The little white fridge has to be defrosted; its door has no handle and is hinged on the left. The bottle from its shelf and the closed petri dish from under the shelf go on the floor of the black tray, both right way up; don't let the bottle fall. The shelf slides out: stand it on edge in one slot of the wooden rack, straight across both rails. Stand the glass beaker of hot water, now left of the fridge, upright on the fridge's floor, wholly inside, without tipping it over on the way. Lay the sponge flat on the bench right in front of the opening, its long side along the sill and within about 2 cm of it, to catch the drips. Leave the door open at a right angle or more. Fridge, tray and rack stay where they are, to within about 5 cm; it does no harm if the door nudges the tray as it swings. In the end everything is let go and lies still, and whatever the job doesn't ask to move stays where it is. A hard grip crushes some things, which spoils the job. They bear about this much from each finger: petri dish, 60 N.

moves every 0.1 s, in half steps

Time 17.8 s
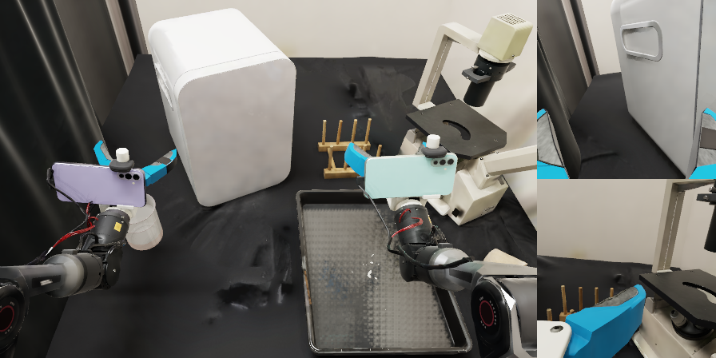C546 R567634403508500600600498492141 L434634404502502600599515498141

R488506503492500497460
R474510508486500495460
R460516513477498490474
R452508517474498488494
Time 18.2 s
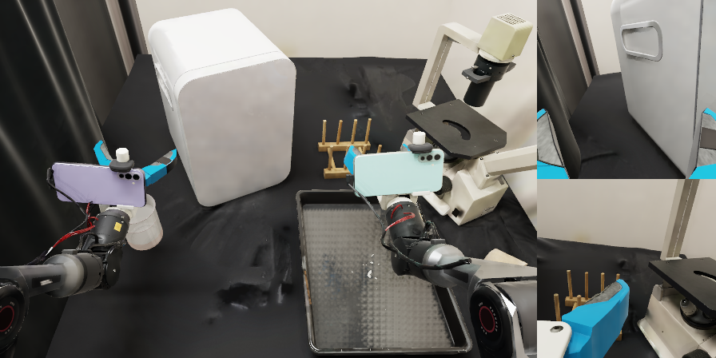C546 R562639405507511599600495493101 L434634404502502600599515498141

R448504516468494489500
R448506516466490489500
R448510513464484491500
R447512510465480494500
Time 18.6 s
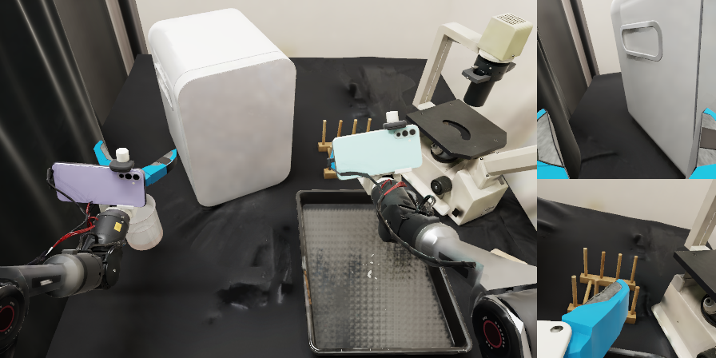C546 R553642407502531595599488501101 L434634404502502600599515498141

R443512509466474495500
R442514511468470496500
R443522512470466497500 L498512486494500498500
R449530511470462497500 L496524472487500498500
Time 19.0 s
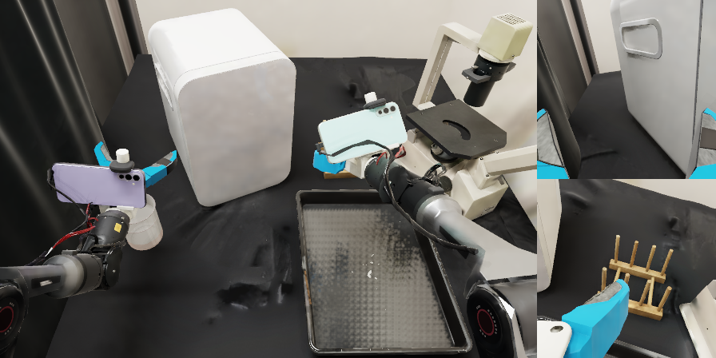C546 R544644409490546588598488517101 L434635404502503600599515498141

R446526512477456500500 L495540451479500494500
R444522511482456504500 L491544438473498492500
R458512506489466504500 L494536448478498493500
R461510506492468507500 L493538447478498493500
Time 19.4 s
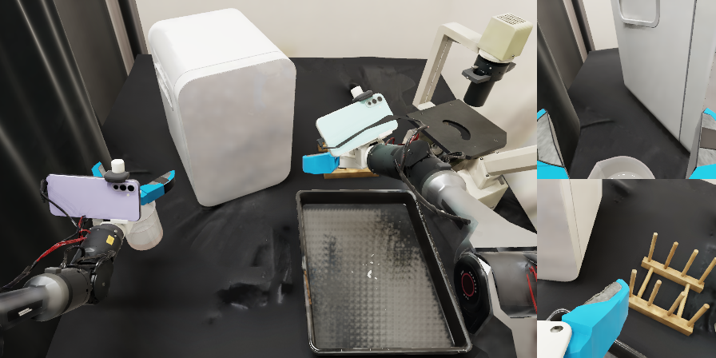C546 R535648411469556577591493542101 L433643394502518598599512496141

R461510506495466506500 L489542442476496492500
R468506506498472506500 L490536450479496492500
R465504504498472509500 L489542444476496492500
R462504504502468511500 L489546439474496491500
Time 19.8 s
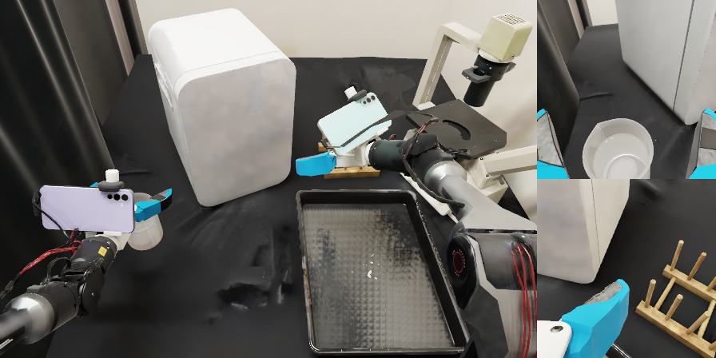C546 R530651412455556570583498555101 L432650385501531595600508496141

R468500503503474510500 L491536448479496492500
R464500501505470514500 L493542447476496492500
R459500502506470515500 L492540444478496493500
R467496500506474512500 L494532455482498494500
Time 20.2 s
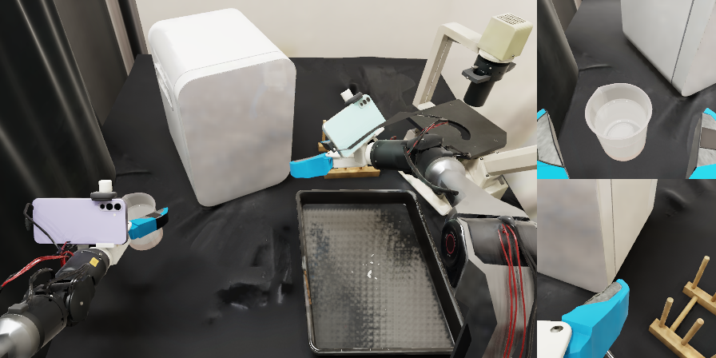C546 R525653413442551563574502567101 L430656377501543590600504498141

R474494501506480512500 L493532460482496494500
R480490500507484510500 L495526464485496494500
R484488501507488510500 L496522465486496495500
R486490499507490508500 L496518469490498497500
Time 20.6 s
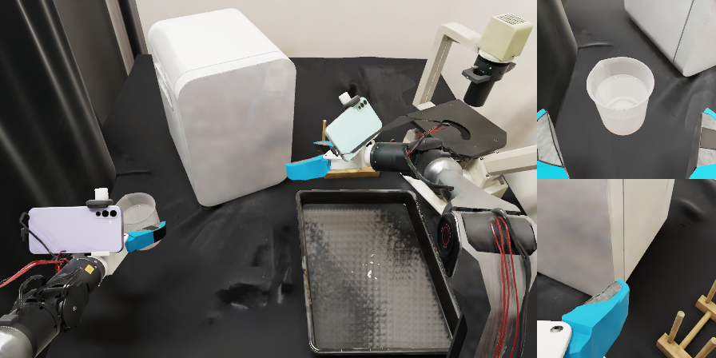C546 R522654414435548560569504572101 L429661371500550586600501499141

R487488500505490506500 L496516475490498497500
R490488500505492506500 L497512478492498497500
R491486498502492507500 L497510480494498498500
R493488500502494507500 L498506483495498496500
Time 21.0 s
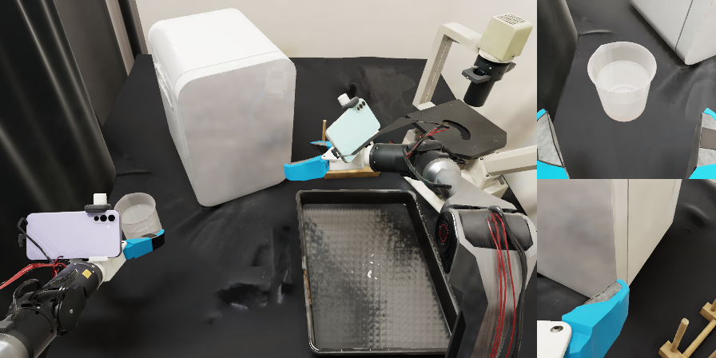C546 R521655414432545558566504575101 L429663368500555583600500500141

R493488500502494507500 L499508484495498496500
R493488500504494505500 L498510483494498498500
R494486498504494505500 L498504489
R497486498504496505500 L499500492
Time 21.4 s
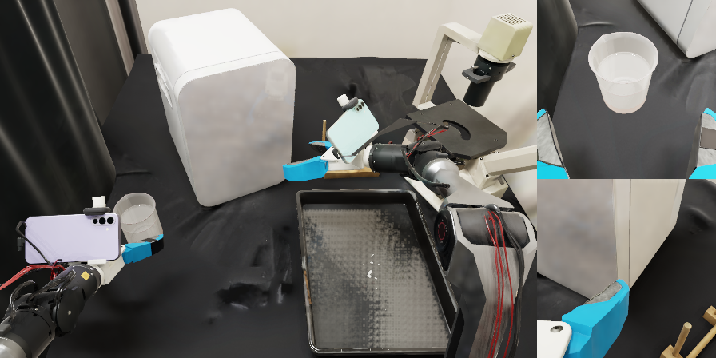C546 R520655415430544557565504576101 L428665365500558582600499501141

R497484498502496504500 L500498497
R497486498 L500496500
R498488496 L500494500
R500490497 L500494500
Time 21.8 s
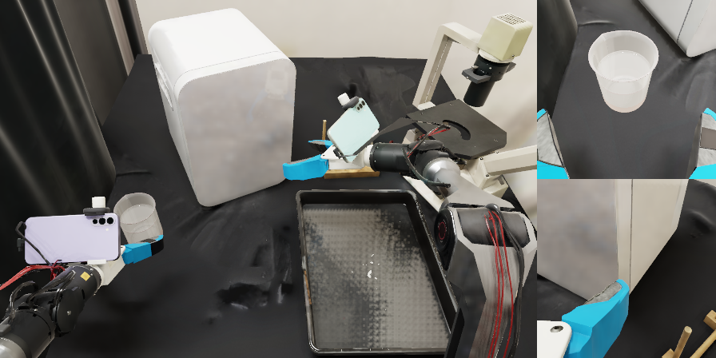C546 R519654414429543556564504577101 L428665365500558582600499501141

R500494497 L500496500
R500496500
hold
hold
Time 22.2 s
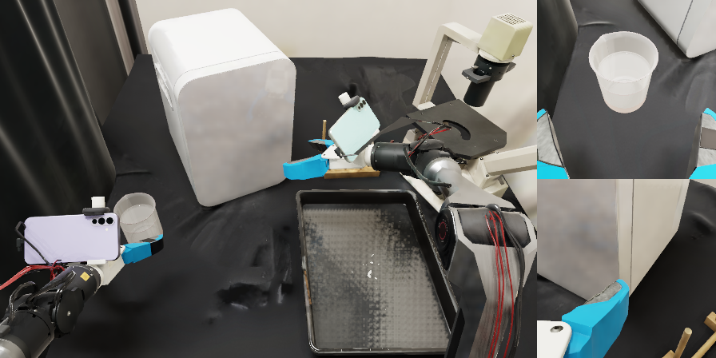C546 R520654414429542556563505577101 L428665365500558582600499501141

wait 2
L501512506
L500522513
L500542527
L499558534
L502560541
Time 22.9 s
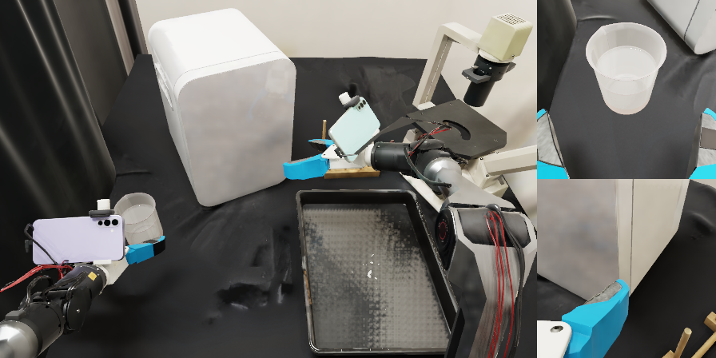C546 R520653414429542556563504577101 L428670368499558581600499502141

L504554545
L503538550
L503524550
L501510548
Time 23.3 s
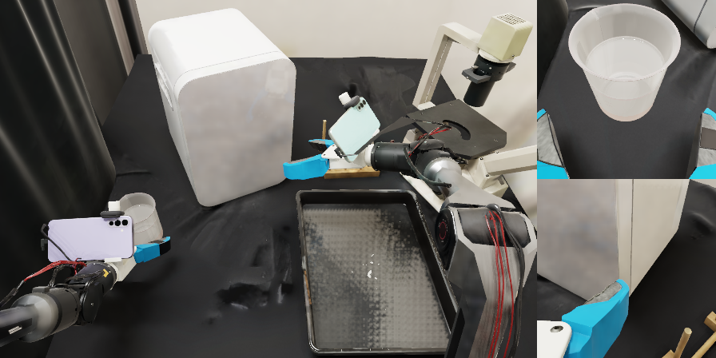C546 R520654414429542556563505577101 L428679374499559580600499502141

L501502546
L500500540
L500500533
L501500528
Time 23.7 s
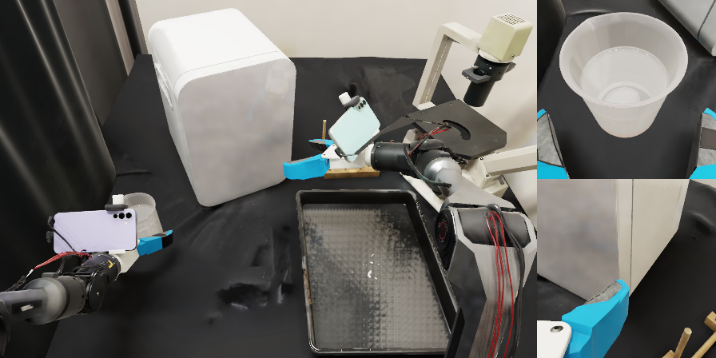C546 R520654414429542556563505577101 L428681380499559581600499501141

L500500527
L500502527
L500502527
L502498521
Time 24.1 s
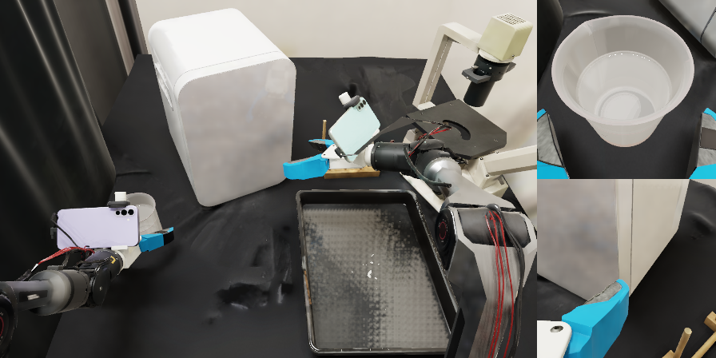C546 R520654414429542556563505577101 L428682383499559581600499501141

L501496516
L499496512
L500496510
L500496510
L500496510
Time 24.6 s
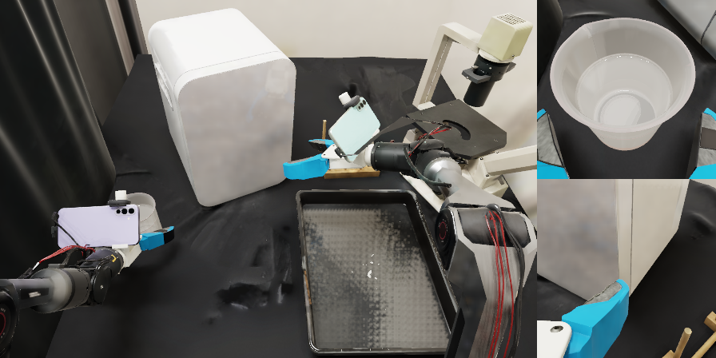C546 R520654414429542556563505577101 L428682383499558581600499501141

L501496508
L501496506
hold
hold
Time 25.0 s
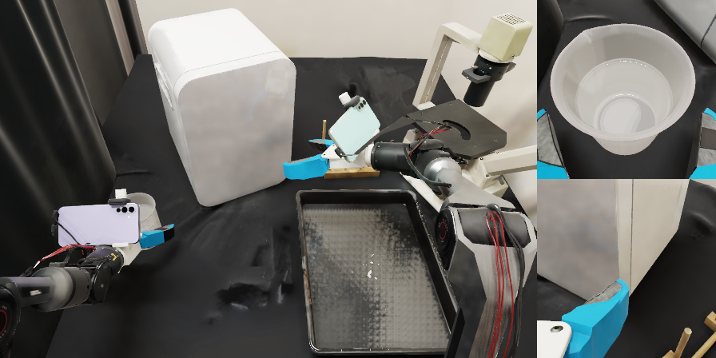C546 R520654414429542556563505577101 L428681384499558582600499501141

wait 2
L500502500501500498492
L500500500501500498492
L501500498501500498485
L500504497498500499485
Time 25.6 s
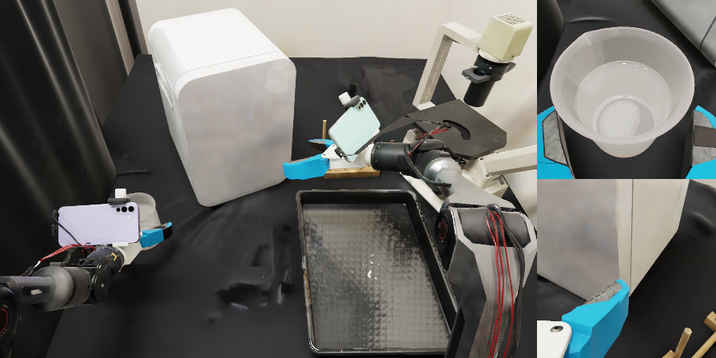C546 R520654414429542556563505577101 L428681385500557582600498502124

L498504496497500500485
L498504496499500502485
L498504496499500502485
L498504496498500499485
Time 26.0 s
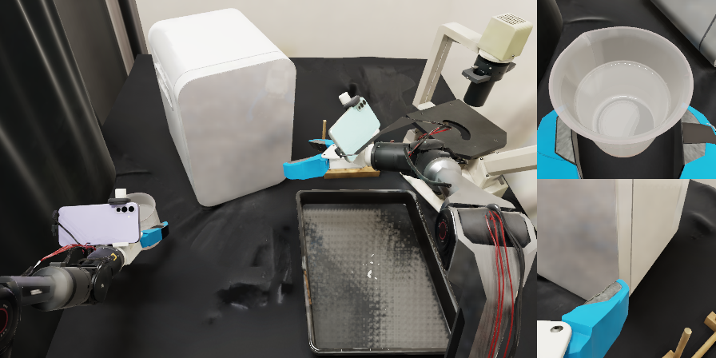C546 R520654414429542556563505577101 L428681385500557582600498501101

L498504496498500499485
L500502497500500500485
L502502497500500500485
L502502497500500500485
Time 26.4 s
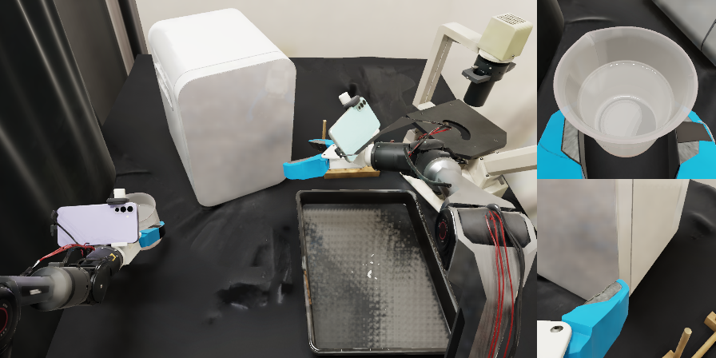C546 R520654414429542556563505577101 L428681385500557582600498502088

L502502497500500500492
L502502497500500500492
L503476500500500500492
L502450504502500501490
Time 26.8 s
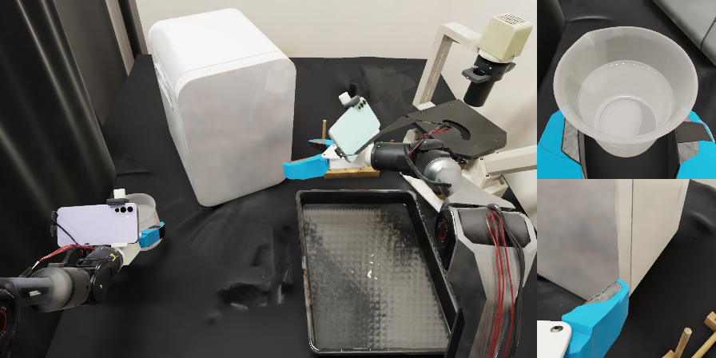C546 R520654414429542556563505577101 L428681384499558581600498502088

L501452506
L501456516506500502490
L499456524512502501490
L500456527512502501490
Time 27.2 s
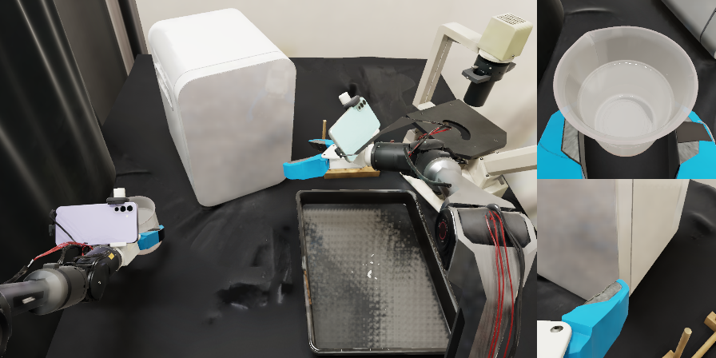C546 R520654414429542556563505577101 L428680382499561579600499502088

L500456527513500500490
L498456526513500500490
L498458526513500500490
L498458526513500500490
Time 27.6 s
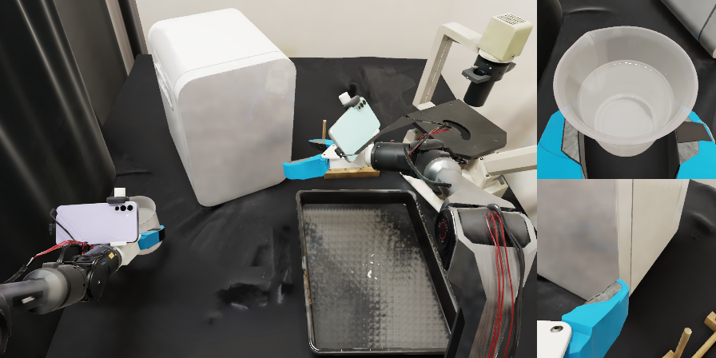C546 R520654414429542556563505577101 L428680382500561579600499501088

L498460523512500501490
L497464520512500501490
L498474516509500502490
L497484510506500502490
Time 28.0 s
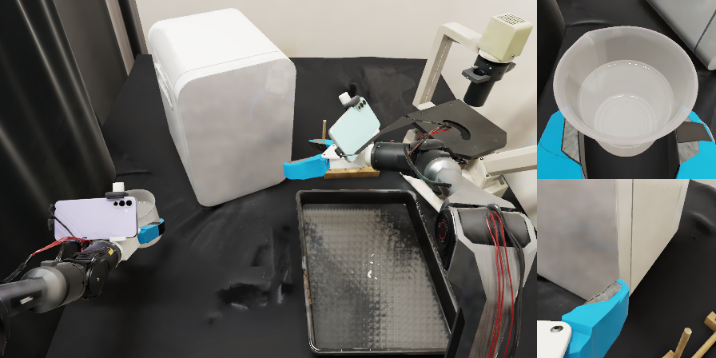C546 R520654414429542556563505577101 L428677384500559581600499501088

L498492506
L498494503
L499496502
hold
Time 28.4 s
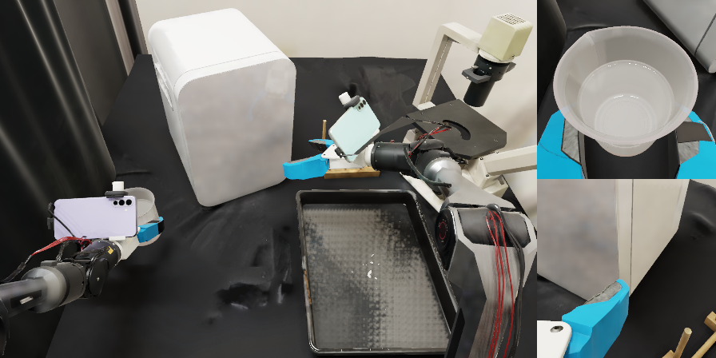C546 R520654414429542556563505577101 L428676384499558582600499501088

hold
R487500518
R475500534502502501500
R463502550 L522496487501506498490
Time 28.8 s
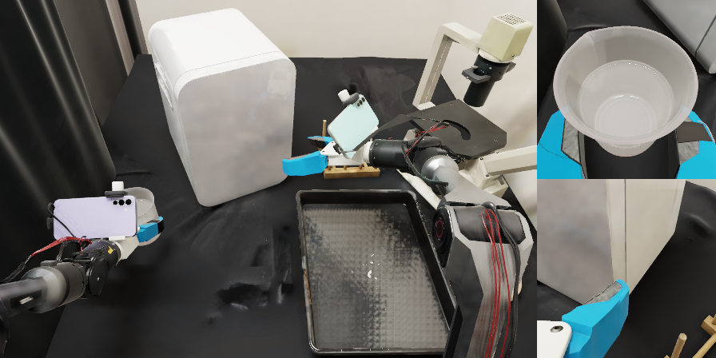C546 R518653418429541557564505577101 L428675384499557582600499501088

R452504557 L544492471500512497490
R458504546 L566494455498518499490
R470504530 L581502443496522499490
R481506518 L576512442492522501490
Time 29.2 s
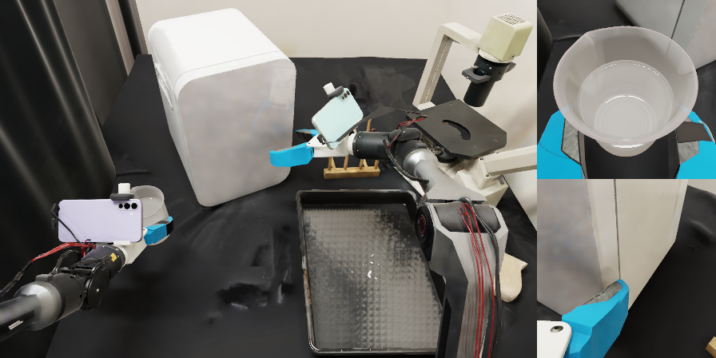C546 R512653425428541557564506577101 L437670380507554584600498493088

R480506513 L573516440492522501490
R477506508 L574514438492522501490
R475506504 L570514440493520500490
R474504498 L570514440493522502490
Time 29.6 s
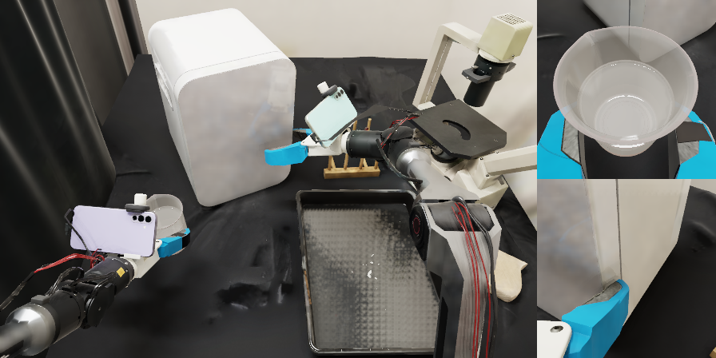C546 R509654425429541557564506577101 L448669372517555582598498481088

R476504495 L570516437493524502490
R479504494 L566518439493522502490
R486504485 L564520438493524502490
R491498476 L563522437493524502490
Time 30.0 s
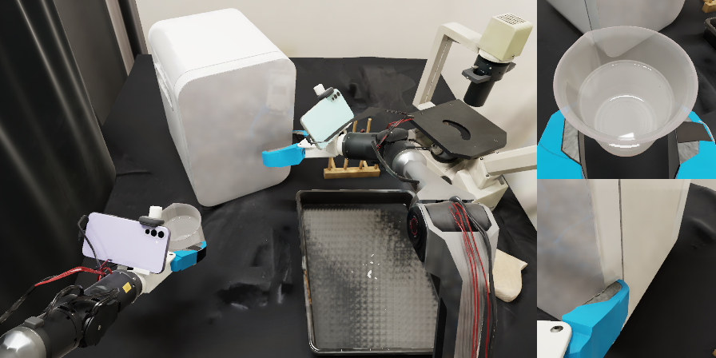C546 R508655425430542558566506575101 L459668364527554580595499469088

R494496465 L560522440493524502490
R496496459 L555522444493522502490
R495496456 L559524439493524502490
R494496455 L562524434493526502490
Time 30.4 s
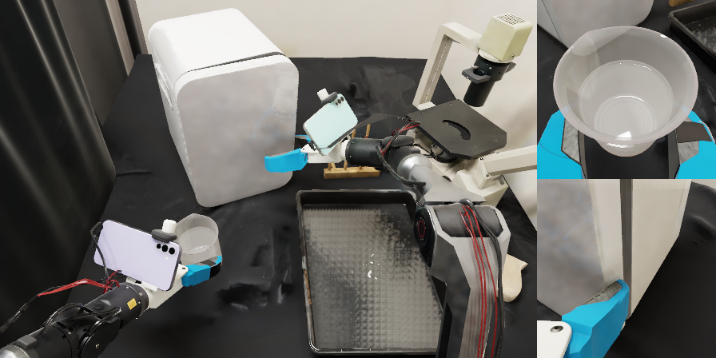C546 R509655421431542558566506575101 L469668356537554575590498457088

R493494460 L558526436492526504490
R491494458 L558528433494526505490
R491494458 L559528429494528505490
R491494458 L555528431495526504490
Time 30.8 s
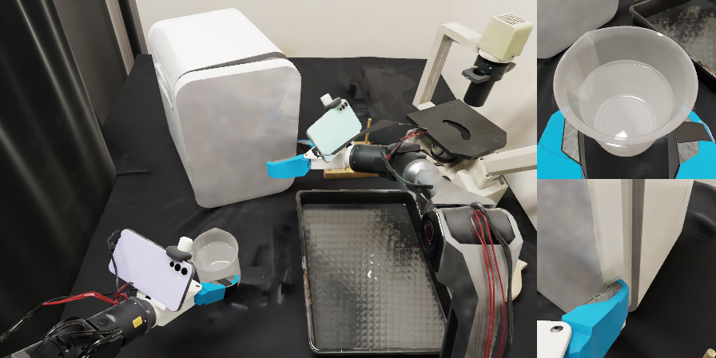C546 R511655416431542559567506574101 L479668346548554569583498444088

R490494457 L553530430494528505490
R489494454 L554530428494528505490
R488494456 L548530433496526505490
R488494456 L539546442496522505490
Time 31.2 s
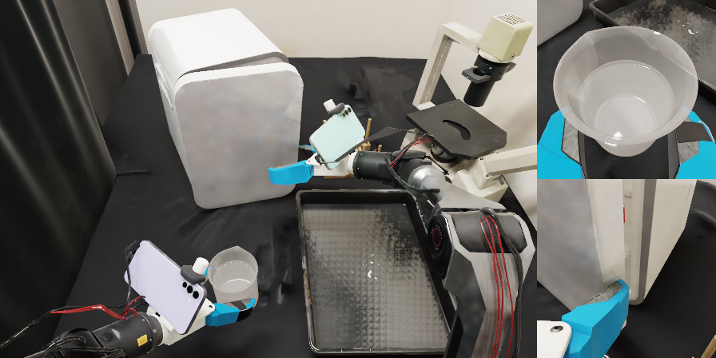C546 R512655411431542559567506574101 L488670337558555561573499432088

R488494456 L531558453496518505490
R488494456 L526562462496514505490
R488492463 L516552472496510505490
R498492476503492500500 L508538483496506505490
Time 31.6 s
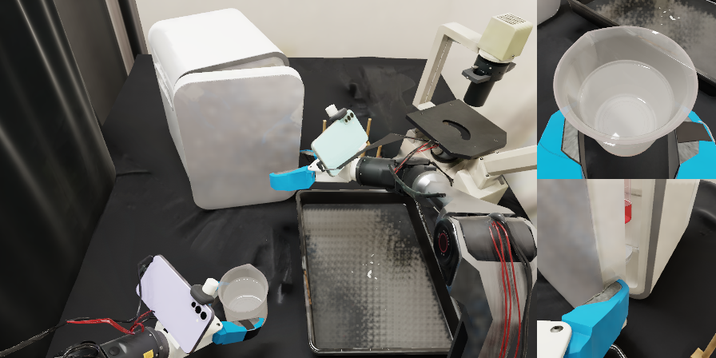C546 R512656407431542559567505574101 L492676332561555556568499427088

R506492485503488500500 L501530488
R507490488503486500500 L500526490
R510494493501488498500 L498528489495502504490
R514502495500492497500 L497530488495502504490
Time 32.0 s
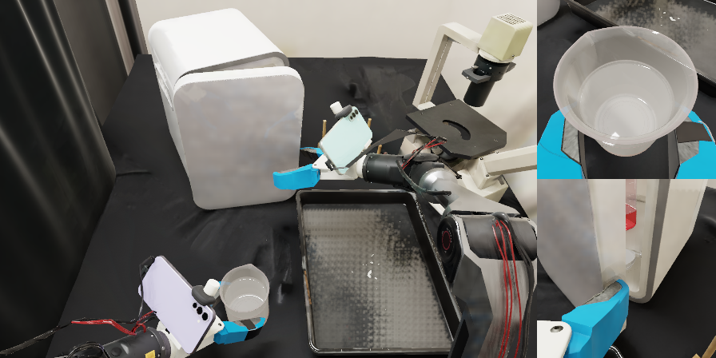C546 R514653407428541556563505578101 L493677332562555557568499427088

R515508496500492497500 L495530486495502504490
R514508498500492497500 L495530486494502505490
R514506498500492497500 L494530488494502505490
R510506497500494497500 L496528489495502506490
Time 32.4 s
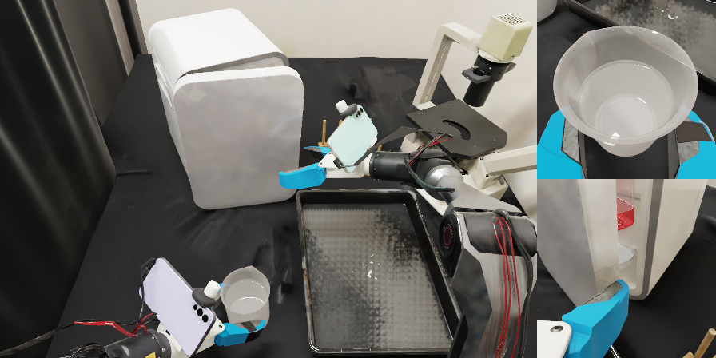C546 R516653407426541554561505579101 L493678332562555556567499426088

R504506495 L496526489496502505490
R499506494 L493526490496502505490
R498506493 L493524490495502504490
R498504493 L493526490494500505490
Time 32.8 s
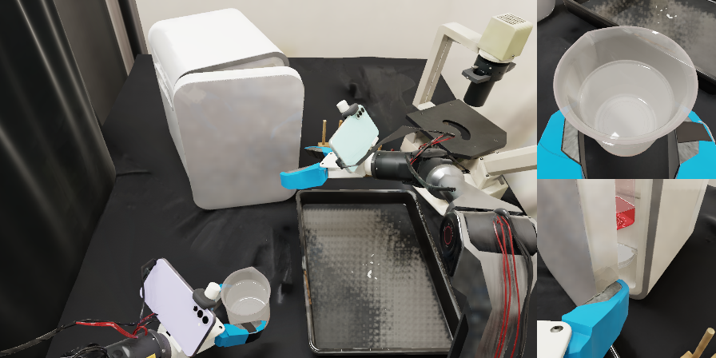C546 R517654407426541553560504580101 L493678331563554556567499426088

R498504496 L494522491494500505490
L495516494
L496510495
L498506496
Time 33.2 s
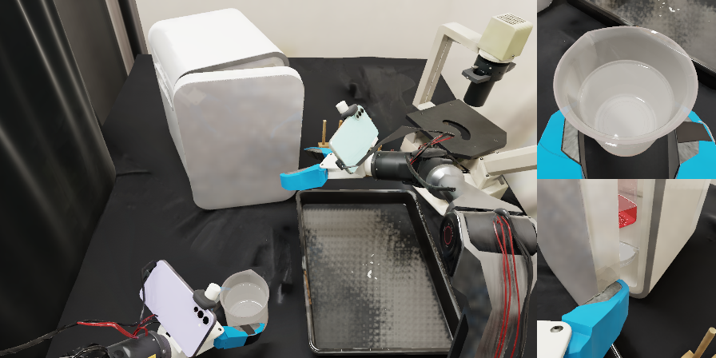C546 R517654407426542552559504580101 L492680331562557555567498426088

L498504496
L500504497
hold
hold
hold
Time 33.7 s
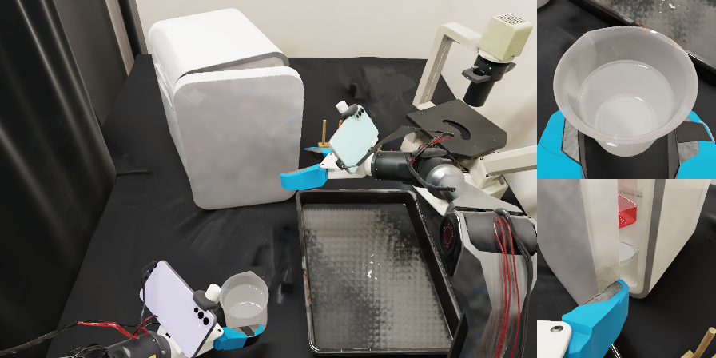C546 R517654407426542552559504580101 L492681330561557554567498426088

R498500506500496500519 L500498500501500498540
R498498513500492500519 L500498500501500498540
R496496522500486500509 L496508495499500502540
R498496526500484500500 L487530488493500510520
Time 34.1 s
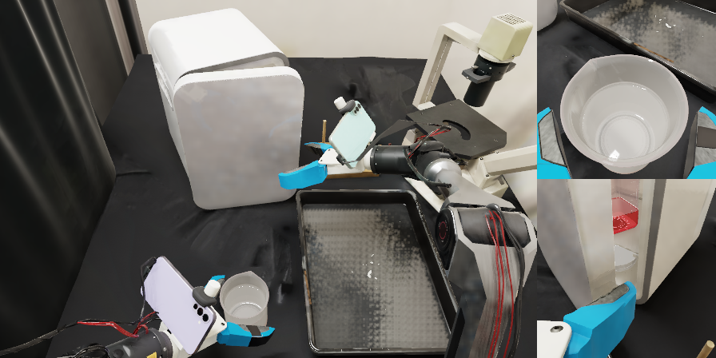C546 R516653409423541548554504584119 L494676332564552557567498426137

R493496530500484500500 L484536485492500511506
R486496532498486499500 L484530488493500510500
R477496530498490499500 L487518490492500507500
R467496528497492500500 L488508493492498507500
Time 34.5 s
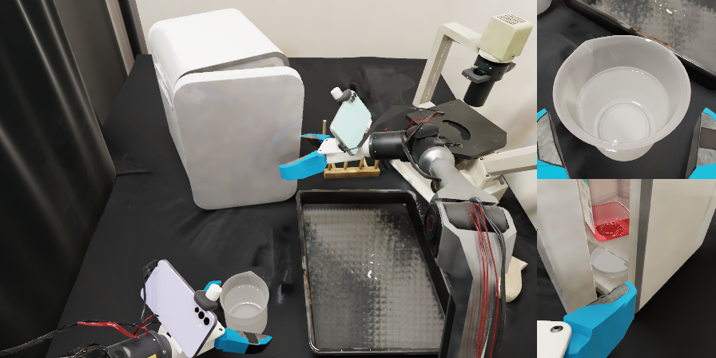C546 R514653416420541543549504587119 L493680330562557554566499425140

R453496512499492502500 L491488496491498508500
R448496499500490500500 L493468500492498507500
R465496476500492500500 L491456498491498508500
R482494461500494500500 L490454497492498511500
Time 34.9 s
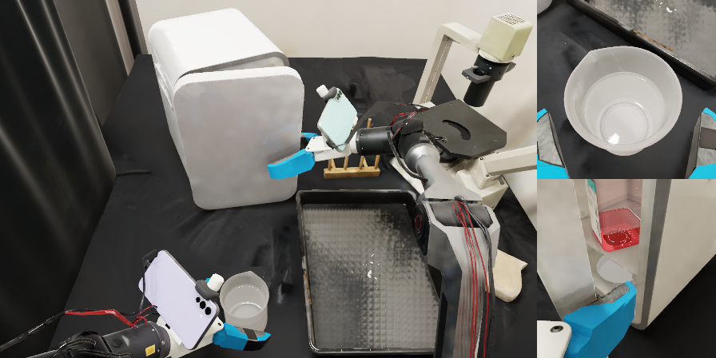C546 R508654415418542538544505590119 L492674330559561552567498426140

R494492448 L486450495490498513500
R501484443503496500500 L485446494488498513500
R500478440 L479440492486496515500
R499476439 L473436492486496515500
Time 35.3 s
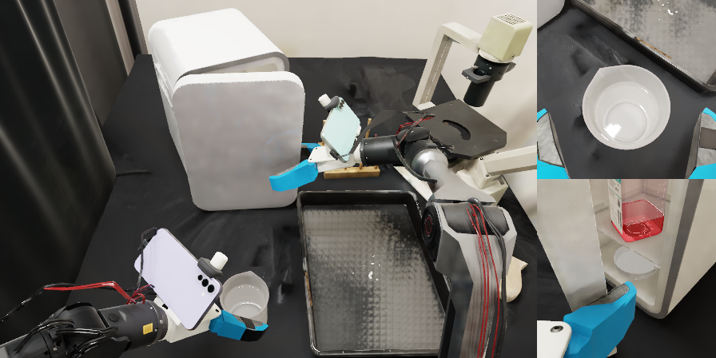C546 R509654406418543536543507590119 L490664329554568549568499427140

R494474448 L451446498488488513500
R493474462506498502500 L432454504490480510500
R492474477506500502500 L431468505491478508500
R492472474508500503500 L423480509494472505500
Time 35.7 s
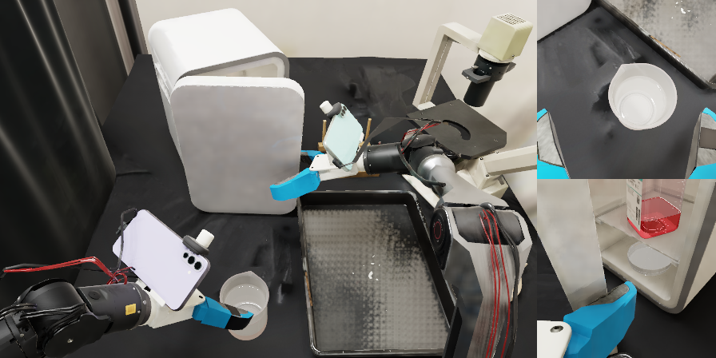C546 R509654399417544536543507590119 L482656330546574549574498433140

R491470466508500503500 L415488516496468505500
R490470463506500502500 L413492519498468503500
R488470459506502502500 L410490520499466502500
R486470455506502502500 L410488520499466502500
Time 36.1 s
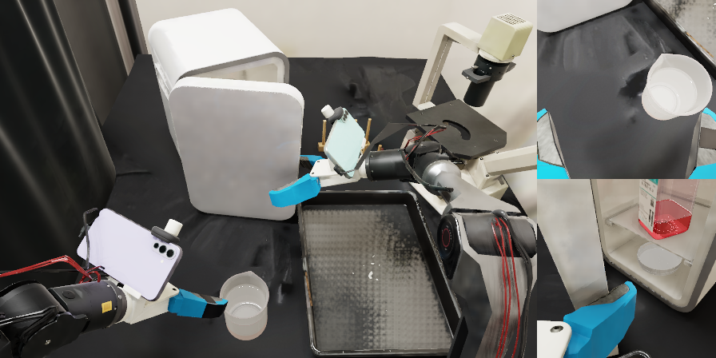C546 R508652393417543536543507590120 L469655333536575556585498447140

R485474456506502502500 L417488517499468502500
R485476464506502502500 L414490515499468502500
R484478471506502502500 L410490513500466500500
R485478476506502502500 L420492510500470500500
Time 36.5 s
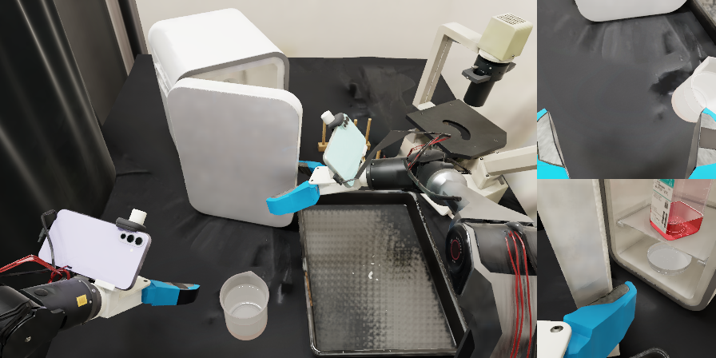C546 R507650387418543537544507589120 L454653336524575562594499465140

R480474463507502500500 L425494506498470499500
R474472448504504501500 L421494505497468500500
R473472450504502501500 L432494504500472500500
R473470452 L428494503500470500500
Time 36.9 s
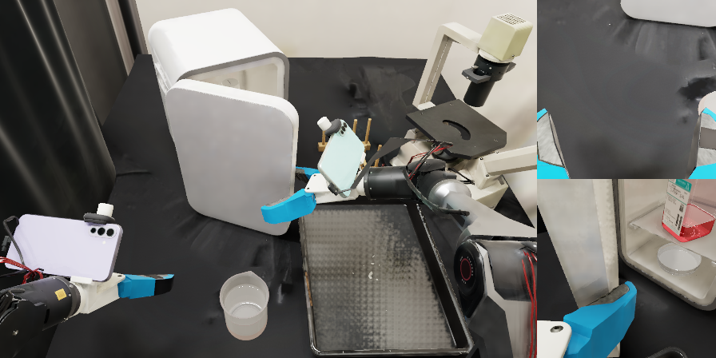C546 R504648380419543539545506589120 L441653337512575565598499483140

R474470458 L423496502500466500500
R480476467503502502500 L434498501498472499500
R474472461 L431496498498470499500
R469470452503504502500 L422496497500466500500
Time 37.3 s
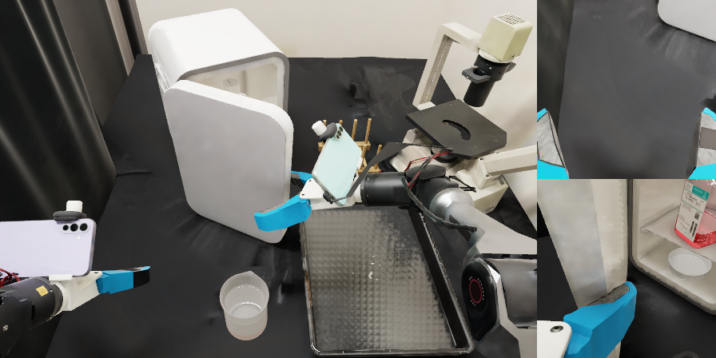C546 R501645373419543539546506589120 L429652338501575566600499501140

R472470457 L437498497500472500500
R469470454 L432494497500470500500
R466468455503504502500 L421490498500466500500
R475476466 L440490500500474500500
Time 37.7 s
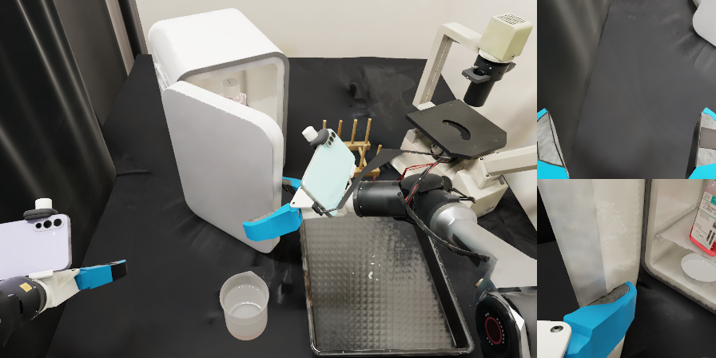C546 R496642366419543540546505589120 L418651337489574566598499518140

R476476469 L449470501504478501500
R474478471 L450452503506480502500
R471478468500506503500 L443438502509476502500
R463476460 L460458500504484501500
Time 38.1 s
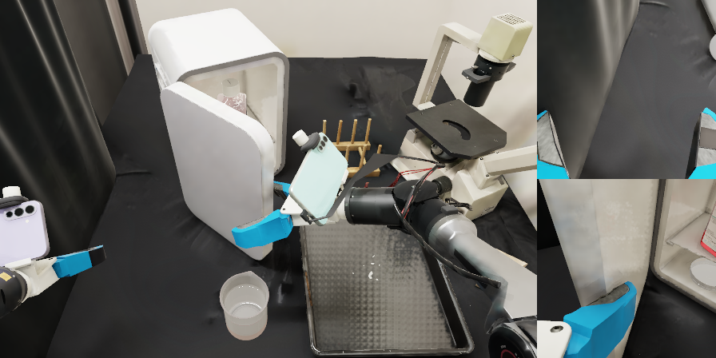C546 R492639360419543541547505588120 L410642338480571568596499529140

R456474455 L480484497500492500500
R454476455 L494502498
R454478458 L501508498
R453484462 L500506500
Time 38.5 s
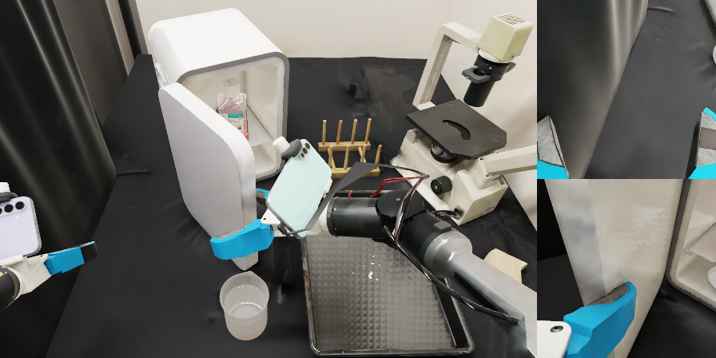C546 R483636353419542541547505588120 L408641338478570568595499532140

R452486464502506501500 L500504500
R457490470
R462490477
R457490478
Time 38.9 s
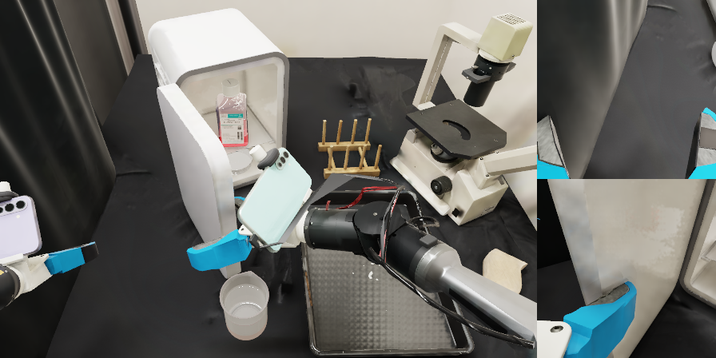C546 R475635347419542541548506588120 L409641338479571567595499532140

R448488476
R450486480
R456486485
R447488490
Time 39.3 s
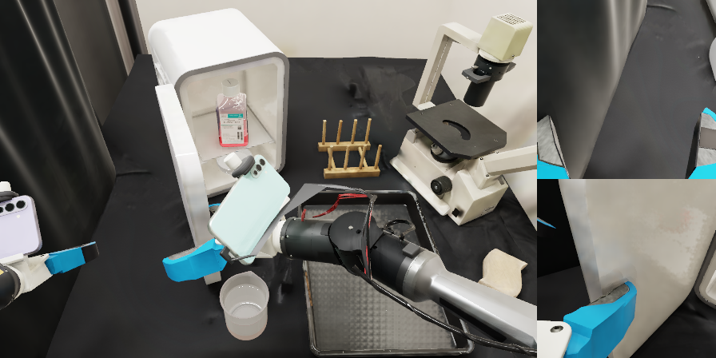C546 R466634342419542541547506588120 L409641338479571567595499531140

R434490491
R426488492
R425488493503502502500
R480490493505508504500
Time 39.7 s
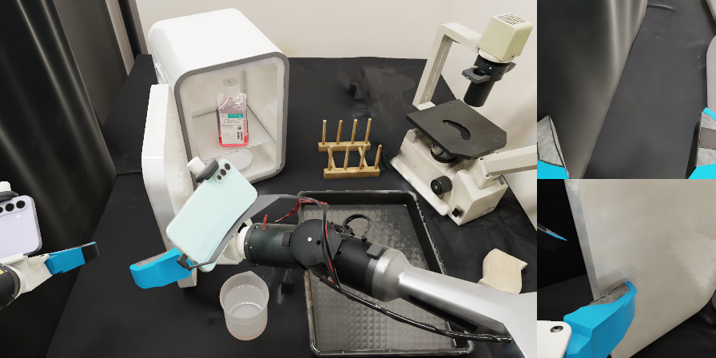C546 R455634339419543541547506588120 L409641338479571567595499531140

R536494489506514505500
R555496494505516504500
R572494511506522505500
R580492523507528508500
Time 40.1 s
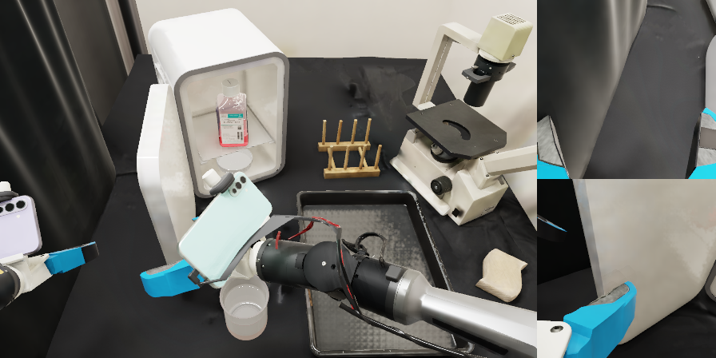C546 R462635337422542547554506584120 L409641338479571567595499531140

R584494528510528507500
R577496548510530507500
R568498566509530504500
R562500574509530504500
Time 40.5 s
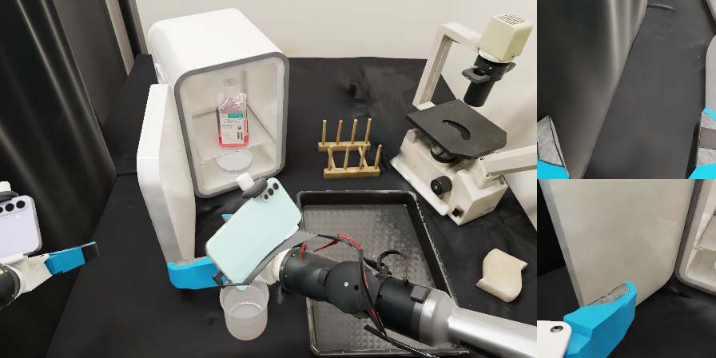C546 R473637342429540558565505576120 L409641338479571567595499531140

R559502585510530503500
R555504589510530503500
R551508591509528502500
R549512592508526503500
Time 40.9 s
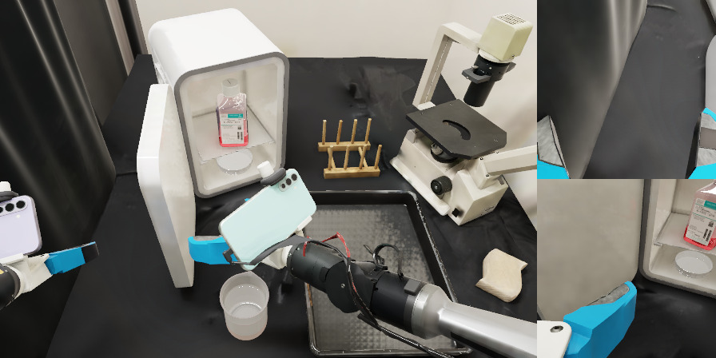C546 R481639355438538569576504565120 L409641338479571567595499531140

R547512591509526504500
R545510589509524504500
R544508588512522504500
R544506588511520506500
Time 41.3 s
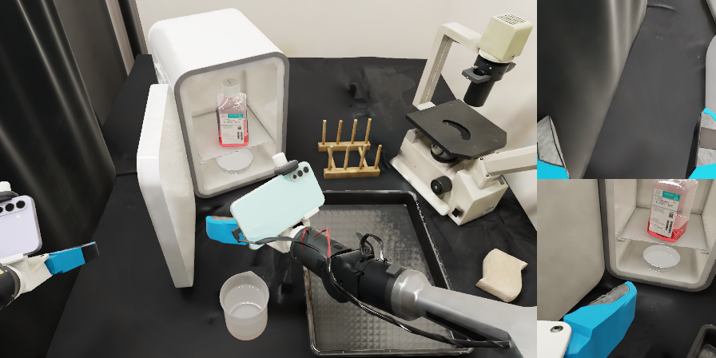C546 R488644369448537577583503555120 L409641338479571567595499531140

R542500587512520507500
R539498587514518508500
R538492586514516508500
R534488578514512508500
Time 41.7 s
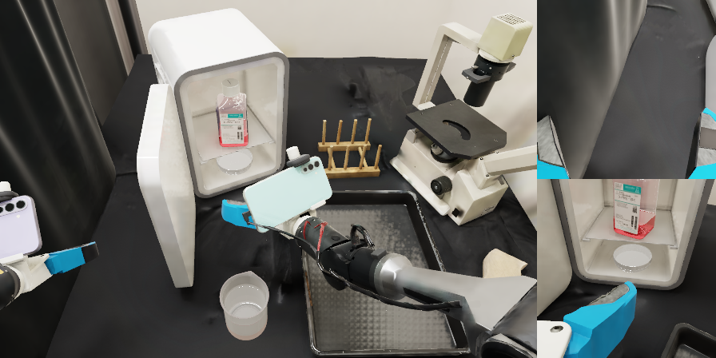C546 R495649382455534583589504546120 L409641338479571567595499531140

R528484566512510507500
R521482556512506507500
R515482546512504504500
R513480540511504506500
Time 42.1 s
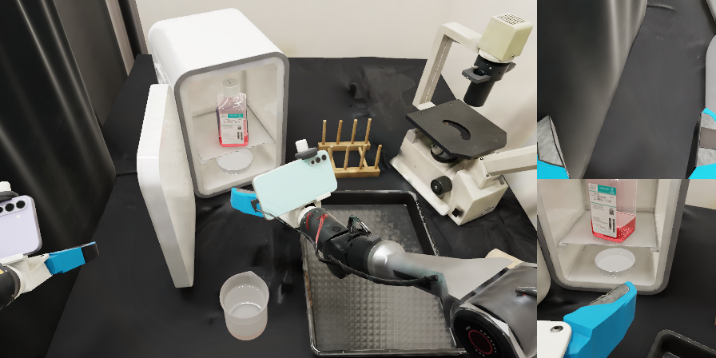C546 R498650391458532585590504542120 L409641338479571567595499531140

R510480533511502506500
R510478527511502506500
R508478523510502503500
R506478522510502503500
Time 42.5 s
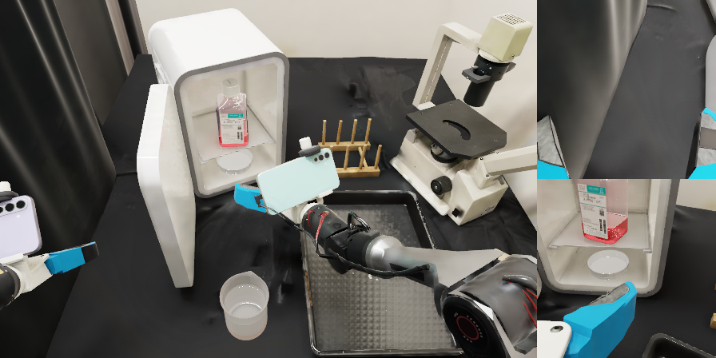C546 R500651394459531586591505541120 L409641338479571567595499531140

R506478522510502503500
R508478523510502503500
R504476518509500504500
R500476513509500504500
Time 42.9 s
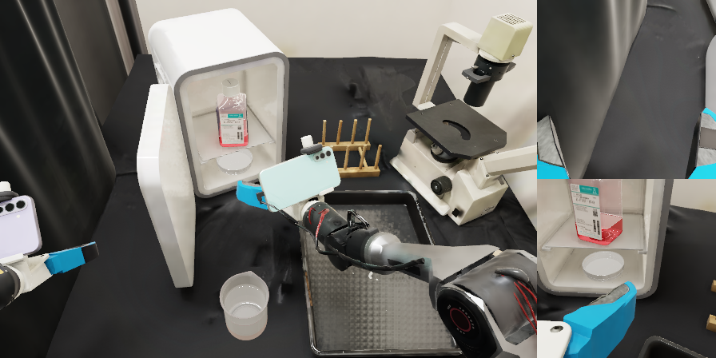C546 R501652396460530587591505540120 L409641338479571567595499531140

R498474509509500504500
R500474507509500502500
R500476507509500502500
R500476507509500502500
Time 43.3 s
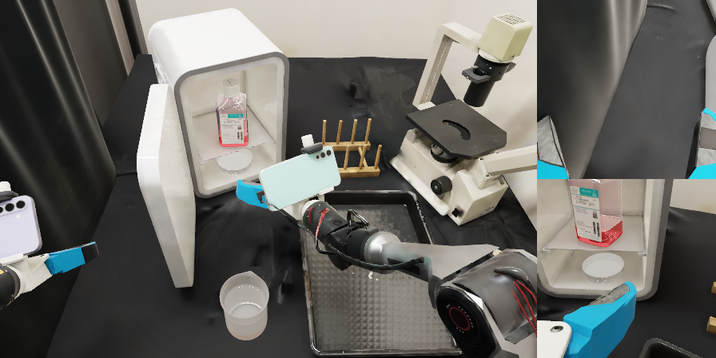C546 R501651397460529587591505540120 L409641338479571567595499531140

R499480504508500503500
R500486503
R502492501
hold
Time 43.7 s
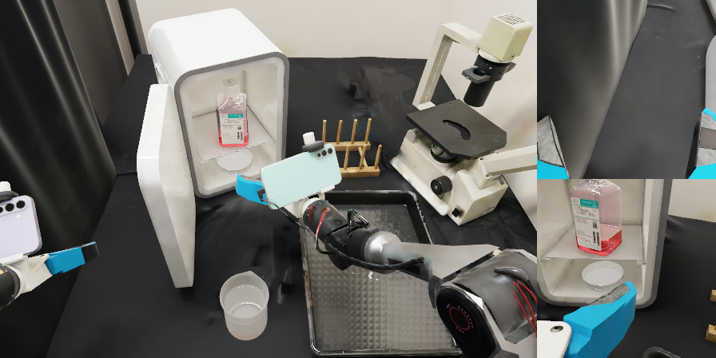C546 R501648397460526588591505540120 L409641338479571567595499531140

hold
hold
hold
R493516512497500498512
R487528528495500496512
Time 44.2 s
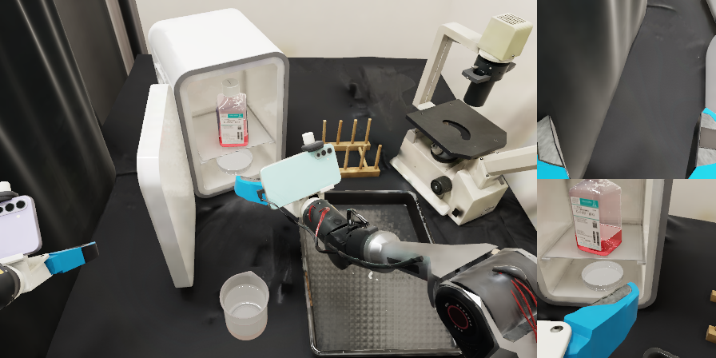C546 R501649398460526588591505540126 L409641338479571567595499531140

R476546545492500497506
R473558552489500494500
R474560548489500494500
R473560550489500494500
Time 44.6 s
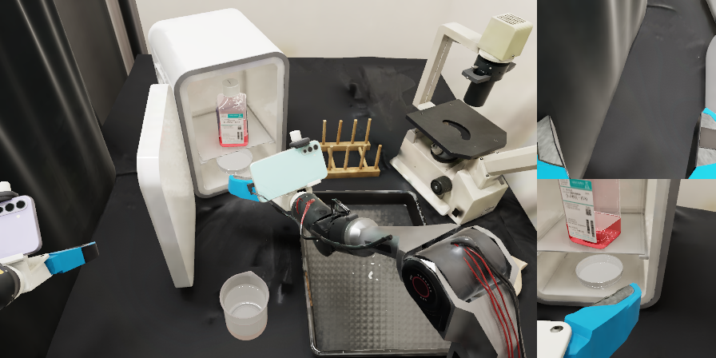C546 R496657407460531586591505540131 L409641338479571567595499531140

R472560554489500494500
R471556551489500494500
R471556556491500496500
R468554559491500496500
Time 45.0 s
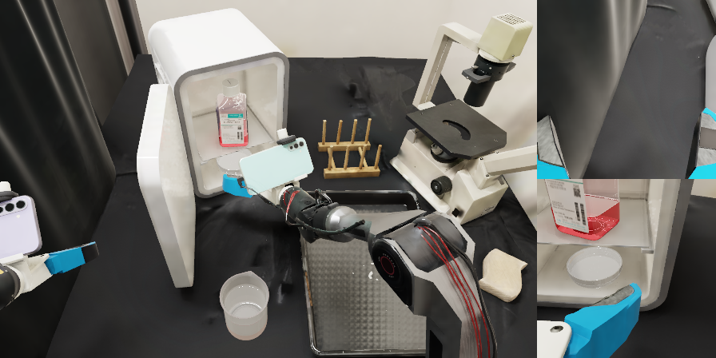C546 R491666416461535585591504540131 L409641338479571567595499531140

R471546551492500497500
R472544554492500497500
R469540562
R474532551
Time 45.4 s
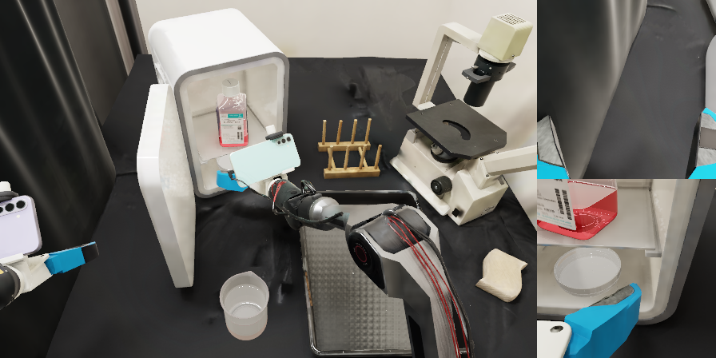C546 R486672426461537584591504540131 L409641338479571567595499531140

R475532549
R475530549
R482524537
R485524534
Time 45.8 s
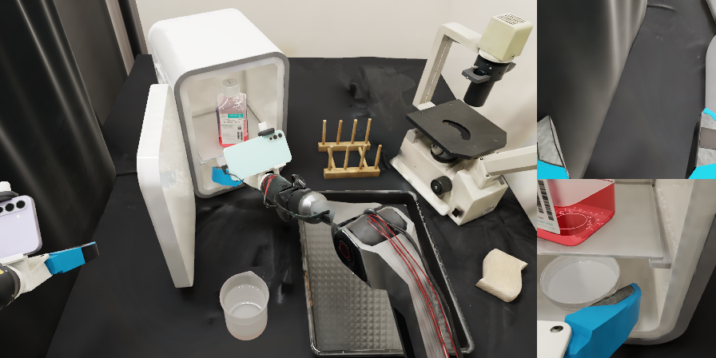C546 R482676434461538584591504540131 L409641338479571567595499531140

R485522534
R485520534
R487518528
R489516522
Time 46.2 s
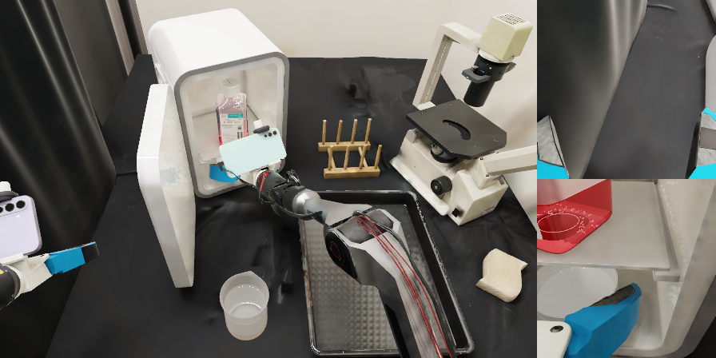C546 R480679439461538584591504540131 L409641338479571567595499531140

R492514517
R494514515
R495512514
R495512514
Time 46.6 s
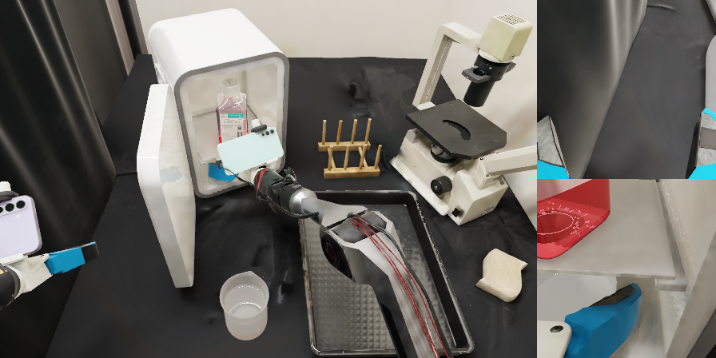C546 R478680442461538584591504541131 L409641338479571567595499531140

R495512514
R496510509
R498508503
R500504500
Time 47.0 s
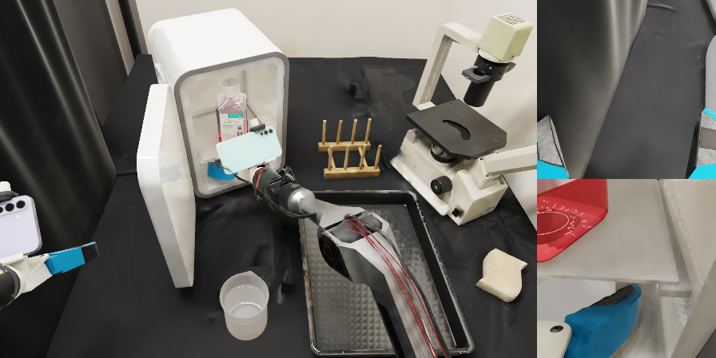C546 R478681444461538584591504541131 L409641338479571567595499531140

hold
hold
hold
hold
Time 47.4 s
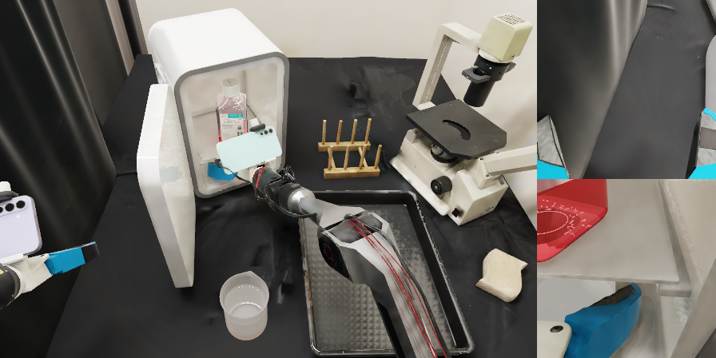C546 R478682444461539584591504540131 L409641338479571567595499531140

hold
hold
hold
hold
R500500500502500501495
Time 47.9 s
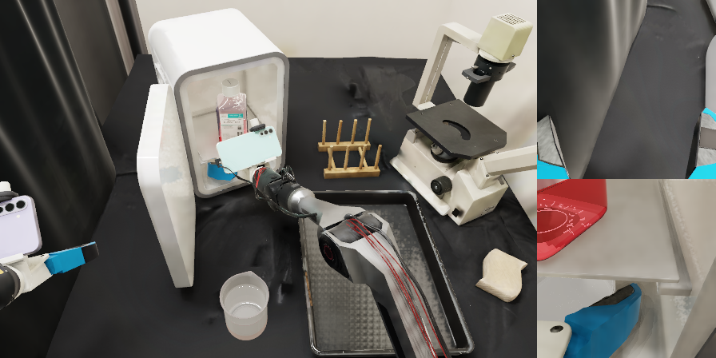C546 R478682444461540583591504540130 L409641338479571567595499531140

R500500500502500501495
R500500500503500500490
R500500500503500500490
R500502500500500500490
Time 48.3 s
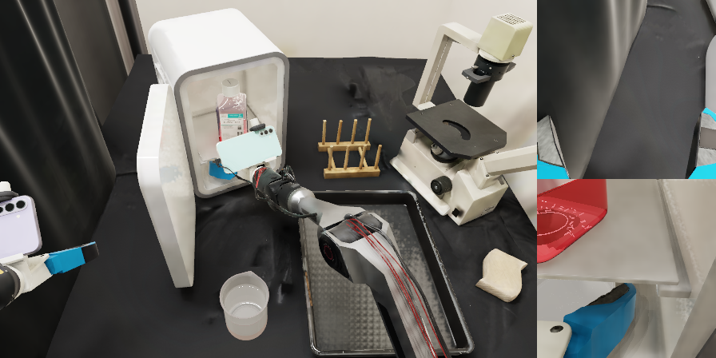C546 R478681444461539584591504540117 L409641338479571567595499531140

R498502499500500500490
R498504499500500500490
R498504499500500500490
R498502499500500500490
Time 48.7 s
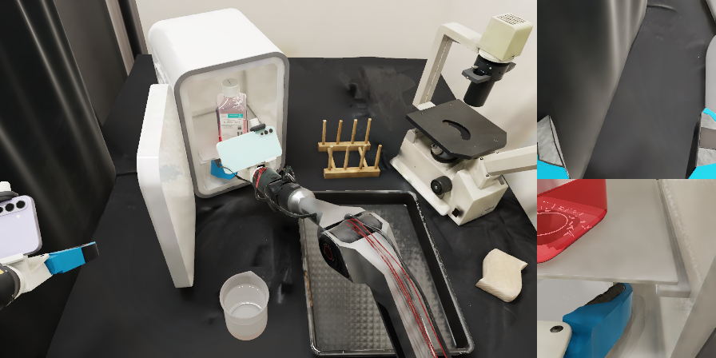C546 R478681444461538584591504540110 L409641338479571567595499531140

R498502499500500500495
R498504499500498500495
R498502499500498500495
R498502499500500500505
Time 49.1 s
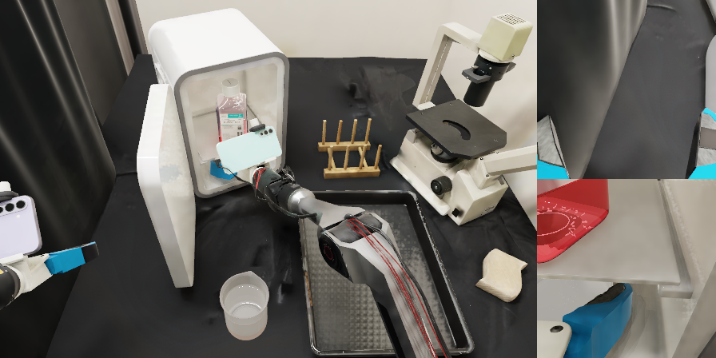C546 R477681444461538584591504541109 L409641338479571567595499531140

hold
hold
hold
hold
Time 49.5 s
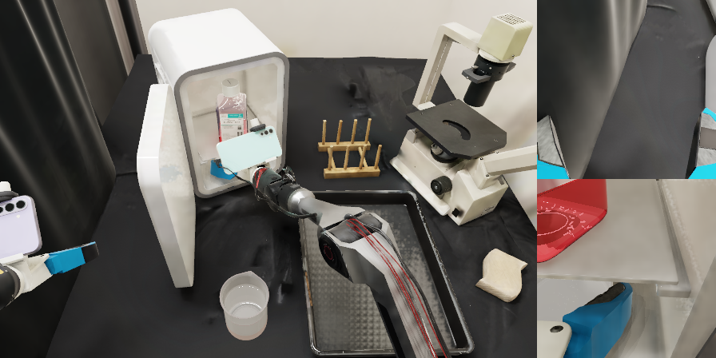C546 R478681444461538584591504540110 L409641338479571567595499531140

R502488494
R502472491
R510476473
R517476458
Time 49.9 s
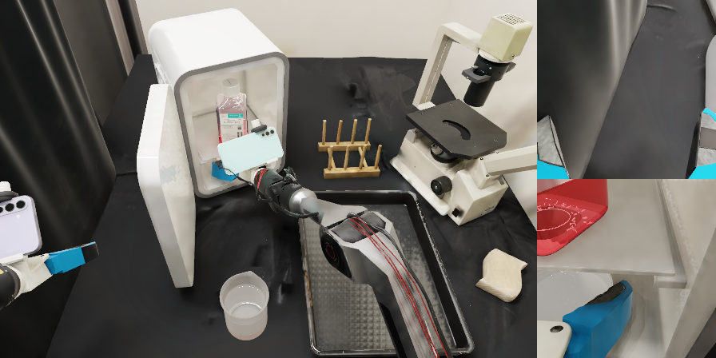C546 R479681441462540583591504540110 L409641338479571567595499531140

R526476442
R531478433
R533474427
R532470424
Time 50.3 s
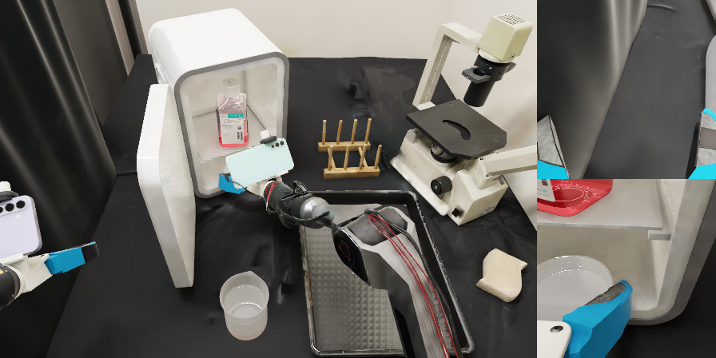C546 R485681429462541583592504540110 L409641338479571567595499531140

R522468444
R519460449
R521454446506500502500
R521452448506500502500
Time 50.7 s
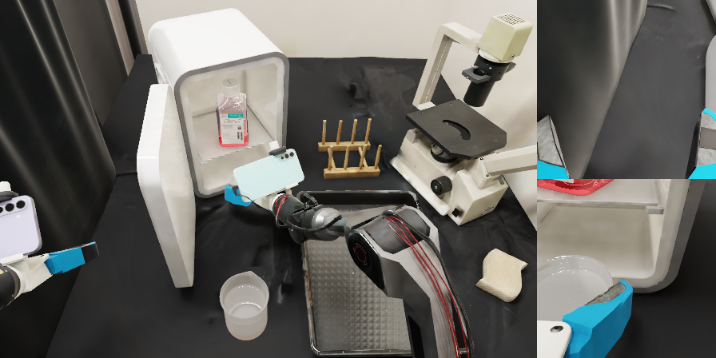C546 R490680418462542583592504540110 L409641338479571567595499531140

R518452456508500503500
R534456458508504503500
R551460456506506502500
R556464459505508504500
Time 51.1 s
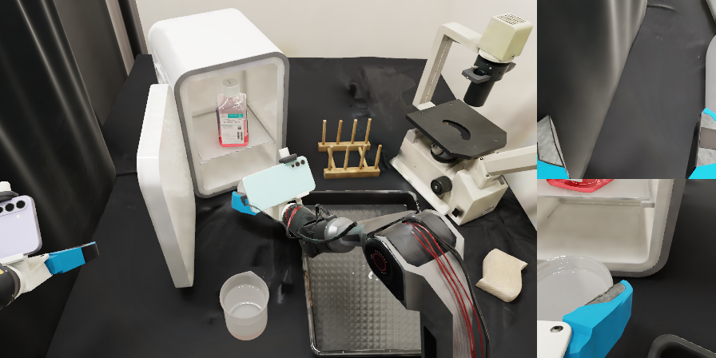C546 R495677410463541583592503539110 L409641338479571567595499531140

R566466469505510504500
R580470480506514502500
R588474483506518502500
R569474492506514502500
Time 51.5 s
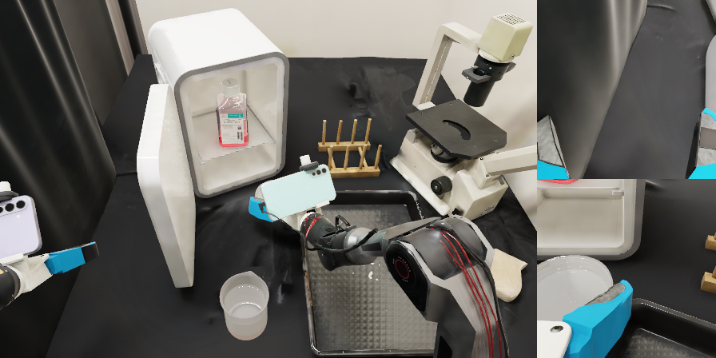C546 R508676404469542586595504532110 L409641338479571567595499531140

R569476492506514502500
R574476491506516502500
R586478489506518502500
R569480495506514502500
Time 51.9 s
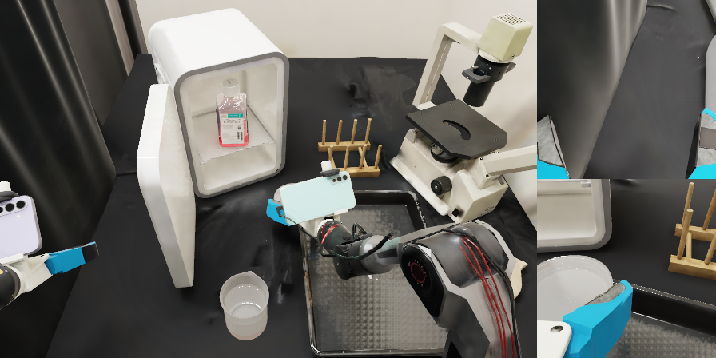C546 R520677401477542588597503524110 L409641338479571567595499531140

R570480493506514502500
R576478492506514502500
R585478487506516502500
R569480492506514502500
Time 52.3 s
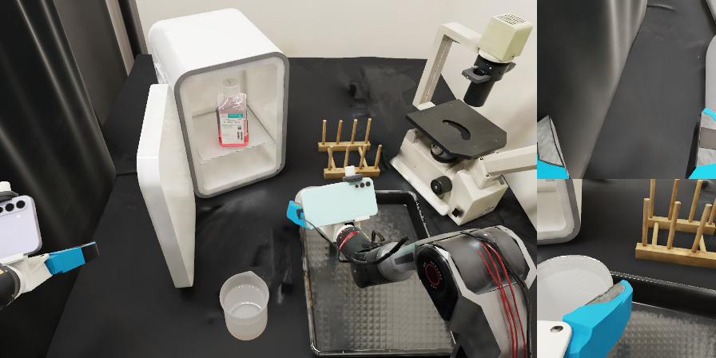C546 R533677399484542590599503516110 L409641338479571567595499531140

R564480491506514502500
R570480490504514501500
R582480487504516501500
R569482492504514501500
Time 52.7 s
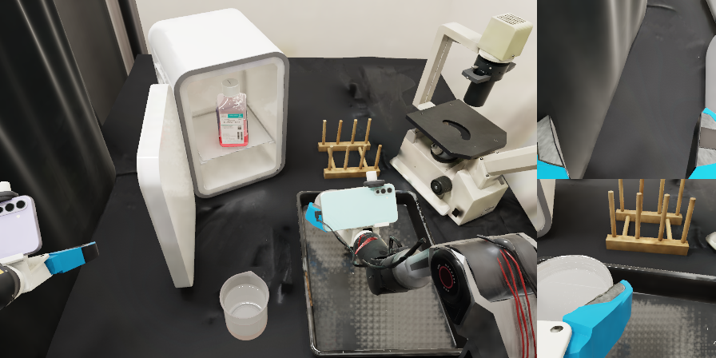C546 R543677396491542590600503508110 L409641338479571567595499531140

R567482491506512502500
R571482489507514500500
R581482486507516500500
R564482488504512501500
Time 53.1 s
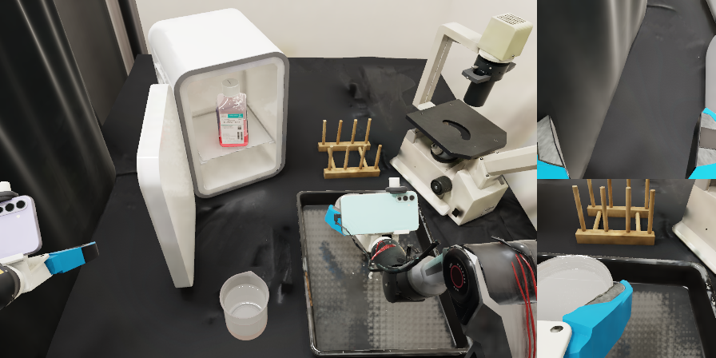C546 R557677393500542591600503499110 L409641338479571567595499531140

R562496491504512501500
R560508490504510501500
R552512491504510501500
R532528494503506500500
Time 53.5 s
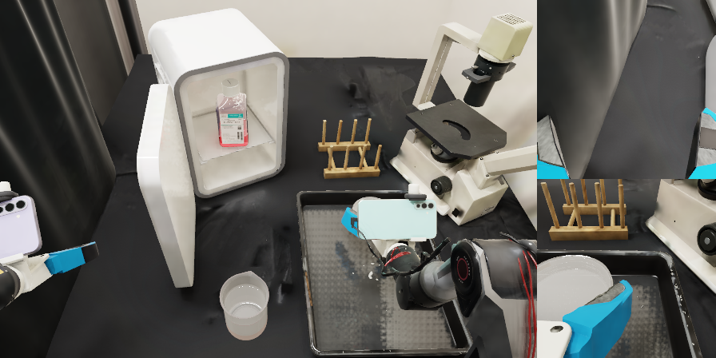C546 R566679391506540591600503492110 L409641338479571567595499531140

R513536500
R504536501
R503530502
R502522504
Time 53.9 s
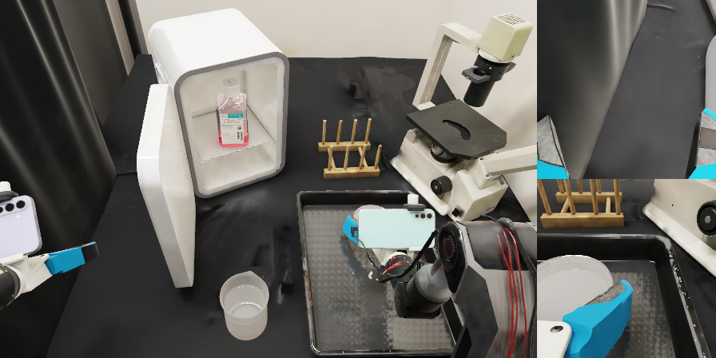C546 R567686391507540591600503491109 L409641338479571567595499531140

R500516503
R500512503
R502510501
R502510501
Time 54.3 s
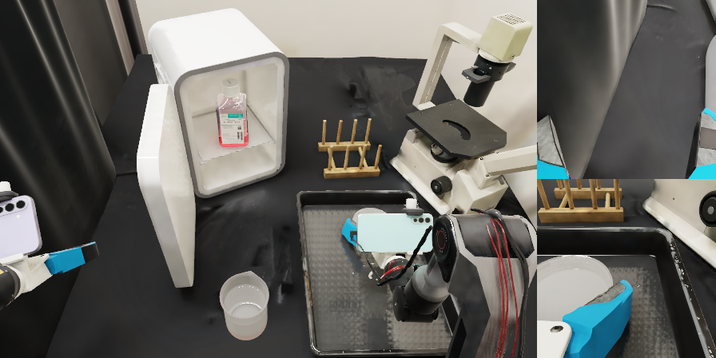C546 R568689391507540591600503491109 L409641338479571567595499531140

R502512501
R500512500
R499506502
R500506500
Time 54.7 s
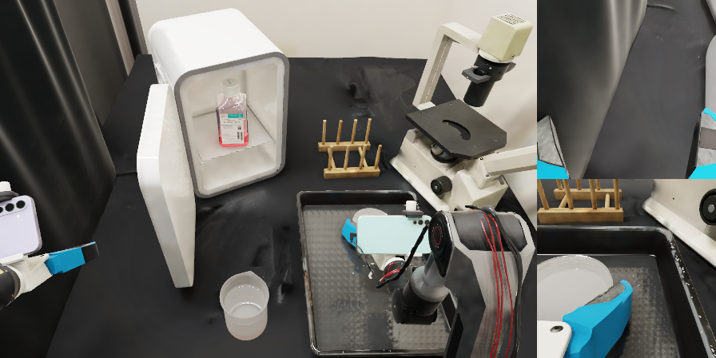C546 R568689391507538592600503491109 L409641338479571567595499531140

R500508497
R500508497
R500508497
R500508497
R500506497
R500506497
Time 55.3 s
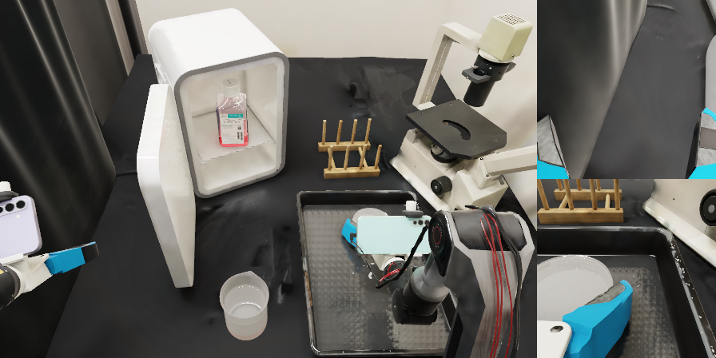C546 R568689391507538592600503492109 L409641338479571567595499531140

R500506497
R501506498
R501506498
R501506498
R501506498
R501506498499500502517
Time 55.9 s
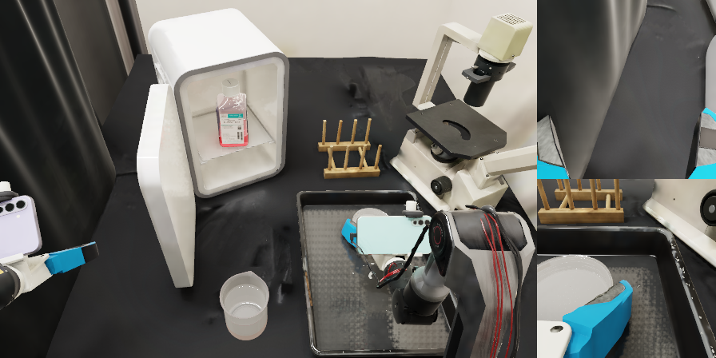C546 R568690391506539592600503492113 L409641338479571567595499531140

R501504498499500502517
R500500500499500502509
R499494502
R500494503
R499494502
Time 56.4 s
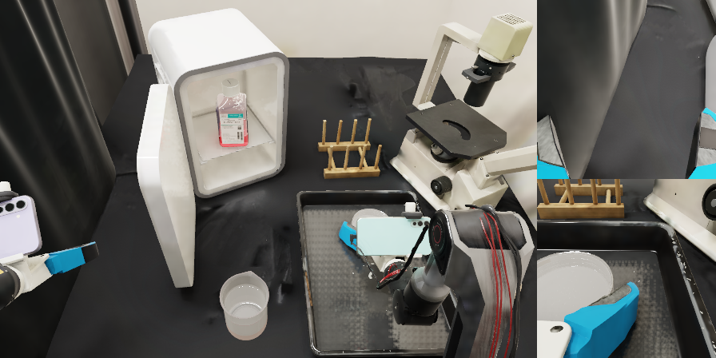C546 R568691391506540592600503492125 L409641338479571567595499531140

R499496502
R500496503
R500496503
R499496502
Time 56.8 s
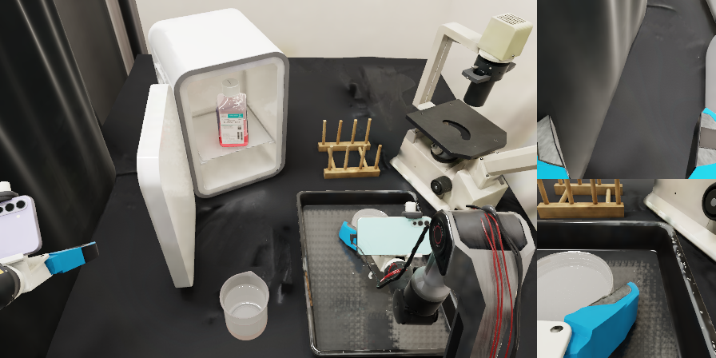C546 R568691391506540591600503492125 L409641338479571567595499531140

R499496502
R500496503
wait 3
R500482497500500500495
R500466493500500500495
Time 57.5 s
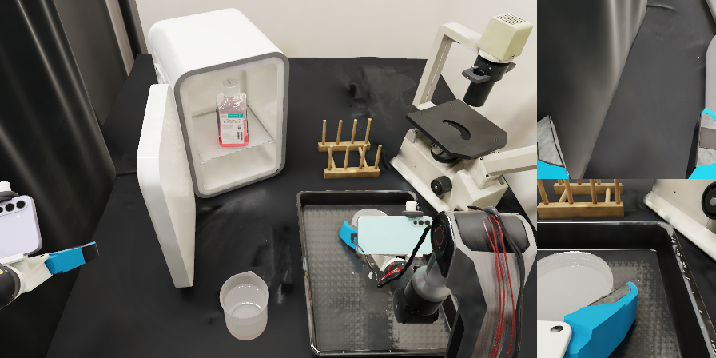C546 R568690391506541591600504492122 L409641338479571567595499531140

R501438486501500498490
R503418480501500496490
R511416466498498486493
R518424456494496475500
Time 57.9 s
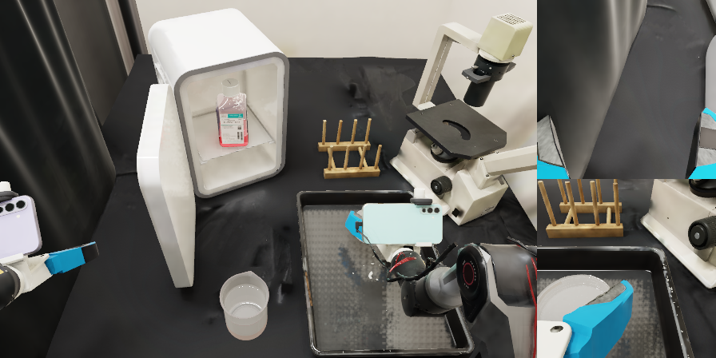C546 R568677387507541591600501492111 L409641338479571567595499531140

R528444446488492463500
R536460439484490455500
R540470437483490452500
R537476438482488451500
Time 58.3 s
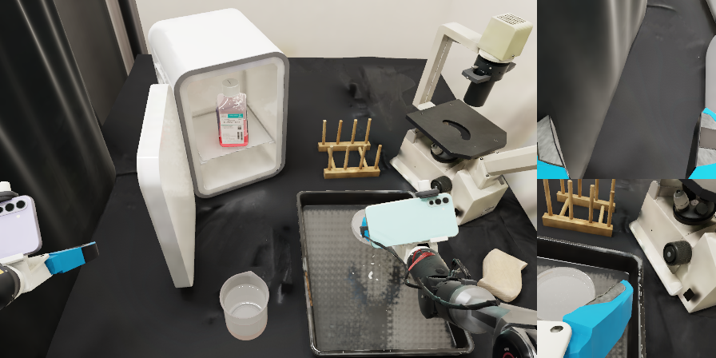C546 R574668378512546588598479498111 L409641338479571567595499531140

R537478445482486451500
R539480452482486451500
R539480462482484451500
R538476469482482451500
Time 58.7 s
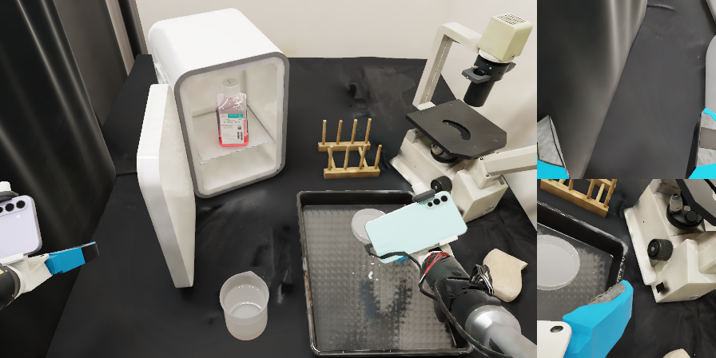C546 R580666369517553583590457509111 L409641338479571567595499531140

R538478473482480451500
R538482476482480451500
R540486480481478453500
R539486484479478454500
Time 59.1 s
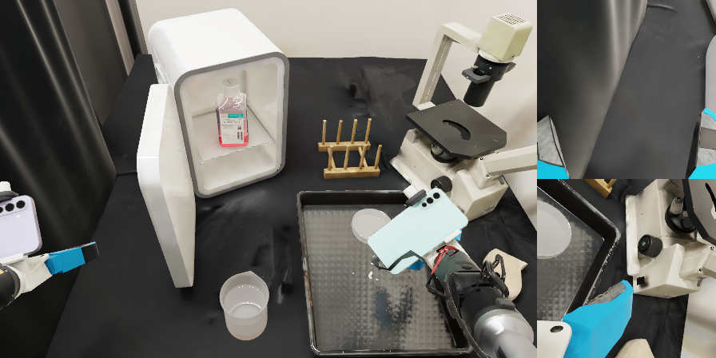C546 R586665365522558579575439524111 L409641338479571567595499531140

R540486487479476454500
R538488489478474456500
R537490490478474459500
R537490490478472459500
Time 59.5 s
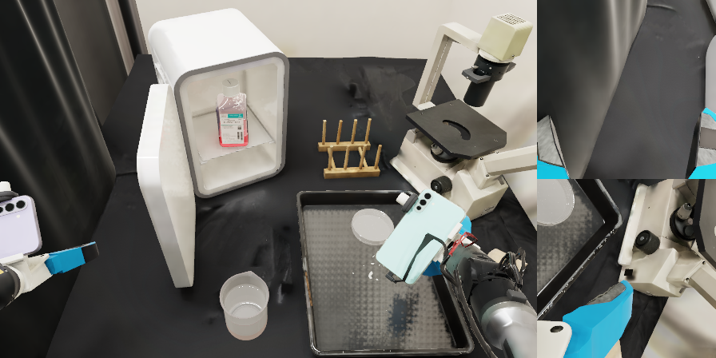C546 R591664362524562574558429540111 L409641338479571567595499531140

R539494492477472460500
R539498492474472461500
R539500492473472462500
R539502492473472462500
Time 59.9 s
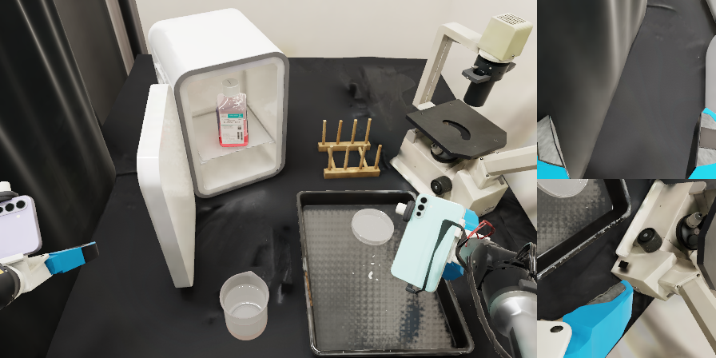C546 R598662360526567569534426558111 L409641338479571567595499531140

R540502490473470462500
R543504490472468461500
R543502490470468463500
R543502490472466464500
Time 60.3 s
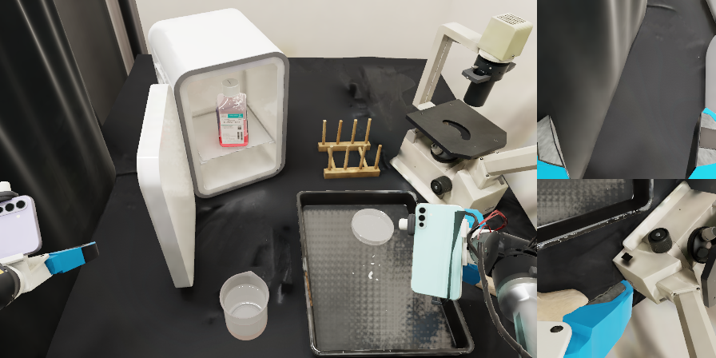C546 R604662358528572564510432572111 L409641338479571567595499531140

R543504490471466466500
R543506490471464466500
R540508490473464470500
R540508490473462470500
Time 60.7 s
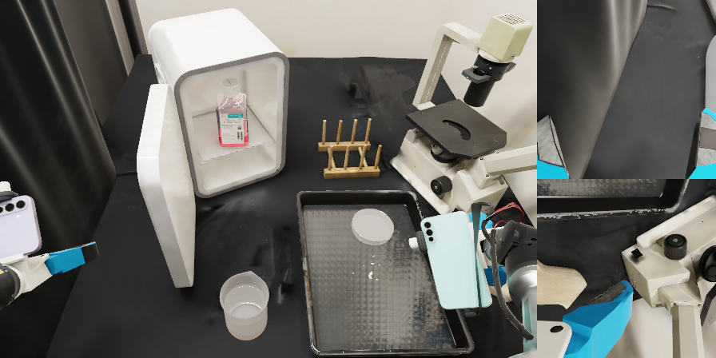C546 R610663355529576558485444582111 L409641338479571567595499531140

R537510490473460472500
R536510492475458474500
R534512491476458475500
R533514492476456475500
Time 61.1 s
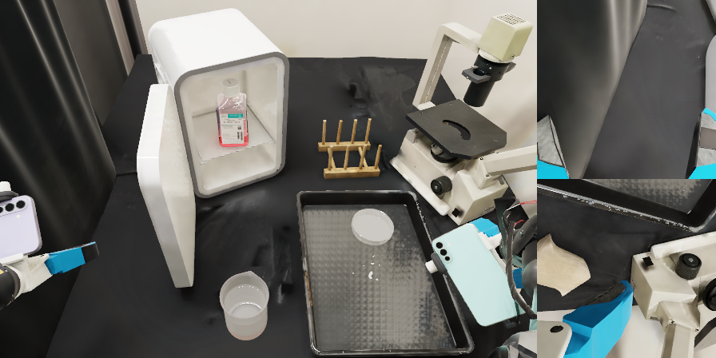C546 R616664353527580553461459582111 L409641338479571567595499531140

R533514492477458478500
R532514494478458479500
R530514493480458480500
R530516493482458481500
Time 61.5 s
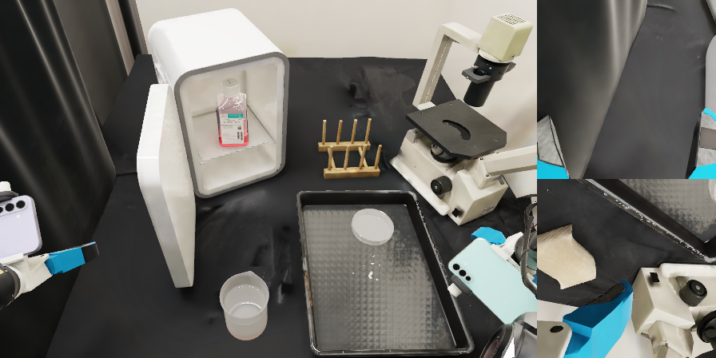C546 R620667350524584549439473575111 L409641338479571567595499531140

R530516493482458481500
R529518494482458481500
R521512498488470486500
R518510499491472488500
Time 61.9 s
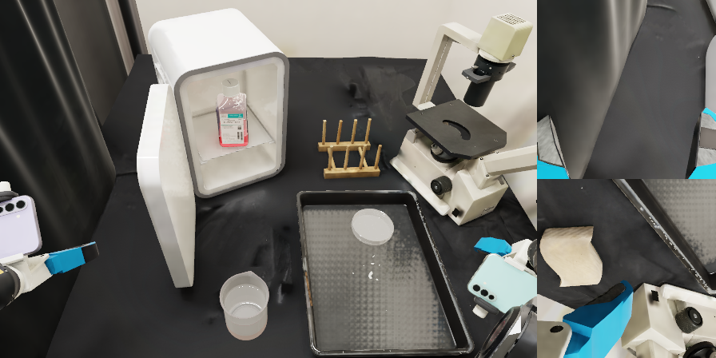C546 R623669349521586547424485563111 L409641338479571567595499531140

R518510499490474490500
R521510498490472490500
R517508500493480492500
R514508501493482492500
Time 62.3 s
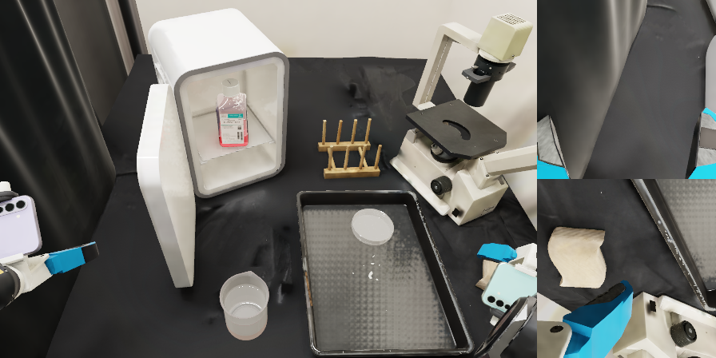C546 R625670348519587545416490554111 L409641338479571567595499531140

R514508501493480492500
R518510499492478491500
R518510499493478490500
R513506502496486492500
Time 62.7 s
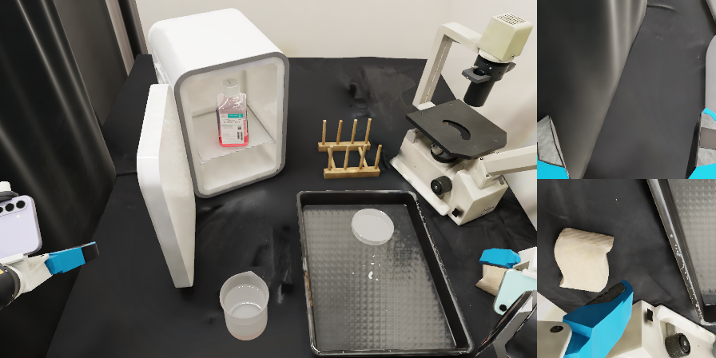C546 R627671347518588543411496545111 L409641338479571567595499531140

R509504504498492496500
R506502505
R508502506
R506502505
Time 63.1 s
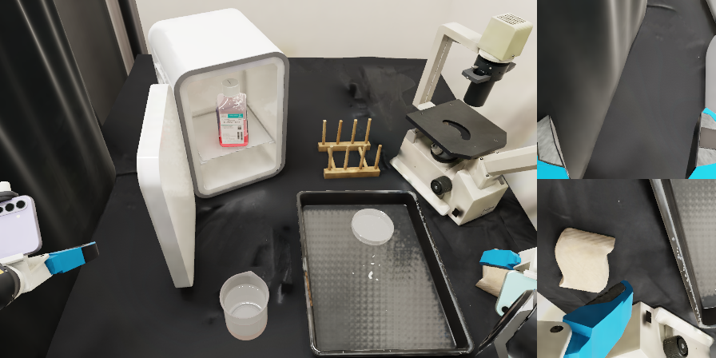C546 R627672347517589543410496544111 L409641338479571567595499531140

R506502505
R506502505
R505500504
R505498504
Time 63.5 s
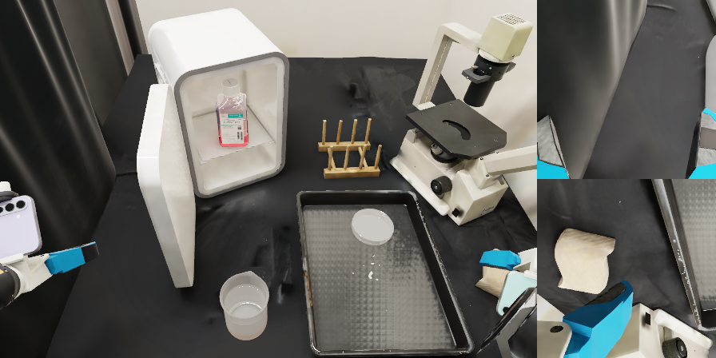C546 R627672347517589543410496543111 L409641338479571567595499531140

R505498504
R503498502
hold
hold
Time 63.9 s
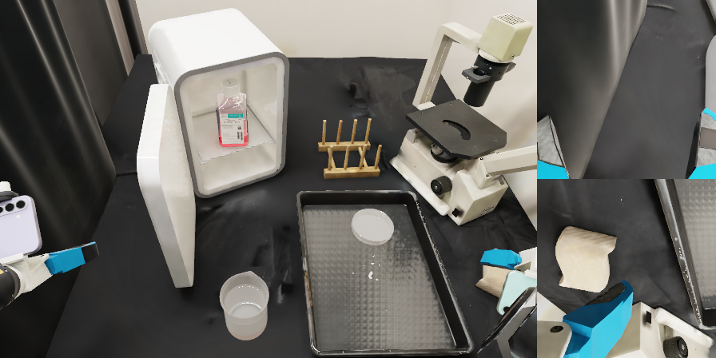C546 R628672347517588543410497543111 L409641338479571567595499531140

hold
hold
R505514506500502500500
R509530514500506500500
R514552525502508501500
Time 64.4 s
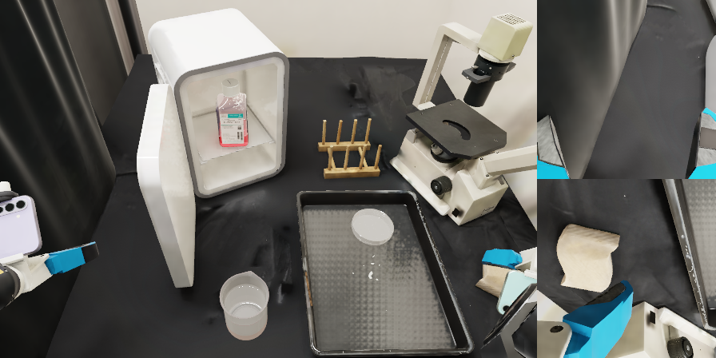C546 R630674349519588544410497544111 L409641338479571567595499531140

R514564528502510501500
R509550522499508502500
R506544519
R504540518
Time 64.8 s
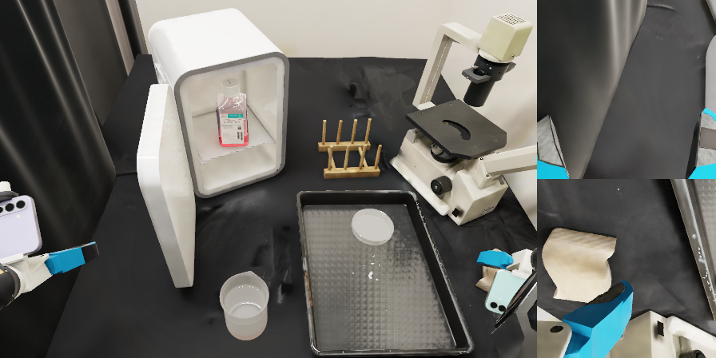C546 R632682353520588543413496549111 L409641338479571567595499531140

R505540516
R502536514
R499530512
R497526510
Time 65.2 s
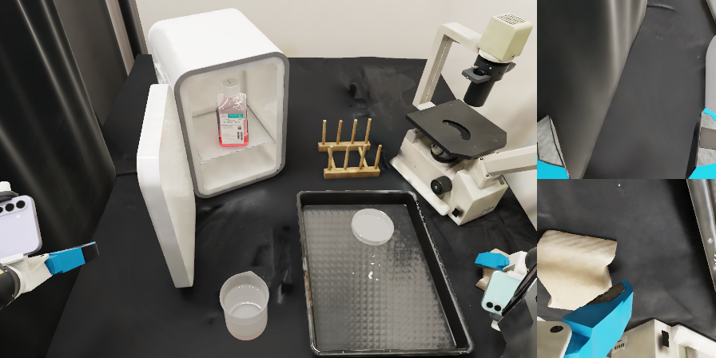C546 R634687355521588542413497549111 L409641338479571567595499531140

R496524509
R497522508
R497520508
R497520508
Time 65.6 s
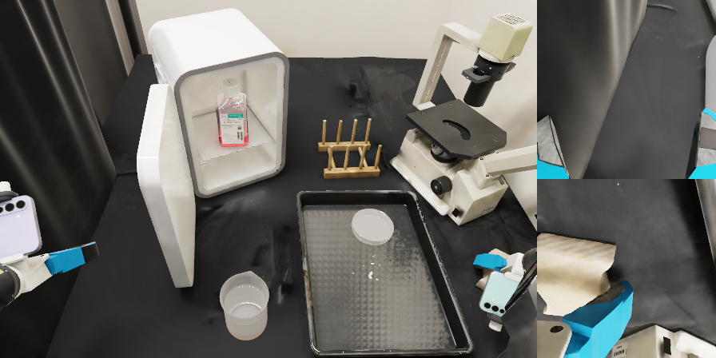C546 R635690356521588542413497549111 L409641338479571567595499531140

R495514506
R492508504
R492504504
R492504501
R492504501
R492504501
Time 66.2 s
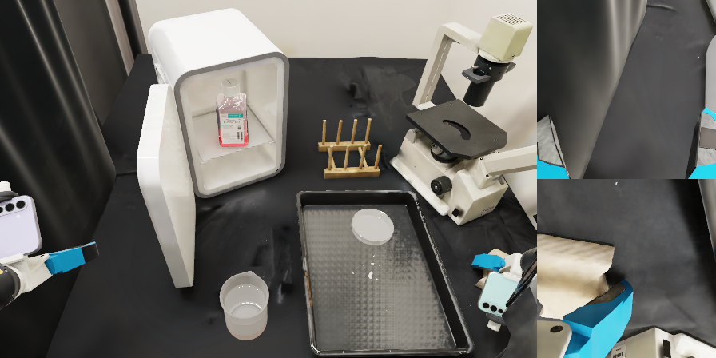C546 R635691357521588542413497549111 L409641338479571567595499531140

R493504500
R496504499
R498502499
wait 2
R498502499500500500495
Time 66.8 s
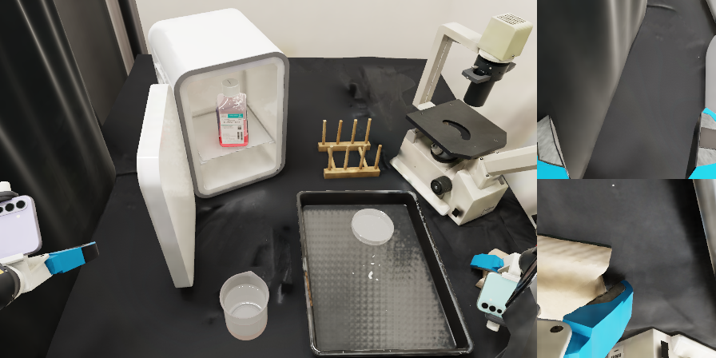C546 R634692357520588542413497549109 L409641338479571567595499531140

R498502499500500500495
R500502500500500500490
R502498501500500500490
R502498501500500500490
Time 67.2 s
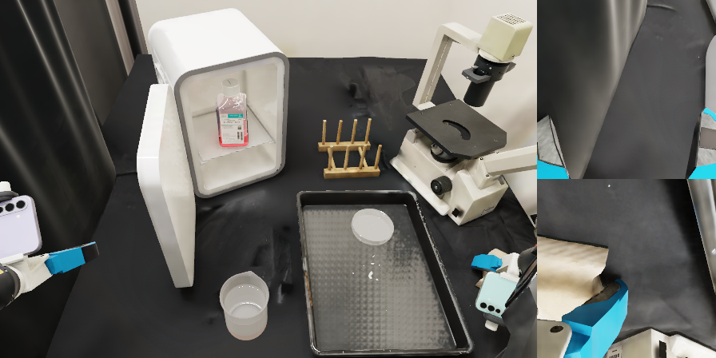C546 R633692357520588542413496549098 L409641338479571567595499531140

R501500498500500500490
R501502498500500500490
R501502498500500500490
R502502497500500500490
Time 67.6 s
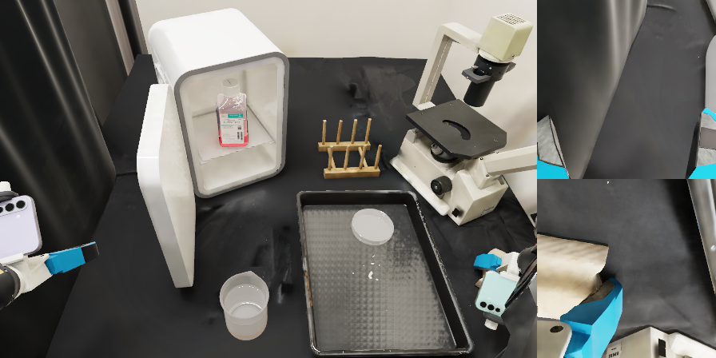C546 R633691358520588543413496548082 L409641338479571567595499531140

R501502496498500499490
R501504496498500499490
R501504496500502500490
R499504494499500502490
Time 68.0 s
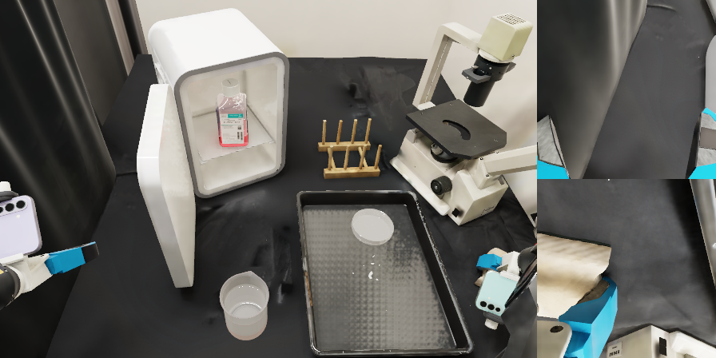C546 R634691358521588543413496549069 L409641338479571567595499531140

R499504494499500502490
R499504494499500502495
R499504494499500502495
R498504496499500502495
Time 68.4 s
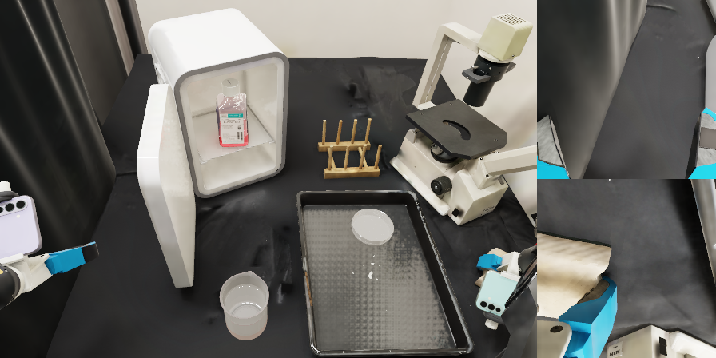C546 R634691358521588543413496549069 L409641338479571567595499531140

R498504496499500502505
R498504496
R498504496
R497504498
R497504498
R497504498
R497504498
R497504498
R497504498
R497502498
R497502498
R497502498
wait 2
R498492499500488500500
R500480500500476500500
R499480502498466499500
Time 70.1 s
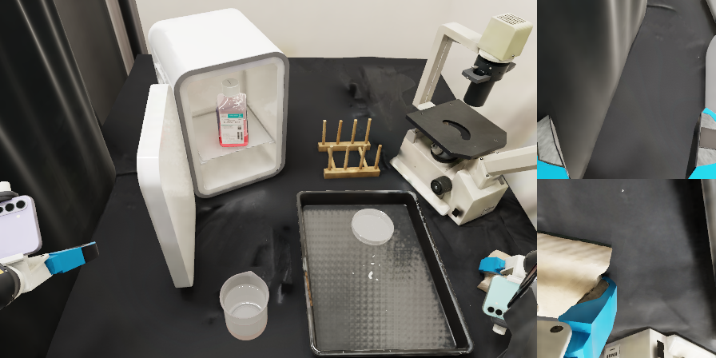C546 R634691356516589543409496542069 L409641338479571567595499531140

R496480509501462498500
R498482516502462497500
R501484518505462496500
R503490520505466496500
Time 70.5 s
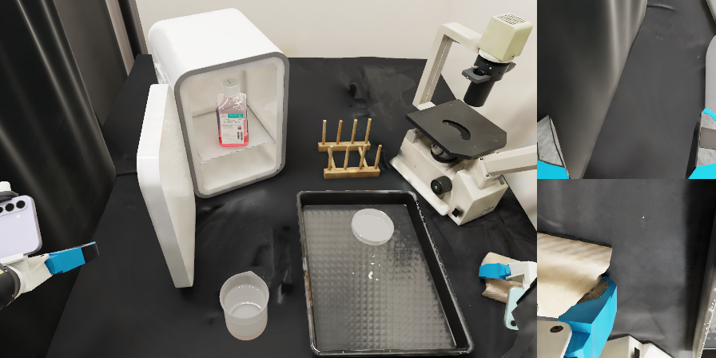C546 R632691355507589545403496524068 L409641338479571567595499531140

R506496519505472496500
R504500518505476496500
R505500516504484495500
R505500514502490497500
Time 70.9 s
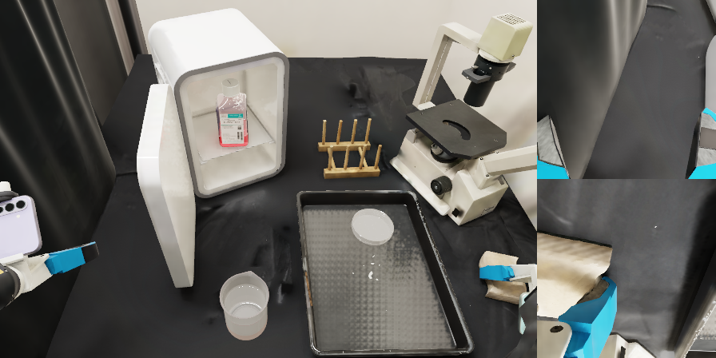C546 R632691356501588547400496508068 L409641338479571567595499531140

R504500511
R504500511
R504500511
R506500509
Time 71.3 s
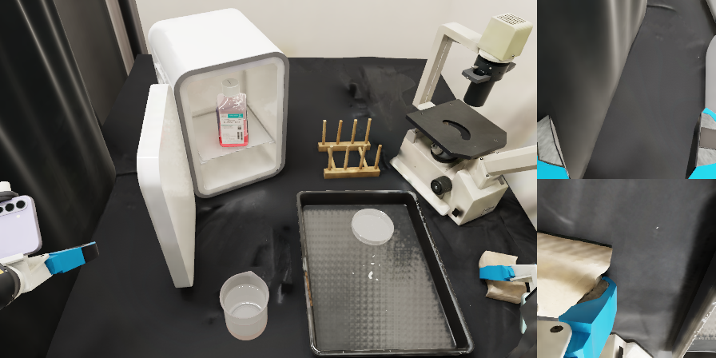C546 R632691356500588547400496507068 L409641338479571567595499531140

R503500510
R504500508
R505500506
R504500505
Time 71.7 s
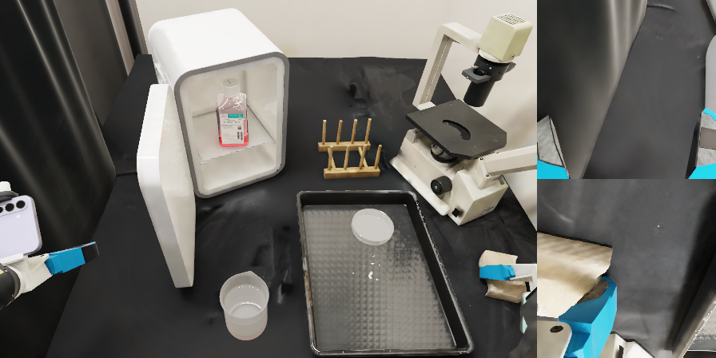C546 R632691357500588547400496507068 L409641338479571567595499531140

R505500504
R503500502
R503500502
R503500502
R503500502
hold
R503500502
R503500502
R503500502
R503500502
R503500502501502498540
R503500502501502498540
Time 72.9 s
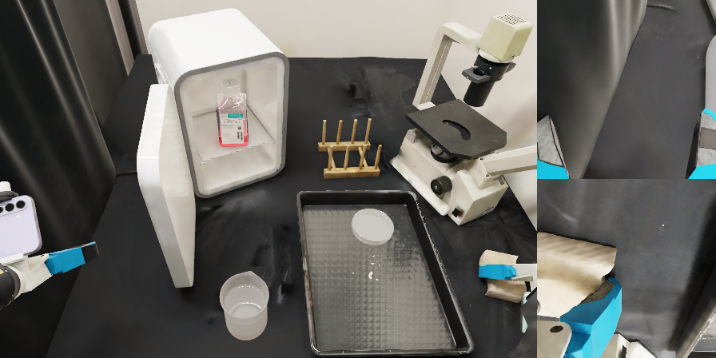C546 R634692357502588548400497508091 L409641338479571567595499531140

R496500502500500500533
R490498500500498503514
R490496500
R493494500
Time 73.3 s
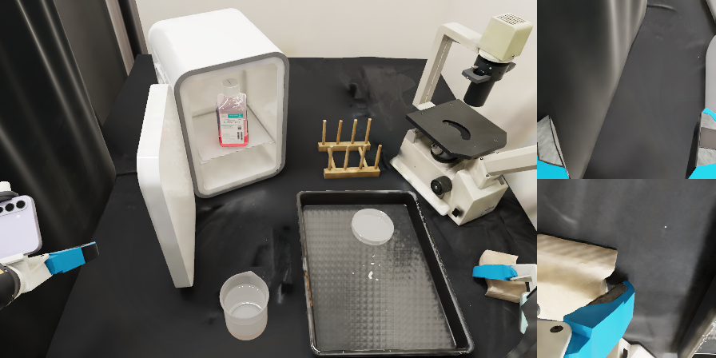C546 R634692357501588547400497508115 L409641338479571567595499531140

R496494499
R500494500
R503494500
R504494501
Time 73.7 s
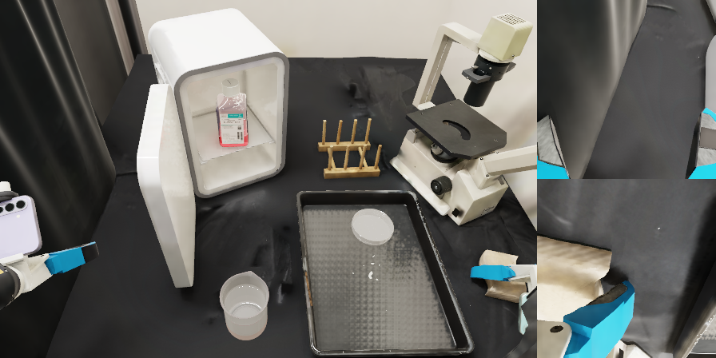C546 R632693357500588547400496507115 L409641338479571567595499531140

R506494502
R503494502
R503494502
R503494502
R503494502
R503494502
R503496502
R503496502
R503496502
R504496501
R504496501
R502496501
R502498501
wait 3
R500486500500506500527
R500472500502512501527
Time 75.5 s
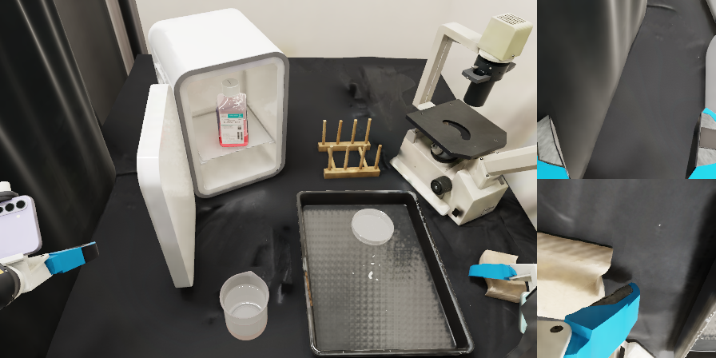C546 R633692357500588548400496508128 L409641338479571567595499531140

R500452497502524501513
R497442498502530501500
R495452496500534503500
R495470496500534503500
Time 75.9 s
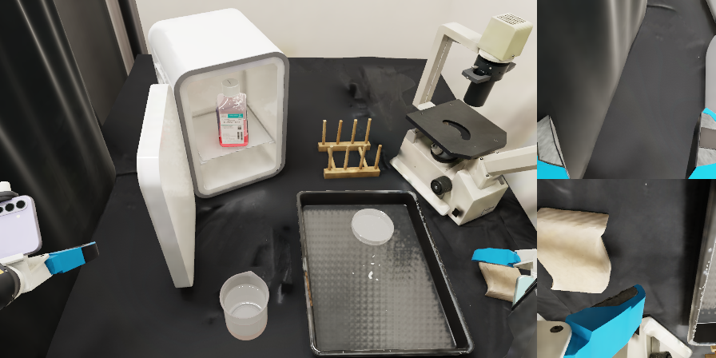C546 R633681358509587549403496525140 L409641338479571567595499531140

R495490494498538503500
R500500493499544502500
R505504494500548500500
R508502496501550498500
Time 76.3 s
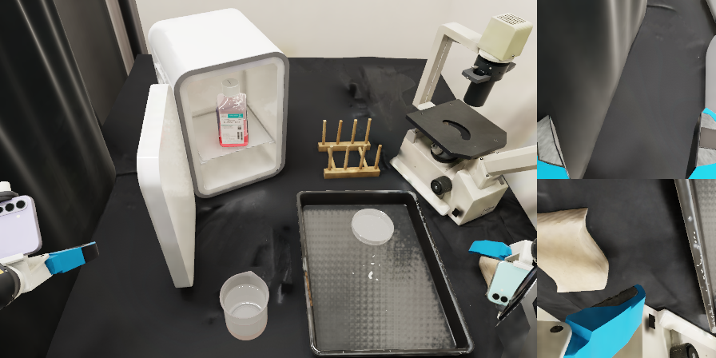C546 R632681357518588544412495547140 L409641338479571567595499531140

R510502497502550497500
R511500498502550497500
R508500499502550497500
R508498499504550498500
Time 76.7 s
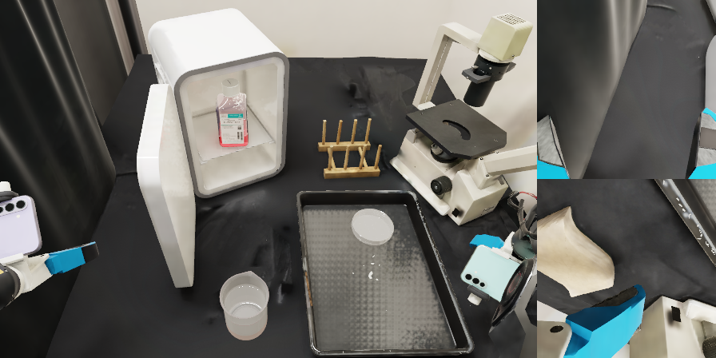C546 R632681357531588536429496570140 L409641338479571567595499531140

R508500499504550498500
R507502498501550498500
R507506498500548500500
R506510495499550502500
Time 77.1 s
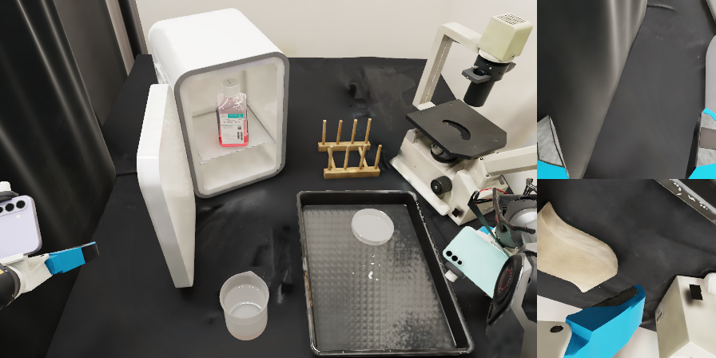C546 R633679357541587528452494587140 L409641338479571567595499531140

R506510492497550500500
R507510490497550500500
R507510490496550499500
R507512488496550499500
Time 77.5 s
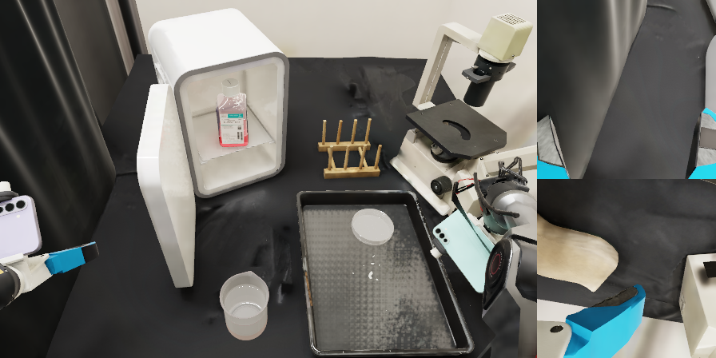C546 R633679357547587516478494597140 L409641338479571567595499531140

R508522486496550499500
R509532482496550499500
R510540483494540498500
R512544484494528498500
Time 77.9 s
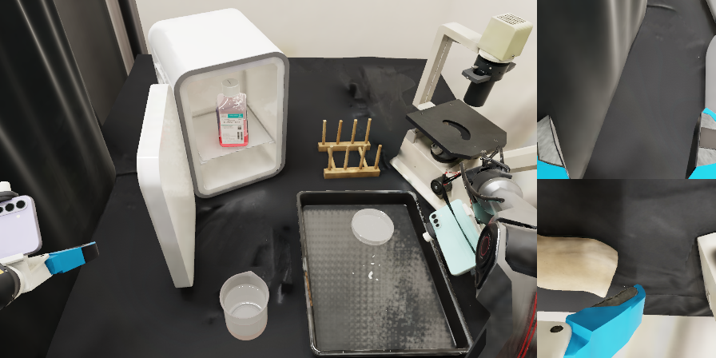C546 R634683356549587504502494600140 L409641338479571567595499531140

R511540486494518498500
R511534488494514498500
R510528490494510498500
R510526490494510498500
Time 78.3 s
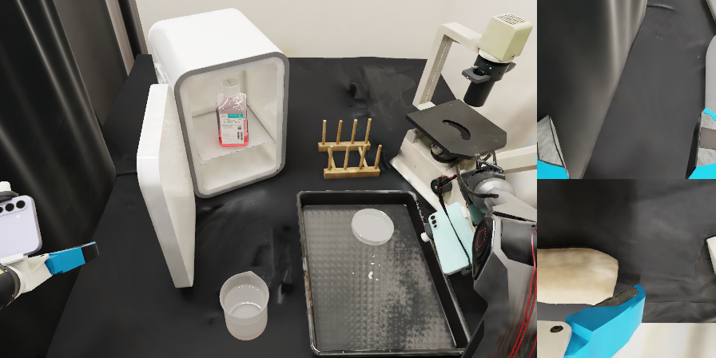C546 R634688355549587499512494599140 L409641338479571567595499531140

R511524488494508498500
R511524488494508498500
R510524487494508498500
R508518489494506498500
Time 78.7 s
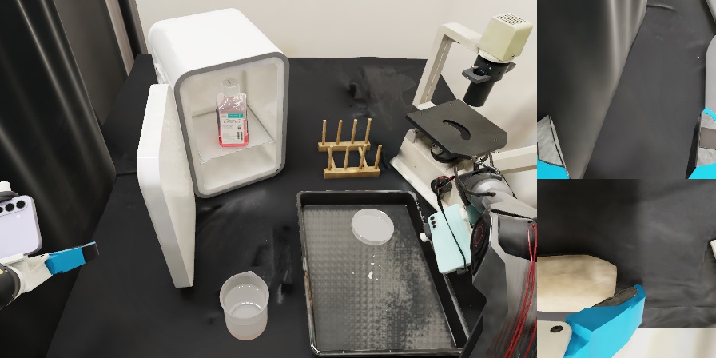C546 R634691355548588497516495599140 L409641338479571567595499531140

R507512490495502496500
R507508490495500496500
R507508490494500498500
R507510490494500498500
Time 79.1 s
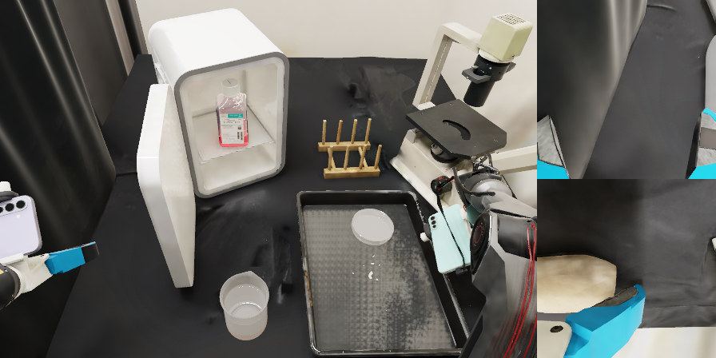C546 R635691355549587496517494598140 L409641338479571567595499531140

R506510489494500498500
R504508491494500498500
R503504492
R502502494
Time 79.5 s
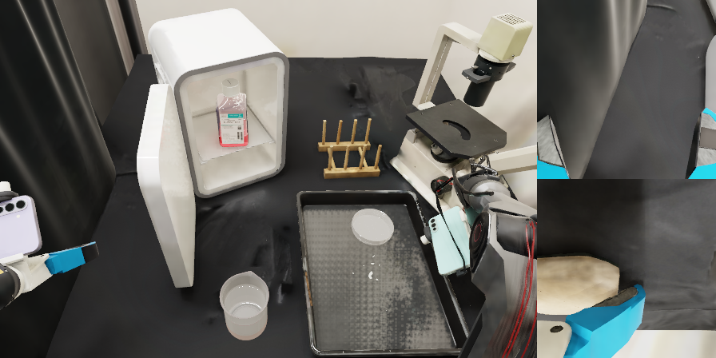C546 R636692354549587494517497598140 L409641338479571567595499531140

hold
hold
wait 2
R500500503500500500495
R499500502500500500495
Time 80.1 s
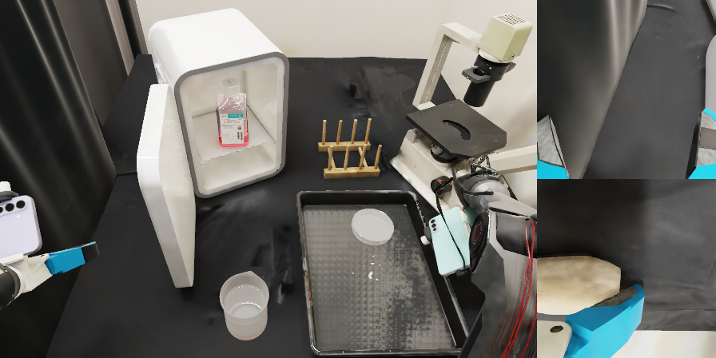C546 R636692354550587494517497598137 L409641338479571567595499531140

R500500500500500500490
R500500500500500500490
R500500500500500500490
R500500500500500500490
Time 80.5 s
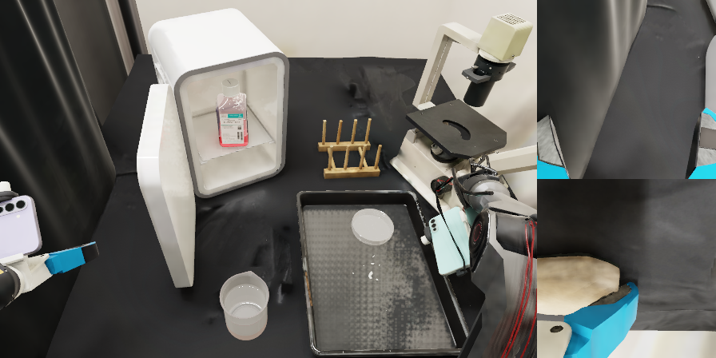C546 R636692354550587494517497598123 L409641338479571567595499531140

R500500500500500500490
R500500500500500500490
R500500500500500500490
R500500500500500500490
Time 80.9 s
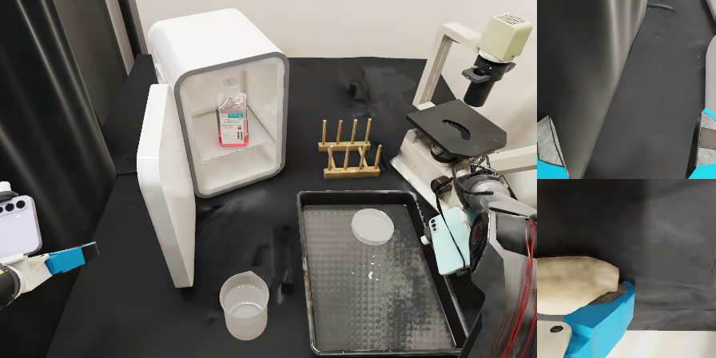C546 R636692354550587494517497598116 L409641338479571567595499531140

R500500500500500500495
R500500500500500500495
R500500500500500500495
R500500500500500500505
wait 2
R486478502
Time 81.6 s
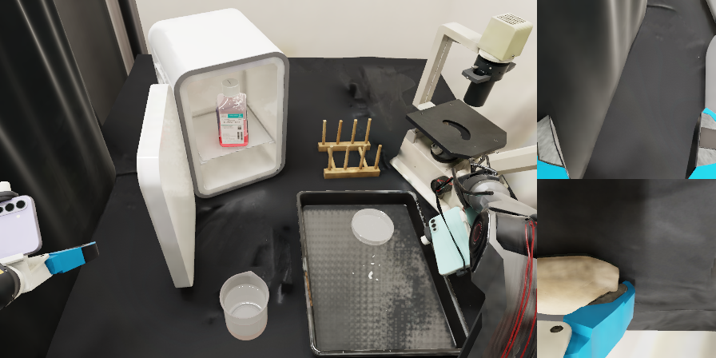C546 R636692354550587493518497598116 L409641338479571567595499531140

R474456505
R454440515501488498500
R438428526504476501500
R432440534504462501500
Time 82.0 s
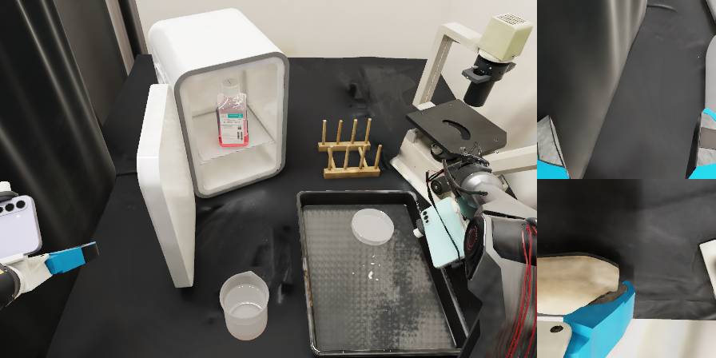C546 R629683357551586498510497599115 L409641338479571567595499531140

R433458532502456501500
R436474532499452502500
R438478539502448501500
R439478541503448502500
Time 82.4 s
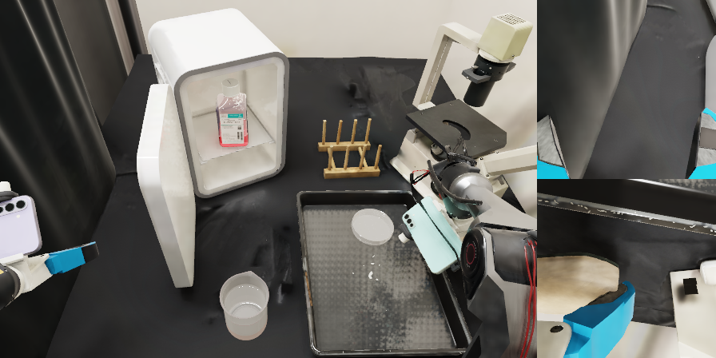C546 R620679361550586509484499599115 L409641338479571567595499531140

R439476544504446501500
R439476544504446501500
R439476541504446501500
R440476540504448501500
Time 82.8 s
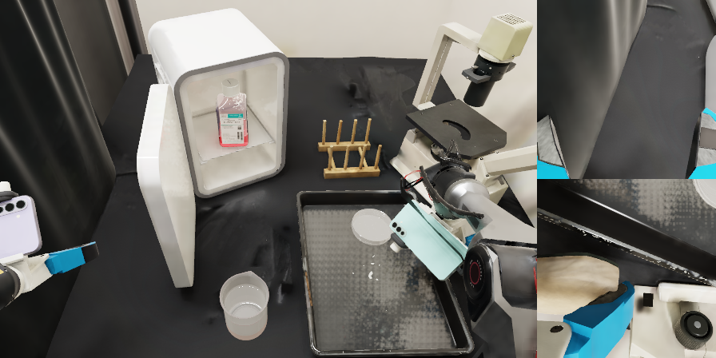C546 R611676366545586522457499590115 L409641338479571567595499531140

R440476540504448501500
R440474540504448501500
R440474540504448501500
R440474540504448501500
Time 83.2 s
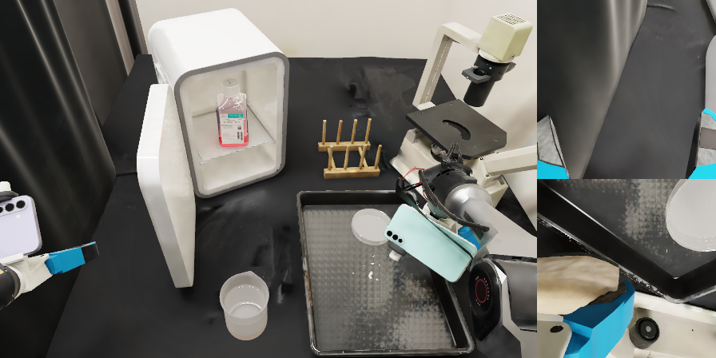C546 R603673372537587533434500575115 L409641338479571567595499531140

R437472540504446501500
R434470541504446501500
R432468544506446502500
R428466546506448502500
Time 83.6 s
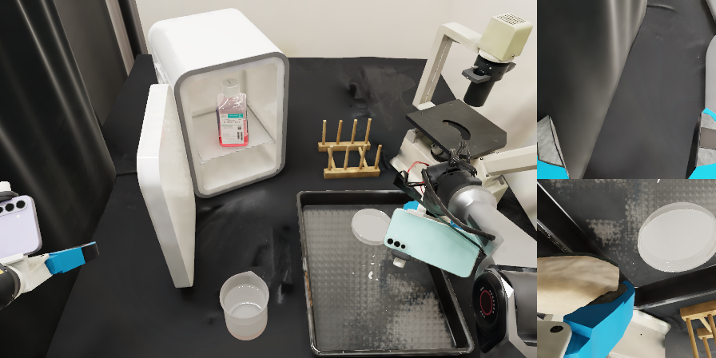C546 R593671376525588540415500553115 L409641338479571567595499531140

R426462552509448502500
R419458554510448500500
R413458555510448500500
R435464543512464501500
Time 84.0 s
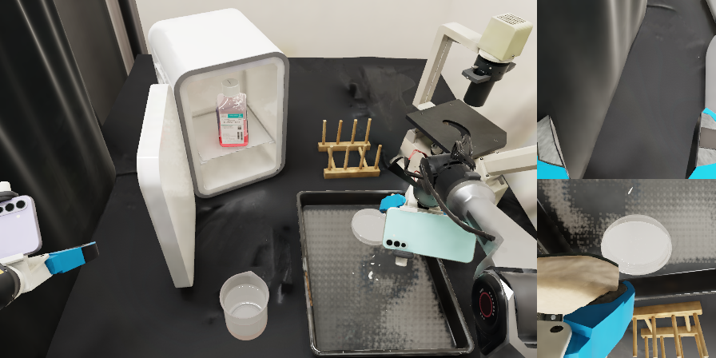C546 R582668382512588545404499527115 L409641338479571567595499531140

R434470541510468503500
R426476539508468503500
R422478541509468502500
R416486539506470502500
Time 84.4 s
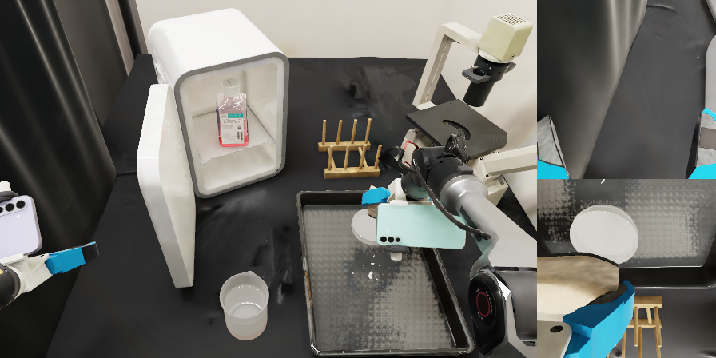C546 R571665387503587549401498511115 L409641338479571567595499531140

R411494535504470501500
R408496536504470501500
R427496527505478504500
R428498526505482504500
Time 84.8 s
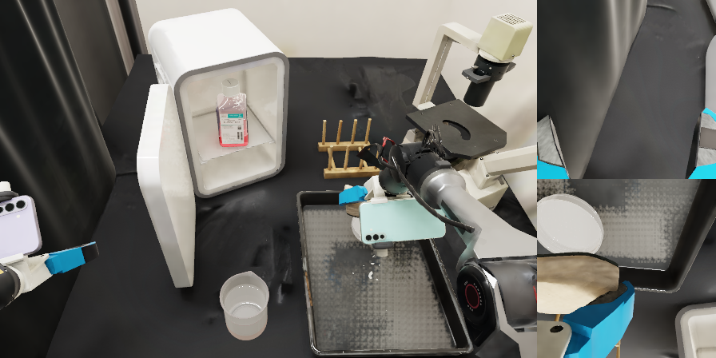C546 R558666390497588548400498496115 L409641338479571567595499531140

R420500527505482504500
R410500530505480504500
R427498527506484502500
R427498527508484503500
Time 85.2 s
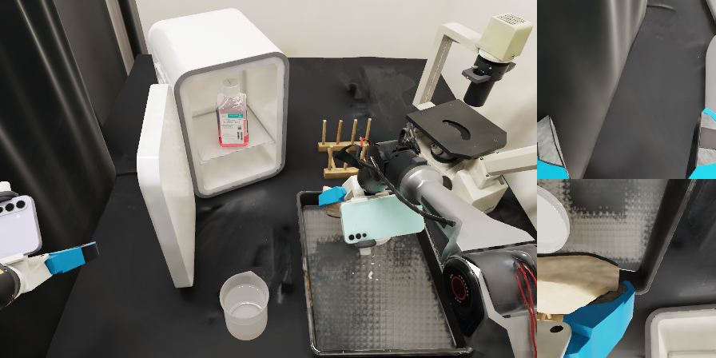C546 R547668392492588547401498486115 L409641338479571567595499531140

R418500529506484505500
R408500533508484503500
R424496531508486503500
R426494529509488504500
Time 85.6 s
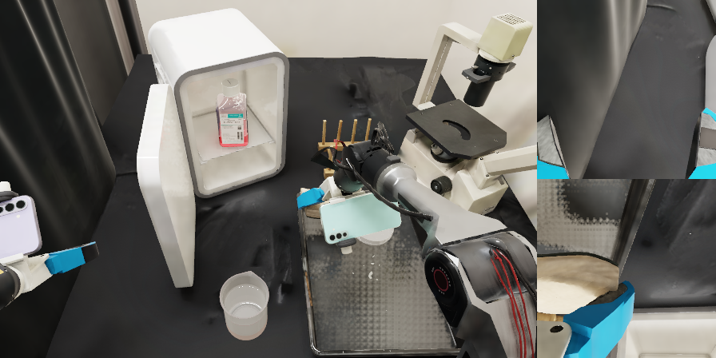C546 R534671394488588545403498477115 L409641338479571567595499531140

R422496531506486505500
R412498534506486505500
R425496526506488505500
R423498522506488505500
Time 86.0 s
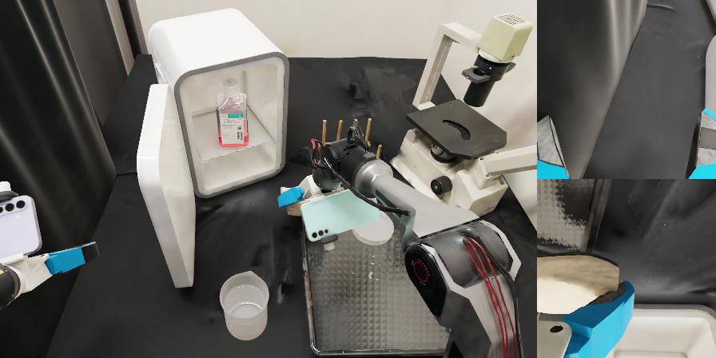C546 R524672397484588545405498470115 L409641338479571567595499531140

R419500524506486505500
R411500528506486505500
R425498523505488504500
R423498522504490505500
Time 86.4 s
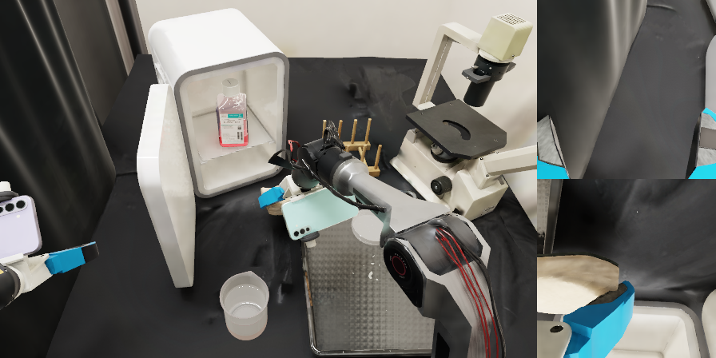C546 R511674400480587544407498462114 L409641338479571567595499531140

R420502523504488505500
R412504524504488505500
R427502517504490505500
R429508524502490504500
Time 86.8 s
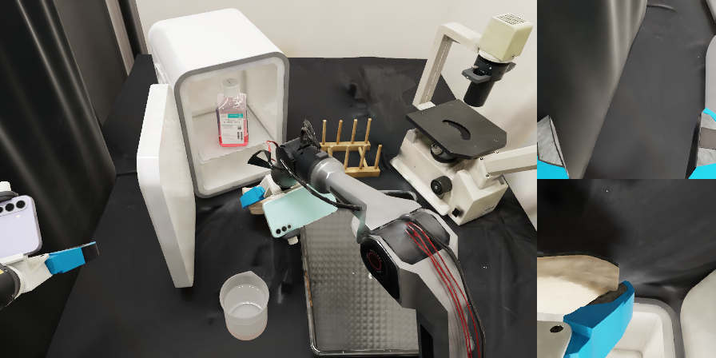C546 R499677403477587543410498457114 L409641338479571567595499531140

R429514534502490504500
R439514534502492504500
R453514532502494504500
R463514530502496504500
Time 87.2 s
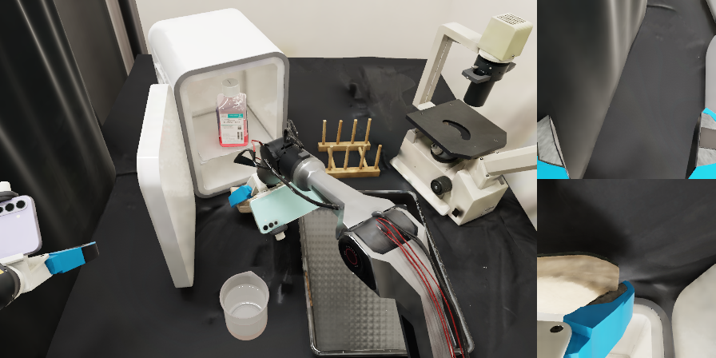C546 R493681408476588542411498454114 L409641338479571567595499531140

R470520530504498505500
R474522528504498505500
R476522525504498505500
R478514526505498506500
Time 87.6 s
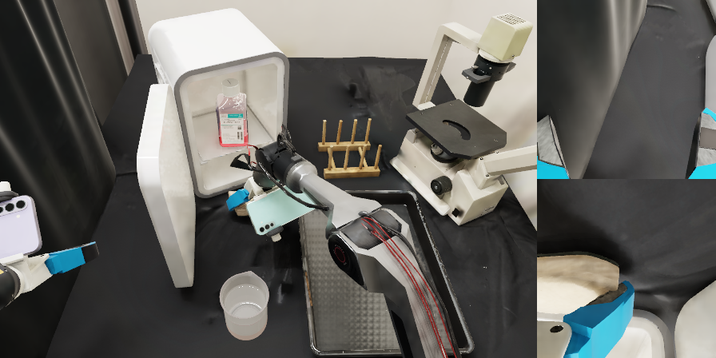C546 R491688411477588541412498453114 L409641338479571567595499531140

R478504526507498508500
R478498523508498506500
R479496522508498506500
R480492520507500508500
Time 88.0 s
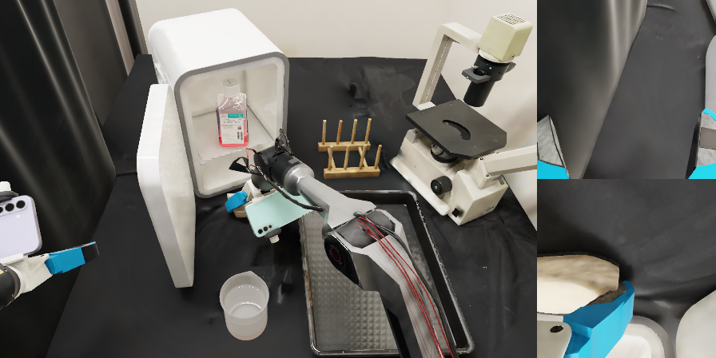C546 R489691413476588541412498453114 L409641338479571567595499531140

R484494518507500508500
R485498514505500506500
R485500514505500506500
R486498509504500505500
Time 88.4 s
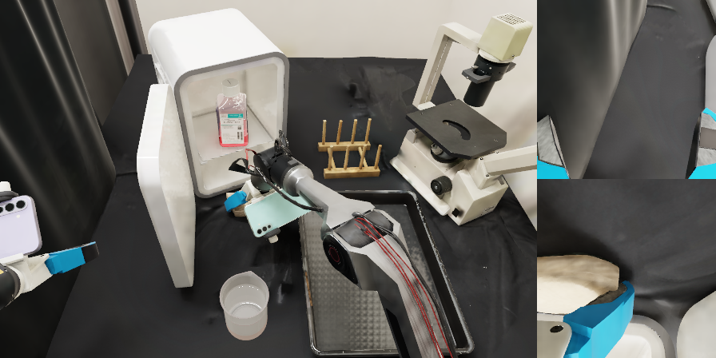C546 R489692414476588542412498453114 L409641338479571567595499531140

R488496509504500505500
R490496507504500505500
R490496507504500505500
R488496506
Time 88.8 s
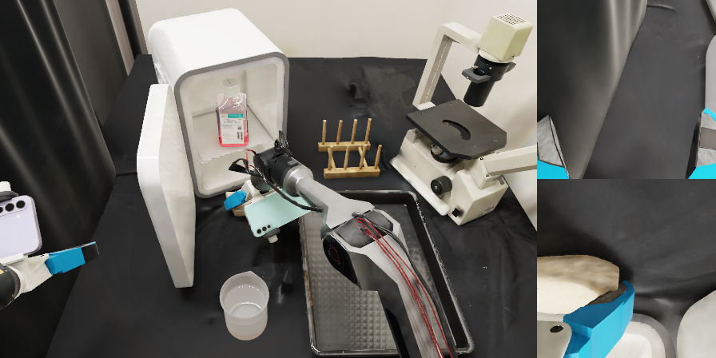C546 R489692414475587542412498453114 L409641338479571567595499531140

R491498506
R493498502
hold
hold
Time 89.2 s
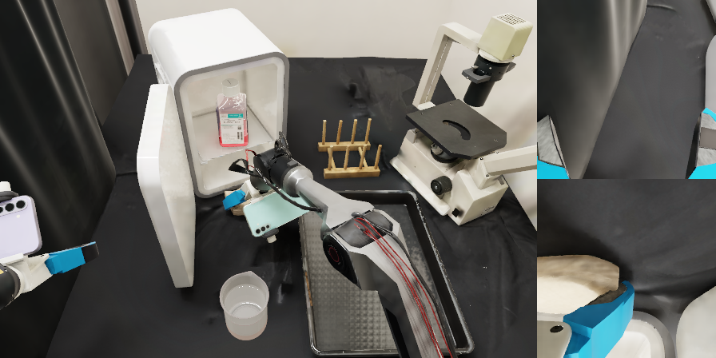C546 R488692415474586543412497453114 L409641338479571567595499531140

R500500500500500500505
hold
R498498506
R494498511
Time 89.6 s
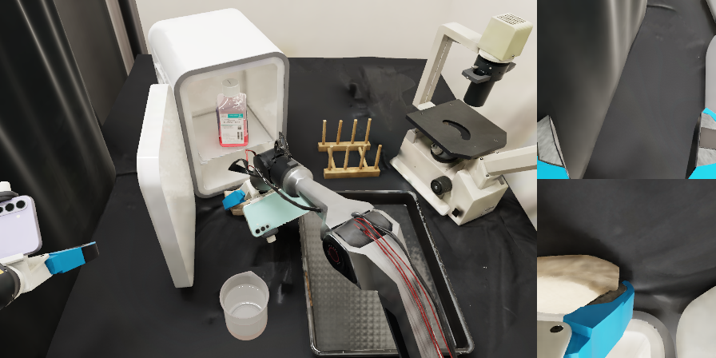C546 R487692415474586544412497453114 L409641338479571567595499531140

R494498511
R498500503
hold
hold
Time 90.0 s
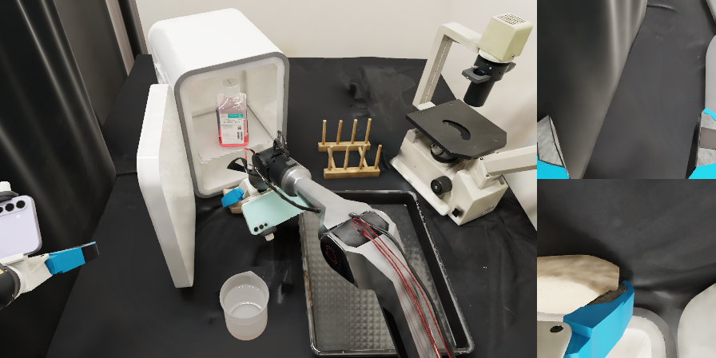C546 R486692417474586544412497453114 L409641338479571567595499531140

hold
R501500498498500499521
R501500498498500499521
R501500498500500500511
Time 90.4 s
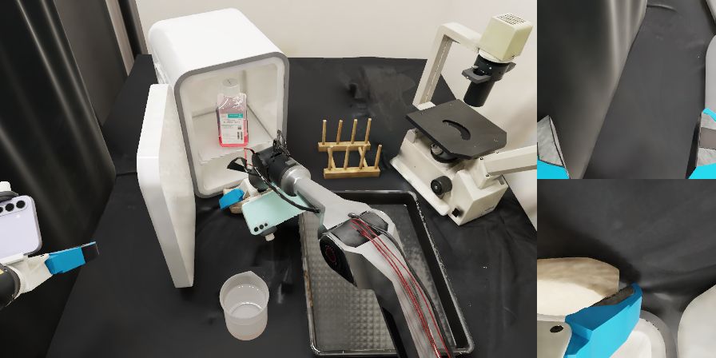C546 R487692416474586543412497453133 L409641338479571567595499531140

hold
hold
R499496502
R499494504
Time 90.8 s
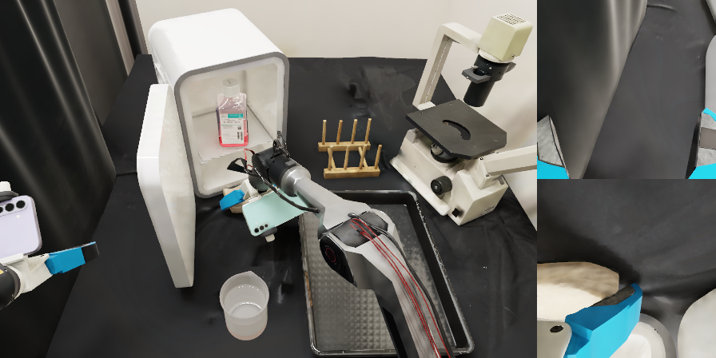C546 R487693416474587543412497453133 L409641338479571567595499531140

R499494504
R498492503
R499494502
R499494502
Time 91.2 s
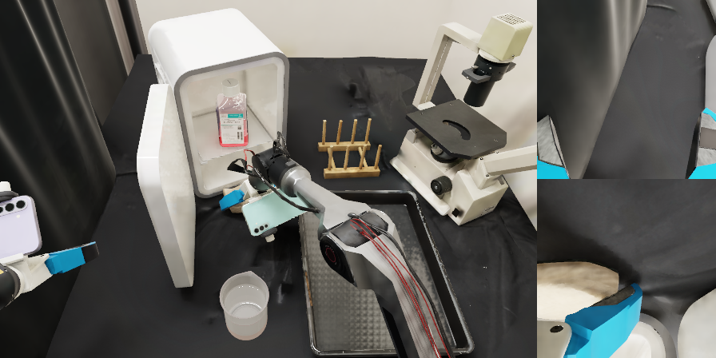C546 R487693416474587543412497453133 L409641338479571567595499531140

R499494502
R499494502
R499494502
R499496502
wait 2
R501488496498506503500
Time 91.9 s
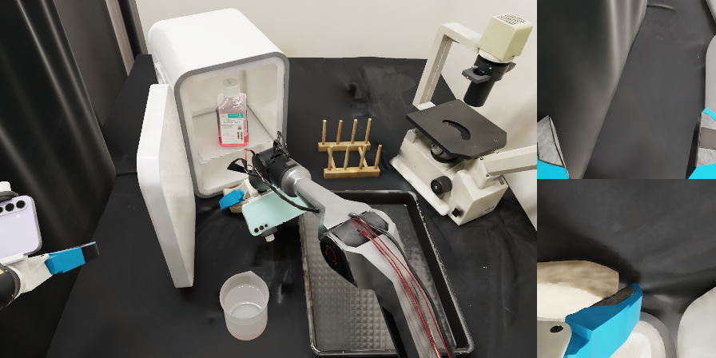C546 R487692416474586543412497453133 L409641338479571567595499531140

R503480490497514508500
R507464480492526514500
R512456471487534520500
R514456468485540524500
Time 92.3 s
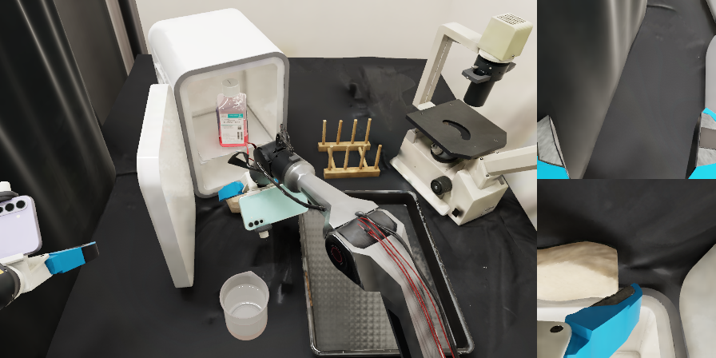C546 R487684415473585545407489465133 L409641338479571567595499531140

R515458466485542524500
R517464468486542525500
R516468469488540526500
R512472474490540527500
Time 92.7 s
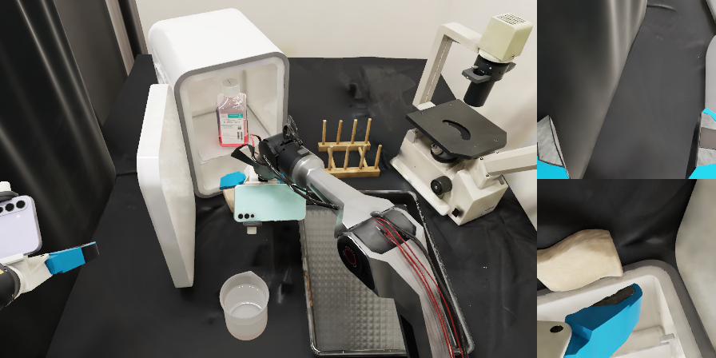C546 R490676411472584547404474489133 L409641338479571567595499531140

R509470482493540530500
R508468486494540531500
R508466486494540531500
R508466489496538532500
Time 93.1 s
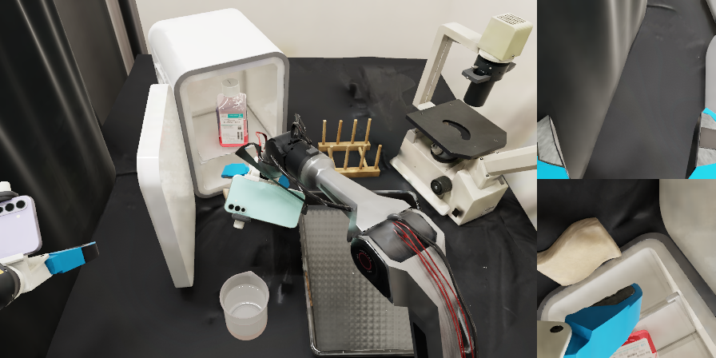C546 R491670409470581551408461508133 L409641338479571567595499531140

R508466489495538534500
R508468489495538534500
R510468487495538534500
R510468487495536534500
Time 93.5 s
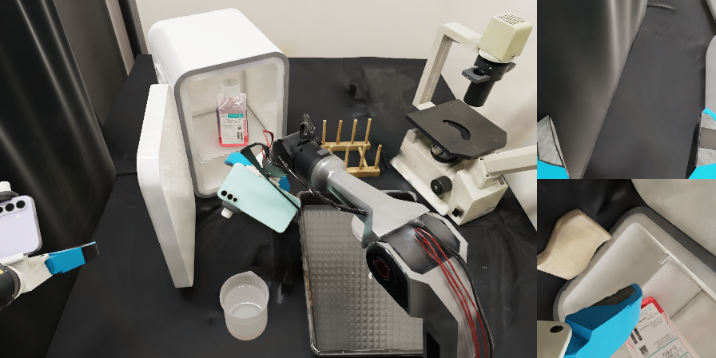C546 R493663406467575557423444530133 L409641338479571567595499531140

R510468490495536534500
R510468493495534534500
R509468494495534536500
R510468497495534536500
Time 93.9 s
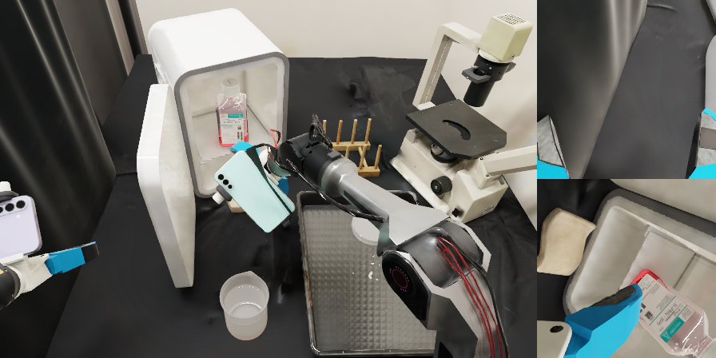C546 R494657405465571562439433542133 L409641338479571567595499531140

R510470500494534538500
R509470502494534538500
R509472504496532539500
R507472508496532539500
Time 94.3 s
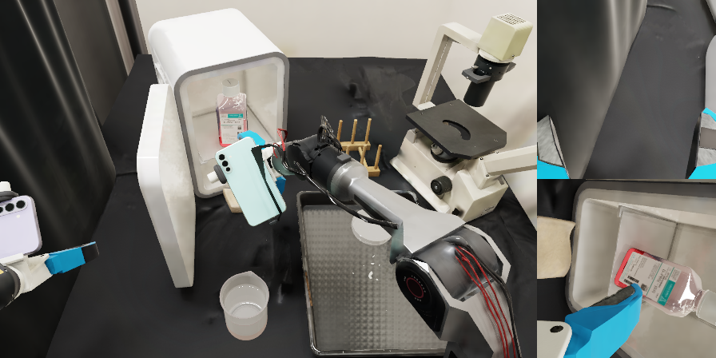C546 R494650405463563568467423554133 L409641338479571567595499531140

R506472512496530539500
R505474514494530541500
R504474515496528542500
R502474517496528542500
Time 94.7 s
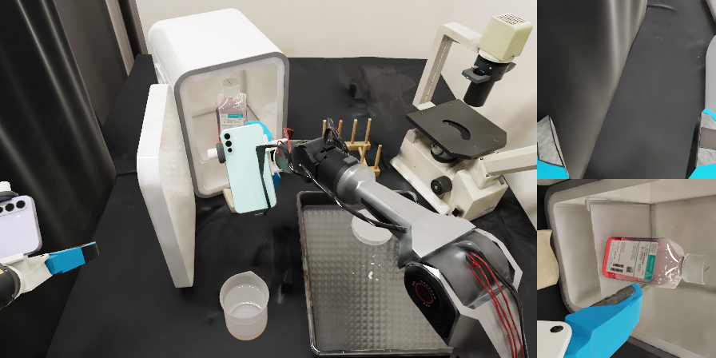C546 R494644406461556573494419559133 L409641338479571567595499531140

R501474518496528542500
R500474520495526544500
R500474520496524542500
R500474520496522542500
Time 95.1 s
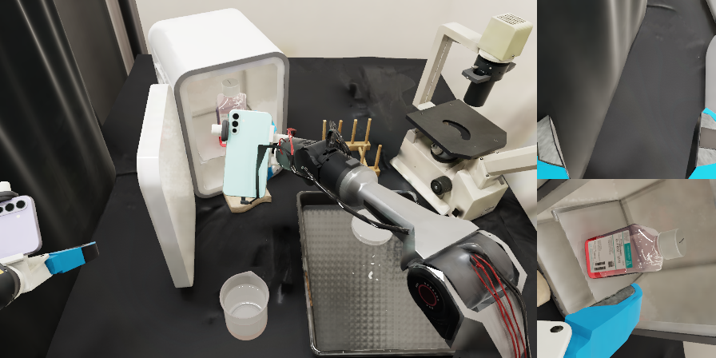C546 R492639409460548578521422559133 L409641338479571567595499531140

R501474518496522545500
R501472518496522545500
R500472520495522546500
R500472520495520546500
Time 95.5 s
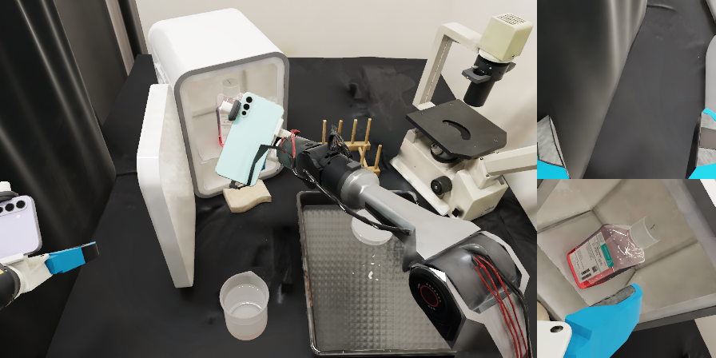C546 R491634412459540582547433557133 L409641338479571567595499531140

R500472520496518545500
R501474518496518545500
R500474520494516548500
R498476523494516548500
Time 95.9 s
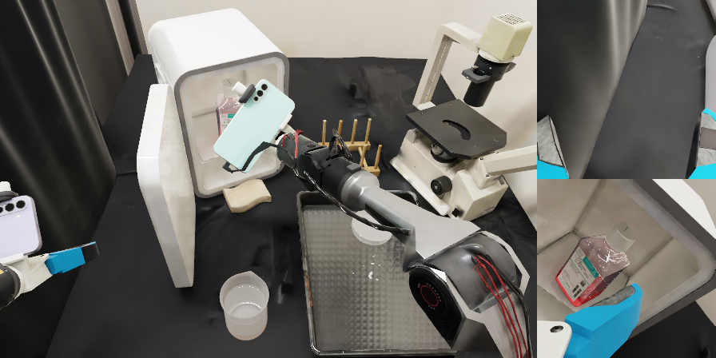C546 R490628414458530586568448552133 L409641338479571567595499531140

R497478528494514548500
R491484538491514548500
R485492549490512550500
R478496566489510547500
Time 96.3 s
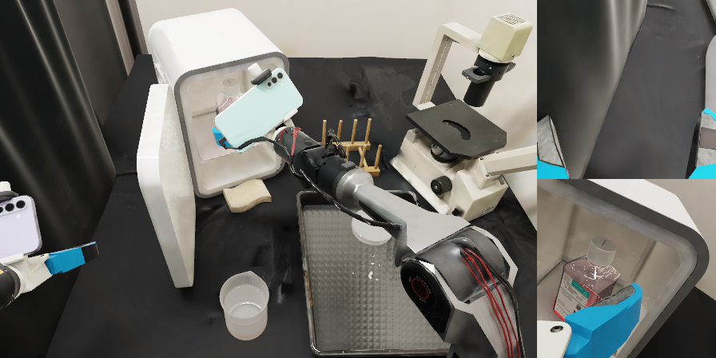C546 R487623420458522588583471547133 L409641338479571567595499531140

R471498578491508546500
R469502584491508538500
R471508578490506533500
R481512556493504520500
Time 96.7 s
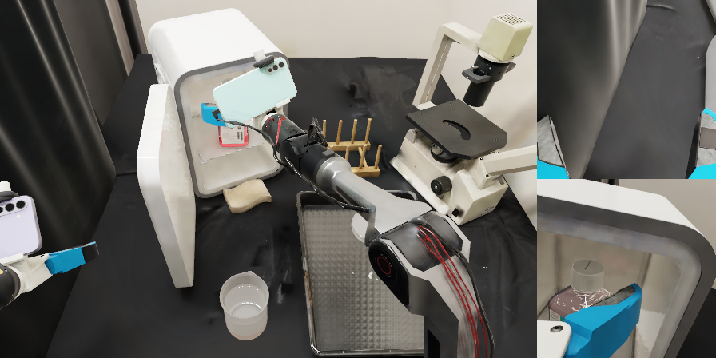C546 R482621432458516589589490544133 L409641338479571567595499531140

R485518546490504517500
R488522543489502514500
R488524543489502514500
R491526538490502513500
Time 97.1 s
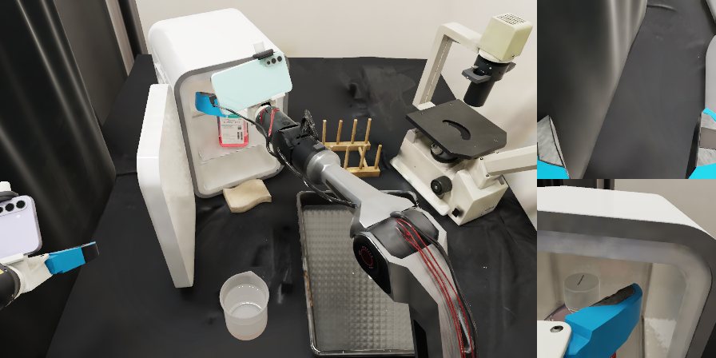C546 R478620438458514589590500543133 L409641338479571567595499531140

R493528532491502508500
R497526528494502505500
R496526525494502505500
R496524525494502505500
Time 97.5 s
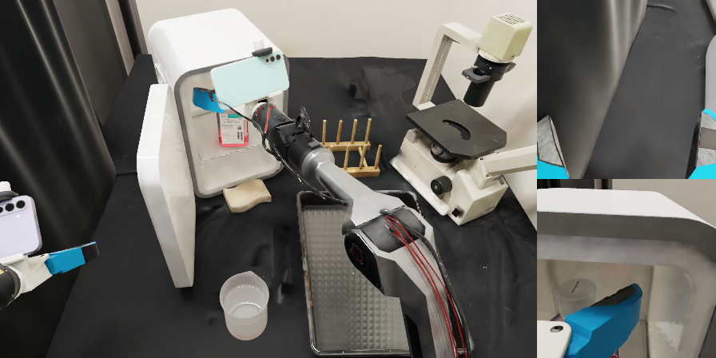C546 R477620442458514590590504542133 L409641338479571567595499531140

R496524525494502505500
R498526523492502507500
R501526518492502504500
R503526512493502502500
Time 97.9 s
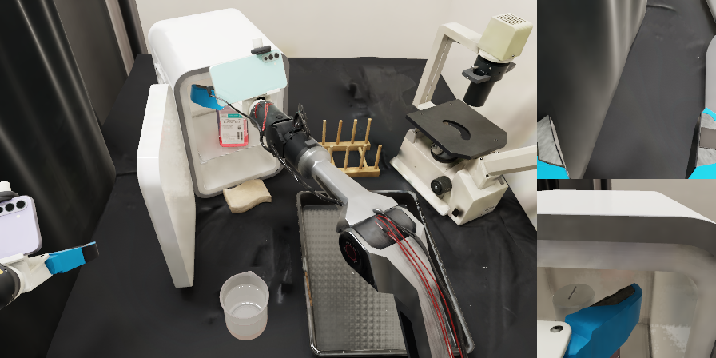C546 R475620444457513589590506542133 L409641338479571567595499531140

R506526509494502501500
R506526509
R506526509
R506524509
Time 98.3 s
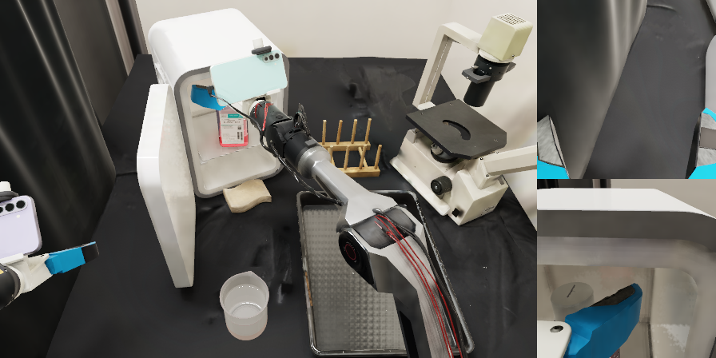C546 R476621444458514589591507542133 L409641338479571567595499531140

R505522506
R502514504
R500506500
hold
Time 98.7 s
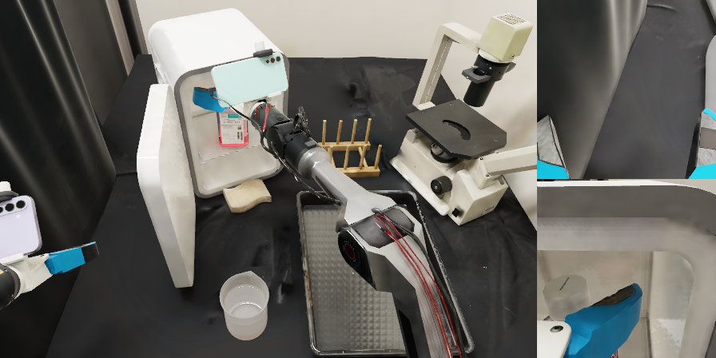C546 R476623445458515590591508541133 L409641338479571567595499531140

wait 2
R498502499500500500494
R500500500500500500494
R500498500500500500488
R500498500500500500488
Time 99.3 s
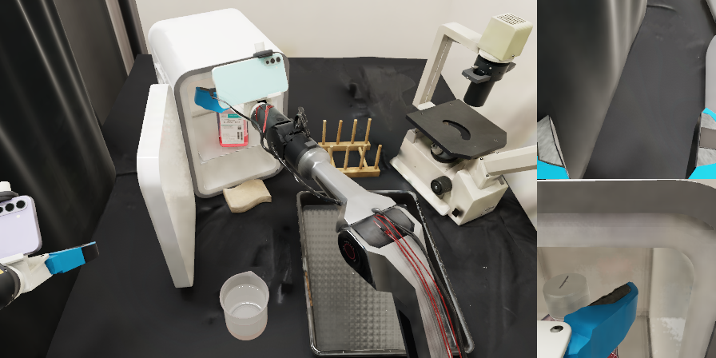C546 R476624445458515589591508541121 L409641338479571567595499531140

R498498499500500500488
R500498500500500500488
R500498500500500500488
R500498500500500500488
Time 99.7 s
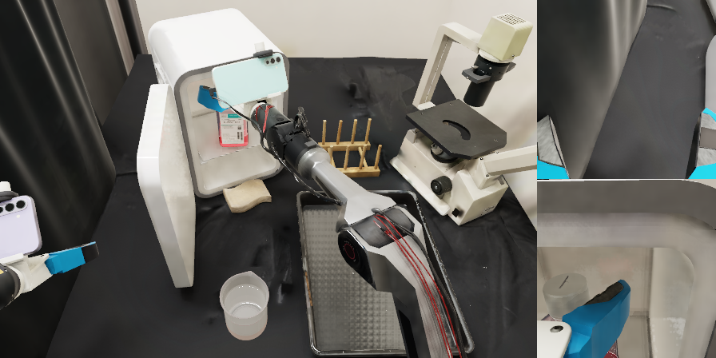C546 R476624445458515589591508541105 L409641338479571567595499531140

R500498500500500500488
R498498499500500500488
R498498499500500500488
R500498500500500500488
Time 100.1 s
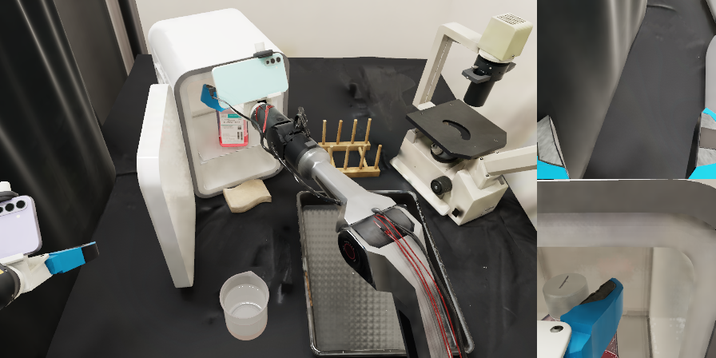C546 R476624445458515589591508541086 L409641338479571567595499531140

R500498500500500500488
R500498500500500500488
R500498500500500500488
R500500500500500500488
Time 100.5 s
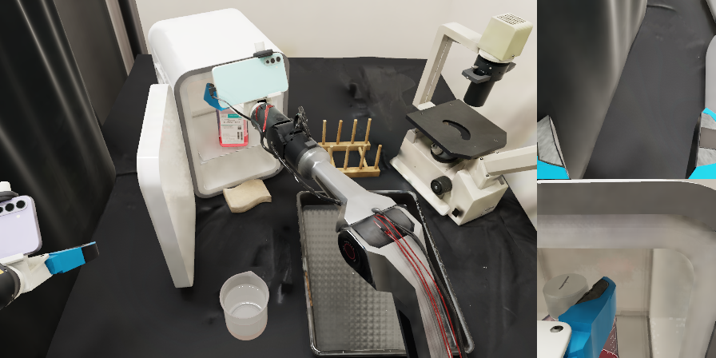C546 R476624445458516589591508541065 L409641338479571567595499531140

R500500500500500500488
R500500500500500500488
R500500500500500500488
R498500499500500500488
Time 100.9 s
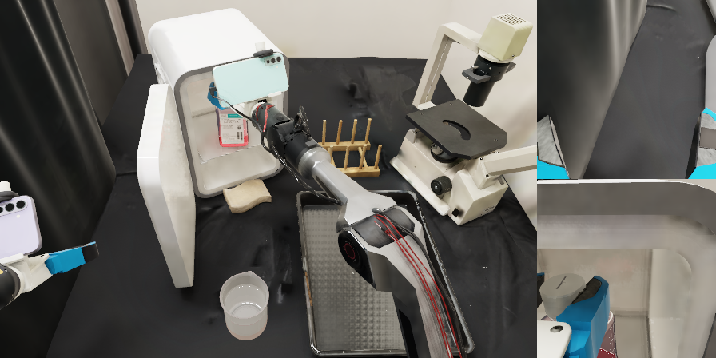C546 R477624445458516590591508541046 L409641338479571567595499531140

R498500499500500500488
R498500499500500500488
R498500499500500500488
R498500499500500500494
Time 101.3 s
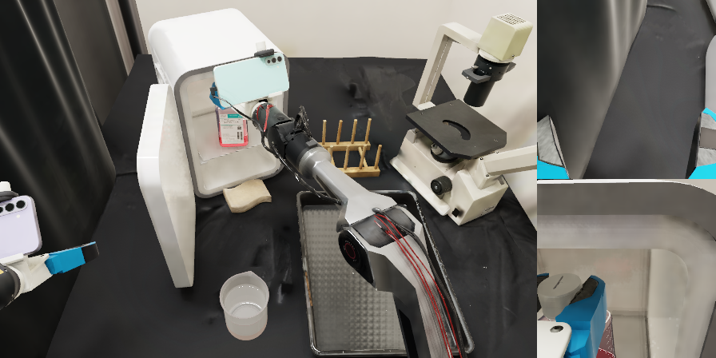C546 R477624445458516590591508541040 L409641338479571567595499531140

R498500499500500500494
R498482499502500501494
R500462497502500501504
R500464497
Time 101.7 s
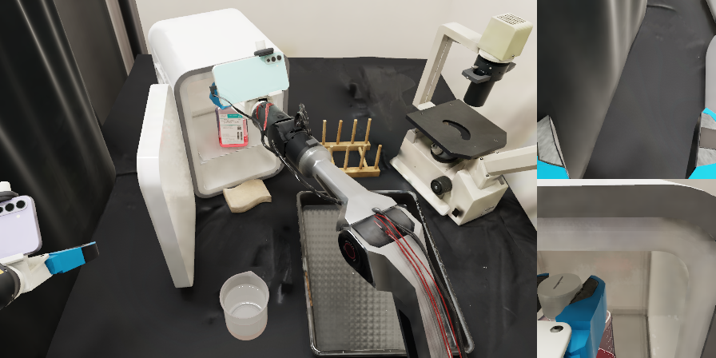C546 R477624445458517589591508541040 L409641338479571567595499531140

R500466497
R498466499508500503500
R498466499508500503500
R498466499508500503500
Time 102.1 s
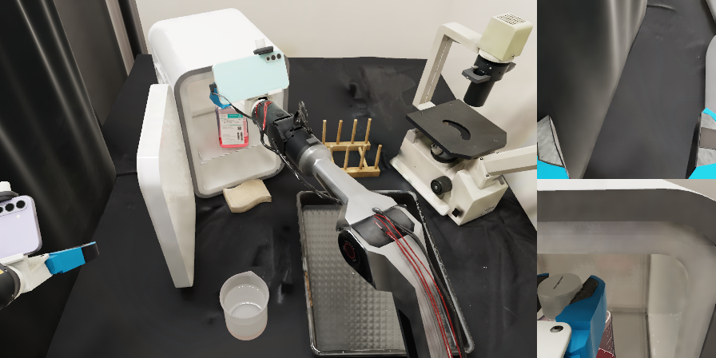C546 R477624445459519589591508541040 L409641338479571567595499531140

R498466499508500503500
R498468499508500503500
R498468499508500503500
R498472499508500503500
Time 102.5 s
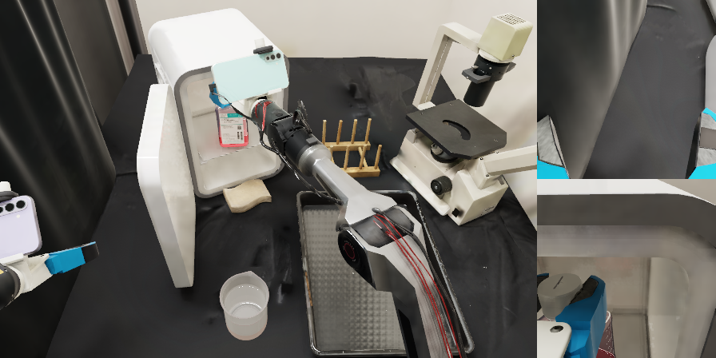C546 R477623445459518589591508541040 L409641338479571567595499531140

R500474500506500502500
R500478500
R501486498
R501494498
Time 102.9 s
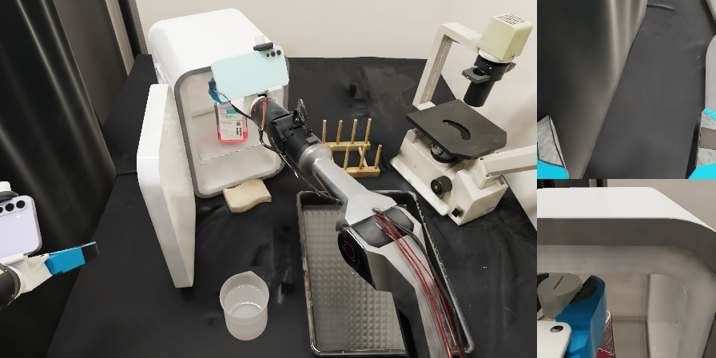C546 R477620446458516590591508541040 L409641338479571567595499531140

hold
hold
hold
R506500489
R508500479
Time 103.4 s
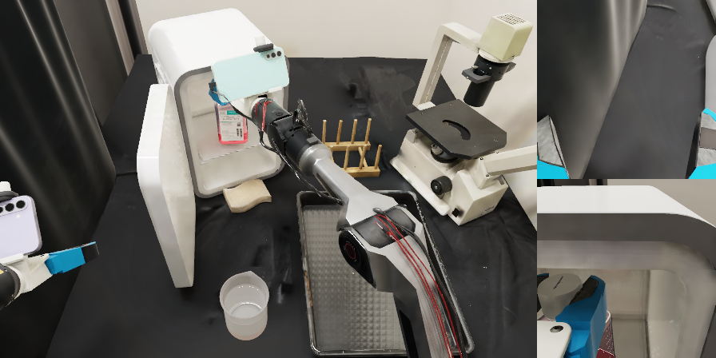C546 R477621445459516590591508541040 L409641338479571567595499531140

R516498462
R521496448
R528494436
R530492430
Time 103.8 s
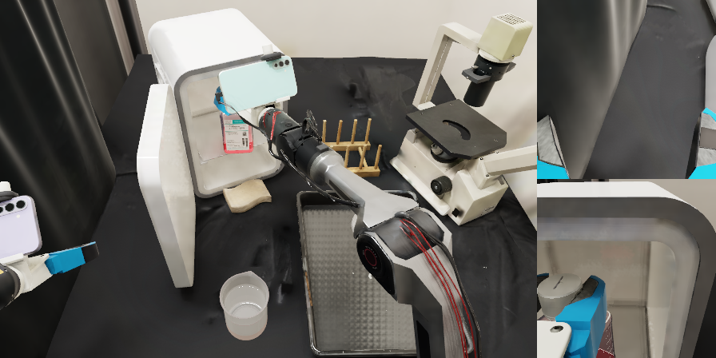C546 R481621435458517589591507541040 L409641338479571567595499531140

R534494425
R535496424
R527496445
R533500447
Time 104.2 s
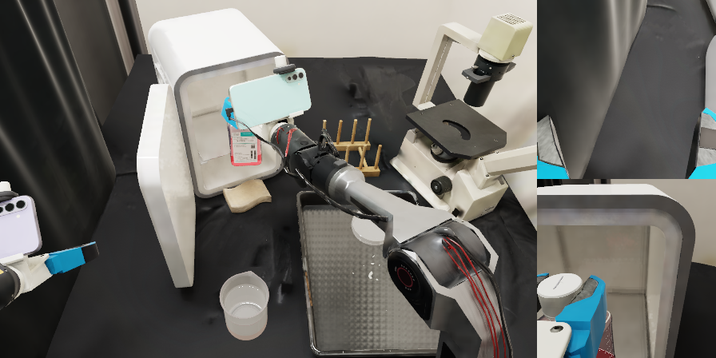C546 R486620423458516590591507541040 L409641338479571567595499531140

R541506443
R539510449
R548516453497502500500
R561520459
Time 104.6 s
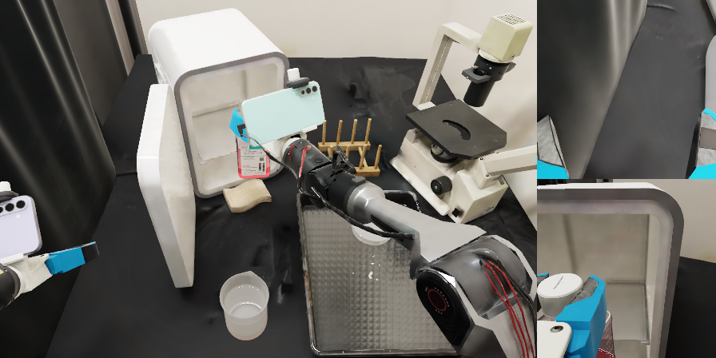C546 R492621413458516589591508541040 L409641338479571567595499531140

R568522459
R574530468
R576536475
R578538479
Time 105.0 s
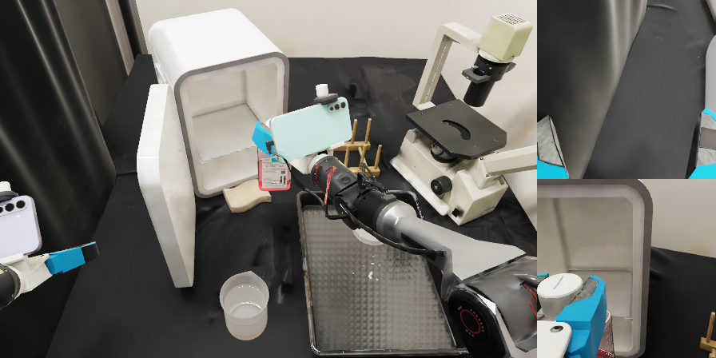C546 R505625407459515590591508540040 L409641338479571567595499531140

R561532486
R561530489
R566532489
R578538489
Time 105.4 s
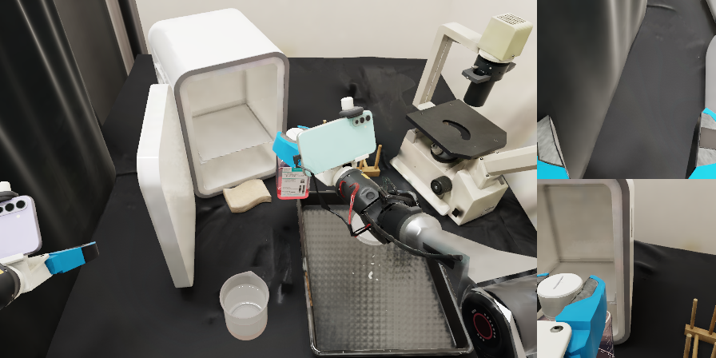C546 R515629404459515590591508541040 L409641338479571567595499531140

R563536493
R563540493497502500500
R567544491
R576548489498504499500
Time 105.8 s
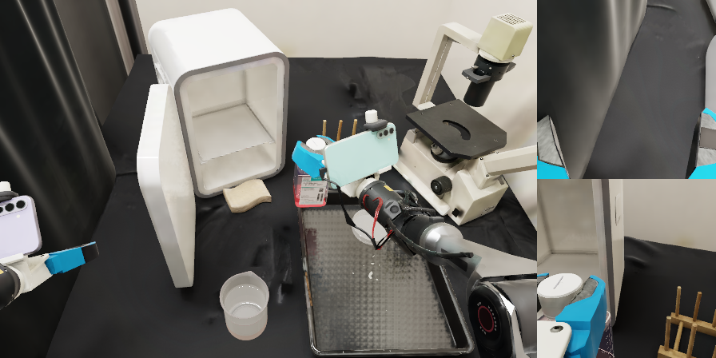C546 R525634402459514590591507541040 L409641338479571567595499531140

R555540494
R541554498
R534568501
R524564501
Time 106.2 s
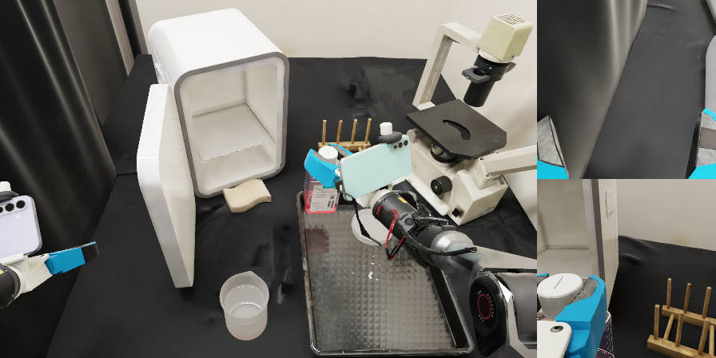C546 R531639401458513590591507541040 L409641338479571567595499531140

R524572505493504500500
R518570509494504501500
R517564508494504501500
R517560508494506501500
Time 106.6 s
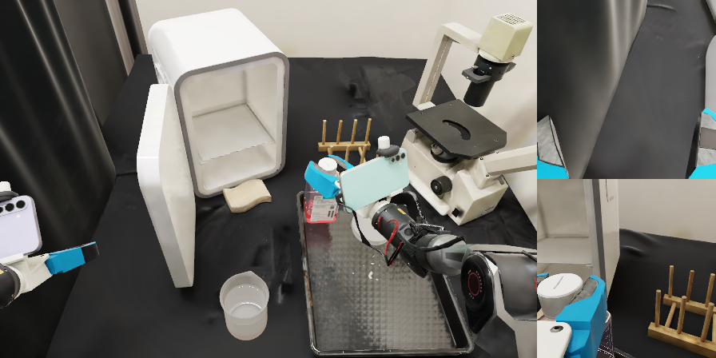C546 R531646400457514589590507542040 L409641338479571567595499531140

R520552507494506501500
R518546509497506500500
R517544508497506500500
R518542506494506501500
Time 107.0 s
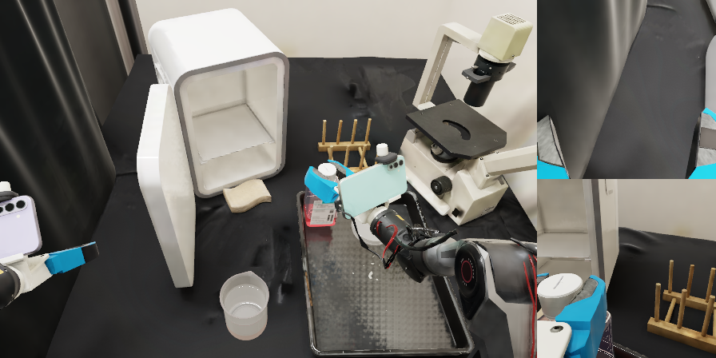C546 R531650401458513590591507542040 L409641338479571567595499531140

R516542505494506501500
R516542505494506501500
R516542505494506501500
R516536505493506500500
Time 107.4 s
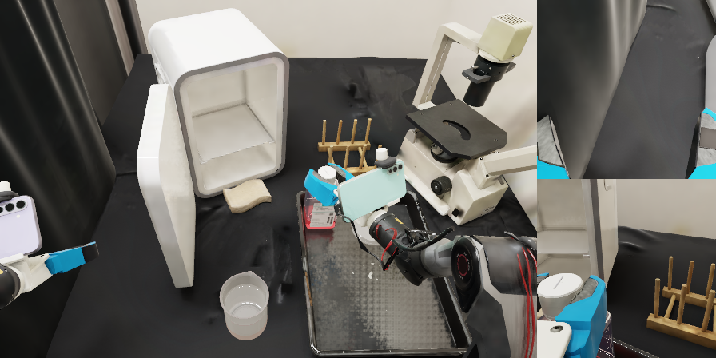C546 R532652401458513590591507541040 L409641338479571567595499531140

R515532504493506500500
R515528504494504501500
R515528504494504501500
R515528504494504501500
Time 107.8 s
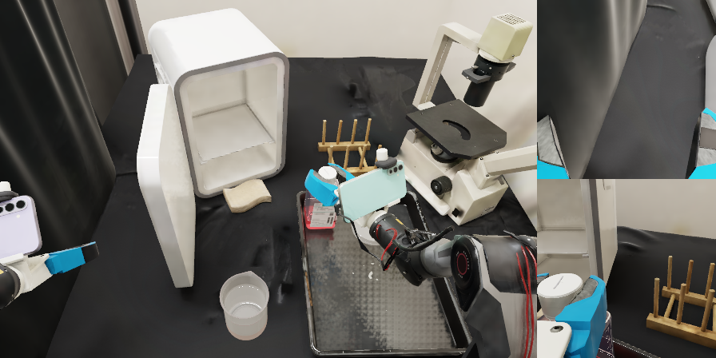C546 R532653401458513590591508541040 L409641338479571567595499531140

R513530502493504500500
R510526503494504498500
R509516502
R508510503
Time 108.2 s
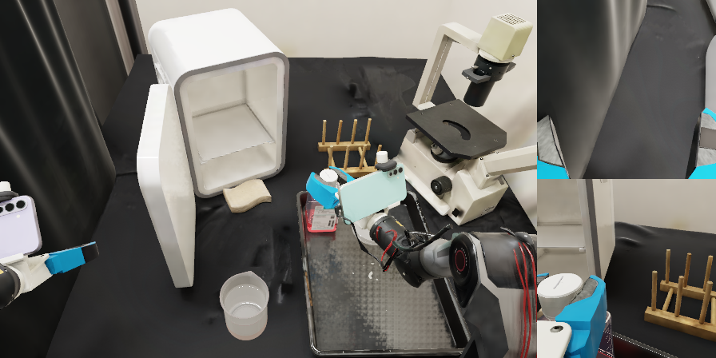C546 R533655401459514590591508540040 L409641338479571567595499531140

R504508501
R503506500
R502506501
R502504501
R502504501
R500504500
R500504500
R500504500
hold
R500504500
R500504500
hold
R500504500500500500527
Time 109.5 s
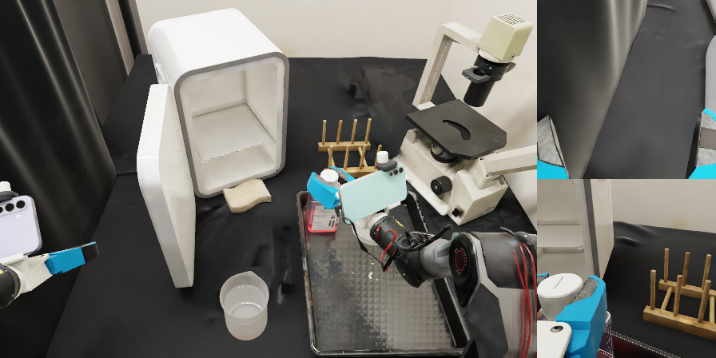C546 R533655401460515590592508539045 L409641338479571567595499531140

R500504500500500500527
R500504500499500502515
hold
R498504499
hold
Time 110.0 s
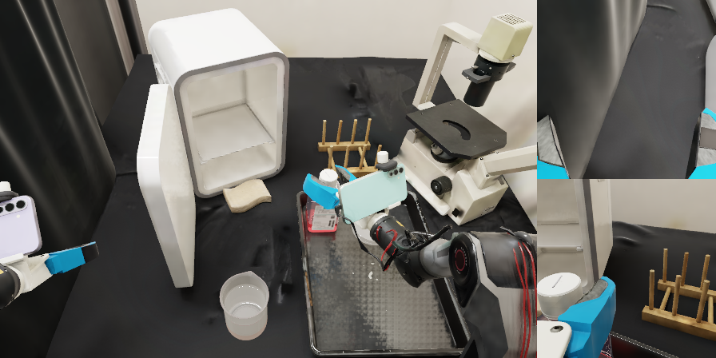C546 R534656401460515591592508539066 L409641338479571567595499531140

hold
hold
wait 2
R498474499500500500494
R498450499500500500494
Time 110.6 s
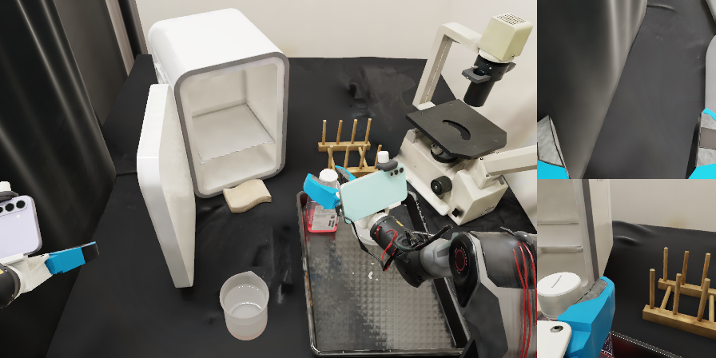C546 R534655401460515591592509539062 L409641338479571567595499531140

R493408500502500494500
R486378499506498489500
R473402500511498476500
R457440500515496464500
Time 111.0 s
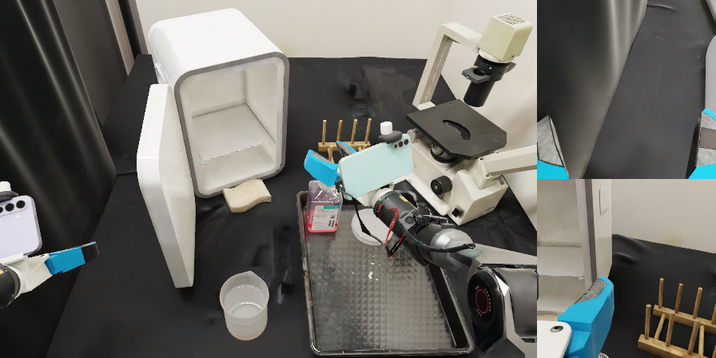C546 R531638403460513591592501540061 L409641338479571567595499531140

R452476501516496455500
R454490505519496452500
R457486508521498453500
R457480508523498452500
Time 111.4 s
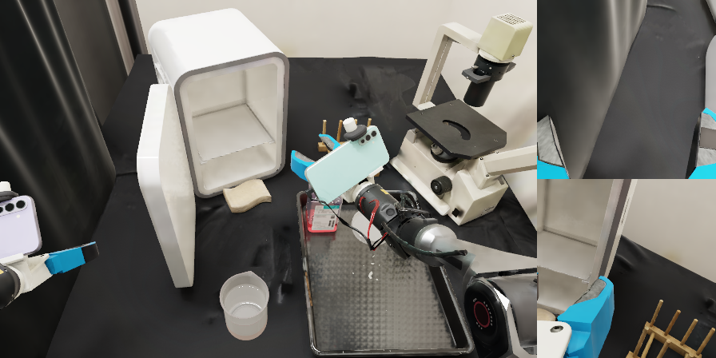C546 R524636403460514591588477542061 L409641338479571567595499531140

R457484508523498452500
R457486508522496451500
R456490509521496453500
R456494509519496452500
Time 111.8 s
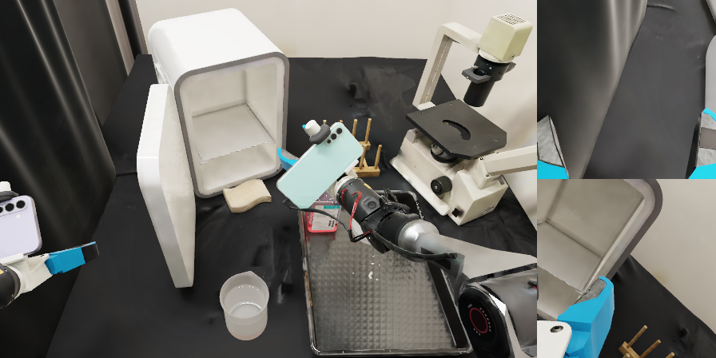C546 R516633405460512591575447540061 L409641338479571567595499531140

R453500509519496452500
R453504509519496452500
R453510509519496452500
R453514509519494452500
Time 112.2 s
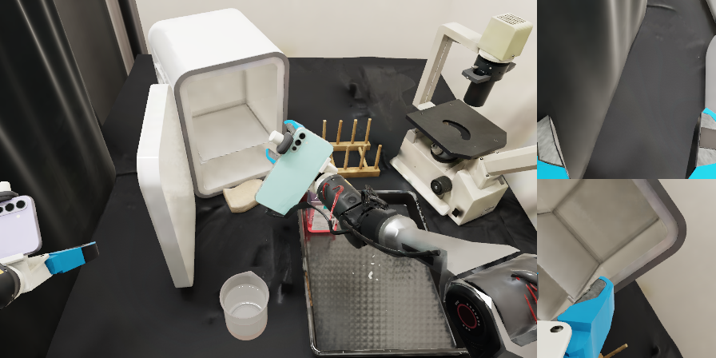C546 R508632407460511591557426535061 L409641338479571567595499531140

R450524510519494452500
R449530511522496451500
R445544513523498452500
R444550515526500452500
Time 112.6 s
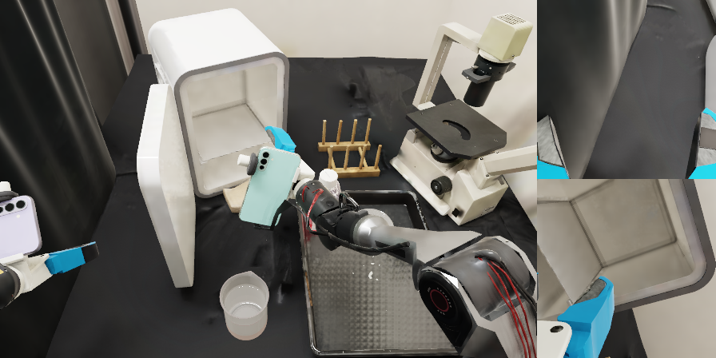C546 R500639409460512591534410527061 L409641338479571567595499531140

R450556517525502456500
R452560517523502462500
R458558516521502468500
R459554522520502470500
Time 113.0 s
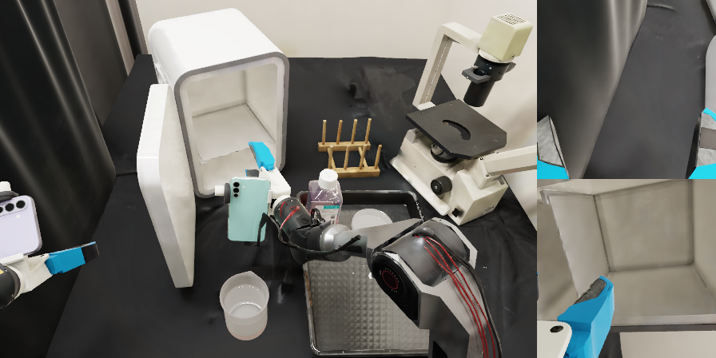C546 R493652412463510592515403517061 L409641338479571567595499531140

R457552528519504472500
R457546530519504474500
R456530545516502479500
R458516556511500486500
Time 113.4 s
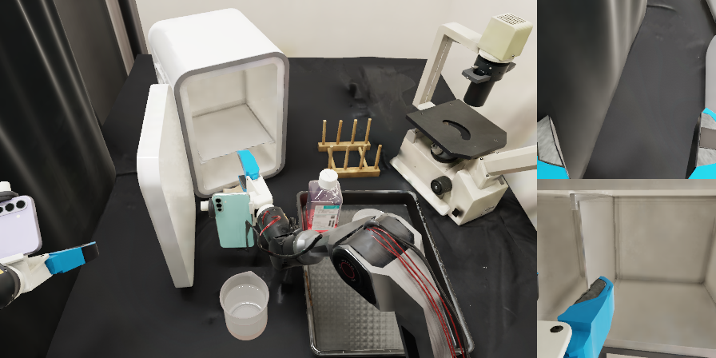C546 R487661417465508593503401510061 L409641338479571567595499531140

R465502546507500490500
R472496541505500494500
R477500538
R479502534
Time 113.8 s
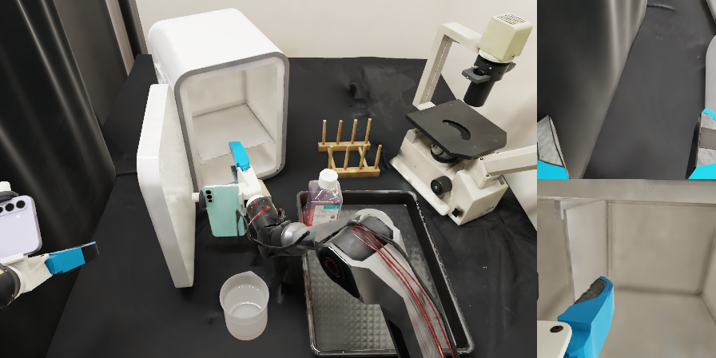C546 R481660426465504594502400505061 L409641338479571567595499531140

R483504530
R488504523
R490504520
R491502518
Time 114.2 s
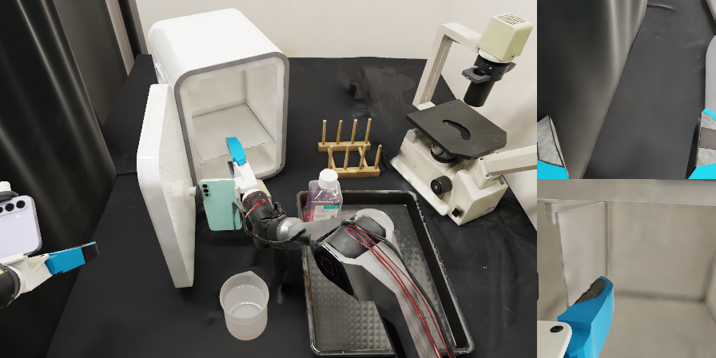C546 R479661431465505594501400505061 L409641338479571567595499531140

R491502516
R491502516
R492502514
R493502510
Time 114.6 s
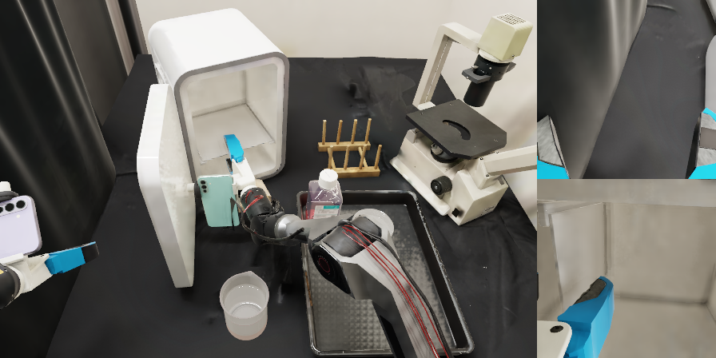C546 R478661433465505594501400506061 L409641338479571567595499531140

R496502505
hold
hold
hold
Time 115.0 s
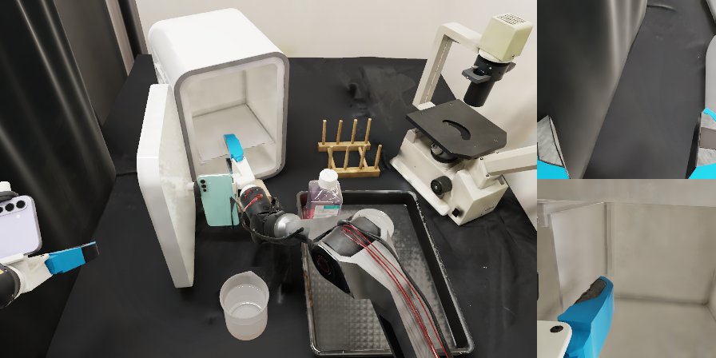C546 R478661434465505594501400506061 L409641338479571567595499531140

R497500500500498497460
R498500499500500497460
R498498499500500497460
R498496499501500498475
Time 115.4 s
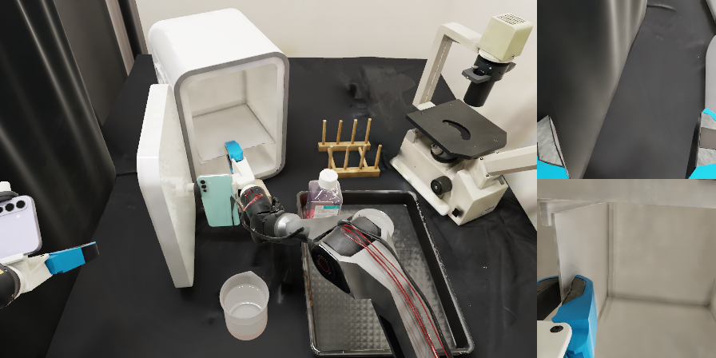C546 R478661434465505594499400506007 L409641338479571567595499531140

R497496498500498500491
R498506496
R498506496
R498506496
R498506496
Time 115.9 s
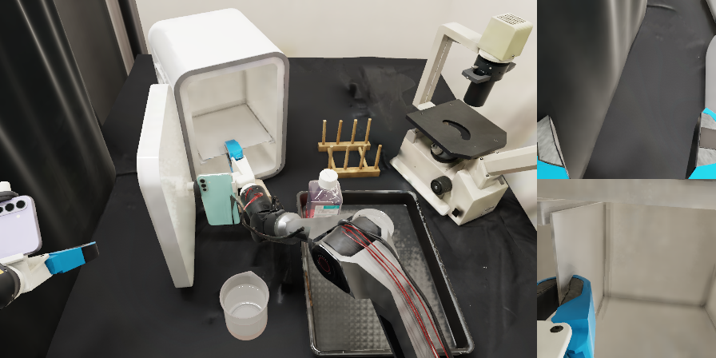C546 R478660434465505594499400505004 L409641338479571567595499531140

R498506496
R498506499
R498506499
R498506499
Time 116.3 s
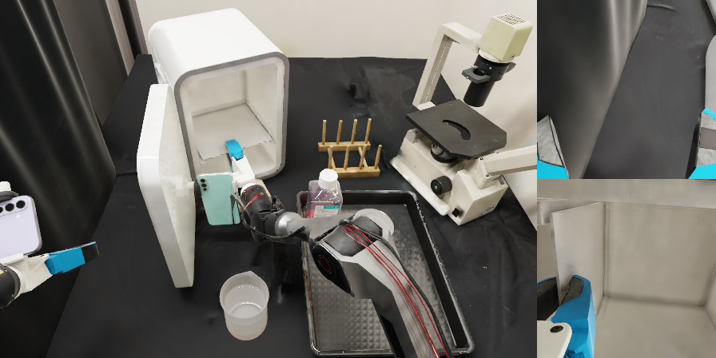C546 R478660434465505593500400505004 L409641338479571567595499531140

R498506499
R498506499
R498506499
R498506499
R498506499
R498506499
R500506500
R500506500
R498504499
R498504499
R500504500
R502504501
R500504500
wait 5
R500494500
R498486499
R507484480
R515482464
R523478442
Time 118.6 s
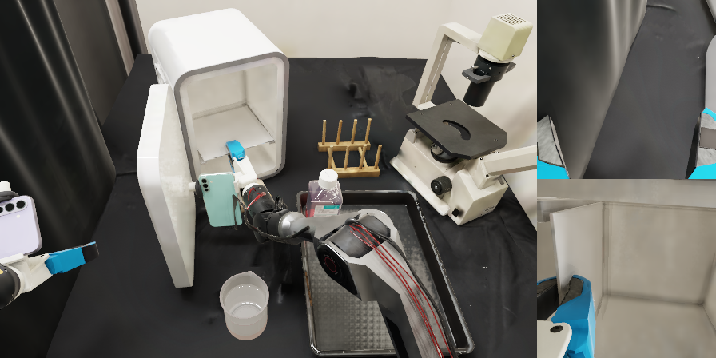C546 R479658430464507593499400507004 L409641338479571567595499531140

R530474430
R527474440
R529464442
R531454438504502505497
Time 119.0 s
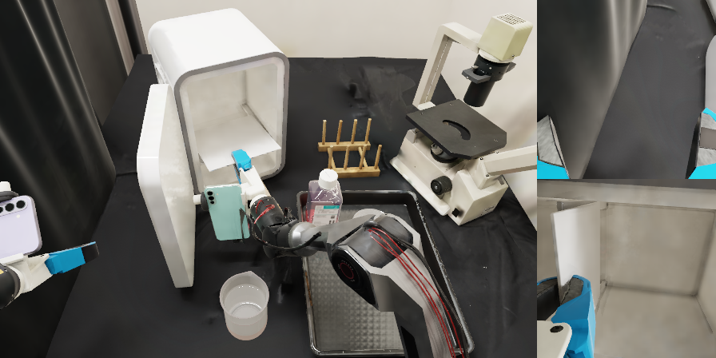C546 R484657419464509593497400509004 L409641338479571567595499531140

R531448438502502507497
R537428425500502510497
R542410414500504513497
R548396406500504513498
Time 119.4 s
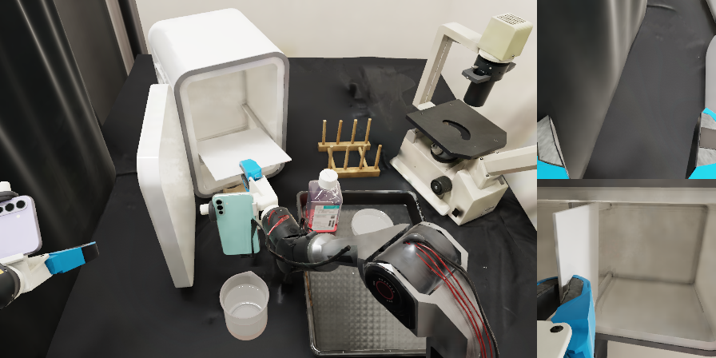C546 R490652405464515592501401516003 L409641338479571567595499531140

R550384407502504514498
R558372413504506515498
R565364421507510518498
R578376453508514526498
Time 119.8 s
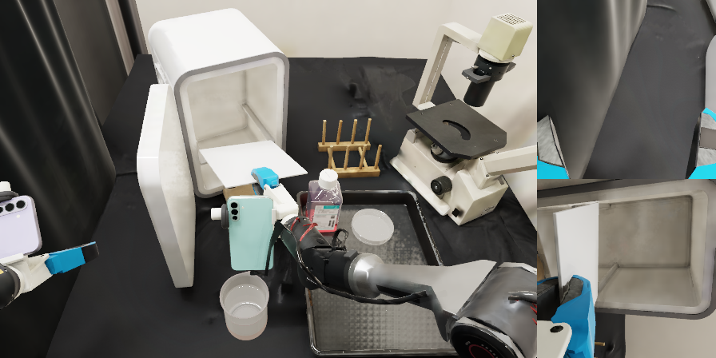C546 R496643389464521591507404525003 L409641338479571567595499531140

R592394481506518532498
R573416503508516526498
R577430518507518530498
R584434528508520536498
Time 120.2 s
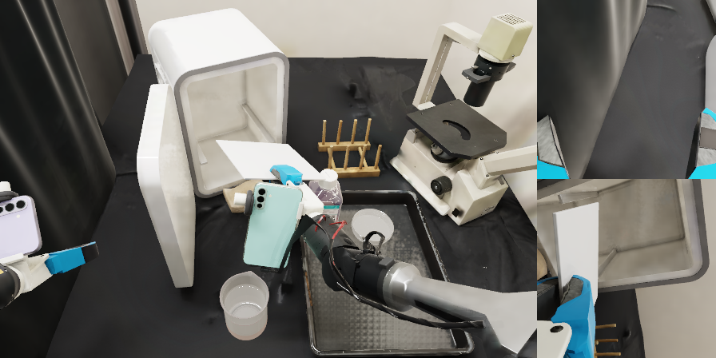C546 R508638386467522592527409531003 L409641338479571567595499531140

R596432532507524540498
R595426534509524542498
R596436532508524543498
R597448531505524544498
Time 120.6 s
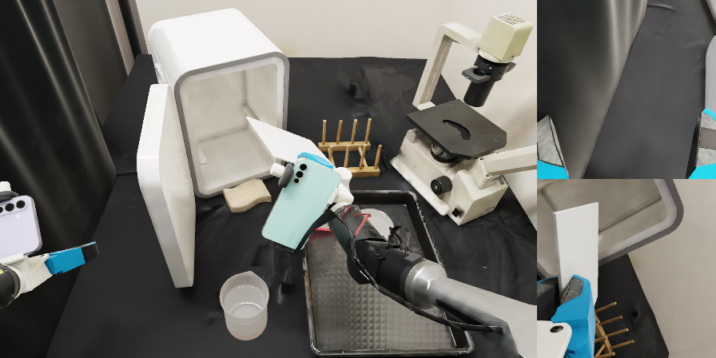C546 R522633390475517595550418528003 L409641338479571567595499531140

R596460529502524544498
R592468527500524543498
R588476526499522544498
R584482525499522544498
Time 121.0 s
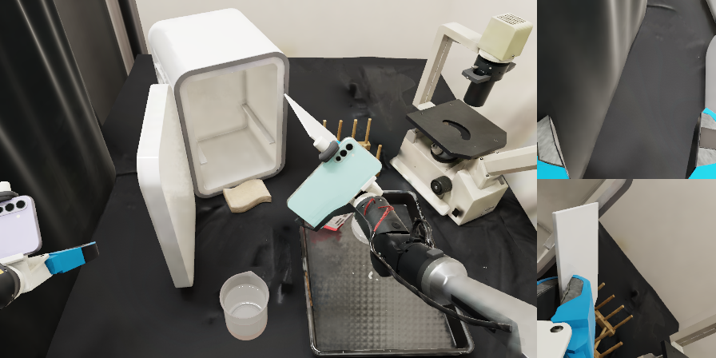C546 R537629394485514598571433521003 L409641338479571567595499531140

R580486530499520547498
R576488535499520547498
R574490545501518548498
R568492556501516548498
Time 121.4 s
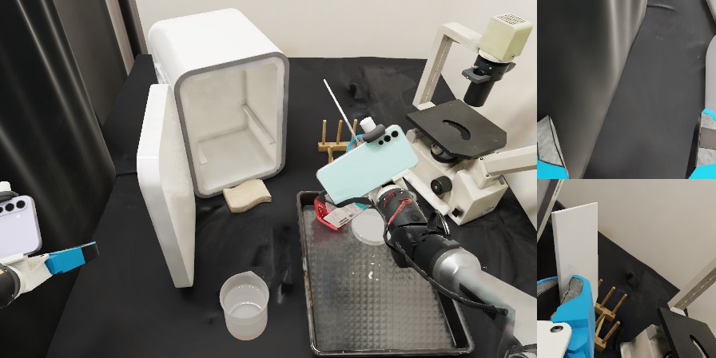C546 R551629400495514599588454511003 L409641338479571567595499531140

R555492567504512545498
R545494574506508545498
R529492562508504536498
R517484568512502531497
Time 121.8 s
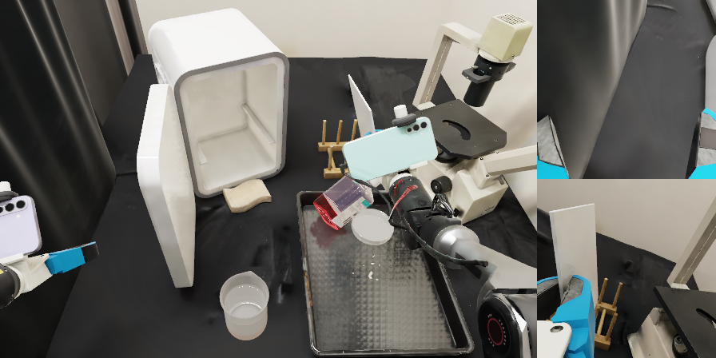C546 R560634410499517599597475505003 L409641338479571567595499531140

R508474576514500528497
R506466582516498525497
R500454560520498517497
R499442552522496514497
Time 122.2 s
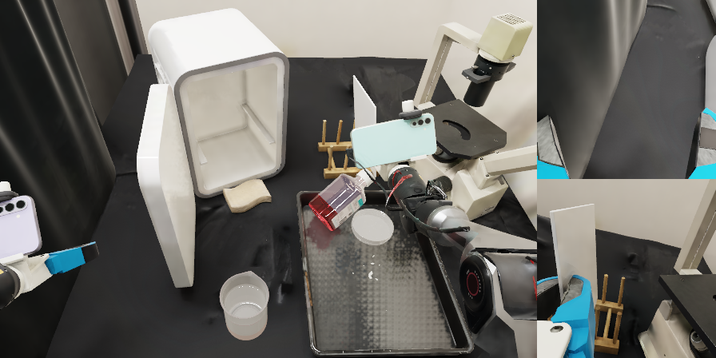C546 R563639419499519598599488503003 L409641338479571567595499531140

R495436549524496511497
R497436550523496510497
R499432544524498508498
R501428538525498506497
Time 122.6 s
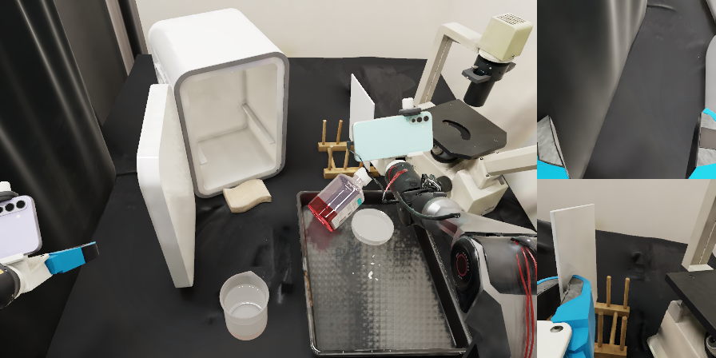C546 R562642425498520598600495503003 L409641338479571567595499531140

R502424534525498504497
R502420531526498502498
R503416530527498500498
R503418530526498502498
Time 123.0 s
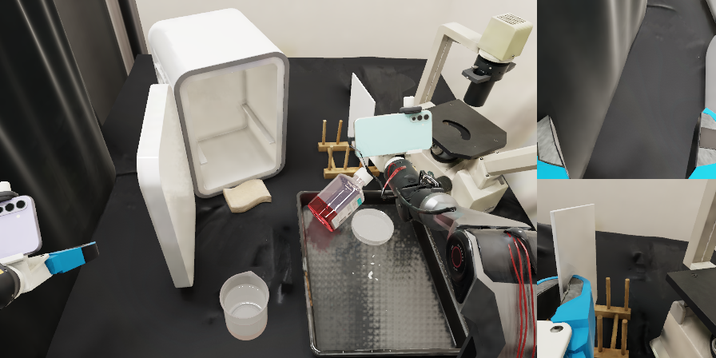C546 R563643428498520598600498503003 L409641338479571567595499531140

R501418528526498502498
R500416523527498500498
R500418517527498498498
R499418514525498496498
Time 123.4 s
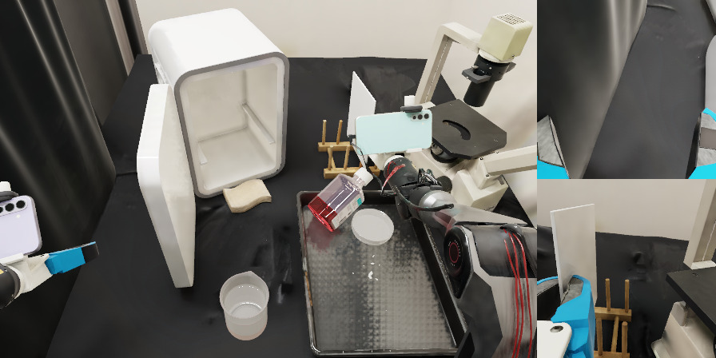C546 R563643430498520598600500502003 L409641338479571567595499531140

R499416512525498496498
R499414512525498496498
R499416512525498496498
R497422510524498498498
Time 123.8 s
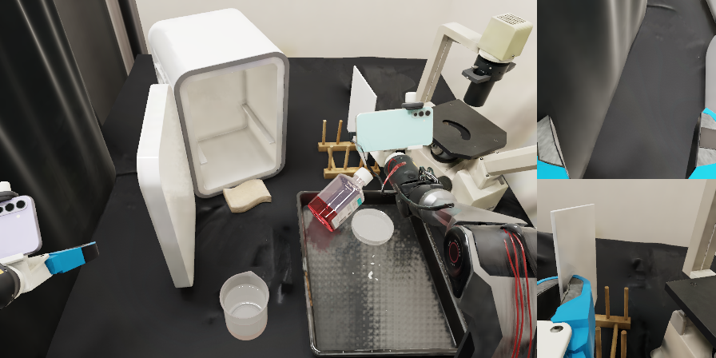C546 R563639431497515599600500503003 L409641338479571567595499531140

R498440506520498497498
R499460502512498497498
R500480500506500499498
R500492500
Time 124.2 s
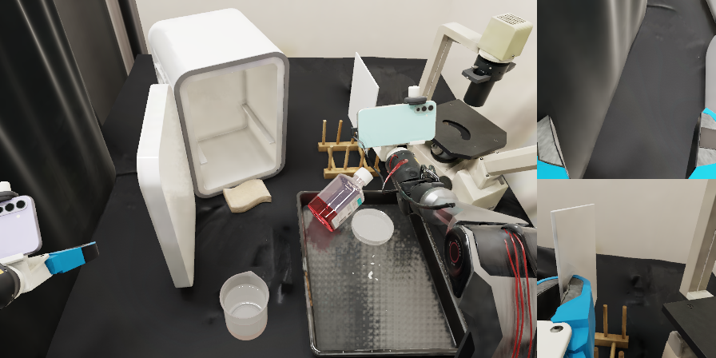C546 R563634432497509600600499503003 L409641338479571567595499531140

R498494499
R498494499
R498496499
hold
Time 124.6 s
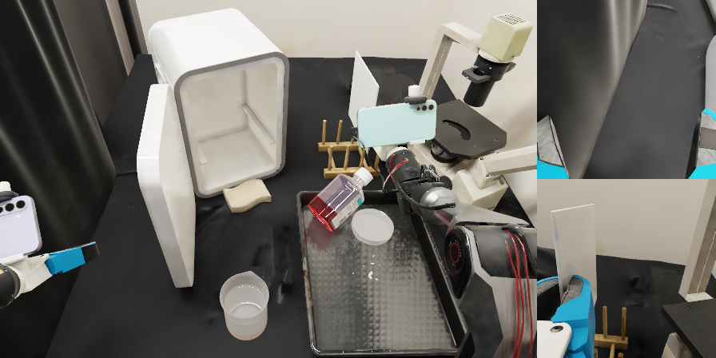C546 R563633432497509600600499503003 L409641338479571567595499531140

hold
hold
R501508506503502502498
R500518513505504504498
R502542517508506503498
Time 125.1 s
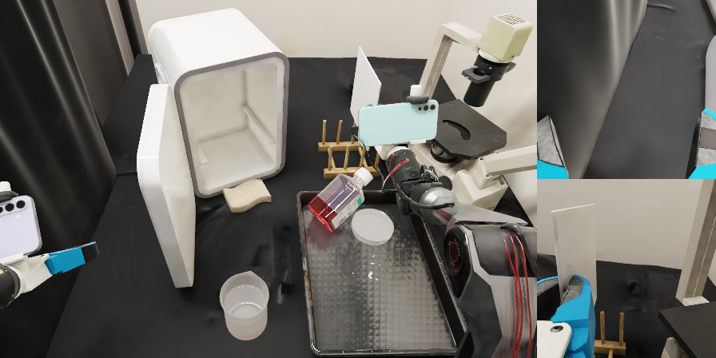C546 R564632433499505600600500501003 L409641338479571567595499531140

R500574517505506504498
R499600512
R499610504
R499592502
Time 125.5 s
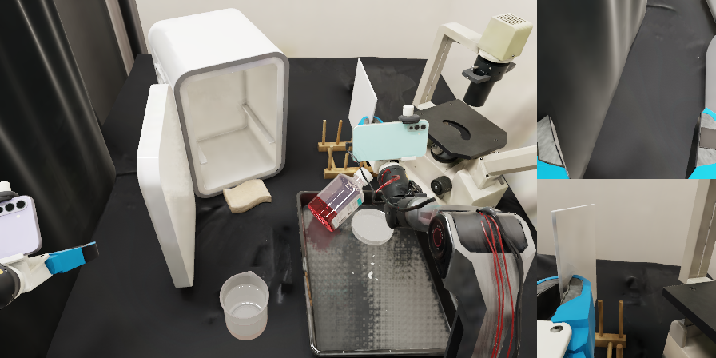C546 R564644435501503600600501499003 L409641338479571567595499531140

R497578500
R497566500
R497560500
R497560498
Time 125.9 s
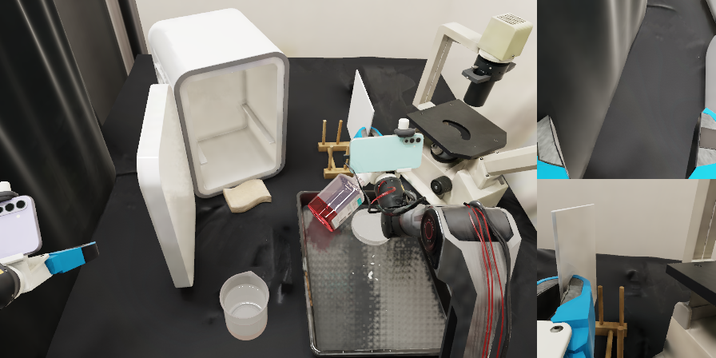C546 R564650435501502600600501499003 L409641338479571567595499531140

R497556498
R498550496
R498546496
R497542498
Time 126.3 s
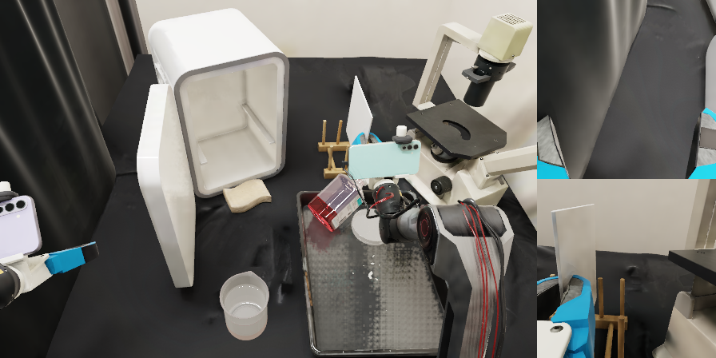C546 R564655435501502600600501499003 L409641338479571567595499531140

R498542496
R498544496
R498542496
R498538496
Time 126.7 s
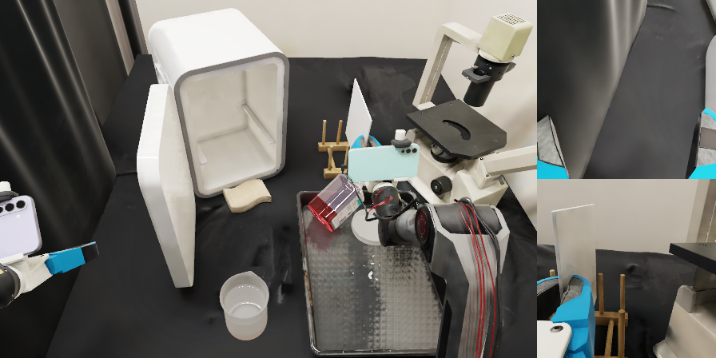C546 R564657435501502600600501499003 L409641338479571567595499531140

R498532496
R498530496
R498528496
R498526496
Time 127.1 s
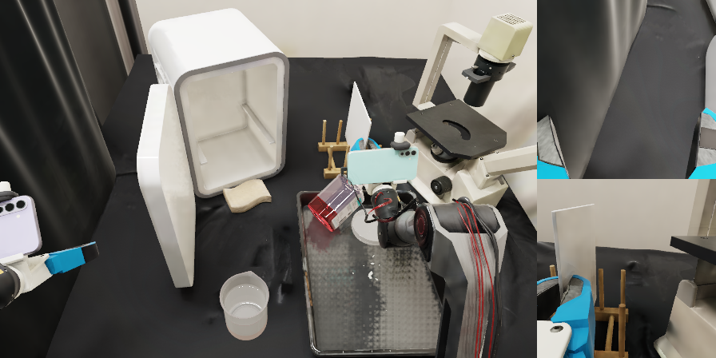C546 R564659435501502600600501499003 L409641338479571567595499531140

R498516499
R498510499
R498510499
R498510499
R498510499
R498508499
R498506499
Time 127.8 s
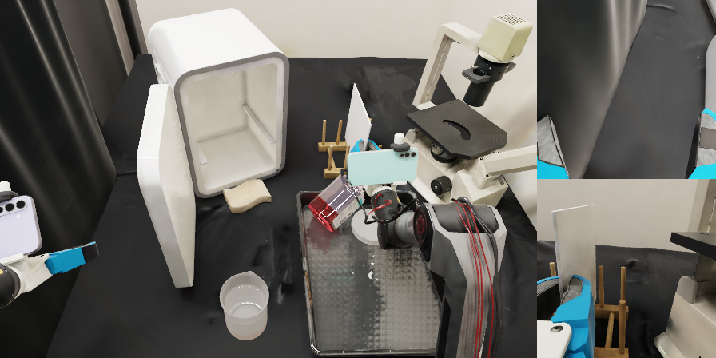C546 R564660435501503600600501499003 L409641338479571567595499531140

R497504500
R497504500
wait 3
R500502500500498500538
R500502500500498500538
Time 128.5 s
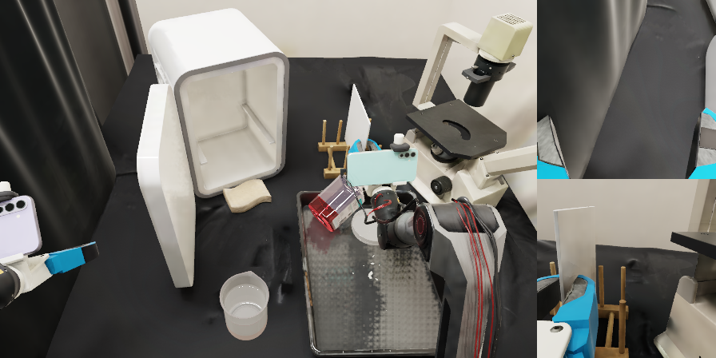C546 R564660435501503600600501499024 L409641338479571567595499531140

R500504500499500502526
R500502500500500500506
hold
hold
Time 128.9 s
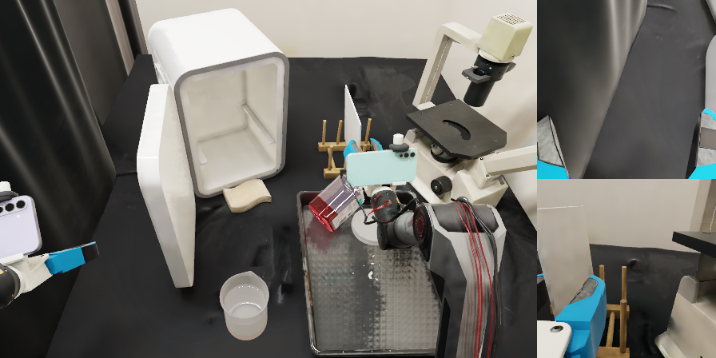C546 R564660435500503600600501499040 L409641338479571567595499531140

hold
hold
hold
hold
hold
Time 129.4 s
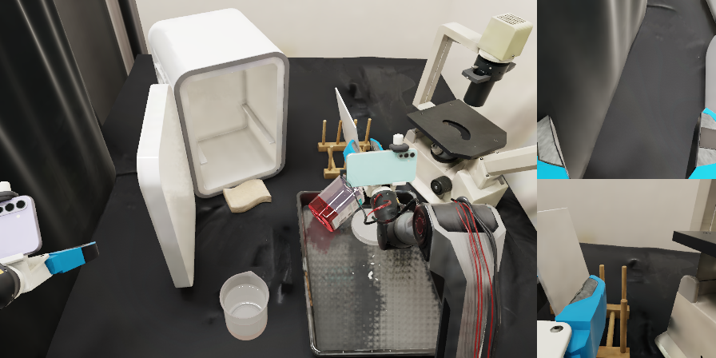C546 R563660435500503600600501500040 L409641338479571567595499531140

R499484484500500500540
R498468466500500500540
R497448445498500499540
R498428433501498498540
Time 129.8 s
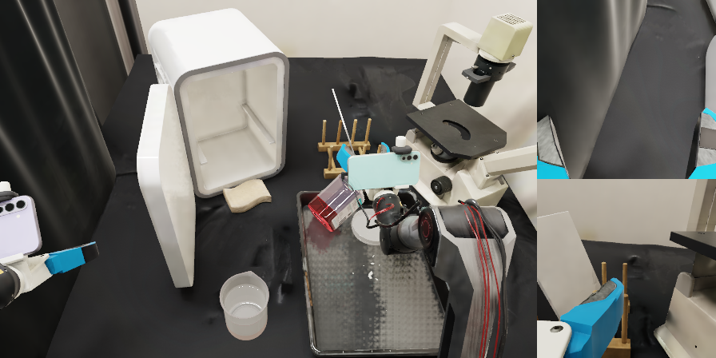C546 R563658429500505600600501500096 L409641338479571567595499531140

R489426429500496500540
R477438425500494500536
R478456436497494500520
R468470436494494501507
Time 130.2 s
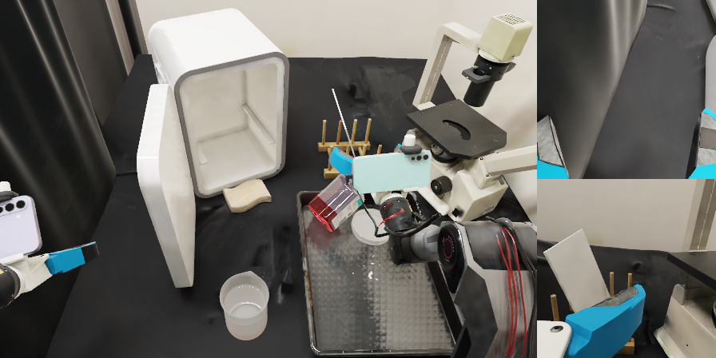C546 R561649417498506600600500502140 L409641338479571567595499531140

R455478434492492501500
R447482430492490501500
R447482427492490501500
R450482427492490501500
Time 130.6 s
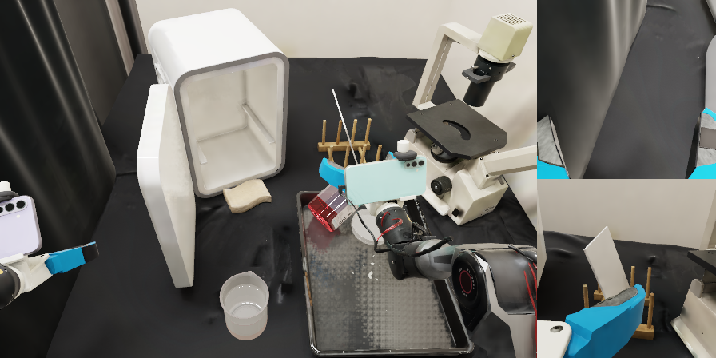C546 R552646406492511599600500508140 L409641338479571567595499531140

R450484427490490503500
R469486452493494502500
R470488450493494502500
R463486442492492501500
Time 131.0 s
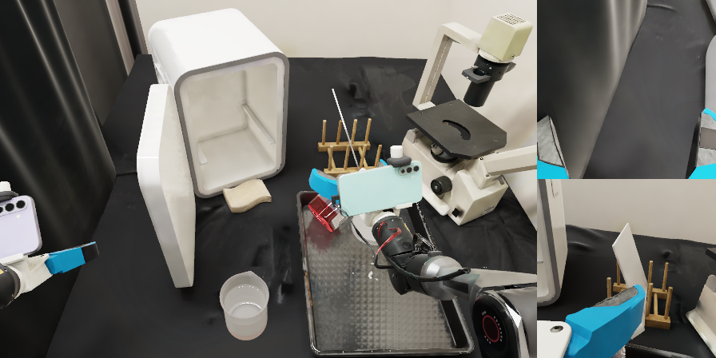C546 R545645396486515598599500514140 L409641338479571567595499531140

R457486430490490503500
R467490450493492502500
R469492449493492502500
R462490441492490501500
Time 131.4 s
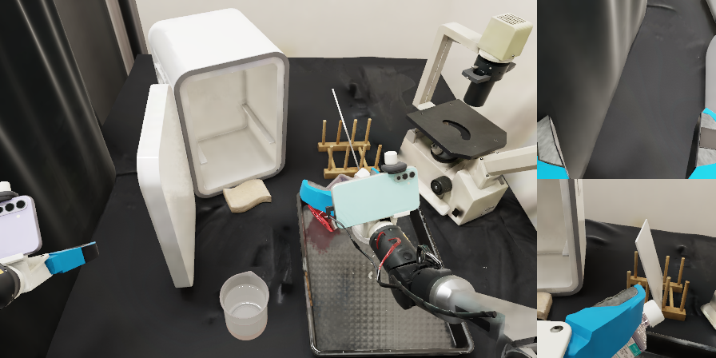C546 R539643389481519596598501519140 L409641338479571567595499531140

R453488429490488500500
R467492450493490500500
R470496447493490500500
R466498439490488500500
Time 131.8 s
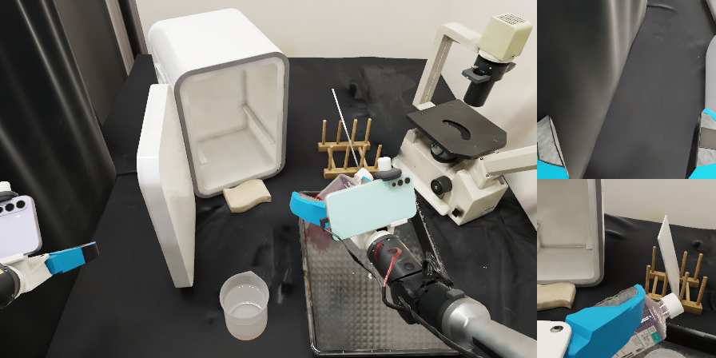C546 R533642379475523594597502525140 L409641338479571567595499531140

R454498425488484499500
R468498446491488498500
R469504444491488498500
R466508439491486498500
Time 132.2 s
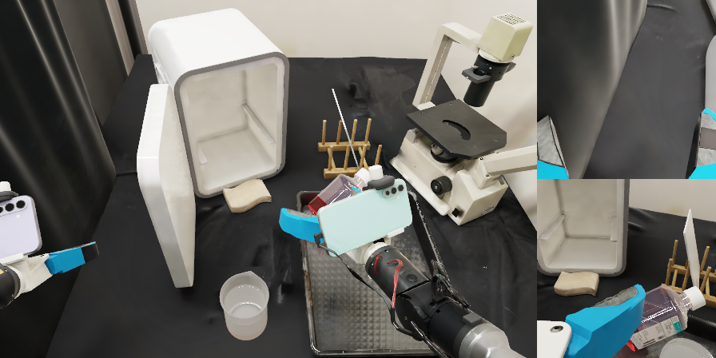C546 R525642368467528590594502534140 L409641338479571567595499531140

R457510425488482499500
R471508446491486498500
R474512445490486497500
R469516439488484496500
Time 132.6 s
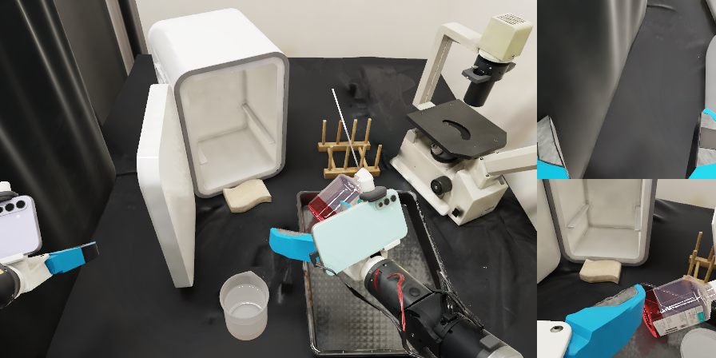C546 R520643360461532586591503541140 L409641338479571567595499531140

R461520426486480495500
R474516445491484496500
R475520444491484496500
R473526437489482494500
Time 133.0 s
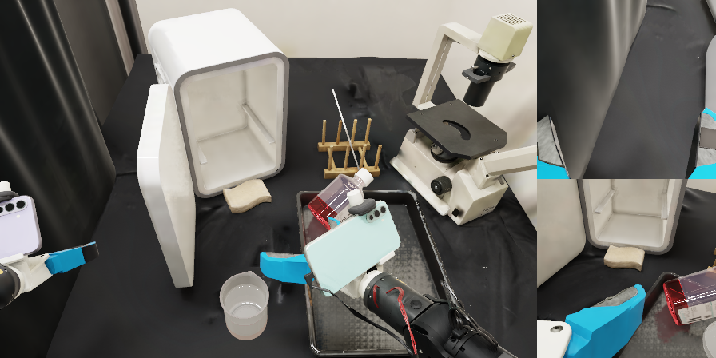C546 R514646349452539579586503551140 L409641338479571567595499531140

R465530426488478493500
R478524446491484496500
R478526446491484496500
R474528438489480494500
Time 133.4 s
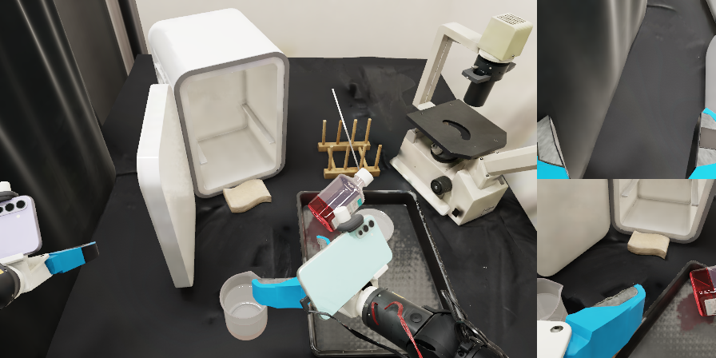C546 R509650339445545571580504560140 L409641338479571567595499531140

R471530433489478494500
R474530438490480493500
R480526447492482494500
R484520455494486495500
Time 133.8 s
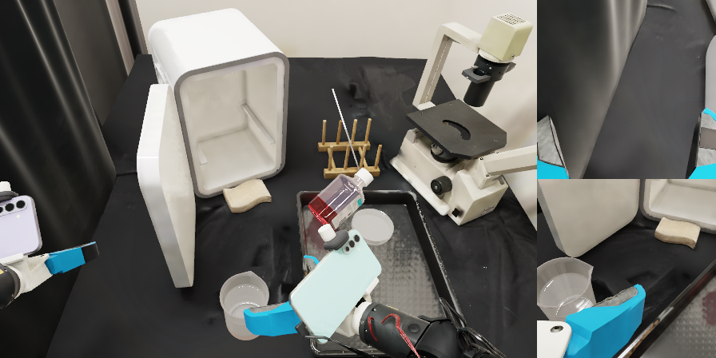C546 R504655330440550562573504568140 L409641338479571567595499531140

R488516463494488495500
R490512470495490496500
R492510474497492498500
R493506480496494499500
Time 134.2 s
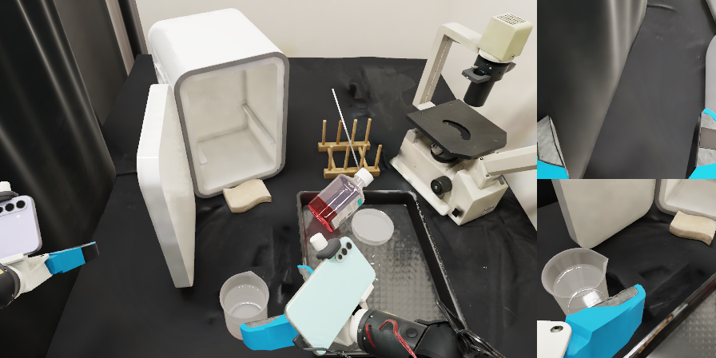C546 R502657326437553557569504572140 L409641338479571567595499531140

R494508481496494499500
R494508481497494498500
R494508478497494498500
R496508482
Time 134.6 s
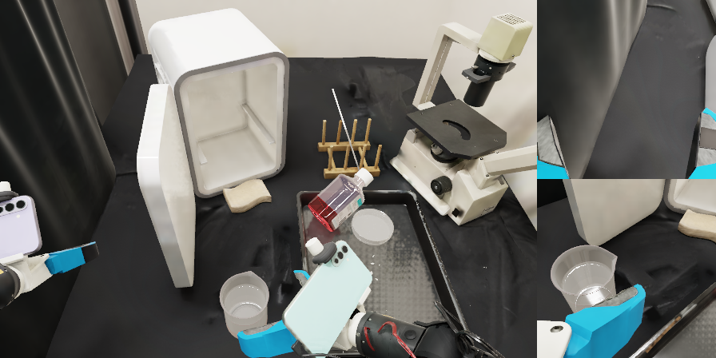C546 R501658323436554555567505574140 L409641338479571567595499531140

R498506489
R502504494
R505504496
R505504496
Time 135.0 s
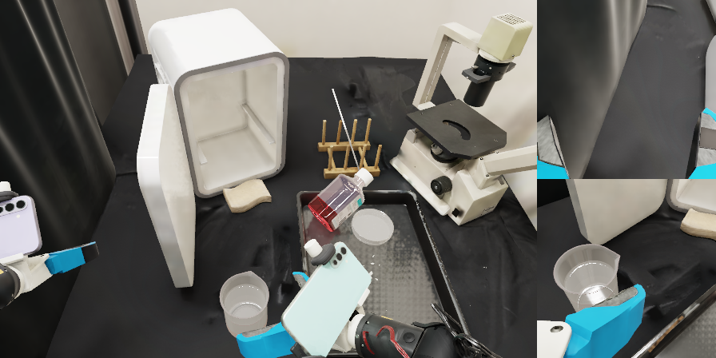C546 R501658323436554554567505574140 L409641338479571567595499531140

R505504496
R502502497
hold
hold
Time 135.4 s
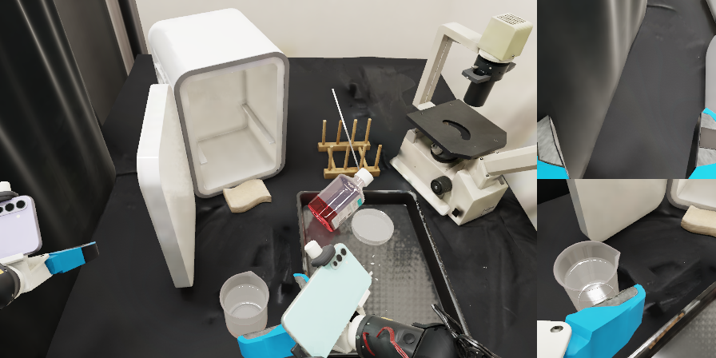C546 R501659322436555554567505574140 L409641338479571567595499531140

hold
hold
hold
R498512503
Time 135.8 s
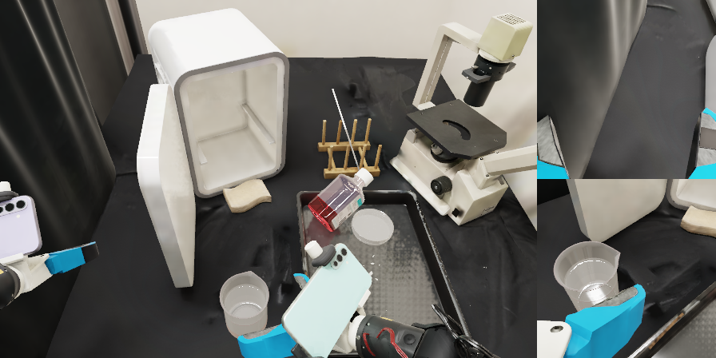C546 R501659322436555554567505574140 L409641338479571567595499531140

R495522504
R490538507503500502500
R484546511505500506500
R482552514505500506500
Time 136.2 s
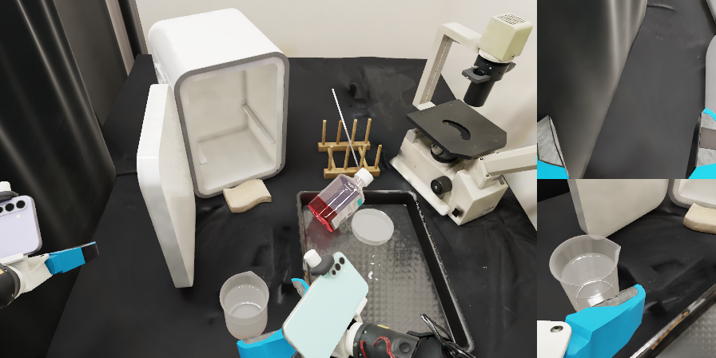C546 R500665322435553554566505575140 L409641338479571567595499531140

R484550515504500505500
R483540520505502506500
R483534520505502506500
R475528526505502506500
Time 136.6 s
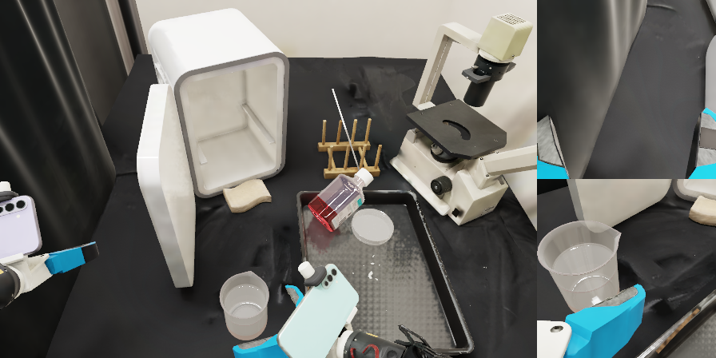C546 R498673324434551555566505575140 L409641338479571567595499531140

R471522528505502506500
R470516530505502506500
R475514526505502504500
R480510523
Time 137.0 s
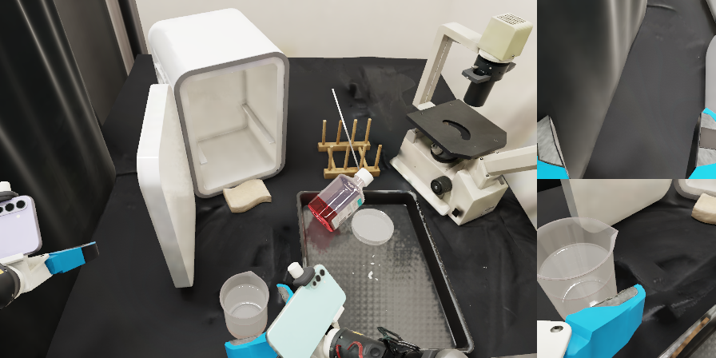C546 R494677328433550556566505575140 L409641338479571567595499531140

R484508521
R484504518505500504500
R484502518504500505500
R484502518504500505500
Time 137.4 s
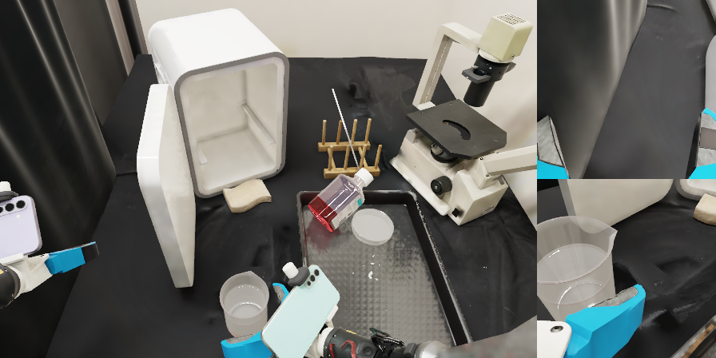C546 R492679329433549556566505575140 L409641338479571567595499531140

R484504518
R489502514
R493496512
R494496511
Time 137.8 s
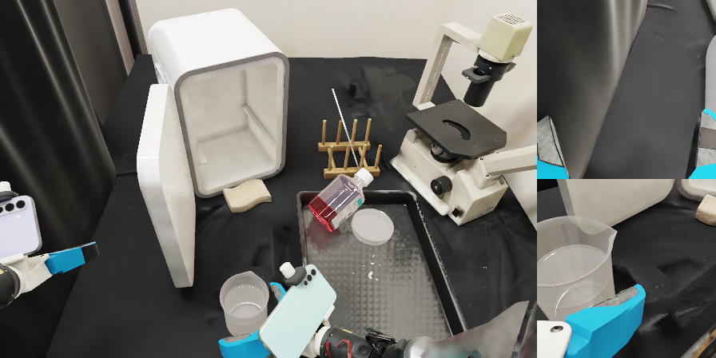C546 R490680330432548556566505575140 L409641338479571567595499531140

R496496509
R497496510
R496496509
R497496508
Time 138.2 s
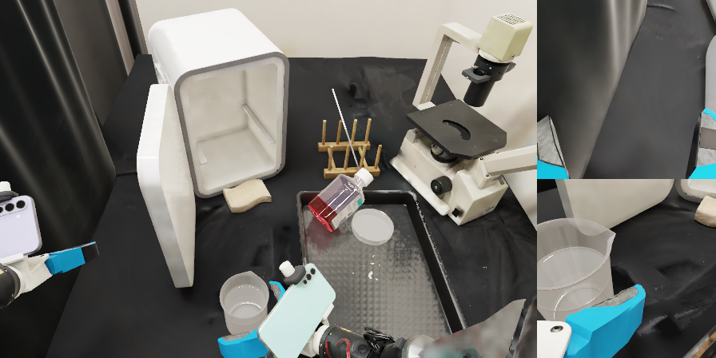C546 R490680331432548556566505575140 L409641338479571567595499531140

R499498504
hold
hold
hold
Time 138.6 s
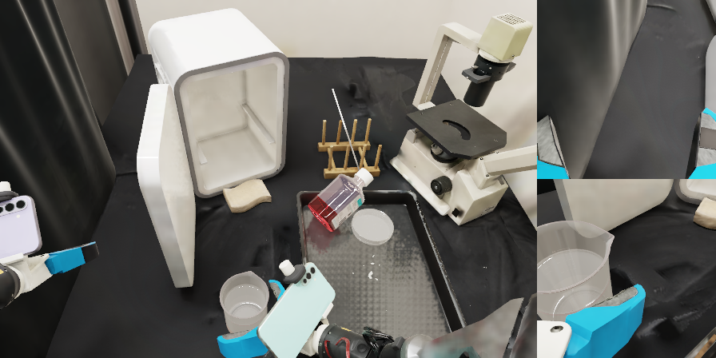C546 R490680331432547556566505575140 L409641338479571567595499531140

hold
R500500500500500500492
R500500500500500500492
R500500500500500500485
R500500500500500500485
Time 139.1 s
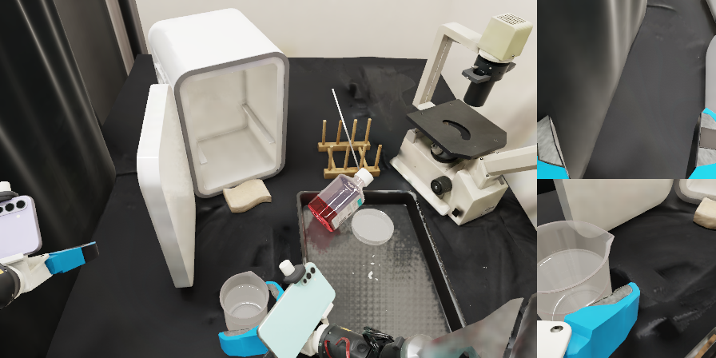C546 R490680331432547556566505575124 L409641338479571567595499531140

R500500500500500500485
R500500500500500500485
R500500500500500500485
R500500500500500500485
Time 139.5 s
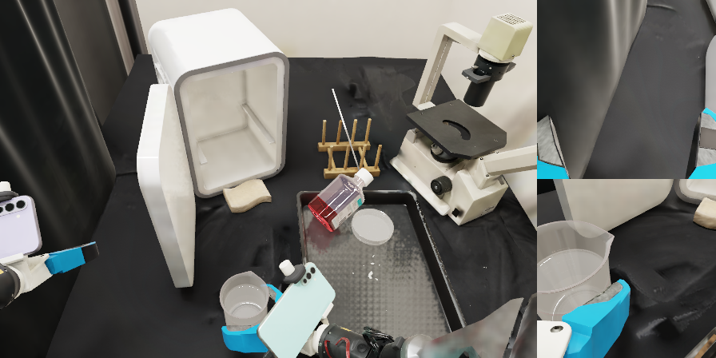C546 R490680331432547556566505575101 L409641338479571567595499531140

R500500500500500500485
R500500500500500500485
R498500499500500500485
R498500499500500500485
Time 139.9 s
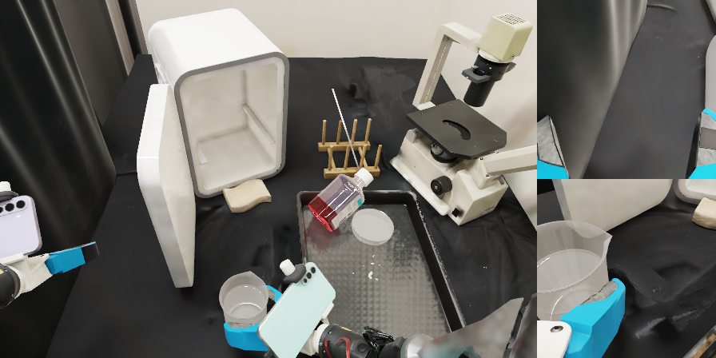C546 R490680331433547557566505575091 L409641338479571567595499531140

R498500499500500500492
R500500500500500500492
R497474500502500501492
R496448502
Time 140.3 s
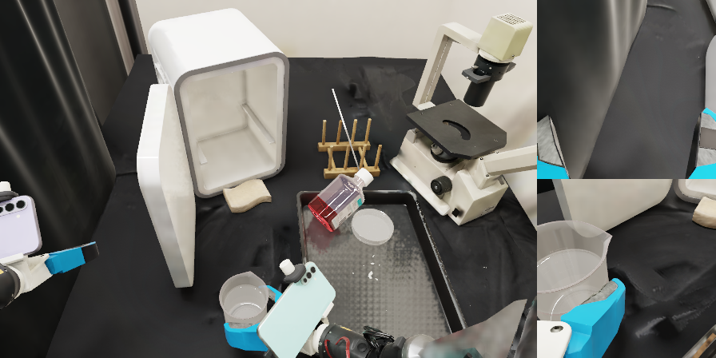C546 R490680331433548557566505575091 L409641338479571567595499531140

R496452502
R492456507505500506490
R486456512507500510490
R486456512509500512490
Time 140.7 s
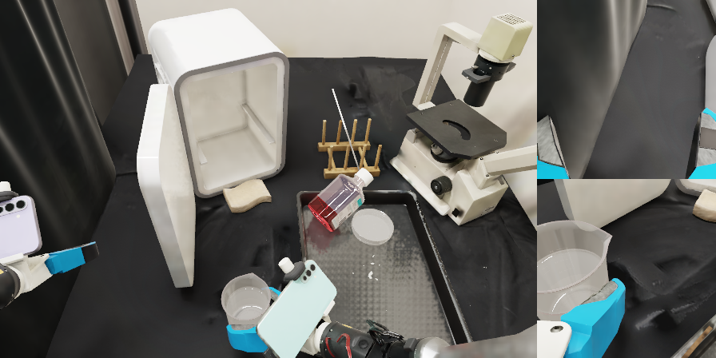C546 R492679330435552555567505574091 L409641338479571567595499531140

R484456511509500512490
R484456511509500512490
R484458511509500512490
R486462512508500509490
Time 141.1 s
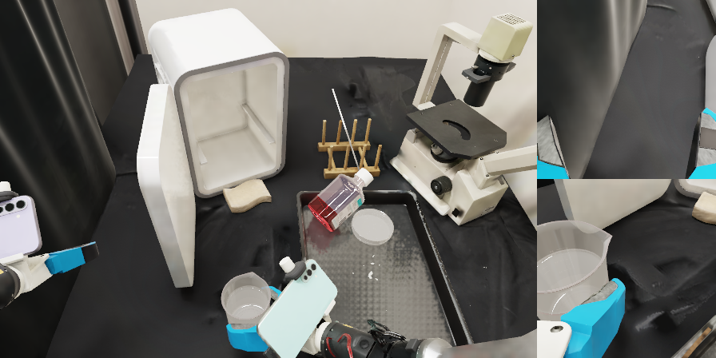C546 R491678330434551555567505574091 L409641338479571567595499531140

R487468510507500508490
R488474509507500508490
R492484507504500505490
R498492503
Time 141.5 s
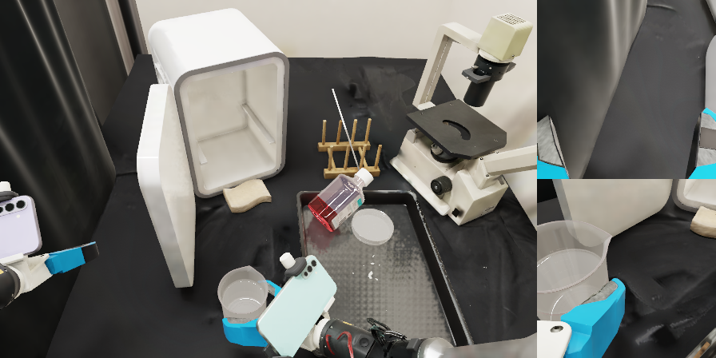C546 R490674331432547557566505575091 L409641338479571567595499531140

hold
hold
hold
R500488500
R502472501
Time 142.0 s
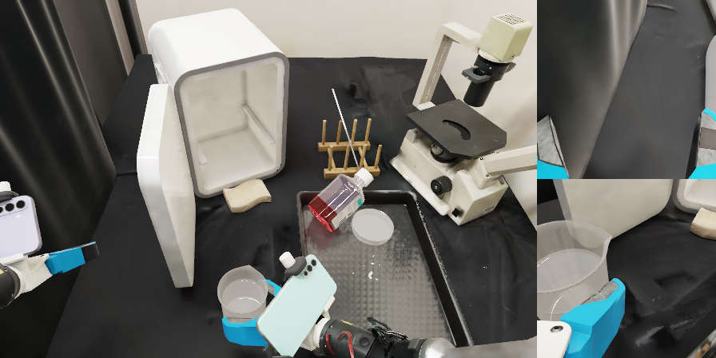C546 R490673331432547557566505575091 L409641338479571567595499531140

R511462528500508500490
R520460553500516500490
R523470555498516499490
R526476562498518499490
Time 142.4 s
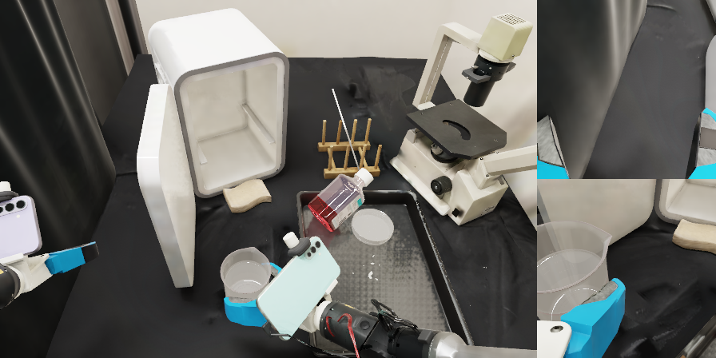C546 R492667339436546561571505570091 L409641338479571567595499531140

R528480569498520499490
R527484568498520499490
R523486575498520499490
R520492583497518498490
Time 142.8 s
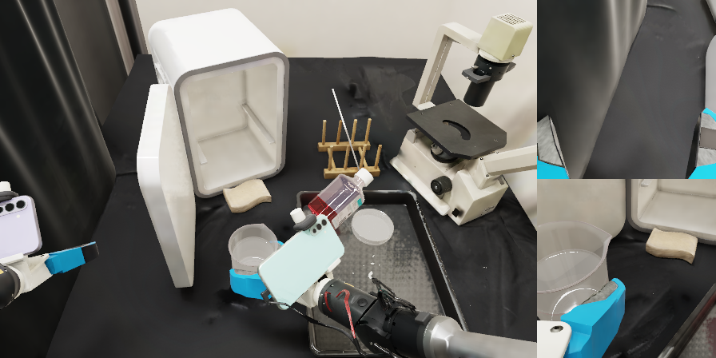C546 R494662348441545567577505563091 L409641338479571567595499531140

R518496579497518498490
R513498580497516498490
R507500580497514498490
R507500578497512498490
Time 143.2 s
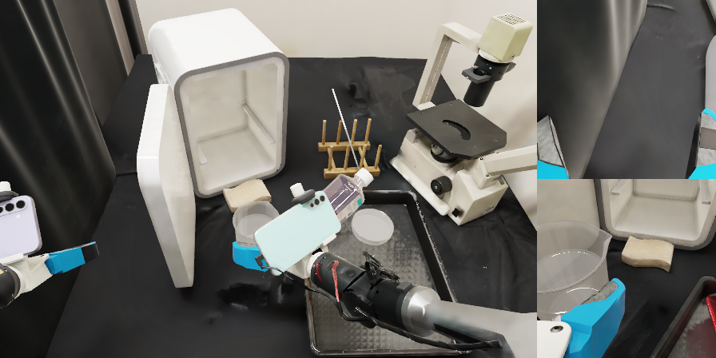C546 R496660363449546573583505555091 L409641338479571567595499531140

R503500580497512498490
R497500583498510499490
R495502576498510499490
R495502579498510499490
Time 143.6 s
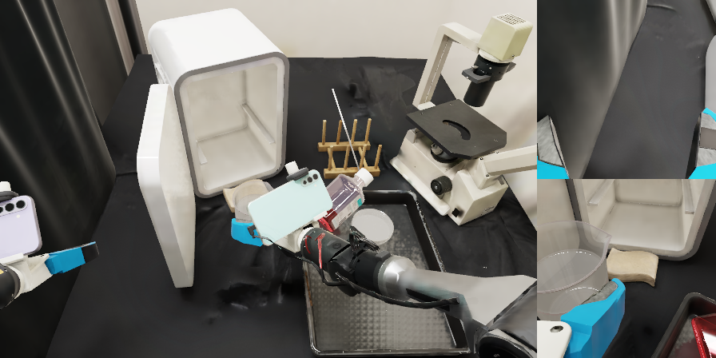C546 R495660376453546575586505551091 L409641338479571567595499531140

R493502582498508499490
R494502578498508499490
R494502578498508499490
R491502581498508499490
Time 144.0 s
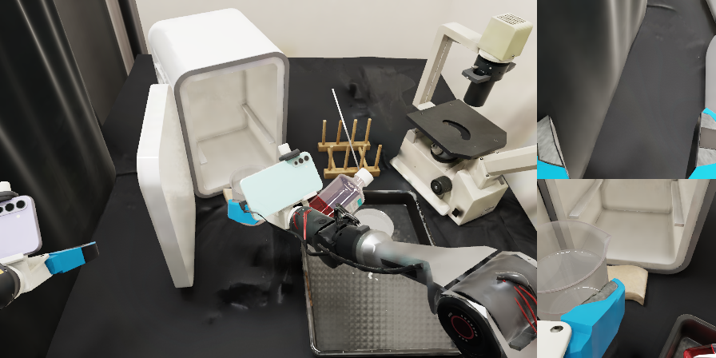C546 R492660389456546577588505548091 L409641338479571567595499531140

R492500577498508499490
R494500578497508500490
R493498582497508500490
R493496575497508500490
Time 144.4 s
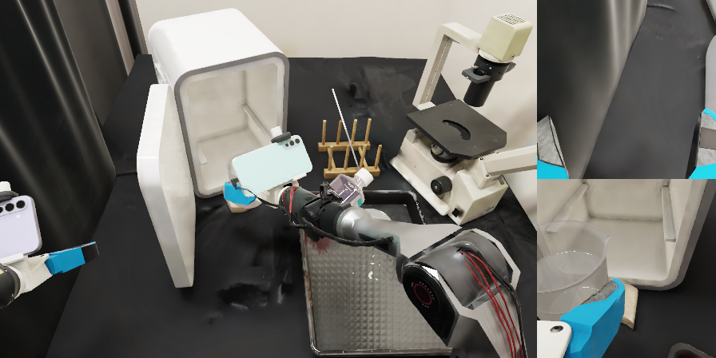C546 R490660403459546578590505544091 L409641338479571567595499531140

R492496577500508500490
R490496580500506500490
R490496573
R487494573
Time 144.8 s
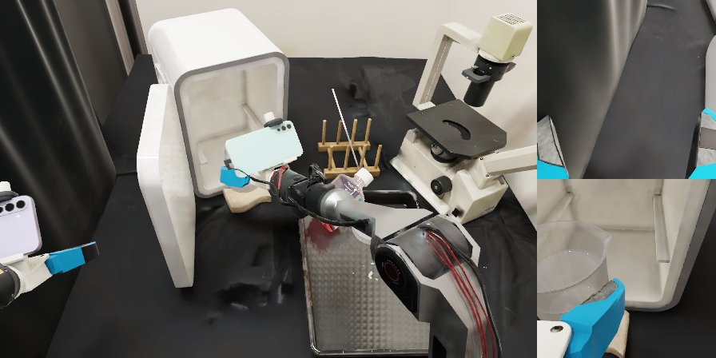C546 R487661415461546579591505542091 L409641338479571567595499531140

R485494576500504500490
R487492560
R483492562
R478490569
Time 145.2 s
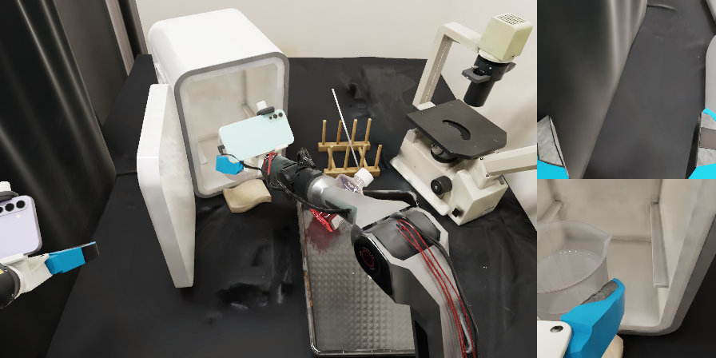C546 R483662426461547580591505541091 L409641338479571567595499531140

R475490574
R476488572
R479488562
R482486554
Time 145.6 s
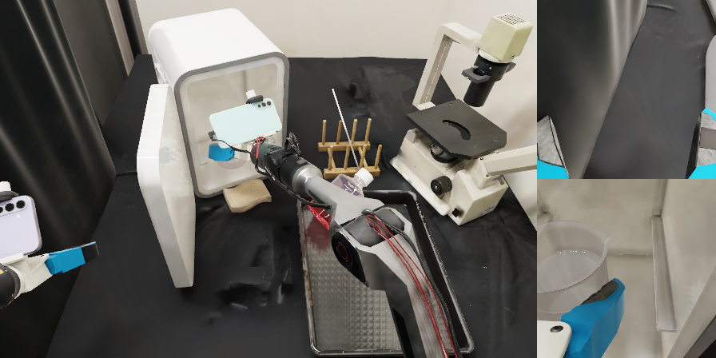C546 R477663438462547580591505541091 L409641338479571567595499531140

R488500543
R493508532
R498512523
R502514514
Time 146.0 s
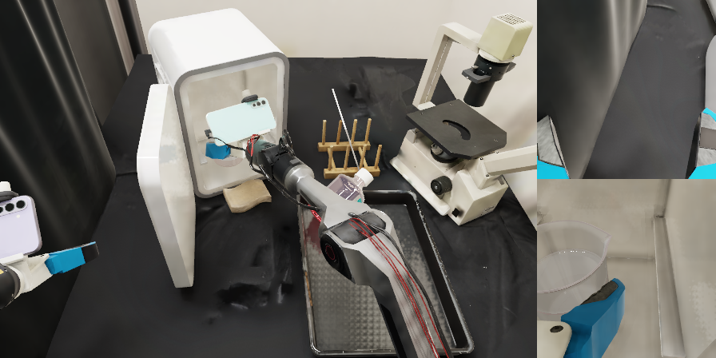C546 R475666443462547579591505541091 L409641338479571567595499531140

R504508508
R505498506
R505490506
R504494505
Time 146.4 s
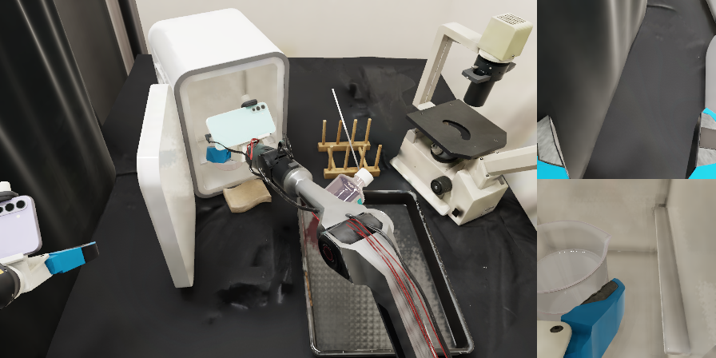C546 R475670443462548579591505541091 L409641338479571567595499531140

R506498505
R505500504
R506500502
R506500502
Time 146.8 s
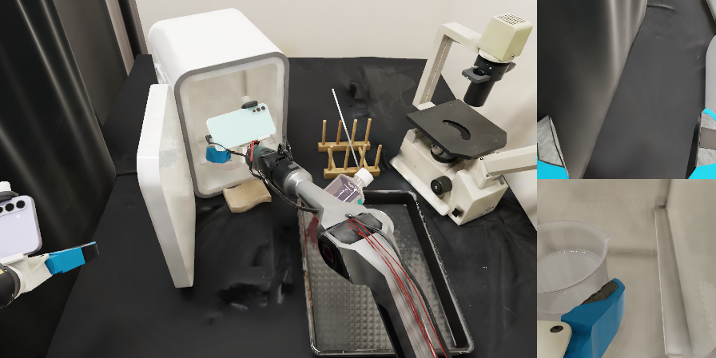C546 R474670444462547580591505541091 L409641338479571567595499531140

R506500502
R507500500
R507500500
R507500500
R507500500
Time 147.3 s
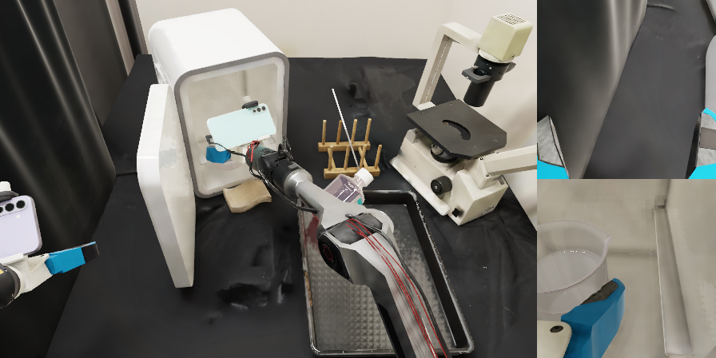C546 R474671444462546580591506541091 L409641338479571567595499531140

R507500500
R504500501
R504500501
R504500501
R504500501
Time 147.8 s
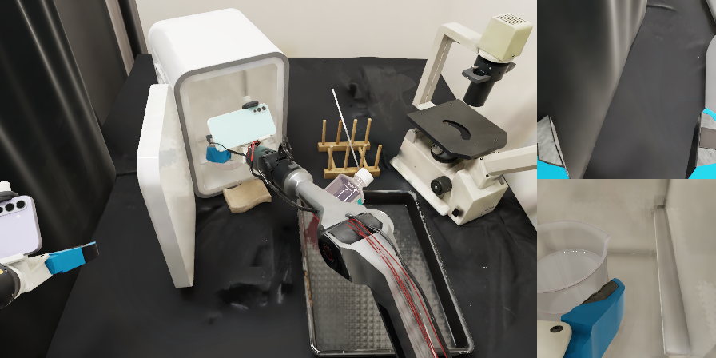C546 R474671444461546580591506541091 L409641338479571567595499531140

R504500501
hold
hold
hold
hold
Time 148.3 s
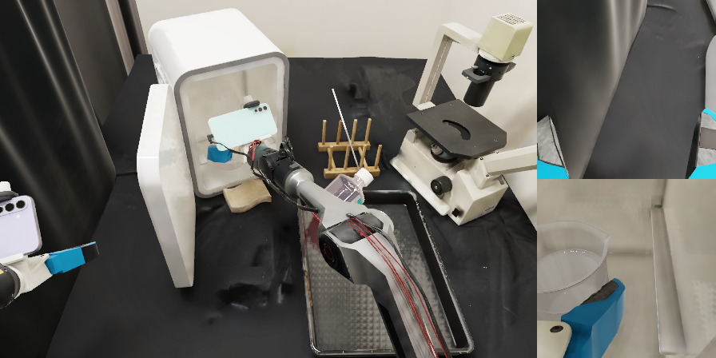C546 R475671444462546580591505540091 L409641338479571567595499531140

R498500499500500500532
R498500499500500500532
R498508496498500499521
R499538492492500497500
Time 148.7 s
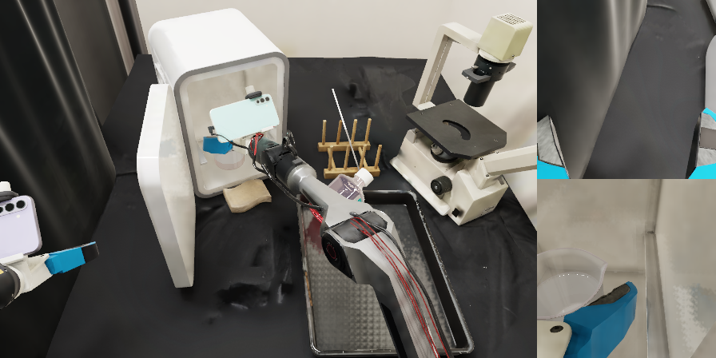C546 R476663447462541583591505540121 L409641338479571567595499531140

R497552488490500497500
R497552488490500497500
R496550489491500496500
R496538492492500497500
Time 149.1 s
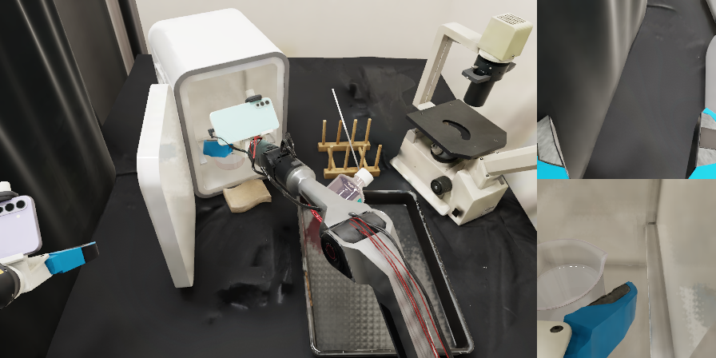C546 R476666446462543582592506540121 L409641338479571567595499531140

R498526493
R500514497
R501504498
hold
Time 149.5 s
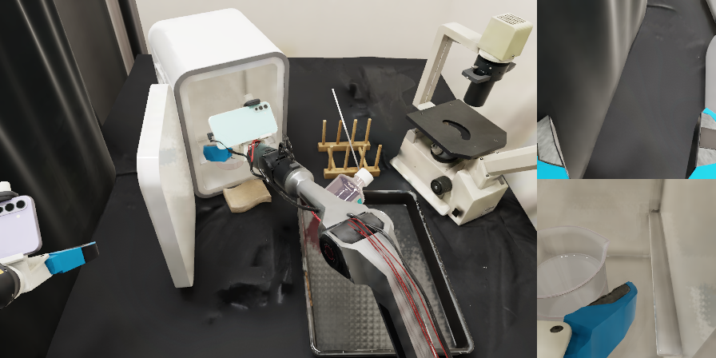C546 R476669445462545581592506540121 L409641338479571567595499531140

hold
hold
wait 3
R503500492
R508502483
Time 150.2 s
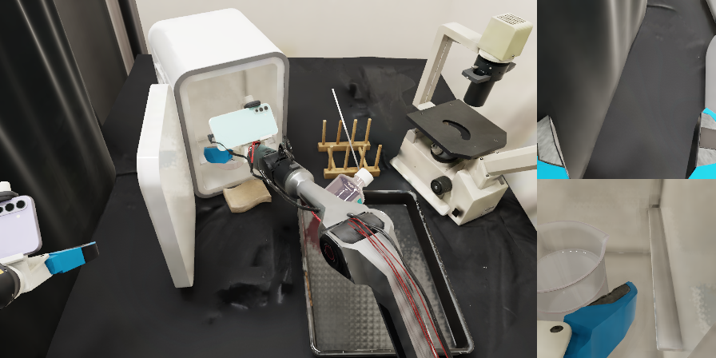C546 R476671444463547580592505539121 L409641338479571567595499531140

R514498468
R518482459
R523472450506498502500
R524468445508498503500
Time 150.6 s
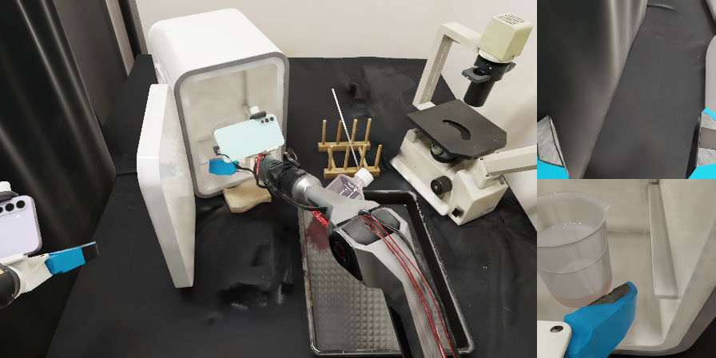C546 R480674435463549579592505540121 L409641338479571567595499531140

R529458439508500503500
R533452437506502502500
R524454455506502502500
R526432449506500502500
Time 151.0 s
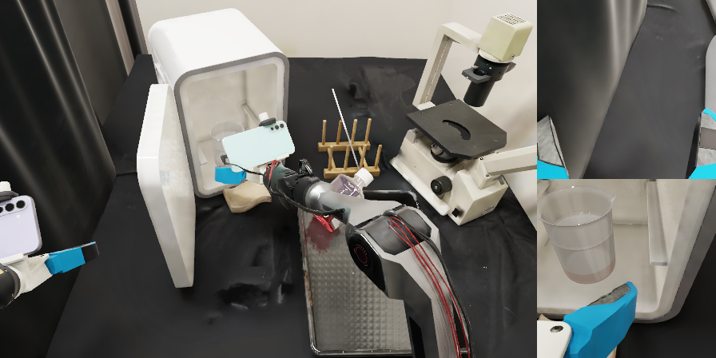C546 R485669425463549579592505540121 L409641338479571567595499531140

R529414434506500502500
R542400421504502505500
R550392417501502506500
R557412431494508508500
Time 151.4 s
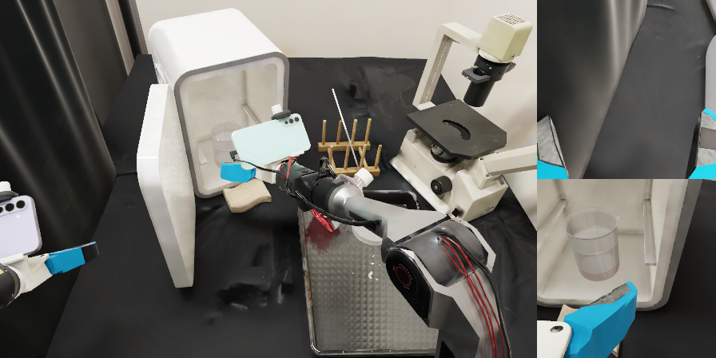C546 R491656414462547580592506539121 L409641338479571567595499531140

R564434445488510509500
R570450457484516511500
R552474474487512508500
R558478479486516509500
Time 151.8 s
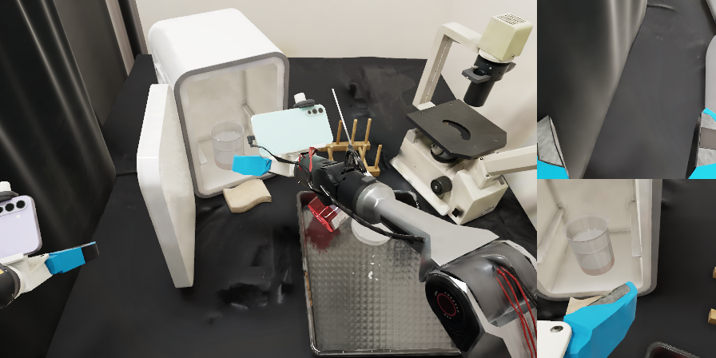C546 R499645406465550579593514533121 L409641338479571567595499531140

R570478480483520510500
R569480482483522512500
R576476485481526516500
R581474486480528517500
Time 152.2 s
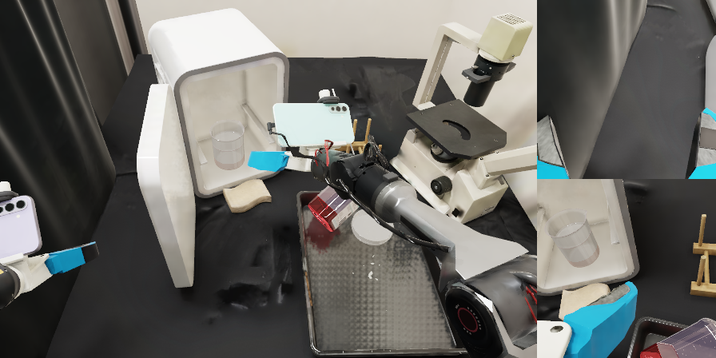C546 R511643402471557577596522519121 L409641338479571567595499531140

R566478489485522514500
R568476489485524516500
R574478488484528518500
R557480491486522515500
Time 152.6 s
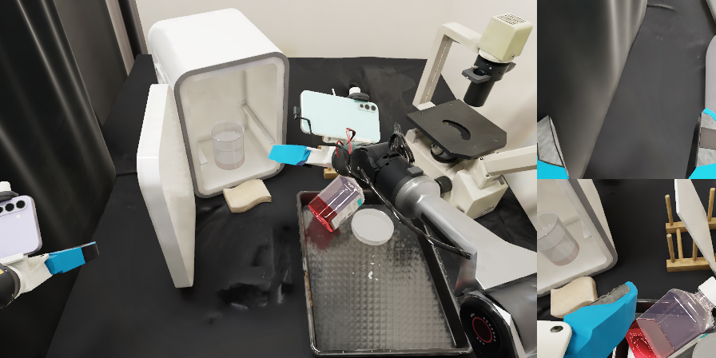C546 R522641400478562575595530503121 L409641338479571567595499531140

R562484491486526519500
R570488490484528521500
R556488492488522519500
R560494493487524520500
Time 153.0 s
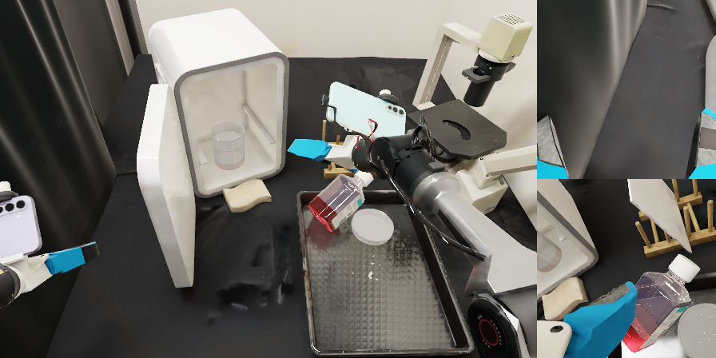C546 R532641398483567572592537487121 L409641338479571567595499531140

R566500495486526522500
R555500497488522519500
R560508497489522522500
R563514500488524523500
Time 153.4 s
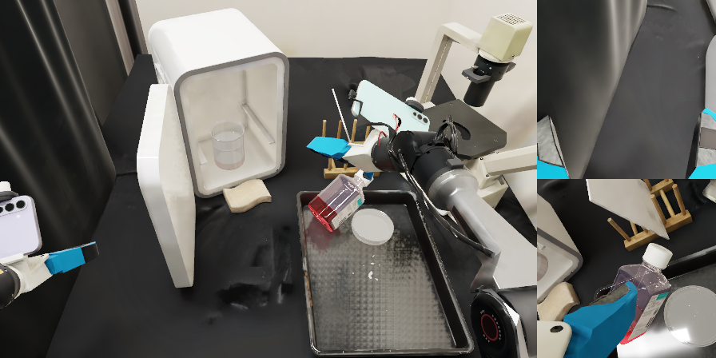C546 R542643398486570569585545472121 L409641338479571567595499531140

R556516499490520520500
R558528499487518520500
R560538500486518522500
R553544500486516519500
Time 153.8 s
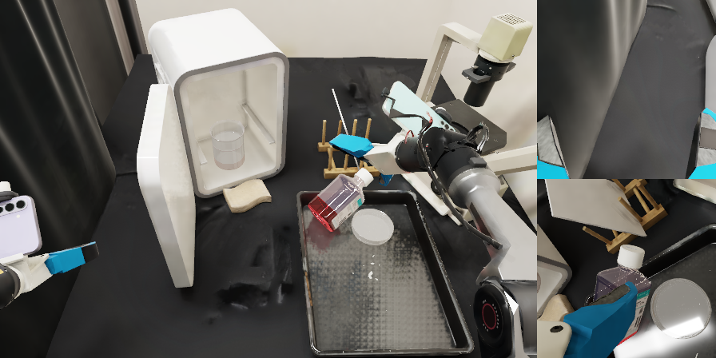C546 R553645398486572568575552460121 L409641338479571567595499531140

R546544499487512518500
R537540498488508516500
R531534498489506514500
R527530498490506513500
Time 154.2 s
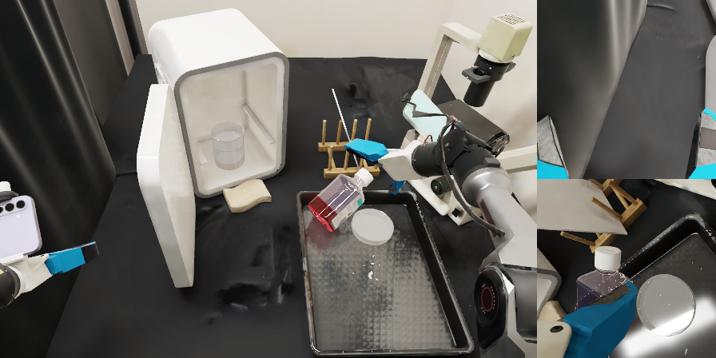C546 R560650398485575565569555453121 L409641338479571567595499531140

R521524498493504510500
R516518499494504508500
R512516501495504506500
R512516501494502508500
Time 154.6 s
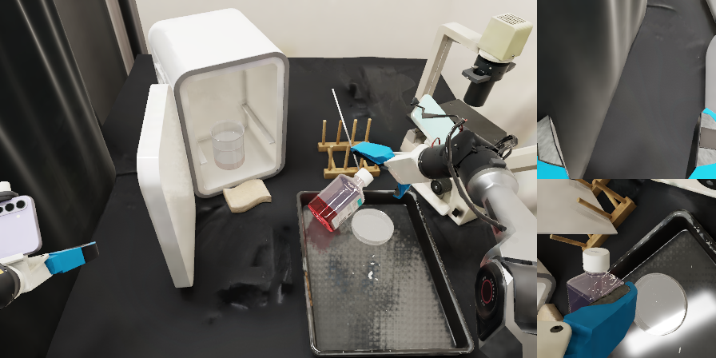C546 R563653398484576563566556449121 L409641338479571567595499531140

R512516501494504508500
R514514501494504508500
R509508502498502506500
R503504502
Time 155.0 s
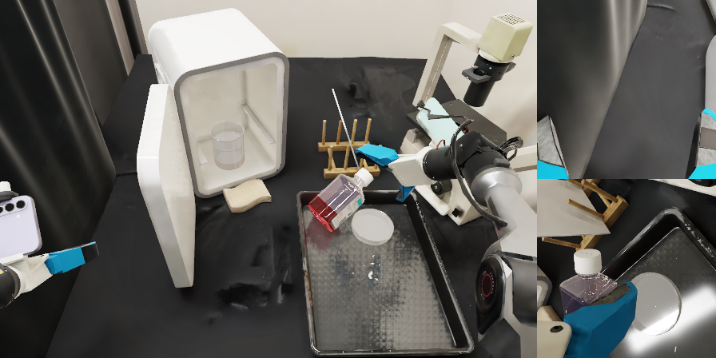C546 R565654398483577562564556447121 L409641338479571567595499531140

hold
R499504502
R499504502
R499504502
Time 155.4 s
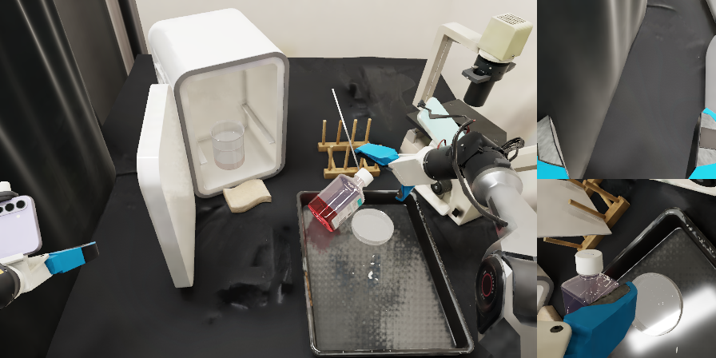C546 R565654398483576562563557447121 L409641338479571567595499531140

R500504500
hold
hold
hold
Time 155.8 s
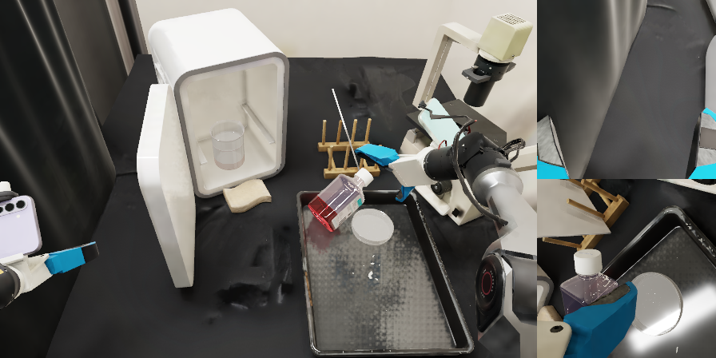C546 R565655398482577562563557447121 L409641338479571567595499531140

hold
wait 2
R498510513499498502492
R494524525499498502492
R490542540498496503485
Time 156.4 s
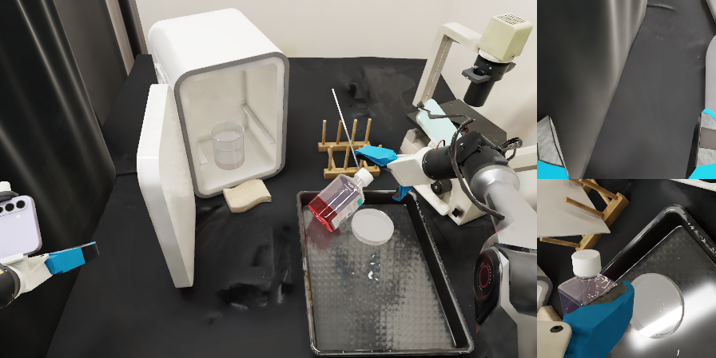C546 R564657400481577560562557447111 L409641338479571567595499531140

R488550546498496503485
R493536540500496500485
R490528537503498500485
R488522536504498498489
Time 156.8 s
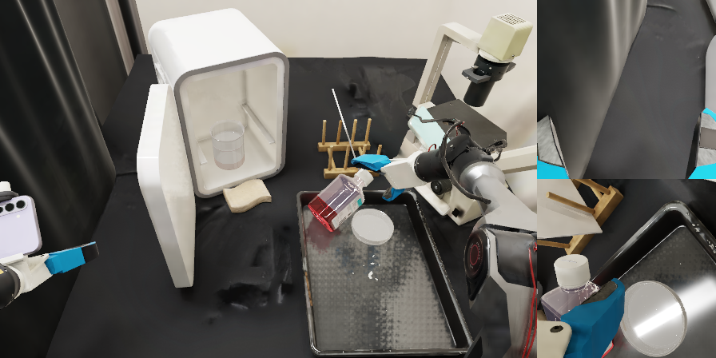C546 R563665405479578558563557446088 L409641338479571567595499531140

R489520534506500499495
R490518530
R491514526
R493510522
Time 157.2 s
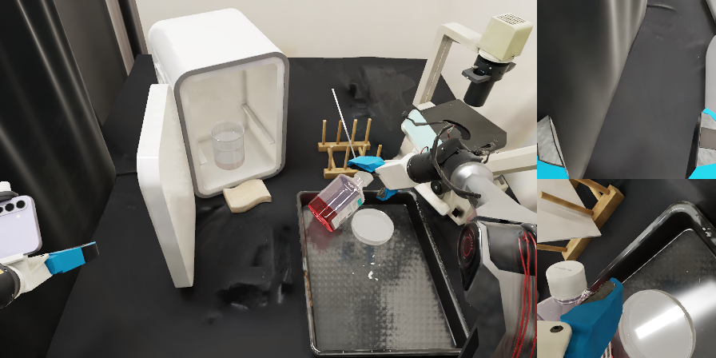C546 R562670409478578559562557447086 L409641338479571567595499531140

R493508520
R493506520
R493506520
R494506518
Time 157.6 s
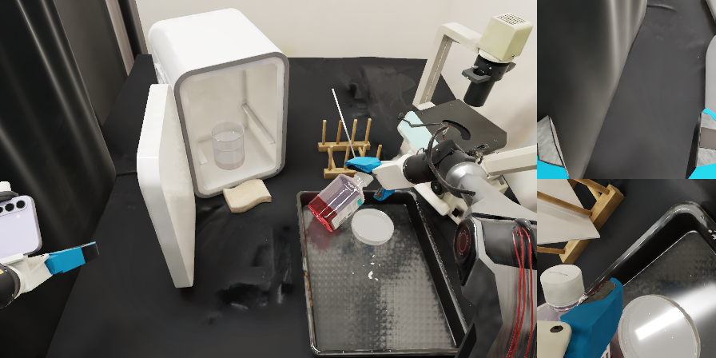C546 R561672411478578559562557447086 L409641338479571567595499531140

R496502515
R496498512
R496494509
R497494508
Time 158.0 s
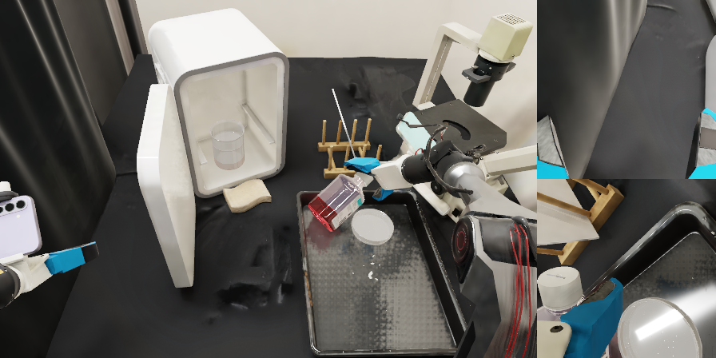C546 R561673412478578559562557447086 L409641338479571567595499531140

R497494508
R497494508
R498496506
R498496503
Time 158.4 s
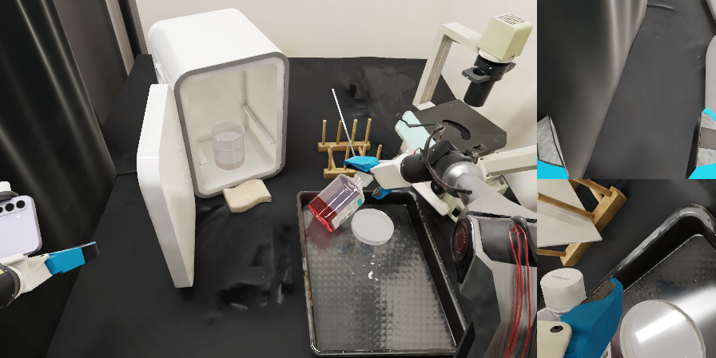C546 R561672413479577560563558448086 L409641338479571567595499531140

hold
hold
hold
hold
R500500500499500502460
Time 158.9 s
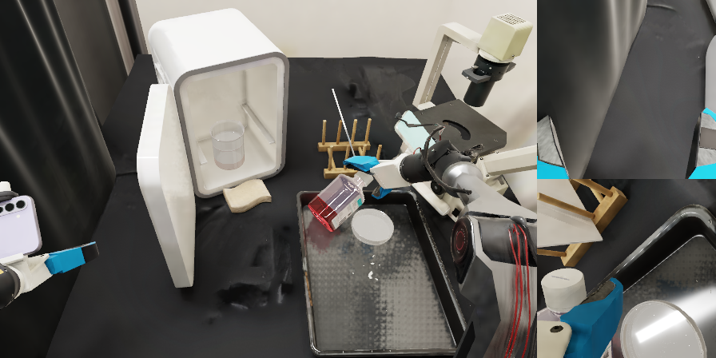C546 R561672413479577560563558448078 L409641338479571567595499531140

R500500500499500502460
R501500498500500500460
R500504497497500500460
R500504497497500500460
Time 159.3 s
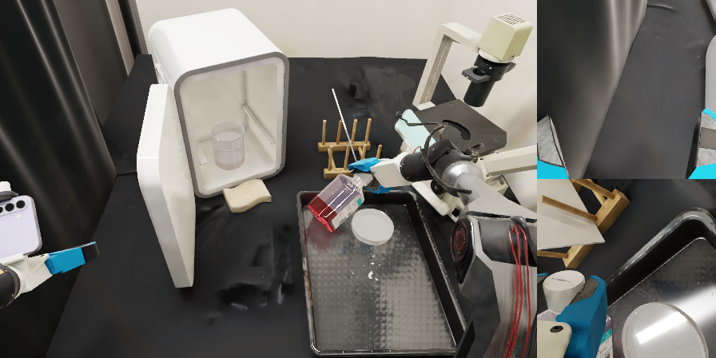C546 R561672413479577560563558448042 L409641338479571567595499531140

R500504497497500500460
R500504497497498500460
R500494497
R497484498500500500490
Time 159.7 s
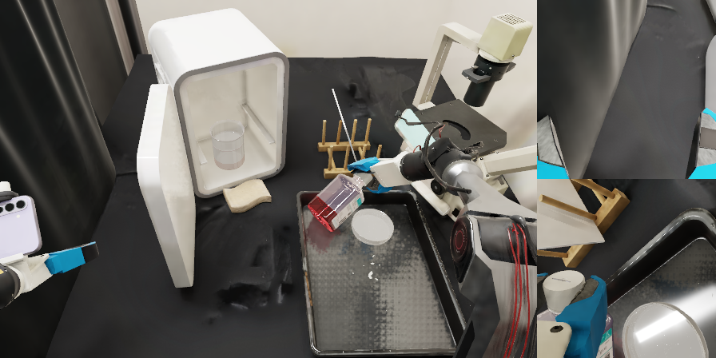C546 R561672413479577560563557448042 L409641338479571567595499531140

R497486498
R498488499
R498486499
R498486499
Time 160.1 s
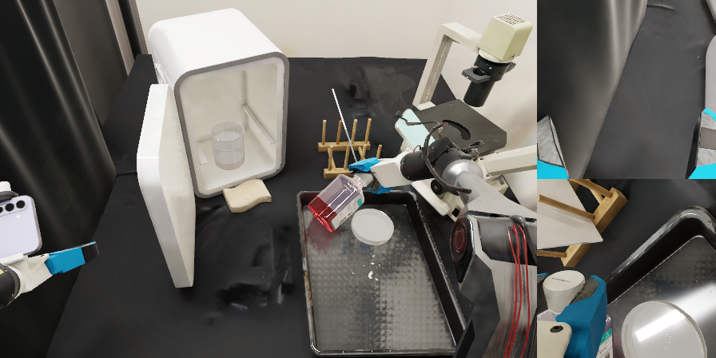C546 R561672413479578559563557447042 L409641338479571567595499531140

R498486499
R498486499
R498486499
R498488499
R499488502
R500490503
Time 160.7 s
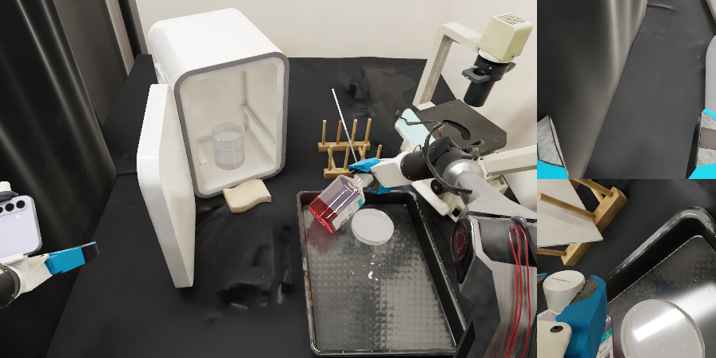C546 R561671412479578559563557447042 L409641338479571567595499531140

R499492504
R499492504
R499494504
R499494504
R500496503
R500496503
R500496503
R500496503
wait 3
R496488495505500494490
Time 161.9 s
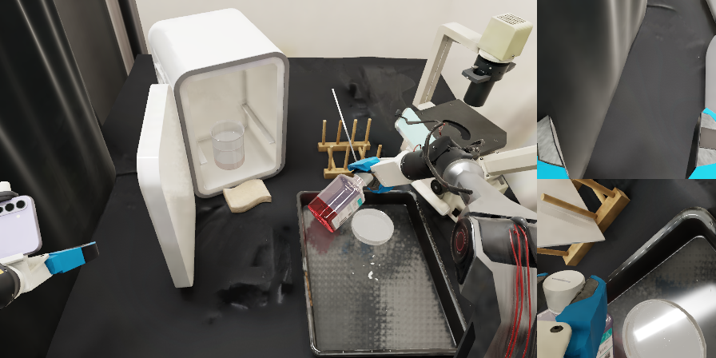C546 R560670412479578559563557448042 L409641338479571567595499531140

R492478487510498487490
R488464476518498479490
R487460468524496471490
R488456466529496464490
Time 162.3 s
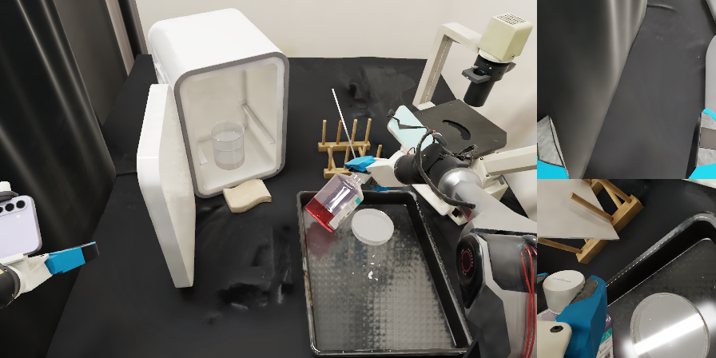C546 R557664408486573567570555455042 L409641338479571567595499531140

R490454467533494462490
R490454470533492462490
R489452472535488464490
R487456470535486464490
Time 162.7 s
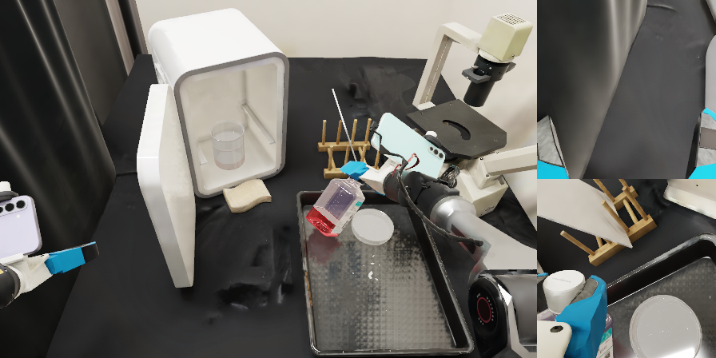C546 R554657402494562578581548468042 L409641338479571567595499531140

R484460471538484463490
R481468468537482460490
R478472469537480460490
R477476468537480460490
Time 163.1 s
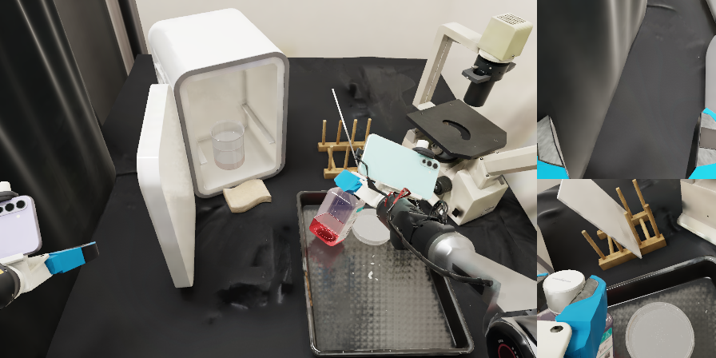C546 R551655395496551586590539481042 L409641338479571567595499531140

R474476468536482462490
R472476471536484465490
R472476471535484466490
R476476475533488470490
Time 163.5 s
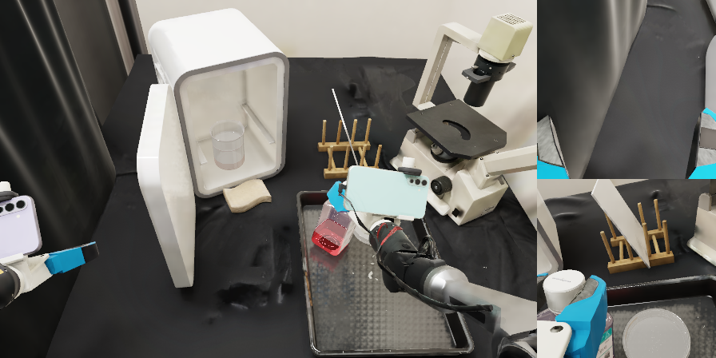C546 R546655388494536593597524496042 L409641338479571567595499531140

R480476477530490473490
R482478481526490475490
R490478493520494483490
R489480494518494483490
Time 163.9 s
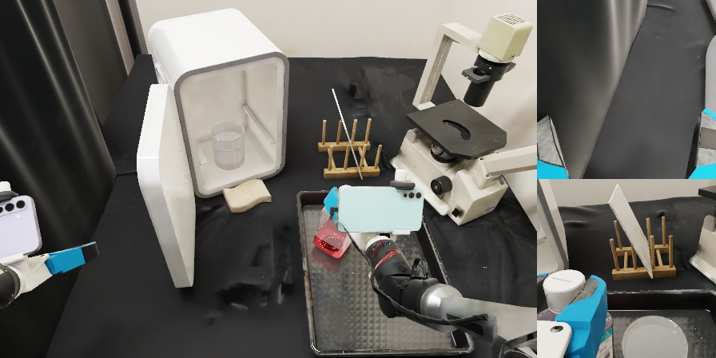C546 R544653385494528596599516502042 L409641338479571567595499531140

R488484493518494483490
R487488490516494482490
R487492490516494482490
R487494490516494482490
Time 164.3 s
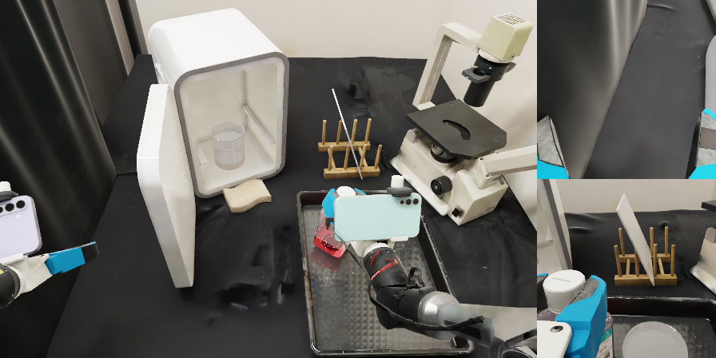C546 R543653383493522597599511505041 L409641338479571567595499531140

R488494493515494484490
R491492498511496486490
R493490502508496489490
R493490502507496490490
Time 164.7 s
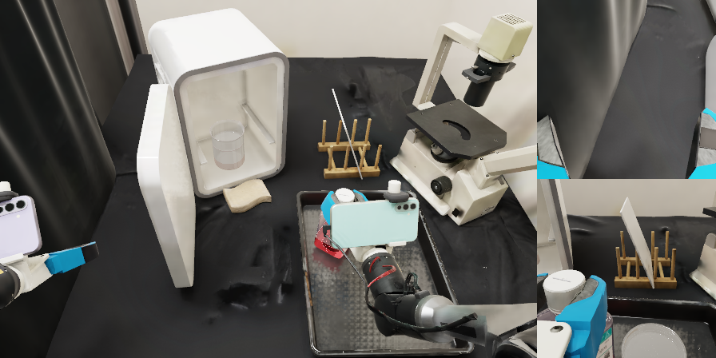C546 R542653382493520598599509506041 L409641338479571567595499531140

R495492504507496490490
R493492502507496490490
R493492502506496492490
R494496501505498494490
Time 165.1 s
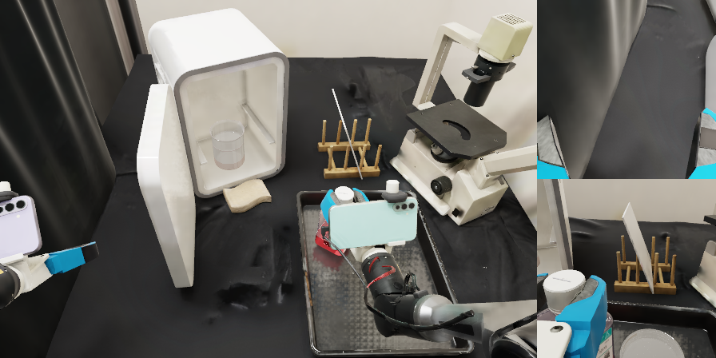C546 R542652383492518598600506507041 L409641338479571567595499531140

R496498499
hold
hold
hold
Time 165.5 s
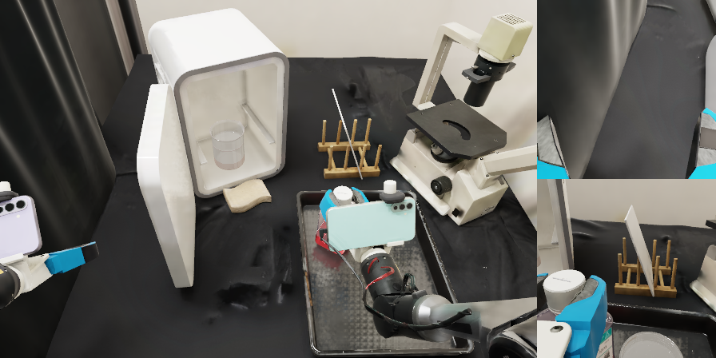C546 R541651382492517598600504508041 L409641338479571567595499531140

hold
R500508500
R497514500
R496516502
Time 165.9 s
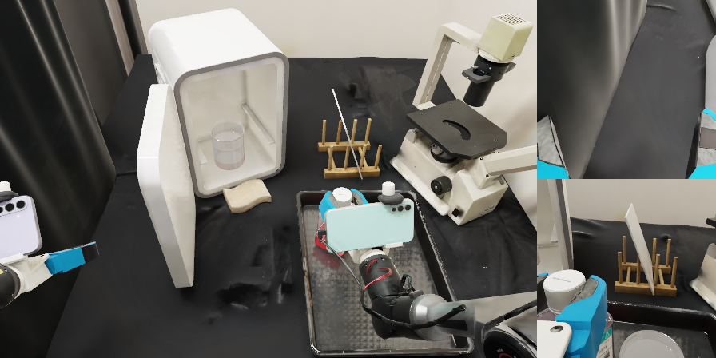C546 R541653382492517598600503507041 L409641338479571567595499531140

R497512500
R499512502
R500514500
R500512500
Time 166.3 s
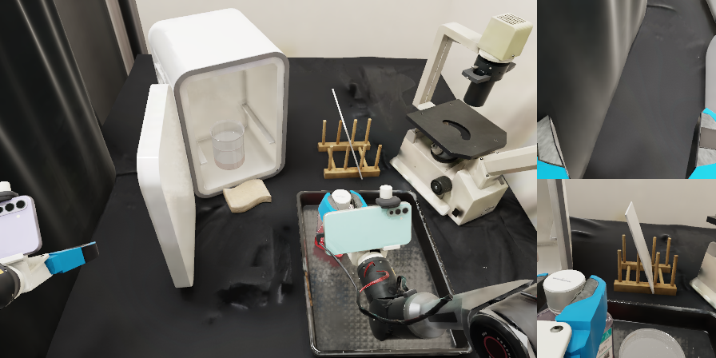C546 R541654383493516598600503507041 L409641338479571567595499531140

R498512499
R497512498
R497512498
R497512498
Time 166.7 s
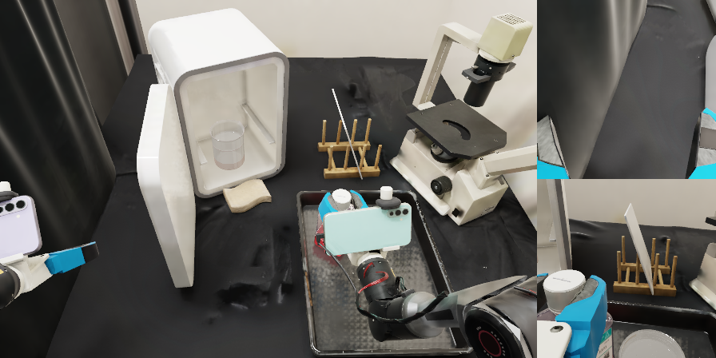C546 R541654383493515599600503507041 L409641338479571567595499531140

R498512496
R498512496
R497512498
R497510498
R497510498
R497510498
R497510498
R497510498
R498508499
R500508497
R500508497
R500508497
R501508498
R501508498
R501506498
R501506498
R500506500
R500506500
R501506498
R501506498
R500506500
R500506500
R498504499
R500504500
R500504500
R498504499
R500504500
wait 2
R498504499497500500540
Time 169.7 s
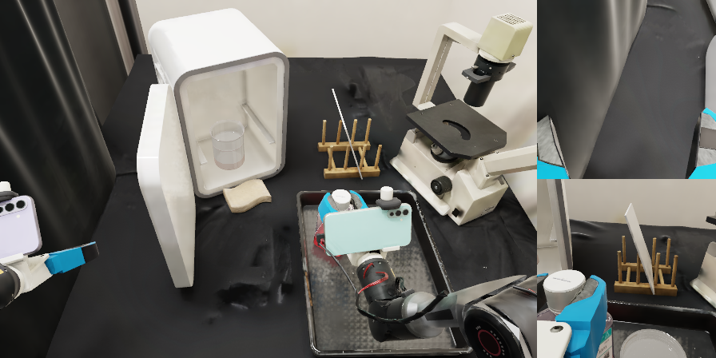C546 R541655383493515599600504507044 L409641338479571567595499531140

R500504500497500500540
R500502500500498500540
R505480504507500500537
R502466507512500501522
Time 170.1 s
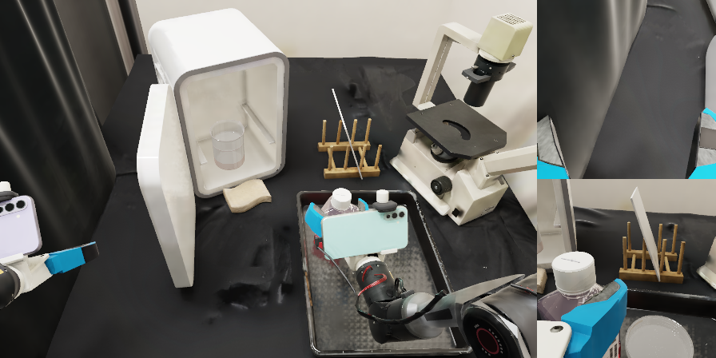C546 R539659382491521597600504509096 L409641338479571567595499531140

R507470508510502500508
R508474506507502500500
R506480505507502500500
R502484504
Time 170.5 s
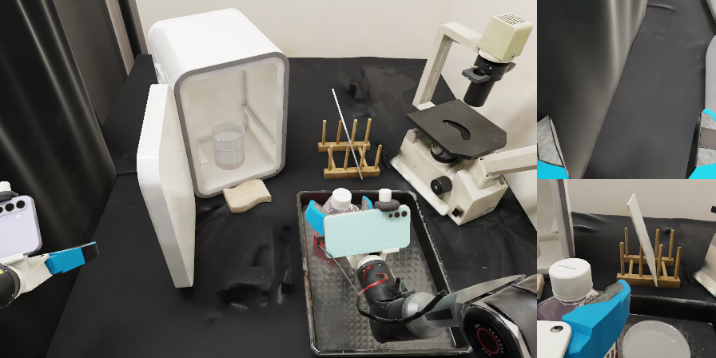C546 R540657382492518598600504508105 L409641338479571567595499531140

R499486502
R499496502
hold
hold
R501486496
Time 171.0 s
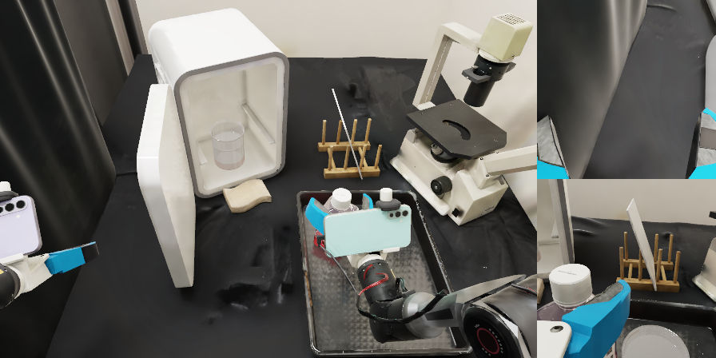C546 R541656382492516598600504508105 L409641338479571567595499531140

R502472491
R502450484
R506438479
R506434472
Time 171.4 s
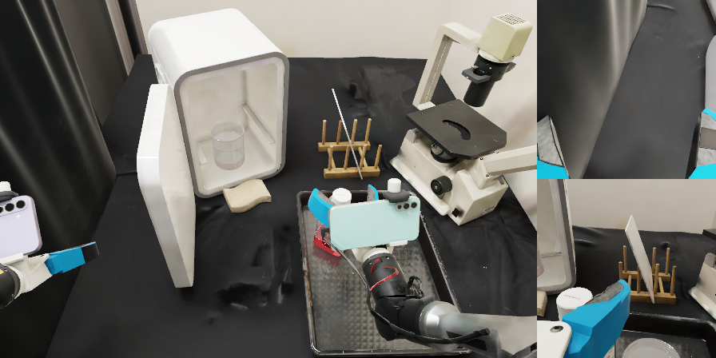C546 R541645380492514599600505508105 L409641338479571567595499531140

R507436468494504498500
R506424455492502497500
R508412443492500497500
R502442457493498500500
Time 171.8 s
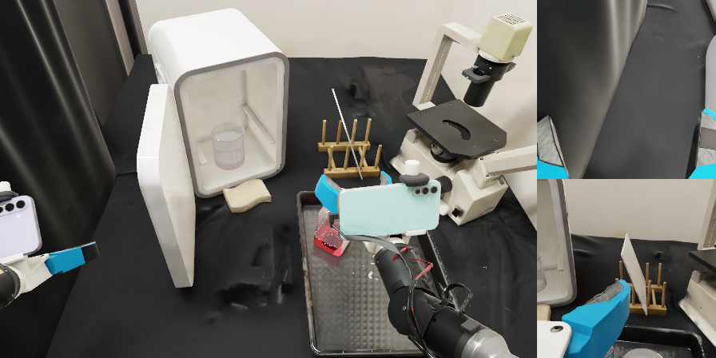C546 R543629374494514599600504505105 L409641338479571567595499531140

R494480478493496500500
R490508493493496500500
R488514496496496499500
R488508496
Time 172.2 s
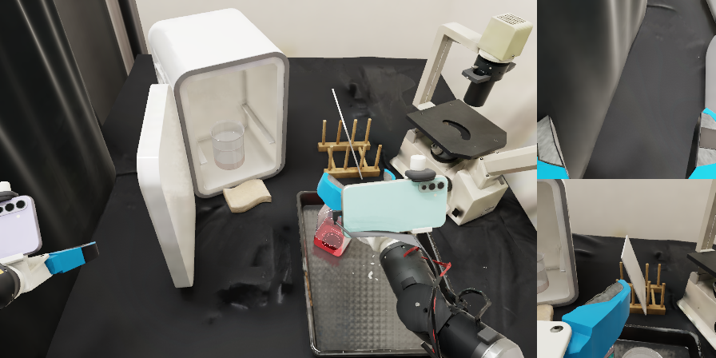C546 R543627372494516599600504506105 L409641338479571567595499531140

R490506497
R494506498
R498506499
R498504499
R498504499
R498504499
R498504499
R498504499
hold
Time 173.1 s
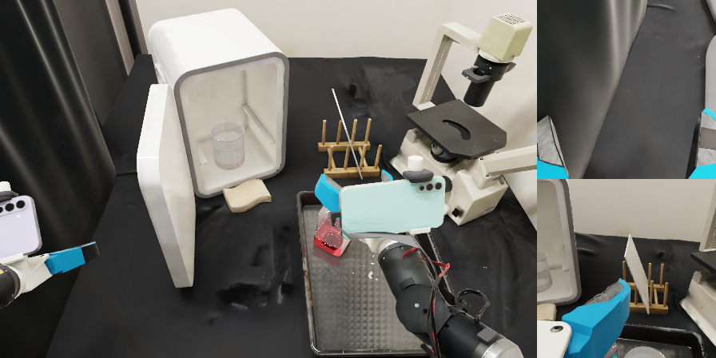C546 R542628372493516598600504507105 L409641338479571567595499531140

hold
hold
hold
hold
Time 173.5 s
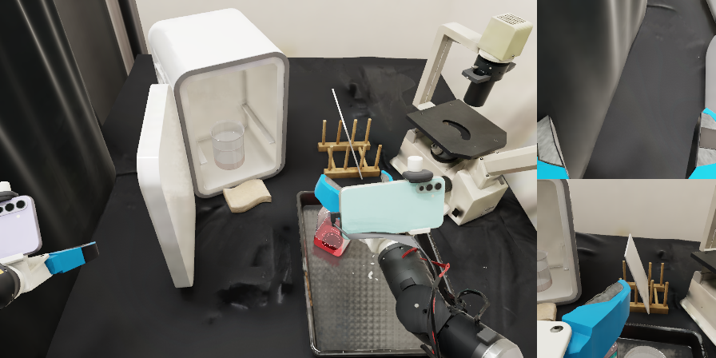C546 R542628372493516598600504507105 L409641338479571567595499531140

hold
hold
hold
hold
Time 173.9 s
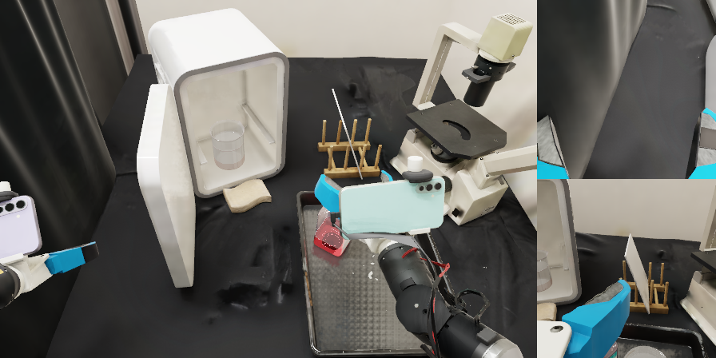C546 R542628372492516598600504507105 L409641338479571567595499531140

hold
hold
hold
hold
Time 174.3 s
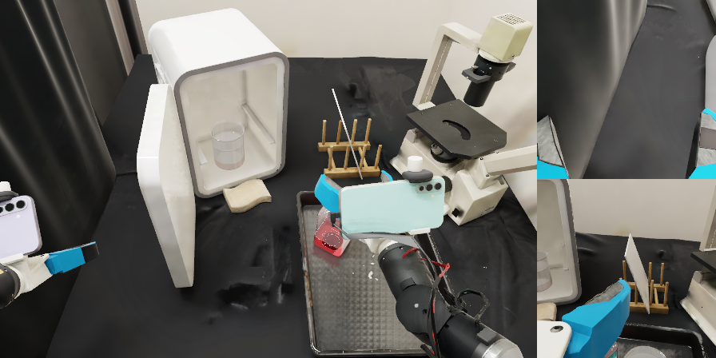C546 R542628372492516598600504507105 L409641338479571567595499531140

done
